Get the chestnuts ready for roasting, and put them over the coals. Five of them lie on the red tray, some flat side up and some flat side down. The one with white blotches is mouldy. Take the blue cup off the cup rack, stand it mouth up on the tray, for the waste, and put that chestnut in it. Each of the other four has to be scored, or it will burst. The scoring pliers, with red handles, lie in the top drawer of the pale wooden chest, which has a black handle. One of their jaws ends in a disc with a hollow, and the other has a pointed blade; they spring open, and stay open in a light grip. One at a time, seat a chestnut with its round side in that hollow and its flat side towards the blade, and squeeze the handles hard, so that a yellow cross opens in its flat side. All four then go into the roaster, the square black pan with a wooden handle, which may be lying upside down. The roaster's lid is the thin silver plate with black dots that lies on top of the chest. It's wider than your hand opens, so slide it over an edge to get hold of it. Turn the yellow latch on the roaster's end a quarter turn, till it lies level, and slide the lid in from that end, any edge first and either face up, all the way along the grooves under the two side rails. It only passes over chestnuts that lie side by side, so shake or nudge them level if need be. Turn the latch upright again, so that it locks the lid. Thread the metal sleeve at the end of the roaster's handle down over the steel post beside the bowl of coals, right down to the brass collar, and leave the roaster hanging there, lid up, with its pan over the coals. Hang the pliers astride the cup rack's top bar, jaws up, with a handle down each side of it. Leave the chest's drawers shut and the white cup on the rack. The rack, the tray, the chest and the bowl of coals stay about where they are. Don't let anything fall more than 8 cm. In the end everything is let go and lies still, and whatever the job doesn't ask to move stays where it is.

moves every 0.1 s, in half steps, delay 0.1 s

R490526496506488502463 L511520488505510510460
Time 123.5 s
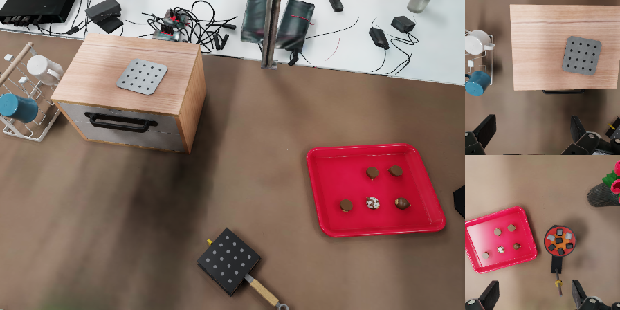C561 R652586334496600494598503479089e625534223 L398586383505600496598494483089e364534271

R481554494510478506463 L518540476510518519460
R475572489513476509466 L528552468513522525460
R477568490515474508476 L519550469514522523460
R477562493515474508485 L515548473513522522470
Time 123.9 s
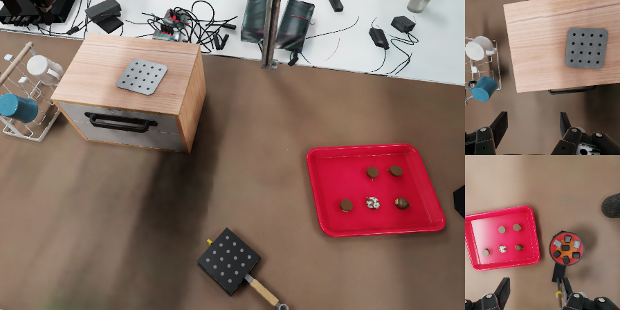C561 R649597333492600500600508495062e624532217 L403594378492600502595509470062e366532265

R475564492513474506495 L519550472513522522480
R478564492513474506500 L522546472513520522490
R477564493515476508500 L519546472513520522500
R475564492513476509500 L518548473513522522500
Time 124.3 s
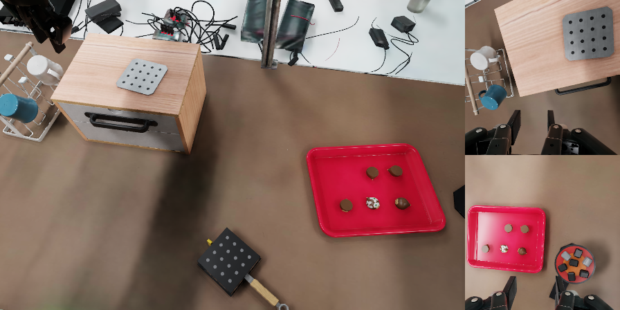C561 R643612331485599508597513518052e623530210 L408605372475596514584528454036e367530257

R477564490513474509500 L521548473514522523500
R477562493513474506500 L521548473514520523500
R477562493515476508500 L519546472513520522500
R475562492513476509500 L518546473513522522500
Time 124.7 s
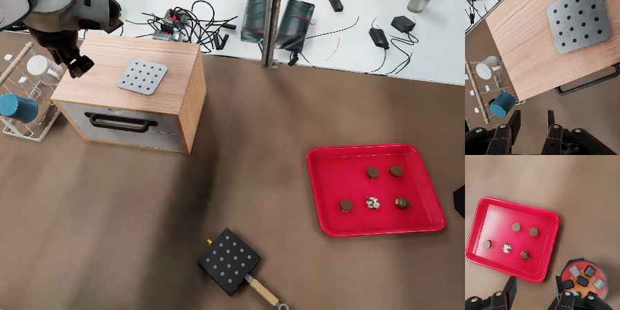C561 R638625330478597513591516538052e623530208 L413615366463589528570546445036e368530252

R478562492513474509500 L520546475514522520500
R478562494513474506500 L522546472514522520500
R474564496513474506500 L521544473513520522500
R476564495513474509500 L520544475514520523500
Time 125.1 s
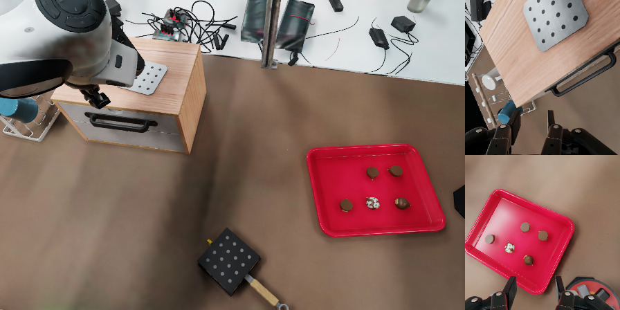C561 R633639328470594517581516556052e623530210 L417625360455579542551561439036e370529251

R478562494513476509500 L524546476513522522500
R480562496515476508500 L524548476513522522500
R476564495513474506500 L524546476513522522500
R476564495513474509500 L522546474513520522500
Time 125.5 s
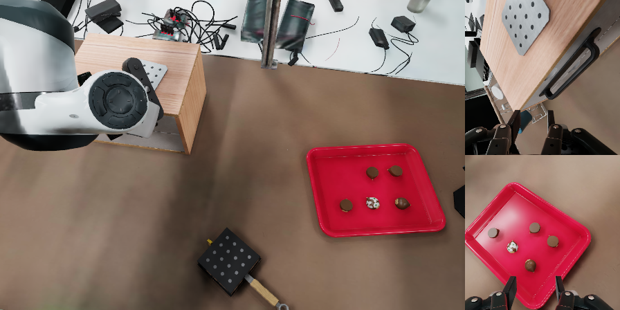C561 R628652326461590519567514572052e623532216 L423635354452567556529573438036e373530253

R477562496513476509500 L524546473513520522500
R480562496515476508500 L523546477513522522500
R478562494513474506500 L523548477514522520500
R477562496512474508500 L517550483514520520500
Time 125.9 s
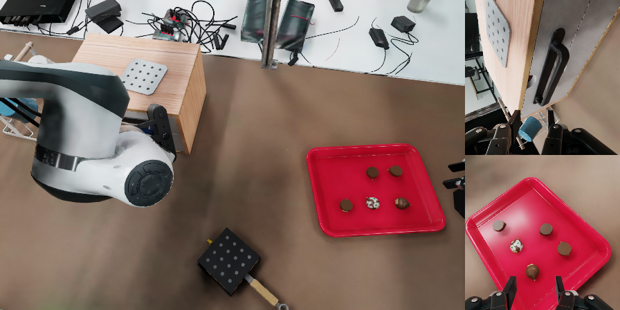C561 R624666324453586518551510585052e624535224 L428645348452554569507581442036e378533259

R477562496513476509500 L514548491513520519500
R479556497512478508500 L502542510508512512500
R483546495510482506500 L490532523505506507500
R484534500509484505500 L486520531502504504500
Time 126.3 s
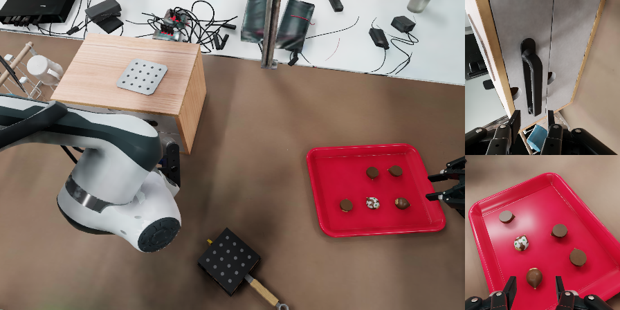C561 R619678322446582516536505593052e625539232 L428654349454544577493584447036e383536266

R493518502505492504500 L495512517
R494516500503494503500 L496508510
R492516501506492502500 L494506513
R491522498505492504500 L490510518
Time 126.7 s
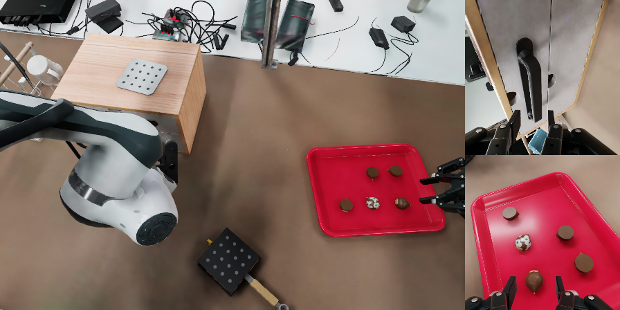C561 R617682322443581516529502596052e625541236 L427656352455544578491585447036e383537269

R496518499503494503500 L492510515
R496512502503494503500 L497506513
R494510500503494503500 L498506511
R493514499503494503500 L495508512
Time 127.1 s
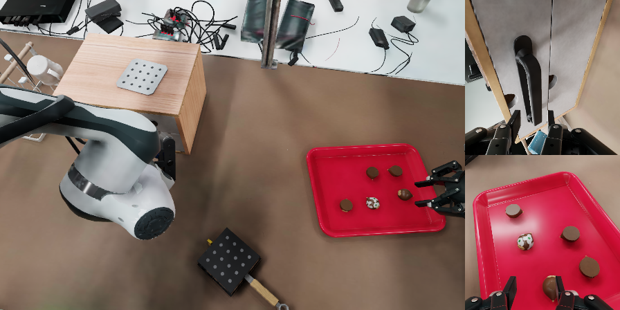C561 R616685322441579514525501597052e626543239 L425657354455544578491585447036e383538270

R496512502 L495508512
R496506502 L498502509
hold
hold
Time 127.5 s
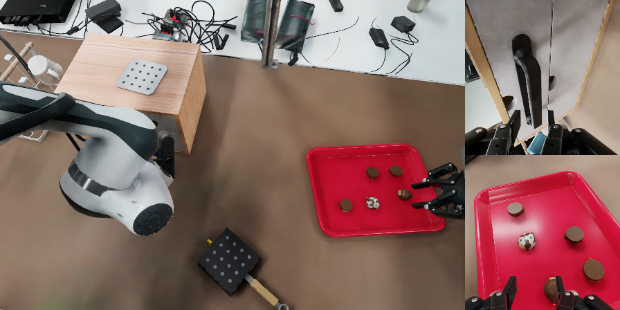C561 R616687322440579514523501597052e626544241 L424658356455544578491584447036e383538271

hold
R513508522 L495508512
R524514537 L490514521
R521514534 L493514517
R505520512 L495510514
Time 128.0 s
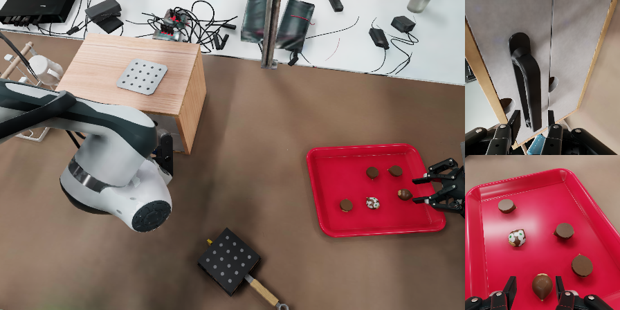C561 R619689327440579515524500597052e627547244 L423660359455544577491584447036e383539273

R494524500 L498504511
R493530502 L494506513
R498526506 L495508512
R499512507 L498504506
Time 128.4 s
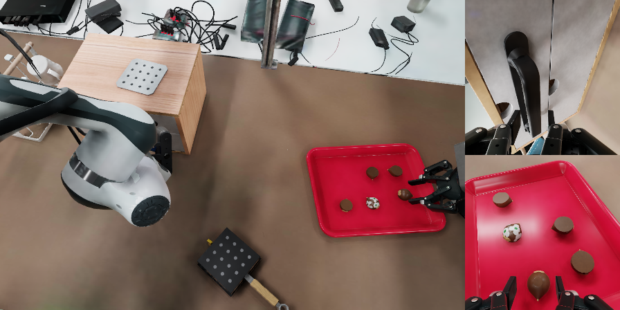C561 R618694327440579514524501597052e628550247 L422661361455544578491584447036e383540275

R496508505 L498504506
R493510502 L496506510
R490514502 L494508513
R492514503 L495508512
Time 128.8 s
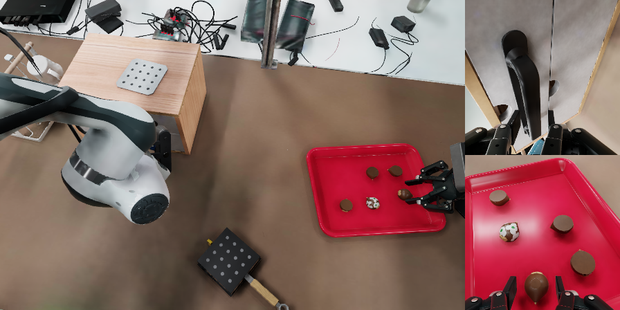C561 R617696328440579514524500597052e628551249 L421662363455544578491584447036e383541276

R492512503 L496506510
R496506502 L499504507
L499502504
hold
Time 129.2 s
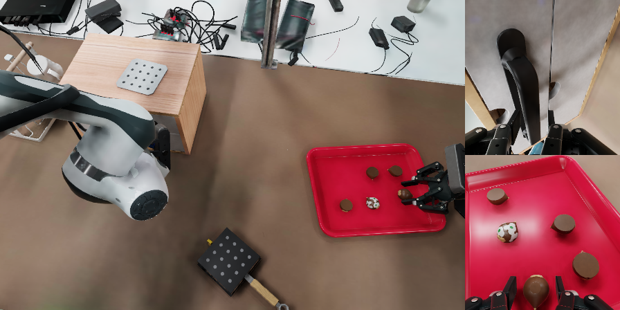C561 R616698328440579514524500597052e628552250 L421663364455544578491584447036e383541277

hold
hold
R502500501500500500460 L500500500502500501464
R500500500500500500460 L500500500502500501464
R500500500500500500460 L501500498500500500467
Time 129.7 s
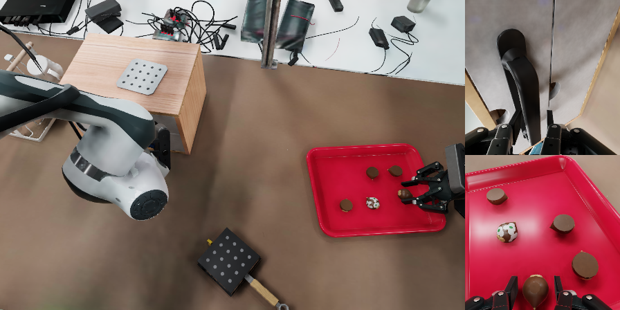C561 R616698328440579514524500597039e628552250 L421663364455543578491585448023e383541277

R500500500500500500461 L501500498500500500477
R500500500500500500467 L501504498498500499482
R500500500500500500467 L501504498498500499482
R500500500500500500467 L501504498498500499482
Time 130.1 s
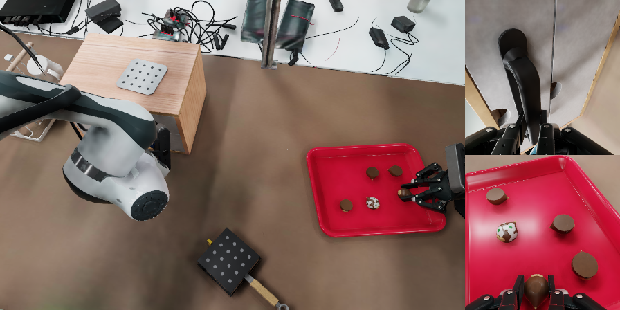C561 R616698328440579514524500597033e626551249 L421663364455543578491585448019e383541277

L501504498
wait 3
R500496500498500485490
R500490500494500471490
R494490498489500461490 L499504486
R493492496489500464490 L497504476
R508498497490500462490 L494504458
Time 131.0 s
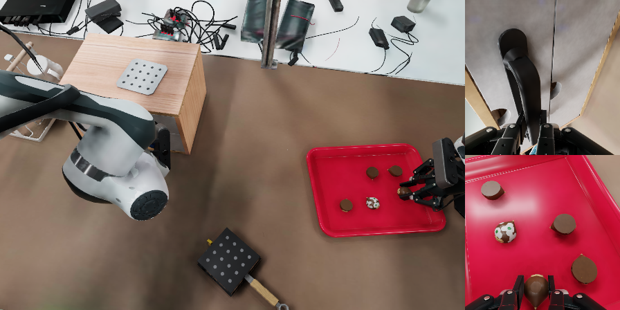C561 R615696329460591510523500597033e619548246 L420663363455543578491585448019e383541276

R508496497490500462490 L493504451
R501494498490502462490 L492504445
R501496498490502462490 L492504442
R504500498490500462490 L492504440
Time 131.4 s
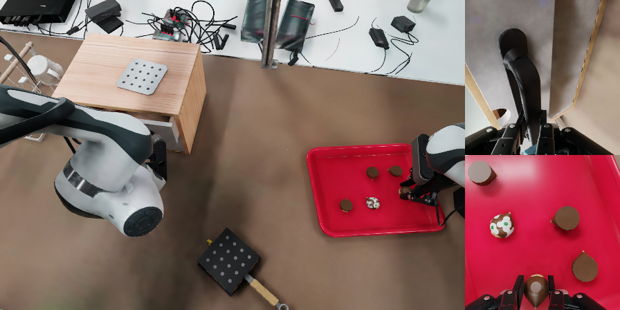C561 R616695328486599504524500597033e609547245 L419663354455544578491585448019e382538272

R506502500490500462490 L492504440
R506504502490502462490 L492504442
R506502502489502461490 L492504442
R506500502490500460490 L492504442
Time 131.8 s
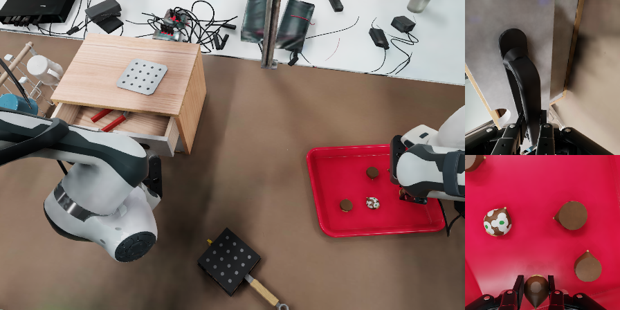C561 R616696328512599497524500597033e597550244 L417662344455543578491585448019e382536266

R503500503492500461490 L492504442
R504502501492500464490 L492504442
R507500501490500462490 L493504441
R507500504492502461490 L493504441
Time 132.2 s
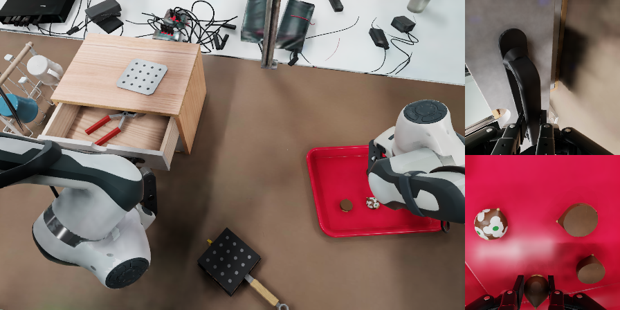C561 R617696328538592490523501597033e584557244 L415662333455543578491585448019e381534261

R503500503492502461490 L493504441
R502500504496500478490 L495504463
R505498504496500480490 L496502468
R509496502494500479490 L498502469
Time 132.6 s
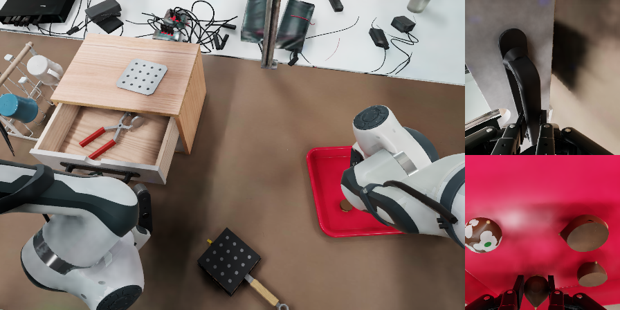C561 R617696328555582487523500597033e574565245 L414662326455543578491585448019e381533256

R503502503494500476490 L495502461
R495506503498500487490 L498502472
R504498501498500490490 L499502480
R509494502498502487490 L499502483
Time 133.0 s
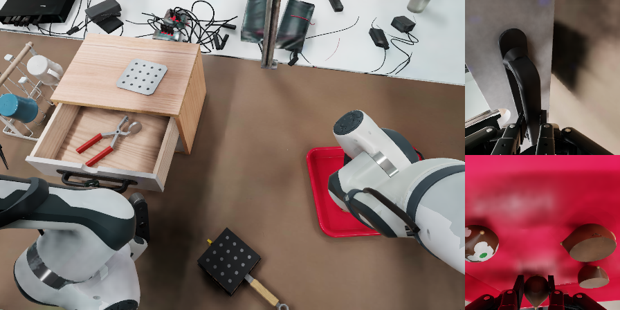C561 R618696328565575484523500597033e570571245 L413662321455544578491585448019e380532254

R500500500496500486490 L499502477
R497506503498500487490 L497502476
R502502501498500490490 L499502477
R503498503498500490490 L499502480
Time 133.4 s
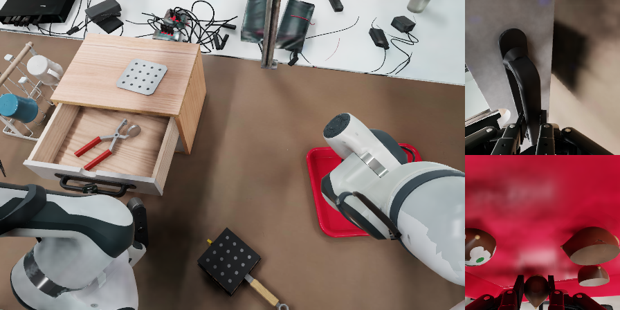C561 R617696328571569483524500597033e567574246 L413663318455544578491585448019e380532253

R502500501498500490490 L499502483
R502502501500500494490 L499502489
L501502493
L501502493
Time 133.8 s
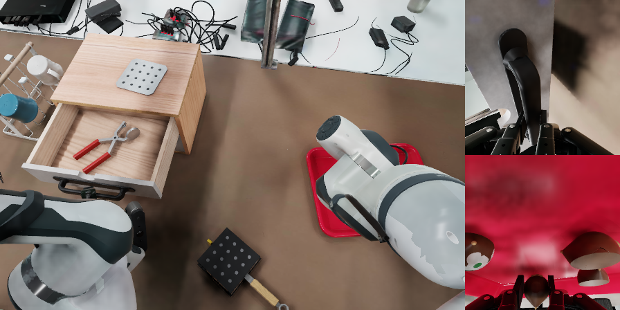C561 R618696328573565482524500597033e566576246 L413663317455544578491585448019e380532252

L501502493
L501502493
L501502493
L501502493
L501502493
L501502493
L501502493
L501502493
L501502493
L501502493
R500500500500500500519 L501502493500500500522
R500500500500500500519 L501502493500500500522
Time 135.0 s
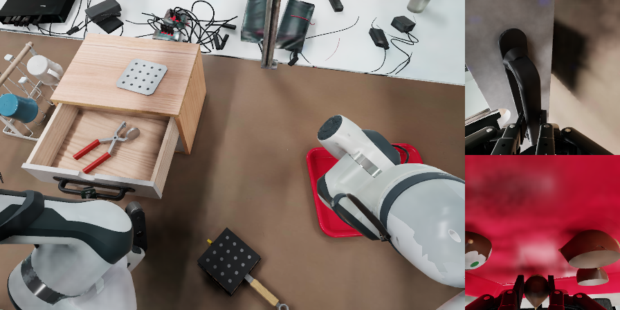C561 R618696328573566482523500597033e566576246 L413663317455544578491585448019e380532252

R500500500500500500519 L501502493500500500522
R500500500500500500512 L500496500502500501513
L496494505
L499498504
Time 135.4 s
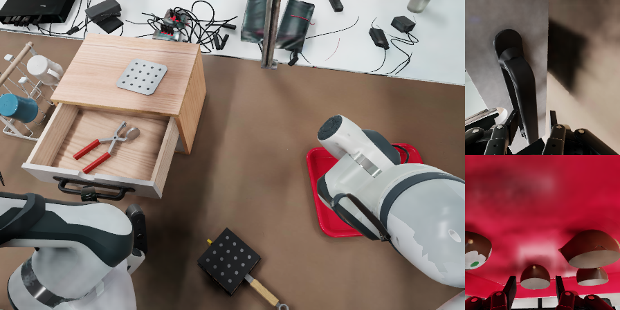C561 R618696328573566482523500597052e566576246 L413663315455544578492585447041e380532252

hold
hold
hold
hold
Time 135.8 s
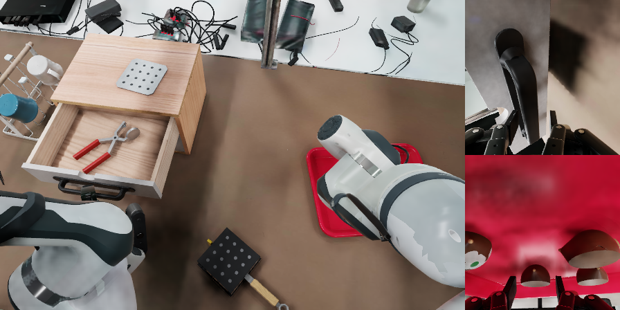C561 R618696328573566482523500597052e567576246 L413663316455544578492585447041e380532251

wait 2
R494484500 L511488481
R490468502 L522476463
R487458502 L520448462
R492466501 L508434478
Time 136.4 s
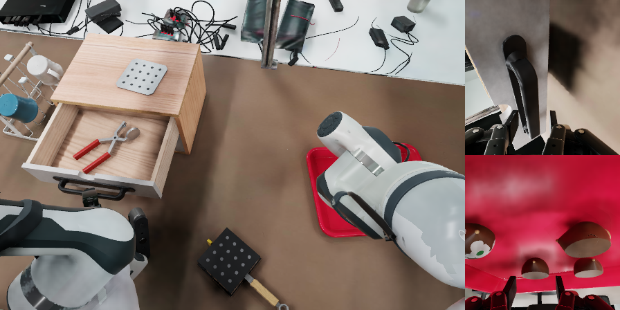C561 R616691329573566482524500597052e567574245 L416658311455543578491585448041e378531246

R494478500 L499438492
R497488500 L499470492
R496486499 L499480492
R497486500 L498478496
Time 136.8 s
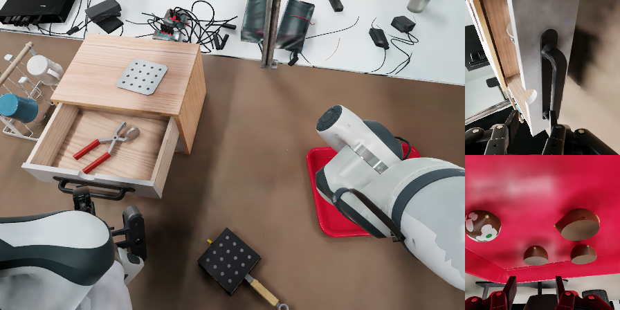C561 R615688329573566482524500597052e568571244 L417649310455543578491585448041e371529235

R496484499 L500468497
R497488500 L500474494
R498490499 L497484495
R498492499 L497488497
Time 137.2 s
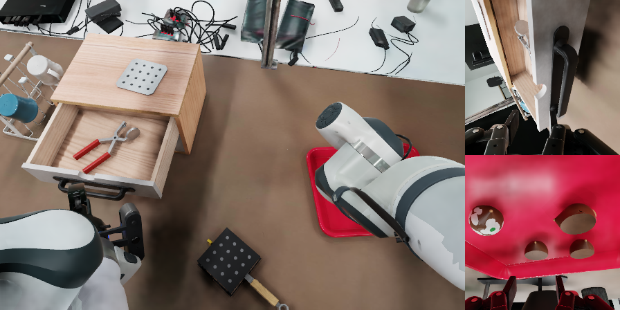C561 R614686329573566482524500597052e568570243 L417644309455543578491585448041e367529230

R497490500 L500486497
R497492500 L500486497
R500492500 L500486497
R500494500 L498488499
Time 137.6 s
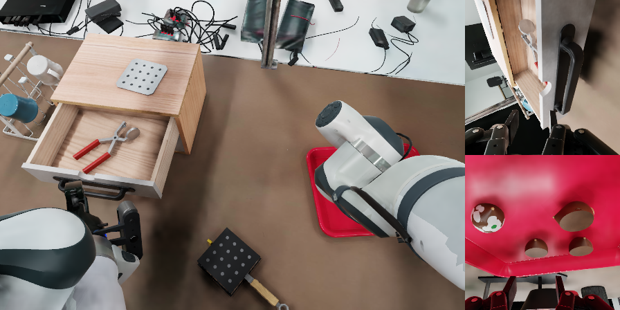C561 R614685329573566482524500597052e568570243 L417641309455543578491585448041e366529228

R498494499 L498496496
R498496499
hold
hold
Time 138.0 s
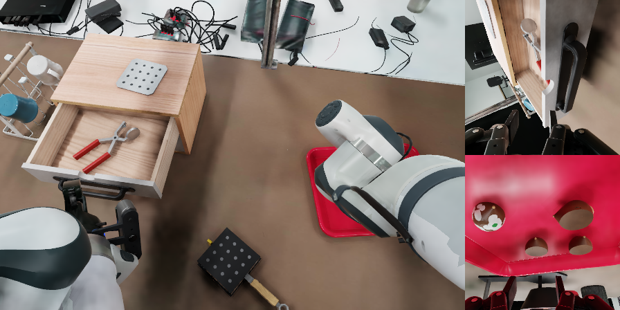C561 R614684329573566482523500597052e568569243 L417640309455544578491585448041e365529227

hold
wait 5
R482500490499504504484 L485494514504488490540
R465500480498508511484 L469488526506476478540
R451498473498510514487 L463484536505472476540
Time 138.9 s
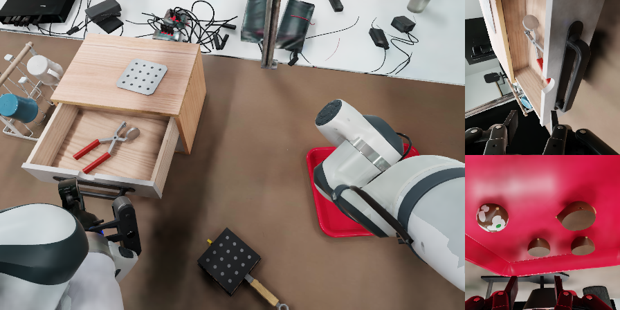C561 R610684327570568480526502597039e568568242 L413639312451545574503586449053e363529226

R456498475498510514500 L467488532505474476536
R460502473497510513500 L466490526507474477527
R460502473498510514500 L466490529505474476517
R457498473498510514500 L465490531505474476508
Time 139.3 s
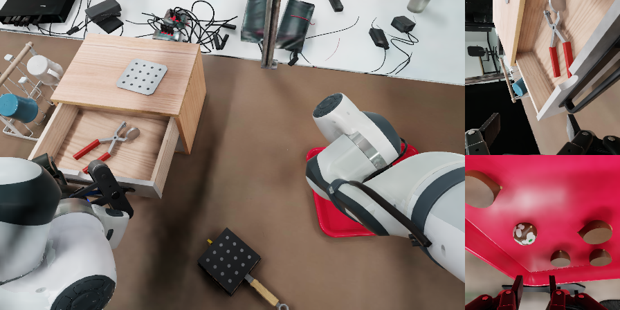C561 R601684321562574474533506594036e570565241 L406636318446552566529585457090e361530223

R457498473498508514500 L464490532505472476500
R459500474498510511500 L465494531505472476500
R457502476499510513500 L467496532505474476500
R457500476498510514500 L467498532507474474500
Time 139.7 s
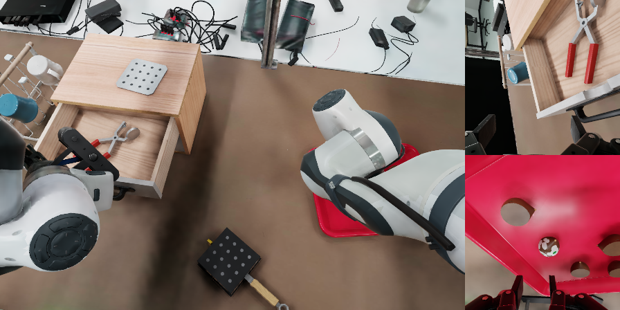C561 R592684316553579469538511592036e572561240 L399635324444560557552579469090e359530221

R457498473498510514500 L465500531507474474500
R460498473498510514500 L466504529505474476500
R456500475498508514500 L466504529505472476500
R457500476498510514500 L467508532505472476500
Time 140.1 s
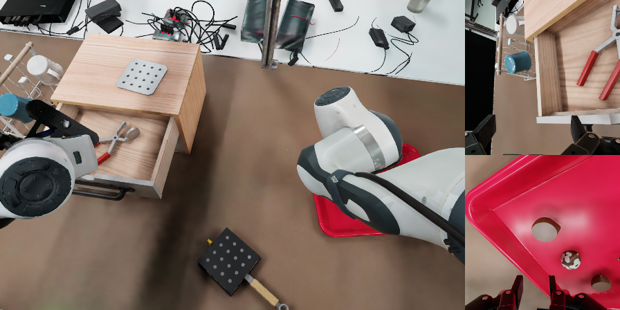C561 R583684311542584465542516589036e574558238 L391635330445568549572568486090e358530221

R459500474499510513500 L465508533505474476500
R459498474498510511500 L467512532505474476500
R456498475498510514500 L468512530505472476500
R456500475498510514500 L467512532505472476500
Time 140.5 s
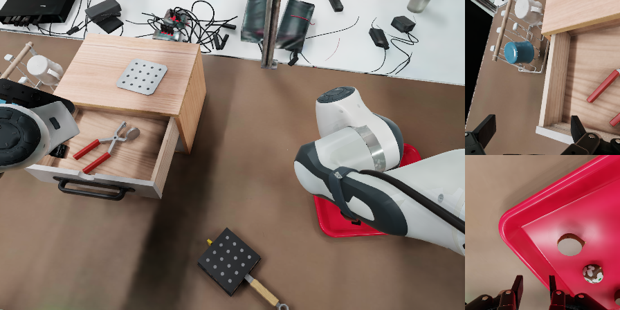C561 R574684306531587461547522586036e576555237 L384637337449576541584553505090e358530223

R461500474498510514500 L468514533504474477500
R457500476499508513500 L467514532505474476500
R456498475499508513500 L467514532505472476500
R457498476499510513500 L465512533505474476500
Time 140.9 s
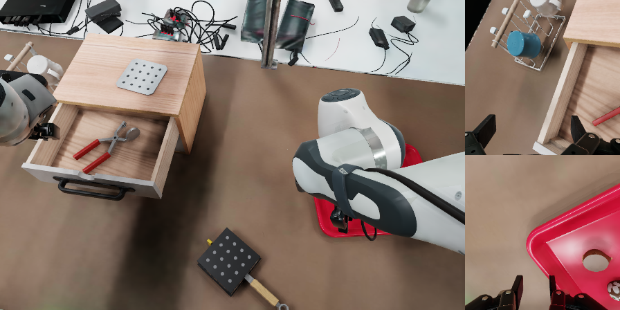C561 R565684300520588458550528582036e578553236 L377639343457583535590536526090e359529226

R457498476498510514500 L468514533505474476500
R459500477498510514500 L468514533505474476500
R457500476498510514500 L468512533505472476500
R459500474499510513500 L467512535505472476500
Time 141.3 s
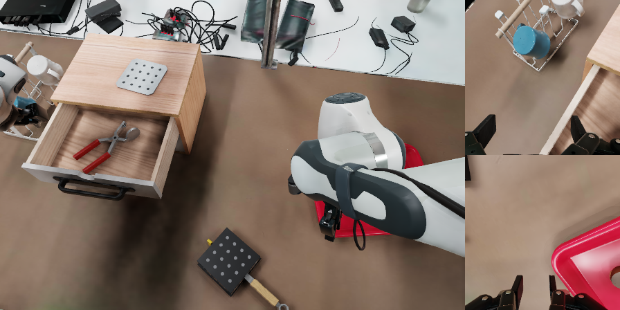C561 R557683296509589455552534578036e580551234 L371642349465588532588520543090e358528229

R457498476499510513500 L468514533504474477500
R457498476499510513500 L467514532505474476500
R457498476498510514500 L468514533505474476500
R457498476498510514500 L465514533505474476500
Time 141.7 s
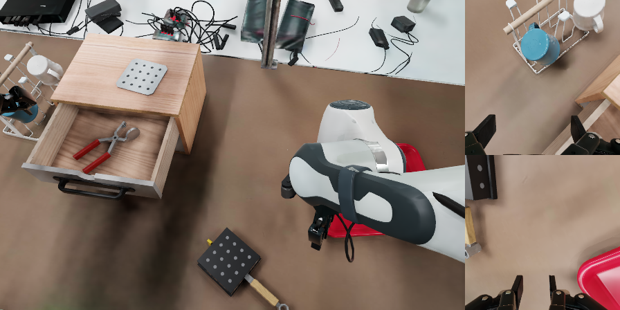C561 R548683291498589454554540574036e581549233 L364644356475592529579502561090e357528234

R457498476500508516500 L467514535505474476500
R457500476501508514500 L467512535505474476500
R459498474499510513500 L467512532505474476500
R457498476498510514500 L468514533505474476500
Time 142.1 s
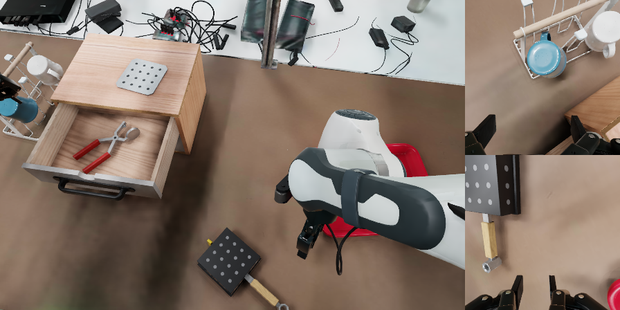C561 R539683285486587453555546570036e583547231 L357646362487594530564485576090e356528240

R457498476498510514500 L468514533505474476500
R459498477499510513500 L470514535504474474500
R457498476499510513500 L468512536504474474500
R460498479499508513500 L471512533504478477500
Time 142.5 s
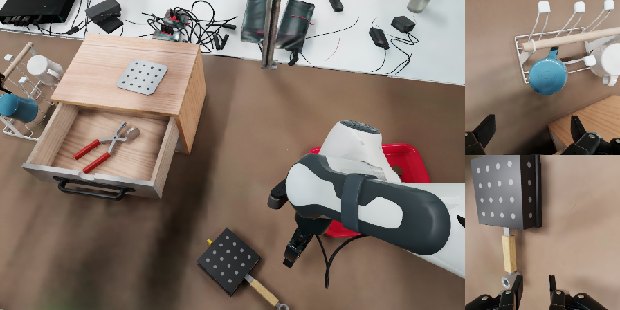C561 R529683280473584453555553564036e583546230 L349648370500594533539470587090e354528247

R469498481499506510500 L476512527506482481500
R475498486501506508500 L482510521505484486500
R485496492500504506500 L489506512502492491500
R490498494500504506500 L492506512501494493500
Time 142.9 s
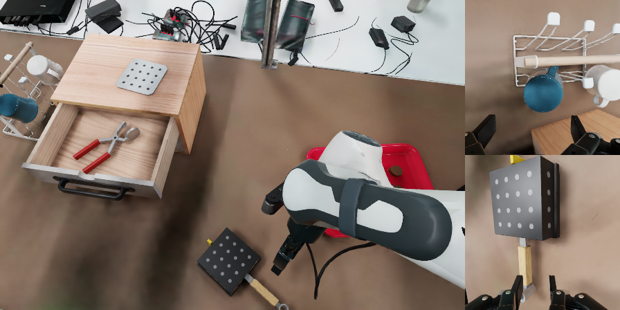C561 R523683276466582454554557562036e584545229 L344650374506593537525463589090e354529252

R490498494 L492506512501492493500
R485498492499502504500 L488508514501492493500
R485498492499502504500 L491506513501494493500
R487498494500504506500 L492506512501494493500
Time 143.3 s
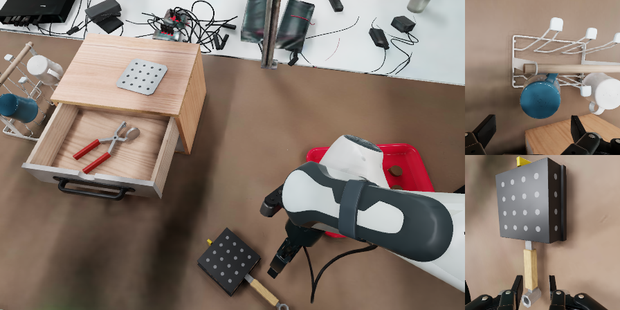C561 R521683275463581454553559561036e584545229 L343650375508592538518461590090e354529254

R488500492 L491506511501492493500
R492500493 L492506509501496496500
R494496498 L498504506
L500504503
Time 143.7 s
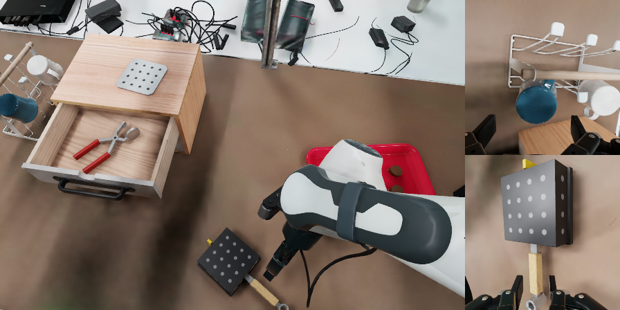C561 R519683274461580455553560560036e584545228 L341651377510591540513459590090e354530256

hold
hold
hold
hold
hold
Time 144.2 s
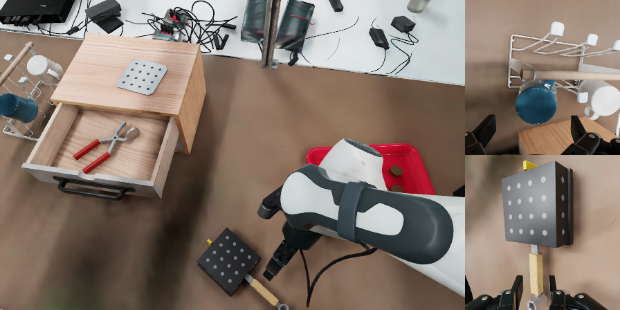C561 R519682274461580455553560560036e583545228 L341651377510591539513460590090e354530257

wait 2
R489520488
R479536476
R479536479
R484528488500498503500
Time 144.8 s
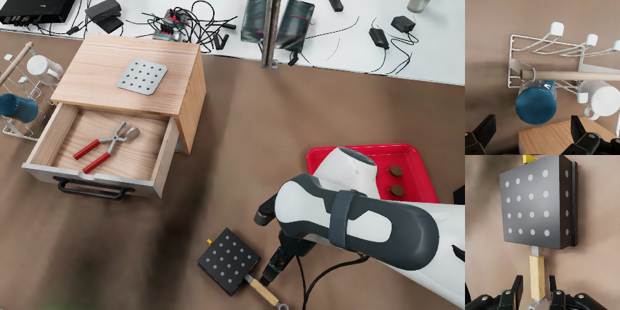C561 R516688270462580455553559560036e582546229 L341651377510591539513460590090e354530257

R487518494
R486522488
R488520489
R490514494
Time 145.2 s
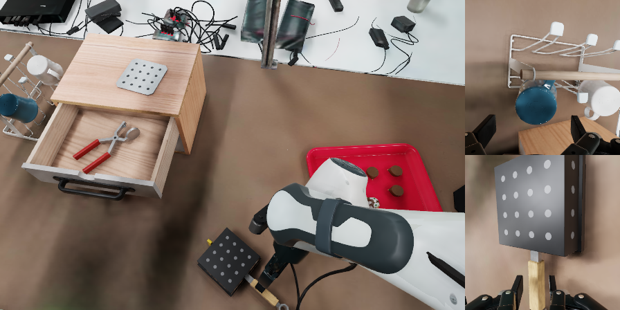C561 R514691268461580454552560561036e579548230 L341651377510591539513460590090e354530257

R493512496
R493516496
R491514495
R491514495
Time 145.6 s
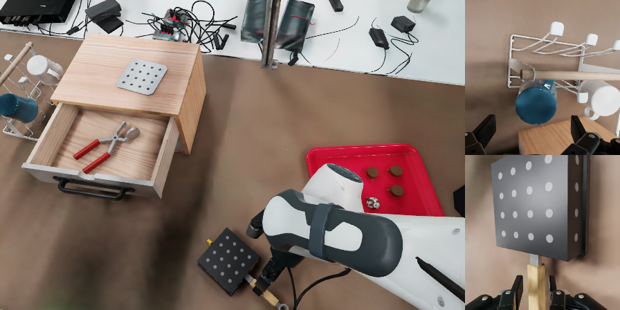C561 R513694267461580454552560561036e578549230 L341651377510591539513460590090e354530257

R493512496
R496508499
R496504502
hold
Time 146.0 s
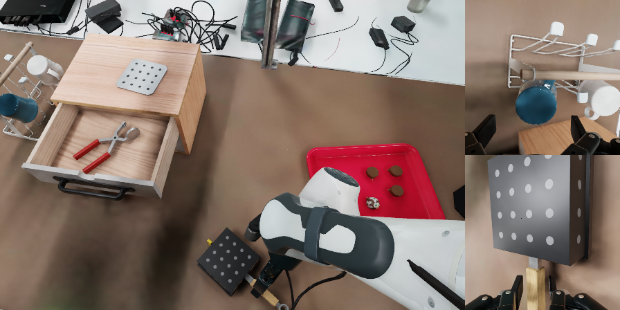C561 R512695266461580454552560561036e577550231 L341651377510591539513460590090e354530257

hold
hold
R497502500500500500464
R499502502500500500464
R500500500500500500467
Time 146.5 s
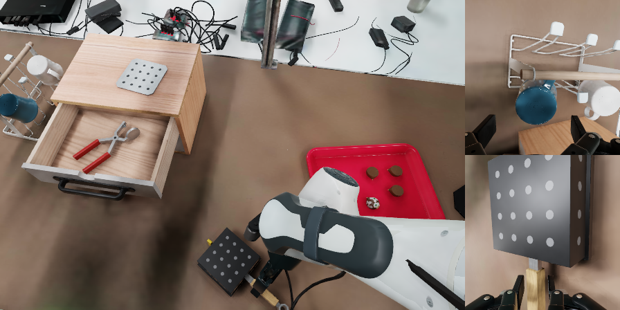C561 R512695266461580454552560561023e577550231 L341651377510591539513460590090e354530257

R502500501500500500477
R500500500500500500477
R500500500500500500477
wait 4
R500474500504500495490
R500448500507500492490
R506436500518498486490
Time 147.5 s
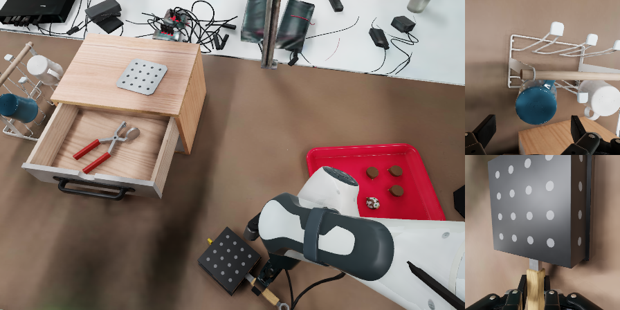C561 R512691267463582456553557562023e578548228 L341651377510591539513460590090e354530257

R516448500524494481490
R524468503527494476490
R521468503527494476490
R526470510530492478490
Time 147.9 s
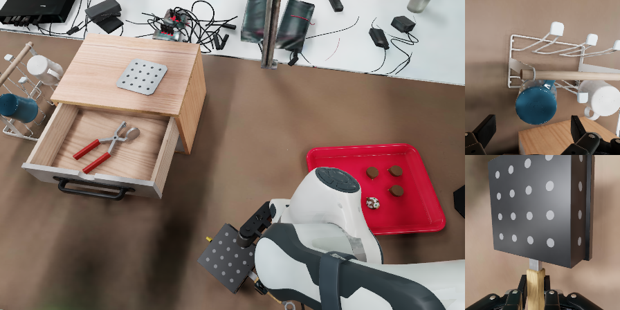C561 R515683268478593471557537573023e584540218 L341651377510591539513460590090e354530257

R532476509530490481490
R536484510530488481490
R536488513530488481490
R533486511530488481490
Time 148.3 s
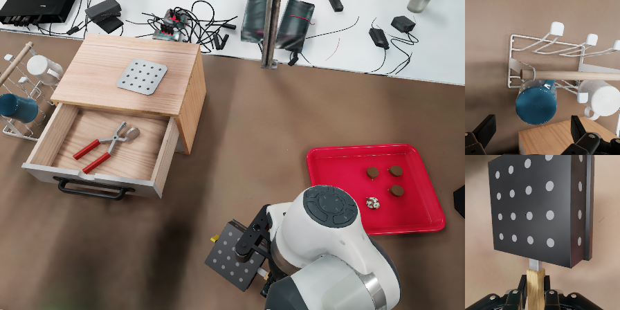C561 R521679270493599491553512584023e588536212 L341651377510591539513460590090e354530257

R533486511530488481490
R535484512533488481490
R533484513531488482490
R532488512532490485490
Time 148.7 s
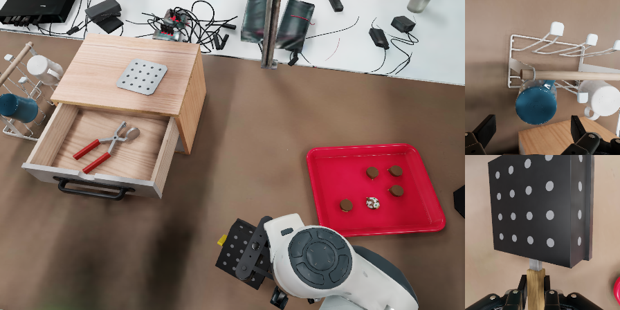C561 R528677272507599512544486588023e592534209 L341651377510591539513460590090e354530257

R531492514533490486490
R531494514536488489490
R530494511536486489490
R531494514533486489490
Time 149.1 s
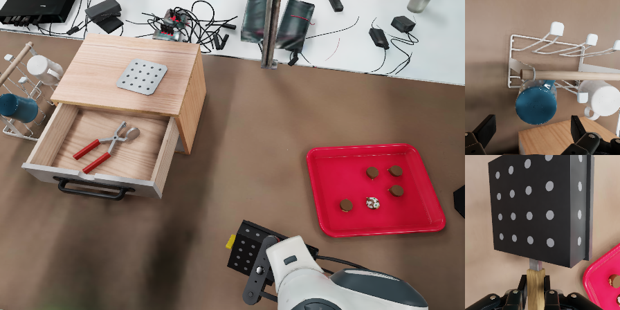C561 R534676274514593533535464586023e595533207 L341651377510591539513460590090e354530257

R531494514533488489490
R528494511535488491490
R528492511535488491490
R525504511535490491490
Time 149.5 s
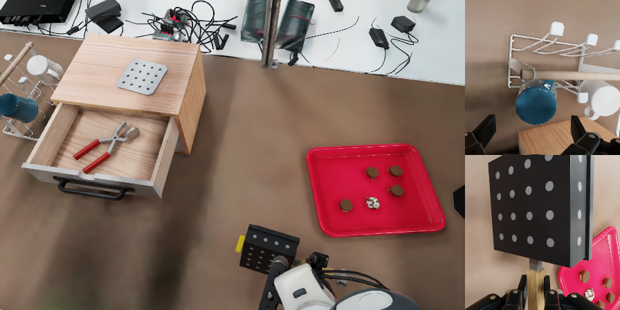C561 R542676277517579559522439576023e594533206 L341651377510591539513460590090e354530257

R521514510536490492490
R516528506536490492490
R512528505534492495490
R503514505521496497490
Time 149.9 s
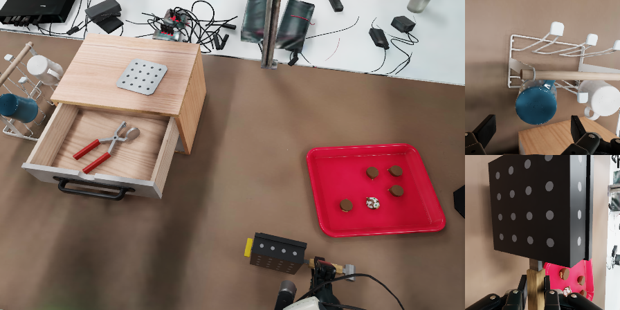C561 R546680279518561577512421559023e587535204 L341651377510591539513460590090e354530257

R497512503511498499490
R496512505507498501490
R499518502507498501490
R497518497506500500490
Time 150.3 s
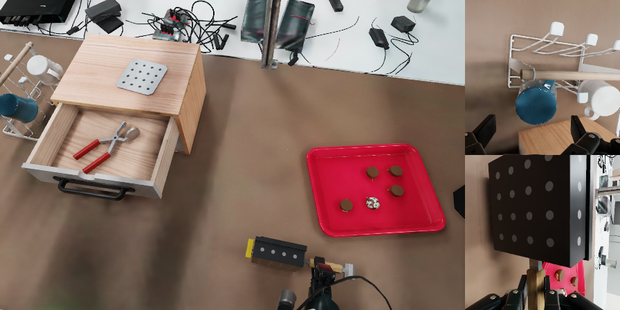C561 R547684279518555581511417554023e579539203 L341651377510591539513460590090e354530257

R494510500506500500490
R496510502506500500490
R498514499506500500490
R496510499
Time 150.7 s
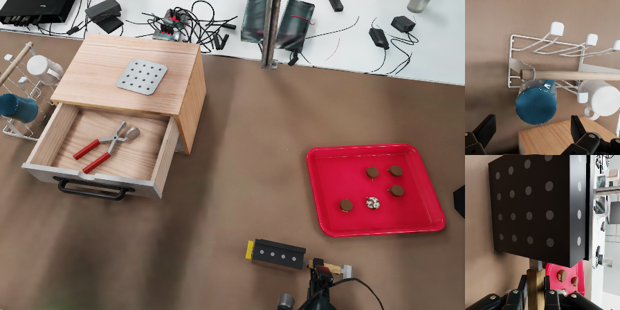C561 R547686279519552583510415551023e574541202 L341651377510591539513460590090e354530257

R496504499
hold
hold
hold
R498500499502498501519
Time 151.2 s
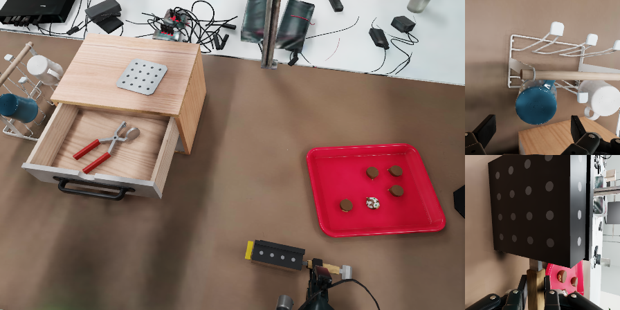C561 R546687279519551584510414550023e572543202 L341651377510591539513460590090e354530257

R498500499502498501519
R498500499500500500519
R500500500500500500512
hold
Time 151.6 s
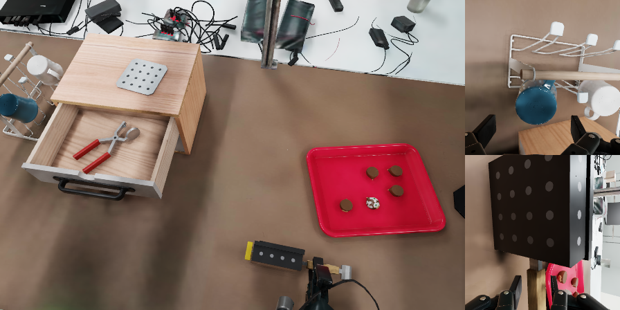C561 R546687279518551584510414550041e572543202 L341651377510591539513460590090e354530257

hold
hold
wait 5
R500500500483500504500
R500502500468500506500
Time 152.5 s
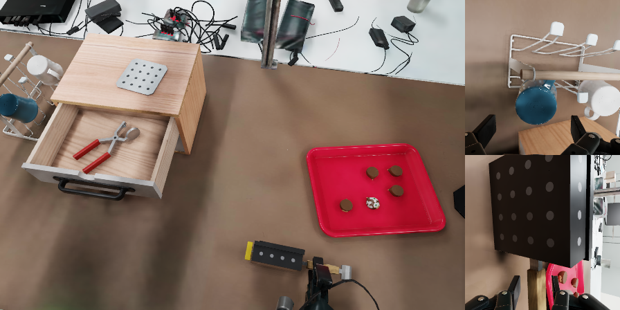C561 R546687278517554582511416553042e575541203 L341651377510591539513460590090e354530257

R503498505461500508500
R505500504462500507500
R500508494462500507500
R498504496462500507500
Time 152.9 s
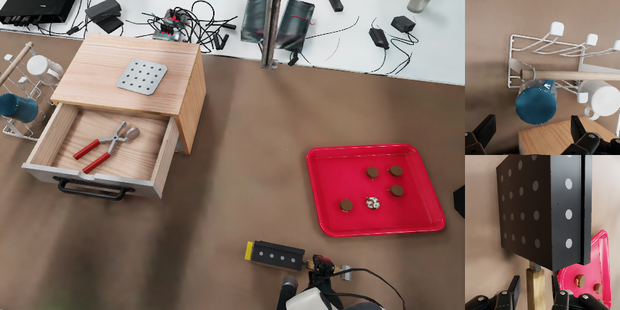C561 R546688279513576564516435574042e585537209 L341651377510591539513460590090e354530257

R499500502462500507500
R500502497462500507500
R500504497462500507500
R501502496462500507500
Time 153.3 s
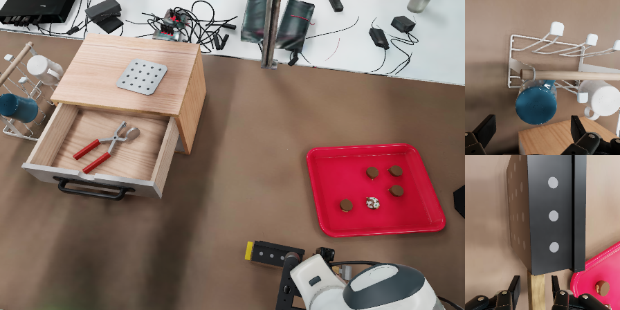C561 R546688279509591541519458589042e591535213 L341651377510591539513460590090e354530257

R498500496461500508500
R497500495467500508500
R497502495473500506500
R497502497473498506500
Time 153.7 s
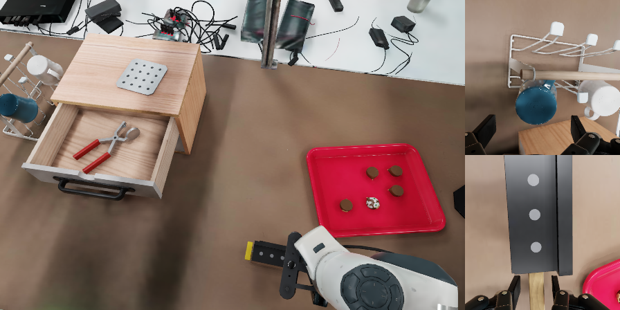C561 R546688278504598519521480596042e595535215 L341651377510591539513460590090e354530257

R497500495467498508500
R496498499461500508500
R494500500461500508500
R493502499462500510500
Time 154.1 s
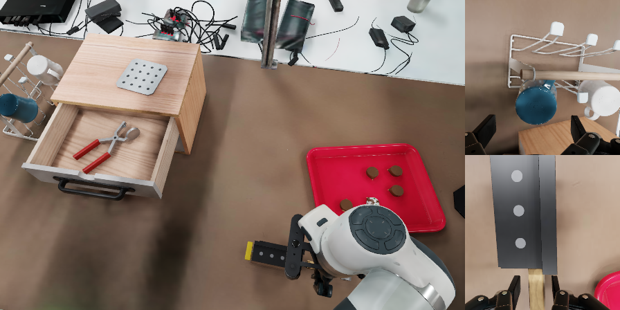C561 R547688277500600494521506598042e596536219 L341651377510591539513460590090e354530257

R493504499462500510500
R496500502462500510500
R493500502462500510500
R494502500462500510500
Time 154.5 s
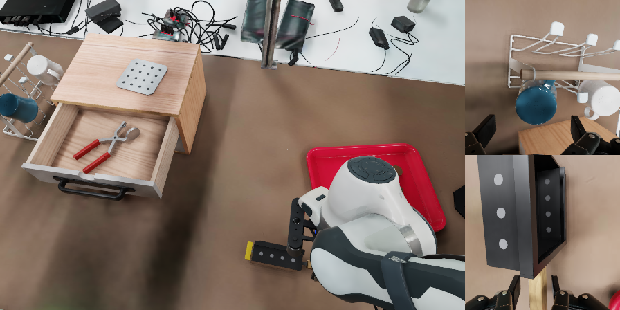C561 R546688277494595471520530593042e595539226 L341651377510591539513460590090e354530257

R496502502462500510500
R493500502462500510500
R495498503464500508500
R495500503464500508500
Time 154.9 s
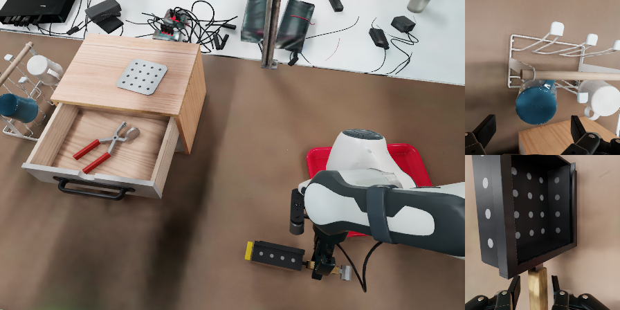C561 R546688276488581443517558579042e593548239 L341651377510591539513460590090e354530257

R495500503462500510500
R495500503462500510500
R498500506464500508500
R495498506479500506500
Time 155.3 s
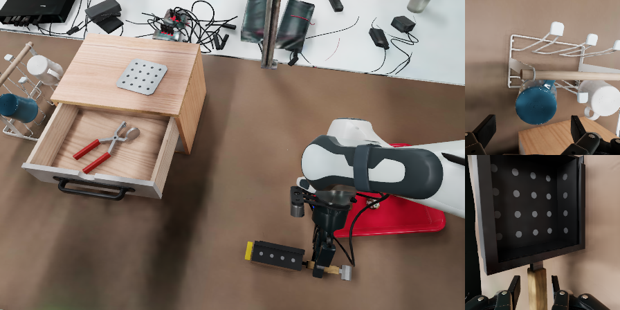C561 R546687275484562423513578561042e592557250 L341651377510591539513460590090e354530257

R495500506
R494498500
hold
R500506500
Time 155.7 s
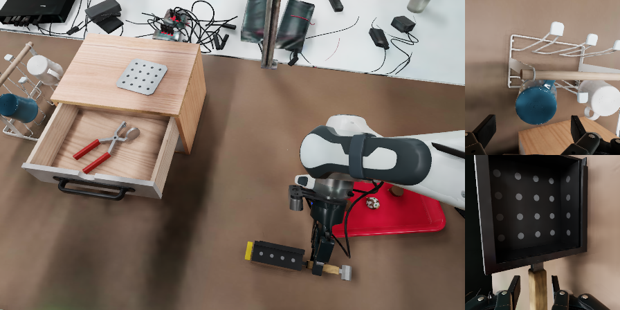C561 R545687276483560422512580559042e592561253 L341651377510591539513460590090e354530257

hold
hold
hold
hold
R500500500500500500460 L501526511
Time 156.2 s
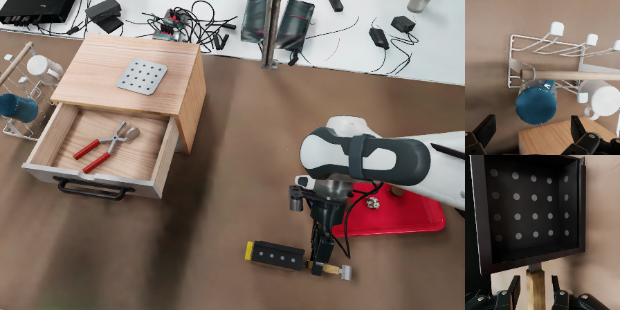C561 R546687276483560422513580559042e592561253 L341651377510591539513460590090e354530258

R500500500500500500460 L503550521
R500500500500500500461 L505564531
R500500500500500500470 L508556531501500498500
R499500502500500500477 L506542524
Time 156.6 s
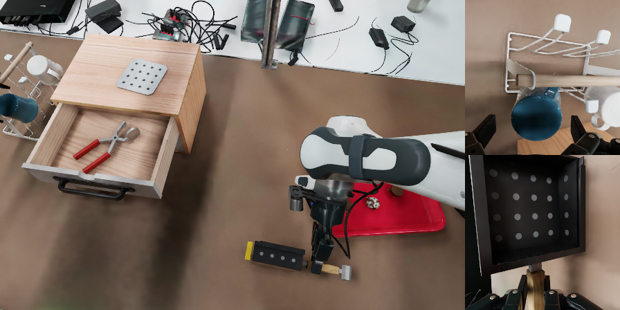C561 R546687276483560422512580559023e592561253 L343663382511592539513460591090e358533269

R500500500500500500477 L501540520
R500500500500500500477 L502522513
L500506506
L500494500
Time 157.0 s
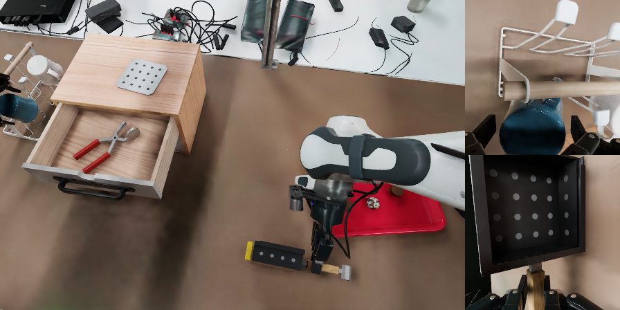C561 R546687276483560422512580559023e592561253 L343668384511591539513460591090e360536276

L500496497
hold
hold
R500494500517500496490
R500488503533500492490
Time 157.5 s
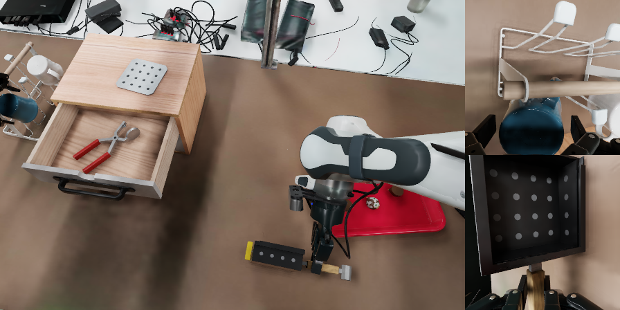C561 R545687276483562423513579560023e592558250 L343668384511591539513459590090e359536275

R500486500543500490490
R501488490539498492490
R507504498539500492490
R506508500539500492490
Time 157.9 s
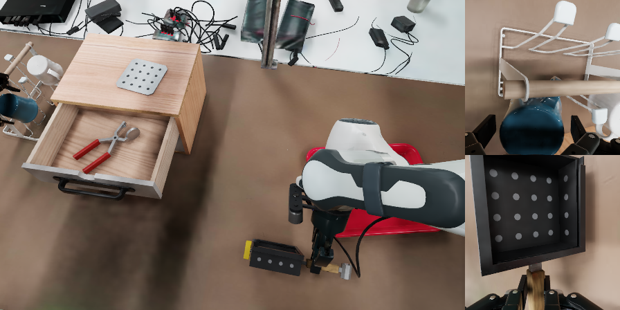C561 R545685277488581443516558580023e593547239 L343668384511591539513459590090e359536275

R503504497538500490490
R503506500539500489490
R504506501540500490490
R506506500539500492490
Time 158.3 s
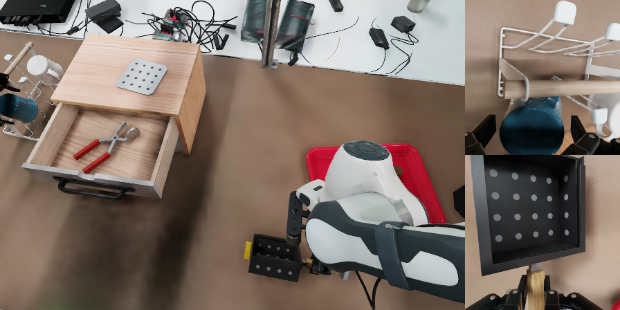C561 R545687278494596472520529594023e595539227 L343668384511591539513459590090e359536275

R504508498539500492490
R503510503539500492490
R503512503540500490490
R504510501540500490490
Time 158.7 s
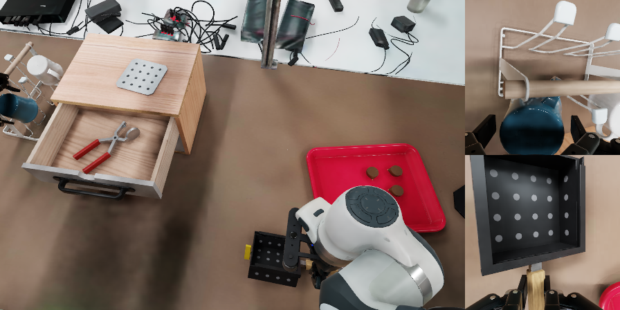C561 R545689278500600499520501598023e594536219 L343668384511591539513459590090e359536275

R503510503542500492490
R502510504541500493490
R502512507535502493490
R499512507528500495490
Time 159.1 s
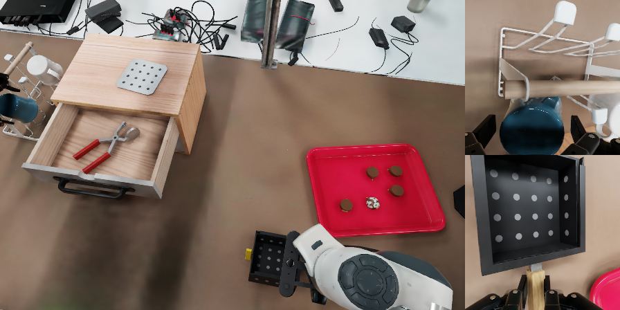C561 R546692278506597525520475595023e590537216 L343668384511591539513459590090e359536275

R496514505528500495490
R499508504521500497490
R497510503517500499490
R499510504515500498490
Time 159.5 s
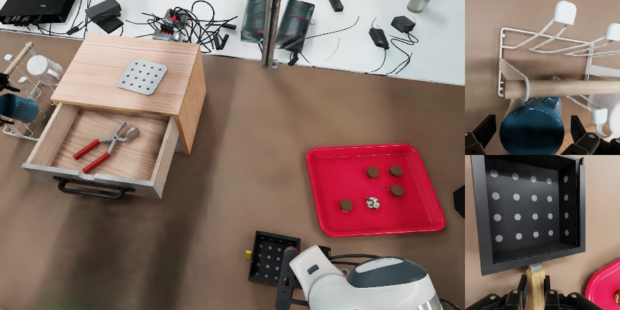C561 R546694278509592539519460590023e582539213 L343668384511591539513459590090e359536275

R500512506518500497490
R497514500518500497490
R497510500515500498490
R499506502507500498490
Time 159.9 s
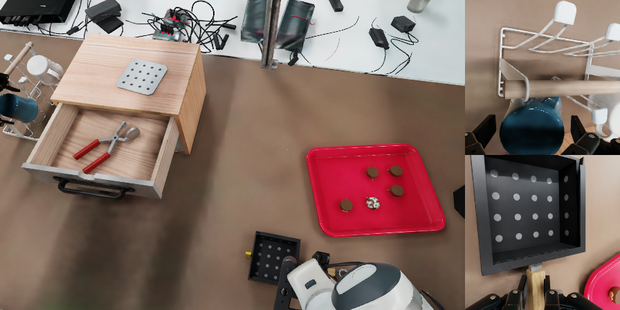C561 R546697279511586550518449584023e577541210 L343668384511591539513459590090e359536275

hold
hold
hold
hold
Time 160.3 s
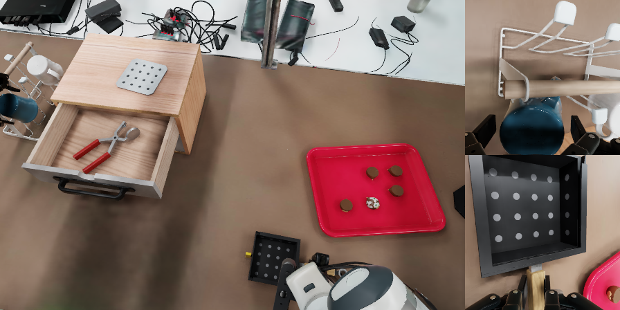C561 R546697279511586550518448584023e576542209 L343668384511591539513459590090e359536275

hold
R500500500500500500514 L500500500500500500460
R500500500500500500511 L500500500500500500460
R500500500500500500511 L500500500500500500460
L500500500500500500460
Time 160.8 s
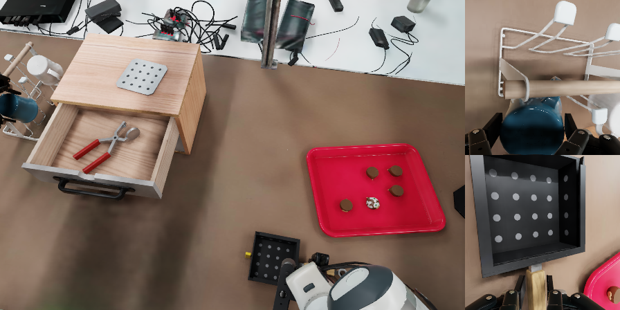C561 R546697279511586550518448584034e576542209 L343668384511591539513459590069e359536275

L500500500500500500460
L500500500500500500460
L500500500500500500460
hold
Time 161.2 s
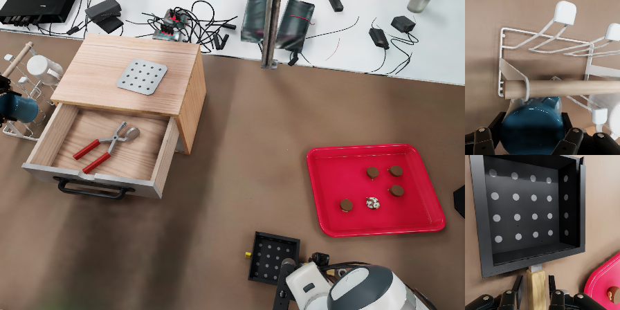C561 R546697279511586550518449584034e576542209 L343668384511591539513459590069e359536275

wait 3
L500498500502514507490
L501496498504530514490
R498474487 L503494500504534514490
R495446472 L501492498505532512490
R497450473 L500496500502520507490
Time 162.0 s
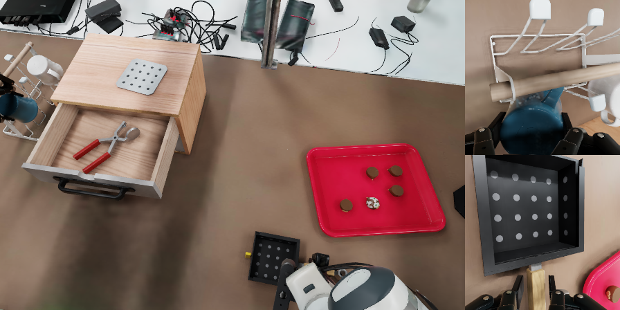C561 R545692277511586551518448584034e581539209 L343667384511591539538460583069e359535274

R504452480498506499500 L501490498503522508490
R502450486498512499500 L503482500504532514490
R496454486498508499500 L501484498503520508490
R506452490496512499500 L501478496502516507490
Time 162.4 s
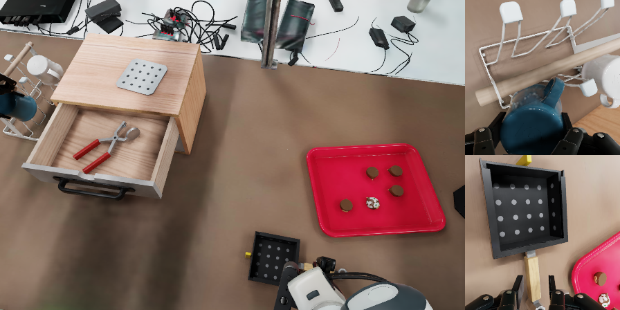C561 R545681274513586550522449583034e595533207 L344664384511591539553461575069e358534271

R511448499494520498500 L501470496502526510490
R506424502494524498500 L502438494502520507490
R509424502494524498500 L499422489502508501490
R510438504494524495500 L507418483496500499490
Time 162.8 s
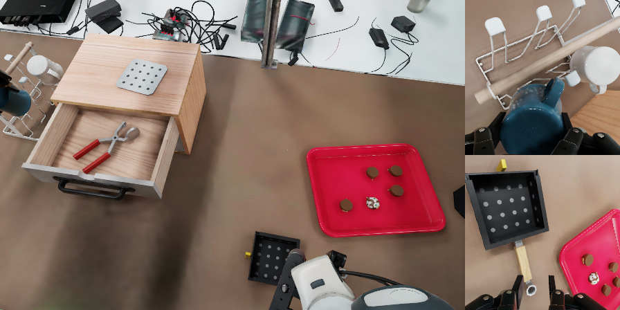C561 R547668274522587544535451580034e608530206 L344653383511591540564463567069e356532263

R509436505494526495500 L518426479493496496490
R507434504494526498500 L537452473484492494490
R509434502493524499500 L550474467479488490490
R509444502491524498500 L562488466478486489490
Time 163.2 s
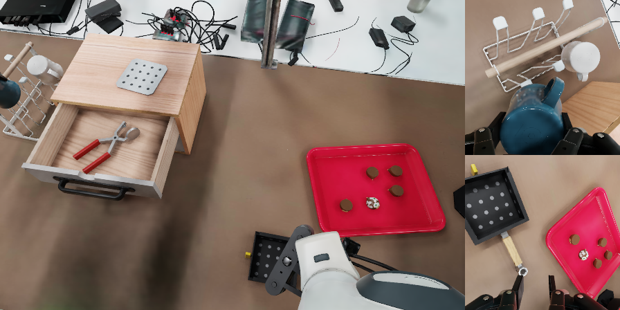C561 R549657276530588536547453574034e615529205 L350643378513593533559466573069e354529253

R507450501490524499500 L557484468479486490490
R503456500490524499500 L557482465478488489490
R506458500490524499500 L556480467478488489490
R504458498489524498500 L559482469478486489490
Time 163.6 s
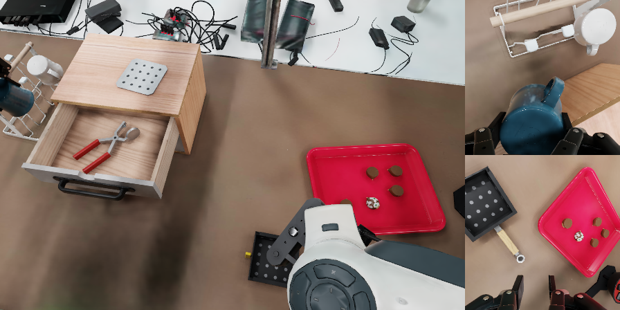C561 R551645276537590523562458566034e617529205 L363640369519597517548475584069e355528249

R504460498489524501500 L562484466478486489490
R504466498489524501500 L562482466479488487490
R504468498489524501500 L560482468479488487490
R503470500489522501500 L562482466478486486490
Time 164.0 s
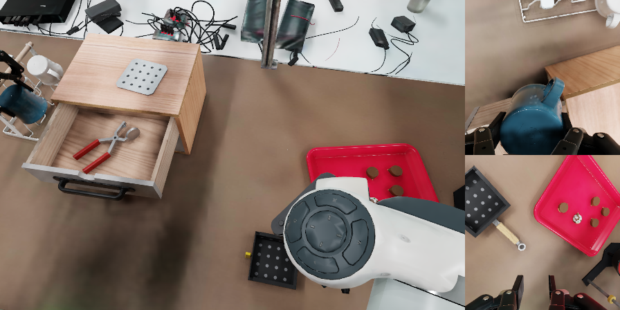C561 R553637276540591509573463557034e616529206 L376637362526596504537486592069e356528248

R500468500487522502500 L563482467478486486490
R500470497486524504500 L562482469479486487490
R500472497486524504500 L562482469479488487490
R497476497486522504500 L563482467479488487490
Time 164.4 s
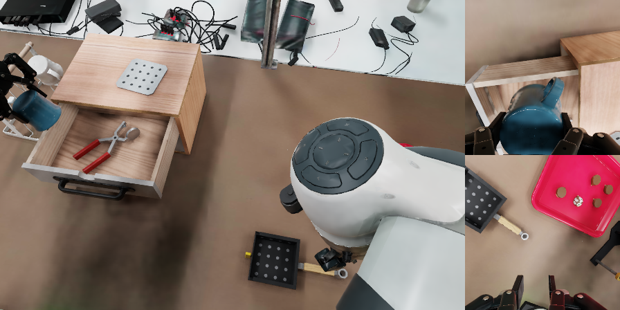C561 R553631276538592496582468548034e614529206 L387634355534594493527497596069e356528248

R497480497488522505500 L562482469478486486490
R497480497488522505500 L562484469478486489490
R495480496486522507500 L563484467479488487490
R493480496486522507500 L565482469479488487490
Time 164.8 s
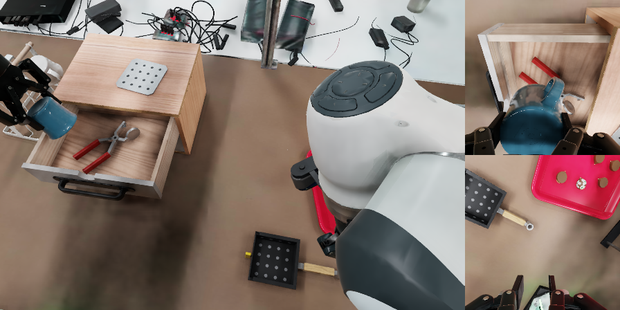C561 R553626275532593480591476535034e612530207 L401631347544588481516513598069e357528248

R494482498486522507500 L563482467478486486490
R495486496488520508500 L562482469478486486490
R491488498486520509500 L563482470479488487490
R491488498486520509500 L563484470479488487490
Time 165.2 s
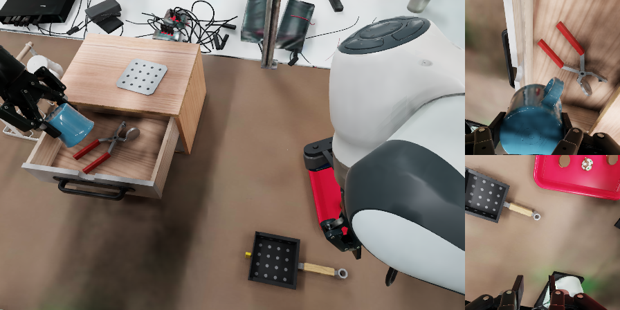C561 R552623274522592467596485522034e610530209 L414628339554580473508527596069e358528248

R490488499486522509500 L565482469479486487490
R489490498488520511500 L563484467478486486490
R490490499488520514500 L562482466478486486490
R489492501488520514500 L563482467479486487490
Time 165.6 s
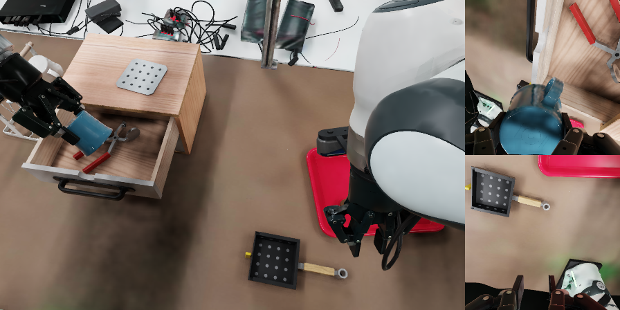C561 R550621274509589456599494508034e610530210 L427625332563570466501543590069e359528248

R487494499488520514500 L563482467481486486490
R486498501488520514500 L564480466481486486490
R486500501488520514500 L562480466479486487490
R487500502490520515500 L563480467479486487490
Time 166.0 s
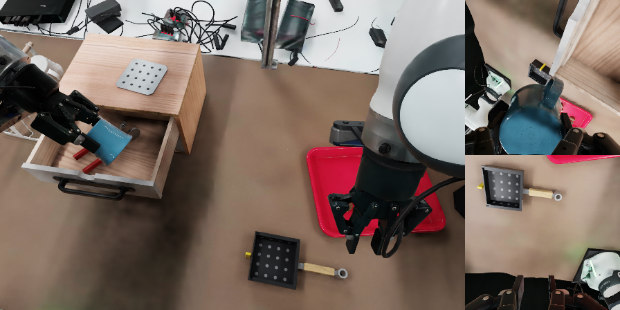C561 R548620274494585448600503493034e611530211 L439622325572559463496556583069e359528247

R485500502491520516500 L565482469479486484490
R483500504491520516500 L563486467479486484490
R486502504491518516500 L563486467479486487490
R486504507493518517500 L565490469479484487490
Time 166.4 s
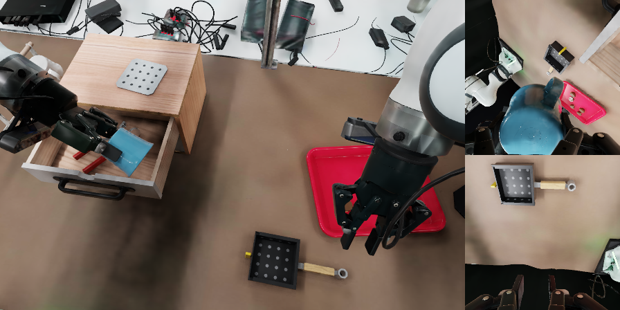C561 R546620275479581445597512480034e613530211 L450619318580547462495568573069e360528246

R483506507493520517500 L565492469479484487490
R486506507494520519500 L563500467479484487490
R486506507494518519500 L565500469479486487490
R485508508494518519500 L565506472481484486490
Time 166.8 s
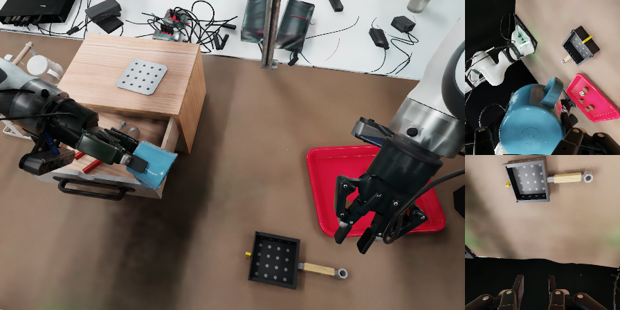C561 R543621276459573445590524465034e616530211 L465619310588532465494581558069e362528246

R484510510495518517500 L563512473481484486490
R484514512497520519500 L562516472481484486490
R484512510496520520500 L562518472481486486490
R488514511496518520500 L559524475482486487490
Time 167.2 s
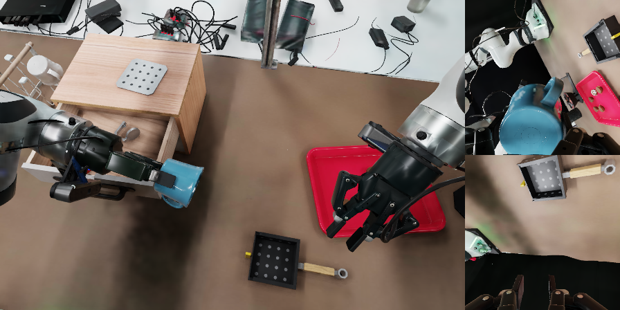C561 R540623278443565449581534451034e618530211 L477622303594519470496590544069e366529249

R487514512498518520500 L558526476482486487490
R484520515500518518500 L558530476484486488490
R487524515498520520500 L555532477484486488490
R490524518498520520500 L554536478484486488490
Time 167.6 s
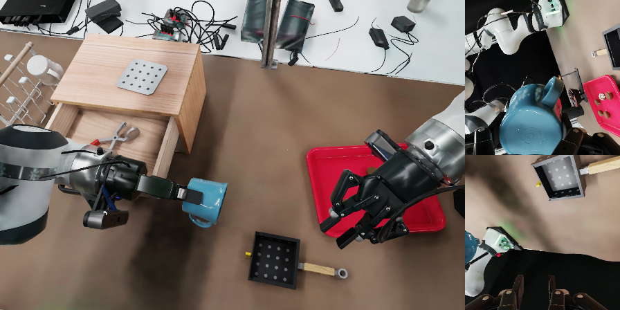C561 R538627281428555457568543441034e618530211 L488629296597509477499595531069e373531256

R490526518501518520500 L553536480484488488490
R489528519503518518500 L553538480484488488490
R489532519503520518500 L553538482484486488490
R490534521501520520500 L551540481484486488490
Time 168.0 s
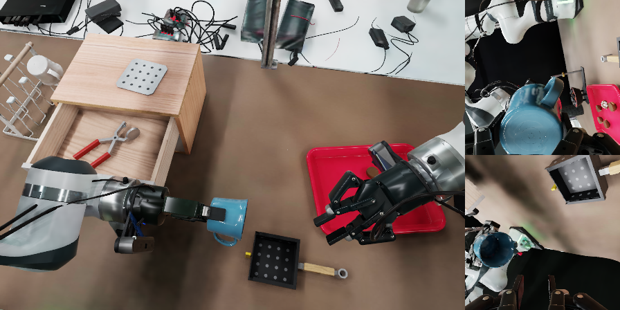C561 R536632285416544468553552433034e615531213 L498638291599499485504598518069e382536265

R491532519503518521500 L553540480486488488490
R494518513502510513500 L532520494494492492490
R495516512502510510500 L528518495492492493490
R494512516501512511500 L527514494490492494490
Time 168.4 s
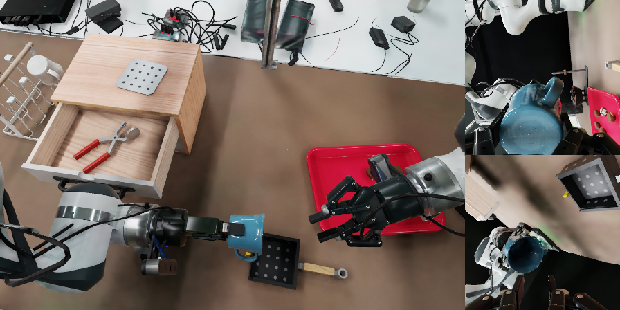C561 R535636287409535477541558429034e609532216 L505644288599493491508599510069e391543273

R497522513501512511500 L534524485491492492490
R498516506502506507500 L522516496497494495490
R493506508502504507500 L516506503495494496490
R498506509500506506500 L516506500495494496490
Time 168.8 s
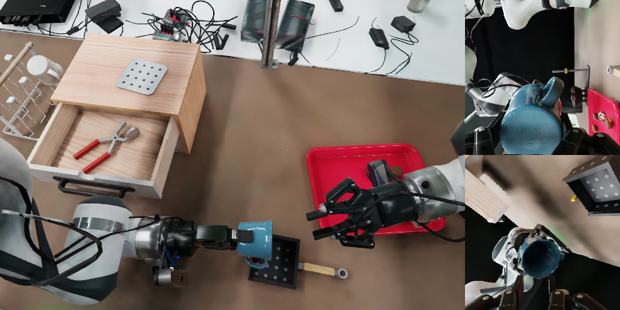C561 R534639289406530482533560427034e605533218 L509649285599490495510599505069e395547276

R499512507500506506500 L520510496495494496490
R496510505502506504500 L517510499497494495490
R498506506500504506500 L513504501498496496490
R499508507502504504500 L513504501498496496490
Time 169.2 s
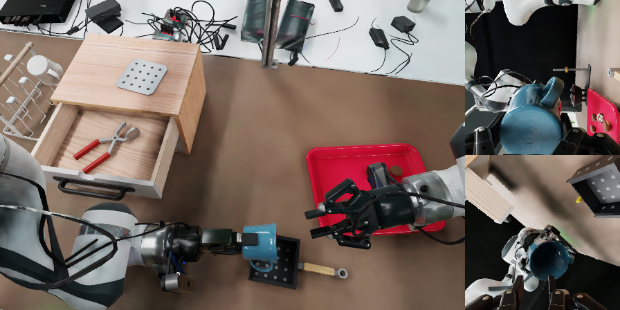C561 R534641290405527485529561426034e603534220 L512651283599488497512599502069e397549278

R499508507502504504500 L513506501497496497490
R498506506500504503500 L516506500497496497490
R497504503 L510504501
L506498505
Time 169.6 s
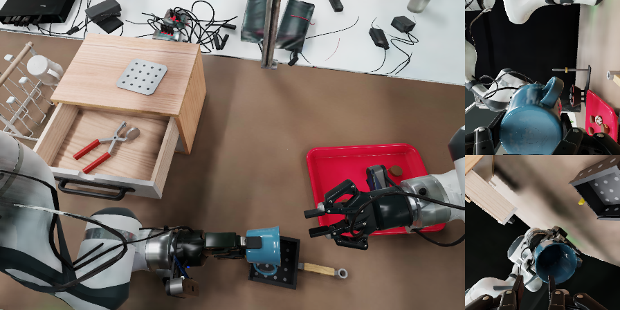C561 R533642291404524487525562426034e601535221 L514653282599487499513599499069e399551279

L502496507
L502496507
L503496505
L503496505
L502498504
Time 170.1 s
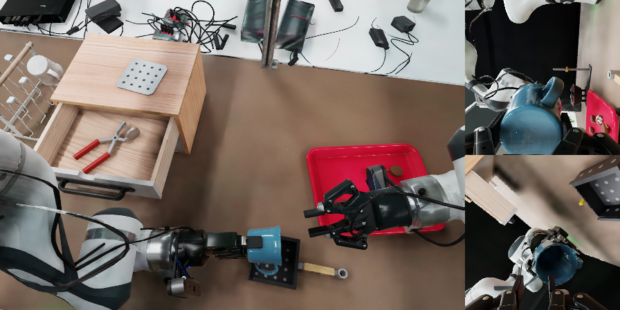C561 R533643291404524488525562426034e601535221 L514652283599487499513599500069e399551279

hold
hold
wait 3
R473506498500504500500
R450512496502506501500
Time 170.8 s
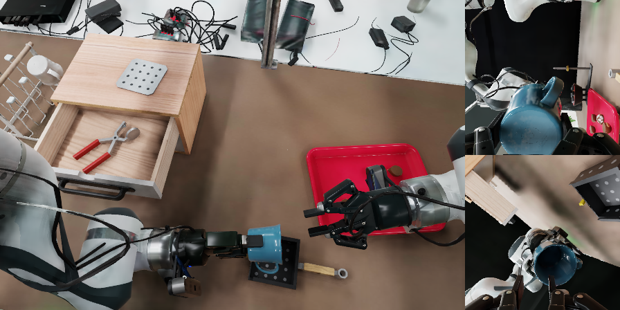C561 R532642291404524489524562426034e600535221 L514652283599486500514599500069e399551279

R453514493
R466512497501504498500
R476504503
R470506498
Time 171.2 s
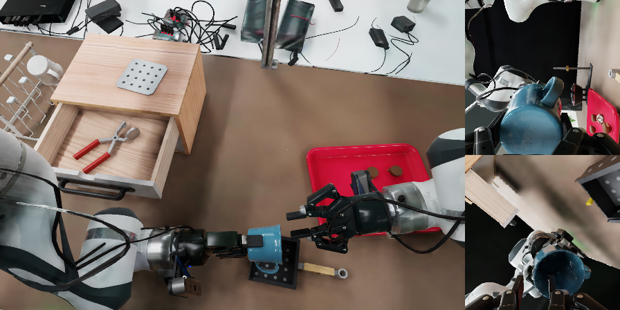C561 R523645290403524491522563426034e597536221 L514652283599486500514599500069e399551279

R477506496
R486506501
R487504499
R484504500
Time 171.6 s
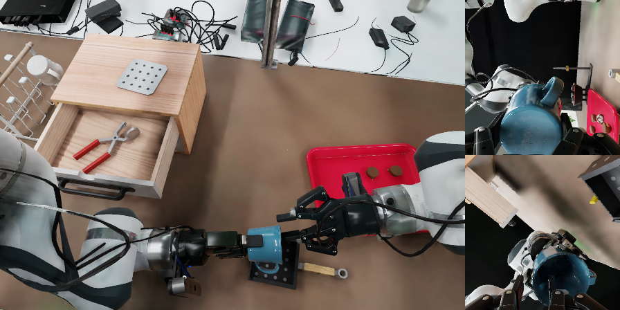C561 R520646290403524491522563426034e595536221 L514652283599486500514599500069e399551279

R484506500
R486504501
R487504499
R490504499
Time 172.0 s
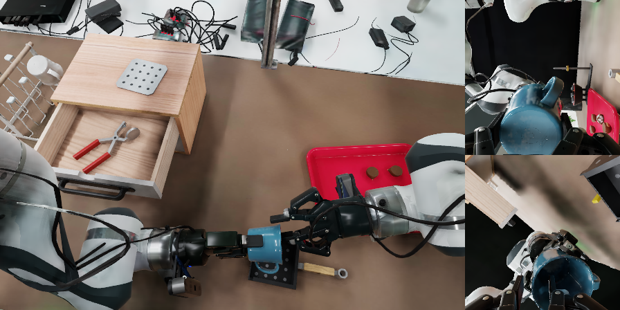C561 R516646289403524491522563426034e594537221 L514652283599486500514599500069e399551279

R497502500
hold
hold
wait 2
R500500500500500500465
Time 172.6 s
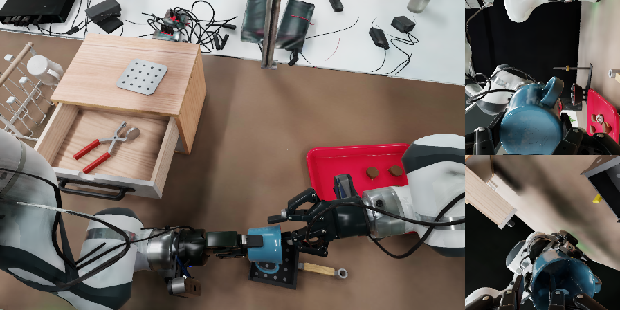C561 R516647289403524491522563426034e593537221 L514652283599486500514599500069e399551279

R500500500500500500465
R500500500500500500469
R500500500500500500478
R500500500500500500488
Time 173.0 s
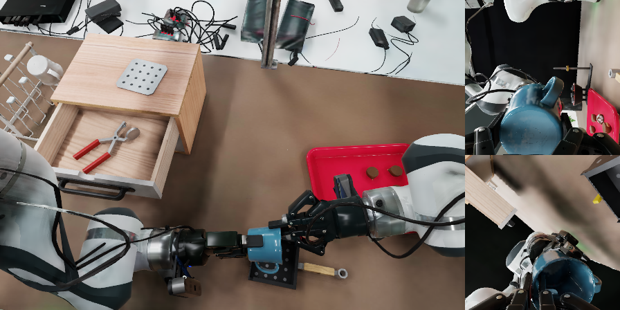C561 R516647290403524492522563426008e593537221 L514652283599487500513599500069e399551279

R501500498498500499492
R500500497498500499493
R500500497500500500493
R500502497
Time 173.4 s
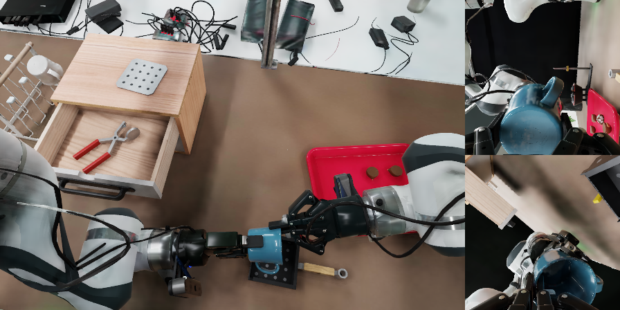C561 R516647290403524492522563425007e593537221 L514652283599486500514599500069e399551279

hold
hold
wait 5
L500498503498498499521
L500498503500498500521
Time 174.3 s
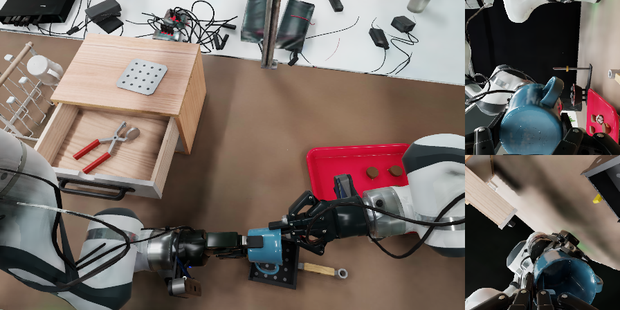C561 R516647289403524492522563425007e593537221 L514652283599487500513599500069e399551279

L499498502500498500521
R499498504 L501502490502502501514
R499494510 L501506487
R499496507 L502504494
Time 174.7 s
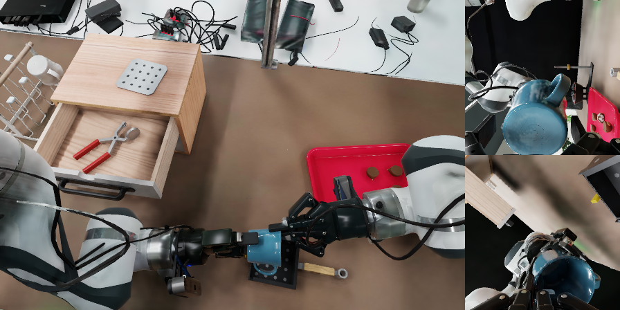C561 R516647289403524491522563426007e593537221 L514652283599486501514599500090e399551279

hold
hold
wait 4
R530498499501498498494 L470504501
R558494500503496497494 L443508501
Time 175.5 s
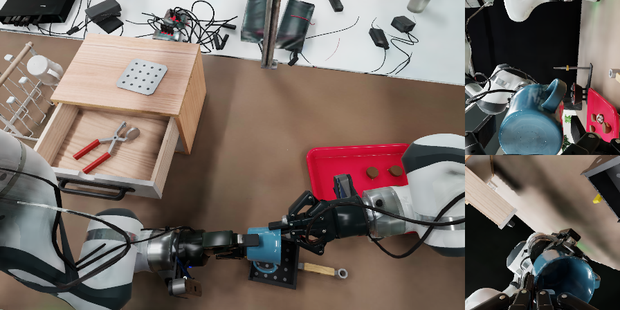C561 R517647290404525491523563426007e594537221 L514653283599487500513599500090e398550279

R567498508512486495494 L424496508503502503500
R552504514521476492494 L429480515506506508500
R528518519522470487494 L443464522508508515500
R521520521522468487494 L449458525508508521500
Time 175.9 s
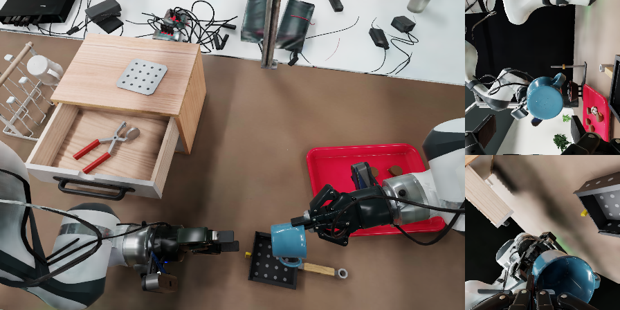C561 R528648292406531484534569436007e596537223 L501652285600491498509600503090e392546276

R527518521523470489494 L454456526510508522500
R531516522523472489494 L451456526510508522500
R528516519523472489494 L449460527510510522500
R527518521523470489494 L448464529509510524500
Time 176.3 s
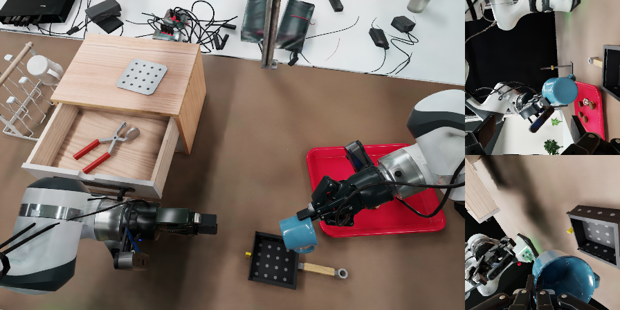C561 R533652297416546470554575462007e590542228 L490642292599509492492599512090e378533260

R527518521523470489494 L447468533509510524500
R527518521521470489494 L445474532510508525500
R528516522522472487494 L443482532512510526500
R528518522523472489494 L441484531512510526500
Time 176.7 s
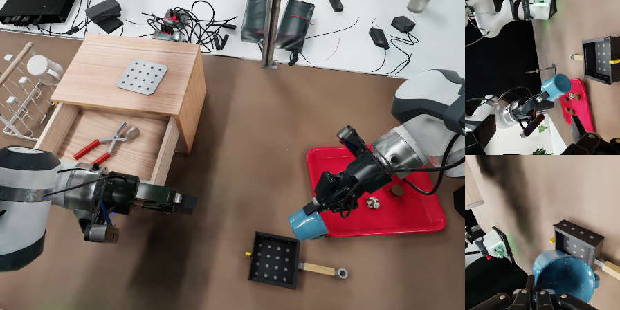C561 R539657302429559462567573488007e586545231 L479637299595528487475594522090e368529248

R528518522523472489494 L440492535512510526500
R530518521522472487494 L440500535510510528500
R530518524523472486494 L443506535510510528500
R528518522525472487494 L441506536512510526500
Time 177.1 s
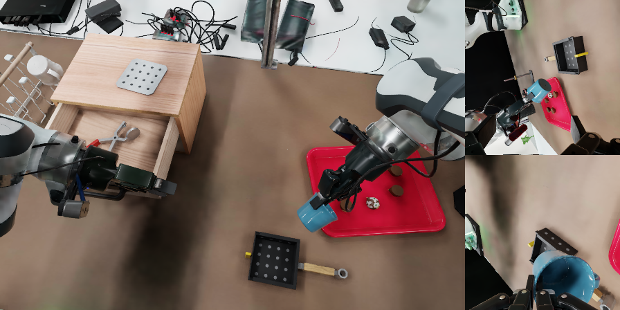C561 R544660306441570460572568512007e584547233 L469636306588545485461587531090e363528241

R528518522523470489494 L440510535512510526500
R528520522523470489494 L440512535510510528500
R529520525523472489494 L440512535510510528500
R528518522525474487494 L441510534512510529500
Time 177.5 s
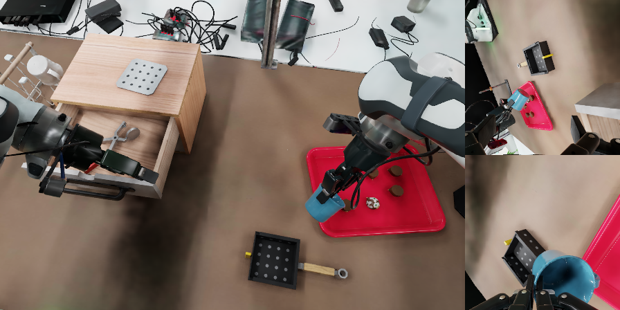C561 R549664311456581462572557539007e581549233 L456639314576563484448574542090e362528239

R528518522523472486494 L440510535513510527500
R528518522525472487494 L443510535512508526500
R530520524523472489494 L440514535510508528500
R531520522523472489494 L440514535512510529500
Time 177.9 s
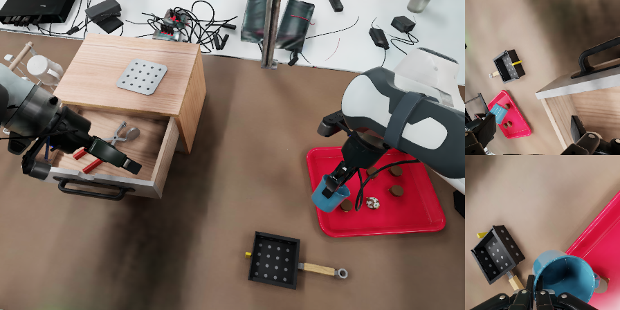C561 R555668317473592472565539565007e579549231 L443642323559579486437556554090e362528239

R531518522522472487494 L443512538512510529500
R528518522525472487494 L441514536512508526500
R528518522525472487494 L441514536512508526500
R530520521525472487494 L440514535513508527500
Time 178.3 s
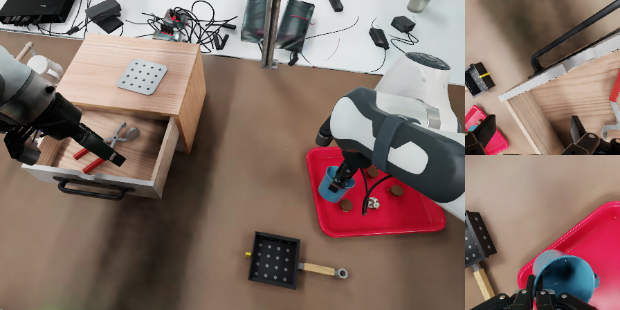C561 R560671322485597482554523581007e577549228 L432644330544589490433540563090e363528240

R528518522523472489494 L441514536512508529500
R528516522523472489494 L443514538512508529500
R519508511514484493494 L466508523507504517500
R516508509512486495494 L470506519507504514500
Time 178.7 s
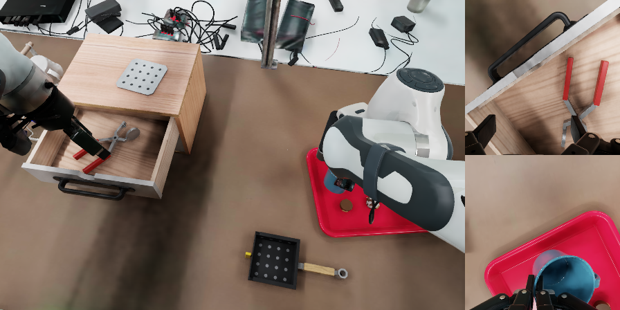C561 R566676327496600498538504593007e576548226 L420647338525597497431520570090e364528242

R518506513514482493494 L464508519507506517500
R519510514515484492494 L458510524508504518500
R509508502510490495494 L478506513502502510500
R508504507508492497494 L484504510502502507500
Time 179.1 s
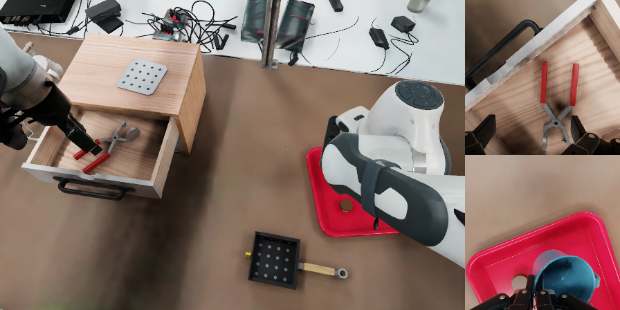C561 R568677330500600507528494596007e575548225 L414648342516599500433510573090e364528243

R512504508507490495494 L481504510503502508500
R510506506507490495494 L478504513505502510500
R507506504505492497494 L485506508503502508500
R507506504505494497494 L486504507502500507500
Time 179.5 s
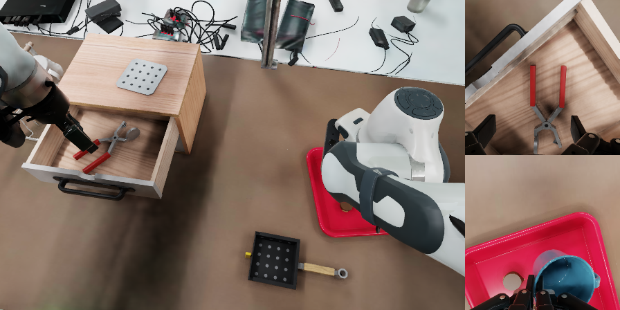C561 R570678331502599511522489597006e575548224 L411649344510599503434505575090e364528244

R509504505505494497494 L485504508502500507500
R508504507505494497494 L484504510502500507500
R506506505504494498494 L486504507503500505500
R506504502 L492502503
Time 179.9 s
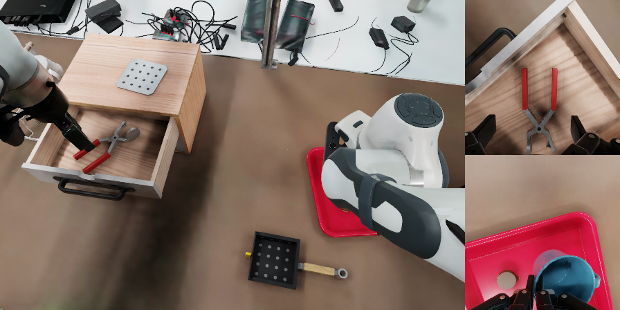C561 R571678332503599515518485597006e575548224 L409649346507600504435501576090e365528244

L496502499
L496500499
L496500499
L496500499
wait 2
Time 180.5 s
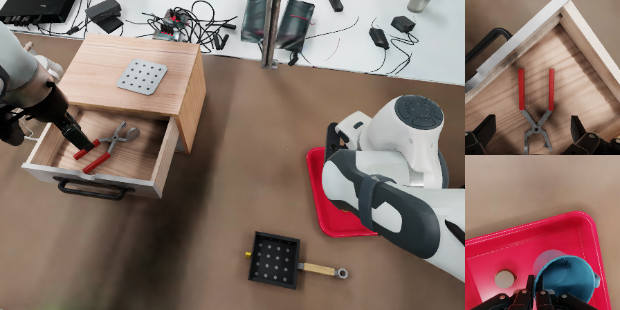C561 R571679332503599515517485597006e574548224 L408649346506600505435500576090e365528245

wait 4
R498516499506500500494
R497528497510500498494
R498536496511500496494
R500522500507500498494
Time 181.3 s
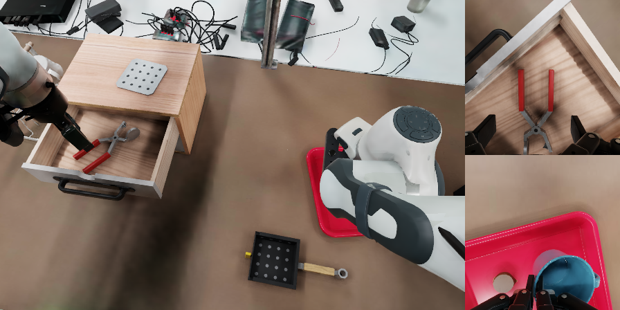C561 R571683331504598520517479596006e574549225 L408649346506600505434500575090e365528244

R500512503
R502512501503500500494
R500516500
R497516500504500498494
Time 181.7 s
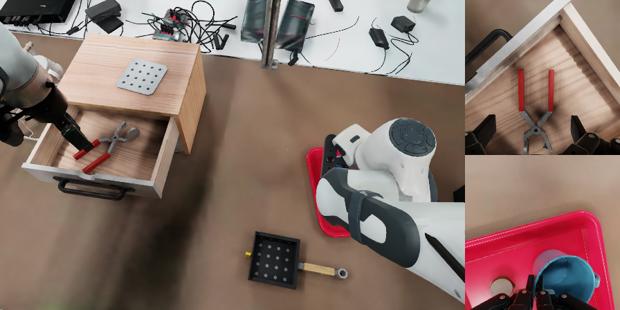C561 R571686331504597523517477596006e572551226 L408649346506600505434500575090e365528244

R500516503
R500514503
R502512501
R500506503
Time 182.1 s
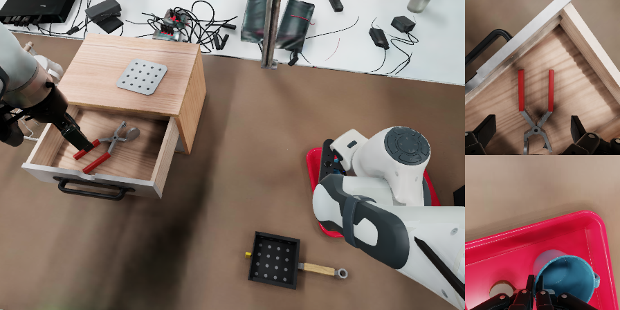C561 R571688332504597524517476596006e571552226 L408649346506600505434500575090e365528244

R500504500
R500504500
R500504500
R500504500
R500504500
R501504498
R501504498
R501504498
R501504498
R501504498
R501504498
R501504498
R501504498500500500530
R501504498500500500530
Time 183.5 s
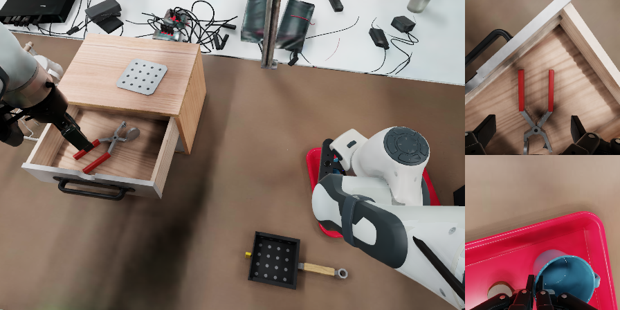C561 R571688332504597524517476596008e571552227 L408649346506600505434500575090e365528244

R501504498500500500528
R499496502500500500519
R497496500500500500510
hold
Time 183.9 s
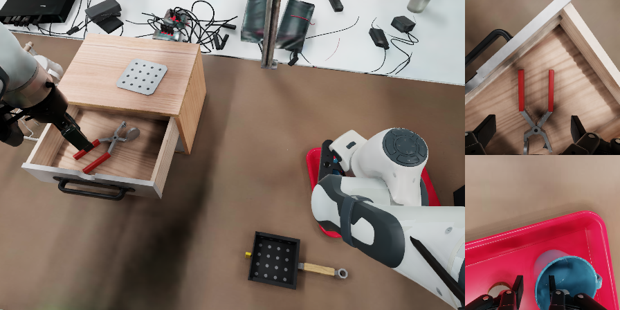C561 R571689332504597524517476596036e571552227 L408649346506600505434500575090e365528244

hold
hold
hold
hold
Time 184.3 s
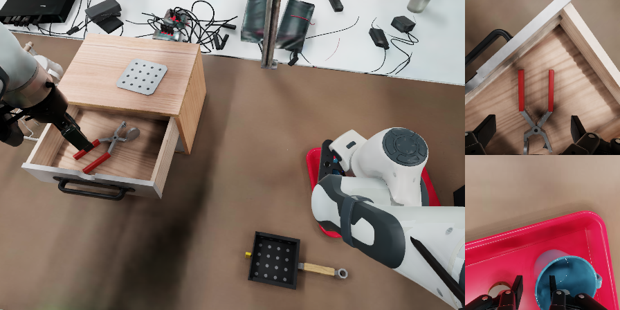C561 R571689332504597524517476596036e572551226 L408649346506600505434500575090e365528244

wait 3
R502460489
R503420479499502502500
R523436467490512505500
R549484471485520505500
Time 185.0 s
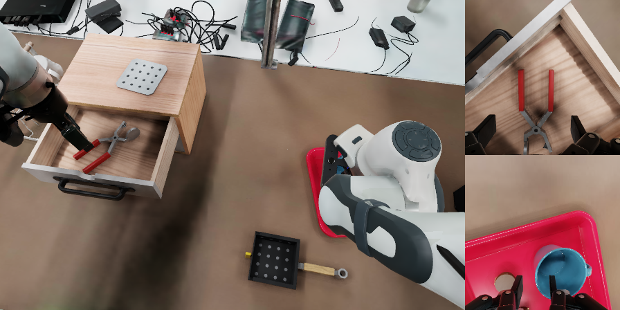C561 R571679329504597523519477595036e574547222 L408649346506600505434500575090e365528244

R568522486485524502500
R553524485485524505500
R524512491490512505500
R525510495492510503500
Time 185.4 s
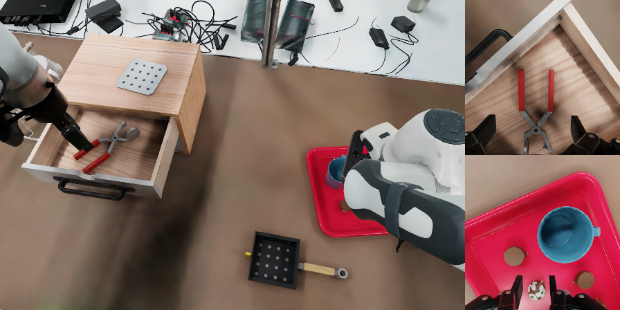C561 R584681324503599511536489593036e579545224 L408649346506600505434500575090e365528244

R525514493492514503500
R535516491492514503500
R520508499496506502500
R507506498496504502500
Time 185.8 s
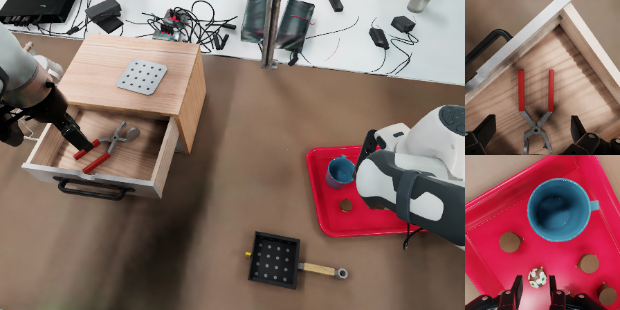C561 R590684323502600506544494590036e581545226 L408649346506600505434500575090e365528244

R508508497495508503500
R518508497495508503500
R514506499496506502500
R507506498496504502500
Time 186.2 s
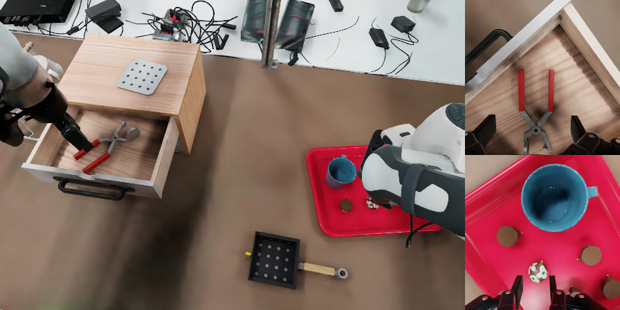C561 R593685322501600503548497588036e581546228 L408649346506600505434500575090e365528244

R510508498496504502500
R514508499497506503500
R510506501
hold
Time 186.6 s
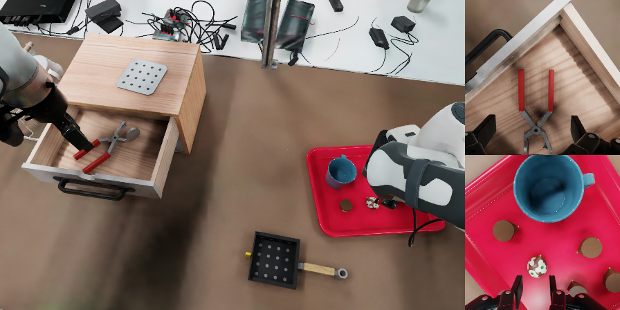C561 R595686321500600501551499586036e582546229 L408649346506600505434500575090e365528244

R497502500
hold
hold
hold
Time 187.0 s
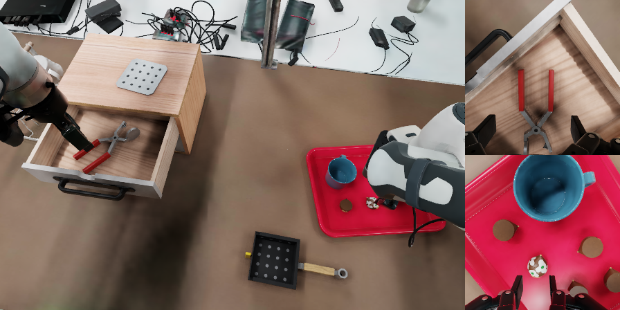C561 R595686321500600501551500586036e581547229 L408649346506600505434500575090e365528244

R499520502498500499516
R497536503498500499516
R497544503500500500513
R497526503
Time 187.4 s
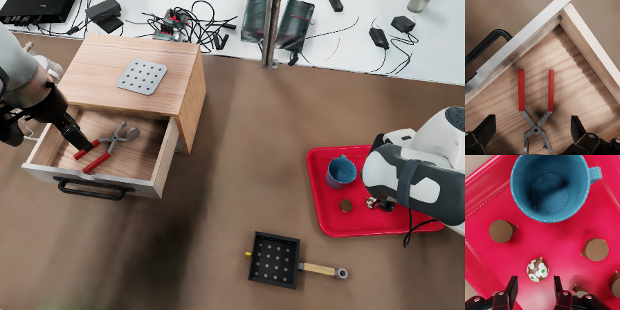C561 R595692321501600500551500586052e580549231 L408649346506600505434500575090e365528244

R499516502
R499514502
R499518502
R499518502
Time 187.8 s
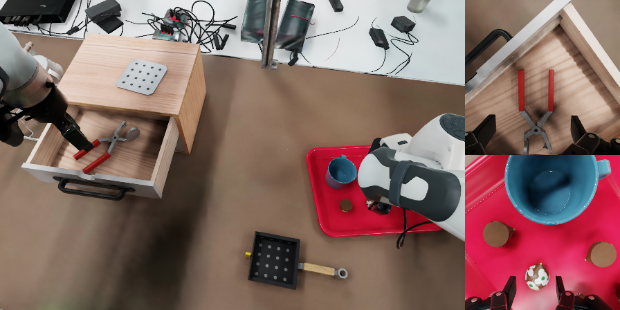C561 R595695321500600500551500586052e579551234 L408649346506600505434500575090e365528244

R499514502
R500514503
R500514503
R499508502
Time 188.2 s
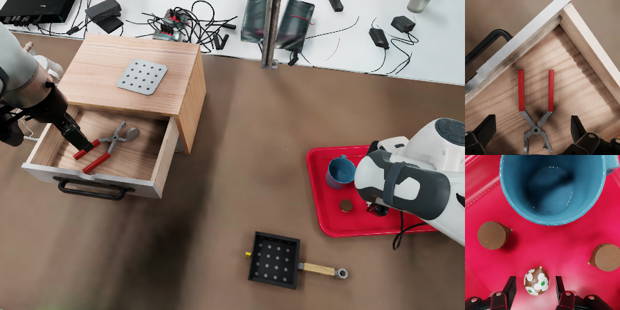C561 R595698321500600500551500586052e578553235 L408649346506600505434500575090e365528244

hold
hold
hold
hold
R500500500500500500460
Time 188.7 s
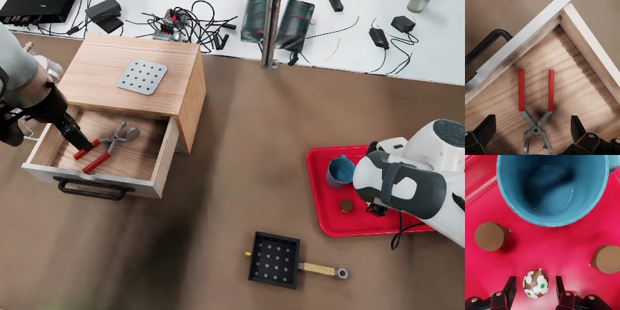C561 R594699321500600500551500586052e578553236 L408649346506600505434500575090e365528244

R500500500500500500460
R500500500500500500460
R500500500500500500461
R500500500500500500467
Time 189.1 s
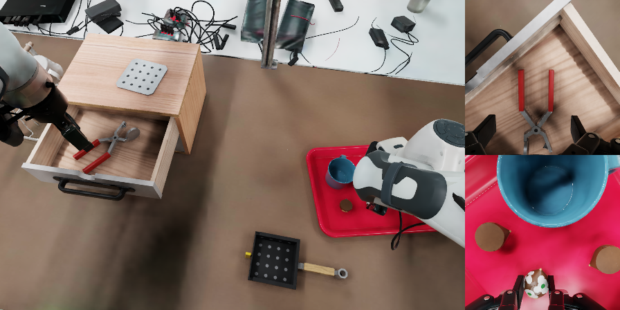C561 R594698321500600500551500586033e578553236 L408649346506600505434500575090e365528244

R500500500500500500467
R500500500500500500467
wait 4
R500456500
R500410500
R492382501
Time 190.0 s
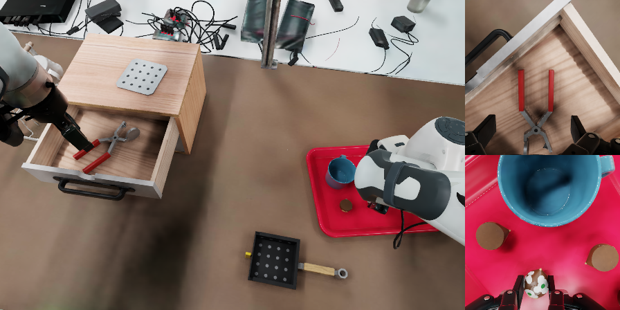C561 R594690322500600501551499586033e580550233 L408649346506600505434500575090e365528244

R489390504
R476440521
R458474533
R452502543
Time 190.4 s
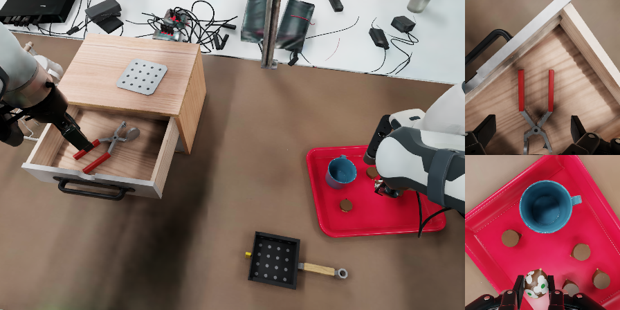C561 R589675326499600501551500586033e585543226 L408649346506600505434500575090e365528244

R452506546
R475502529
R479500524
R475500523
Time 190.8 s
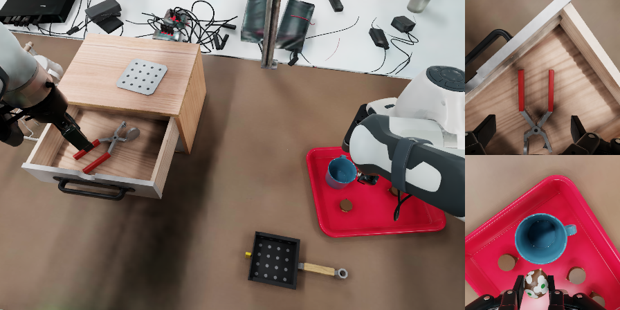C561 R582675332500600500551500586033e580548230 L408649346506600505434500575090e365528244

R465500531
R483504517
R489502512
R487500512
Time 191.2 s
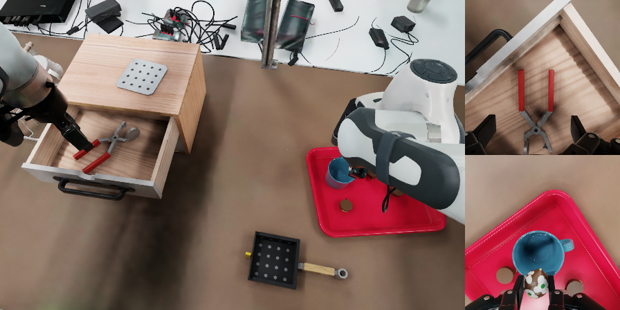C561 R578676336500600500551500586033e578550232 L408649346506600505434500575090e365528244

R481500515
R488504514
R491502511
R488500511
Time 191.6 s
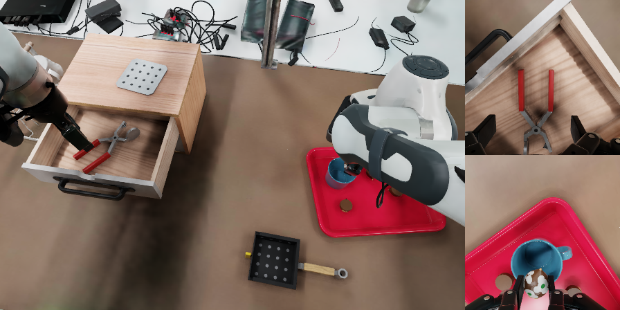C561 R574676339500600500551500586033e577552233 L408649346506600505434500575090e365528244

R488500511
R491502511
R496502505
hold
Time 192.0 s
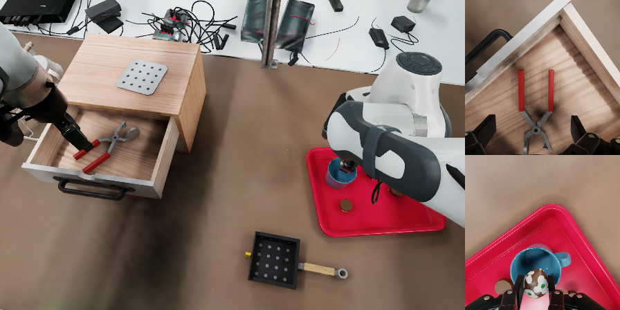C561 R573676340500600500551500586033e577553234 L408649346506600505434500575090e365528244

hold
hold
R500514500 L501526498500502500485
R498530499 L501550498500502500485
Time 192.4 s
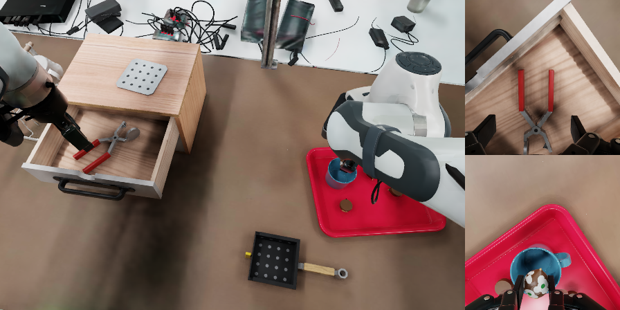C561 R572676340500600500551500586033e576554235 L408650346506600504435500576087e365528246

R500538500 L503568500500500500487
R499534502 L502558501
R499518502 L499534502
R502514501 L499526502
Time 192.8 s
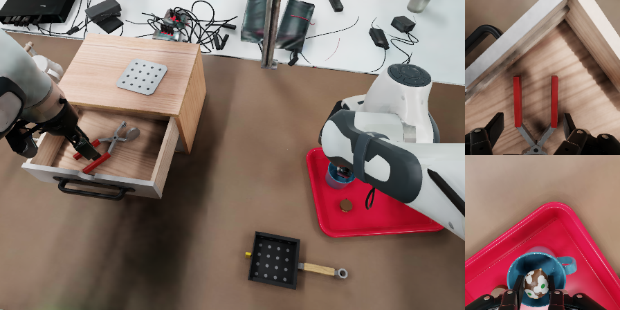C561 R572683340500600500551500586033e575556237 L408662345506600504435501576074e366529253

R502516501 L500528500
R500518500 L502530501
R499516502 L502524501
R499508502 L500512503
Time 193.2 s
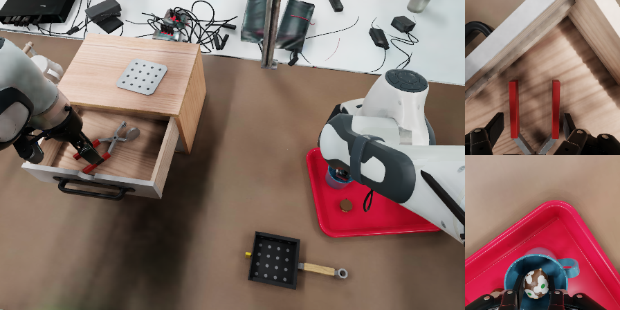C561 R572686339500600500551500586033e574557238 L408667345506600504435501576074e366530256

R500506503 L502510501
R500508503 L500514500
R500512503 L500518500
R500514503 L502518501
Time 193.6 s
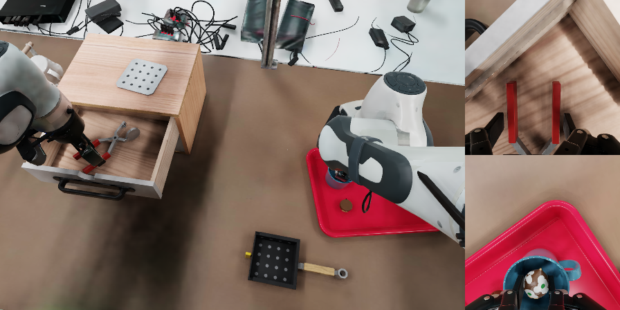C561 R572688339500600500551500586033e574558238 L408669345506600504435501576074e366530258

R500510503 L502514501
R499506502 L502508501
hold
hold
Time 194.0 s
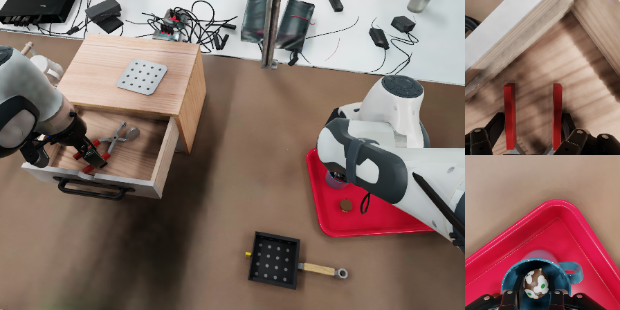C561 R572689339500600500551500586033e574559239 L408671345506600504435501576074e366531260

hold
hold
hold
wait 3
R502500501500500500514 L500500500500500500486
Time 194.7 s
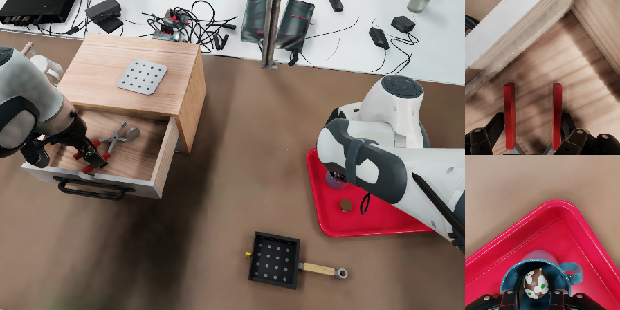C561 R572689340500600500551500586033e574559239 L408671345506600504435500576074e366531260

R500500500500500500505 L500500500500500500486
R500500500500500500505 L500500500500500500489
hold
hold
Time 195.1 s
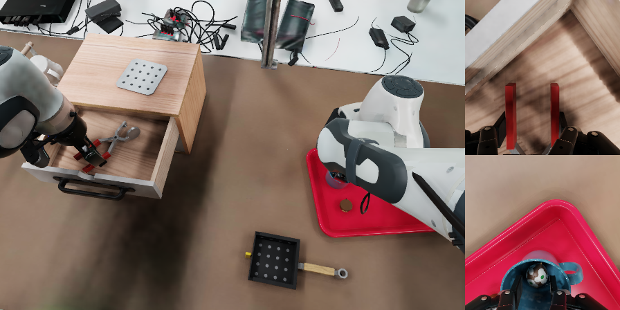C561 R572689340500600500551500586037e574559239 L408671345506600505435500576061e366531260

hold
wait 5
R500458500 L498470493
R500418497 L496440486
R502426486497512500500 L498414485
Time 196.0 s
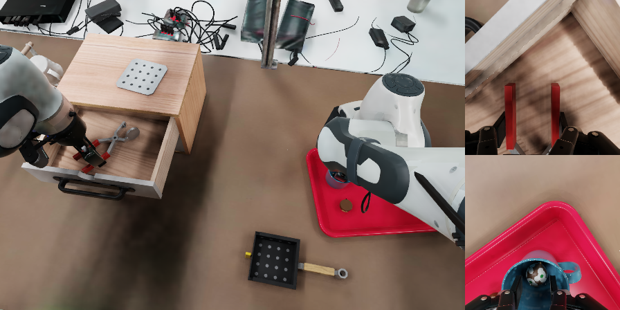C561 R572682340500600501551499586038e575557237 L408666344506600504435501576061e366530255

R508472473497520500500 L499416486
R511510472500520497500 L501428490
R502504483503512497500 L501450496
R502496483500514500500 L510446498501506498500
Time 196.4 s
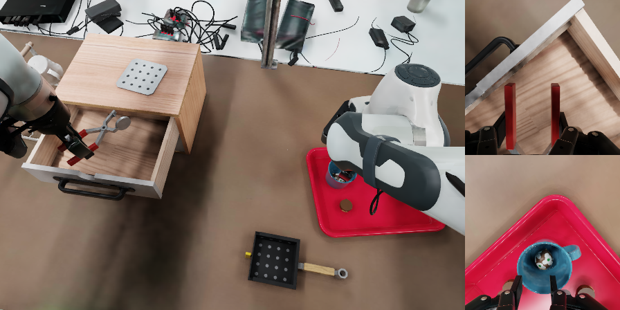C561 R572678335500600500561500579038e577552233 L407652342505600504435500576061e365528242

R507504477500520500500 L520438502503512497500
R509510471500522500500 L523424501501514496500
R502510467501526498500 L535434499502524494500
R503512463500532500500 L550452501504532490500
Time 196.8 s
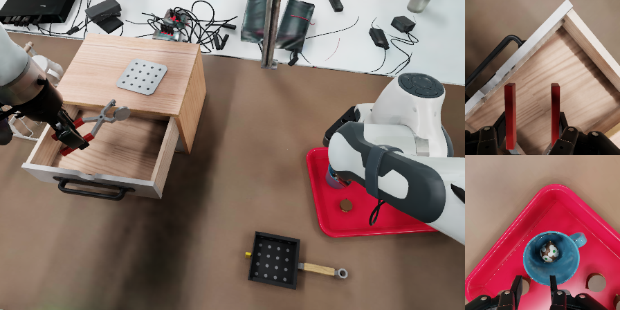C561 R573680330500600500574500567038e576550229 L412639342508600505445500584061e364528237

R506516460500532500500 L561462503505536488500
R507514461502532501500 L558462503504536490500
R507512461502532501500 L560462505505536491500
R506512460500532500500 L563464504505536488500
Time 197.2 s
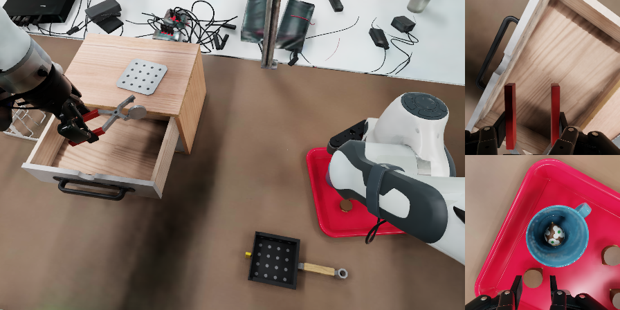C561 R574684322500600500588500547038e576548226 L424633342516599505470500595061e363528237

R503508476500518500500 L560470505506536487500
R501500496 L560474505506536487500
R502496504 L563476504508536488500
R503498500 L565478504508536488500
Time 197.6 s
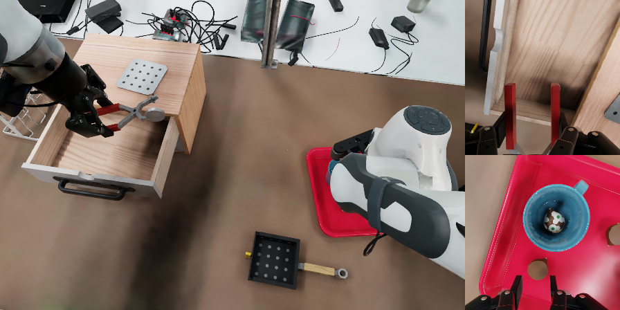C561 R575685319500600500592500540038e576547224 L437628342525597504497496600061e364528240

L564482506509536487500
L566484507510534485500
L566486507509534484500
L565488504510534485500
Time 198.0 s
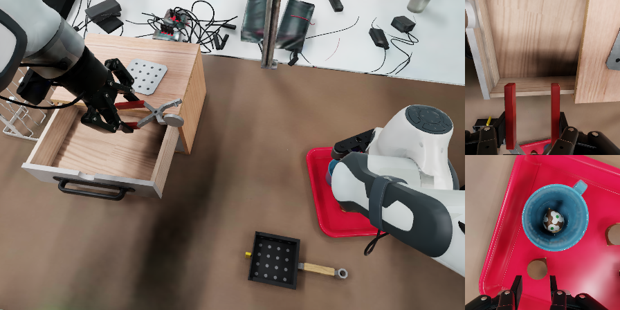C561 R575685319500600500592500540038e576547224 L450626343534594503522489597061e365528245

L567490505510534485500
L570494505512534484500
L573496505513534482500
L570498508513532482500
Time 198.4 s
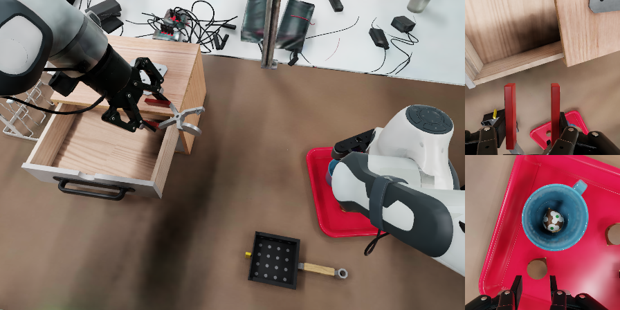C561 R575685319500600500592500540038e576547224 L464626343545590500545478587061e369529251

L573500505513530482500
L574502506513530482500
L574506506514528481500
L573508505516526482500
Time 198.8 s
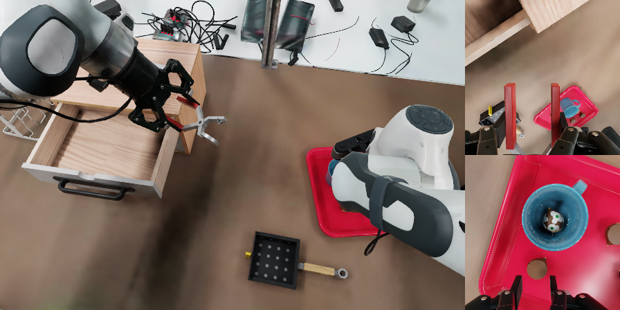C561 R575685319500600500592500540038e576547224 L478628344555584497559464572061e373532259

L571510504516526482500
L571512504516524482500
L570516508516522482500
L570518508516520482500
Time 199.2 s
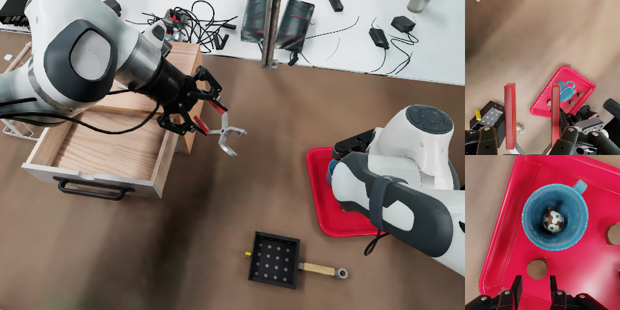C561 R575685319500600500592500540038e576547224 L492632344563577495566449555061e378536267

L570518505516518482500
L568520507516518482500
L567524505517516483500
L567524508516514485500
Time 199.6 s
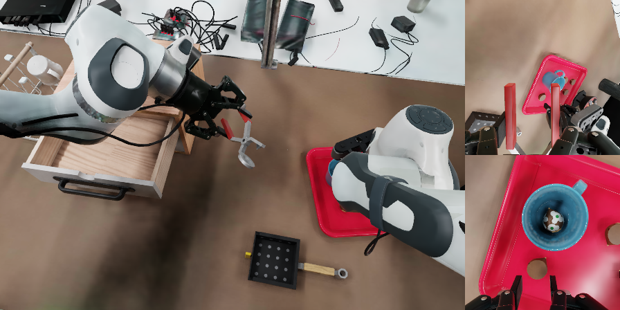C561 R575685319500600500592500540038e576547224 L506639344571570494566436539061e384542276

L564526509516512485500
L563526507516512485500
L561530506516510488500
L561532506516510488500
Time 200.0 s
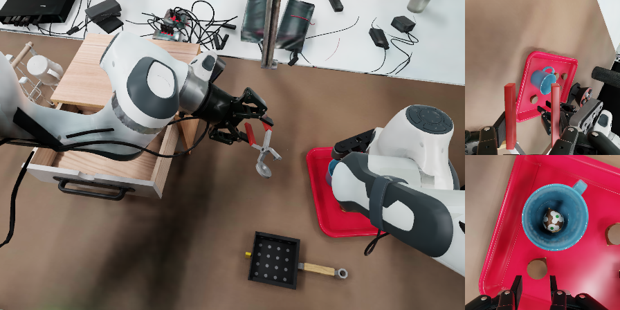C561 R575685319500600500592500540038e576547224 L518646345576564495563427525061e390550285

L560534507515508489500e524552545
L556538509513506488500
L553540509515506489500
L554538508515504489500
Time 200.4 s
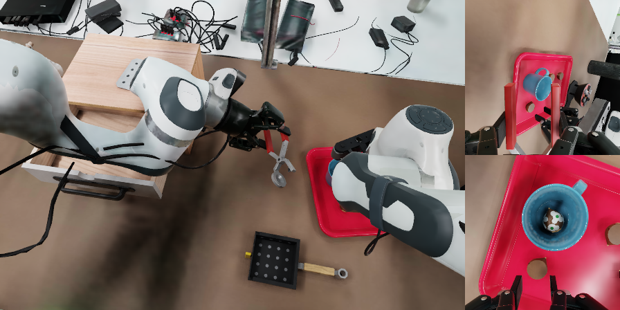C561 R575685319500600500592500540038e576547224 L529656346580559496559421514061e396561293

L553534506512504492500
L544528504511502494500
L533520508510502495500
L519506506505500497500
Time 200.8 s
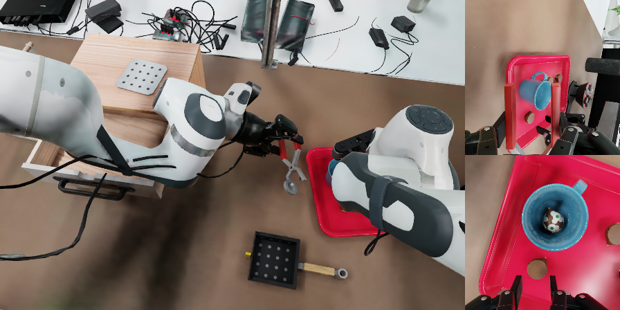C561 R575685319500600500592500540038e576547224 L537664346583556499556418506061e400571298

L517504505504502495500
L517504505505502497500
L520510504505500497500
L517508505
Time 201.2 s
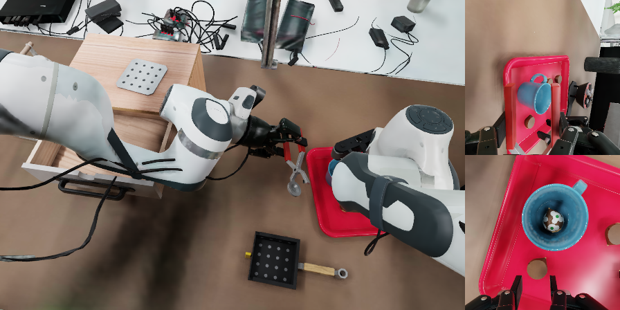C561 R575685319500600500592500540038e576547224 L540667346583555499555417503061e402575299

L516502503505500497500
L513502503
L513502503503502497500
L513502503
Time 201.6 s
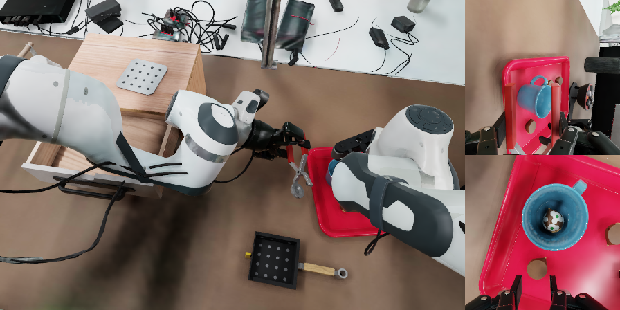C561 R575685319500600500592500540038e576547224 L543669346584554500554416501061e404579300

L510498504
L507496504
L505492504
L503492503
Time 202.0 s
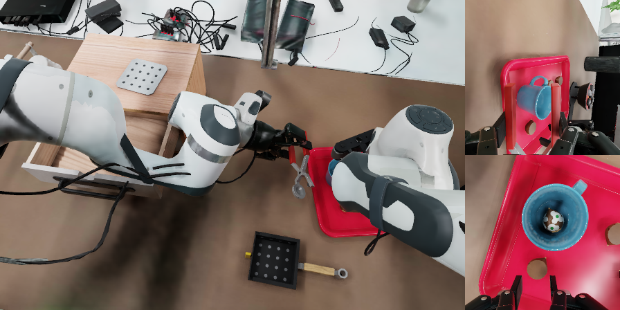C561 R575685319500600500592500540038e576547224 L544670346584554499554416501061e405580300

L502494501
L503494500
L502494501
hold
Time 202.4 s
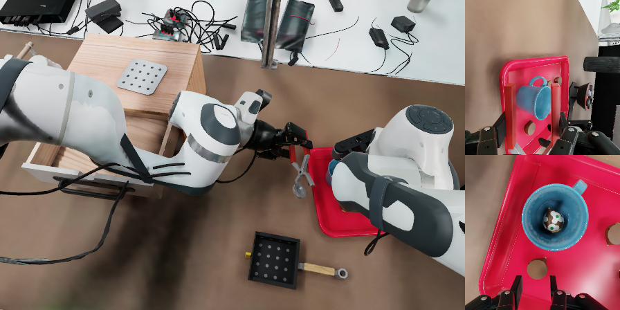C561 R575685319500600500592500540038e576547224 L544669347584554500554416501061e405580299

hold
hold
hold
R499520502500500500514
R499536502500498500514
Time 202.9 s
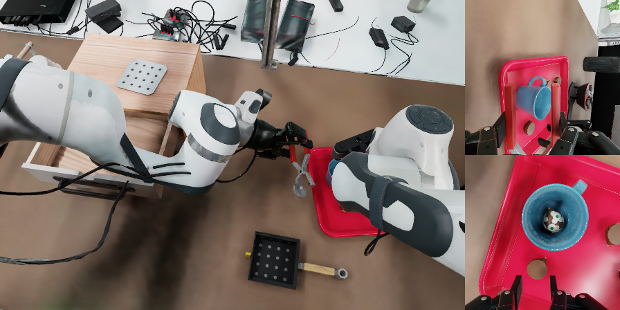C561 R574685318499600500592501540040e575548225 L544669347584554500554416501061e405580299

R499544504501498498511
R499528507
R496518505
R500518503
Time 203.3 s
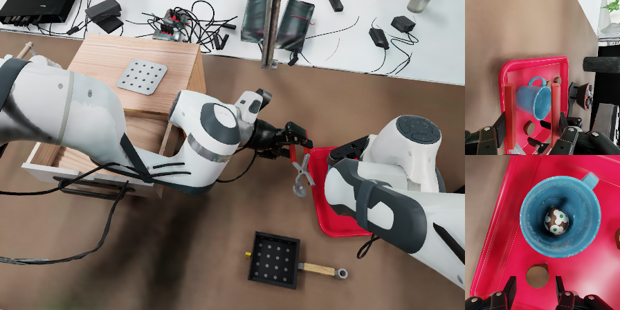C561 R574691318500600500591500541052e573551227 L544669347584554500554416501061e405580299

R502522504
R499518504
R499516504
R500516503
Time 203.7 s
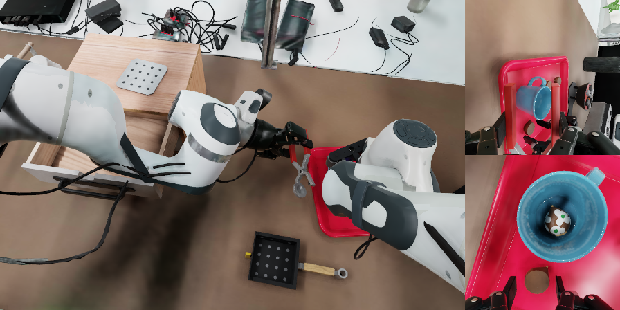C561 R574695318500600500591500541052e572553229 L544669347584554500554416501061e405580299

R500518503
R499510504
R499504504
R500502503
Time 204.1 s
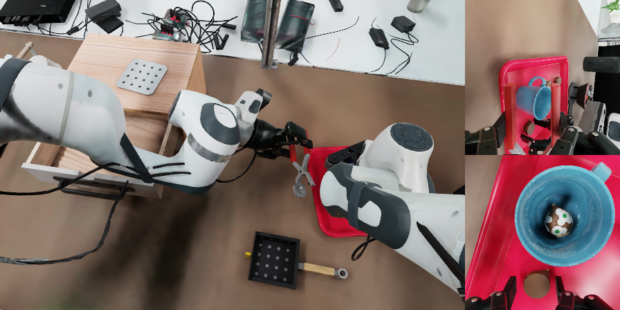C561 R574697319500600500591500541052e572554230 L544669347584554500554416501061e405580299

hold
hold
hold
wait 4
R502500501500498500460
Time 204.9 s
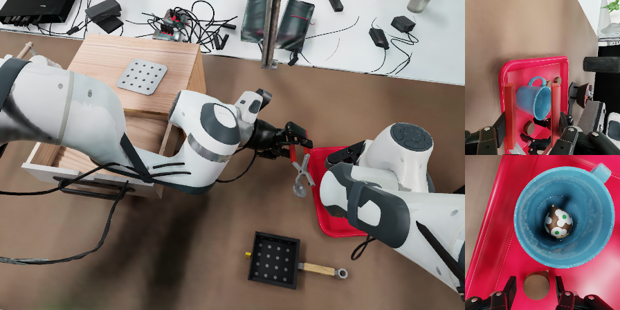C561 R574697319500600500591500541052e572554230 L544669347584554500554416501061e405580299

R500500500500498500460
R500500500500500500460
R500500500500500500461
R500500500500500500466
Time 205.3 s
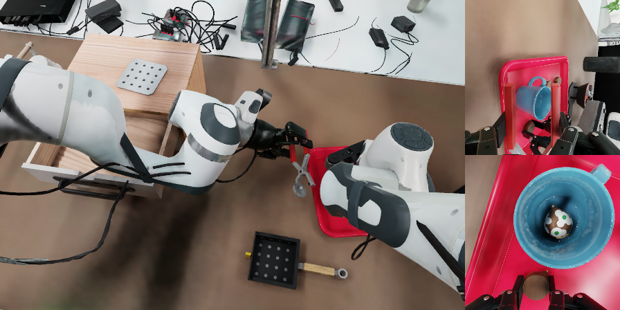C561 R574697319500600500591500541034e572554230 L544669347584554500554416501061e405580299

R500500500500500500467
R500500500500500500467
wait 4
R494456498499502502490
R491414495496502505490
R472408481492508515490
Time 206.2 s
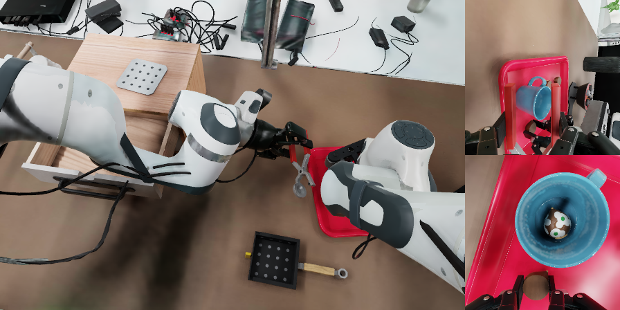C561 R573690319499600500591501541034e575551228 L544669347584554500554416501061e405580299

R461440471489516522490
R455472469487516521490
R447472472487516524490
R449464474488518526490
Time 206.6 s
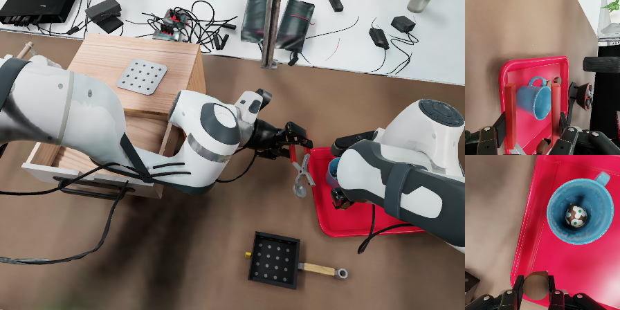C561 R563680313482598493594519529034e583543224 L544669347584554500554416501061e405580299

R454466473488518526490
R451470471487516524490
R449472474489514522490
R469480484494510513490
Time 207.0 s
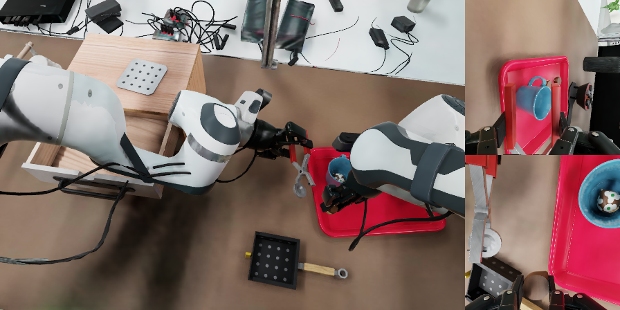C561 R553673308464592488592538514034e589539222 L544669347584554500554416501061e405580299

R481484486495508512490
R476484485494510513490
R472482483492508515490
R481486489494506510490
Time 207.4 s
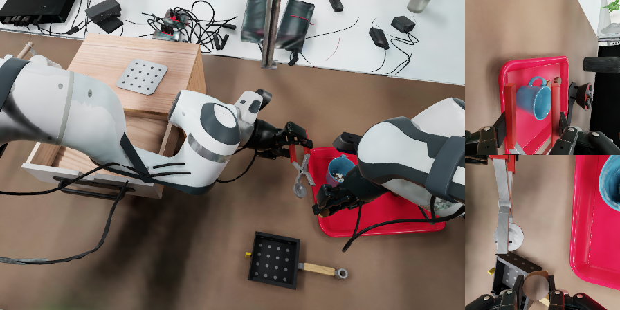C561 R548669306455588487589546507034e592538221 L544669347584554500554416501061e405580299

R488492492498504506490
R490494499499504504490
R489494504498504506490
R488492505496504507490
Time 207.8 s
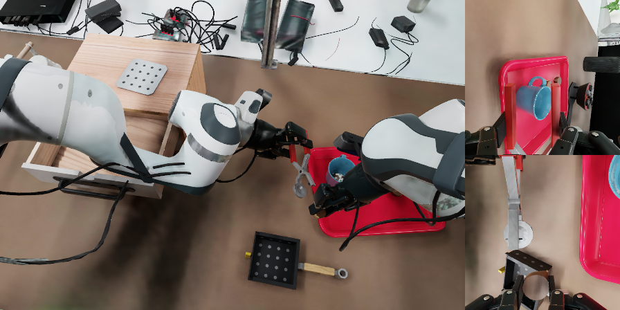C561 R546668305452587487587549504034e593537221 L544669347584554500554416501061e405580299

R486494507496502507490
R486494507498502506490
R489496506
R495498503
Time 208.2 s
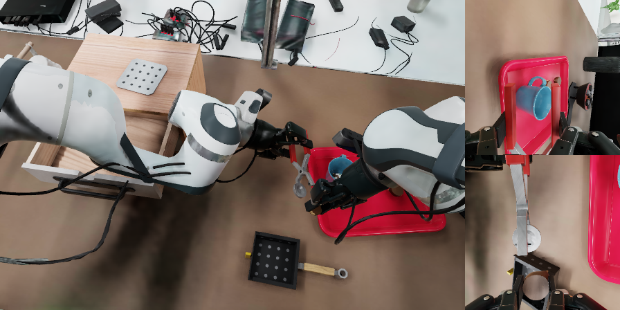C561 R543667307448584486585552501033e592538222 L544669347584554500554416501061e405580299

hold
hold
hold
hold
hold
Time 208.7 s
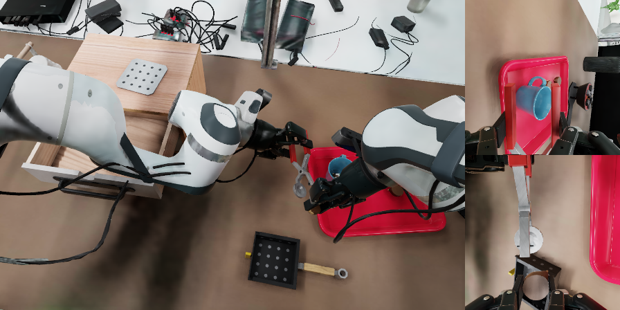C561 R543667307448584486585553501033e591539223 L544669347584554500554416501061e405580299

R494502519502500504490
R489502533503498505490
R489504530
R493502523
R496500520
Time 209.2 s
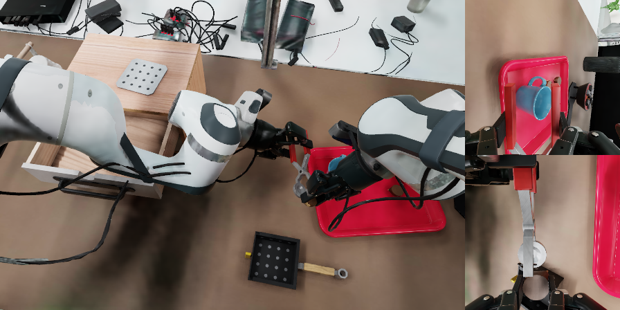C561 R541667312446583487584555503033e589541226 L544669347584554500554416501061e405580299

R499500523
R499502513
R496500510
R498500511
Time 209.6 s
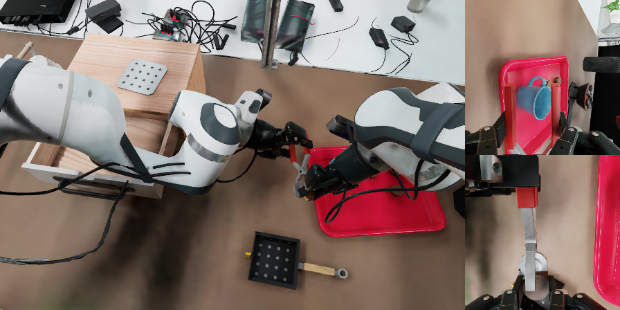C561 R541668316446583487584555502033e587543228 L544669347584554500554416501061e405580299

R500500516
R498502514
R497502513
R498500509
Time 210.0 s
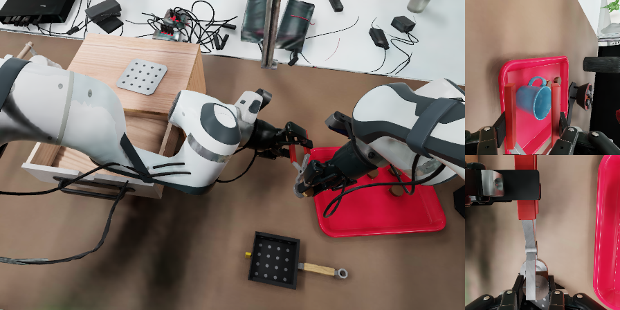C561 R541668319446583487584555503033e586544229 L544669347584554500554416501061e405580299

hold
hold
hold
hold
L500500500501500498460
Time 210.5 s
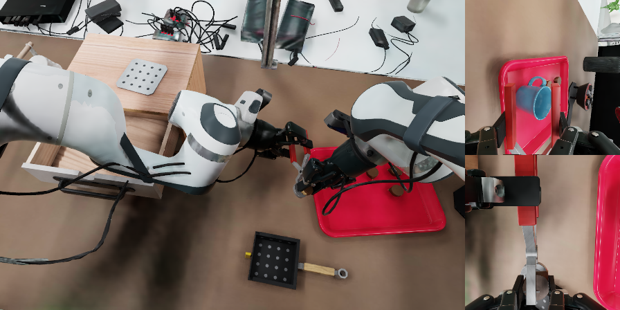C561 R541668319446583487584555502033e586545230 L544669347584554500554416501061e405580299

L500500500501500498460
L502502501501500498460
L502502501500500500460
L503500500500500500460
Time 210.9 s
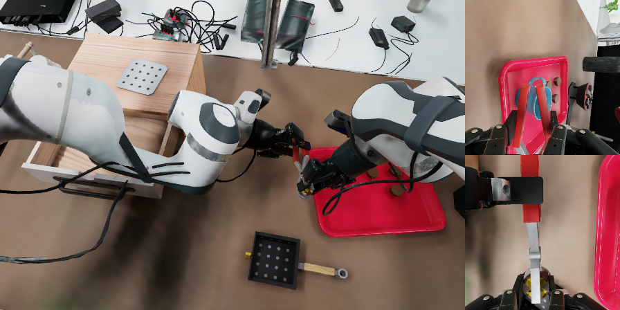C561 R541668319446583487584555502034e586544230 L544669347585553500553415500043e404580300

L503500500500500500460
L501500498500500500460
hold
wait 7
L500500500500500500518
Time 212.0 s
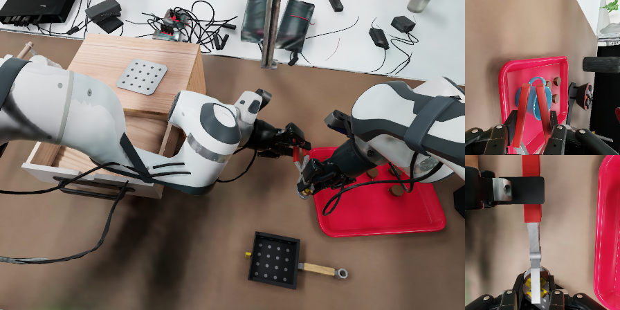C561 R541668319446583487584555502033e586544230 L544669347585553500553415500043e404580300

L500500500500500500518
L500500500500500500518
R501502496 L500500503500500500511
R502504494 L496500507
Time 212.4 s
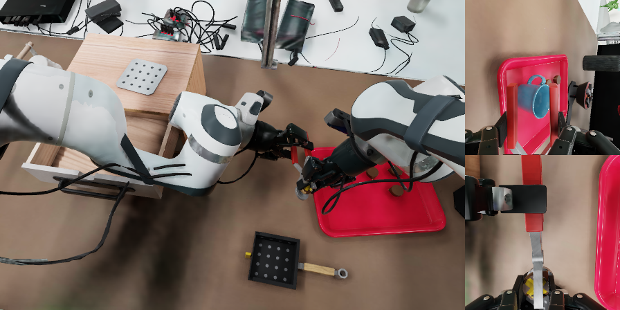C561 R540667320446583487584555502033e586544230 L544669346585553499553415500060e405580299

R503502497 L497500503
hold
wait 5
R502498470
R506494441
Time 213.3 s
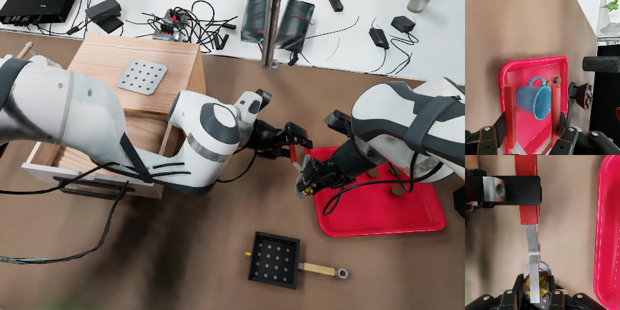C561 R541668318446583486584555502033e588543228 L544669347585553499553415500061e404580300

R502496425503502497490
R497500431504504493490
R480518440504508480490
R468528448504512471490
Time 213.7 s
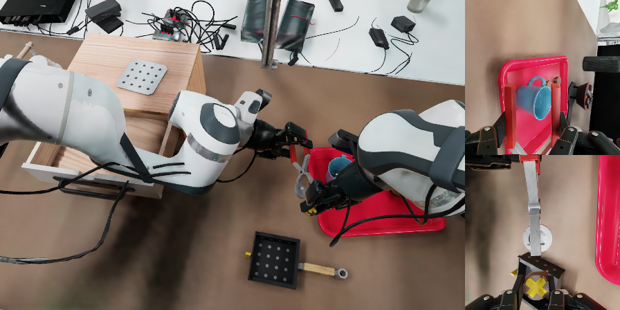C561 R540668303451586489587550501033e592537220 L544669347585553499553415500061e404580300

R458532450505514467490
R463530451504514469490
R469528454504514469490
R466526454502514470490
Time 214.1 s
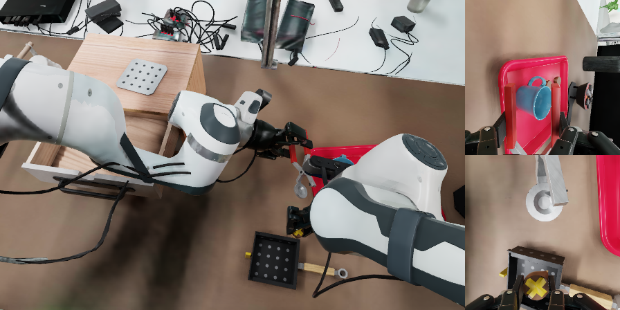C561 R532674292471595495595529493033e588537214 L544669347585553499553415500061e404580300

R467526458504512471490
R474524466504510477490
R480516477503510481490
R491508489502506489490
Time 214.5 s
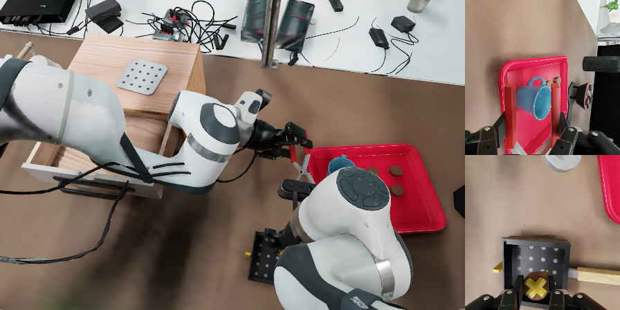C561 R526679284487599498598512486033e582538209 L544669347585553499553415500061e404580300

R492506491502504491490
R492508488502504491490
R489510485501504490490
R486508488501504490490
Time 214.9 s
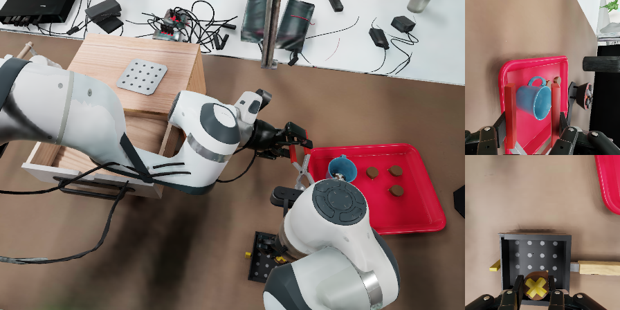C561 R524681281493600499598506484033e579539207 L544669347585553499553415500061e404580300

R491504495501504493490
R492504493501504493490
R492508491501504493490
R492508491501502493490
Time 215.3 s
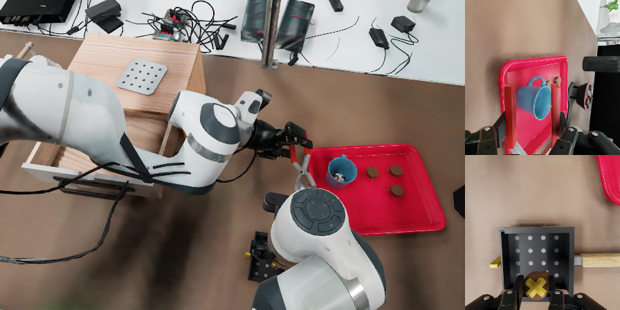C561 R522682279499600499598501481033e576541206 L544669347585553499553415500061e404580300

R495504496
hold
R502498504
hold
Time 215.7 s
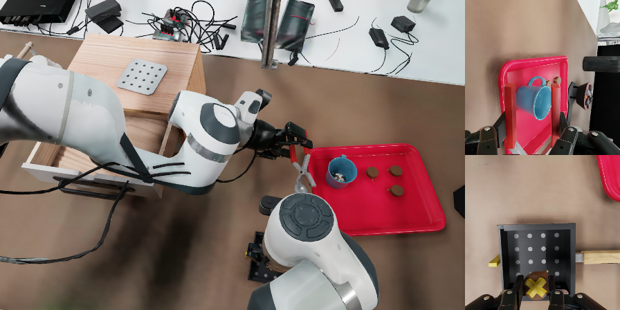C561 R522682279500600500598500481033e574542205 L544669347585553499553415500061e404580300

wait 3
R481510494
R465520491
R470518492
R487524499
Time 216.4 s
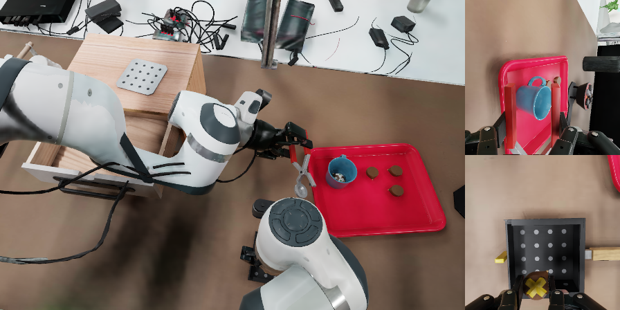C561 R517685277501600500598499481033e572544205 L544669347585553499553415500061e404580300

R499522504500498503490
R496528502
R494520500
R496514499
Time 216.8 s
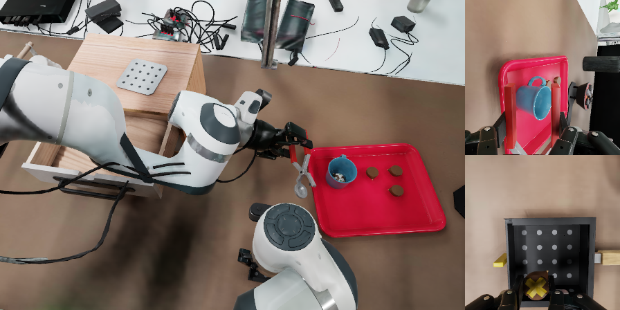C561 R516690277500600500598500482033e569546205 L544669347585553499553415500061e404580300

R497512503
R500518503
R497518503
R497516500
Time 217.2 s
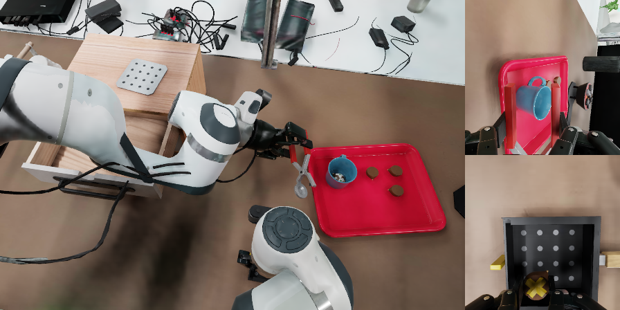C561 R516692277500600500598500482033e567547206 L544669347585553499553415500061e404580300

R499514502
R499508502
R497504503
hold
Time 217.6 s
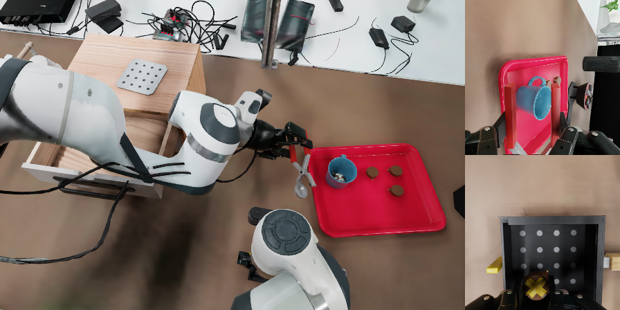C561 R516694277500600500598500482033e566548206 L544669347585553499553415500061e404580300

hold
hold
R500502500500500500514
R499500502500500500506
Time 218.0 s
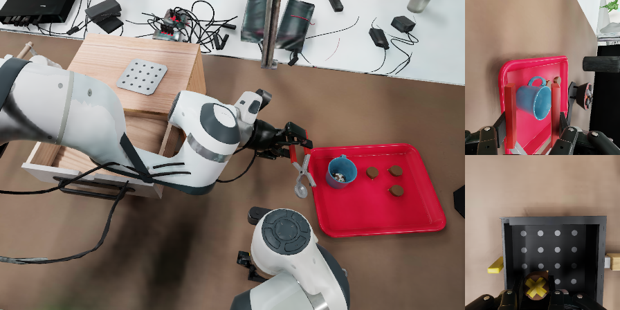C561 R516694277500600500598500482033e566548206 L544669347585553499553415500061e404580300

R499500502500500500506
hold
hold
hold
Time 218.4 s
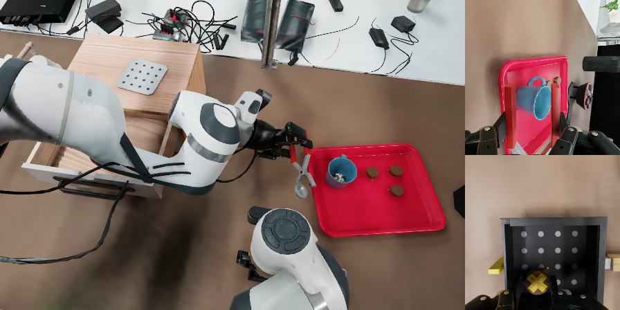C561 R516694277500600500598500482039e568547206 L544669347585553499553415500061e404580300

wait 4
R503452500
R504406501
R529408512
R555452525
R571502538
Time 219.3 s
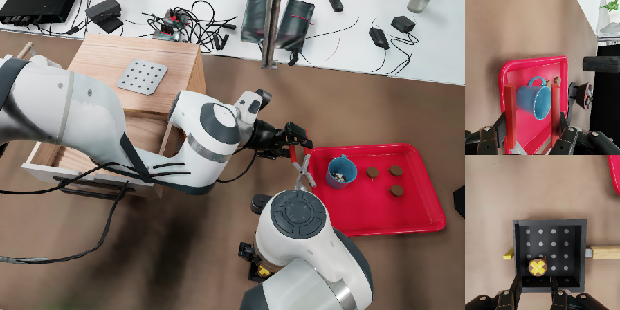C561 R522679281500600499598500482039e577541206 L544669347585553499553415500061e404580300

R557504532
R556502530
R562502533
R560504534
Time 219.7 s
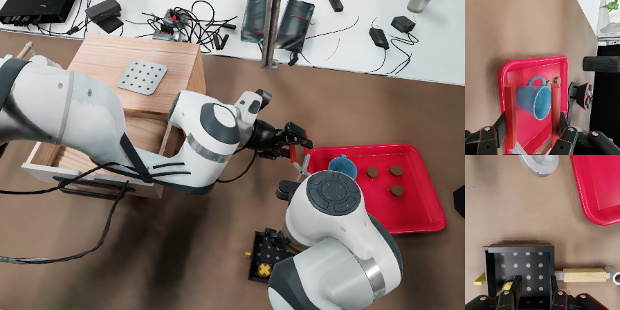C561 R534680288500600500598500482039e580539209 L544669347585553499553415500061e404580300

R557502532
R559502533500498500500
R559502533
R560504534
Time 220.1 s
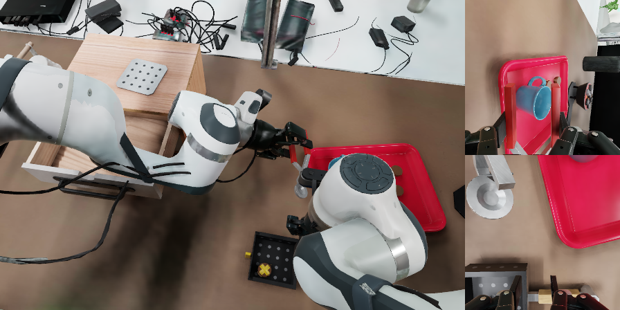C561 R547681295500600499598500482039e583539213 L544669347585553499553415500061e404580300

R559504533503498500500
R557504532
R557504532
R558502534
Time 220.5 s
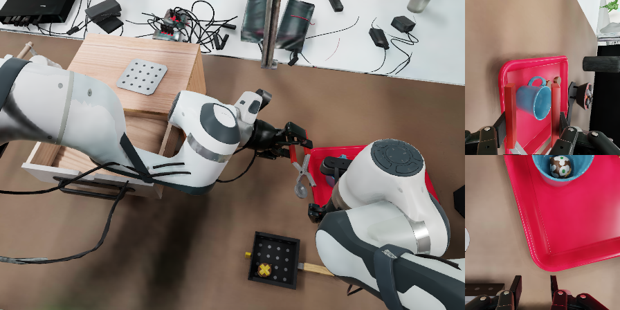C561 R559682302500600500599500483039e585539216 L544669347585553499553415500061e404580300

R559504536
R558506534500498500500
R556506533
R555504535
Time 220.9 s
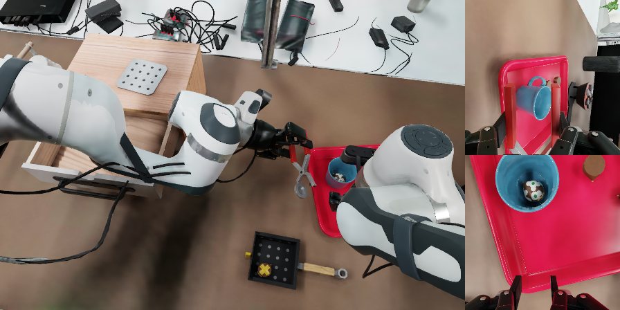C561 R572682309500600500599500484039e587540221 L544669347585553499553415500061e404580300

R554504539
R551506542
R548506545500498500500
R543504548
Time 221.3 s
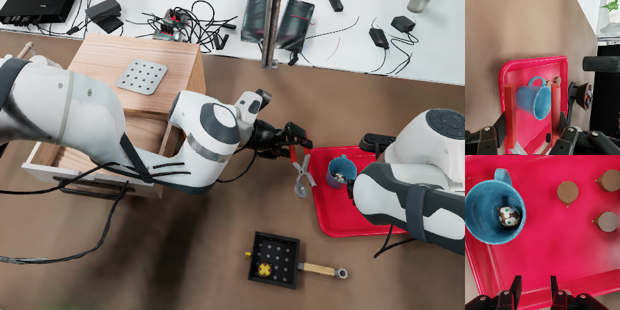C561 R583683318500600501599500484039e587542227 L544669347585553499553415500061e404580300

R539504553
R535506557
R532506560
R517504536
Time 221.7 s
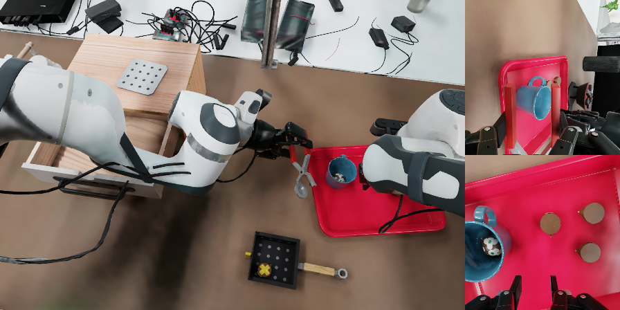C561 R591684328500600501599500485039e586546233 L544669347585553499553415500061e404580300

R513502530497498500500
R512502532
R520504541
R513504525
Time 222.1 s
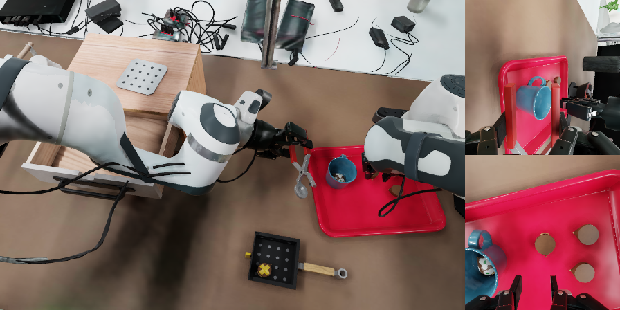C561 R595684337500600499599500485039e586550238 L544669347585553499553415500061e404580300

R504502517
R504500517
R511502521
R510502516
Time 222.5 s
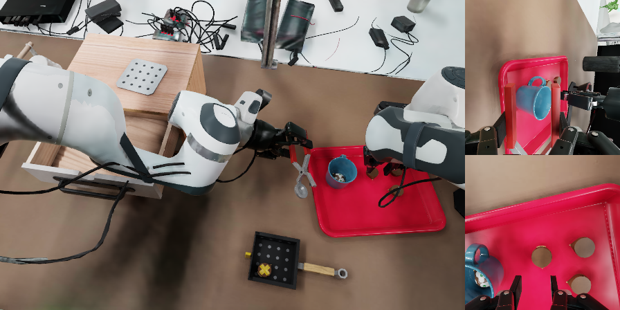C561 R597684340500600499599500485039e586552241 L544669347585553499553415500061e404580300

R504502514
R502502513
R507502514
R507502514
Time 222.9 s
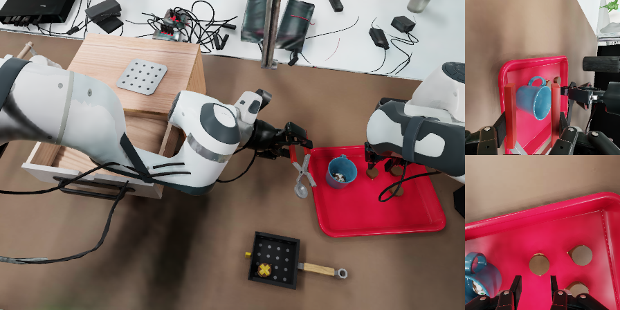C561 R598685343500600499599500485039e586554243 L544669347585553499553415500061e404580300

R503500508
hold
hold
hold
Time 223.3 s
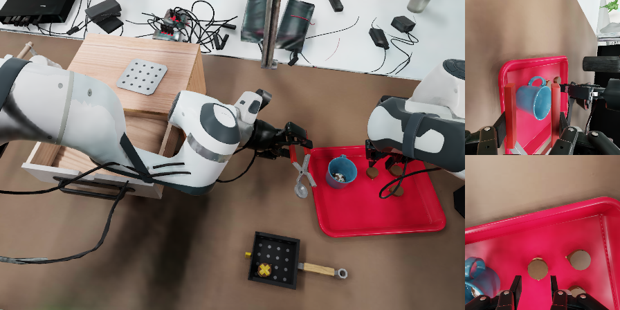C561 R598685344500600499599500486039e586555244 L544669347585553499553415500061e404580300

hold
R500520500500498500513
R500536500500498500513
R503544503503500500510
R502528504
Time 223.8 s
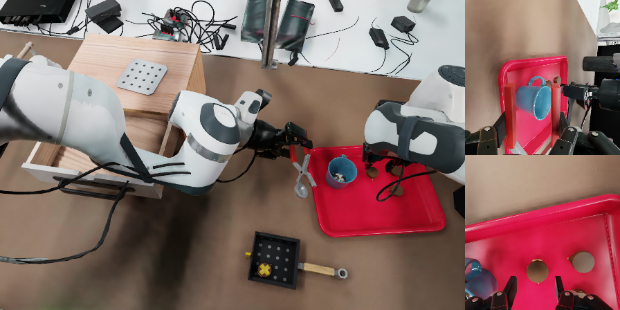C561 R598691343500600499599500486052e586557246 L544669347585553499553415500061e404580300

R499516502
R499516502
R502520501
R502518504
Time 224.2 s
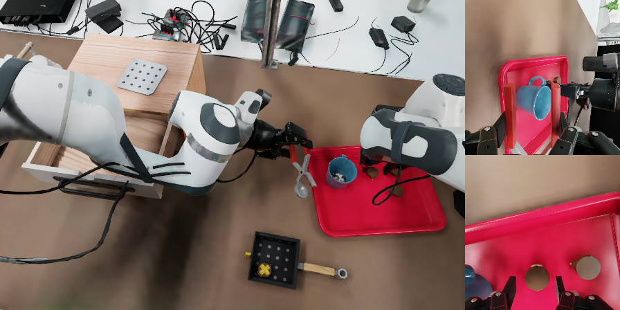C561 R598694343500600500599500486052e585559247 L544669347585553499553415500061e404580300

R500512503
R500512503
R500516503
R500510503
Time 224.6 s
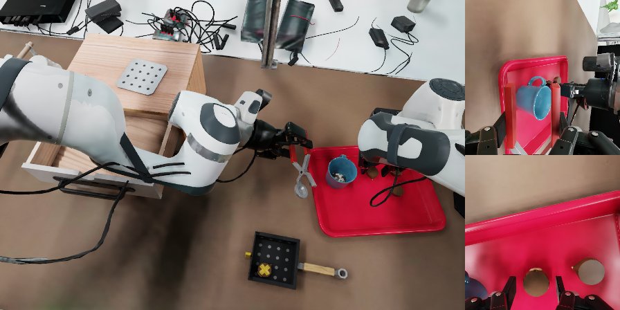C561 R598697343500600500599500486052e585560249 L544669347585553499553415500061e404580300

R500502503
hold
hold
hold
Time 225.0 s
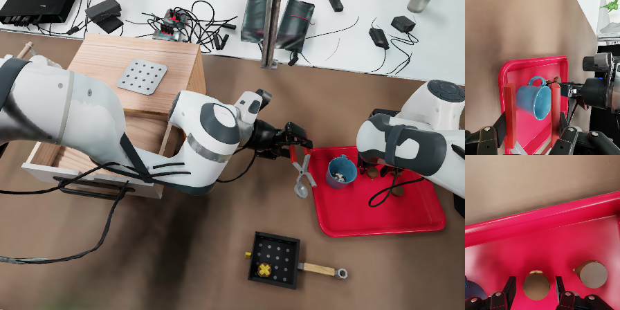C561 R598697344500600500599500486052e585561249 L544669347585553499553415500061e404580300

hold
R500500500500500500460
R500500500500500500460
R500500500500500500460
R500500500500500500460
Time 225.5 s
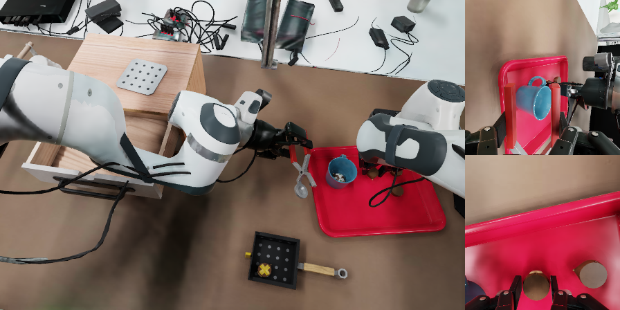C561 R598697344500600500599500486034e585561249 L544669347585553499553415500061e404580300

R500500500500500500466
R500500500500500500467
R500500500500500500467
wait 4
R497454497
R494406495499498502490
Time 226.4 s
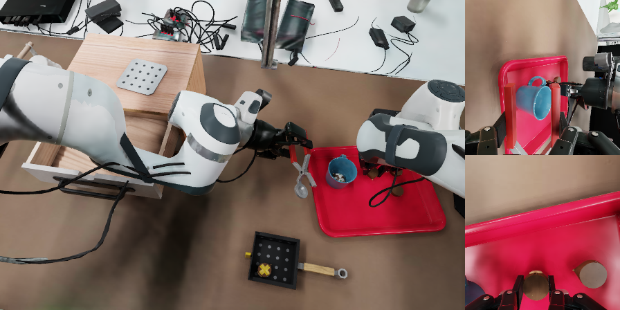C561 R598696344500600501599500486034e586558246 L544669347585553499553415500061e404580300

R473380476498498509490
R458394463497496513490
R453424456497496513490
R451432459497496513490
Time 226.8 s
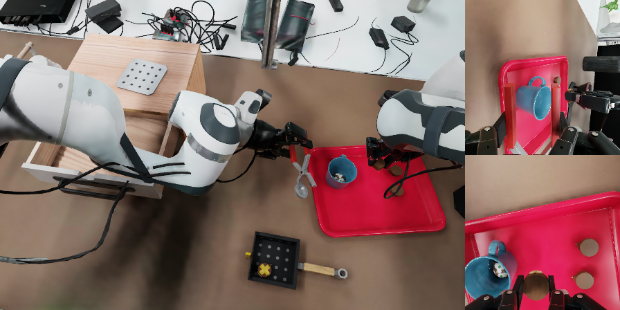C561 R590673338491600499599508489034e592546237 L544669347585553499553415500061e404580300

R454446462498496514490
R455460460498496514490
R451480459498496514490
R445486460497494516490
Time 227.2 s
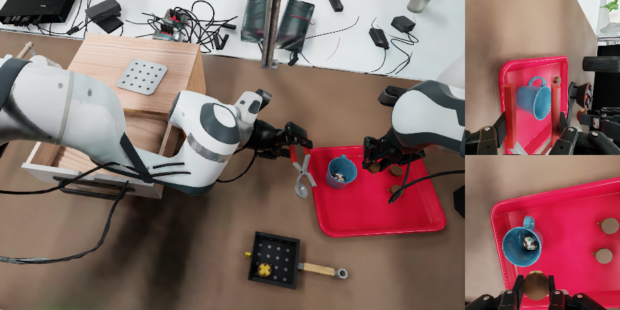C561 R580663330481598497598519492034e598539229 L544669347585553499553415500061e404580300

R445496460498494517490
R445502460498494517490
R443508458498496517490
R442508460498496517490
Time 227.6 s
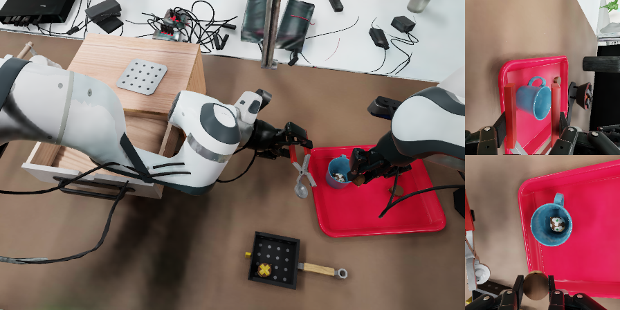C561 R568663322469595494595531496034e600537225 L544669347585553499553415500061e404580300

R444508461498494517490
R445508460498494517490
R445508460498496517490
R449508464500496516490
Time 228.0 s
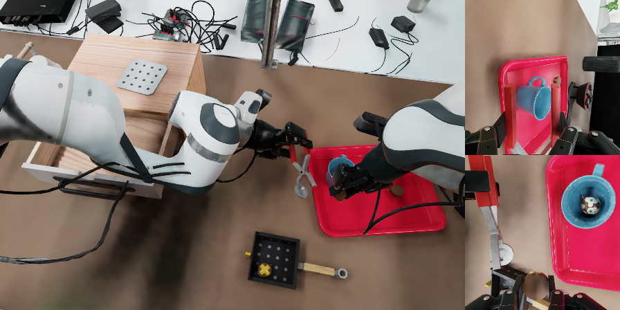C561 R557665314459591492591541499034e601536223 L544669347585553499553415500061e404580300

R469504478499498510490
R473502485501498508490
R472502483501498508490
R470504479499498510490
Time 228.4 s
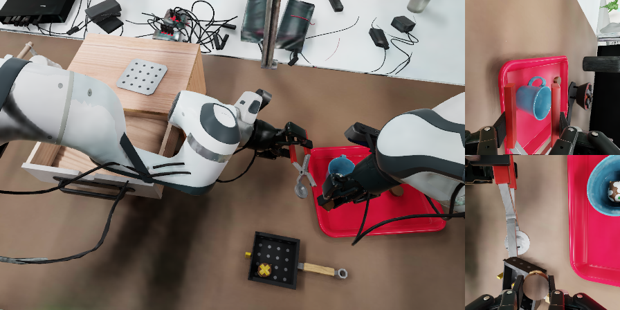C561 R550665309453588490588548501034e601535222 L544669347585553499553415500061e404580300

R479506484499498507490
R487502491
R487502497499500504490
R485502502
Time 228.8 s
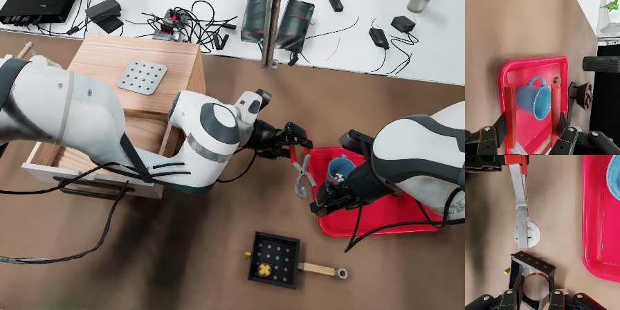C561 R546666306449585489586551502034e600536222 L544669347585553499553415500061e404580300

R485504505499498504490
R483506507
R483504507499498504490
R488502505
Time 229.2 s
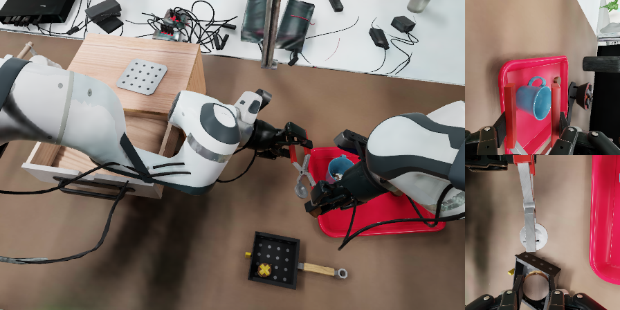C561 R543667306447584489584553503034e599536223 L544669347585553499553415500061e404580300

R493502502
hold
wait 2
R501506520503496503490
R505512537506492502490
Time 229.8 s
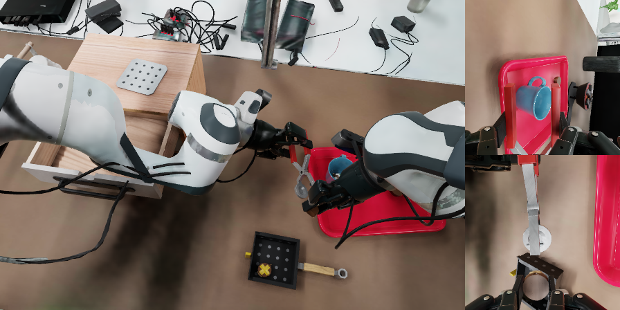C561 R542667307446584489584554505034e598537225 L544669347585553499553415500061e404580300

R505512534504494501490
R497506524
R493498520
R496500523
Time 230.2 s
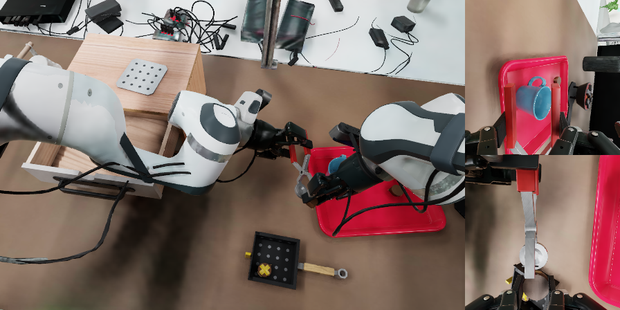C561 R542668314446584489583555508034e595540228 L544669347585553499553415500061e404580300

R501502514
R498502509
R496500510
R497500516
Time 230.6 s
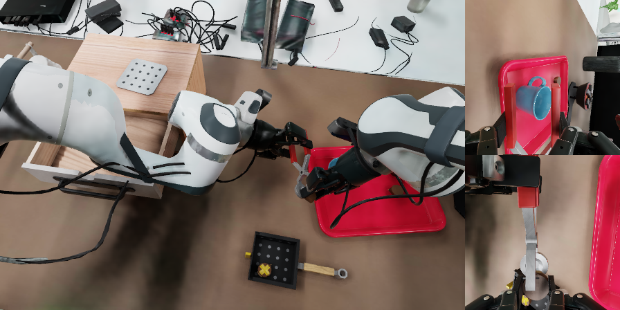C561 R542669316446584489583555508034e594541230 L544669347585553499553415500061e404580300

R498502517
R497500516
R498500509
hold
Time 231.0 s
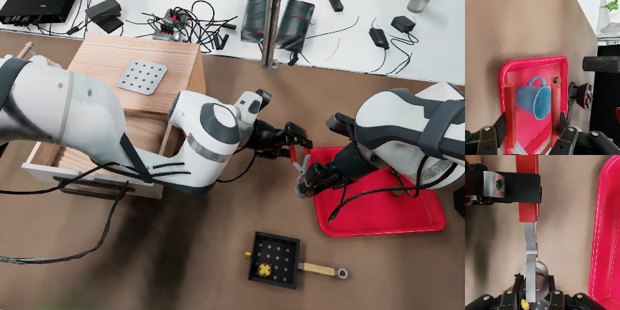C561 R542669319446584489583555508034e593542232 L544669347585553499553415500061e404580300

hold
hold
hold
R503500500 L500500500500500500460
R504498498 L500500500500500500460
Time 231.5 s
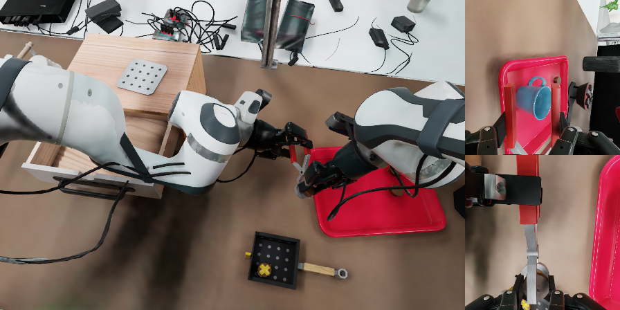C561 R542669319446584489583555508034e593542232 L544669347585553499553415500059e404580300

L500500500500500500460
L500500500500500500460
L501500498500500500460
L501500498500500500460
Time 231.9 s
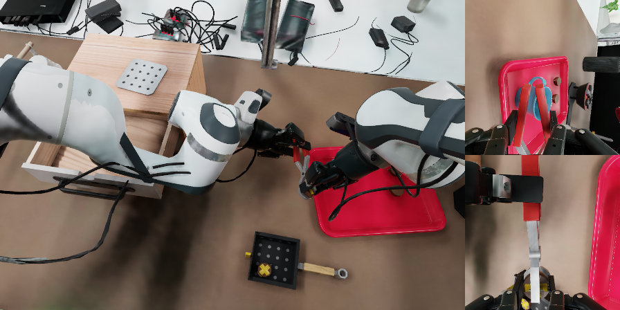C561 R542669319446584489583555508034e594542232 L544669347585553500553415500042e404580300

L501500498500500500460
hold
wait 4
L500500500500500500519
L500500500500500500519
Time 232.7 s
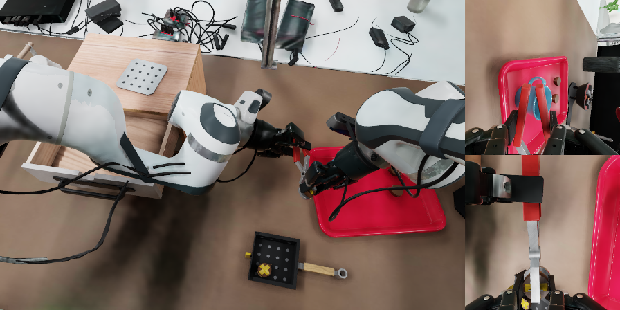C561 R542669319446584489583555508034e594542232 L544669347585553500553415500042e404580300

L500500500500500500519
L500500503500500500512
R501504496 L498500506
hold
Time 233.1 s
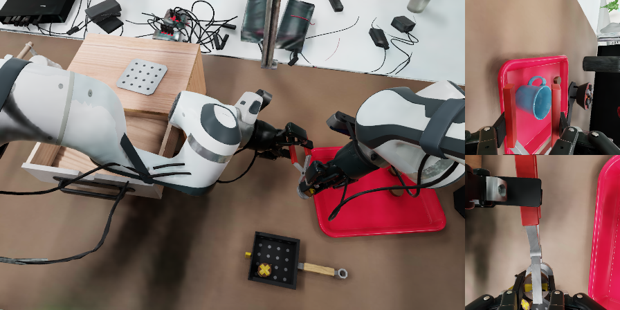C561 R542669319446584489583555508034e594542232 L544669347585553500553415500061e405580300

hold
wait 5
R503498476
R505498449
R505496430
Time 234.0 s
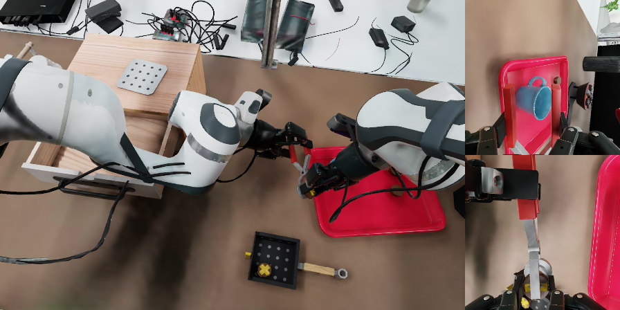C561 R543669316446583488583555508034e594541230 L544669347585553499553415500061e404580300

R503496433501502496490
R488508444502508486490
R474518451501512477490
R460524452502512473490
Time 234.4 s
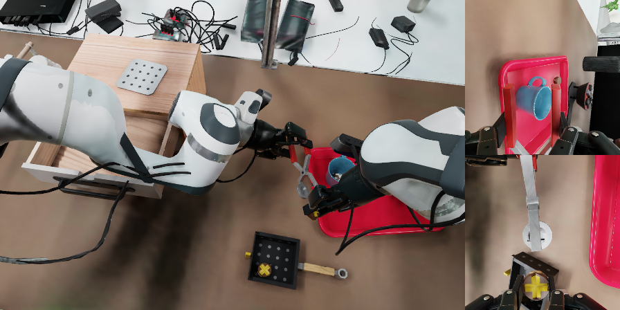C561 R541670303453588491588548504034e597536222 L544669347585553499553415500061e404580300

R463522454502512473490
R469520457502514473490
R469518454502514473490
R467520455502512473490
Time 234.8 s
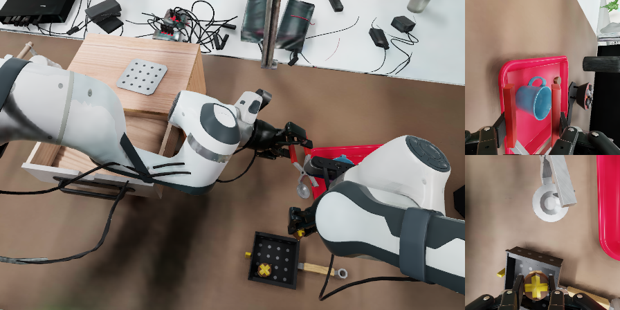C561 R533675293470595495595530496034e593536217 L544669347585553499553415500061e404580300

R467520458502512473490
R469518465503512476490
R474514472504510480490
R480510477503508484490
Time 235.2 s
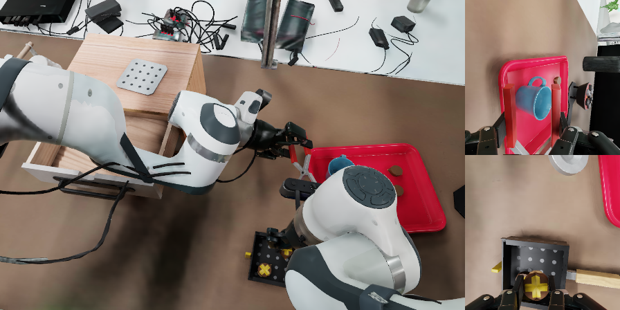C561 R526679284486599498598514488034e588537215 L544669347585553499553415500061e404580300

R491506489501506490490
R492504491501504493490
R492504491501504493490
R488506484501504490490
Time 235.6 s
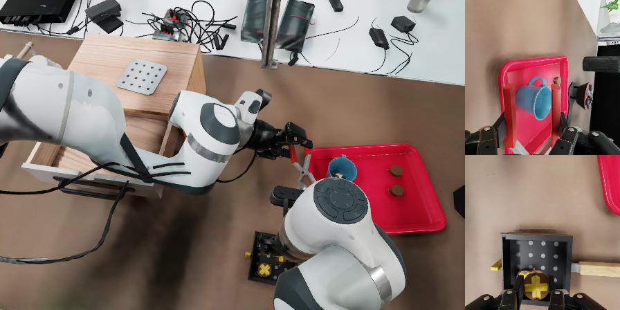C561 R524680282492600499599507485034e585538213 L544669347585553499553415500061e404580300

R486506488501502493490
R491504495501502493490
R494504492501504493490
R491502489501504493490
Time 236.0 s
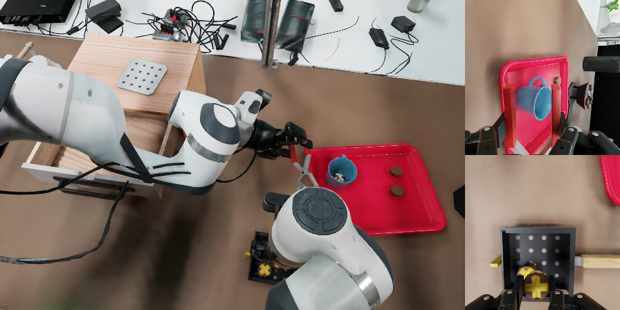C561 R522682279498600499598502483034e583539213 L544669347585553499553415500061e404580300

R491502492
hold
hold
hold
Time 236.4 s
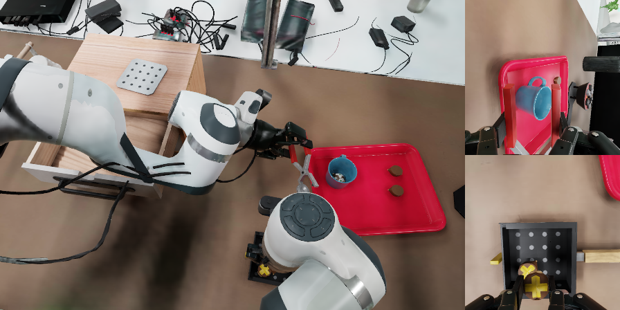C561 R521682278499600499598501482034e582539212 L544669347585553499553415500061e404580300

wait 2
R514510491
R526522483
R522518484
R507520492502500501490
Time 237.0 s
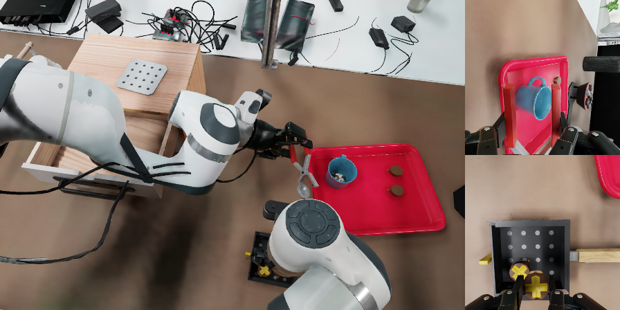C561 R525686276500600500598500482034e581540212 L544669347585553499553415500061e404580300

R498522499
R503530500
R502518501
R500510500
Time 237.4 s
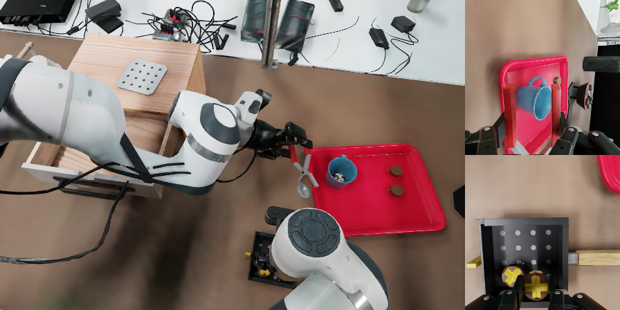C561 R525690276500600500598500482034e579541213 L544669347585553499553415500061e404580300

R498510499
R500516500
R499518502
R499516502
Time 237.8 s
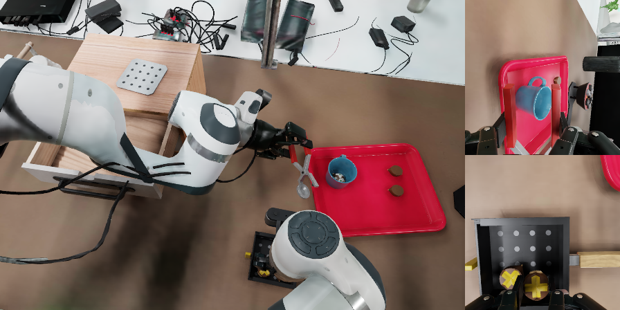C561 R525692276500600500598500482034e578542213 L544669347585553499553415500061e404580300

R499514502
R497508500
hold
hold
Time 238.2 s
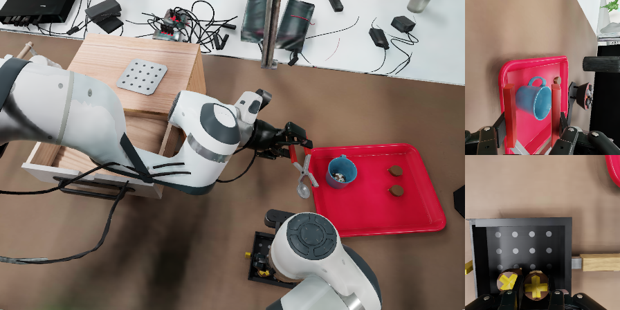C561 R525694276500600500598500482034e576543214 L544669347585553499553415500061e404580300

hold
hold
R500500500500500500514
R500500500500500500506
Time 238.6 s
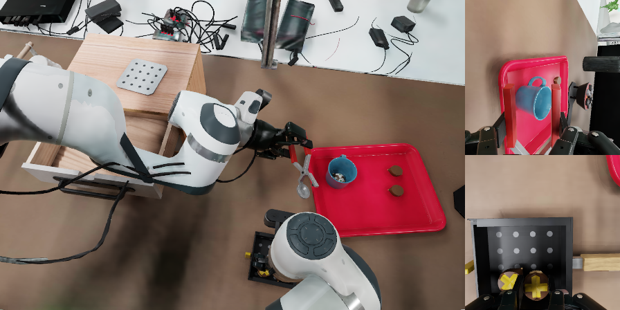C561 R525694276500600500598500482034e576543214 L544669347585553499553415500061e404580300

R500500500500500500506
hold
hold
hold
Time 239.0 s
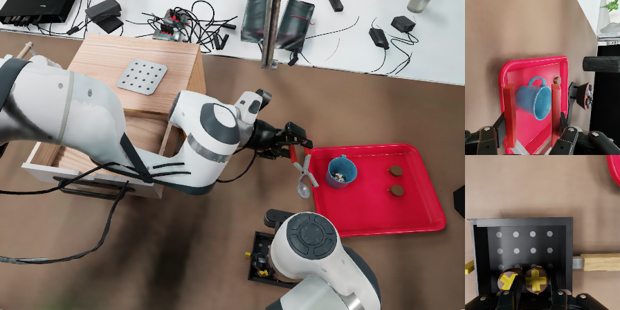C561 R525694276500600500598500482039e576543214 L544669347585553499553415500061e404580300

hold
hold
hold
hold
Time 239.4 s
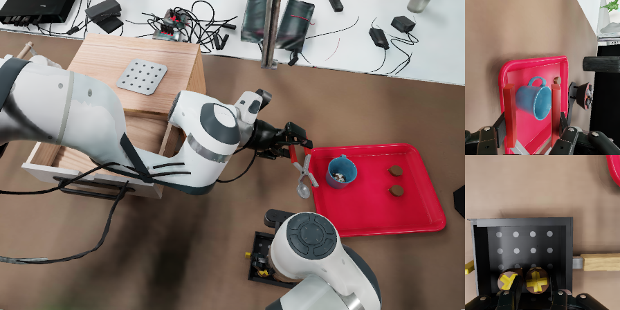C561 R525694276500600500598500482039e579541213 L544669347585553499553415500061e404580300

R503452503
R506404502500498500500
R532408512498486499500
R557454523500476497500
R568504538503474497500
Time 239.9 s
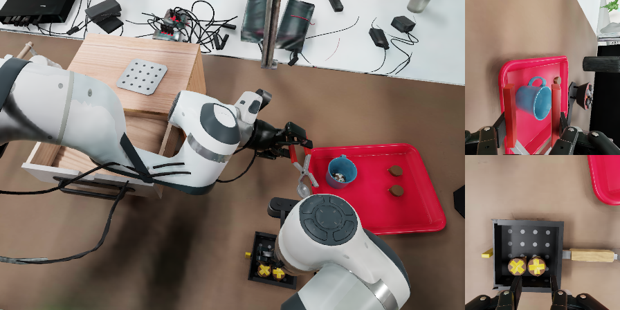C561 R530679279500600500600500491039e589536212 L544669347585553499553415500061e404580300

R558506537501472498500
R556500533499472502500
R562502536500472500500
R560502534500472500500
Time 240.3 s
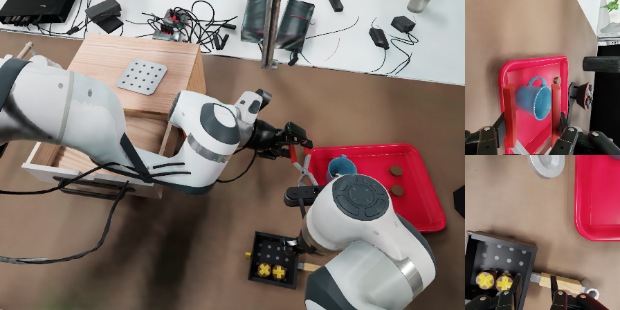C561 R543680287500600500599500512039e592535214 L544669347585553499553415500061e404580300

R558504534500472500500
R559502536500472500500
R560504534500472500500
R559504533500472500500
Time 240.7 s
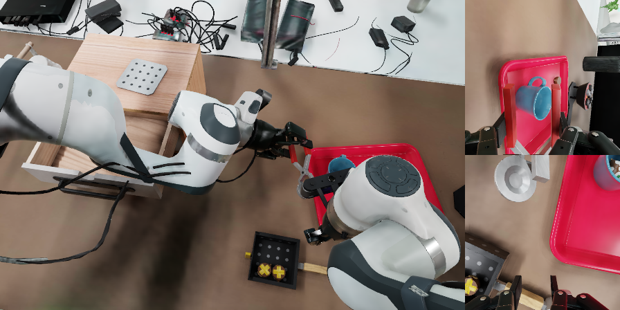C561 R555681294500600500594500533039e595535217 L544669347585553499553415500061e404580300

R558504534500474500500
R558504537500474500500
R558504537500472500500
R558504537499472502500
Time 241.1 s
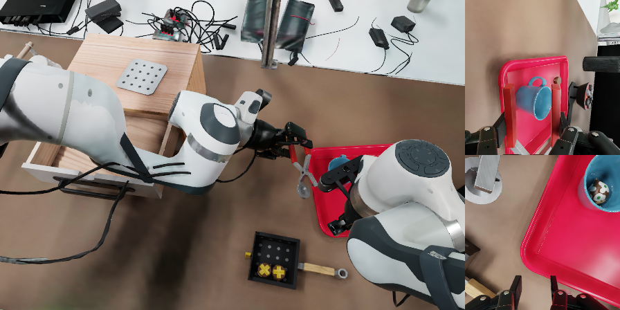C561 R568682302501600500585499552039e597536221 L544669347585553499553415500061e404580300

R559504536499472502500
R558504534500472500500
R555504535500472500500
R555504535500472500500
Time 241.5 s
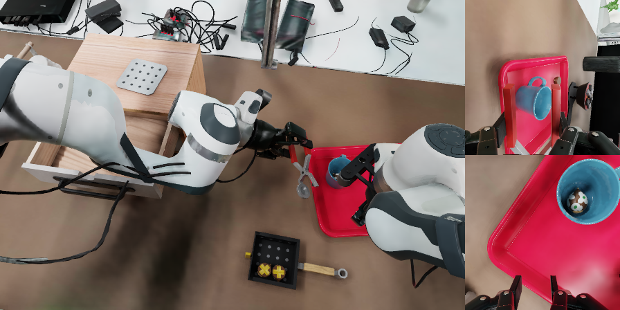C561 R580682309500600500572500569039e599537225 L544669347585553499553415500061e404580300

R558506537500472500500
R558504534498472499500
R556504536499472502500
R556504536499472502500
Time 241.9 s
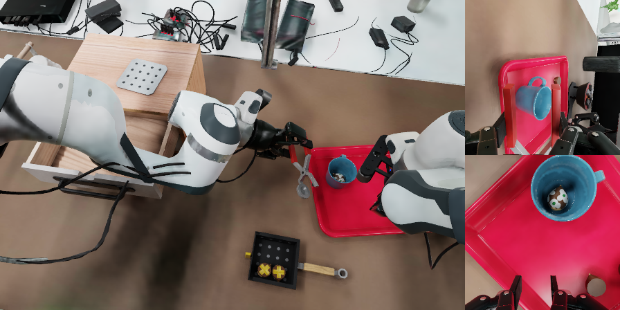C561 R593683317500600500556499583039e601539229 L544669347585553499553415500061e404580300

R558504537499472502500
R550504534498476499500
R542502528500480500500
R533504521500482500500
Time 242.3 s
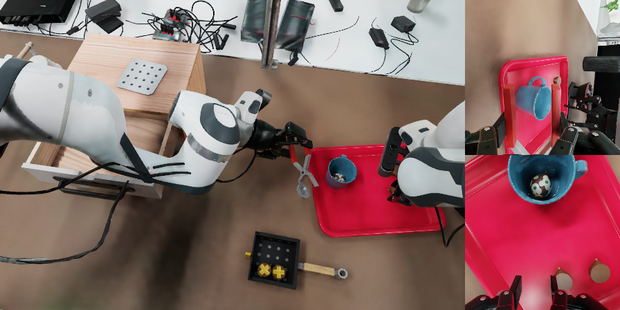C561 R604684324500600500540499592039e603541234 L544669347585553499553415500061e404580300

R518502510499490502500
R514502512500494500500
R514500512500492500500
R519502511500492500500
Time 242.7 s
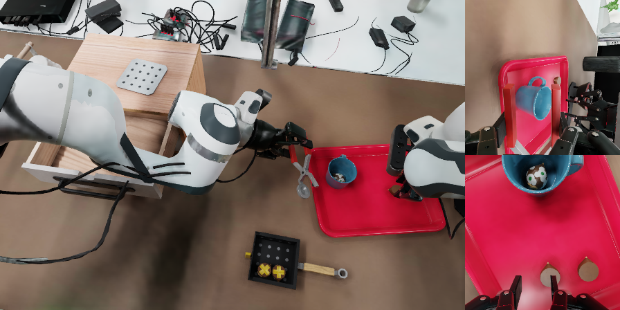C561 R608684327500600501533499594039e604542236 L544669347585553499553415500061e404580300

R516502509500492500500
R510502506500494500500
R509500508500494500500
R513500509500494500500
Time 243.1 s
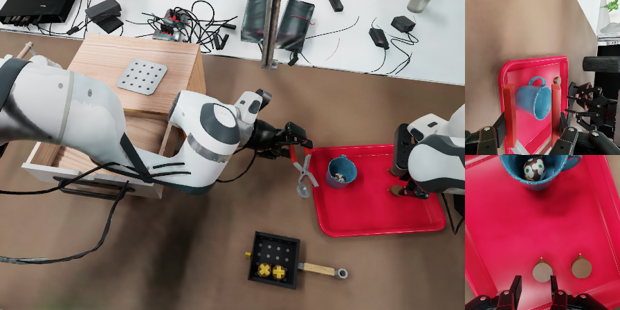C561 R611684328500600501528499596039e605543237 L544669347585553499553415500061e404580300

R513500509497494500500
R507502504
hold
hold
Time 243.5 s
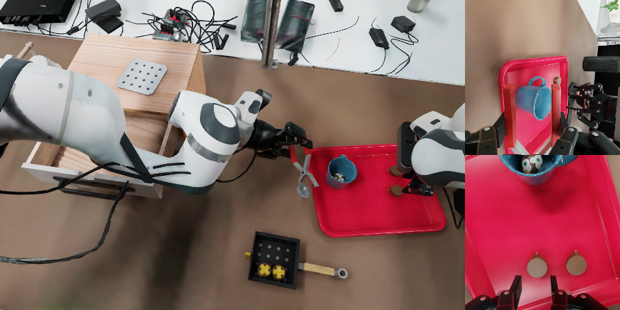C561 R613685329500600500525500597039e605543238 L544669347585553499553415500061e404580300

hold
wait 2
R497520500500496500513
R497536500500492500513
R496542502503490500510
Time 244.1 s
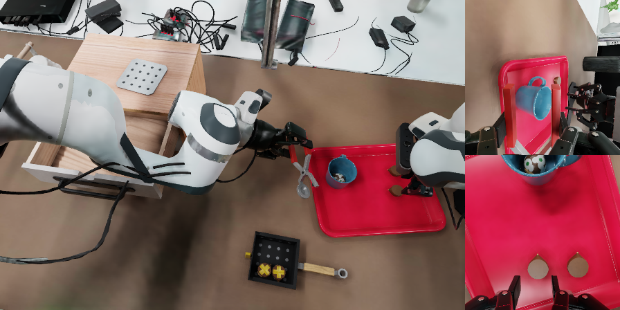C561 R612688329500600499522501597051e605544240 L544669347585553499553415500061e404580300

R496526505503494500500
R497514503
R500516503
R500520503
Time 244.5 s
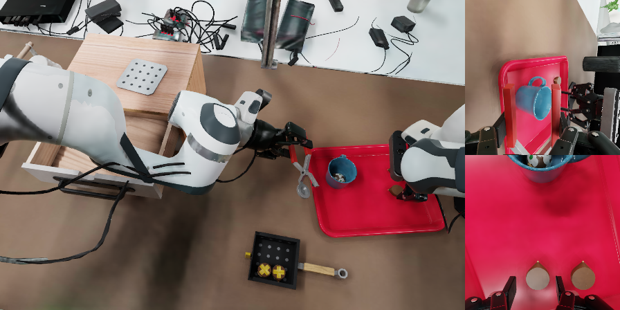C561 R612693329500600500520500598052e604547243 L544669347585553499553415500061e404580300

R497518503
R497514503500498500500
R500514503
R502514504
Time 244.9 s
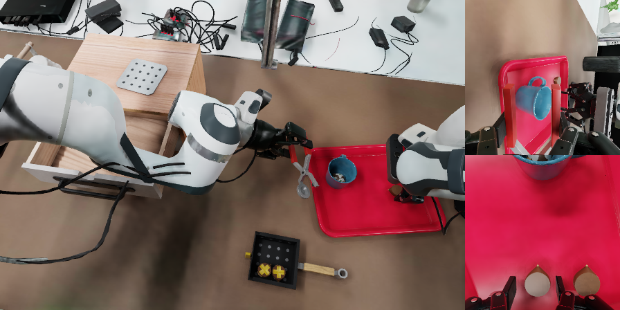C561 R612696329500600500519500598052e604548244 L544669347585553499553415500061e404580300

R500508503
R499502502
hold
hold
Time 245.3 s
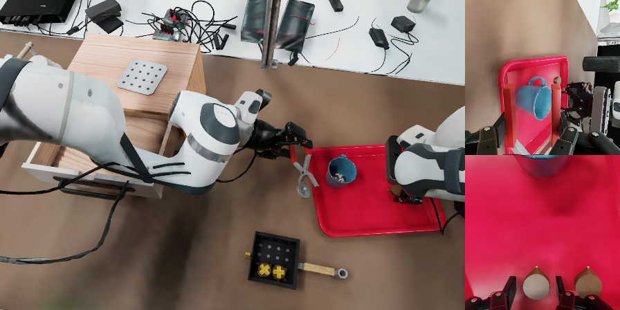C561 R612697329500600500519500598052e603549245 L544669347585553499553415500061e404580300

R499500502500500500460
R499500502500500500460
R499500502500500500460
R500500500500500500460
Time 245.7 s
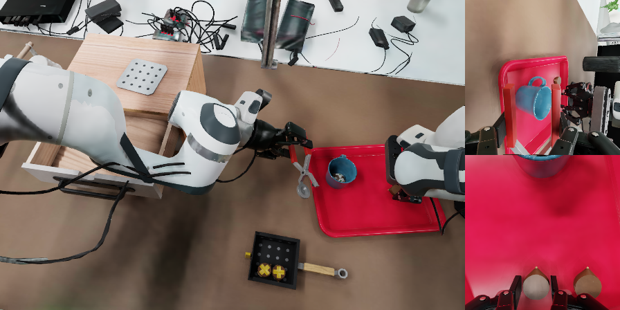C561 R612697329500600500519500598034e603549245 L544669347585553499553415500061e404580300

R500500500500500500466
R500500500500500500467
R500500500500500500467
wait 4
R494458498499502502490
R488416495497506503490
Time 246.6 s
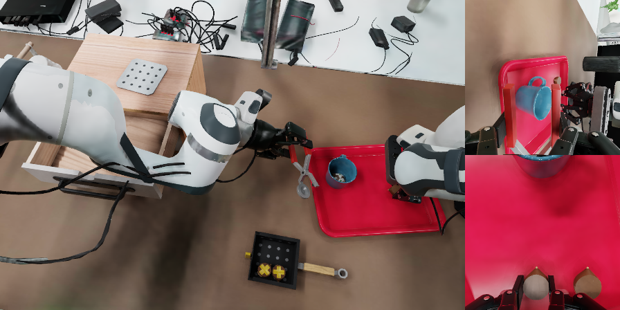C561 R612696330500600500520500598034e604547243 L544669347585553499553415500061e404580300

R466418484492516506490
R451456473489526509490
R443496474488528508490
R440492477489530509490
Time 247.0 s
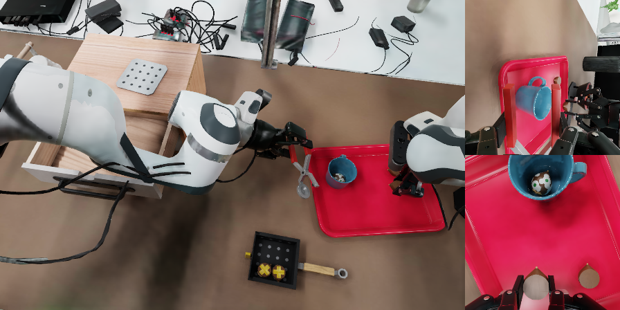C561 R602684326494600494535507593033e605542237 L544669347585553499553415500061e404580300

R440480477488530511490
R442480476488530511490
R440484474488530511490
R439484476489530509490
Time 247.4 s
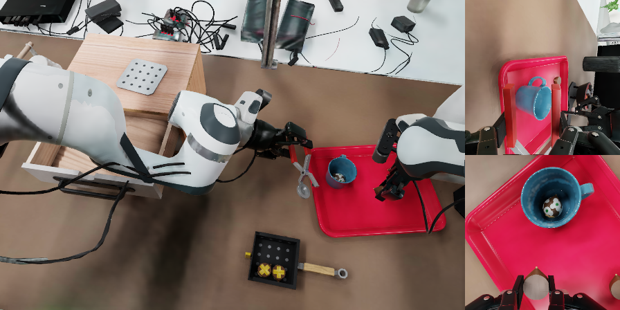C561 R590680321484598488555519581033e604541235 L544669347585553499553415500061e404580300

R439482476488530511490
R440482474489530512490
R442484476489530512490
R440484474489528509490
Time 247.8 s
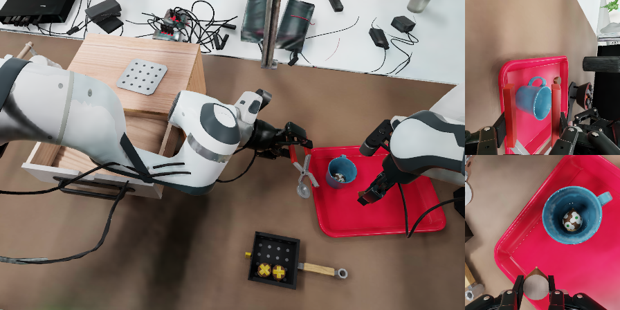C561 R577677316473595486570530565033e604540232 L544669347585553499553415500061e404580300

R437484474488528511490
R440484477488530511490
R445484475489530512490
R440484474491530511490
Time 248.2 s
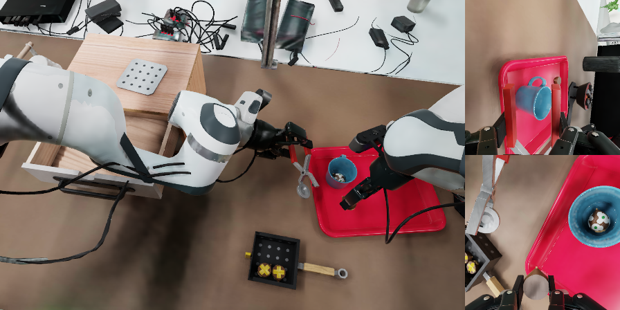C561 R565674311463591484579540545033e604538230 L544669347585553499553415500061e404580300

R437484474489530509490
R443486477489528509490
R467490487495518506490
R475492489496514505490
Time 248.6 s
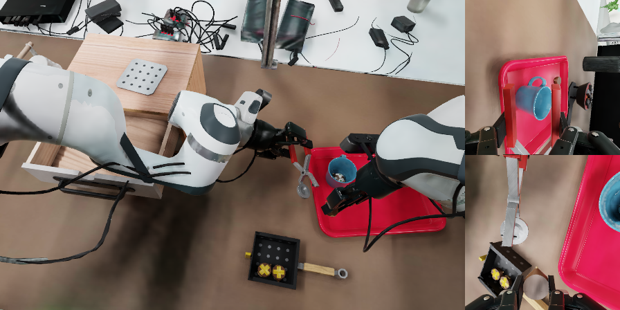C561 R554671307455588486583547528033e603537227 L544669347585553499553415500061e404580300

R472492486495516506490
R465492485495516506490
R475494489496514505490
R480494498497510503490
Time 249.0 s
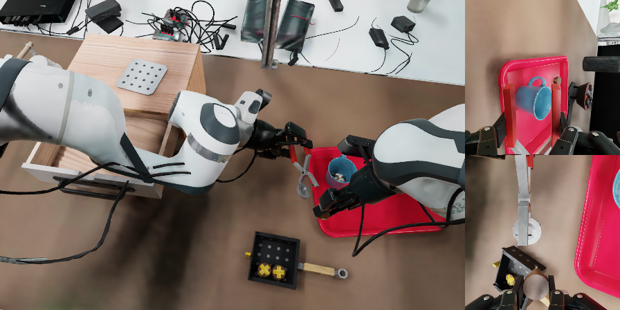C561 R548670305450586488584552516033e603536225 L544669347585553499553415500061e404580300

R485496505497506503490
R486498507499506502490
R486500507497506503490
R486498507497506503490
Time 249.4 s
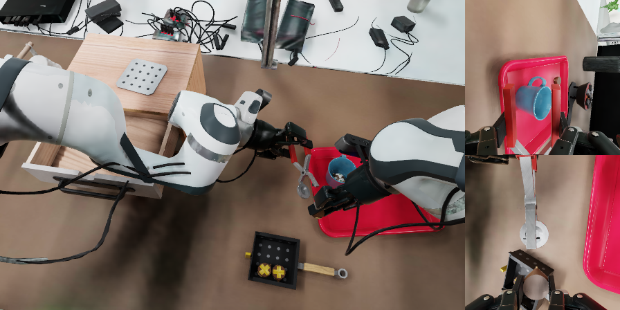C561 R545669306448584489584553511033e603536225 L544669347585553499553415500061e404580300

R486498509499506502490
R490498505
R496500502
hold
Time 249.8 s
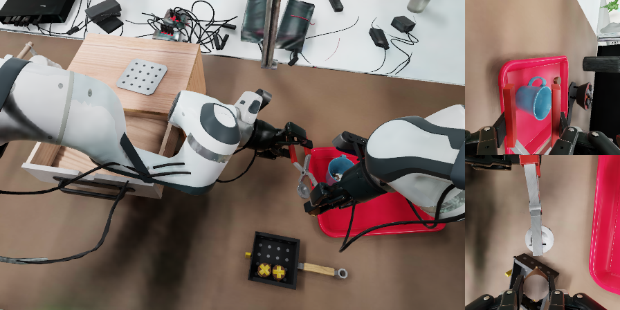C561 R543668307447584490584554509033e602537226 L544669347585553499553415500061e404580300

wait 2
R507506519501492498490
R509510535504486498490
R508508533503488500490
R502502525
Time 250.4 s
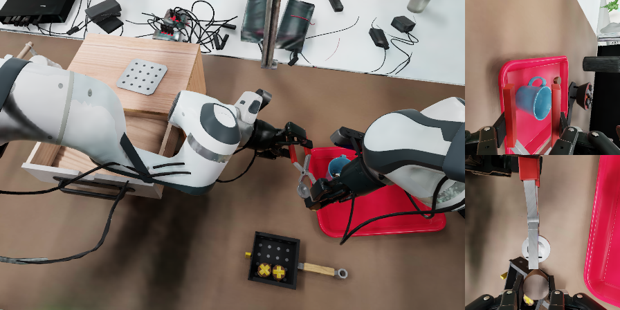C561 R545670312448585488583553515033e601539229 L544669347585553499553415500061e404580300

R497498519
R496498523
R499502513
R499500510
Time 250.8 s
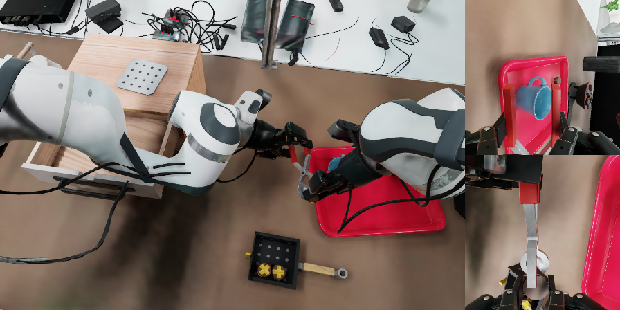C561 R544670316448585488583553516033e600540232 L544669347585553499553415500061e404580300

R498498509
R498500514
R498500514
R498500514
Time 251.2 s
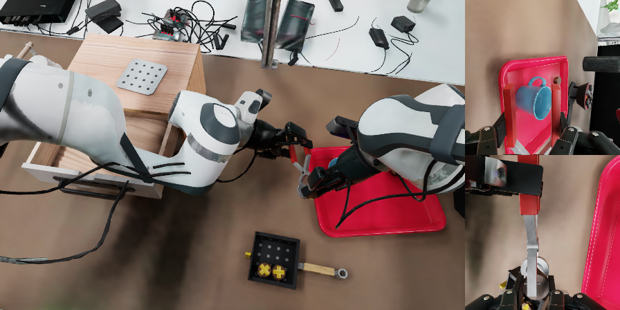C561 R544670318448585489583553516033e599541233 L544669347585553499553415500061e404580300

R498498509
hold
hold
hold
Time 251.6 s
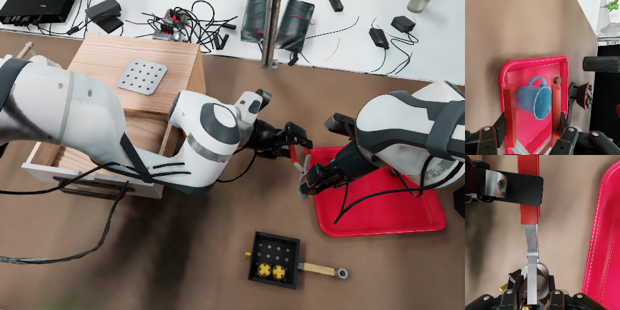C561 R543670319448585488583553516033e599542234 L544669347585553499553415500061e404580300

hold
hold
hold
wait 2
R502498501 L500500500500500500460
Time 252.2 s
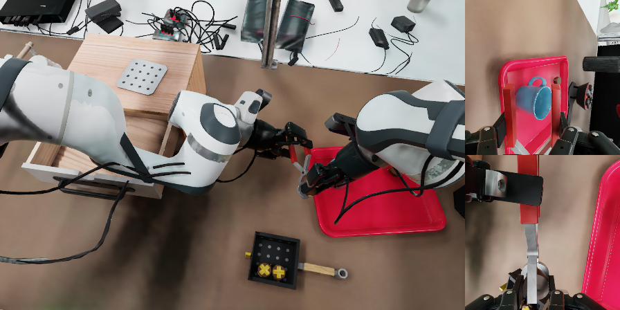C561 R544670319448585488583553516033e599542234 L544669347585553499553415500061e404580300

R503498500 L500500500500500500460
L500500500500500500460
L500500500500500500460
L501500498500500500460
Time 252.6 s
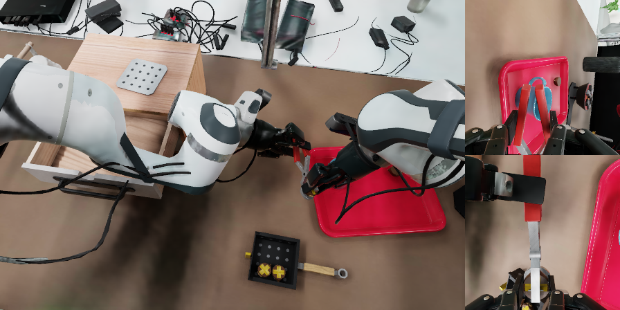C561 R544670319448585488583553516033e599542234 L544669347585553500553415500042e404580300

L501500498500500500460
L501500498500500500460
hold
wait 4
L500500500500500500519
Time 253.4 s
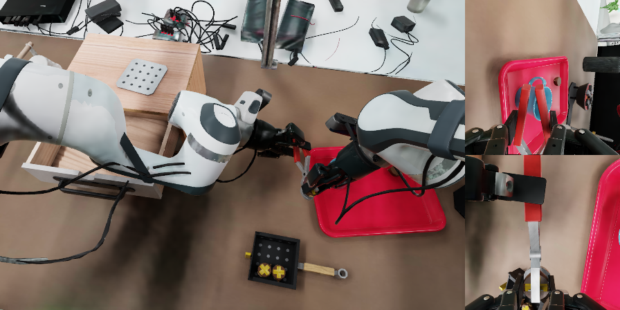C561 R544670319448585488583553516033e599542234 L544669347585553500553415500042e405580300

L500500500500500500519
L500500500500500500519
L499500502500500500512
L498498506
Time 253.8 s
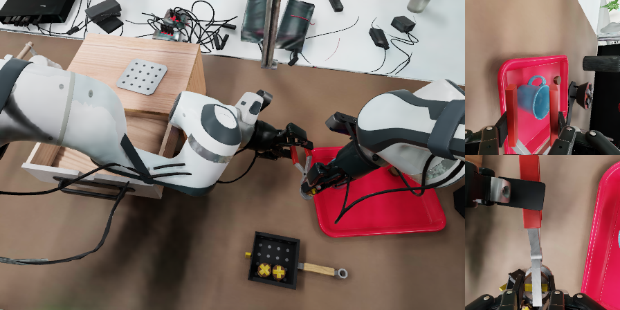C561 R544670320448585489583553516033e599542234 L544669346585553499553415500060e405580300

hold
hold
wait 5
R505500476
R511498448
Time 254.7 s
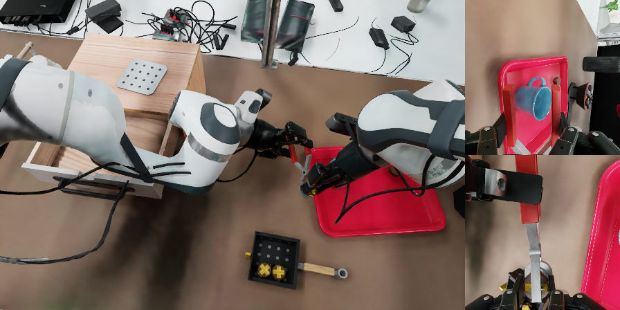C561 R544670318448584488583553516033e600541232 L544669347585553500553415500061e405580300

R510498431500502497490
R504500435
R485512444502508486490
R470518452501514477490
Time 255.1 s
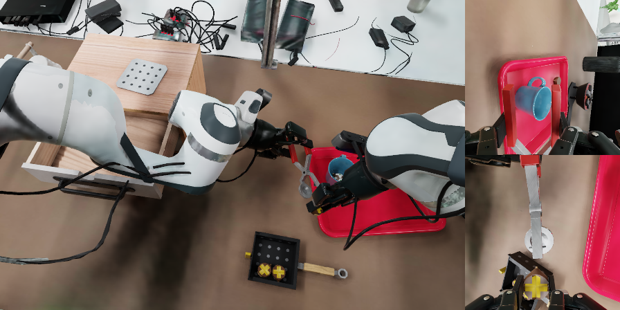C561 R545670306450586488584552514033e602537226 L544669347585553500553415500061e405580300

R456518453502516473490
R457518455501516474490
R469522460502518473490
R463520460504516474490
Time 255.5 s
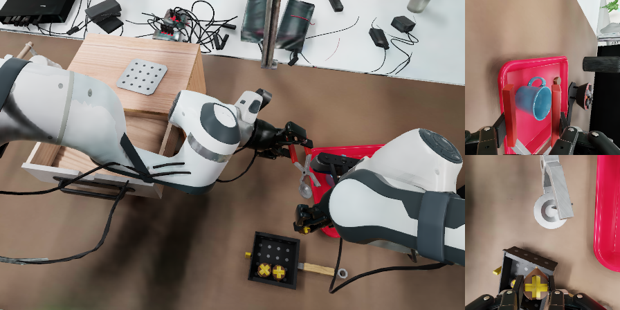C561 R536675295467594494594533502033e598536220 L544669347585553500553415500061e405580300

R459518456504516474490
R463520457501516474490
R482512481502510483490
R482510487502508486490
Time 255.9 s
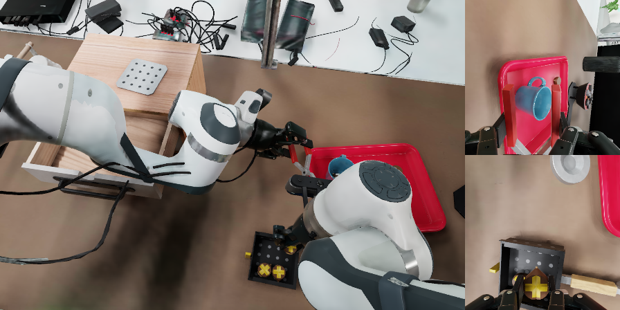C561 R528678286482598498598518493033e593536218 L544669347585553500553415500061e405580300

R483510483502510486490
R473512471502510483490
R479506484502506491490
R494504498501504493490
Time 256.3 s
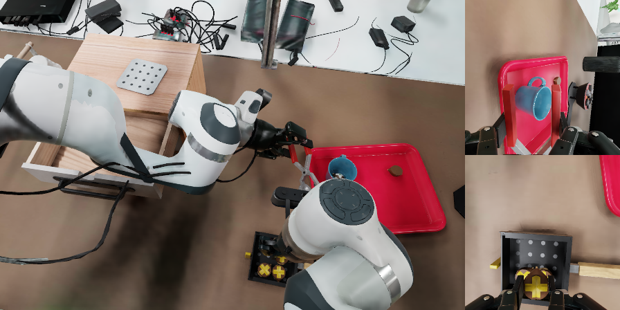C561 R525680282490599499599510488033e590537217 L544669347585553500553415500061e405580300

R494504495501504493490
R483506486501504490490
R484506488501504493490
R491504495501504493490
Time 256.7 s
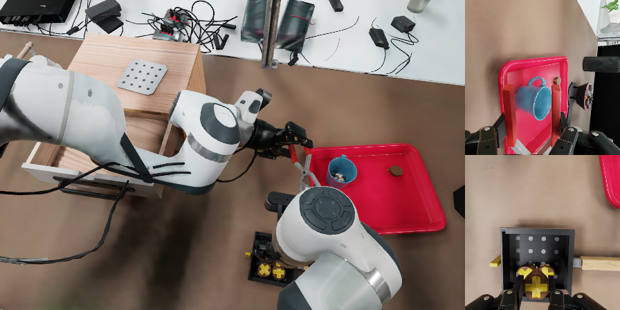C561 R522681280496600499599504484033e587538216 L544669347585553500553415500061e405580300

R492504493502504494490
R488504489502504494490
R491504492501504496490
hold
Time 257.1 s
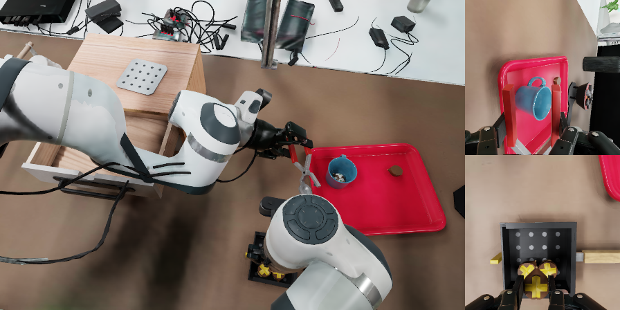C561 R521682278499600500598501481033e586539216 L544669347585553500553415500061e405580300

hold
hold
hold
hold
hold
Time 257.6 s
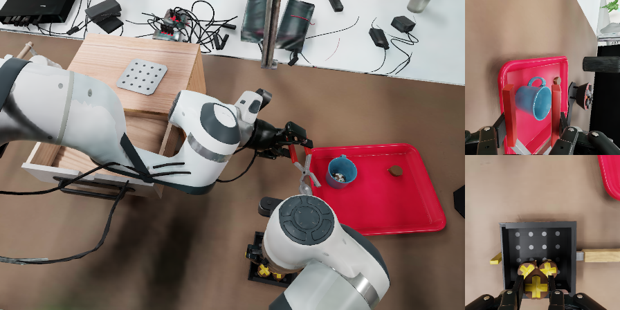C561 R521682278500600500598500481033e585539216 L544669347585553500553415500061e405580300

hold
R492506527
R488512550
R489512543
R492518525
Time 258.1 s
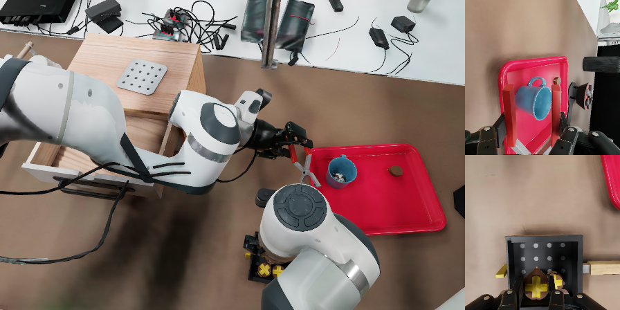C561 R520684285500600501598500481033e582541219 L544669347585553500553415500061e405580300

R491520513
R493528523
R495518517
R496512502
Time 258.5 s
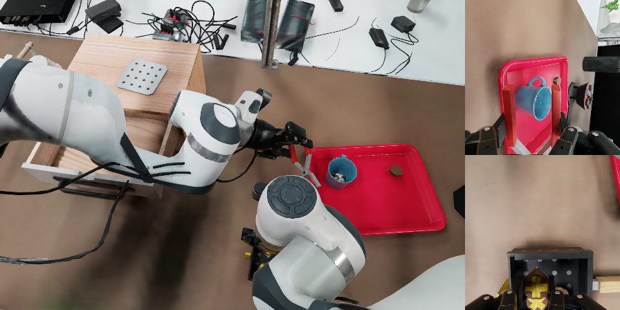C561 R519689289501600500598500481033e578545222 L544669347585553500553415500061e405580300

R497512495
R500518497
R499518502
R497514500
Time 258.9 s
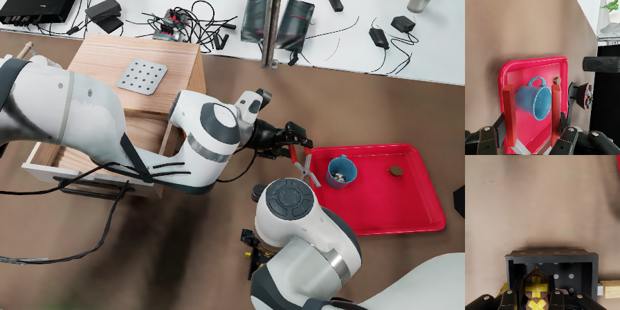C561 R519692289500600500598500481033e577546223 L544669347585553500553415500061e405580300

R497514500
R497516500
R497510500
hold
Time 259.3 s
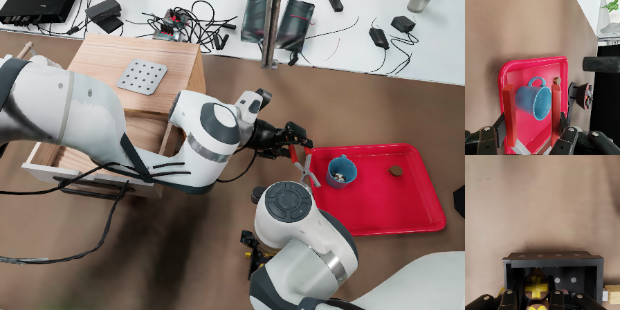C561 R518694289500600500598500481033e575548224 L544669347585553500553415500061e405580300

hold
hold
hold
hold
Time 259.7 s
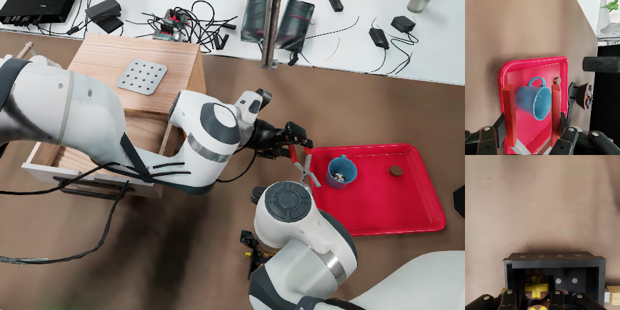C561 R518694289500600500598500481033e575548224 L544669347585553500553415500061e405580300

hold
hold
R500500500500498500514
R500500500500498500506
R500500500500500500506
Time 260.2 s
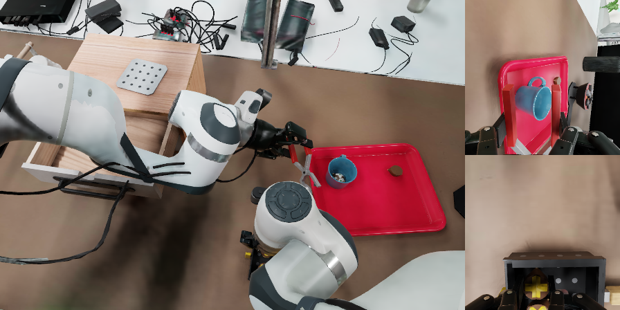C561 R518694289500600500598500482039e575548225 L544669347585553500553415500061e405580300

hold
hold
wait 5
R505454504
R506408508
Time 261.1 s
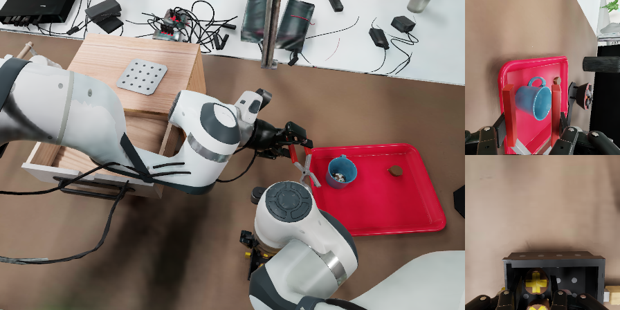C561 R518692289499600501598501482039e578546223 L544669347585553500553415500061e405580300

R532410512498490499500
R556452515498480499500
R571504519500476497500
R567506521501476498500
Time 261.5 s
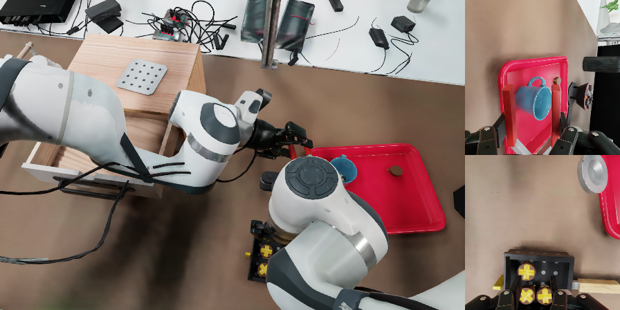C561 R526680292500600500600500492039e586540221 L544669347585553500553415500061e405580300

R561498519500476500500
R564500518499476502500
R567504521500476500500
R564504518502476501500
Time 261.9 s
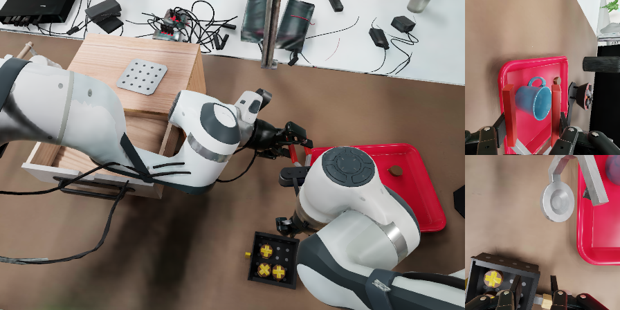C561 R541680297500600500599500512039e592538222 L544669347585553500553415500061e405580300

R561504519500476500500
R565502520500476500500
R563502526500476500500
R562502523500476500500
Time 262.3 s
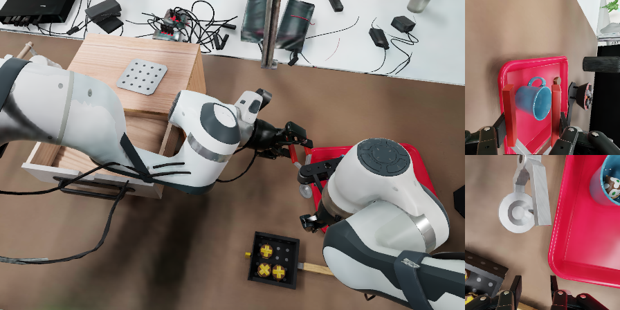C561 R554681301500600500595500530039e596537223 L544669347585553500553415500061e405580300

R561504524500476500500
R561502527500476500500
R560502529500476500500
R559502530500476500500
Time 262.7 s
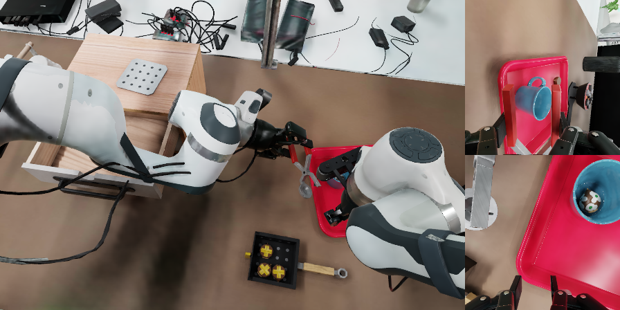C561 R568682307500600500588500547039e599537225 L544669347585553500553415500061e405580300

R556504533500476500500
R556506536500476500500
R555506540499476502500
R554504539499476502500
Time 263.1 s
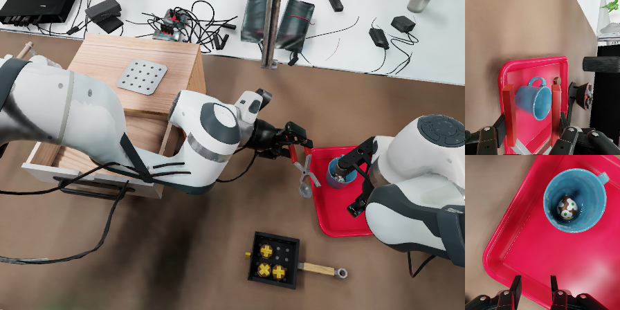C561 R580682314500600500579499562039e602538228 L544669347585553500553415500061e405580300

R552504540499476502500
R549506541500476500500
R548506542500476500500
R548504545497476500500
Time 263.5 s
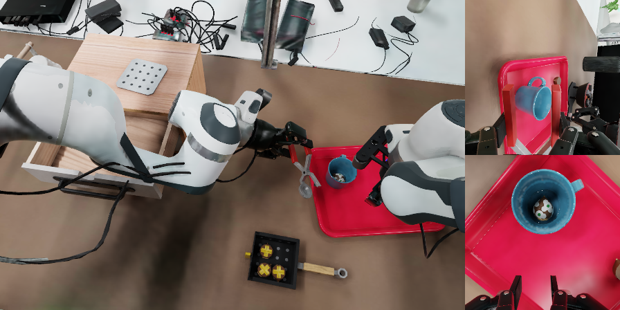C561 R590683321500600501568499574039e604540233 L544669347585553500553415500061e405580300

R548504545497476500500
R549504548499476502500
R546506545500476500500
R546504545499476502500
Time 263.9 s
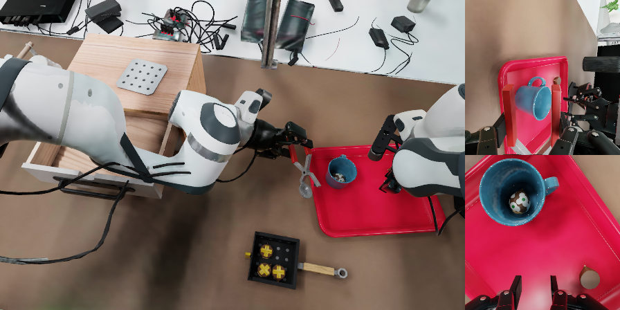C561 R602684332500600501551499586039e607543239 L544669347585553500553415500061e405580300

R526502528499486502500
R524504524499490502500
R521504524500486500500
R529504531500486500500
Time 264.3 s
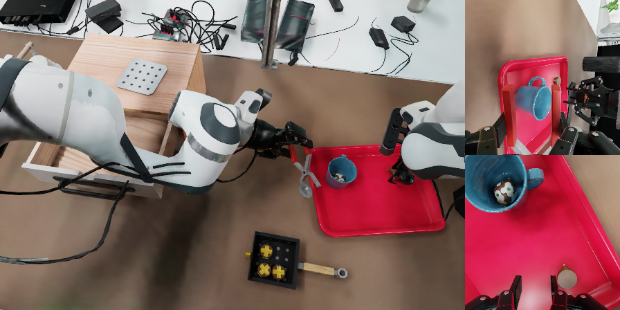C561 R608684338500600501541499591039e609546243 L544669347585553500553415500061e405580300

R520502517498492499500
R511502512498492499500
R509502514500492500500
R518502516499494502500
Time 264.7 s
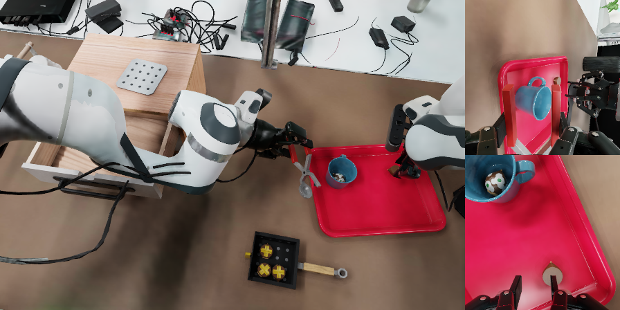C561 R611684341500600501536499593039e610547245 L544669347585553500553415500061e405580300

R516502512499494502500
R508500509499494502500
R506502511500494500500
R509504511498494499500
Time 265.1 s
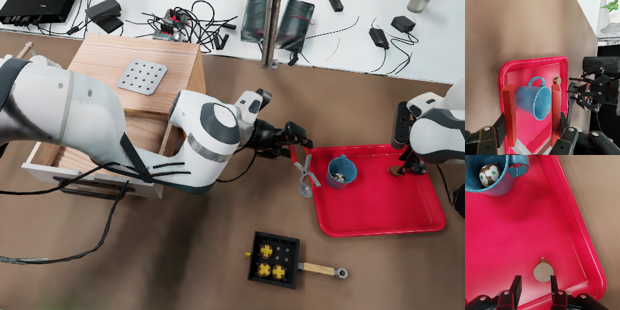C561 R614684343500600501532499595039e611548246 L544669347585553500553415500061e405580300

R511502512
R505502507
hold
hold
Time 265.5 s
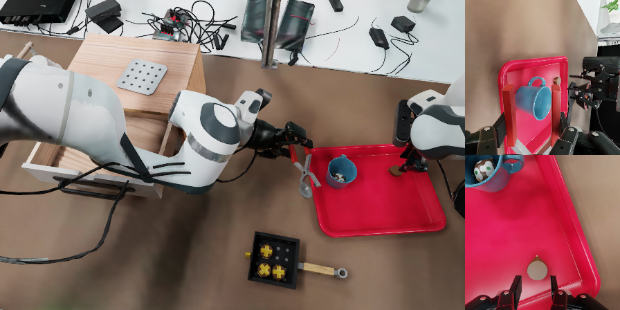C561 R615685345500600500530500595039e611550248 L544669347585553500553415500061e405580300

hold
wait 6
R501520498500496500513
R503536500500494500513
R500542503502494501510
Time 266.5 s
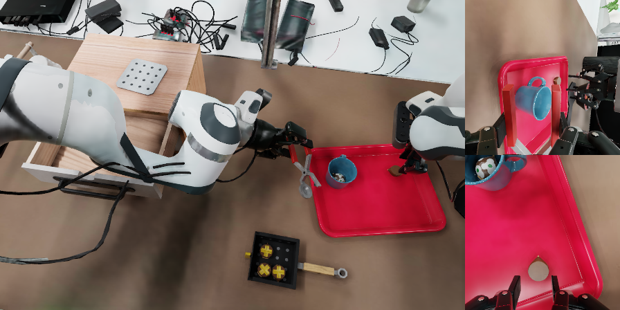C561 R616688344501600499528500596051e611551249 L544669347585553500553415500061e405580300

R499526504
R497514503
R499514502
R499518502
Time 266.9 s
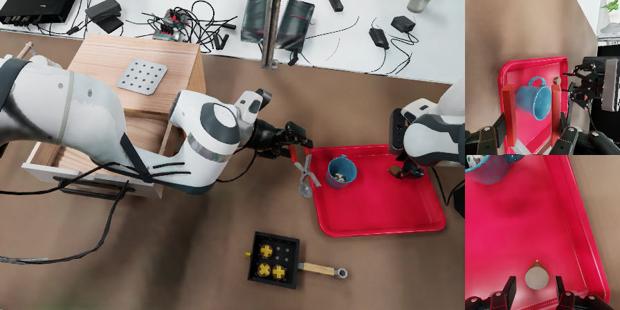C561 R616693345500600500526500597052e611553251 L544669347585553500553415500061e405580300

R499516502
R499514502
R497514503
R497516503
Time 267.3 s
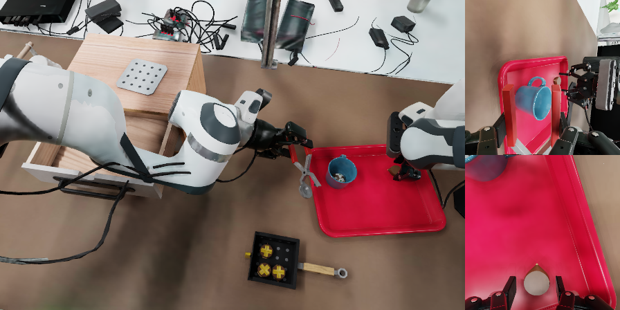C561 R616696345500600500526500597052e611555253 L544669347585553500553415500061e405580300

R499508502
hold
hold
hold
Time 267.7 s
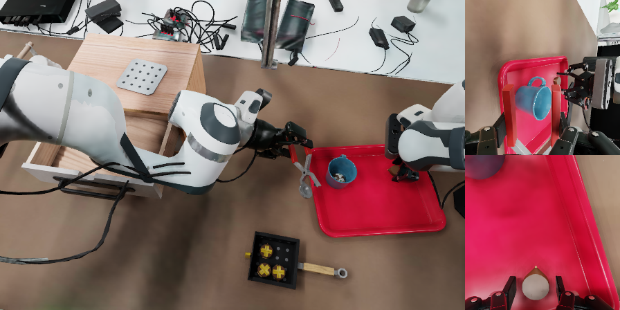C561 R616698345500600500526500597052e611556254 L544669347585553500553415500061e405580300

hold
hold
hold
hold
hold
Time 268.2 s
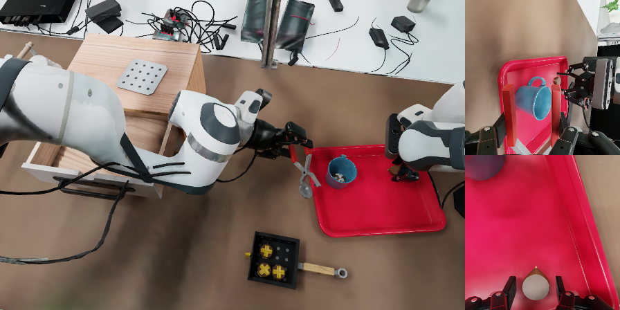C561 R616697345500600500526500596052e611556254 L544669347585553500553415500061e405580300

hold
R500500500500500500460
R500500500500500500460
R500500500500500500460
R500500500500500500460
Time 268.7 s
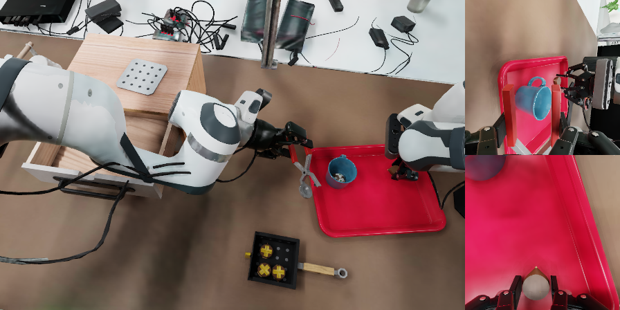C561 R616697345500600500526500596037e611556254 L544669347585553500553415500061e405580300

R500500500500500500466
R500500500500500500466
R500500500500500500466
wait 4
R493456496499502502490
R485414492497506503490
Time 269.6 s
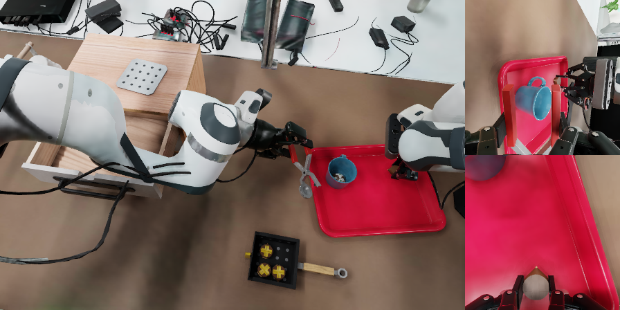C561 R615696345500600500527500596034e611554252 L544669347585553500553415500061e405580300

R464418477492514506490
R452462463491522508490
R444504461489524509490
R442496466491524511490
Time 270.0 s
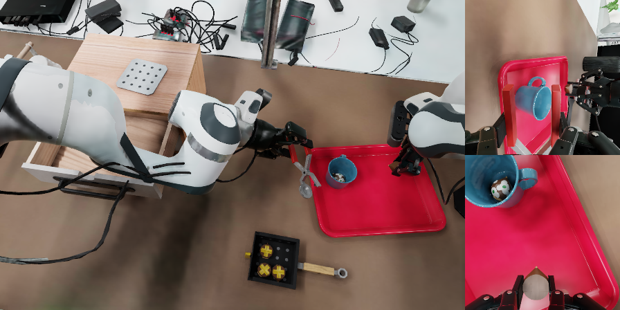C561 R608684340494600496538506592034e611548246 L544669347585553500553415500061e405580300

R444480467491526511490
R444482461491526511490
R442490460489524509490
R442490463489524509490
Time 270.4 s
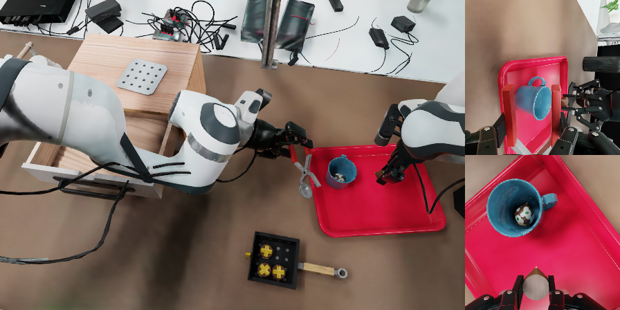C561 R594682331484598490555517582034e610545242 L544669347585553500553415500061e405580300

R442486466491524511490
R444486464491524511490
R445488463491526511490
R442486466489526512490
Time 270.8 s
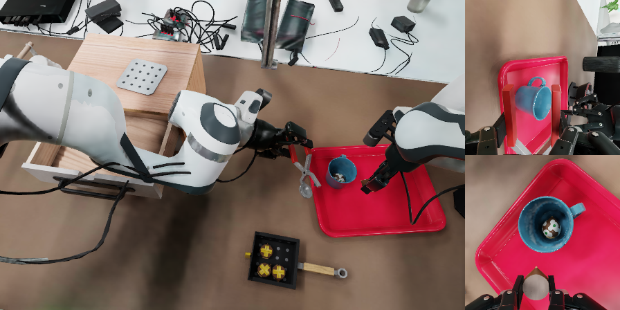C561 R582679324474596487568527568034e609542238 L544669347585553500553415500061e405580300

R441486464489524512490
R442486463491524511490
R442488463491526511490
R442488463491526511490
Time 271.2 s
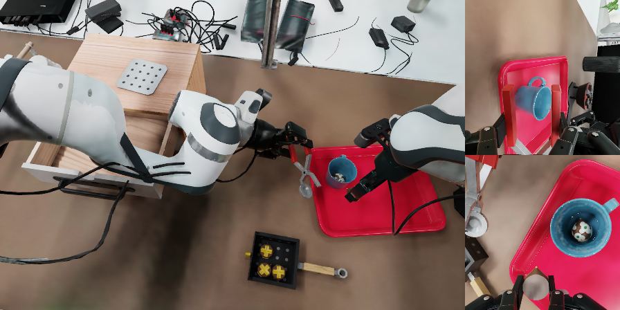C561 R569676316463592486576538552034e608540234 L544669347585553500553415500061e405580300

R442488466491524511490
R445488468492522509490
R466492481495514506490
R473494485496512505490
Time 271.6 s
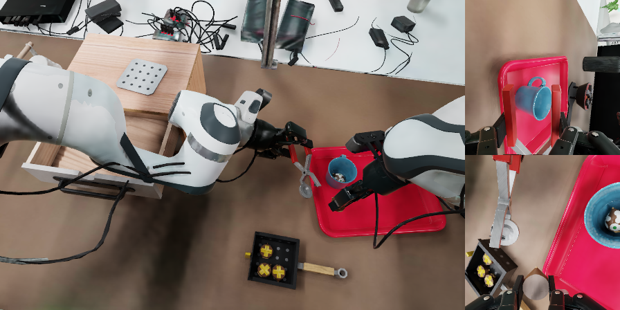C561 R559674310456589487580546538034e608538230 L544669347585553500553415500061e405580300

R473494485495514506490
R467494479495514506490
R475494483497512503490
R487496494
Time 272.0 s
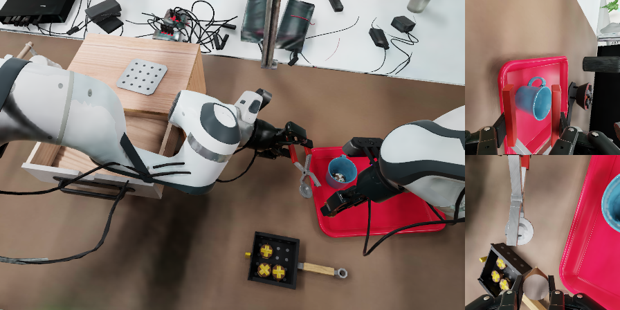C561 R553673307451586489582550529034e607537228 L544669347585553500553415500061e405580300

R489498501499504502490
R486498504496504502490
R483498507496504502490
R483498507497504503490
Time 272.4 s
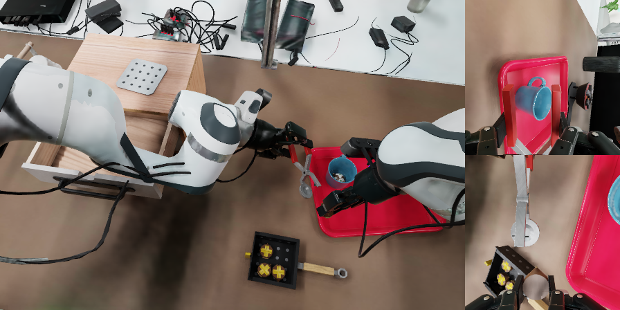C561 R551672307450586489582551526034e607537228 L544669347585553500553415500061e405580300

R485498505497506503490
R483498504497506503490
R489500504
R493500505
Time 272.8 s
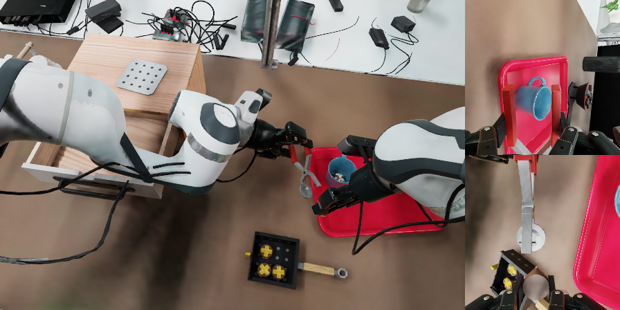C561 R548671308448585490582553523034e606537229 L544669347585553500553415500061e405580300

hold
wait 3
R494498519
R491496535
R491496532
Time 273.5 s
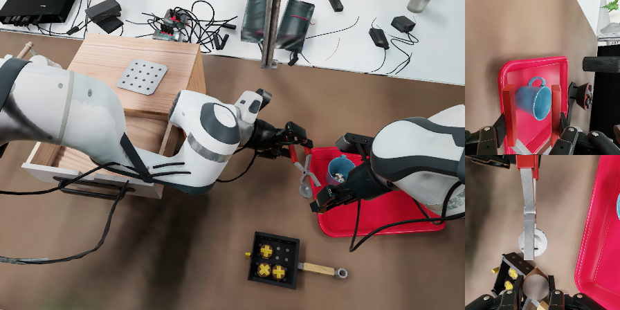C561 R547671311448585490582553522034e606538230 L544669347585553500553415500061e405580300

R494500522
R495500517
R494498522
R497500513
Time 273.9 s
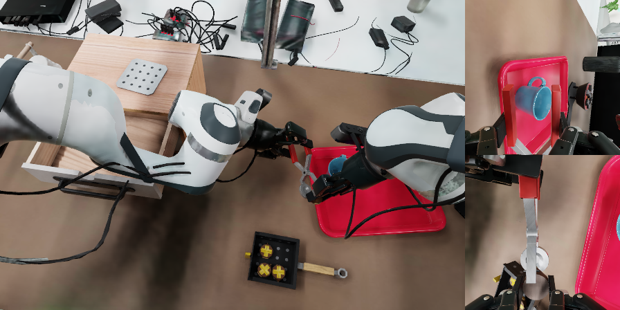C561 R546671316448585490582553522034e605540233 L544669347585553500553415500061e405580300

R498500509
R498498509
R498498514
R498500514
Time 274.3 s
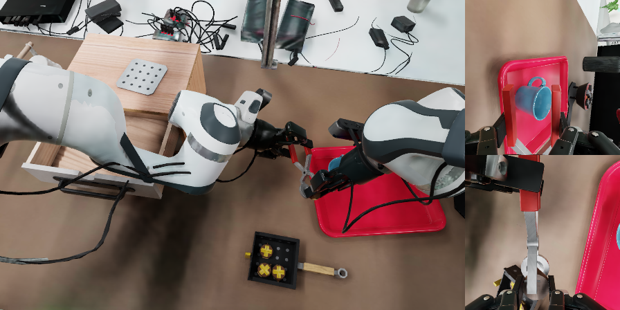C561 R545671318448585490582553522034e605541235 L544669347585553500553415500061e405580300

R497500513
R496500507
hold
hold
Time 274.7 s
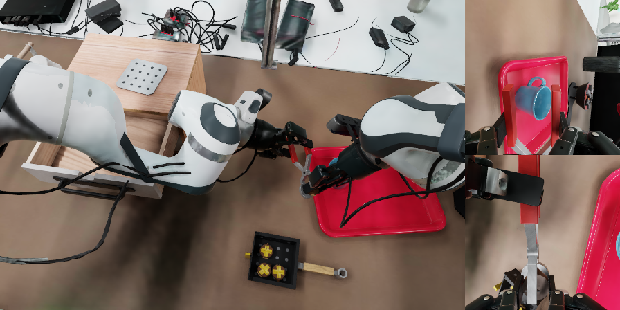C561 R545671320448585490582553522034e604542236 L544669347585553500553415500061e405580300

hold
R503498497 L500500500500500500460
R504498498 L500500500500500500460
R504498498 L500500500500500500460
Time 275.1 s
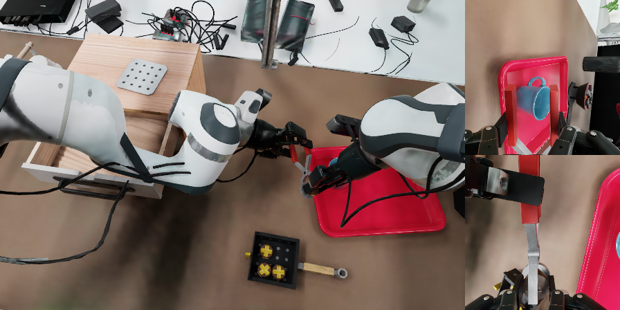C561 R545671320448585490582553522034e604542236 L544669347585553500553415500054e405580300

R503498500 L500500500500500500460
L500502497500500500460
L500502497500500500460
L500502497500500500460
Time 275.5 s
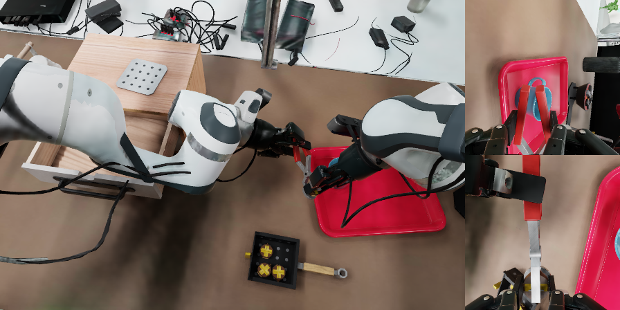C561 R545671320448585489582553522034e604542236 L544669347585553500553415500043e404580300

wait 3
R494494500496508499490
R489492498492514501490
R480486498489520501490
R480486498489522501490
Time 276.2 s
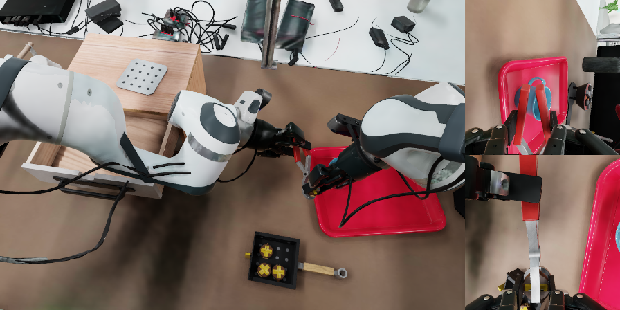C561 R544670319447584489583554511034e604541235 L544669347585553500553415500043e404580300

R483488501490518499490
R487490502492514501490
R487492502492514501490
R487492502492514501490
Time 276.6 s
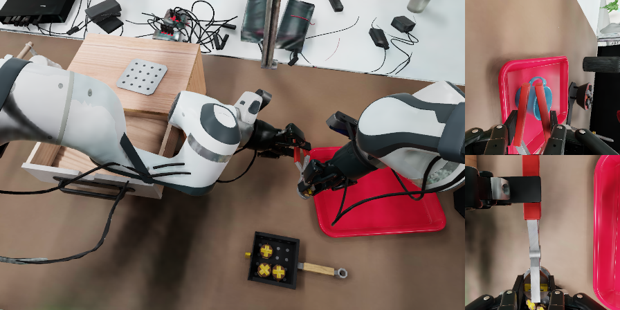C561 R541668319446583489584554497034e604541235 L544669347585553500553415500042e404580300

R489492504494510500490
R490494502497508500490
R492494503494508500490
R495496503497506500490
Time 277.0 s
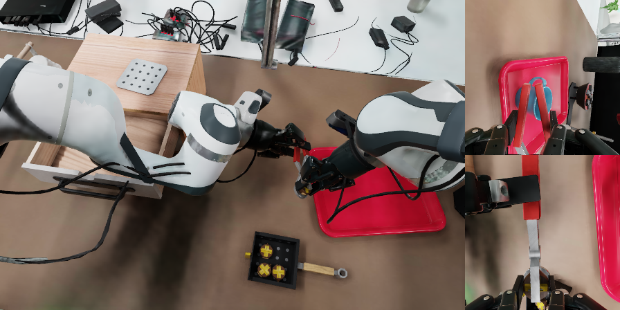C561 R539666319445583489584554489034e604541234 L544669347585553500553415500042e404580300

R497498503
hold
hold
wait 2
L501498498500500500519
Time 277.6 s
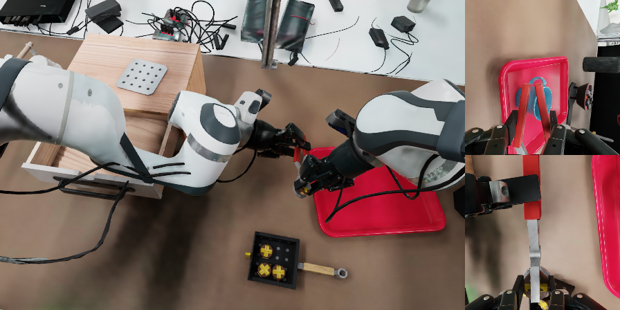C561 R538666319445583490584554489034e603541234 L544669347585553500553415500042e405580300

L501498498500500500519
L501500498500500500519
R498504493 L499498504500498500511
R499504492 L496496510
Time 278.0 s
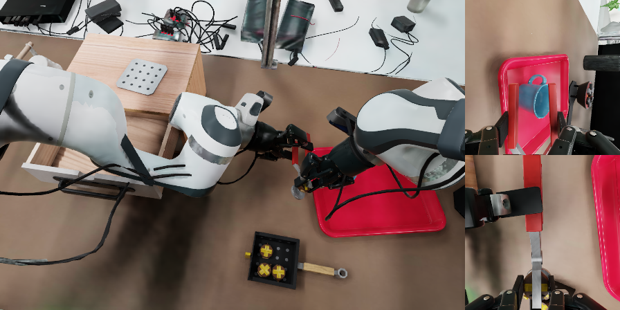C561 R538666320445583490583554489034e603541234 L544669346584554500554416500062e405580299

R500502497 L499496504
hold
hold
hold
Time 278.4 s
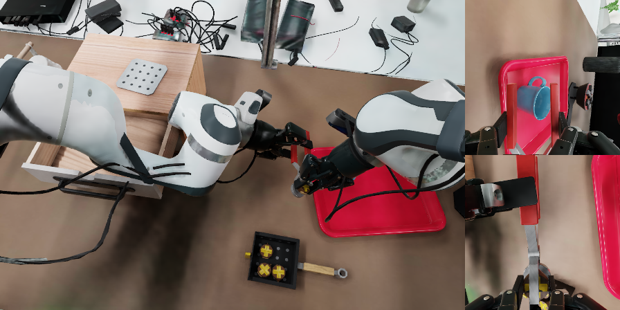C561 R538666319445583490583554489034e604540233 L544669347585553500553415501061e404580300

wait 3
R499496470
R498492442
R495492424501500496490
R493496430504502493490
R480516440503504481490
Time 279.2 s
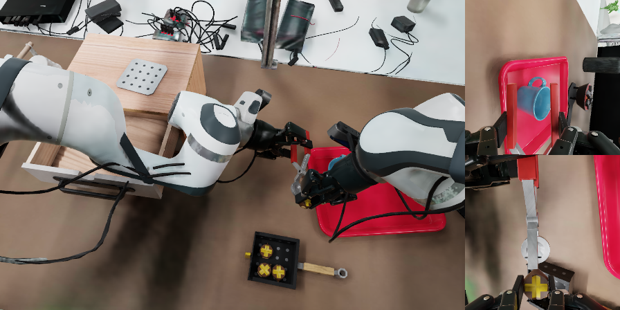C561 R538665308446584489584553489034e604537227 L544669347585553500553415501061e404580300

R474530445505506473490
R465534448506506468490
R470532450505506470490
R477530453504506469490
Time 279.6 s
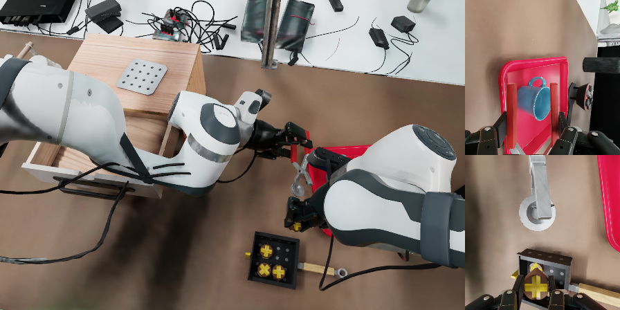C561 R531672295465593494593534487034e600536222 L544669347585553500553415501061e404580300

R474530454504506469490
R473530455507506471490
R479526463505506476490
R487518475504506480490
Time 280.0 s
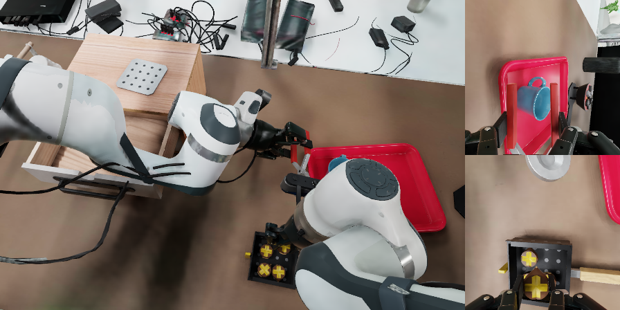C561 R525678285484599497598515484034e595536220 L544669347585553500553415501061e404580300

R494508489502502489490
R492506491502502491490
R495508488501502493490
R489510485502502491490
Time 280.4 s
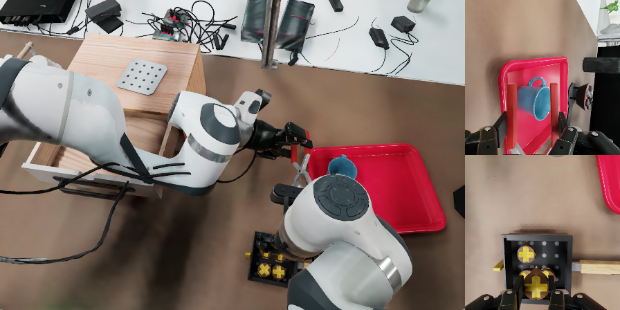C561 R523680282492600499598508483034e592537220 L544669347585553500553415501061e404580300

R489508488501502493490
R494506492501502493490
R495506490501502493490
R494506489501502493490
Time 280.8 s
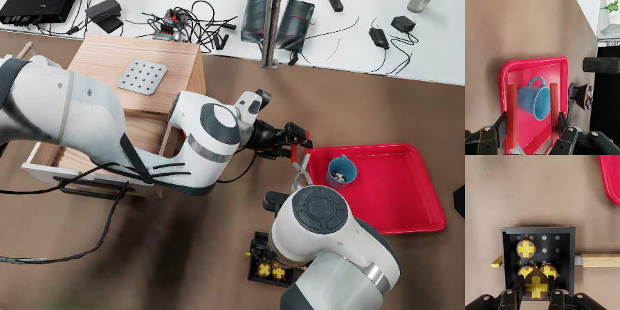C561 R522681280496600499598503482034e590538220 L544669347585553500553415501061e404580300

R494506489501502493490
R495504496
hold
hold
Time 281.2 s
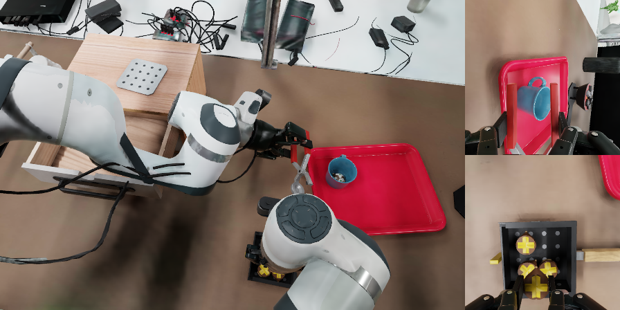C561 R521682278500600499598500481034e588539220 L544669347585553500553415501061e404580300

hold
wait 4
R516506522 L475488510502498504500
R530512545 L449476519503496508500
R533528550 L431468522502494513500
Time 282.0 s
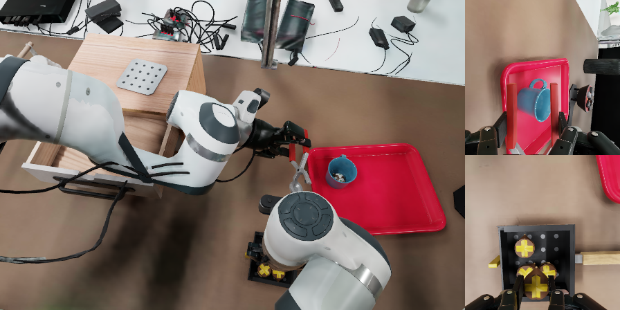C561 R524683282500600500598500481034e588540222 L539667349583555503555417500061e402576299

R522540538 L432468517501494511500
R504552511 L439476515501496511500
R499556504 L437474517501496511500
R497534500 L435472520501494511500
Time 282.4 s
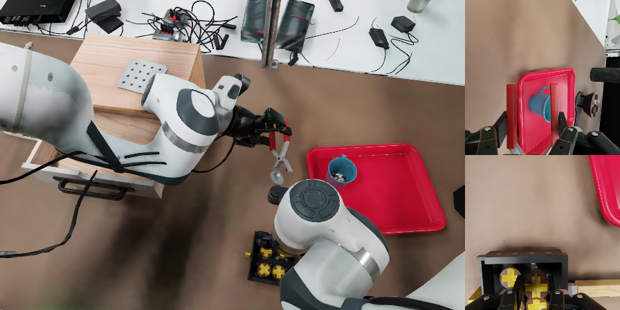C561 R527693287501600500598499481034e585543227 L526661354579562507562421501061e396564295

R496510502 L436470518501494511500
R497492500 L437474517502494510500
R500496497 L436474518501492508500
L435472520499492507500
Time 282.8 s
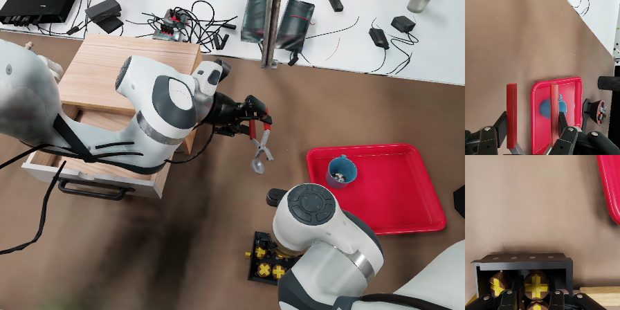C561 R527694287500600500598500481034e584545228 L515656358574566511566425503061e392556291

L435470520499492507500
L436470518499492507500
L436472518500490506500
L436472518500490506500
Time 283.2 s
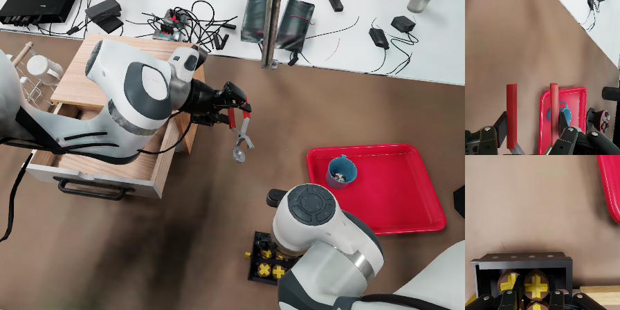C561 R527694287500600500598500481034e584545228 L500649363570569517569428508061e386547284

L435472520500488503500
L436470518500488503500
L439470518499488502500
L438470520499488502500
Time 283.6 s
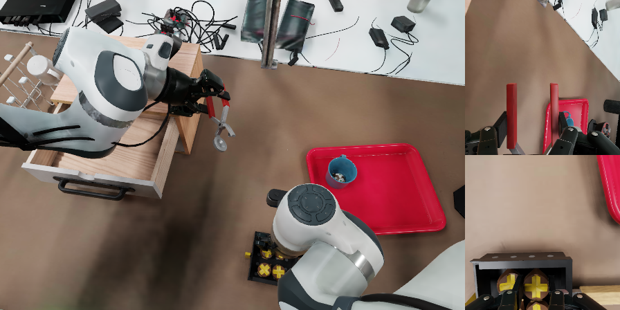C561 R527694287500600500598500481034e584545228 L489644367567570523570429513061e382542279

L436472518500488500500
L435472517500488500500
L437470514498488499500
L436468516498486496500
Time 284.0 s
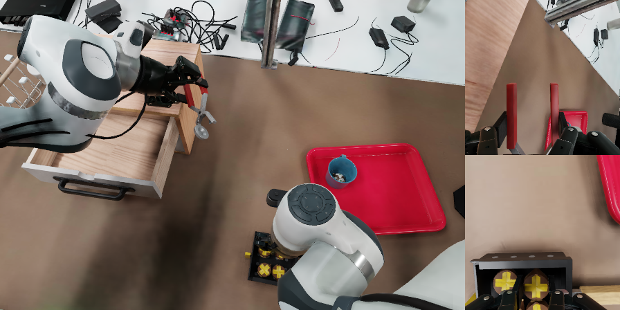C561 R527694287500600500598500481034e584545228 L476638372565571529569430519061e377538273

L434470514498486496500
L436472513500486497500
L436470513498486496500
L434470511500486494500
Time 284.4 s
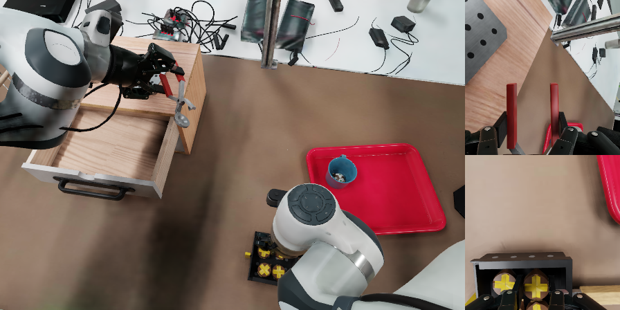C561 R527694287500600500598500481034e584545228 L461631376562569537564428527061e372533266

L433470510498486493500
L434472509499486492500
L435472510499486492500
L435472510499486492500
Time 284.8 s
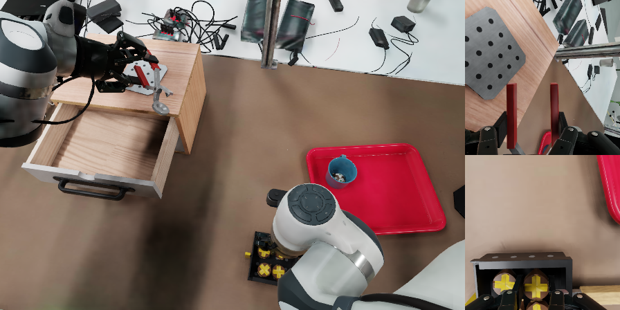C561 R527694287500600500598500481034e584545228 L447626379562566543557425534061e369531258

L435472507498486490500
L434472506498484487500
L432474504498484487500
L432476504499486489500
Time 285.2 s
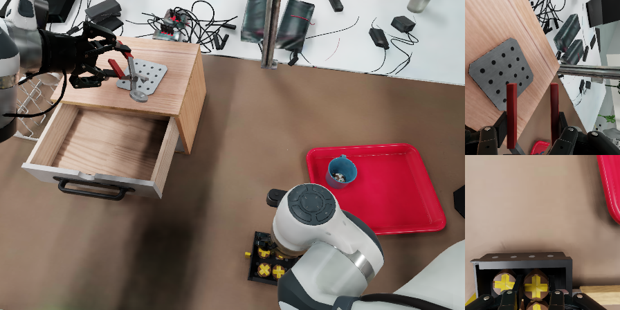C561 R527694287500600500598500481034e584545228 L433621381561562550547422541061e366529252

L432476504499486486500
L431478503498484485500
L433480500498484485500
L432482499499484483500
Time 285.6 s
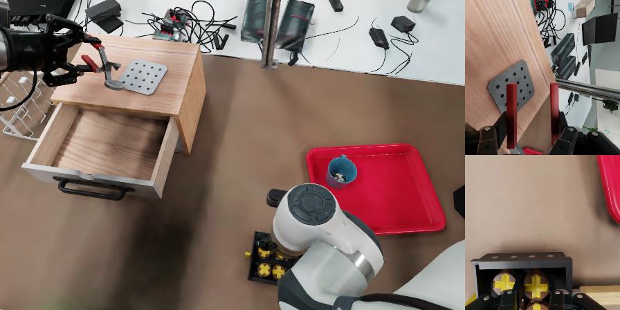C561 R527694287500600500598500481034e584545228 L419617382560557556534418547061e364528246

L432482499499484480500
L430484498499484480500
L432486496499484480500
L432488493499484480500
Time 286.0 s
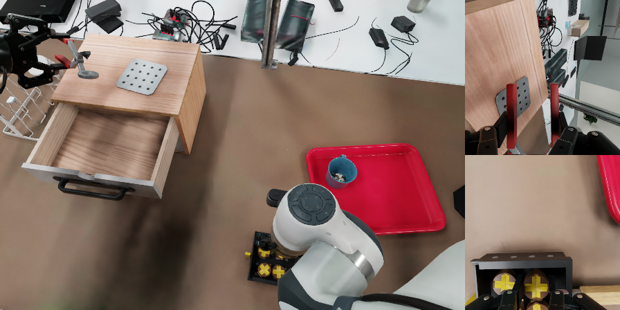C561 R527694287500600500598500481034e584545228 L404615382560550563516416551061e362528241

L432490493497484479500
L432492493497484476500
L432494493498484475500
L431500490498482475500
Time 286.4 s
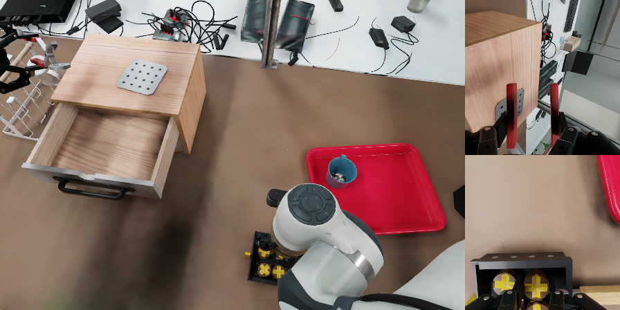C561 R527694287500600500598500481034e584545228 L389614381559542569496416554061e360528237

L431502490498482475500
L434504487497484473500
L433506489498484472500
L434510487497482470500
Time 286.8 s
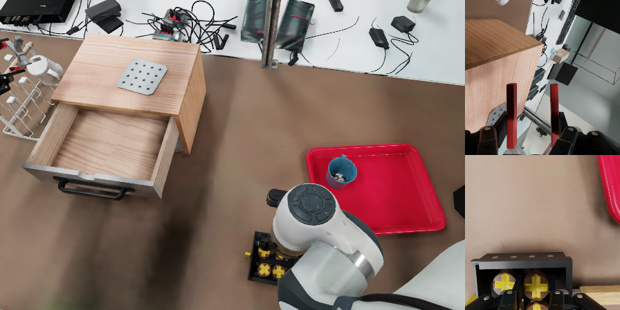C561 R527694287500600500598500481034e584545228 L374616379556533576474420554061e358528236

L437514487497482470500
L438518486497484470500
L437522487498484469500
L438528486496484468500
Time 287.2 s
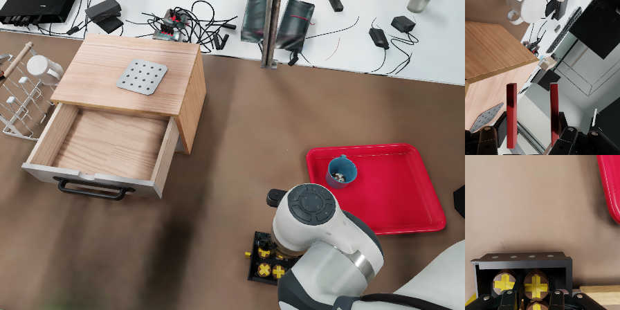C561 R527694287500600500598500481034e584545228 L361621376551524582450430552061e356528238

L441530485496484468500
L444532485496484468500
L447534485496482468500
L449538485496482468500
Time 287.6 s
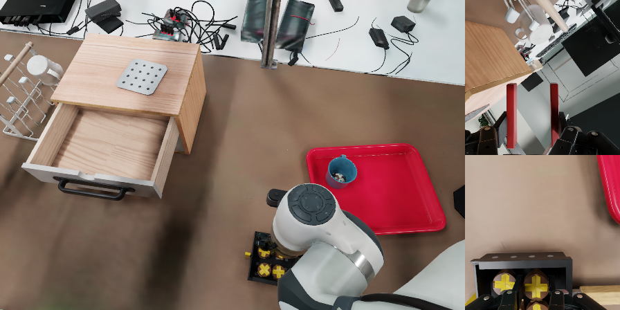C561 R527694287500600500598500481034e584545228 L348628373545517588430446546061e352528245

L451540483496484468500
L454544483496484468500
L455546485495484469500
L461548484495484469500
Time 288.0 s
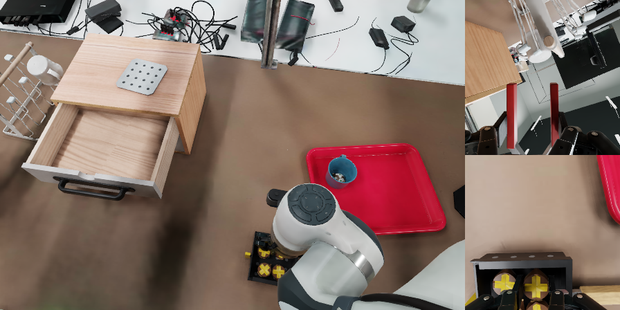C561 R527694287500600500598500481034e584545228 L339637370538512592416463539061e348530253

L459548483495486469500
L459550483496486468500
L459548486496484468500
L477526493497490482500
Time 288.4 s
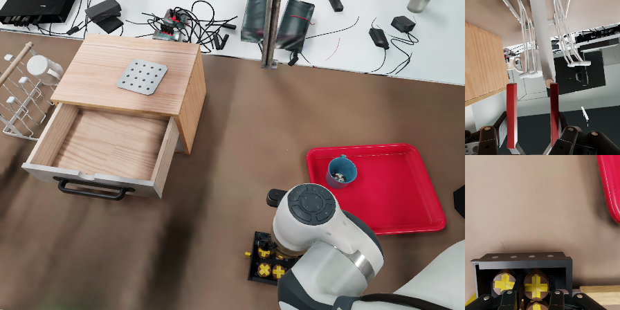C561 R527694287500600500598500481034e584545228 L330650366528508596405488529061e343534266

L485524505499494486500
L482524511499494483500
L482536511498492485500
L493522517499496492500
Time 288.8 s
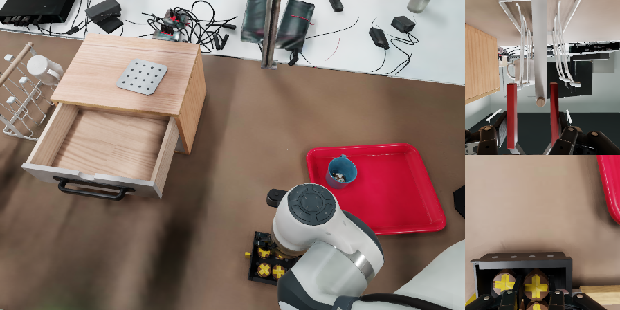C561 R527694287500600500598500481034e584545228 L327658367524508597403498524061e341537274

L501504523
L503504521
L502510515
L501506514
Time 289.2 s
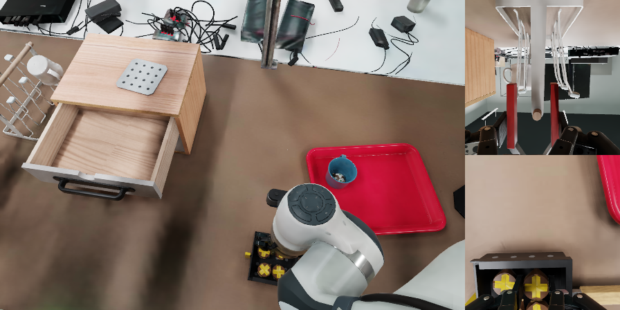C561 R527694287500600500598500481034e584545228 L327660370524508597403499524061e340540279

L501502514
L501502514
L504504514
L501500508
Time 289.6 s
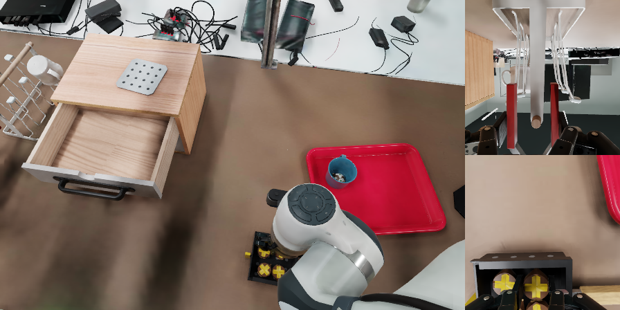C561 R527694287500600500598500481034e584545228 L328661373524508597403499524061e340541281

L499498504
L497494500
L497496500
L497496500
L499496502
L500496500
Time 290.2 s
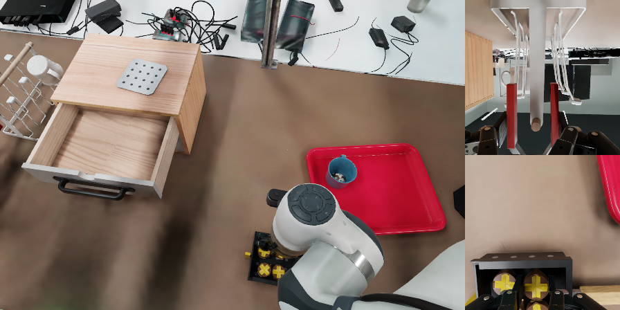C561 R527694287500600500598500481034e584545228 L328661373524507597403499524061e340542282

hold
hold
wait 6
R500500500500498500514
R500500500500498500507
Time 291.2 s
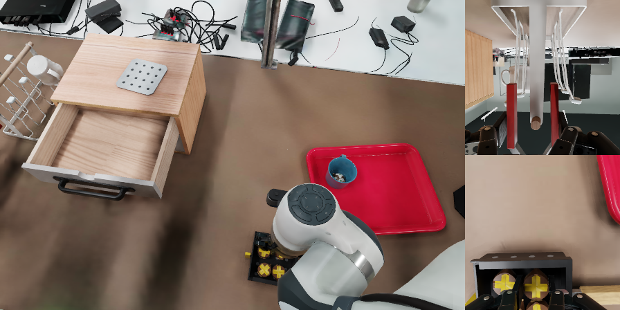C561 R527694287500600500598500482034e584545228 L328660373524507597403500524061e340542282

R500500500500500500507
hold
hold
hold
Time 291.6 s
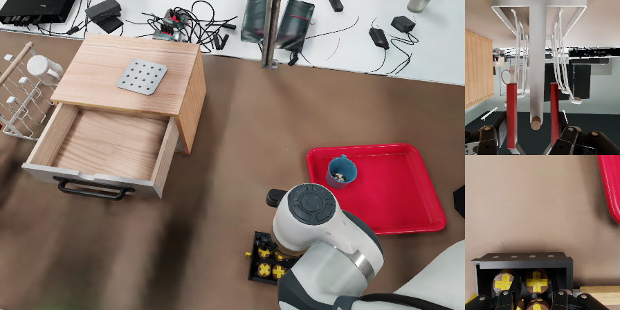C561 R527694287500600500598500482040e584545228 L328660373524507597403500524061e340542282

hold
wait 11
R502470501
R502440504500502500500
R505418504500504500500
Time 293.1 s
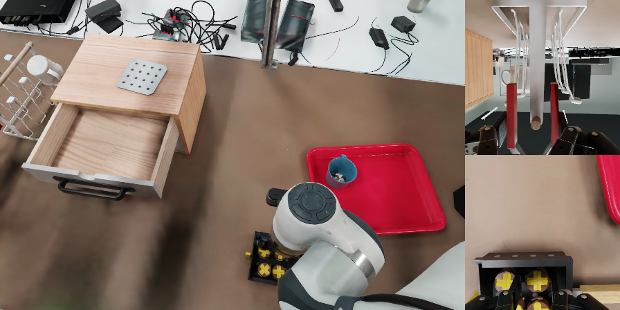C561 R527691287500600500598500482040e585544227 L328660373524507597403500524061e340542282

R504450501
R508478497499518502500
R511488494497532503500
R514486493499536504500
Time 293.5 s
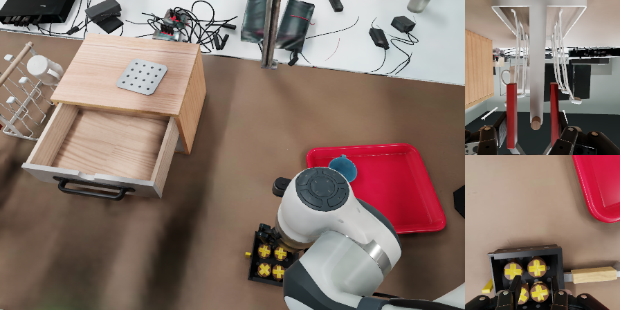C561 R528681288499600499595501468040e591539222 L328660373524507597403500524061e340542282

R512492489499536504500
R511504491497538503500
R509504492499538504500
R511500494499536504500
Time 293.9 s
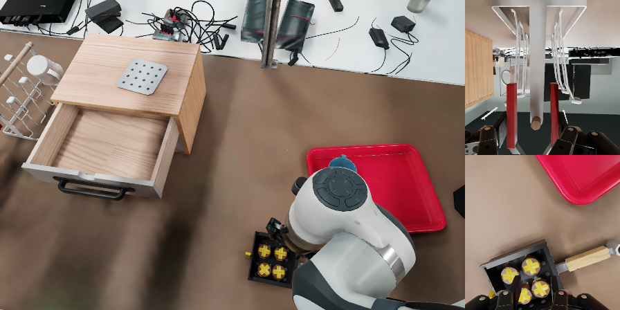C561 R531680286496600498582502443040e593537220 L328660373524507597403500524061e340542282

R509502489499536504500
R509502489499536504500 L504502514
R509502492499538504500 L506504527
R512502492499538504500 L507506538
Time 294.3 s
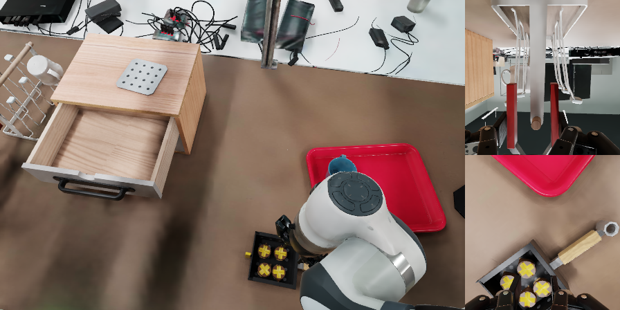C561 R533681284493600498566503425040e594536219 L328660374524507597403500524061e340542282

R512502492497536503500 L507510538
R511502491497536503500 L505508534
R509500492499536504500 L505508534
R509502492499538504500 L505512531
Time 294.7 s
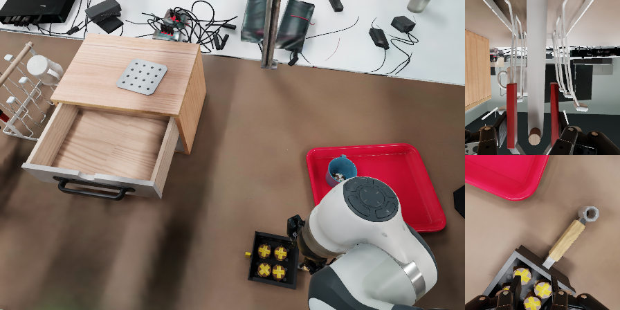C561 R535681283490600498539502408040e595535218 L330661382524507597403500524061e341544286

R511504491499538504500 L505516528
R509502492499536504500 L501518517
R511500491499536504500 L499518510
R511500491499534504500 L500518503
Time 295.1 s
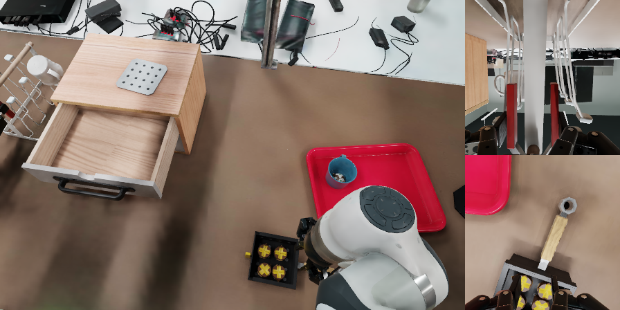C561 R538682281488599500516502401040e596535216 L331664386524508597403500524061e341546289

R509502492500532503500 L500516503
R507502495499524502500 L500512503
R507500495499524502500 L497512503
R508500497499528504500 L499514502
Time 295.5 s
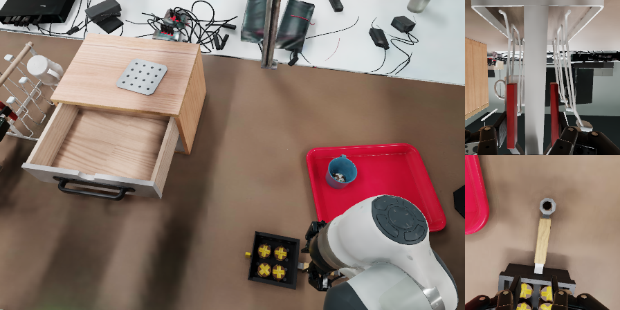C561 R540683280486599501491500400040e598534215 L331667386524508597403500524061e341548291

R507500495500522503500 L499514502
R503500497502510501500 L499506504
L499502504
hold
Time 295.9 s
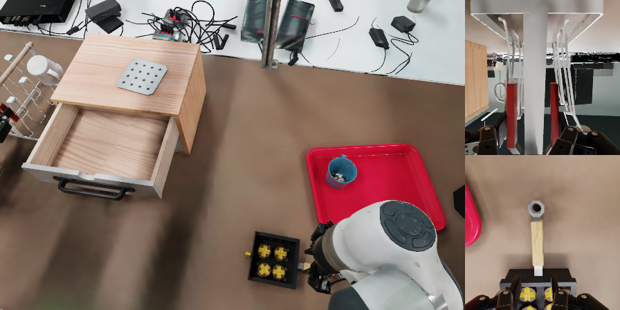C561 R540683279485599503482500402040e598534214 L331668386524507597403500524061e340549292

hold
hold
hold
hold
hold
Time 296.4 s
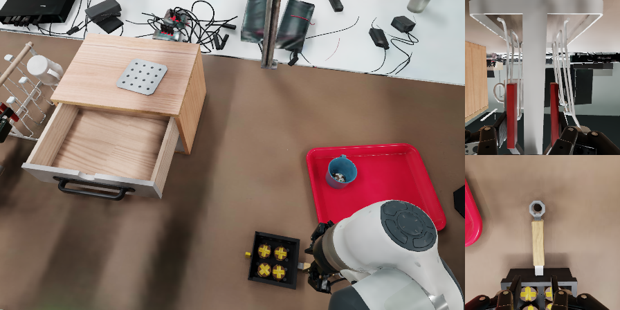C561 R540683279485599503482500402040e598534214 L331668386524507597403500524061e340549292

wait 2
L500500500500500500520
L500500500500500500520
L500500500500500500517
L501500498500500500508
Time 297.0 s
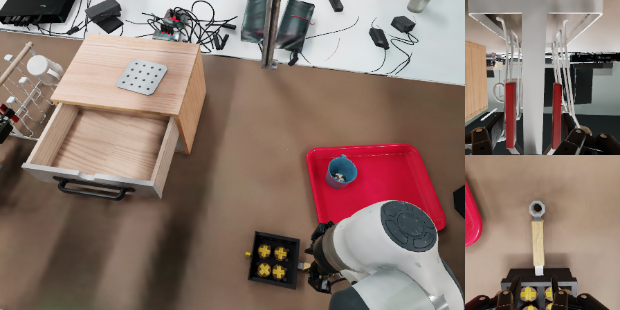C561 R540682279485599503482500402040e598534214 L331668386524507597403500524081e340549292

hold
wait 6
L494500471
L489498443
L491492423502506504500
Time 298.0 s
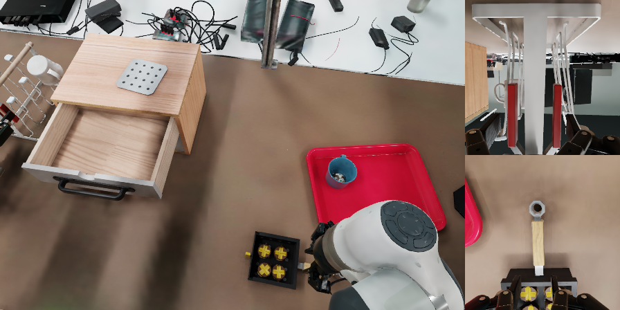C561 R540682279485599503482500402040e598534214 L330669381523507597403500523081e339548291

L497486428502510507500
L515478444502518515500
L532470451504526522500
L538464459505530525500
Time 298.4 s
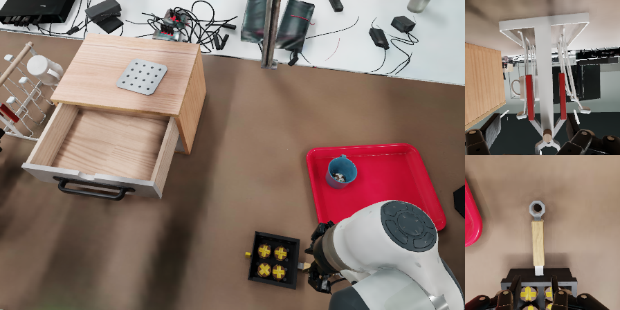C561 R540682279485599503482500402040e598534214 L333664368534508594407488535081e338544285

L537470461503530527500
L540472463503530527500
L540470463505530525500
L537470464505528525500
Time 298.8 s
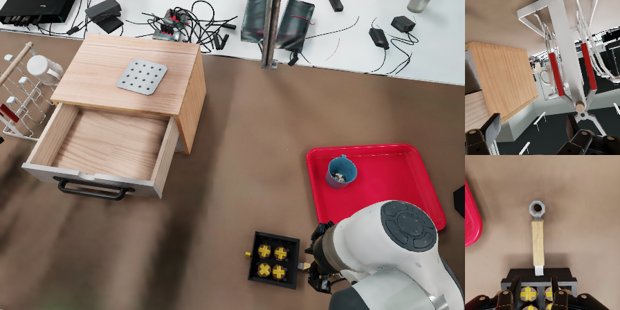C561 R540682279485599503482500402040e598534214 L340659362550512586419471551081e340539276

L536470465503528527500
L539470468503528527500
L539470468503528527500
L539474465505528525500
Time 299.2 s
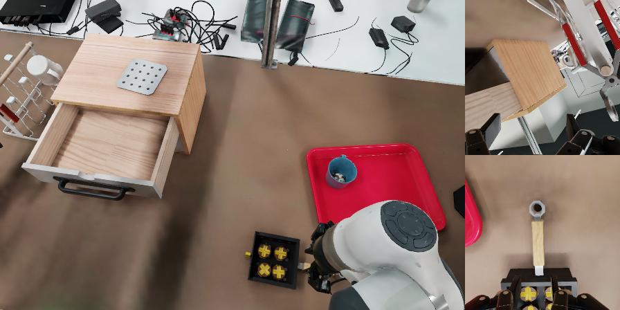C561 R540682279485599503482500402040e598534214 L349652354565521573441453566081e344532262

L539474465503528527500
L537476466503528527500
L536476468503528527500
L536480468502528525500
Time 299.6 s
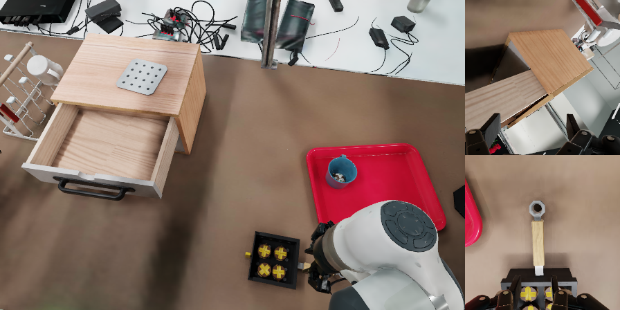C561 R540682279485599503482500402040e598534214 L357646347574532560466441573081e348529248

L536480468502528525500
L539480468503528527500
L537480466503528527500
L535482467503528527500
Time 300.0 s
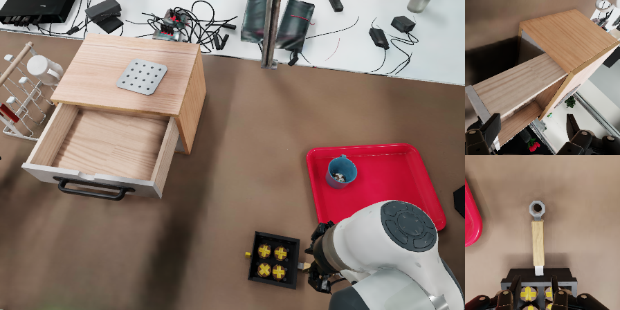C561 R540682279485599503482500402040e598534214 L366642340578545544495434575081e352528235

L535482469503528527500
L535484469503526527500
L535484469503526527500
L533486468505526528500
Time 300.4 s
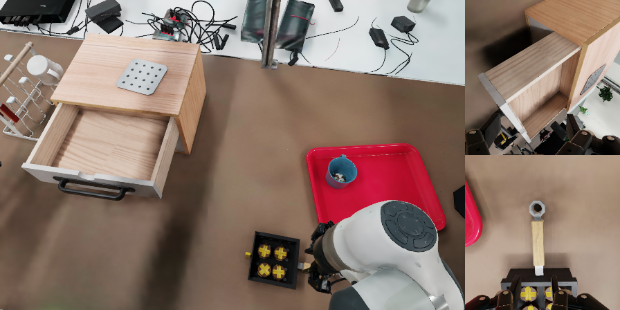C561 R540682279485599503482500402040e598534214 L373639335576556532520433572081e356529224

L533488468505528528500
L535490469503528527500
L535492469503526527500
L535494469503526527500
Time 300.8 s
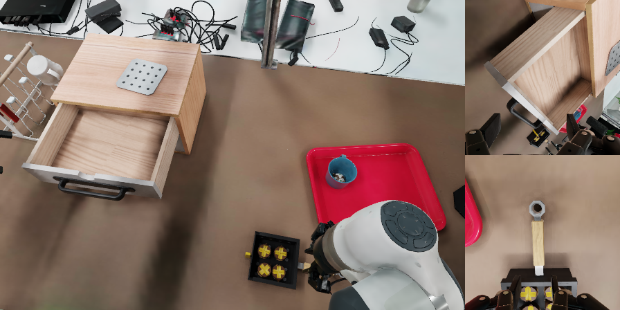C561 R540682279485599503482500402040e598534214 L381636327568571517550438560081e360532213

L535496469505526528500
L534500471506526527500
L535502472506526527500
L534508471505526528500
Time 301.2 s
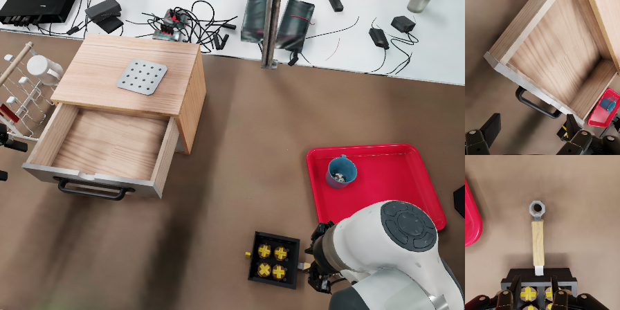C561 R540682279485599503482500402040e598534214 L388636321557582508570446547081e362535206

L535510472505526528500e515514476
L534514474506526527500e516512479
L534516474506526527500
L534520474506526527500
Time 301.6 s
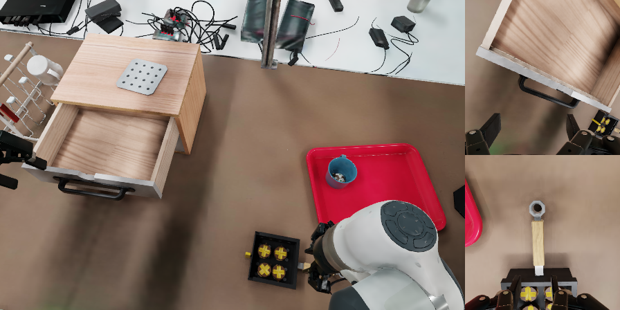C561 R540682279485599503482500402040e598534214 L396639314539592500589462526081e365538201

L535524475506526527500
L535530475506526527500
L534534477506526527500
L535540478506526527500
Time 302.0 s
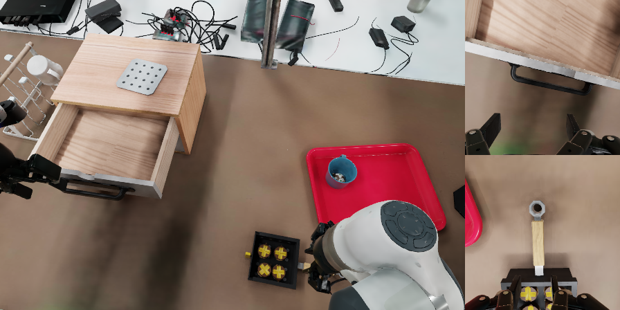C561 R540682279485599503482500402040e598534214 L404646308520598498598480505081e365538200

L537542479506526527500
L534544485506524524500
L527540494505518518500
L520534499505512512500
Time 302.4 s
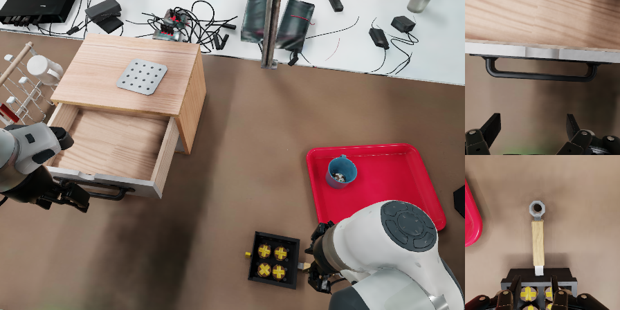C561 R540682279485599503482500402040e598534214 L410654304504600498599495488081e367537203

L511516502503506505500
L506512508
L502514513
L504520514
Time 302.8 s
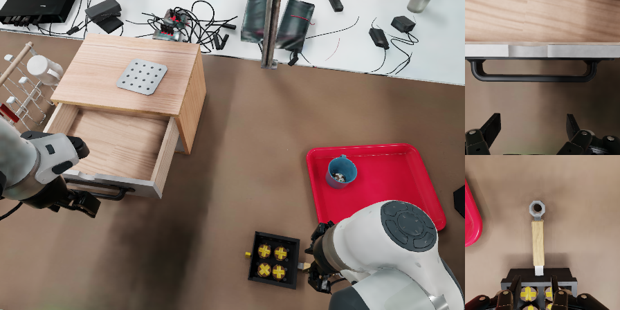C561 R540682279485599503482500402040e598534214 L412659304501600499599499484081e369535208

L504516511
L503512508e515498513
L503512508e515498513
L505512510502502501500
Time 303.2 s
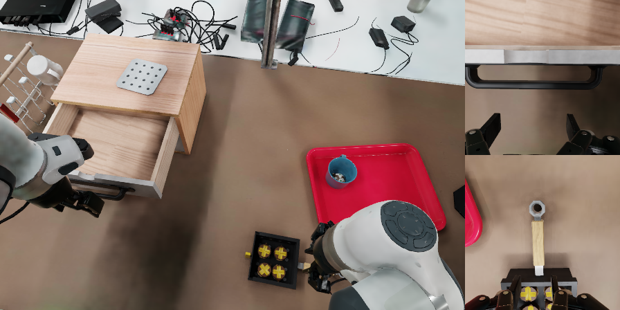C561 R540682279485599503482500402040e598534214 L412662305500600500599500484081e371534212

L506512511
L505506507
L503500505
L502498504
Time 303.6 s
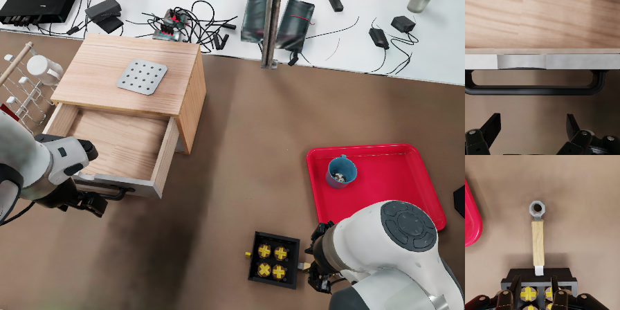C561 R540682279485599503482500402040e598534214 L412664306500600499599500483081e372533214

L502498504
L502498504
L502498504
hold
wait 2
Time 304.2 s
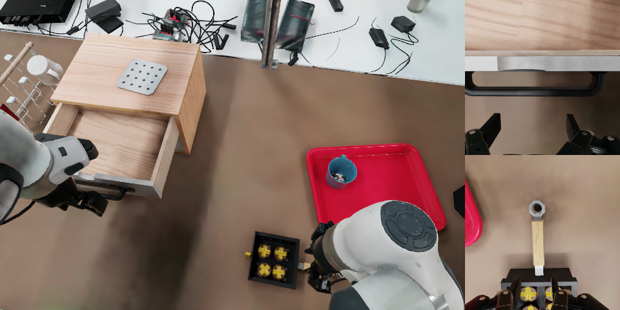C561 R540682279485599503482500402040e598534214 L412664306500600500599500483081e372533215

L503500518500500500460
L507500538500500500460
L509500556498500499460
L511502563498500499463
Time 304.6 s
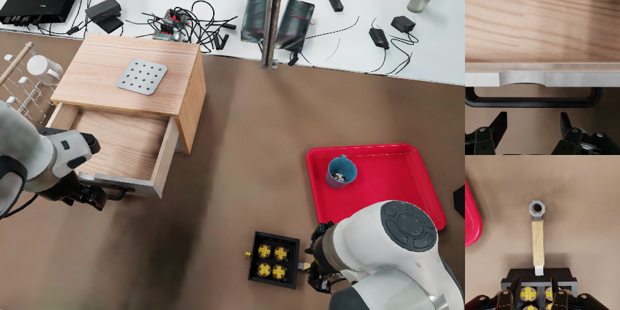C561 R540682279485599503482500402040e598534214 L413664312500600500599500484058e374532222

L513498570500500500473
L518498574503500500483
L518498574501500498493
L516498575
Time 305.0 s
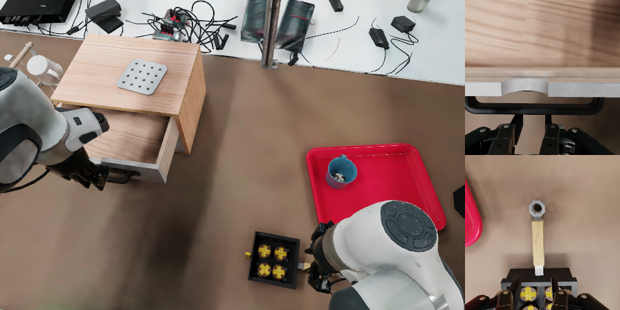C561 R540682279485599503482500402040e598534214 L415664323499600499599500484030e374530236

L516498575
L515498577
L515498574
L515498574
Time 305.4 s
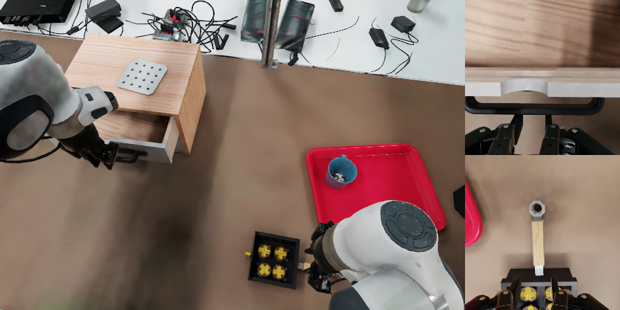C561 R540682279485599503482500402040e598534214 L417664337500600499599500484031e370530253

L515496574
L515496571
L513496564
L511498555
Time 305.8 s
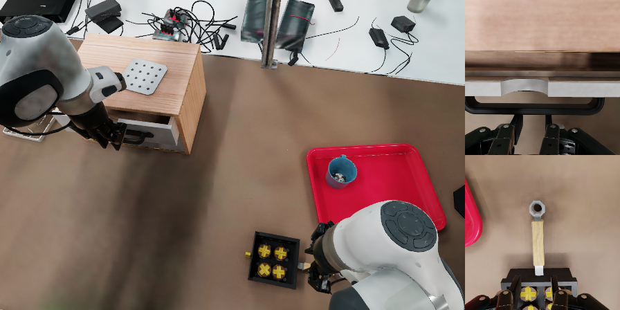C561 R540682279485599503482500402040e598534214 L419664351500600499599500484031e364533268

L508498539
L508498528
L505498518
L505498515
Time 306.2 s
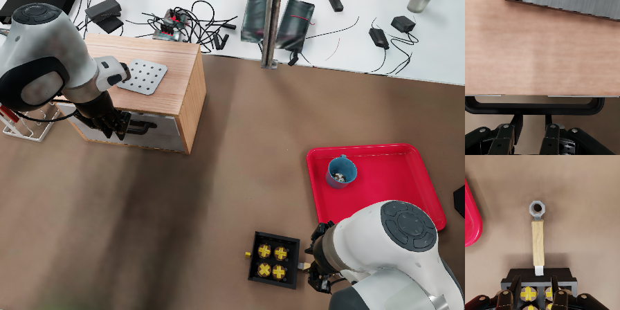C561 R540682279485599503482500402040e598534214 L421664358500600499599500484031e362536275

L504498514
L504498511
L503498508
L502498507
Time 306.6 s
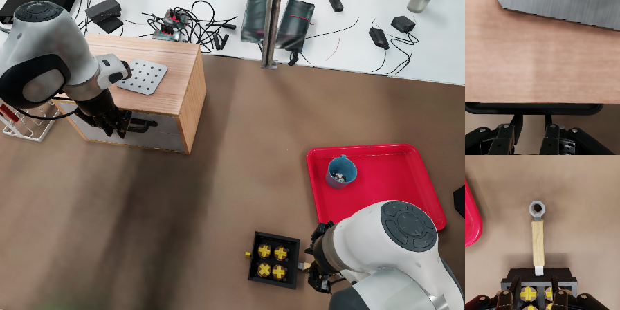C561 R540682279485599503482500402040e598534214 L421664359500600499599500484031e362535274

L500468497
L499438489
L499400489
L498390490
L510420516
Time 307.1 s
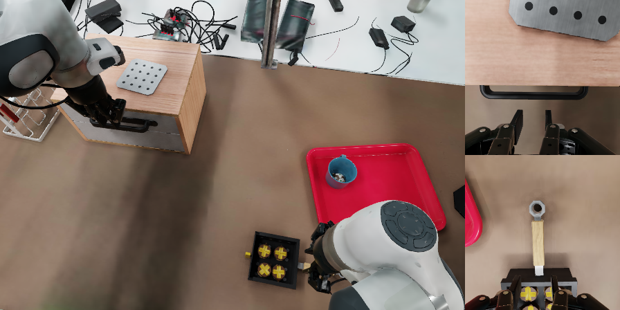C561 R540682279485599503482500402040e598534214 L422647358500600501599500484031e364533267

L517450539
L526484555
L528494559
L528492556
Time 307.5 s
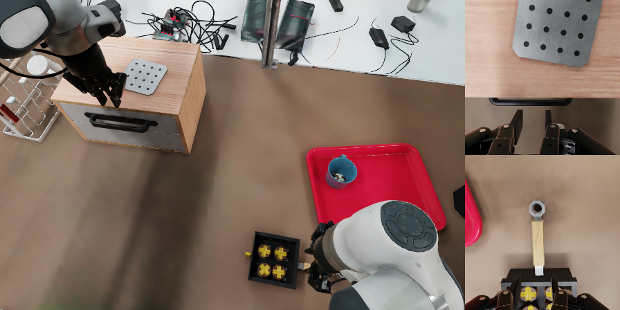C561 R540682279485599503482500402040e598534214 L426640368501600500599499484031e363535272

L529492555
L525492551
L520494544
L515496534
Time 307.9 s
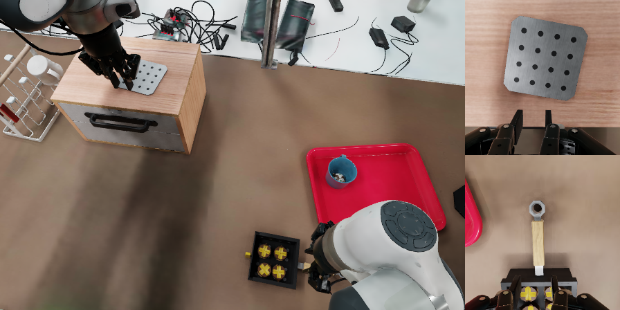C561 R540682279485599503482500402040e598534214 L431638378501600500599499484031e362541283

L508496518
L508498512
L507498514
L507498517
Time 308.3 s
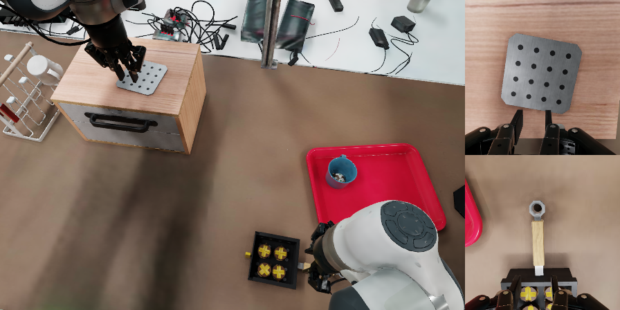C561 R540682279485599503482500402040e598534214 L434637384501600500599499484031e363545289

L507500514
L505500510
L506498508
L505500510
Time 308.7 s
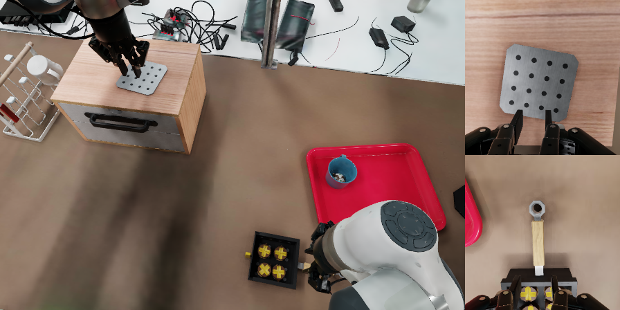C561 R540682279485599503482500402040e598534214 L435637386501600500599499484031e364547292

L505498510
L502500504
hold
hold
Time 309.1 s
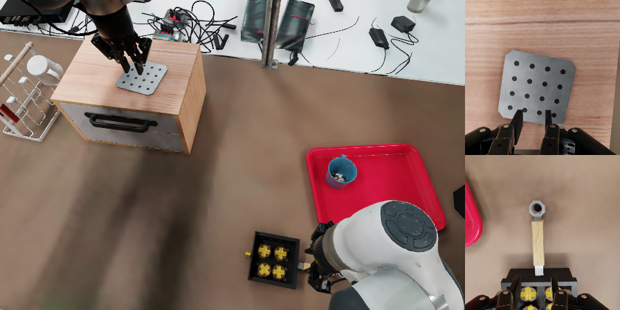C561 R540682279485599503482500402040e598534214 L436637388501600500599499484031e365549294

hold
R500500500500500500495 L506506521499506502500
R500500500500500500495 L513510543500510500500
R500500500500500500495 L520512560500510500500
L517512557499512502500
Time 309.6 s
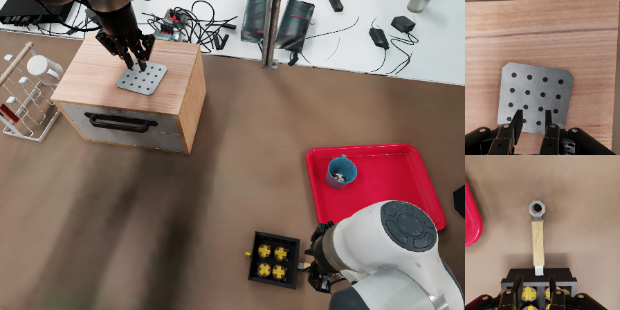C561 R540682279485599503482500402035e598534214 L438638394500600500598500480031e367553298

R498516499 L516504554499512502500
R497532497 L518506553500510500500
R496544499 L515510556500512500500
R493542502 L515510553499512502500
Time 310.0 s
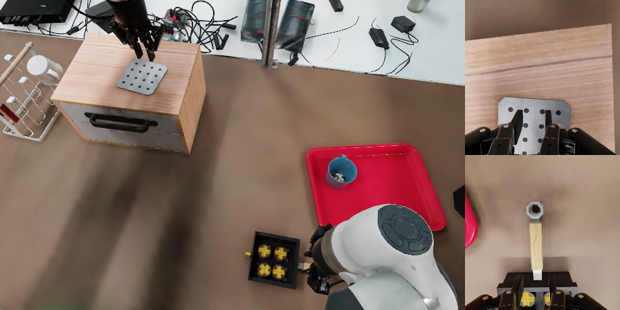C561 R541686279486599503482500402035e596535216 L441641405500600500596500472031e373564306

R495522503 L511504533499506502500
R495520503 L507516514
R496522502 L499526504500502500500
R497526503 L498528506
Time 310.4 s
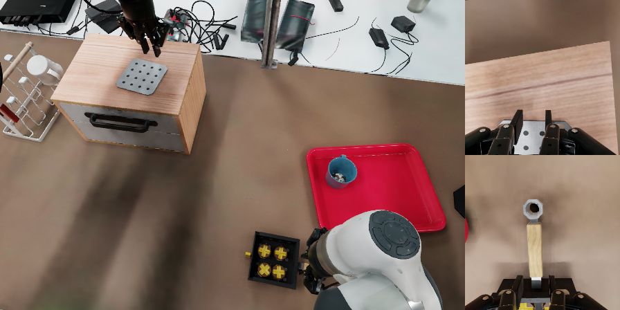C561 R540692279486599503482500402035e591538220 L443644411499600500595501468031e379574310

R496524502 L500520503
R496520502 L500508500
R496520502 L500504500
R497514503
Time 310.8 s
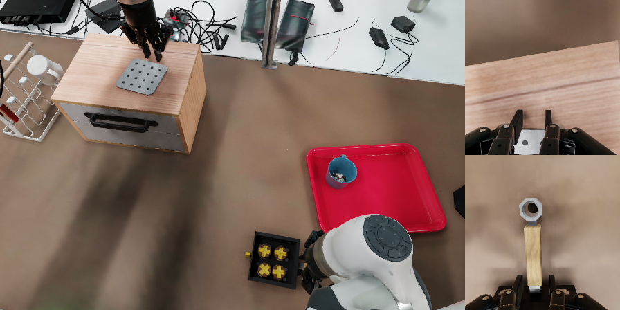C561 R540697279486599503482501402035e588540223 L443648411499600500595501467031e378575311

R495510503 L500504500
R493510502 L500506500
R493512502 L500506500
R490508502 L500506500
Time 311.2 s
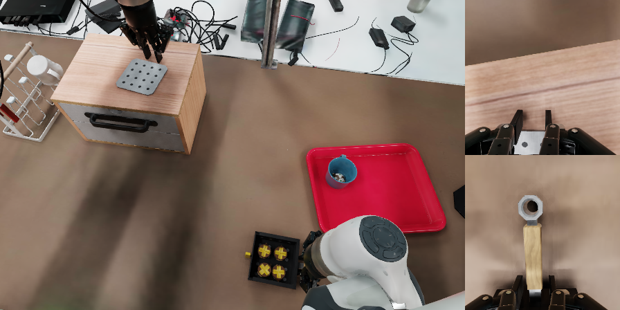C561 R539699279486599503482501402035e587541224 L443649411499600500595501467031e378575311

R486502504 L500506500
R490502502 L500506500
R496504502 L500506500
L500506500
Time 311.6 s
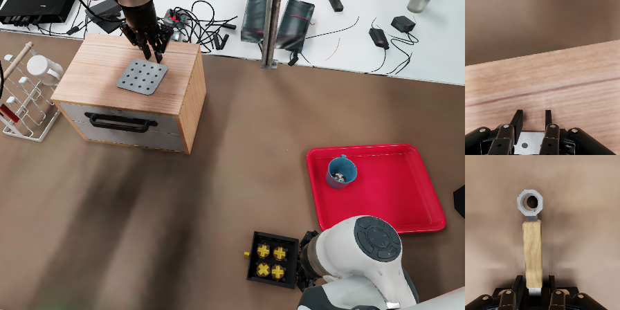C561 R537699279485599503482501402035e586542225 L443649411499600500595501467031e378575311

L500506500
L500506500
L500506500
L500506500
L500506500
L500506500
L500506500
L500506500
L500506500
L500506500
R500500500500500500465 L498502496
R500500500500500500465 L497498492
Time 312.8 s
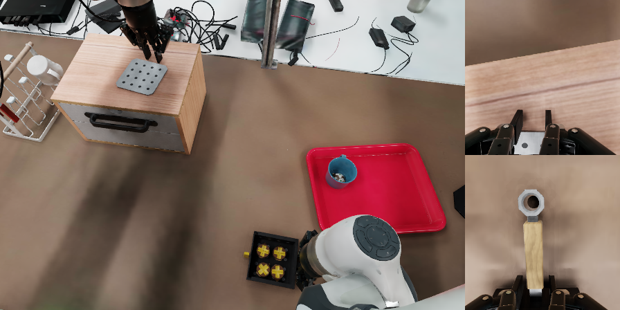C561 R537699280485599503482500402032e586542225 L443649411499600500595501467031e377574310

R500500500500500500468 L489498482498492499500
R501500498500500500478 L481498473498484499500
R501500498500500500482 L478498470498480499500
R501500498500500500482 L480500469500478500500
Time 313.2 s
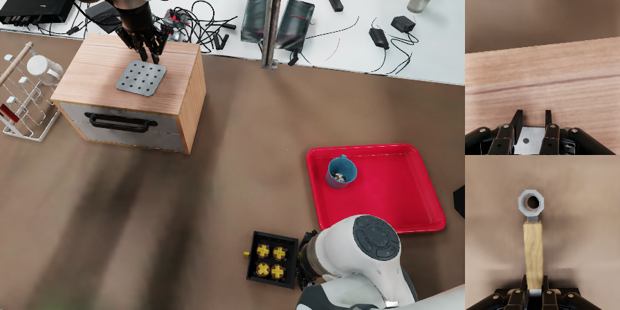C561 R537699280485599503482500402018e586542225 L440649407499600500597500477031e374569308

R501500498500500500482 L489500470500486500500
L492498467
L493498462
L493500465
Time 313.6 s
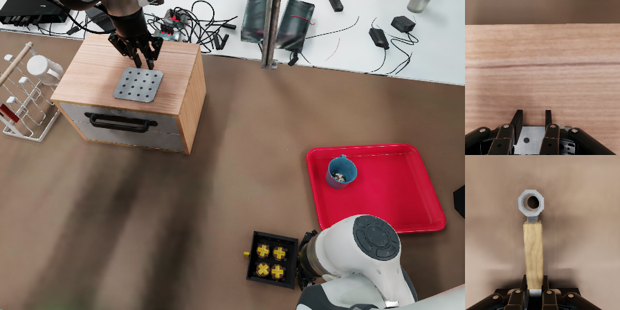C561 R537699280485599503482500402018e586542225 L438649402499600500599501483031e371562305

L493498465
L496498465
R500484500 L495498463
R500468500 L496498465
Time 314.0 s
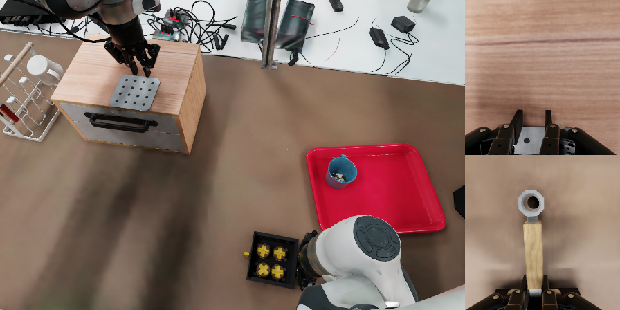C561 R537699279485599503482500402018e586541224 L437648396499600500599501483031e368556301

R496440505500498500490 L494500468
R496426507499496502490 L495498472
R498432509499496502490 L497498476
R498446530499484502490 L498498485
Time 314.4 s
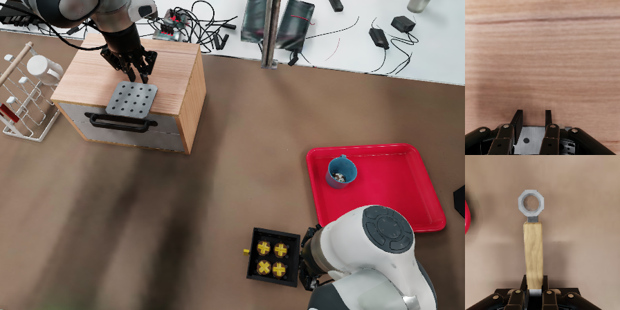C561 R537686280484599502484500401018e593537219 L436649390499600500599501483031e366552297

R493456547499472502490 L501498493
R494470543499482502490
R495472546497480503490 L501494498
R489474546499470504490 L501488498
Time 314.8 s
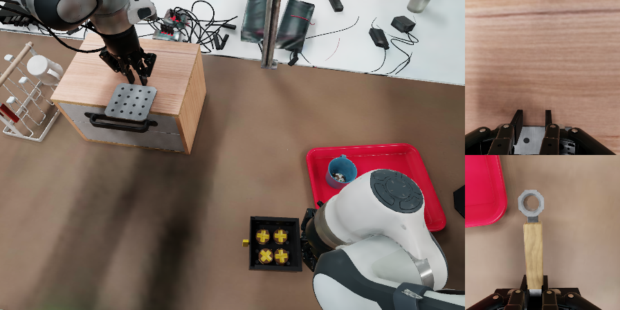C561 R537680288483599499501499400018e596535219 L436648389499600500599501483031e366551296

R487466560498470506490 L503458500
R491468559499472504490 L503432497500502503500
R491478537499478502490 L502430494
R487474545499476504490 L513458479502516510500
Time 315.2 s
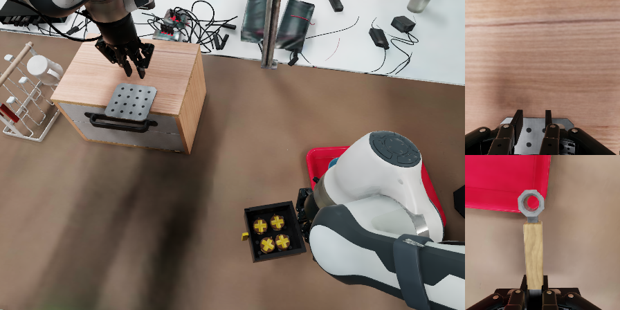C561 R535674297481598495520499402018e596537222 L436639389498600501598502483031e367549294

R490466557499468504490 L521484470504528517500
R490462569498466506490 L524494463507530522500
R490462566496466505490 L523494462507530522500
R488466562496466505490 L518500465507530522500
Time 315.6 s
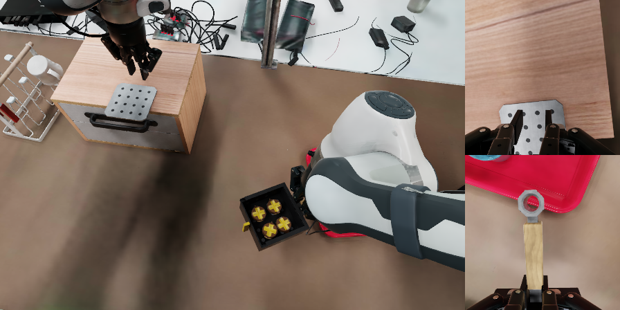C561 R534667310480597488545499411018e595540228 L441636382485599507591517462031e372547290

R490464563497466503490 L519504466507530522500
R489462565499466504490 L520502465507530522500
R490462563499466504490 L520500465507530522500
R490464563496466505490 L519500466508528521500
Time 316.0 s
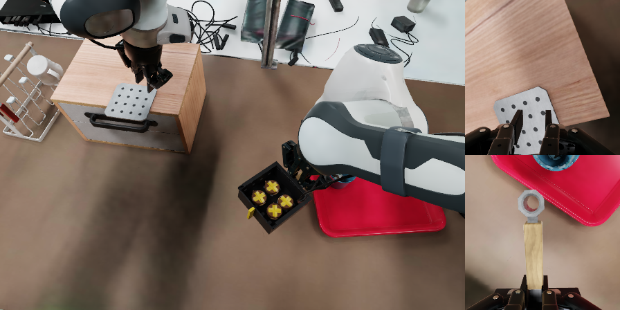C561 R532660322480596483566500425018e593545236 L446637375472594517576533444031e376546287

R491464564497466503490 L519500466508528521500
R494476540499480502490 L519500466506530521500
R497490513 L521500467506530521500
R500498494 L521502467508530521500
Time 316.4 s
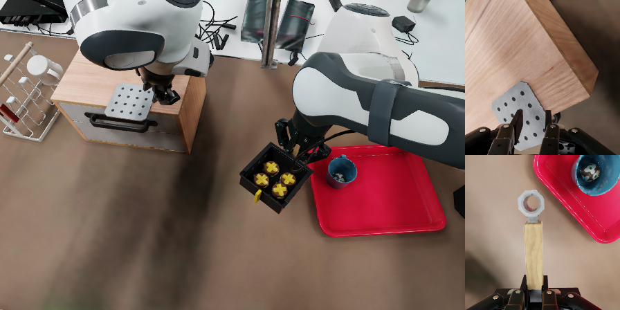C561 R531656330481596478577500436018e591551243 L451638368463588529556546431031e380544283

R499496502 L519502466508530521500
R500494503 L519500466507530522500
R500494503 L521498467507530522500
R502496501 L521500467508530521500
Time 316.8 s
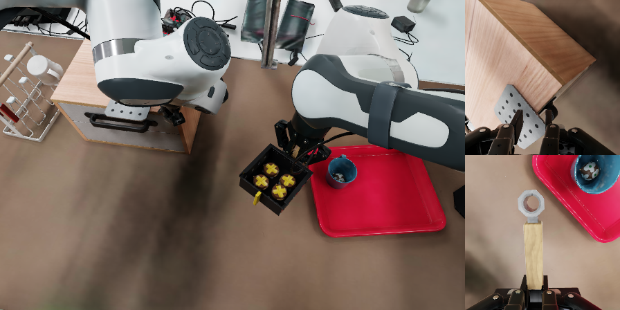C561 R531656330482596478577500436018e591551242 L455638362459581541534556424031e383543281

L519500466508530521500
L518498468508530521500
L521500467508530521500
L521500467508530521500
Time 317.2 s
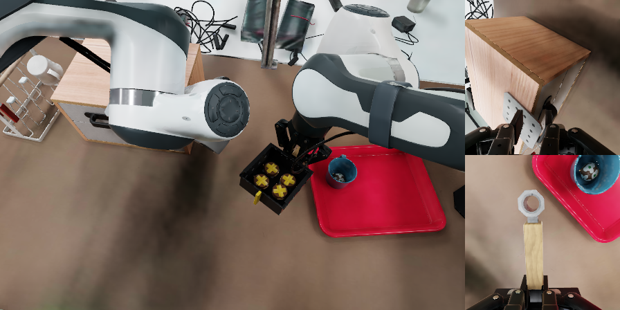C561 R531656330482596478577500436018e591551242 L461639354459571557504564423031e386543277

L521500467508530521500
L521498467508530521500
L521498467508530521500
L521498467508530521500
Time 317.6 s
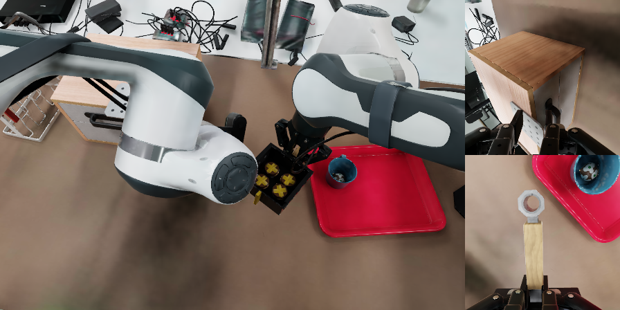C561 R531656330482596478577500436018e591551242 L466640347463561570476567429031e389542273

L522500469510530519500
L521500467511528521500
L521500467511530521500
L523498467511530521500
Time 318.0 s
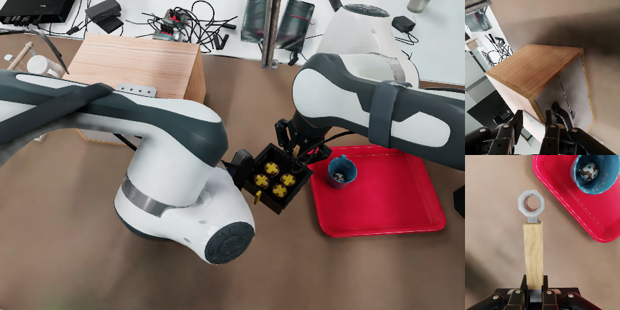C561 R531656330482596478577500436018e591551242 L471641340471552580454566440031e390541271

L522498469510530519500
L522498469510528519500
L523498467511530521500
L523500467511530521500
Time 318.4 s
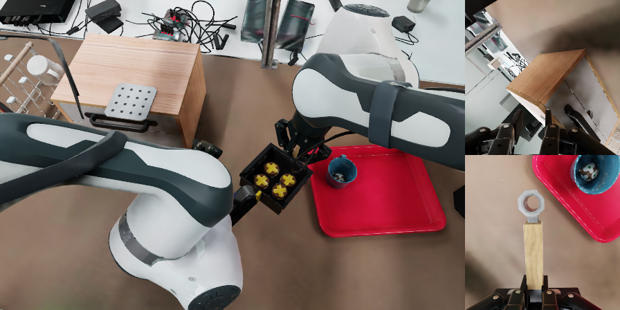C561 R531656330482596478577500436018e591551242 L477641332485542590431560460031e392541268

L522500466513530519500
L522498469513528519500
L523498467513530519500
L523498467513530519500
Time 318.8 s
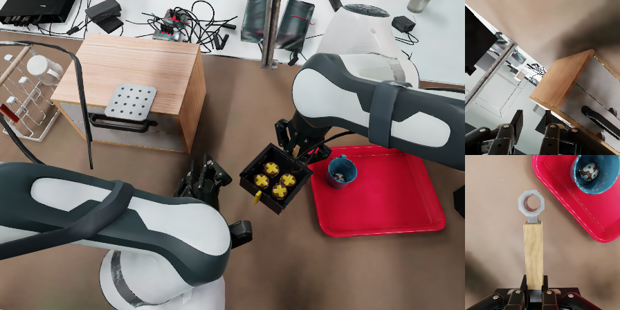C561 R531656330482596478577500436018e591551242 L483642325500533594416551483031e393540265

L523498467513530519500
L523500467514528518500
L526500467514530518500
L523500467514530518500
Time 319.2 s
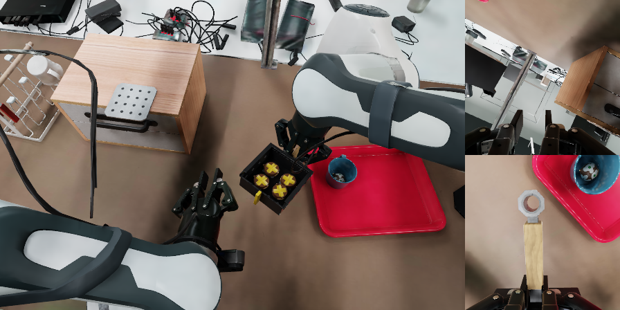C561 R531656330482596478577500436018e591551242 L488643317518525595408539507031e393540263

L523500467514530518500
L525498469514530518500
L526500467515530516500
L525500469515530516500
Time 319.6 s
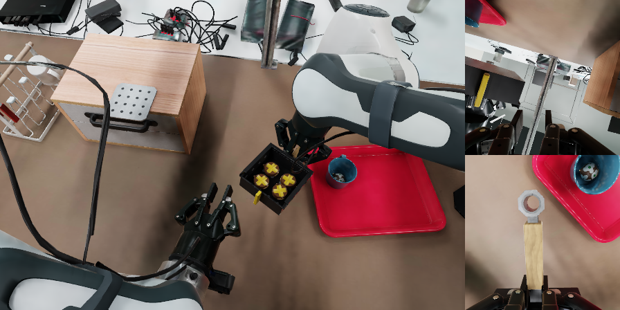C561 R531656330482596478577500436018e591551242 L494644309537520591408525531031e393539261

L526500467515530516500
L514496483511516509500
L512496486509514508500
L516498482511518509500
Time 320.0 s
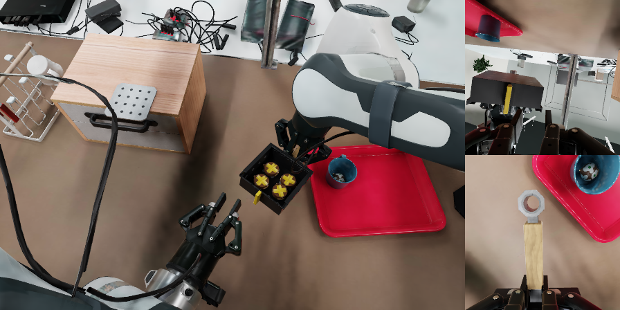C561 R531656330482596478577500436018e591551242 L498644304549516586413514547031e393539260

L515500476511520509500
L507496492506508505500
L508496494505506504500
L509496492506508505500
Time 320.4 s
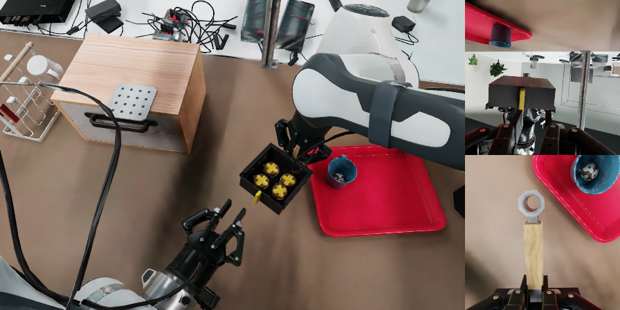C561 R531656330482596478577500436018e591551242 L500645300556515581417507556031e393539260

L511498488506512505500
L508496491506510505500
L508496491506510505500
L508496491506508505500
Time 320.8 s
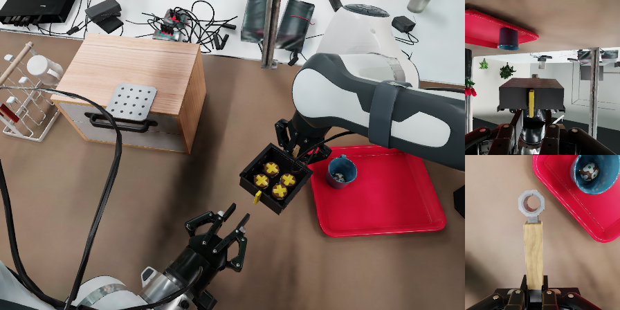C561 R531656330482596478577500436018e591551242 L502645298561514578421502562031e393538260

L504496495503506503500
L502494501
L500494503
L499496502
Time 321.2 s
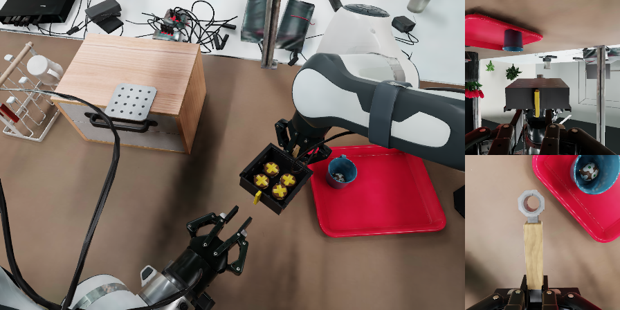C561 R531656330482596478577500436018e591551242 L503645297564514576424500565031e392538259

hold
hold
hold
hold
hold
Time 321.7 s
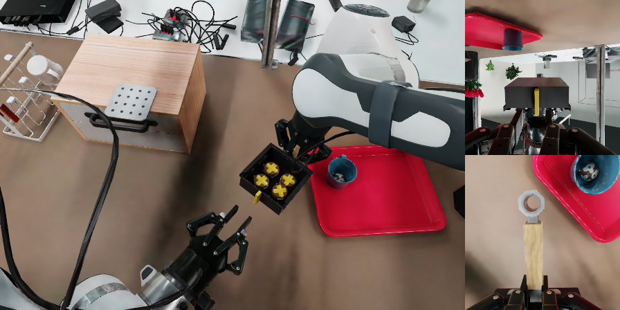C561 R531656330482596478577500436018e591551242 L503645297564514576424500565031e392539260

hold
L514504518
L525510530500500497500
L524512527
L521514518
L518504513501500498500
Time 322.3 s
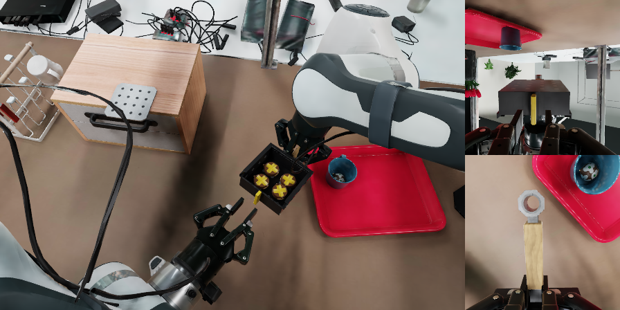C561 R531656330482596478577500436018e591551242 L507646302564513576424501565031e395541264

L520504517
L515510516
L514504512
L512502511
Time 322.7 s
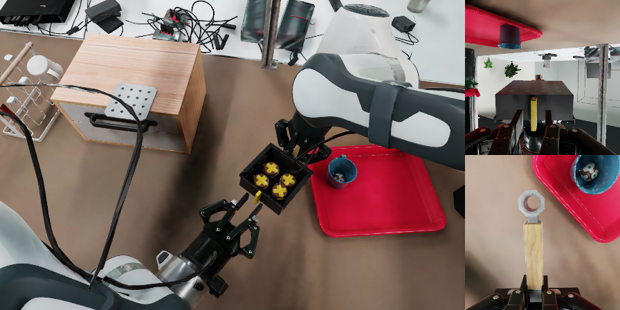C561 R531656330482596478577500436018e591551242 L509647305564512576423502564031e396543266

L514506512
L514508512
L512506511
L509504505
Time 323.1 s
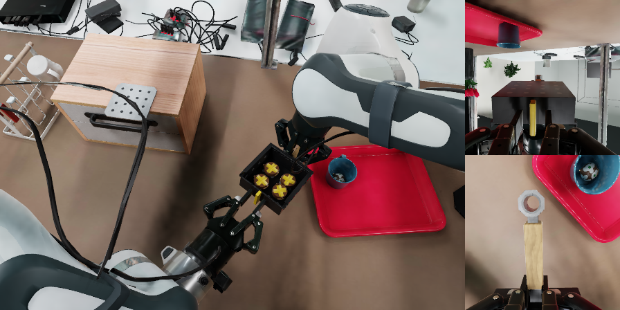C561 R531656330482596478577500436018e591551242 L511647307564512576423502564031e397543267

L504502501
L503504500
L503504500
L503504500
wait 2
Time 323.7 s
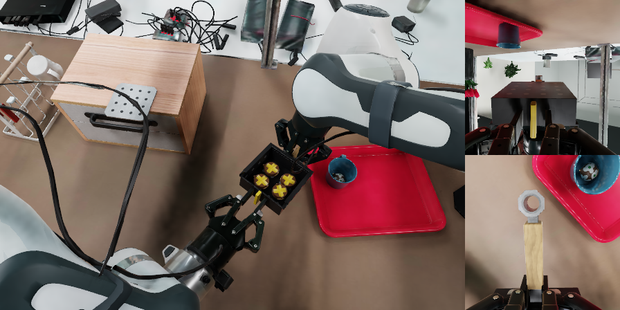C561 R531656330482596478577500436018e591551242 L511648307564513576423501564031e397544268

hold
hold
hold
L500500500500500500470
L500500500501500498470
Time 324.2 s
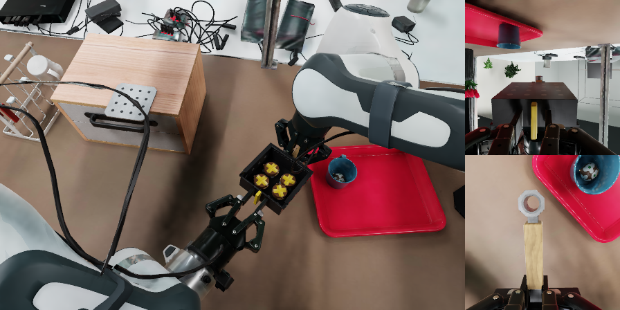C561 R531656330482596478577500436018e591551242 L512648307564513576423501564028e397544268

L500500500501500498473
L500500500500500500483
L500498500500500500493
L500498500500500500493
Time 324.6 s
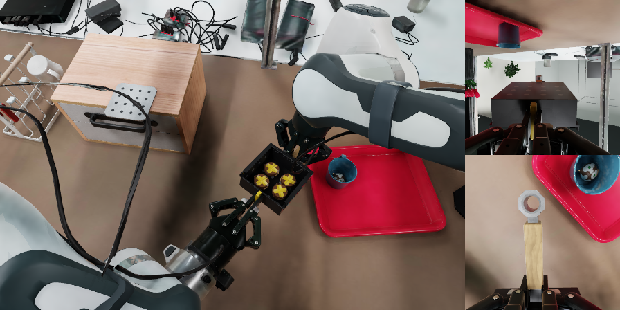C561 R531656330482596478577500436018e591551242 L512648307564512576424501564008e398544268

L498498499500500500493
hold
hold
hold
hold
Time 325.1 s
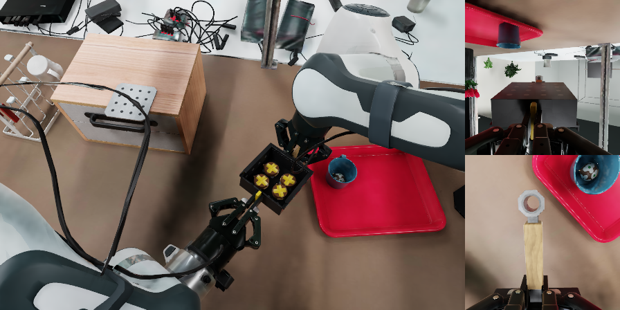C561 R531656330482596478577500436018e591551242 L512648307564512576424501564008e397544268

L500500500471494466493
L500500500443490431493
L500500500435488422493
L500500500435488422493
L500500500435488422493
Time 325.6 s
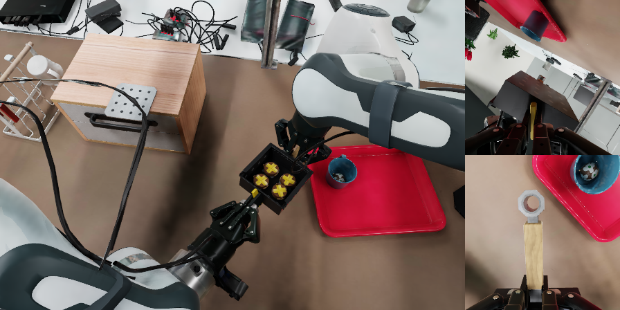C561 R531656330482596478577500436018e591551242 L512647307564513576438567541008e396545271

L500500500435488422493
L500502500438488422493
L500502500438488422493
L500500500464494456493
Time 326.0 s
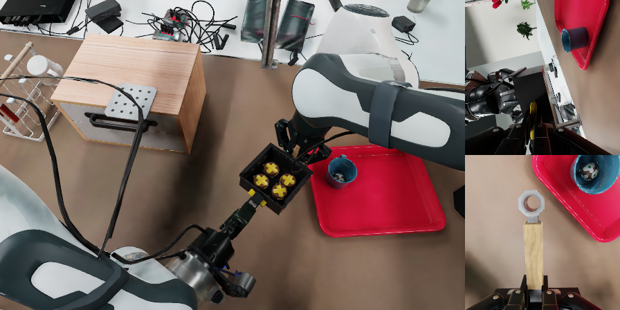C561 R531656330482596478577500436018e591551242 L512647307564512576481598500008e395546275

L499500502492500491493
hold
hold
hold
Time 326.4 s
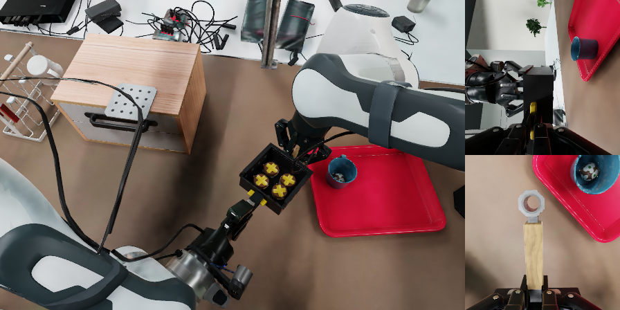C561 R531656331482596478577500436018e591551242 L512647307564512576493599490008e395547277

L500500500500500500523
L500500500500500500523
L500500500500500500522
L499500502500500500512
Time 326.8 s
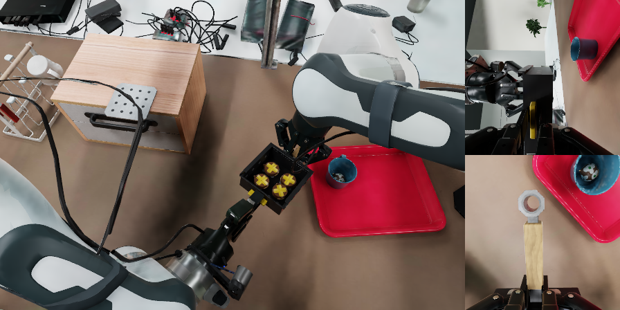C561 R531656331482596479577500436018e591551242 L512648307564512576493599490028e395547277

hold
hold
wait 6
L482496479
L463492457
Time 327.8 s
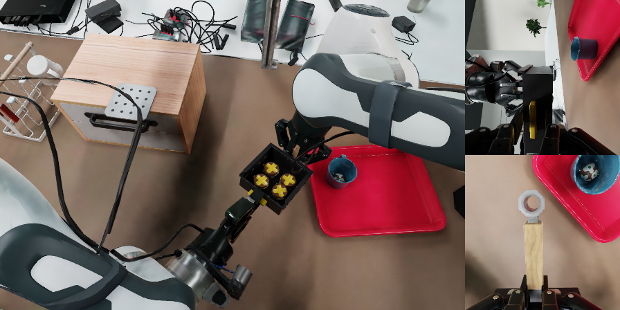C561 R531656331482596478577500436018e591551242 L511648306564512576493599490031e394546275

L442488457501496498500
L436486476501494498500
L438492513501490498500
L440492532503488500500
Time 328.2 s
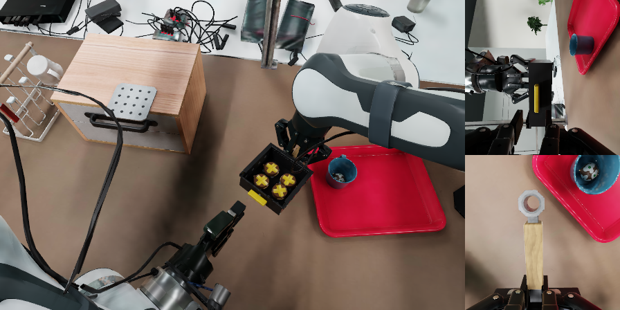C561 R531656331482596478577500436018e591551242 L500645301562511577494599491031e391541269

L443494541503488500500
L444496536501488498500
L443492535501488498500
L443492538501488498500
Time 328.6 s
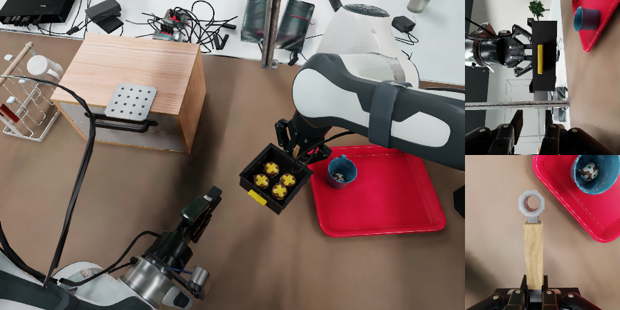C561 R531656331482596478577500436018e591551242 L487644310554509583495600492031e386537264

L443492538501488498500
L443494538503488500500
L444494536503488500500
L444494536501490498500
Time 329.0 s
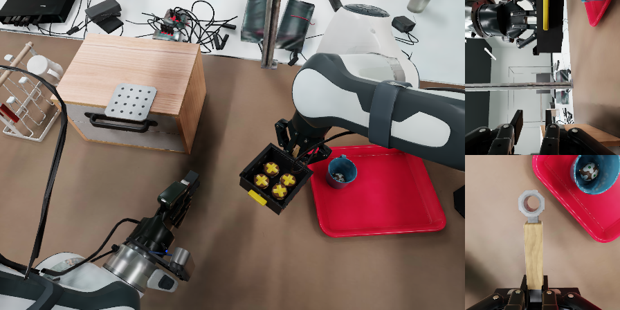C561 R531656331482596478577500436018e591551242 L475642318547507588496600494031e382534259

L443494538501490498500
L443494538501488498500
L443494538503488497500
L446494538501488498500
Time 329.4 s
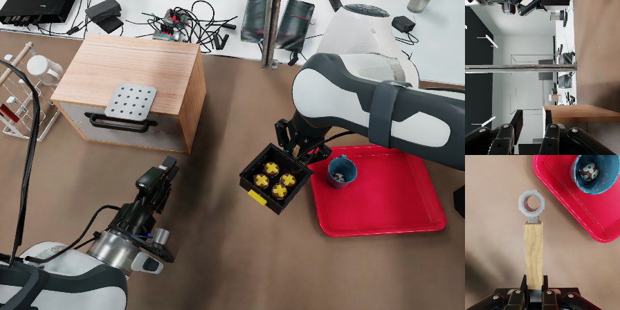C561 R531656331482596478577500436018e591551242 L463641327539506592498600495031e379532255

L443492538503488500500
L446492538503488500500
L447494536501490498500
L443496538501490498500
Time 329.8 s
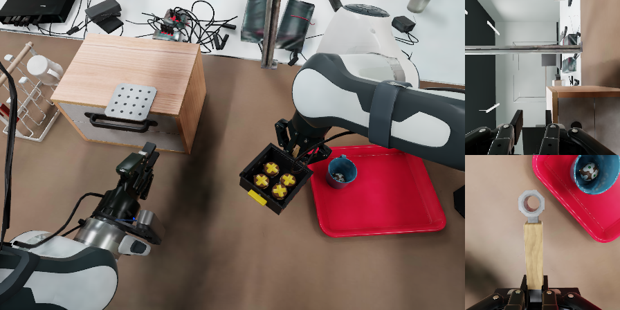C561 R531656331482596478577500436018e591551242 L451640335531504595498600497031e377531252

L444492539501490498500
L446494538504488498500
L472496520501494498500
L474498517501496498500
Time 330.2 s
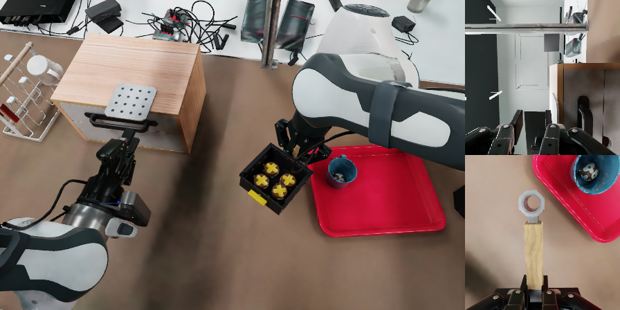C561 R531656331482596478577500436018e591551242 L441638342524502597499600498031e376531251

L472496520501494498500
L462496528501492498500
L484500512
L488500508500498500500
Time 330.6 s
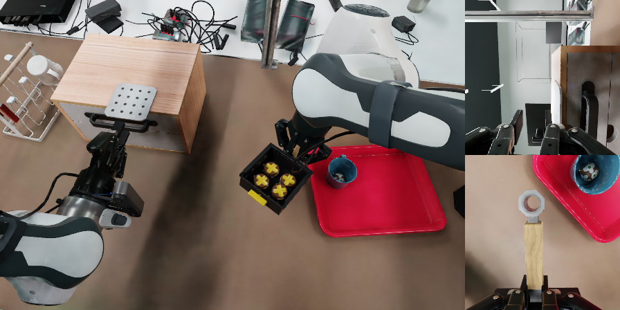C561 R531656330482596478577500436018e591551242 L436638346520501598500600499031e375530251

L484498510
L481496513500496500500
L486498509
L491500508501498498500
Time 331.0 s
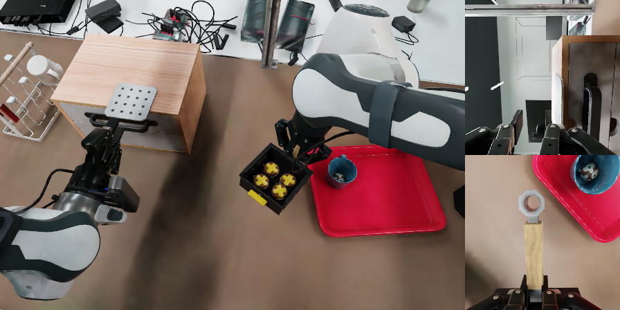C561 R531656330482596478577500436018e591551242 L432637348518501598499600499031e374530251

L486500509
L489500509501498498500
L491500508
L496500505
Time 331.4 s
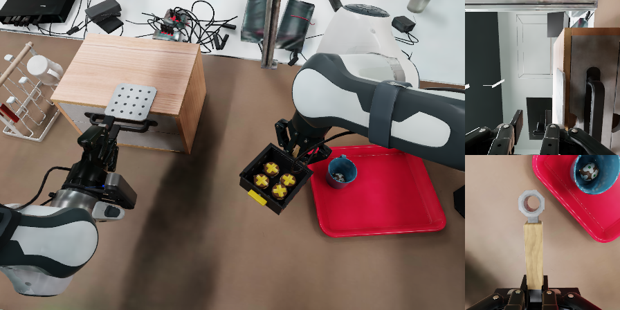C561 R531656330482596478577500436018e591551242 L430637350517500599500600500031e374530251

hold
hold
hold
L502524510
L504546520
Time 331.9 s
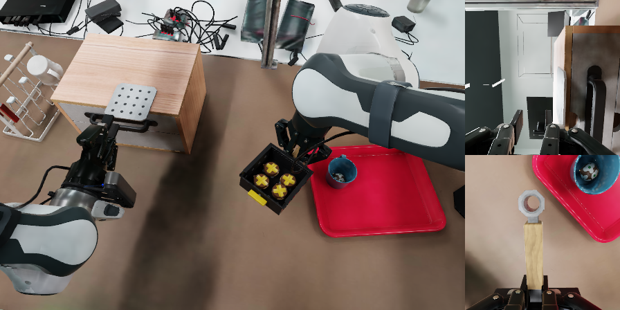C561 R531656330482596478577500436018e591551242 L430638350517500599500600500031e374532256

L502556531
L504546532500498500500
L506524521
L507508519
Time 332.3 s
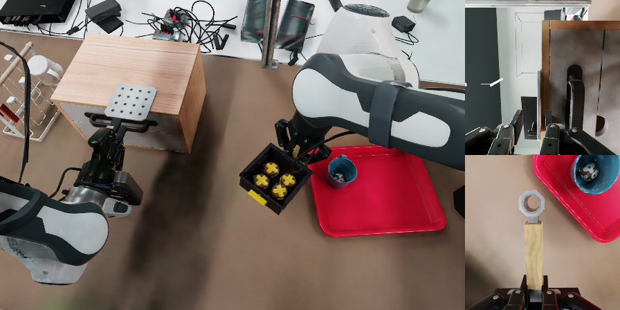C561 R531656330482596478577500436018e591551242 L430648356516500599501600499031e375536271

L506500524
L506500527
L504504517
L502504513
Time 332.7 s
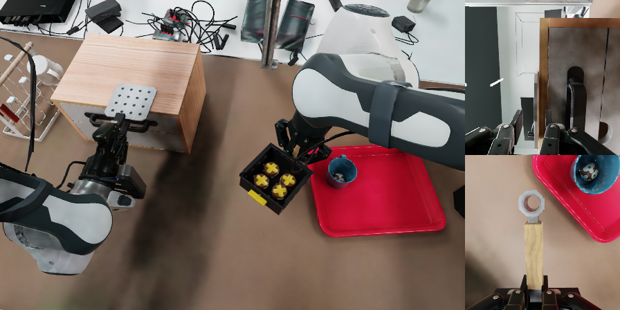C561 R531656330482596478577500436018e591551242 L431648360516500599501600500031e375538274

L505502512
L504502517
L504502517
L502502515
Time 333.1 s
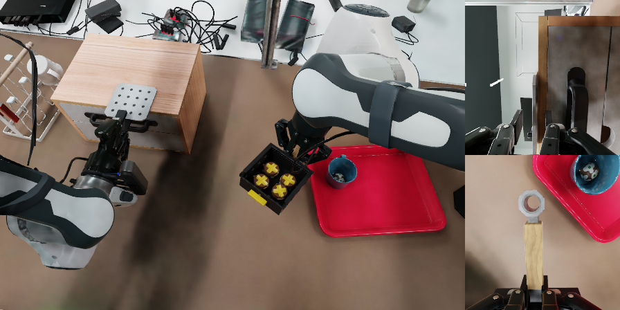C561 R531656330482596478577500436018e591551242 L431648362516500599501600500031e375538276

L502502513
L502502507
hold
hold
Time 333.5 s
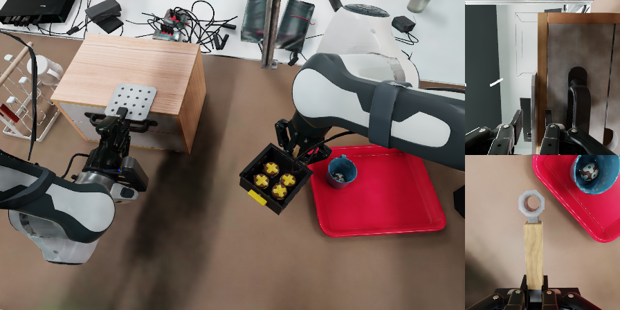C561 R531656330482596478577500436018e591551242 L431648364516500599501600500031e374539277

hold
L502500501499500502470
L502500501497500500470
L502500501498500499473
L498498499500500500483
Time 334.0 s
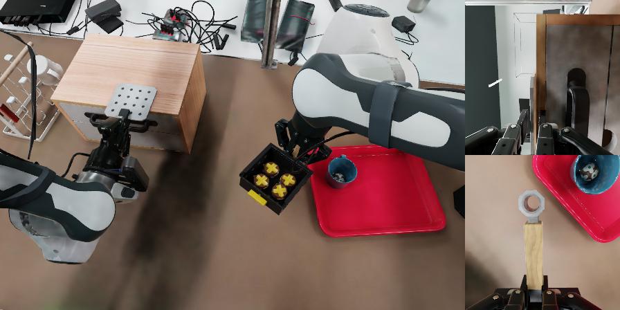C561 R531656330482596478577500436018e591551242 L432648364517501599501600499013e374538277

L498500499500500500493
hold
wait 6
L498484487
L495468475
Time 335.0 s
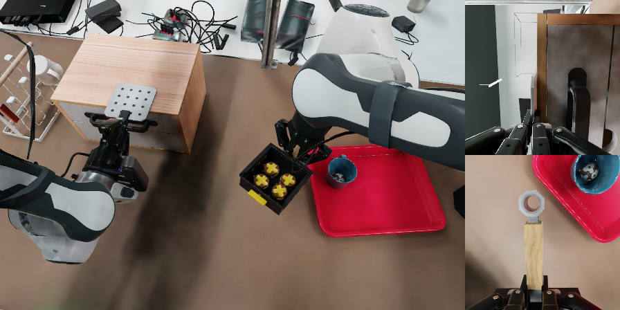C561 R531656330482596478577500436018e591551242 L431648363516501599501600499005e374537273

L498460451
L500468436
L518482434500506500496
L534488442499510502496
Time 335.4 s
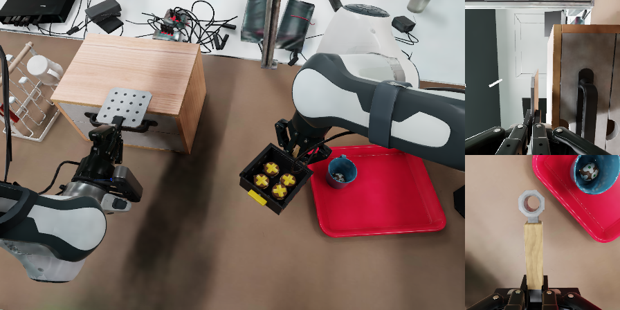C561 R531656330482596478577500436018e591551242 L432641351518501598500600499005e375532260

L542492449497510500496
L545494449499510502496
L547494446499512502496
L545494446499512502496
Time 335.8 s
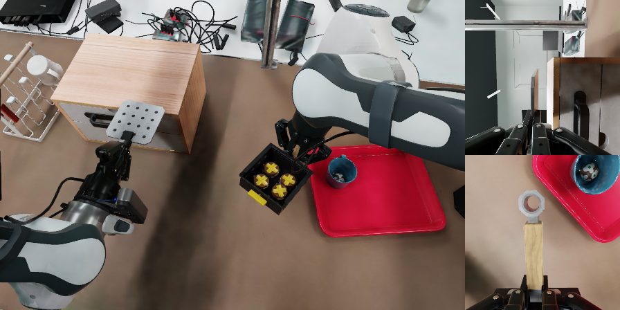C561 R531656330482596478577500436018e591551242 L442640340527503596499600497005e376531251

L545492449497512500496
L547494446499512502496
L546494447499510502496
L546494447500510500496
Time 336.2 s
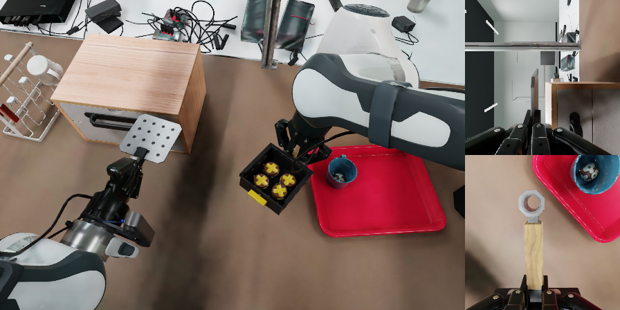C561 R531656330482596478577500436018e591551242 L451640329535505593498600495005e376530245

L548494449497512500496
L548494449497512500496
L548492449499512502496
L549492447499512502496
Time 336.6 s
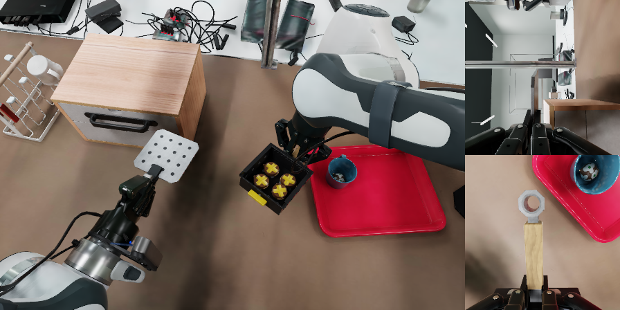C561 R531656330482596478577500436018e591551242 L461639318544507590497600494005e376530241

L546496447499510502496
L548492449499510502496
L549494447497512500496
L548496449497512500496
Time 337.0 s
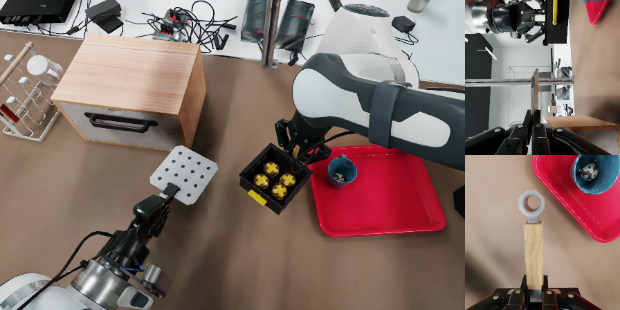C561 R531656330482596478577500436018e591551242 L470638308550509586496600493005e376530238

L548494449499512502496
L549494444499512502496
L549496447497510500496
L548496451497510500496
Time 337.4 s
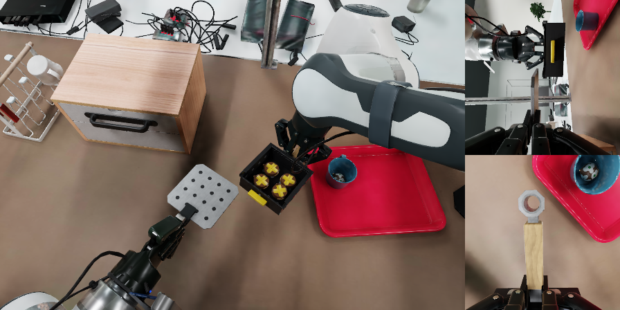C561 R531656330482596478577500436018e591551242 L480637295558510580494599491005e376530237

L531498471499506502496
L524496476500506500496
L525498471500506500496
L532496467500508500496
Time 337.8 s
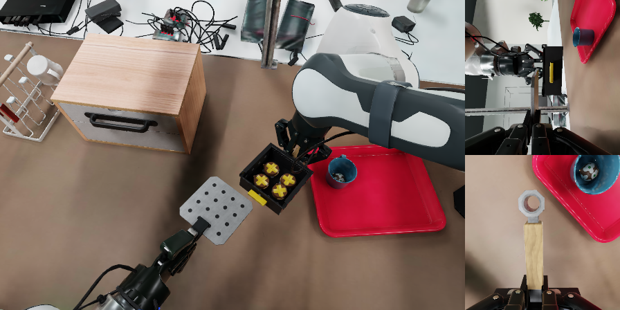C561 R531656330482596478577500436018e591551242 L486637288563512577493599490005e377530239

L523496480
L521500497
L521502503500502500496
L522504508e513504527
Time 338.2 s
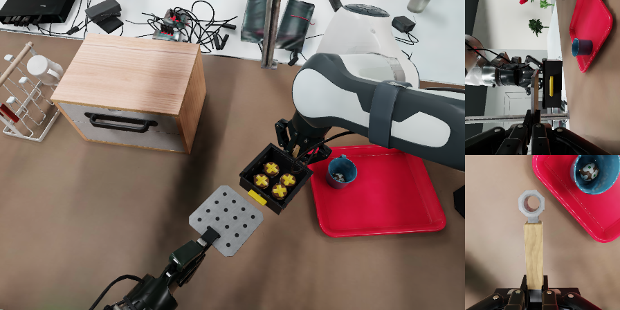C561 R531656330482596478577500436018e591551242 L490637286564512576493599490005e379531242

L519500509
L520500502500504500496
L517502505
L516504509
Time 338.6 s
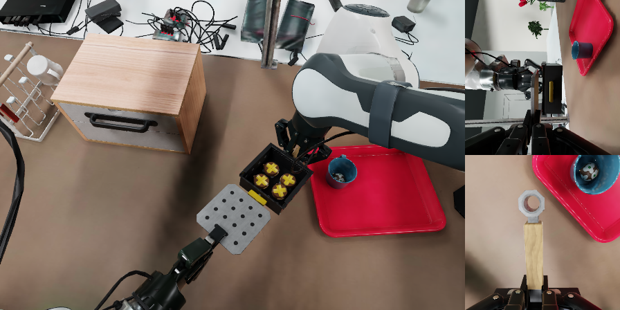C561 R531656330482596478577500436018e591551242 L493637287565512575493599490005e381531246

L513502503
L508498499
L503498500
L503498500
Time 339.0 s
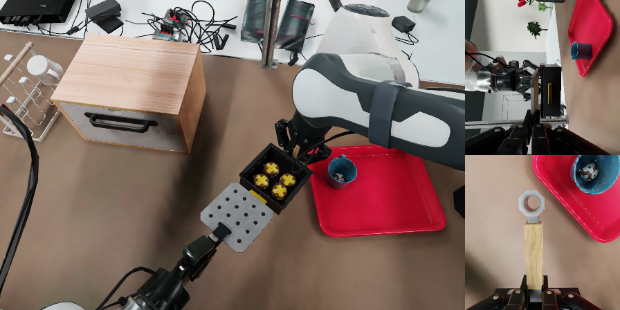C561 R531656330482596478577500436018e591551242 L494638288565512575493599490005e382532248

L503498500
L503498500
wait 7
L511506512497498500496
L520512523497494500496
L523512528
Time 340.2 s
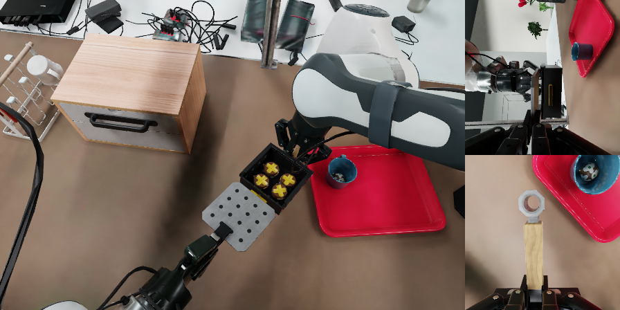C561 R531656330482596478577500436018e591551242 L496638290564513576493599489005e384533250

L518510521
L511508509
L506512502
L505512504
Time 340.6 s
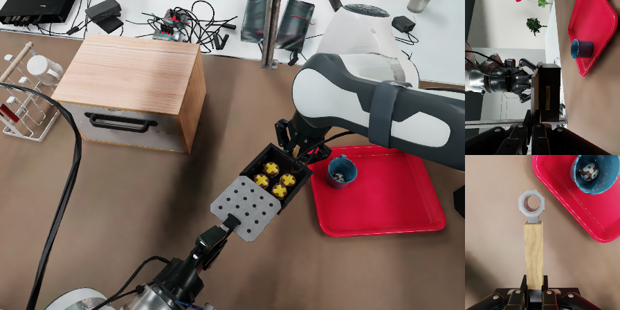C561 R531656331482596478577500436018e591551242 L499641293563513576493599489005e387535257

L505504507
L511502512
L515502516
L521504524
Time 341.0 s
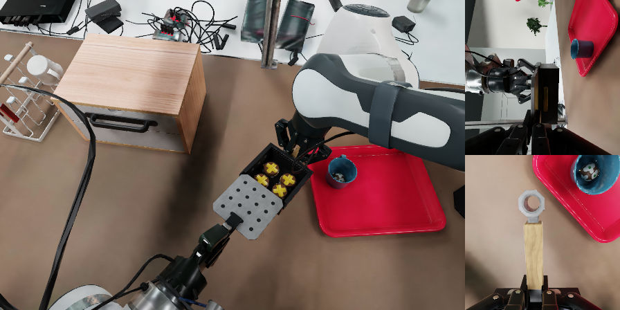C561 R531656331482596479577500436018e591551242 L501642295563513577493599489005e389537260

L524502527
L527502529
L527504529
L524504527
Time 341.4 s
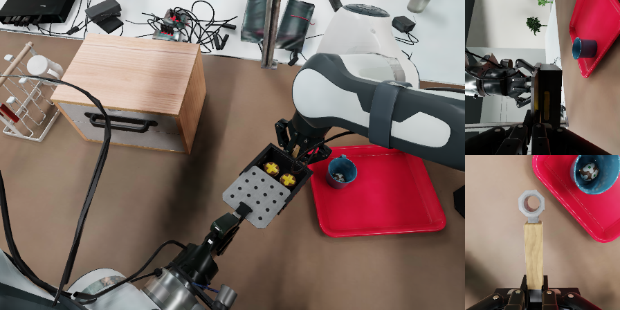C561 R531656330482596478577500436018e591551242 L506642301563513577493599489005e391539265

L520504523
L517502517
L509500508
L508500507
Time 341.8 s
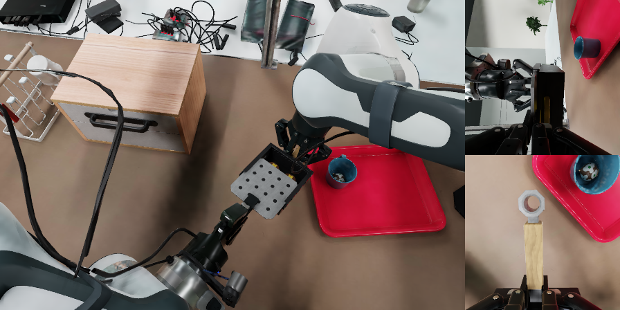C561 R531656330482596478577500436018e591551242 L509643305563513577493599489005e393542269

L509500508
L511502512
L511502512
L511502509
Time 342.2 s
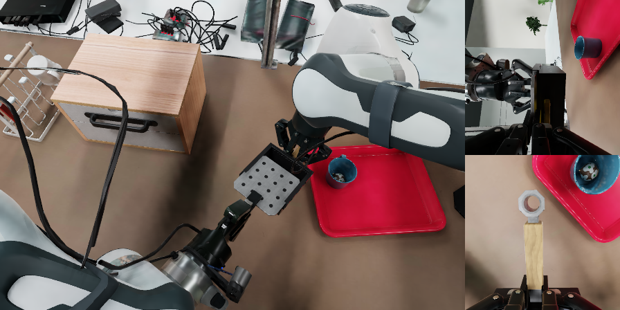C561 R531656330482596478577500436018e591551242 L511643307563513577493599489005e393543270

L509500508
L505500504
R494498498
R494498498
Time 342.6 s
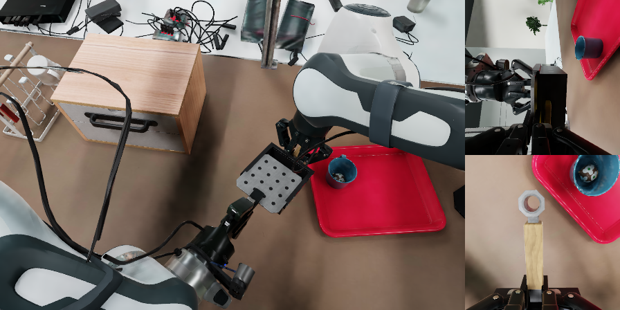C561 R531656331482596479577500436018e591551242 L512643307563513576493599489005e394543271

R495498496
R497498497
R497498497
R497498497
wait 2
L502500501500500500514
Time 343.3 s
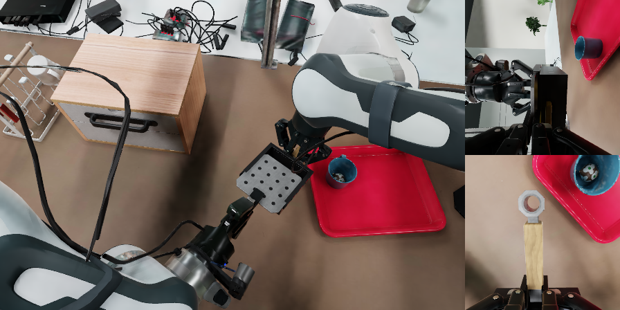C561 R531656331482596479577500436018e591551242 L512643307563513576493599489005e394543271

L502500501500500500507
L502500501500500500506
R496498499 L499506502
R497496500 L499506502
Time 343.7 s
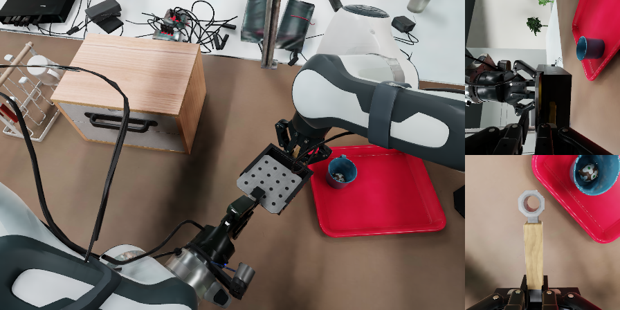C561 R531656331482596478577500436018e591551242 L512643307563513576493599489011e393543270

L500504503
L500504503
L499504502
L500504500
L500504500
L499504502
L500504500
L489502488
L480500477
L476500473
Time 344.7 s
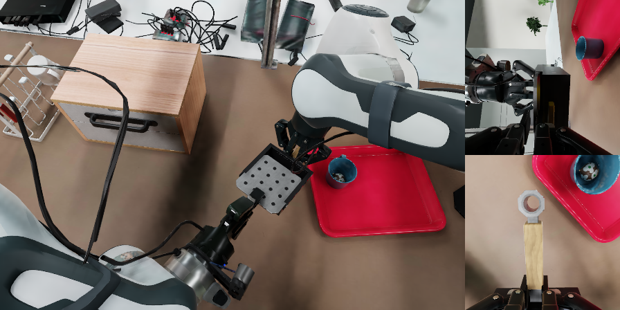C561 R530656329481596478577500436018e591551242 L511642306563513577493599489011e393542270

R509500508 L478504473
R515504513 L481508476
R504506498 L483500486
R495504496 L489500491
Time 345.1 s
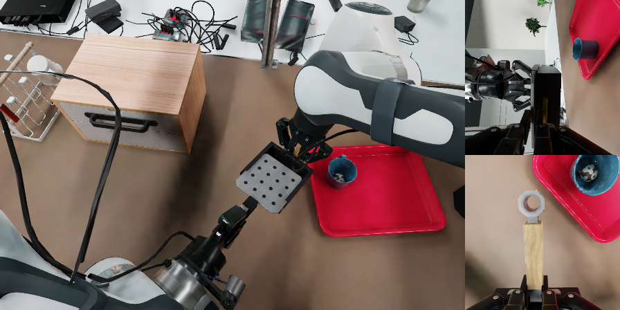C561 R531656330481596478577500436018e592551242 L508643302563513576493599489011e392541267

L491506492
R506502502 L494510495
L494516495
L495516493
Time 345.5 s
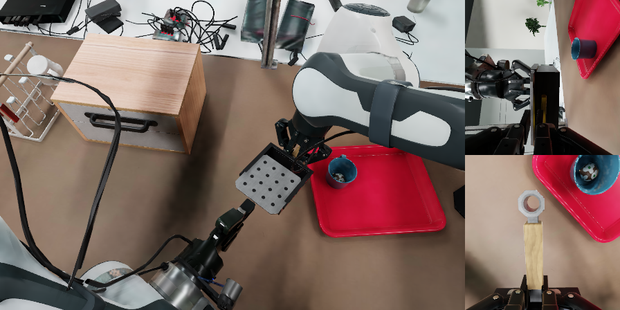C561 R531656331482596478577500436018e591551242 L507644301563513576492599489011e392541267

L497510495
L497504497
hold
hold
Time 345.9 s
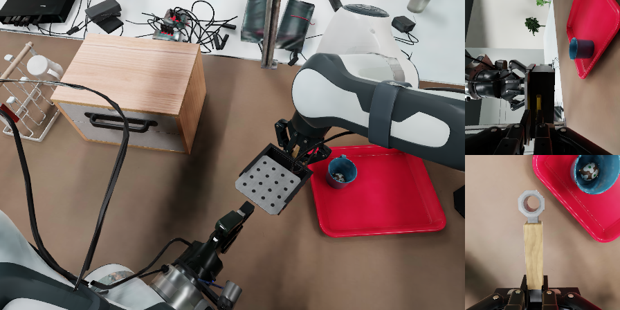C561 R531656330482596478577500436018e591551242 L506645301563513576493599489011e393542268

L498500496
L498500496
hold
hold
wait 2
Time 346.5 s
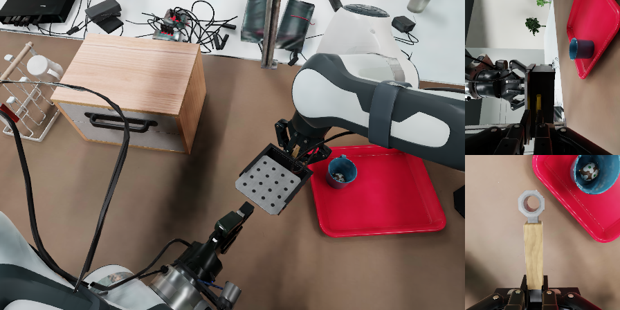C561 R531656330482596478577500436018e591551242 L506645301563513576493599489012e393542268

L502506504501504498513
L503510508501506498513
L511512518501504498511
L518508521
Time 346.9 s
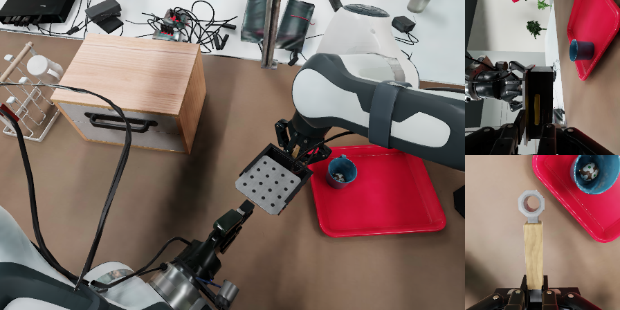C561 R531656330482596478577500436018e591551242 L507647302565512575493599490025e394543269

L523504520
L520504517
L515504513
L514504512
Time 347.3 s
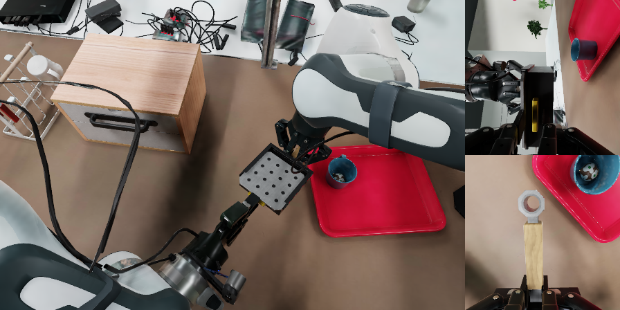C561 R531656331482596478577500436018e591551242 L510647306565512575494599490025e395544272

L512506511
L512504511
L512504511
L509502505
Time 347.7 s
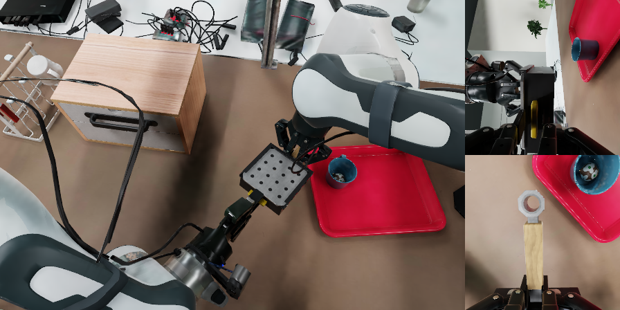C561 R531656331482596478577500436018e591551242 L512647308565512575494599490025e396546274

L503504500
hold
hold
hold
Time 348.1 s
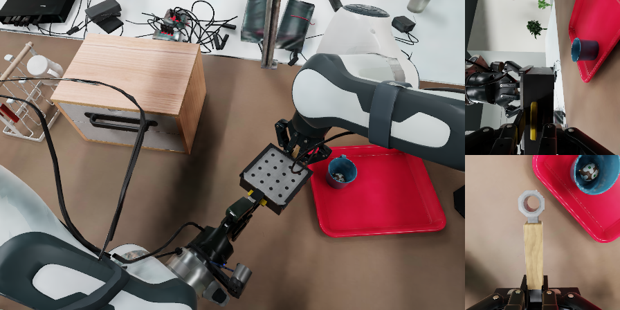C561 R531656330482596478577500436018e591551242 L512648308565512575494599490025e396546274

hold
L502500501500502500476
L503500500500502500476
L502500501500500500479
L500500500500500500489
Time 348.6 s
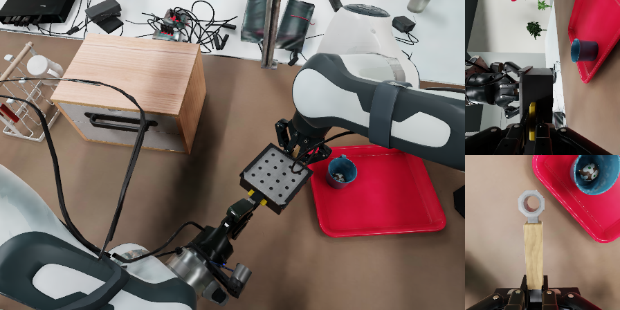C561 R531656331482596479577500436018e591551242 L512648308566512574493599490010e396546274

L500500500500500500493
L500500500500500500493
L500500500500500500493
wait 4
L500500500529504534493
L500500500560510568493
L500500500568512578493
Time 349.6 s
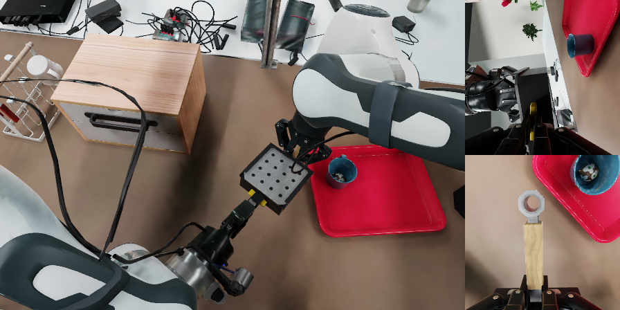C561 R531656330482596478577500436018e591551242 L512648308565511575469594513008e396545272

L502500501566512576493
L500498503566512576493
L502498501566512576493
L502498501566510576493
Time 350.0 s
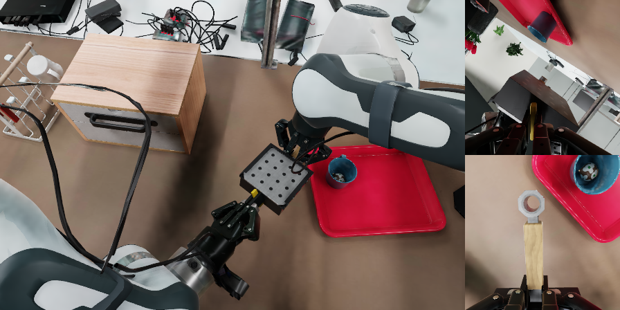C561 R531656330482596478577500436018e591551242 L512648308566512574429544556008e398544268

L502498501566510576493
L502500501537506543493
L502500501508502509493
hold
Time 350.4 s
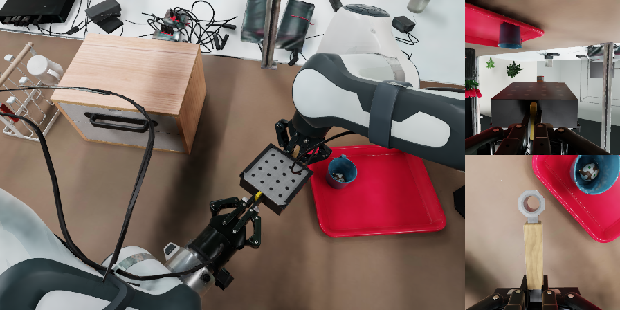C561 R531656330482596478577500436018e591551242 L512648308565512575425501566008e398544265

hold
L502500501500500500523
L502500501500500500523
L502500501500500500522
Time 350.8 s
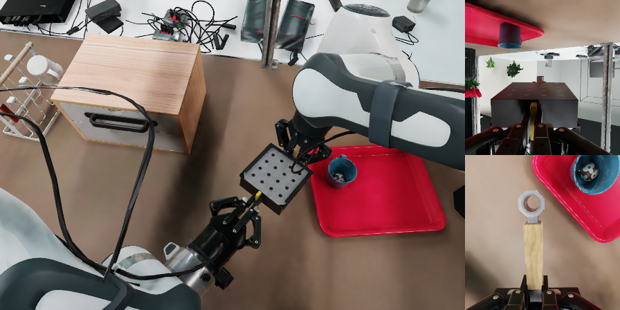C561 R531656331482596479577500436018e591551242 L512648308565512575425501566018e398544265

L502498501500500500512
hold
hold
hold
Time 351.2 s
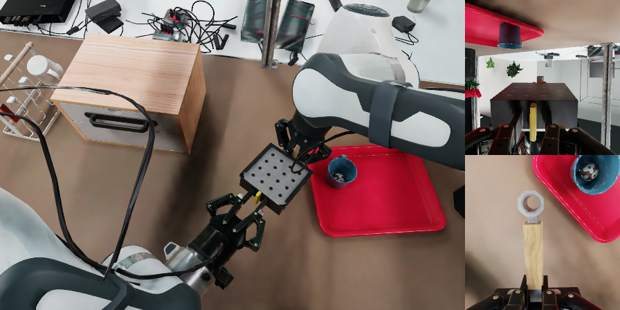C561 R531656331482596478577500436018e591551242 L512648308565512575425501566031e398543264

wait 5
L482496481
L466494463
L450490451
R508500507 L447490454
R530496499501516498490 L445486468
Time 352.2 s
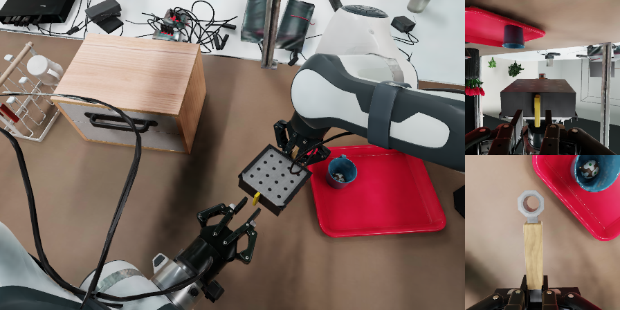C561 R531656330481596478577500436018e592549241 L506646300566512574425501566031e394539259

R550494491500532497490 L443480474
R567492484498538499490 L440476477
R563492486500536500490 L439476479
R556496488501536498490 L439476481
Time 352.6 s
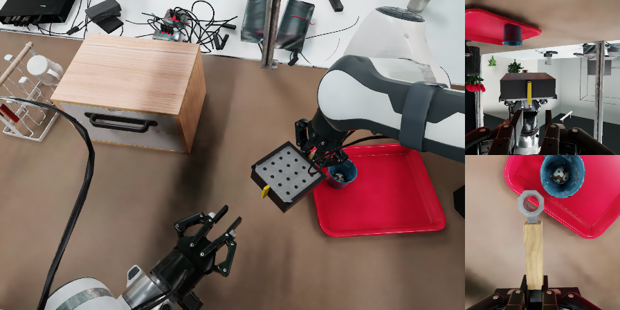C561 R541655329479596482560498420018e596545237 L497641295566512575425501566031e387534251

R557496486500536497490 L441476483
R559494485498536499490 L462488488
R560492489500536500490 L484500497
R560494486501536498490 L496510502
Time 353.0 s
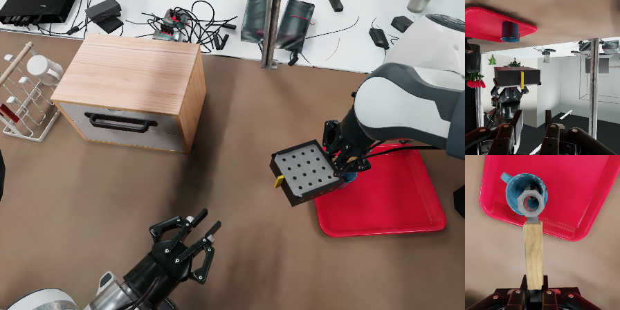C561 R555653326475596488533497406018e602539230 L488637292566512574425501566031e377530241

R559494485500536497490 L495508503
R557494486500536497490 L494504500
R560494489500536497490 L494504500
R563494489501536498490 L494504500
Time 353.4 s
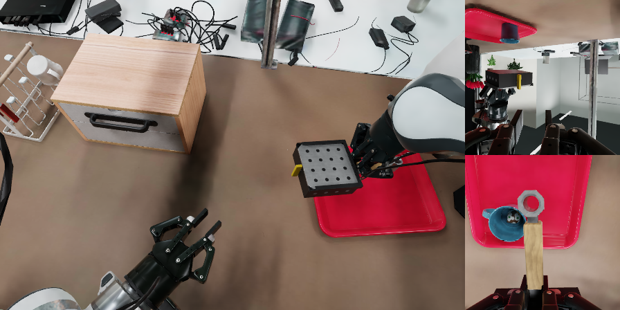C561 R567652324475597495506496400018e608534223 L488637293565512575425501566031e378530242

R562492487500536497490 L497502500
R562492487500536497490
R560492486500536497490
R560494486501536498490
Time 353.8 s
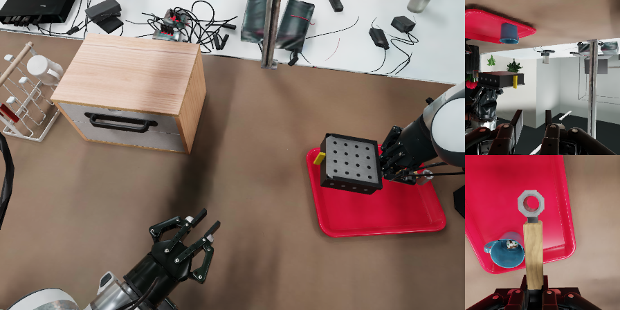C561 R580651322475597501478495402018e613532216 L488638293565512575425501566031e378530242

R562494487500536497490
R560494489500536497490
R560492489500536497490
R560494486500538497490
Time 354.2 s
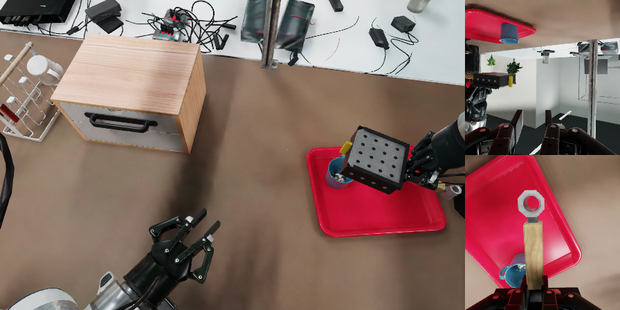C561 R593649319477597507452495412018e618530209 L488638293565512575425501566031e378530242

R562494487500536497490
R560492489501536496490
R560492489500536497490
R560492486500536497490
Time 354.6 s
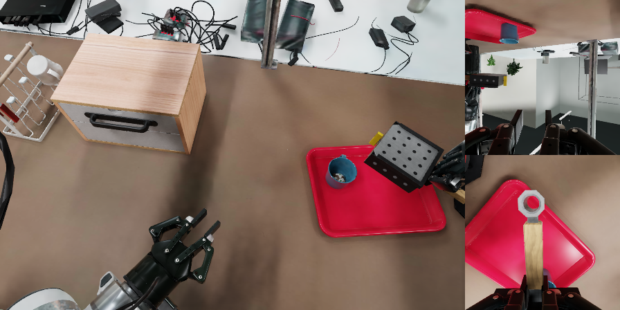C561 R605648317482598512430495429018e622529203 L488638293565512575425501566031e378530242

R562494487500536497490
R562494490501536496490
R560492489500536497490
R560492489500536497490
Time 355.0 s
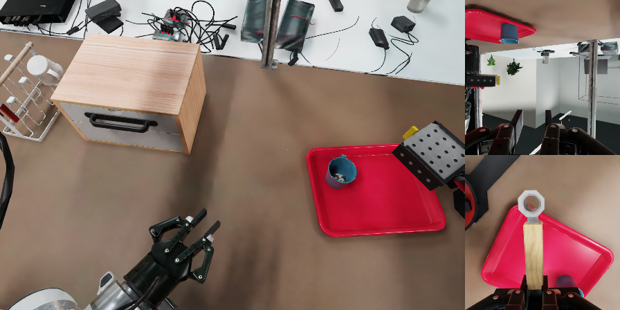C561 R617647315486598515415496448018e624528198 L488638293565512575425501566031e378530242

R560492489500536497490
R559492488501536496490
R559492488501536496490
R559492488500536497490
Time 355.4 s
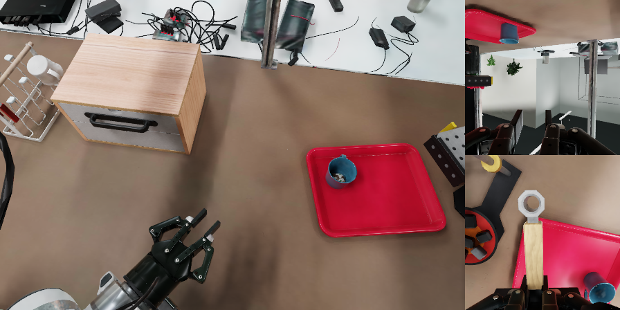C561 R629646312492598517404497473018e625528194 L488638293565512575425501566031e378530242

R560492489500536497490
R537496495500520497490e480498498
R529496494500516497490
R528496495498522499490
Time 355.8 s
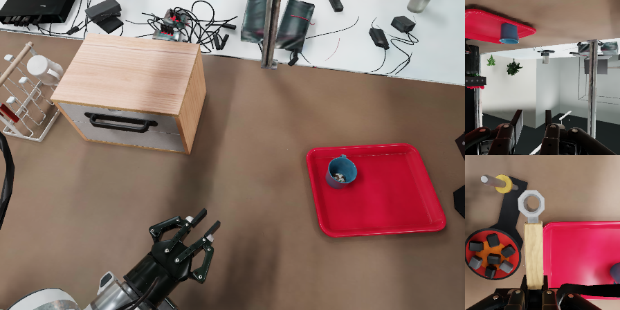C561 R640645310497598518400498496018e621528192 L488638293565512575425501566031e378530242

R541496493500522497490
R521498497500512500490
R513496501500510500490
R517494499500512500490
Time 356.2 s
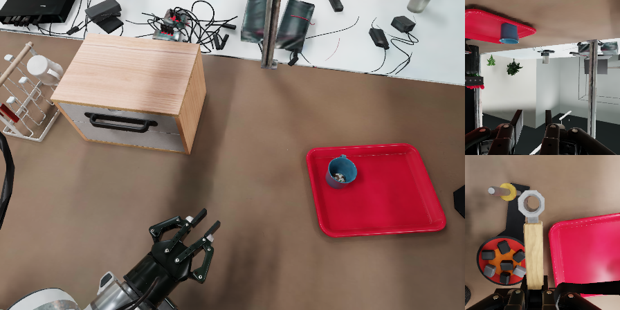C561 R645644309500598518400499507018e615528194 L488638293565512575425501566031e378530242

R521496497500510497490
R514496496501508498490
R513496498500508500490
R515496498500508500490
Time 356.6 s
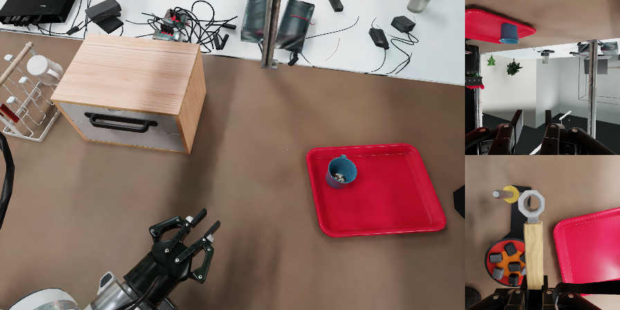C561 R649644308502598517401499516018e610528195 L488638293565512575425501566031e378530242

R515496498500508500490
R511496499501506498490
R504498498e479502506
Re486502504
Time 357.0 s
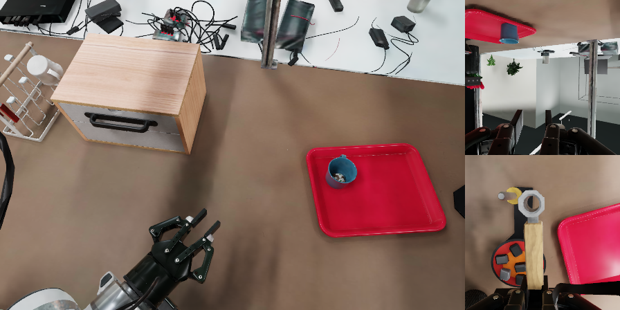C561 R651643308503598517402500520018e608529196 L488638293565512575425501566031e378530242

hold
R502496501
R502496501
hold
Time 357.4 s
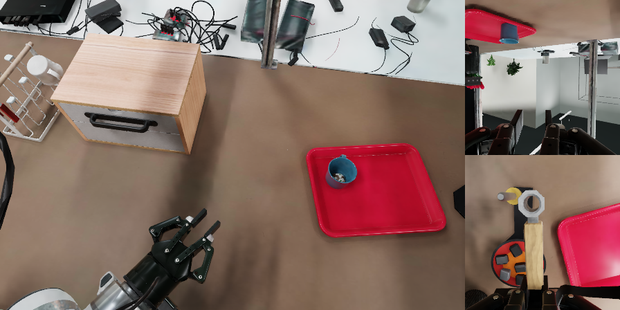C561 R651643308503598518402500520018e607529196 L488638293565512575425501566031e378530242

hold
hold
R517502493500502500490
R532502488
R543504484498504499490
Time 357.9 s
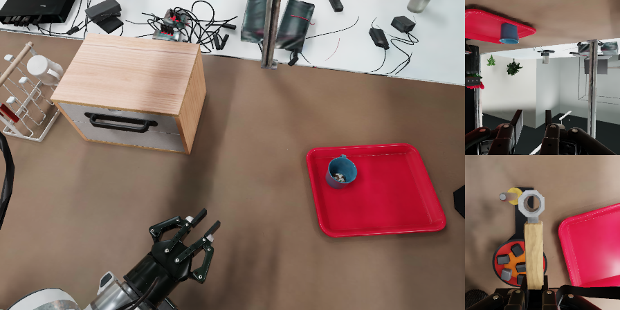C561 R653643307503598517402500520018e607529196 L488638293565512575425501566031e378530242

R539506489e491502513
R528510492500504500490e488502516
R521510494
R513510498
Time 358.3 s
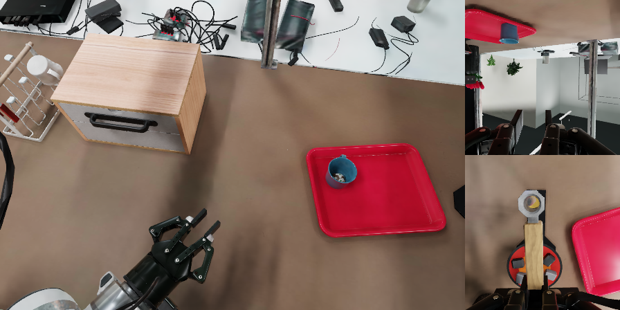C561 R661645304504599517403500523018e606529198 L488638293565512575425501566031e378530242

R507516498
R504520501
R503520503e493502520
R502522504e492504522
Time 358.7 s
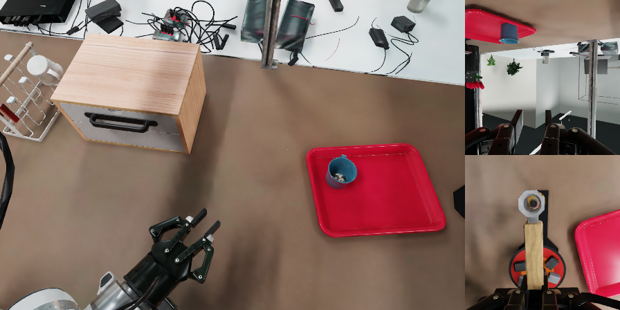C561 R662648304504599517403500523018e607529200 L488638293565512575425501566031e378530242

R499524504
R500528503
R500534503
R502538501
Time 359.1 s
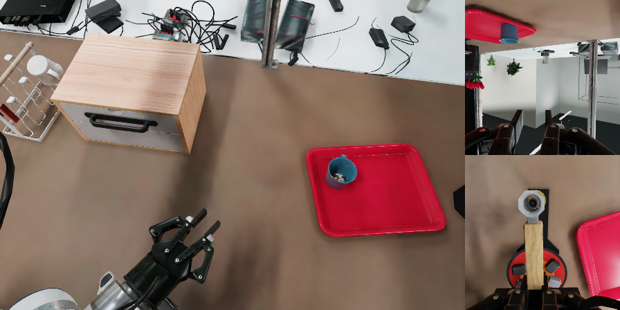C561 R662654304504598517403500523018e608529203 L488638293565512575425501566031e378530242

R500538503
R502536501e513502525
R502536501e514504526
R500532503
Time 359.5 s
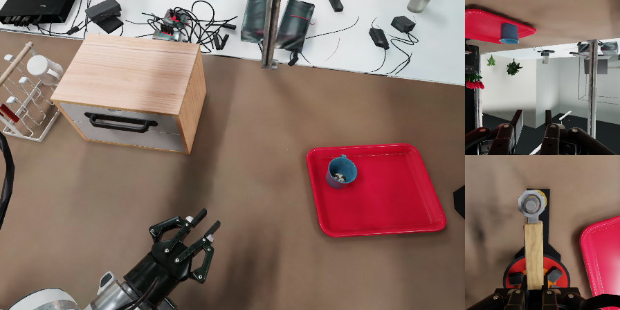C561 R662661304504599517403500523018e613530207 L488638293565512575425501566031e378530242

R499528504
R502524504
R500512503
R500510503
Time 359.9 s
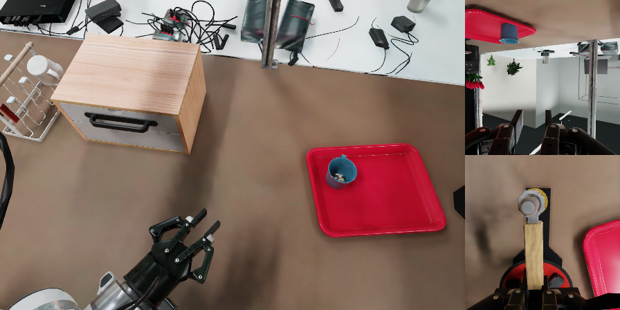C561 R662666304504599517403500523018e616530210 L488638293565512575425501566031e378530242

R500512503e501502511
R500514503e505502512
R500512503497500500490
R499508502493500502490
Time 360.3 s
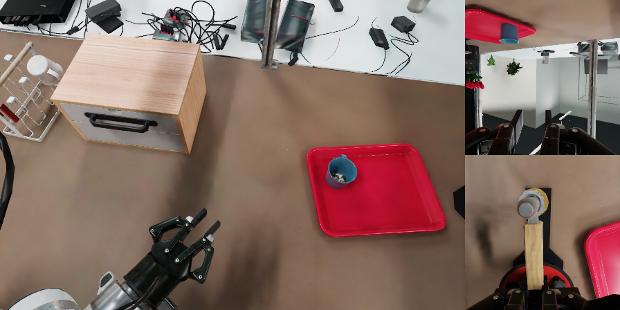C561 R662668304505599516403501523018e618530212 L488638293565512575425501566031e378530242

R499510502492502503490
R497510500493502505490
R497506500
R497504500
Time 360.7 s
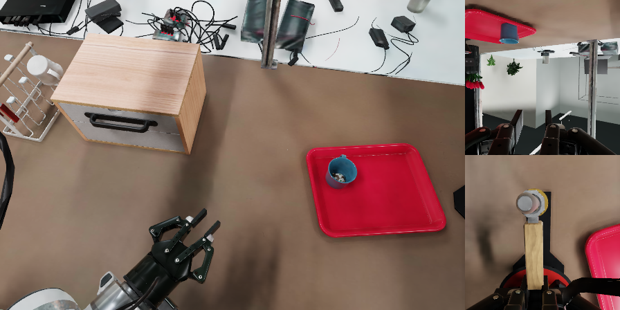C561 R662669304503599511403500524018e620530213 L488638293565512575425501566031e378530242

R497504500
R497504500
R497504500
R497504500
R497504500
R497504500
R497504500
R497504500
R497504500
R497504500
R497504500
R497504500500500500527
R497504500500500500527
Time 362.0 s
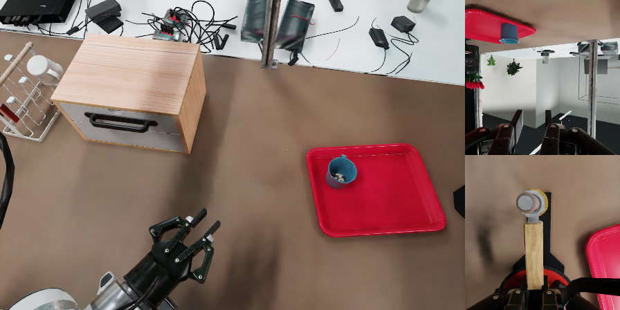C561 R662669304503599511403501524018e620531213 L488638293565512575425501566031e378530242

R497504500502500501527
R497502500502500501519
R497502500502500501510
hold
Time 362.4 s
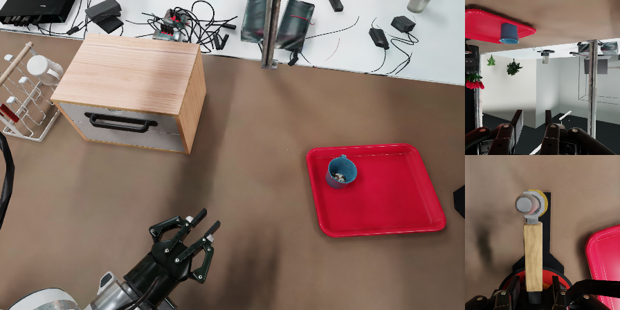C561 R662669304503599511403500524046e620531213 L488638293565512575425501566031e378530242

hold
hold
hold
hold
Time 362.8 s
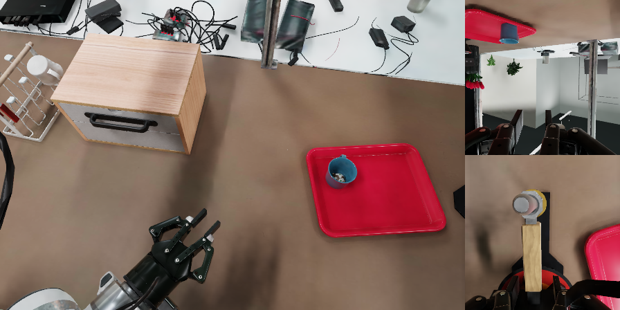C561 R662669304503599511403500524046e618531213 L488638293565512575425501566031e378530242

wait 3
R496488489
R494476479
R493446481
R492428491
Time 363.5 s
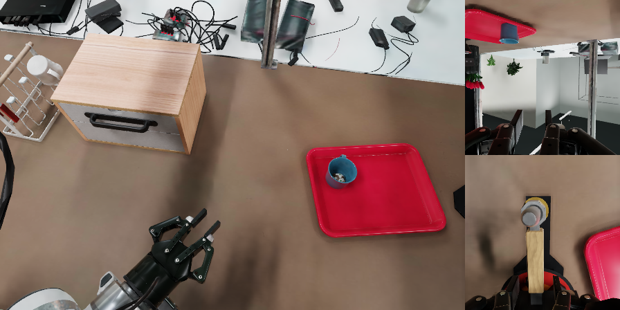C561 R661664301503599512403501524046e609531212 L488638293565512575425501566031e378530242

R502414507
R505410515e435514486
R505406525e449514495
R505404525
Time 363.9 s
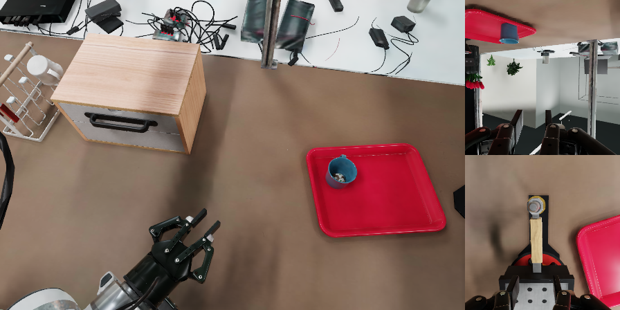C561 R662649303503599512403500524046e596533208 L488638293565512575425501566031e378530242

R501444517
R503484503
R502508494
hold
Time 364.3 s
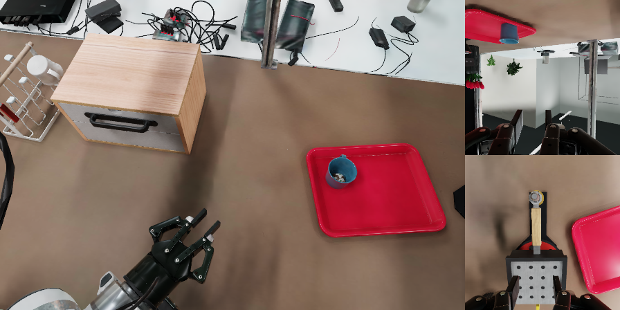C561 R662640306502599512403500524046e592534208 L488638293565512575425501566031e378530242

hold
hold
hold
hold
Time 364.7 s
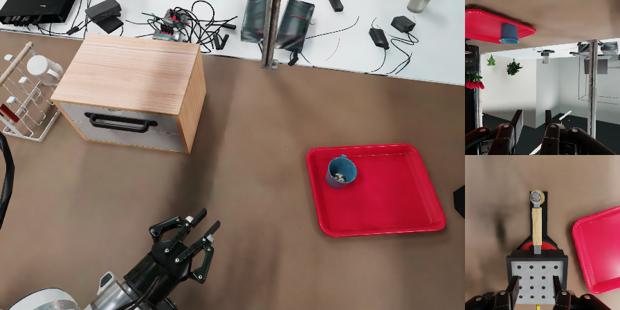C561 R663639306503599512403500524046e592534208 L488638293565512575425501566031e378530242

hold
hold
hold
hold
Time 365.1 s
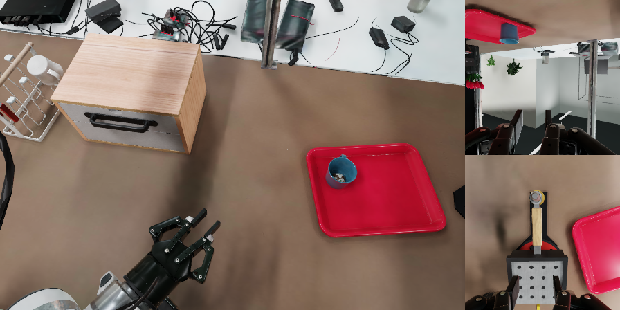C561 R662639306503599512403500524046e592534208 L488638293565512575425501566031e378530242

hold
hold
hold
hold
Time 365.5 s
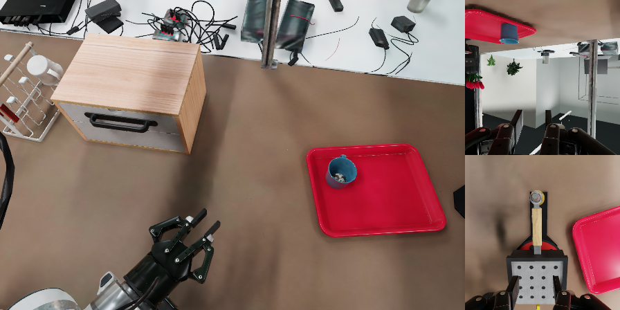C561 R662639306503599512403500524046e592534208 L488638293565512575425501566031e378530242

done
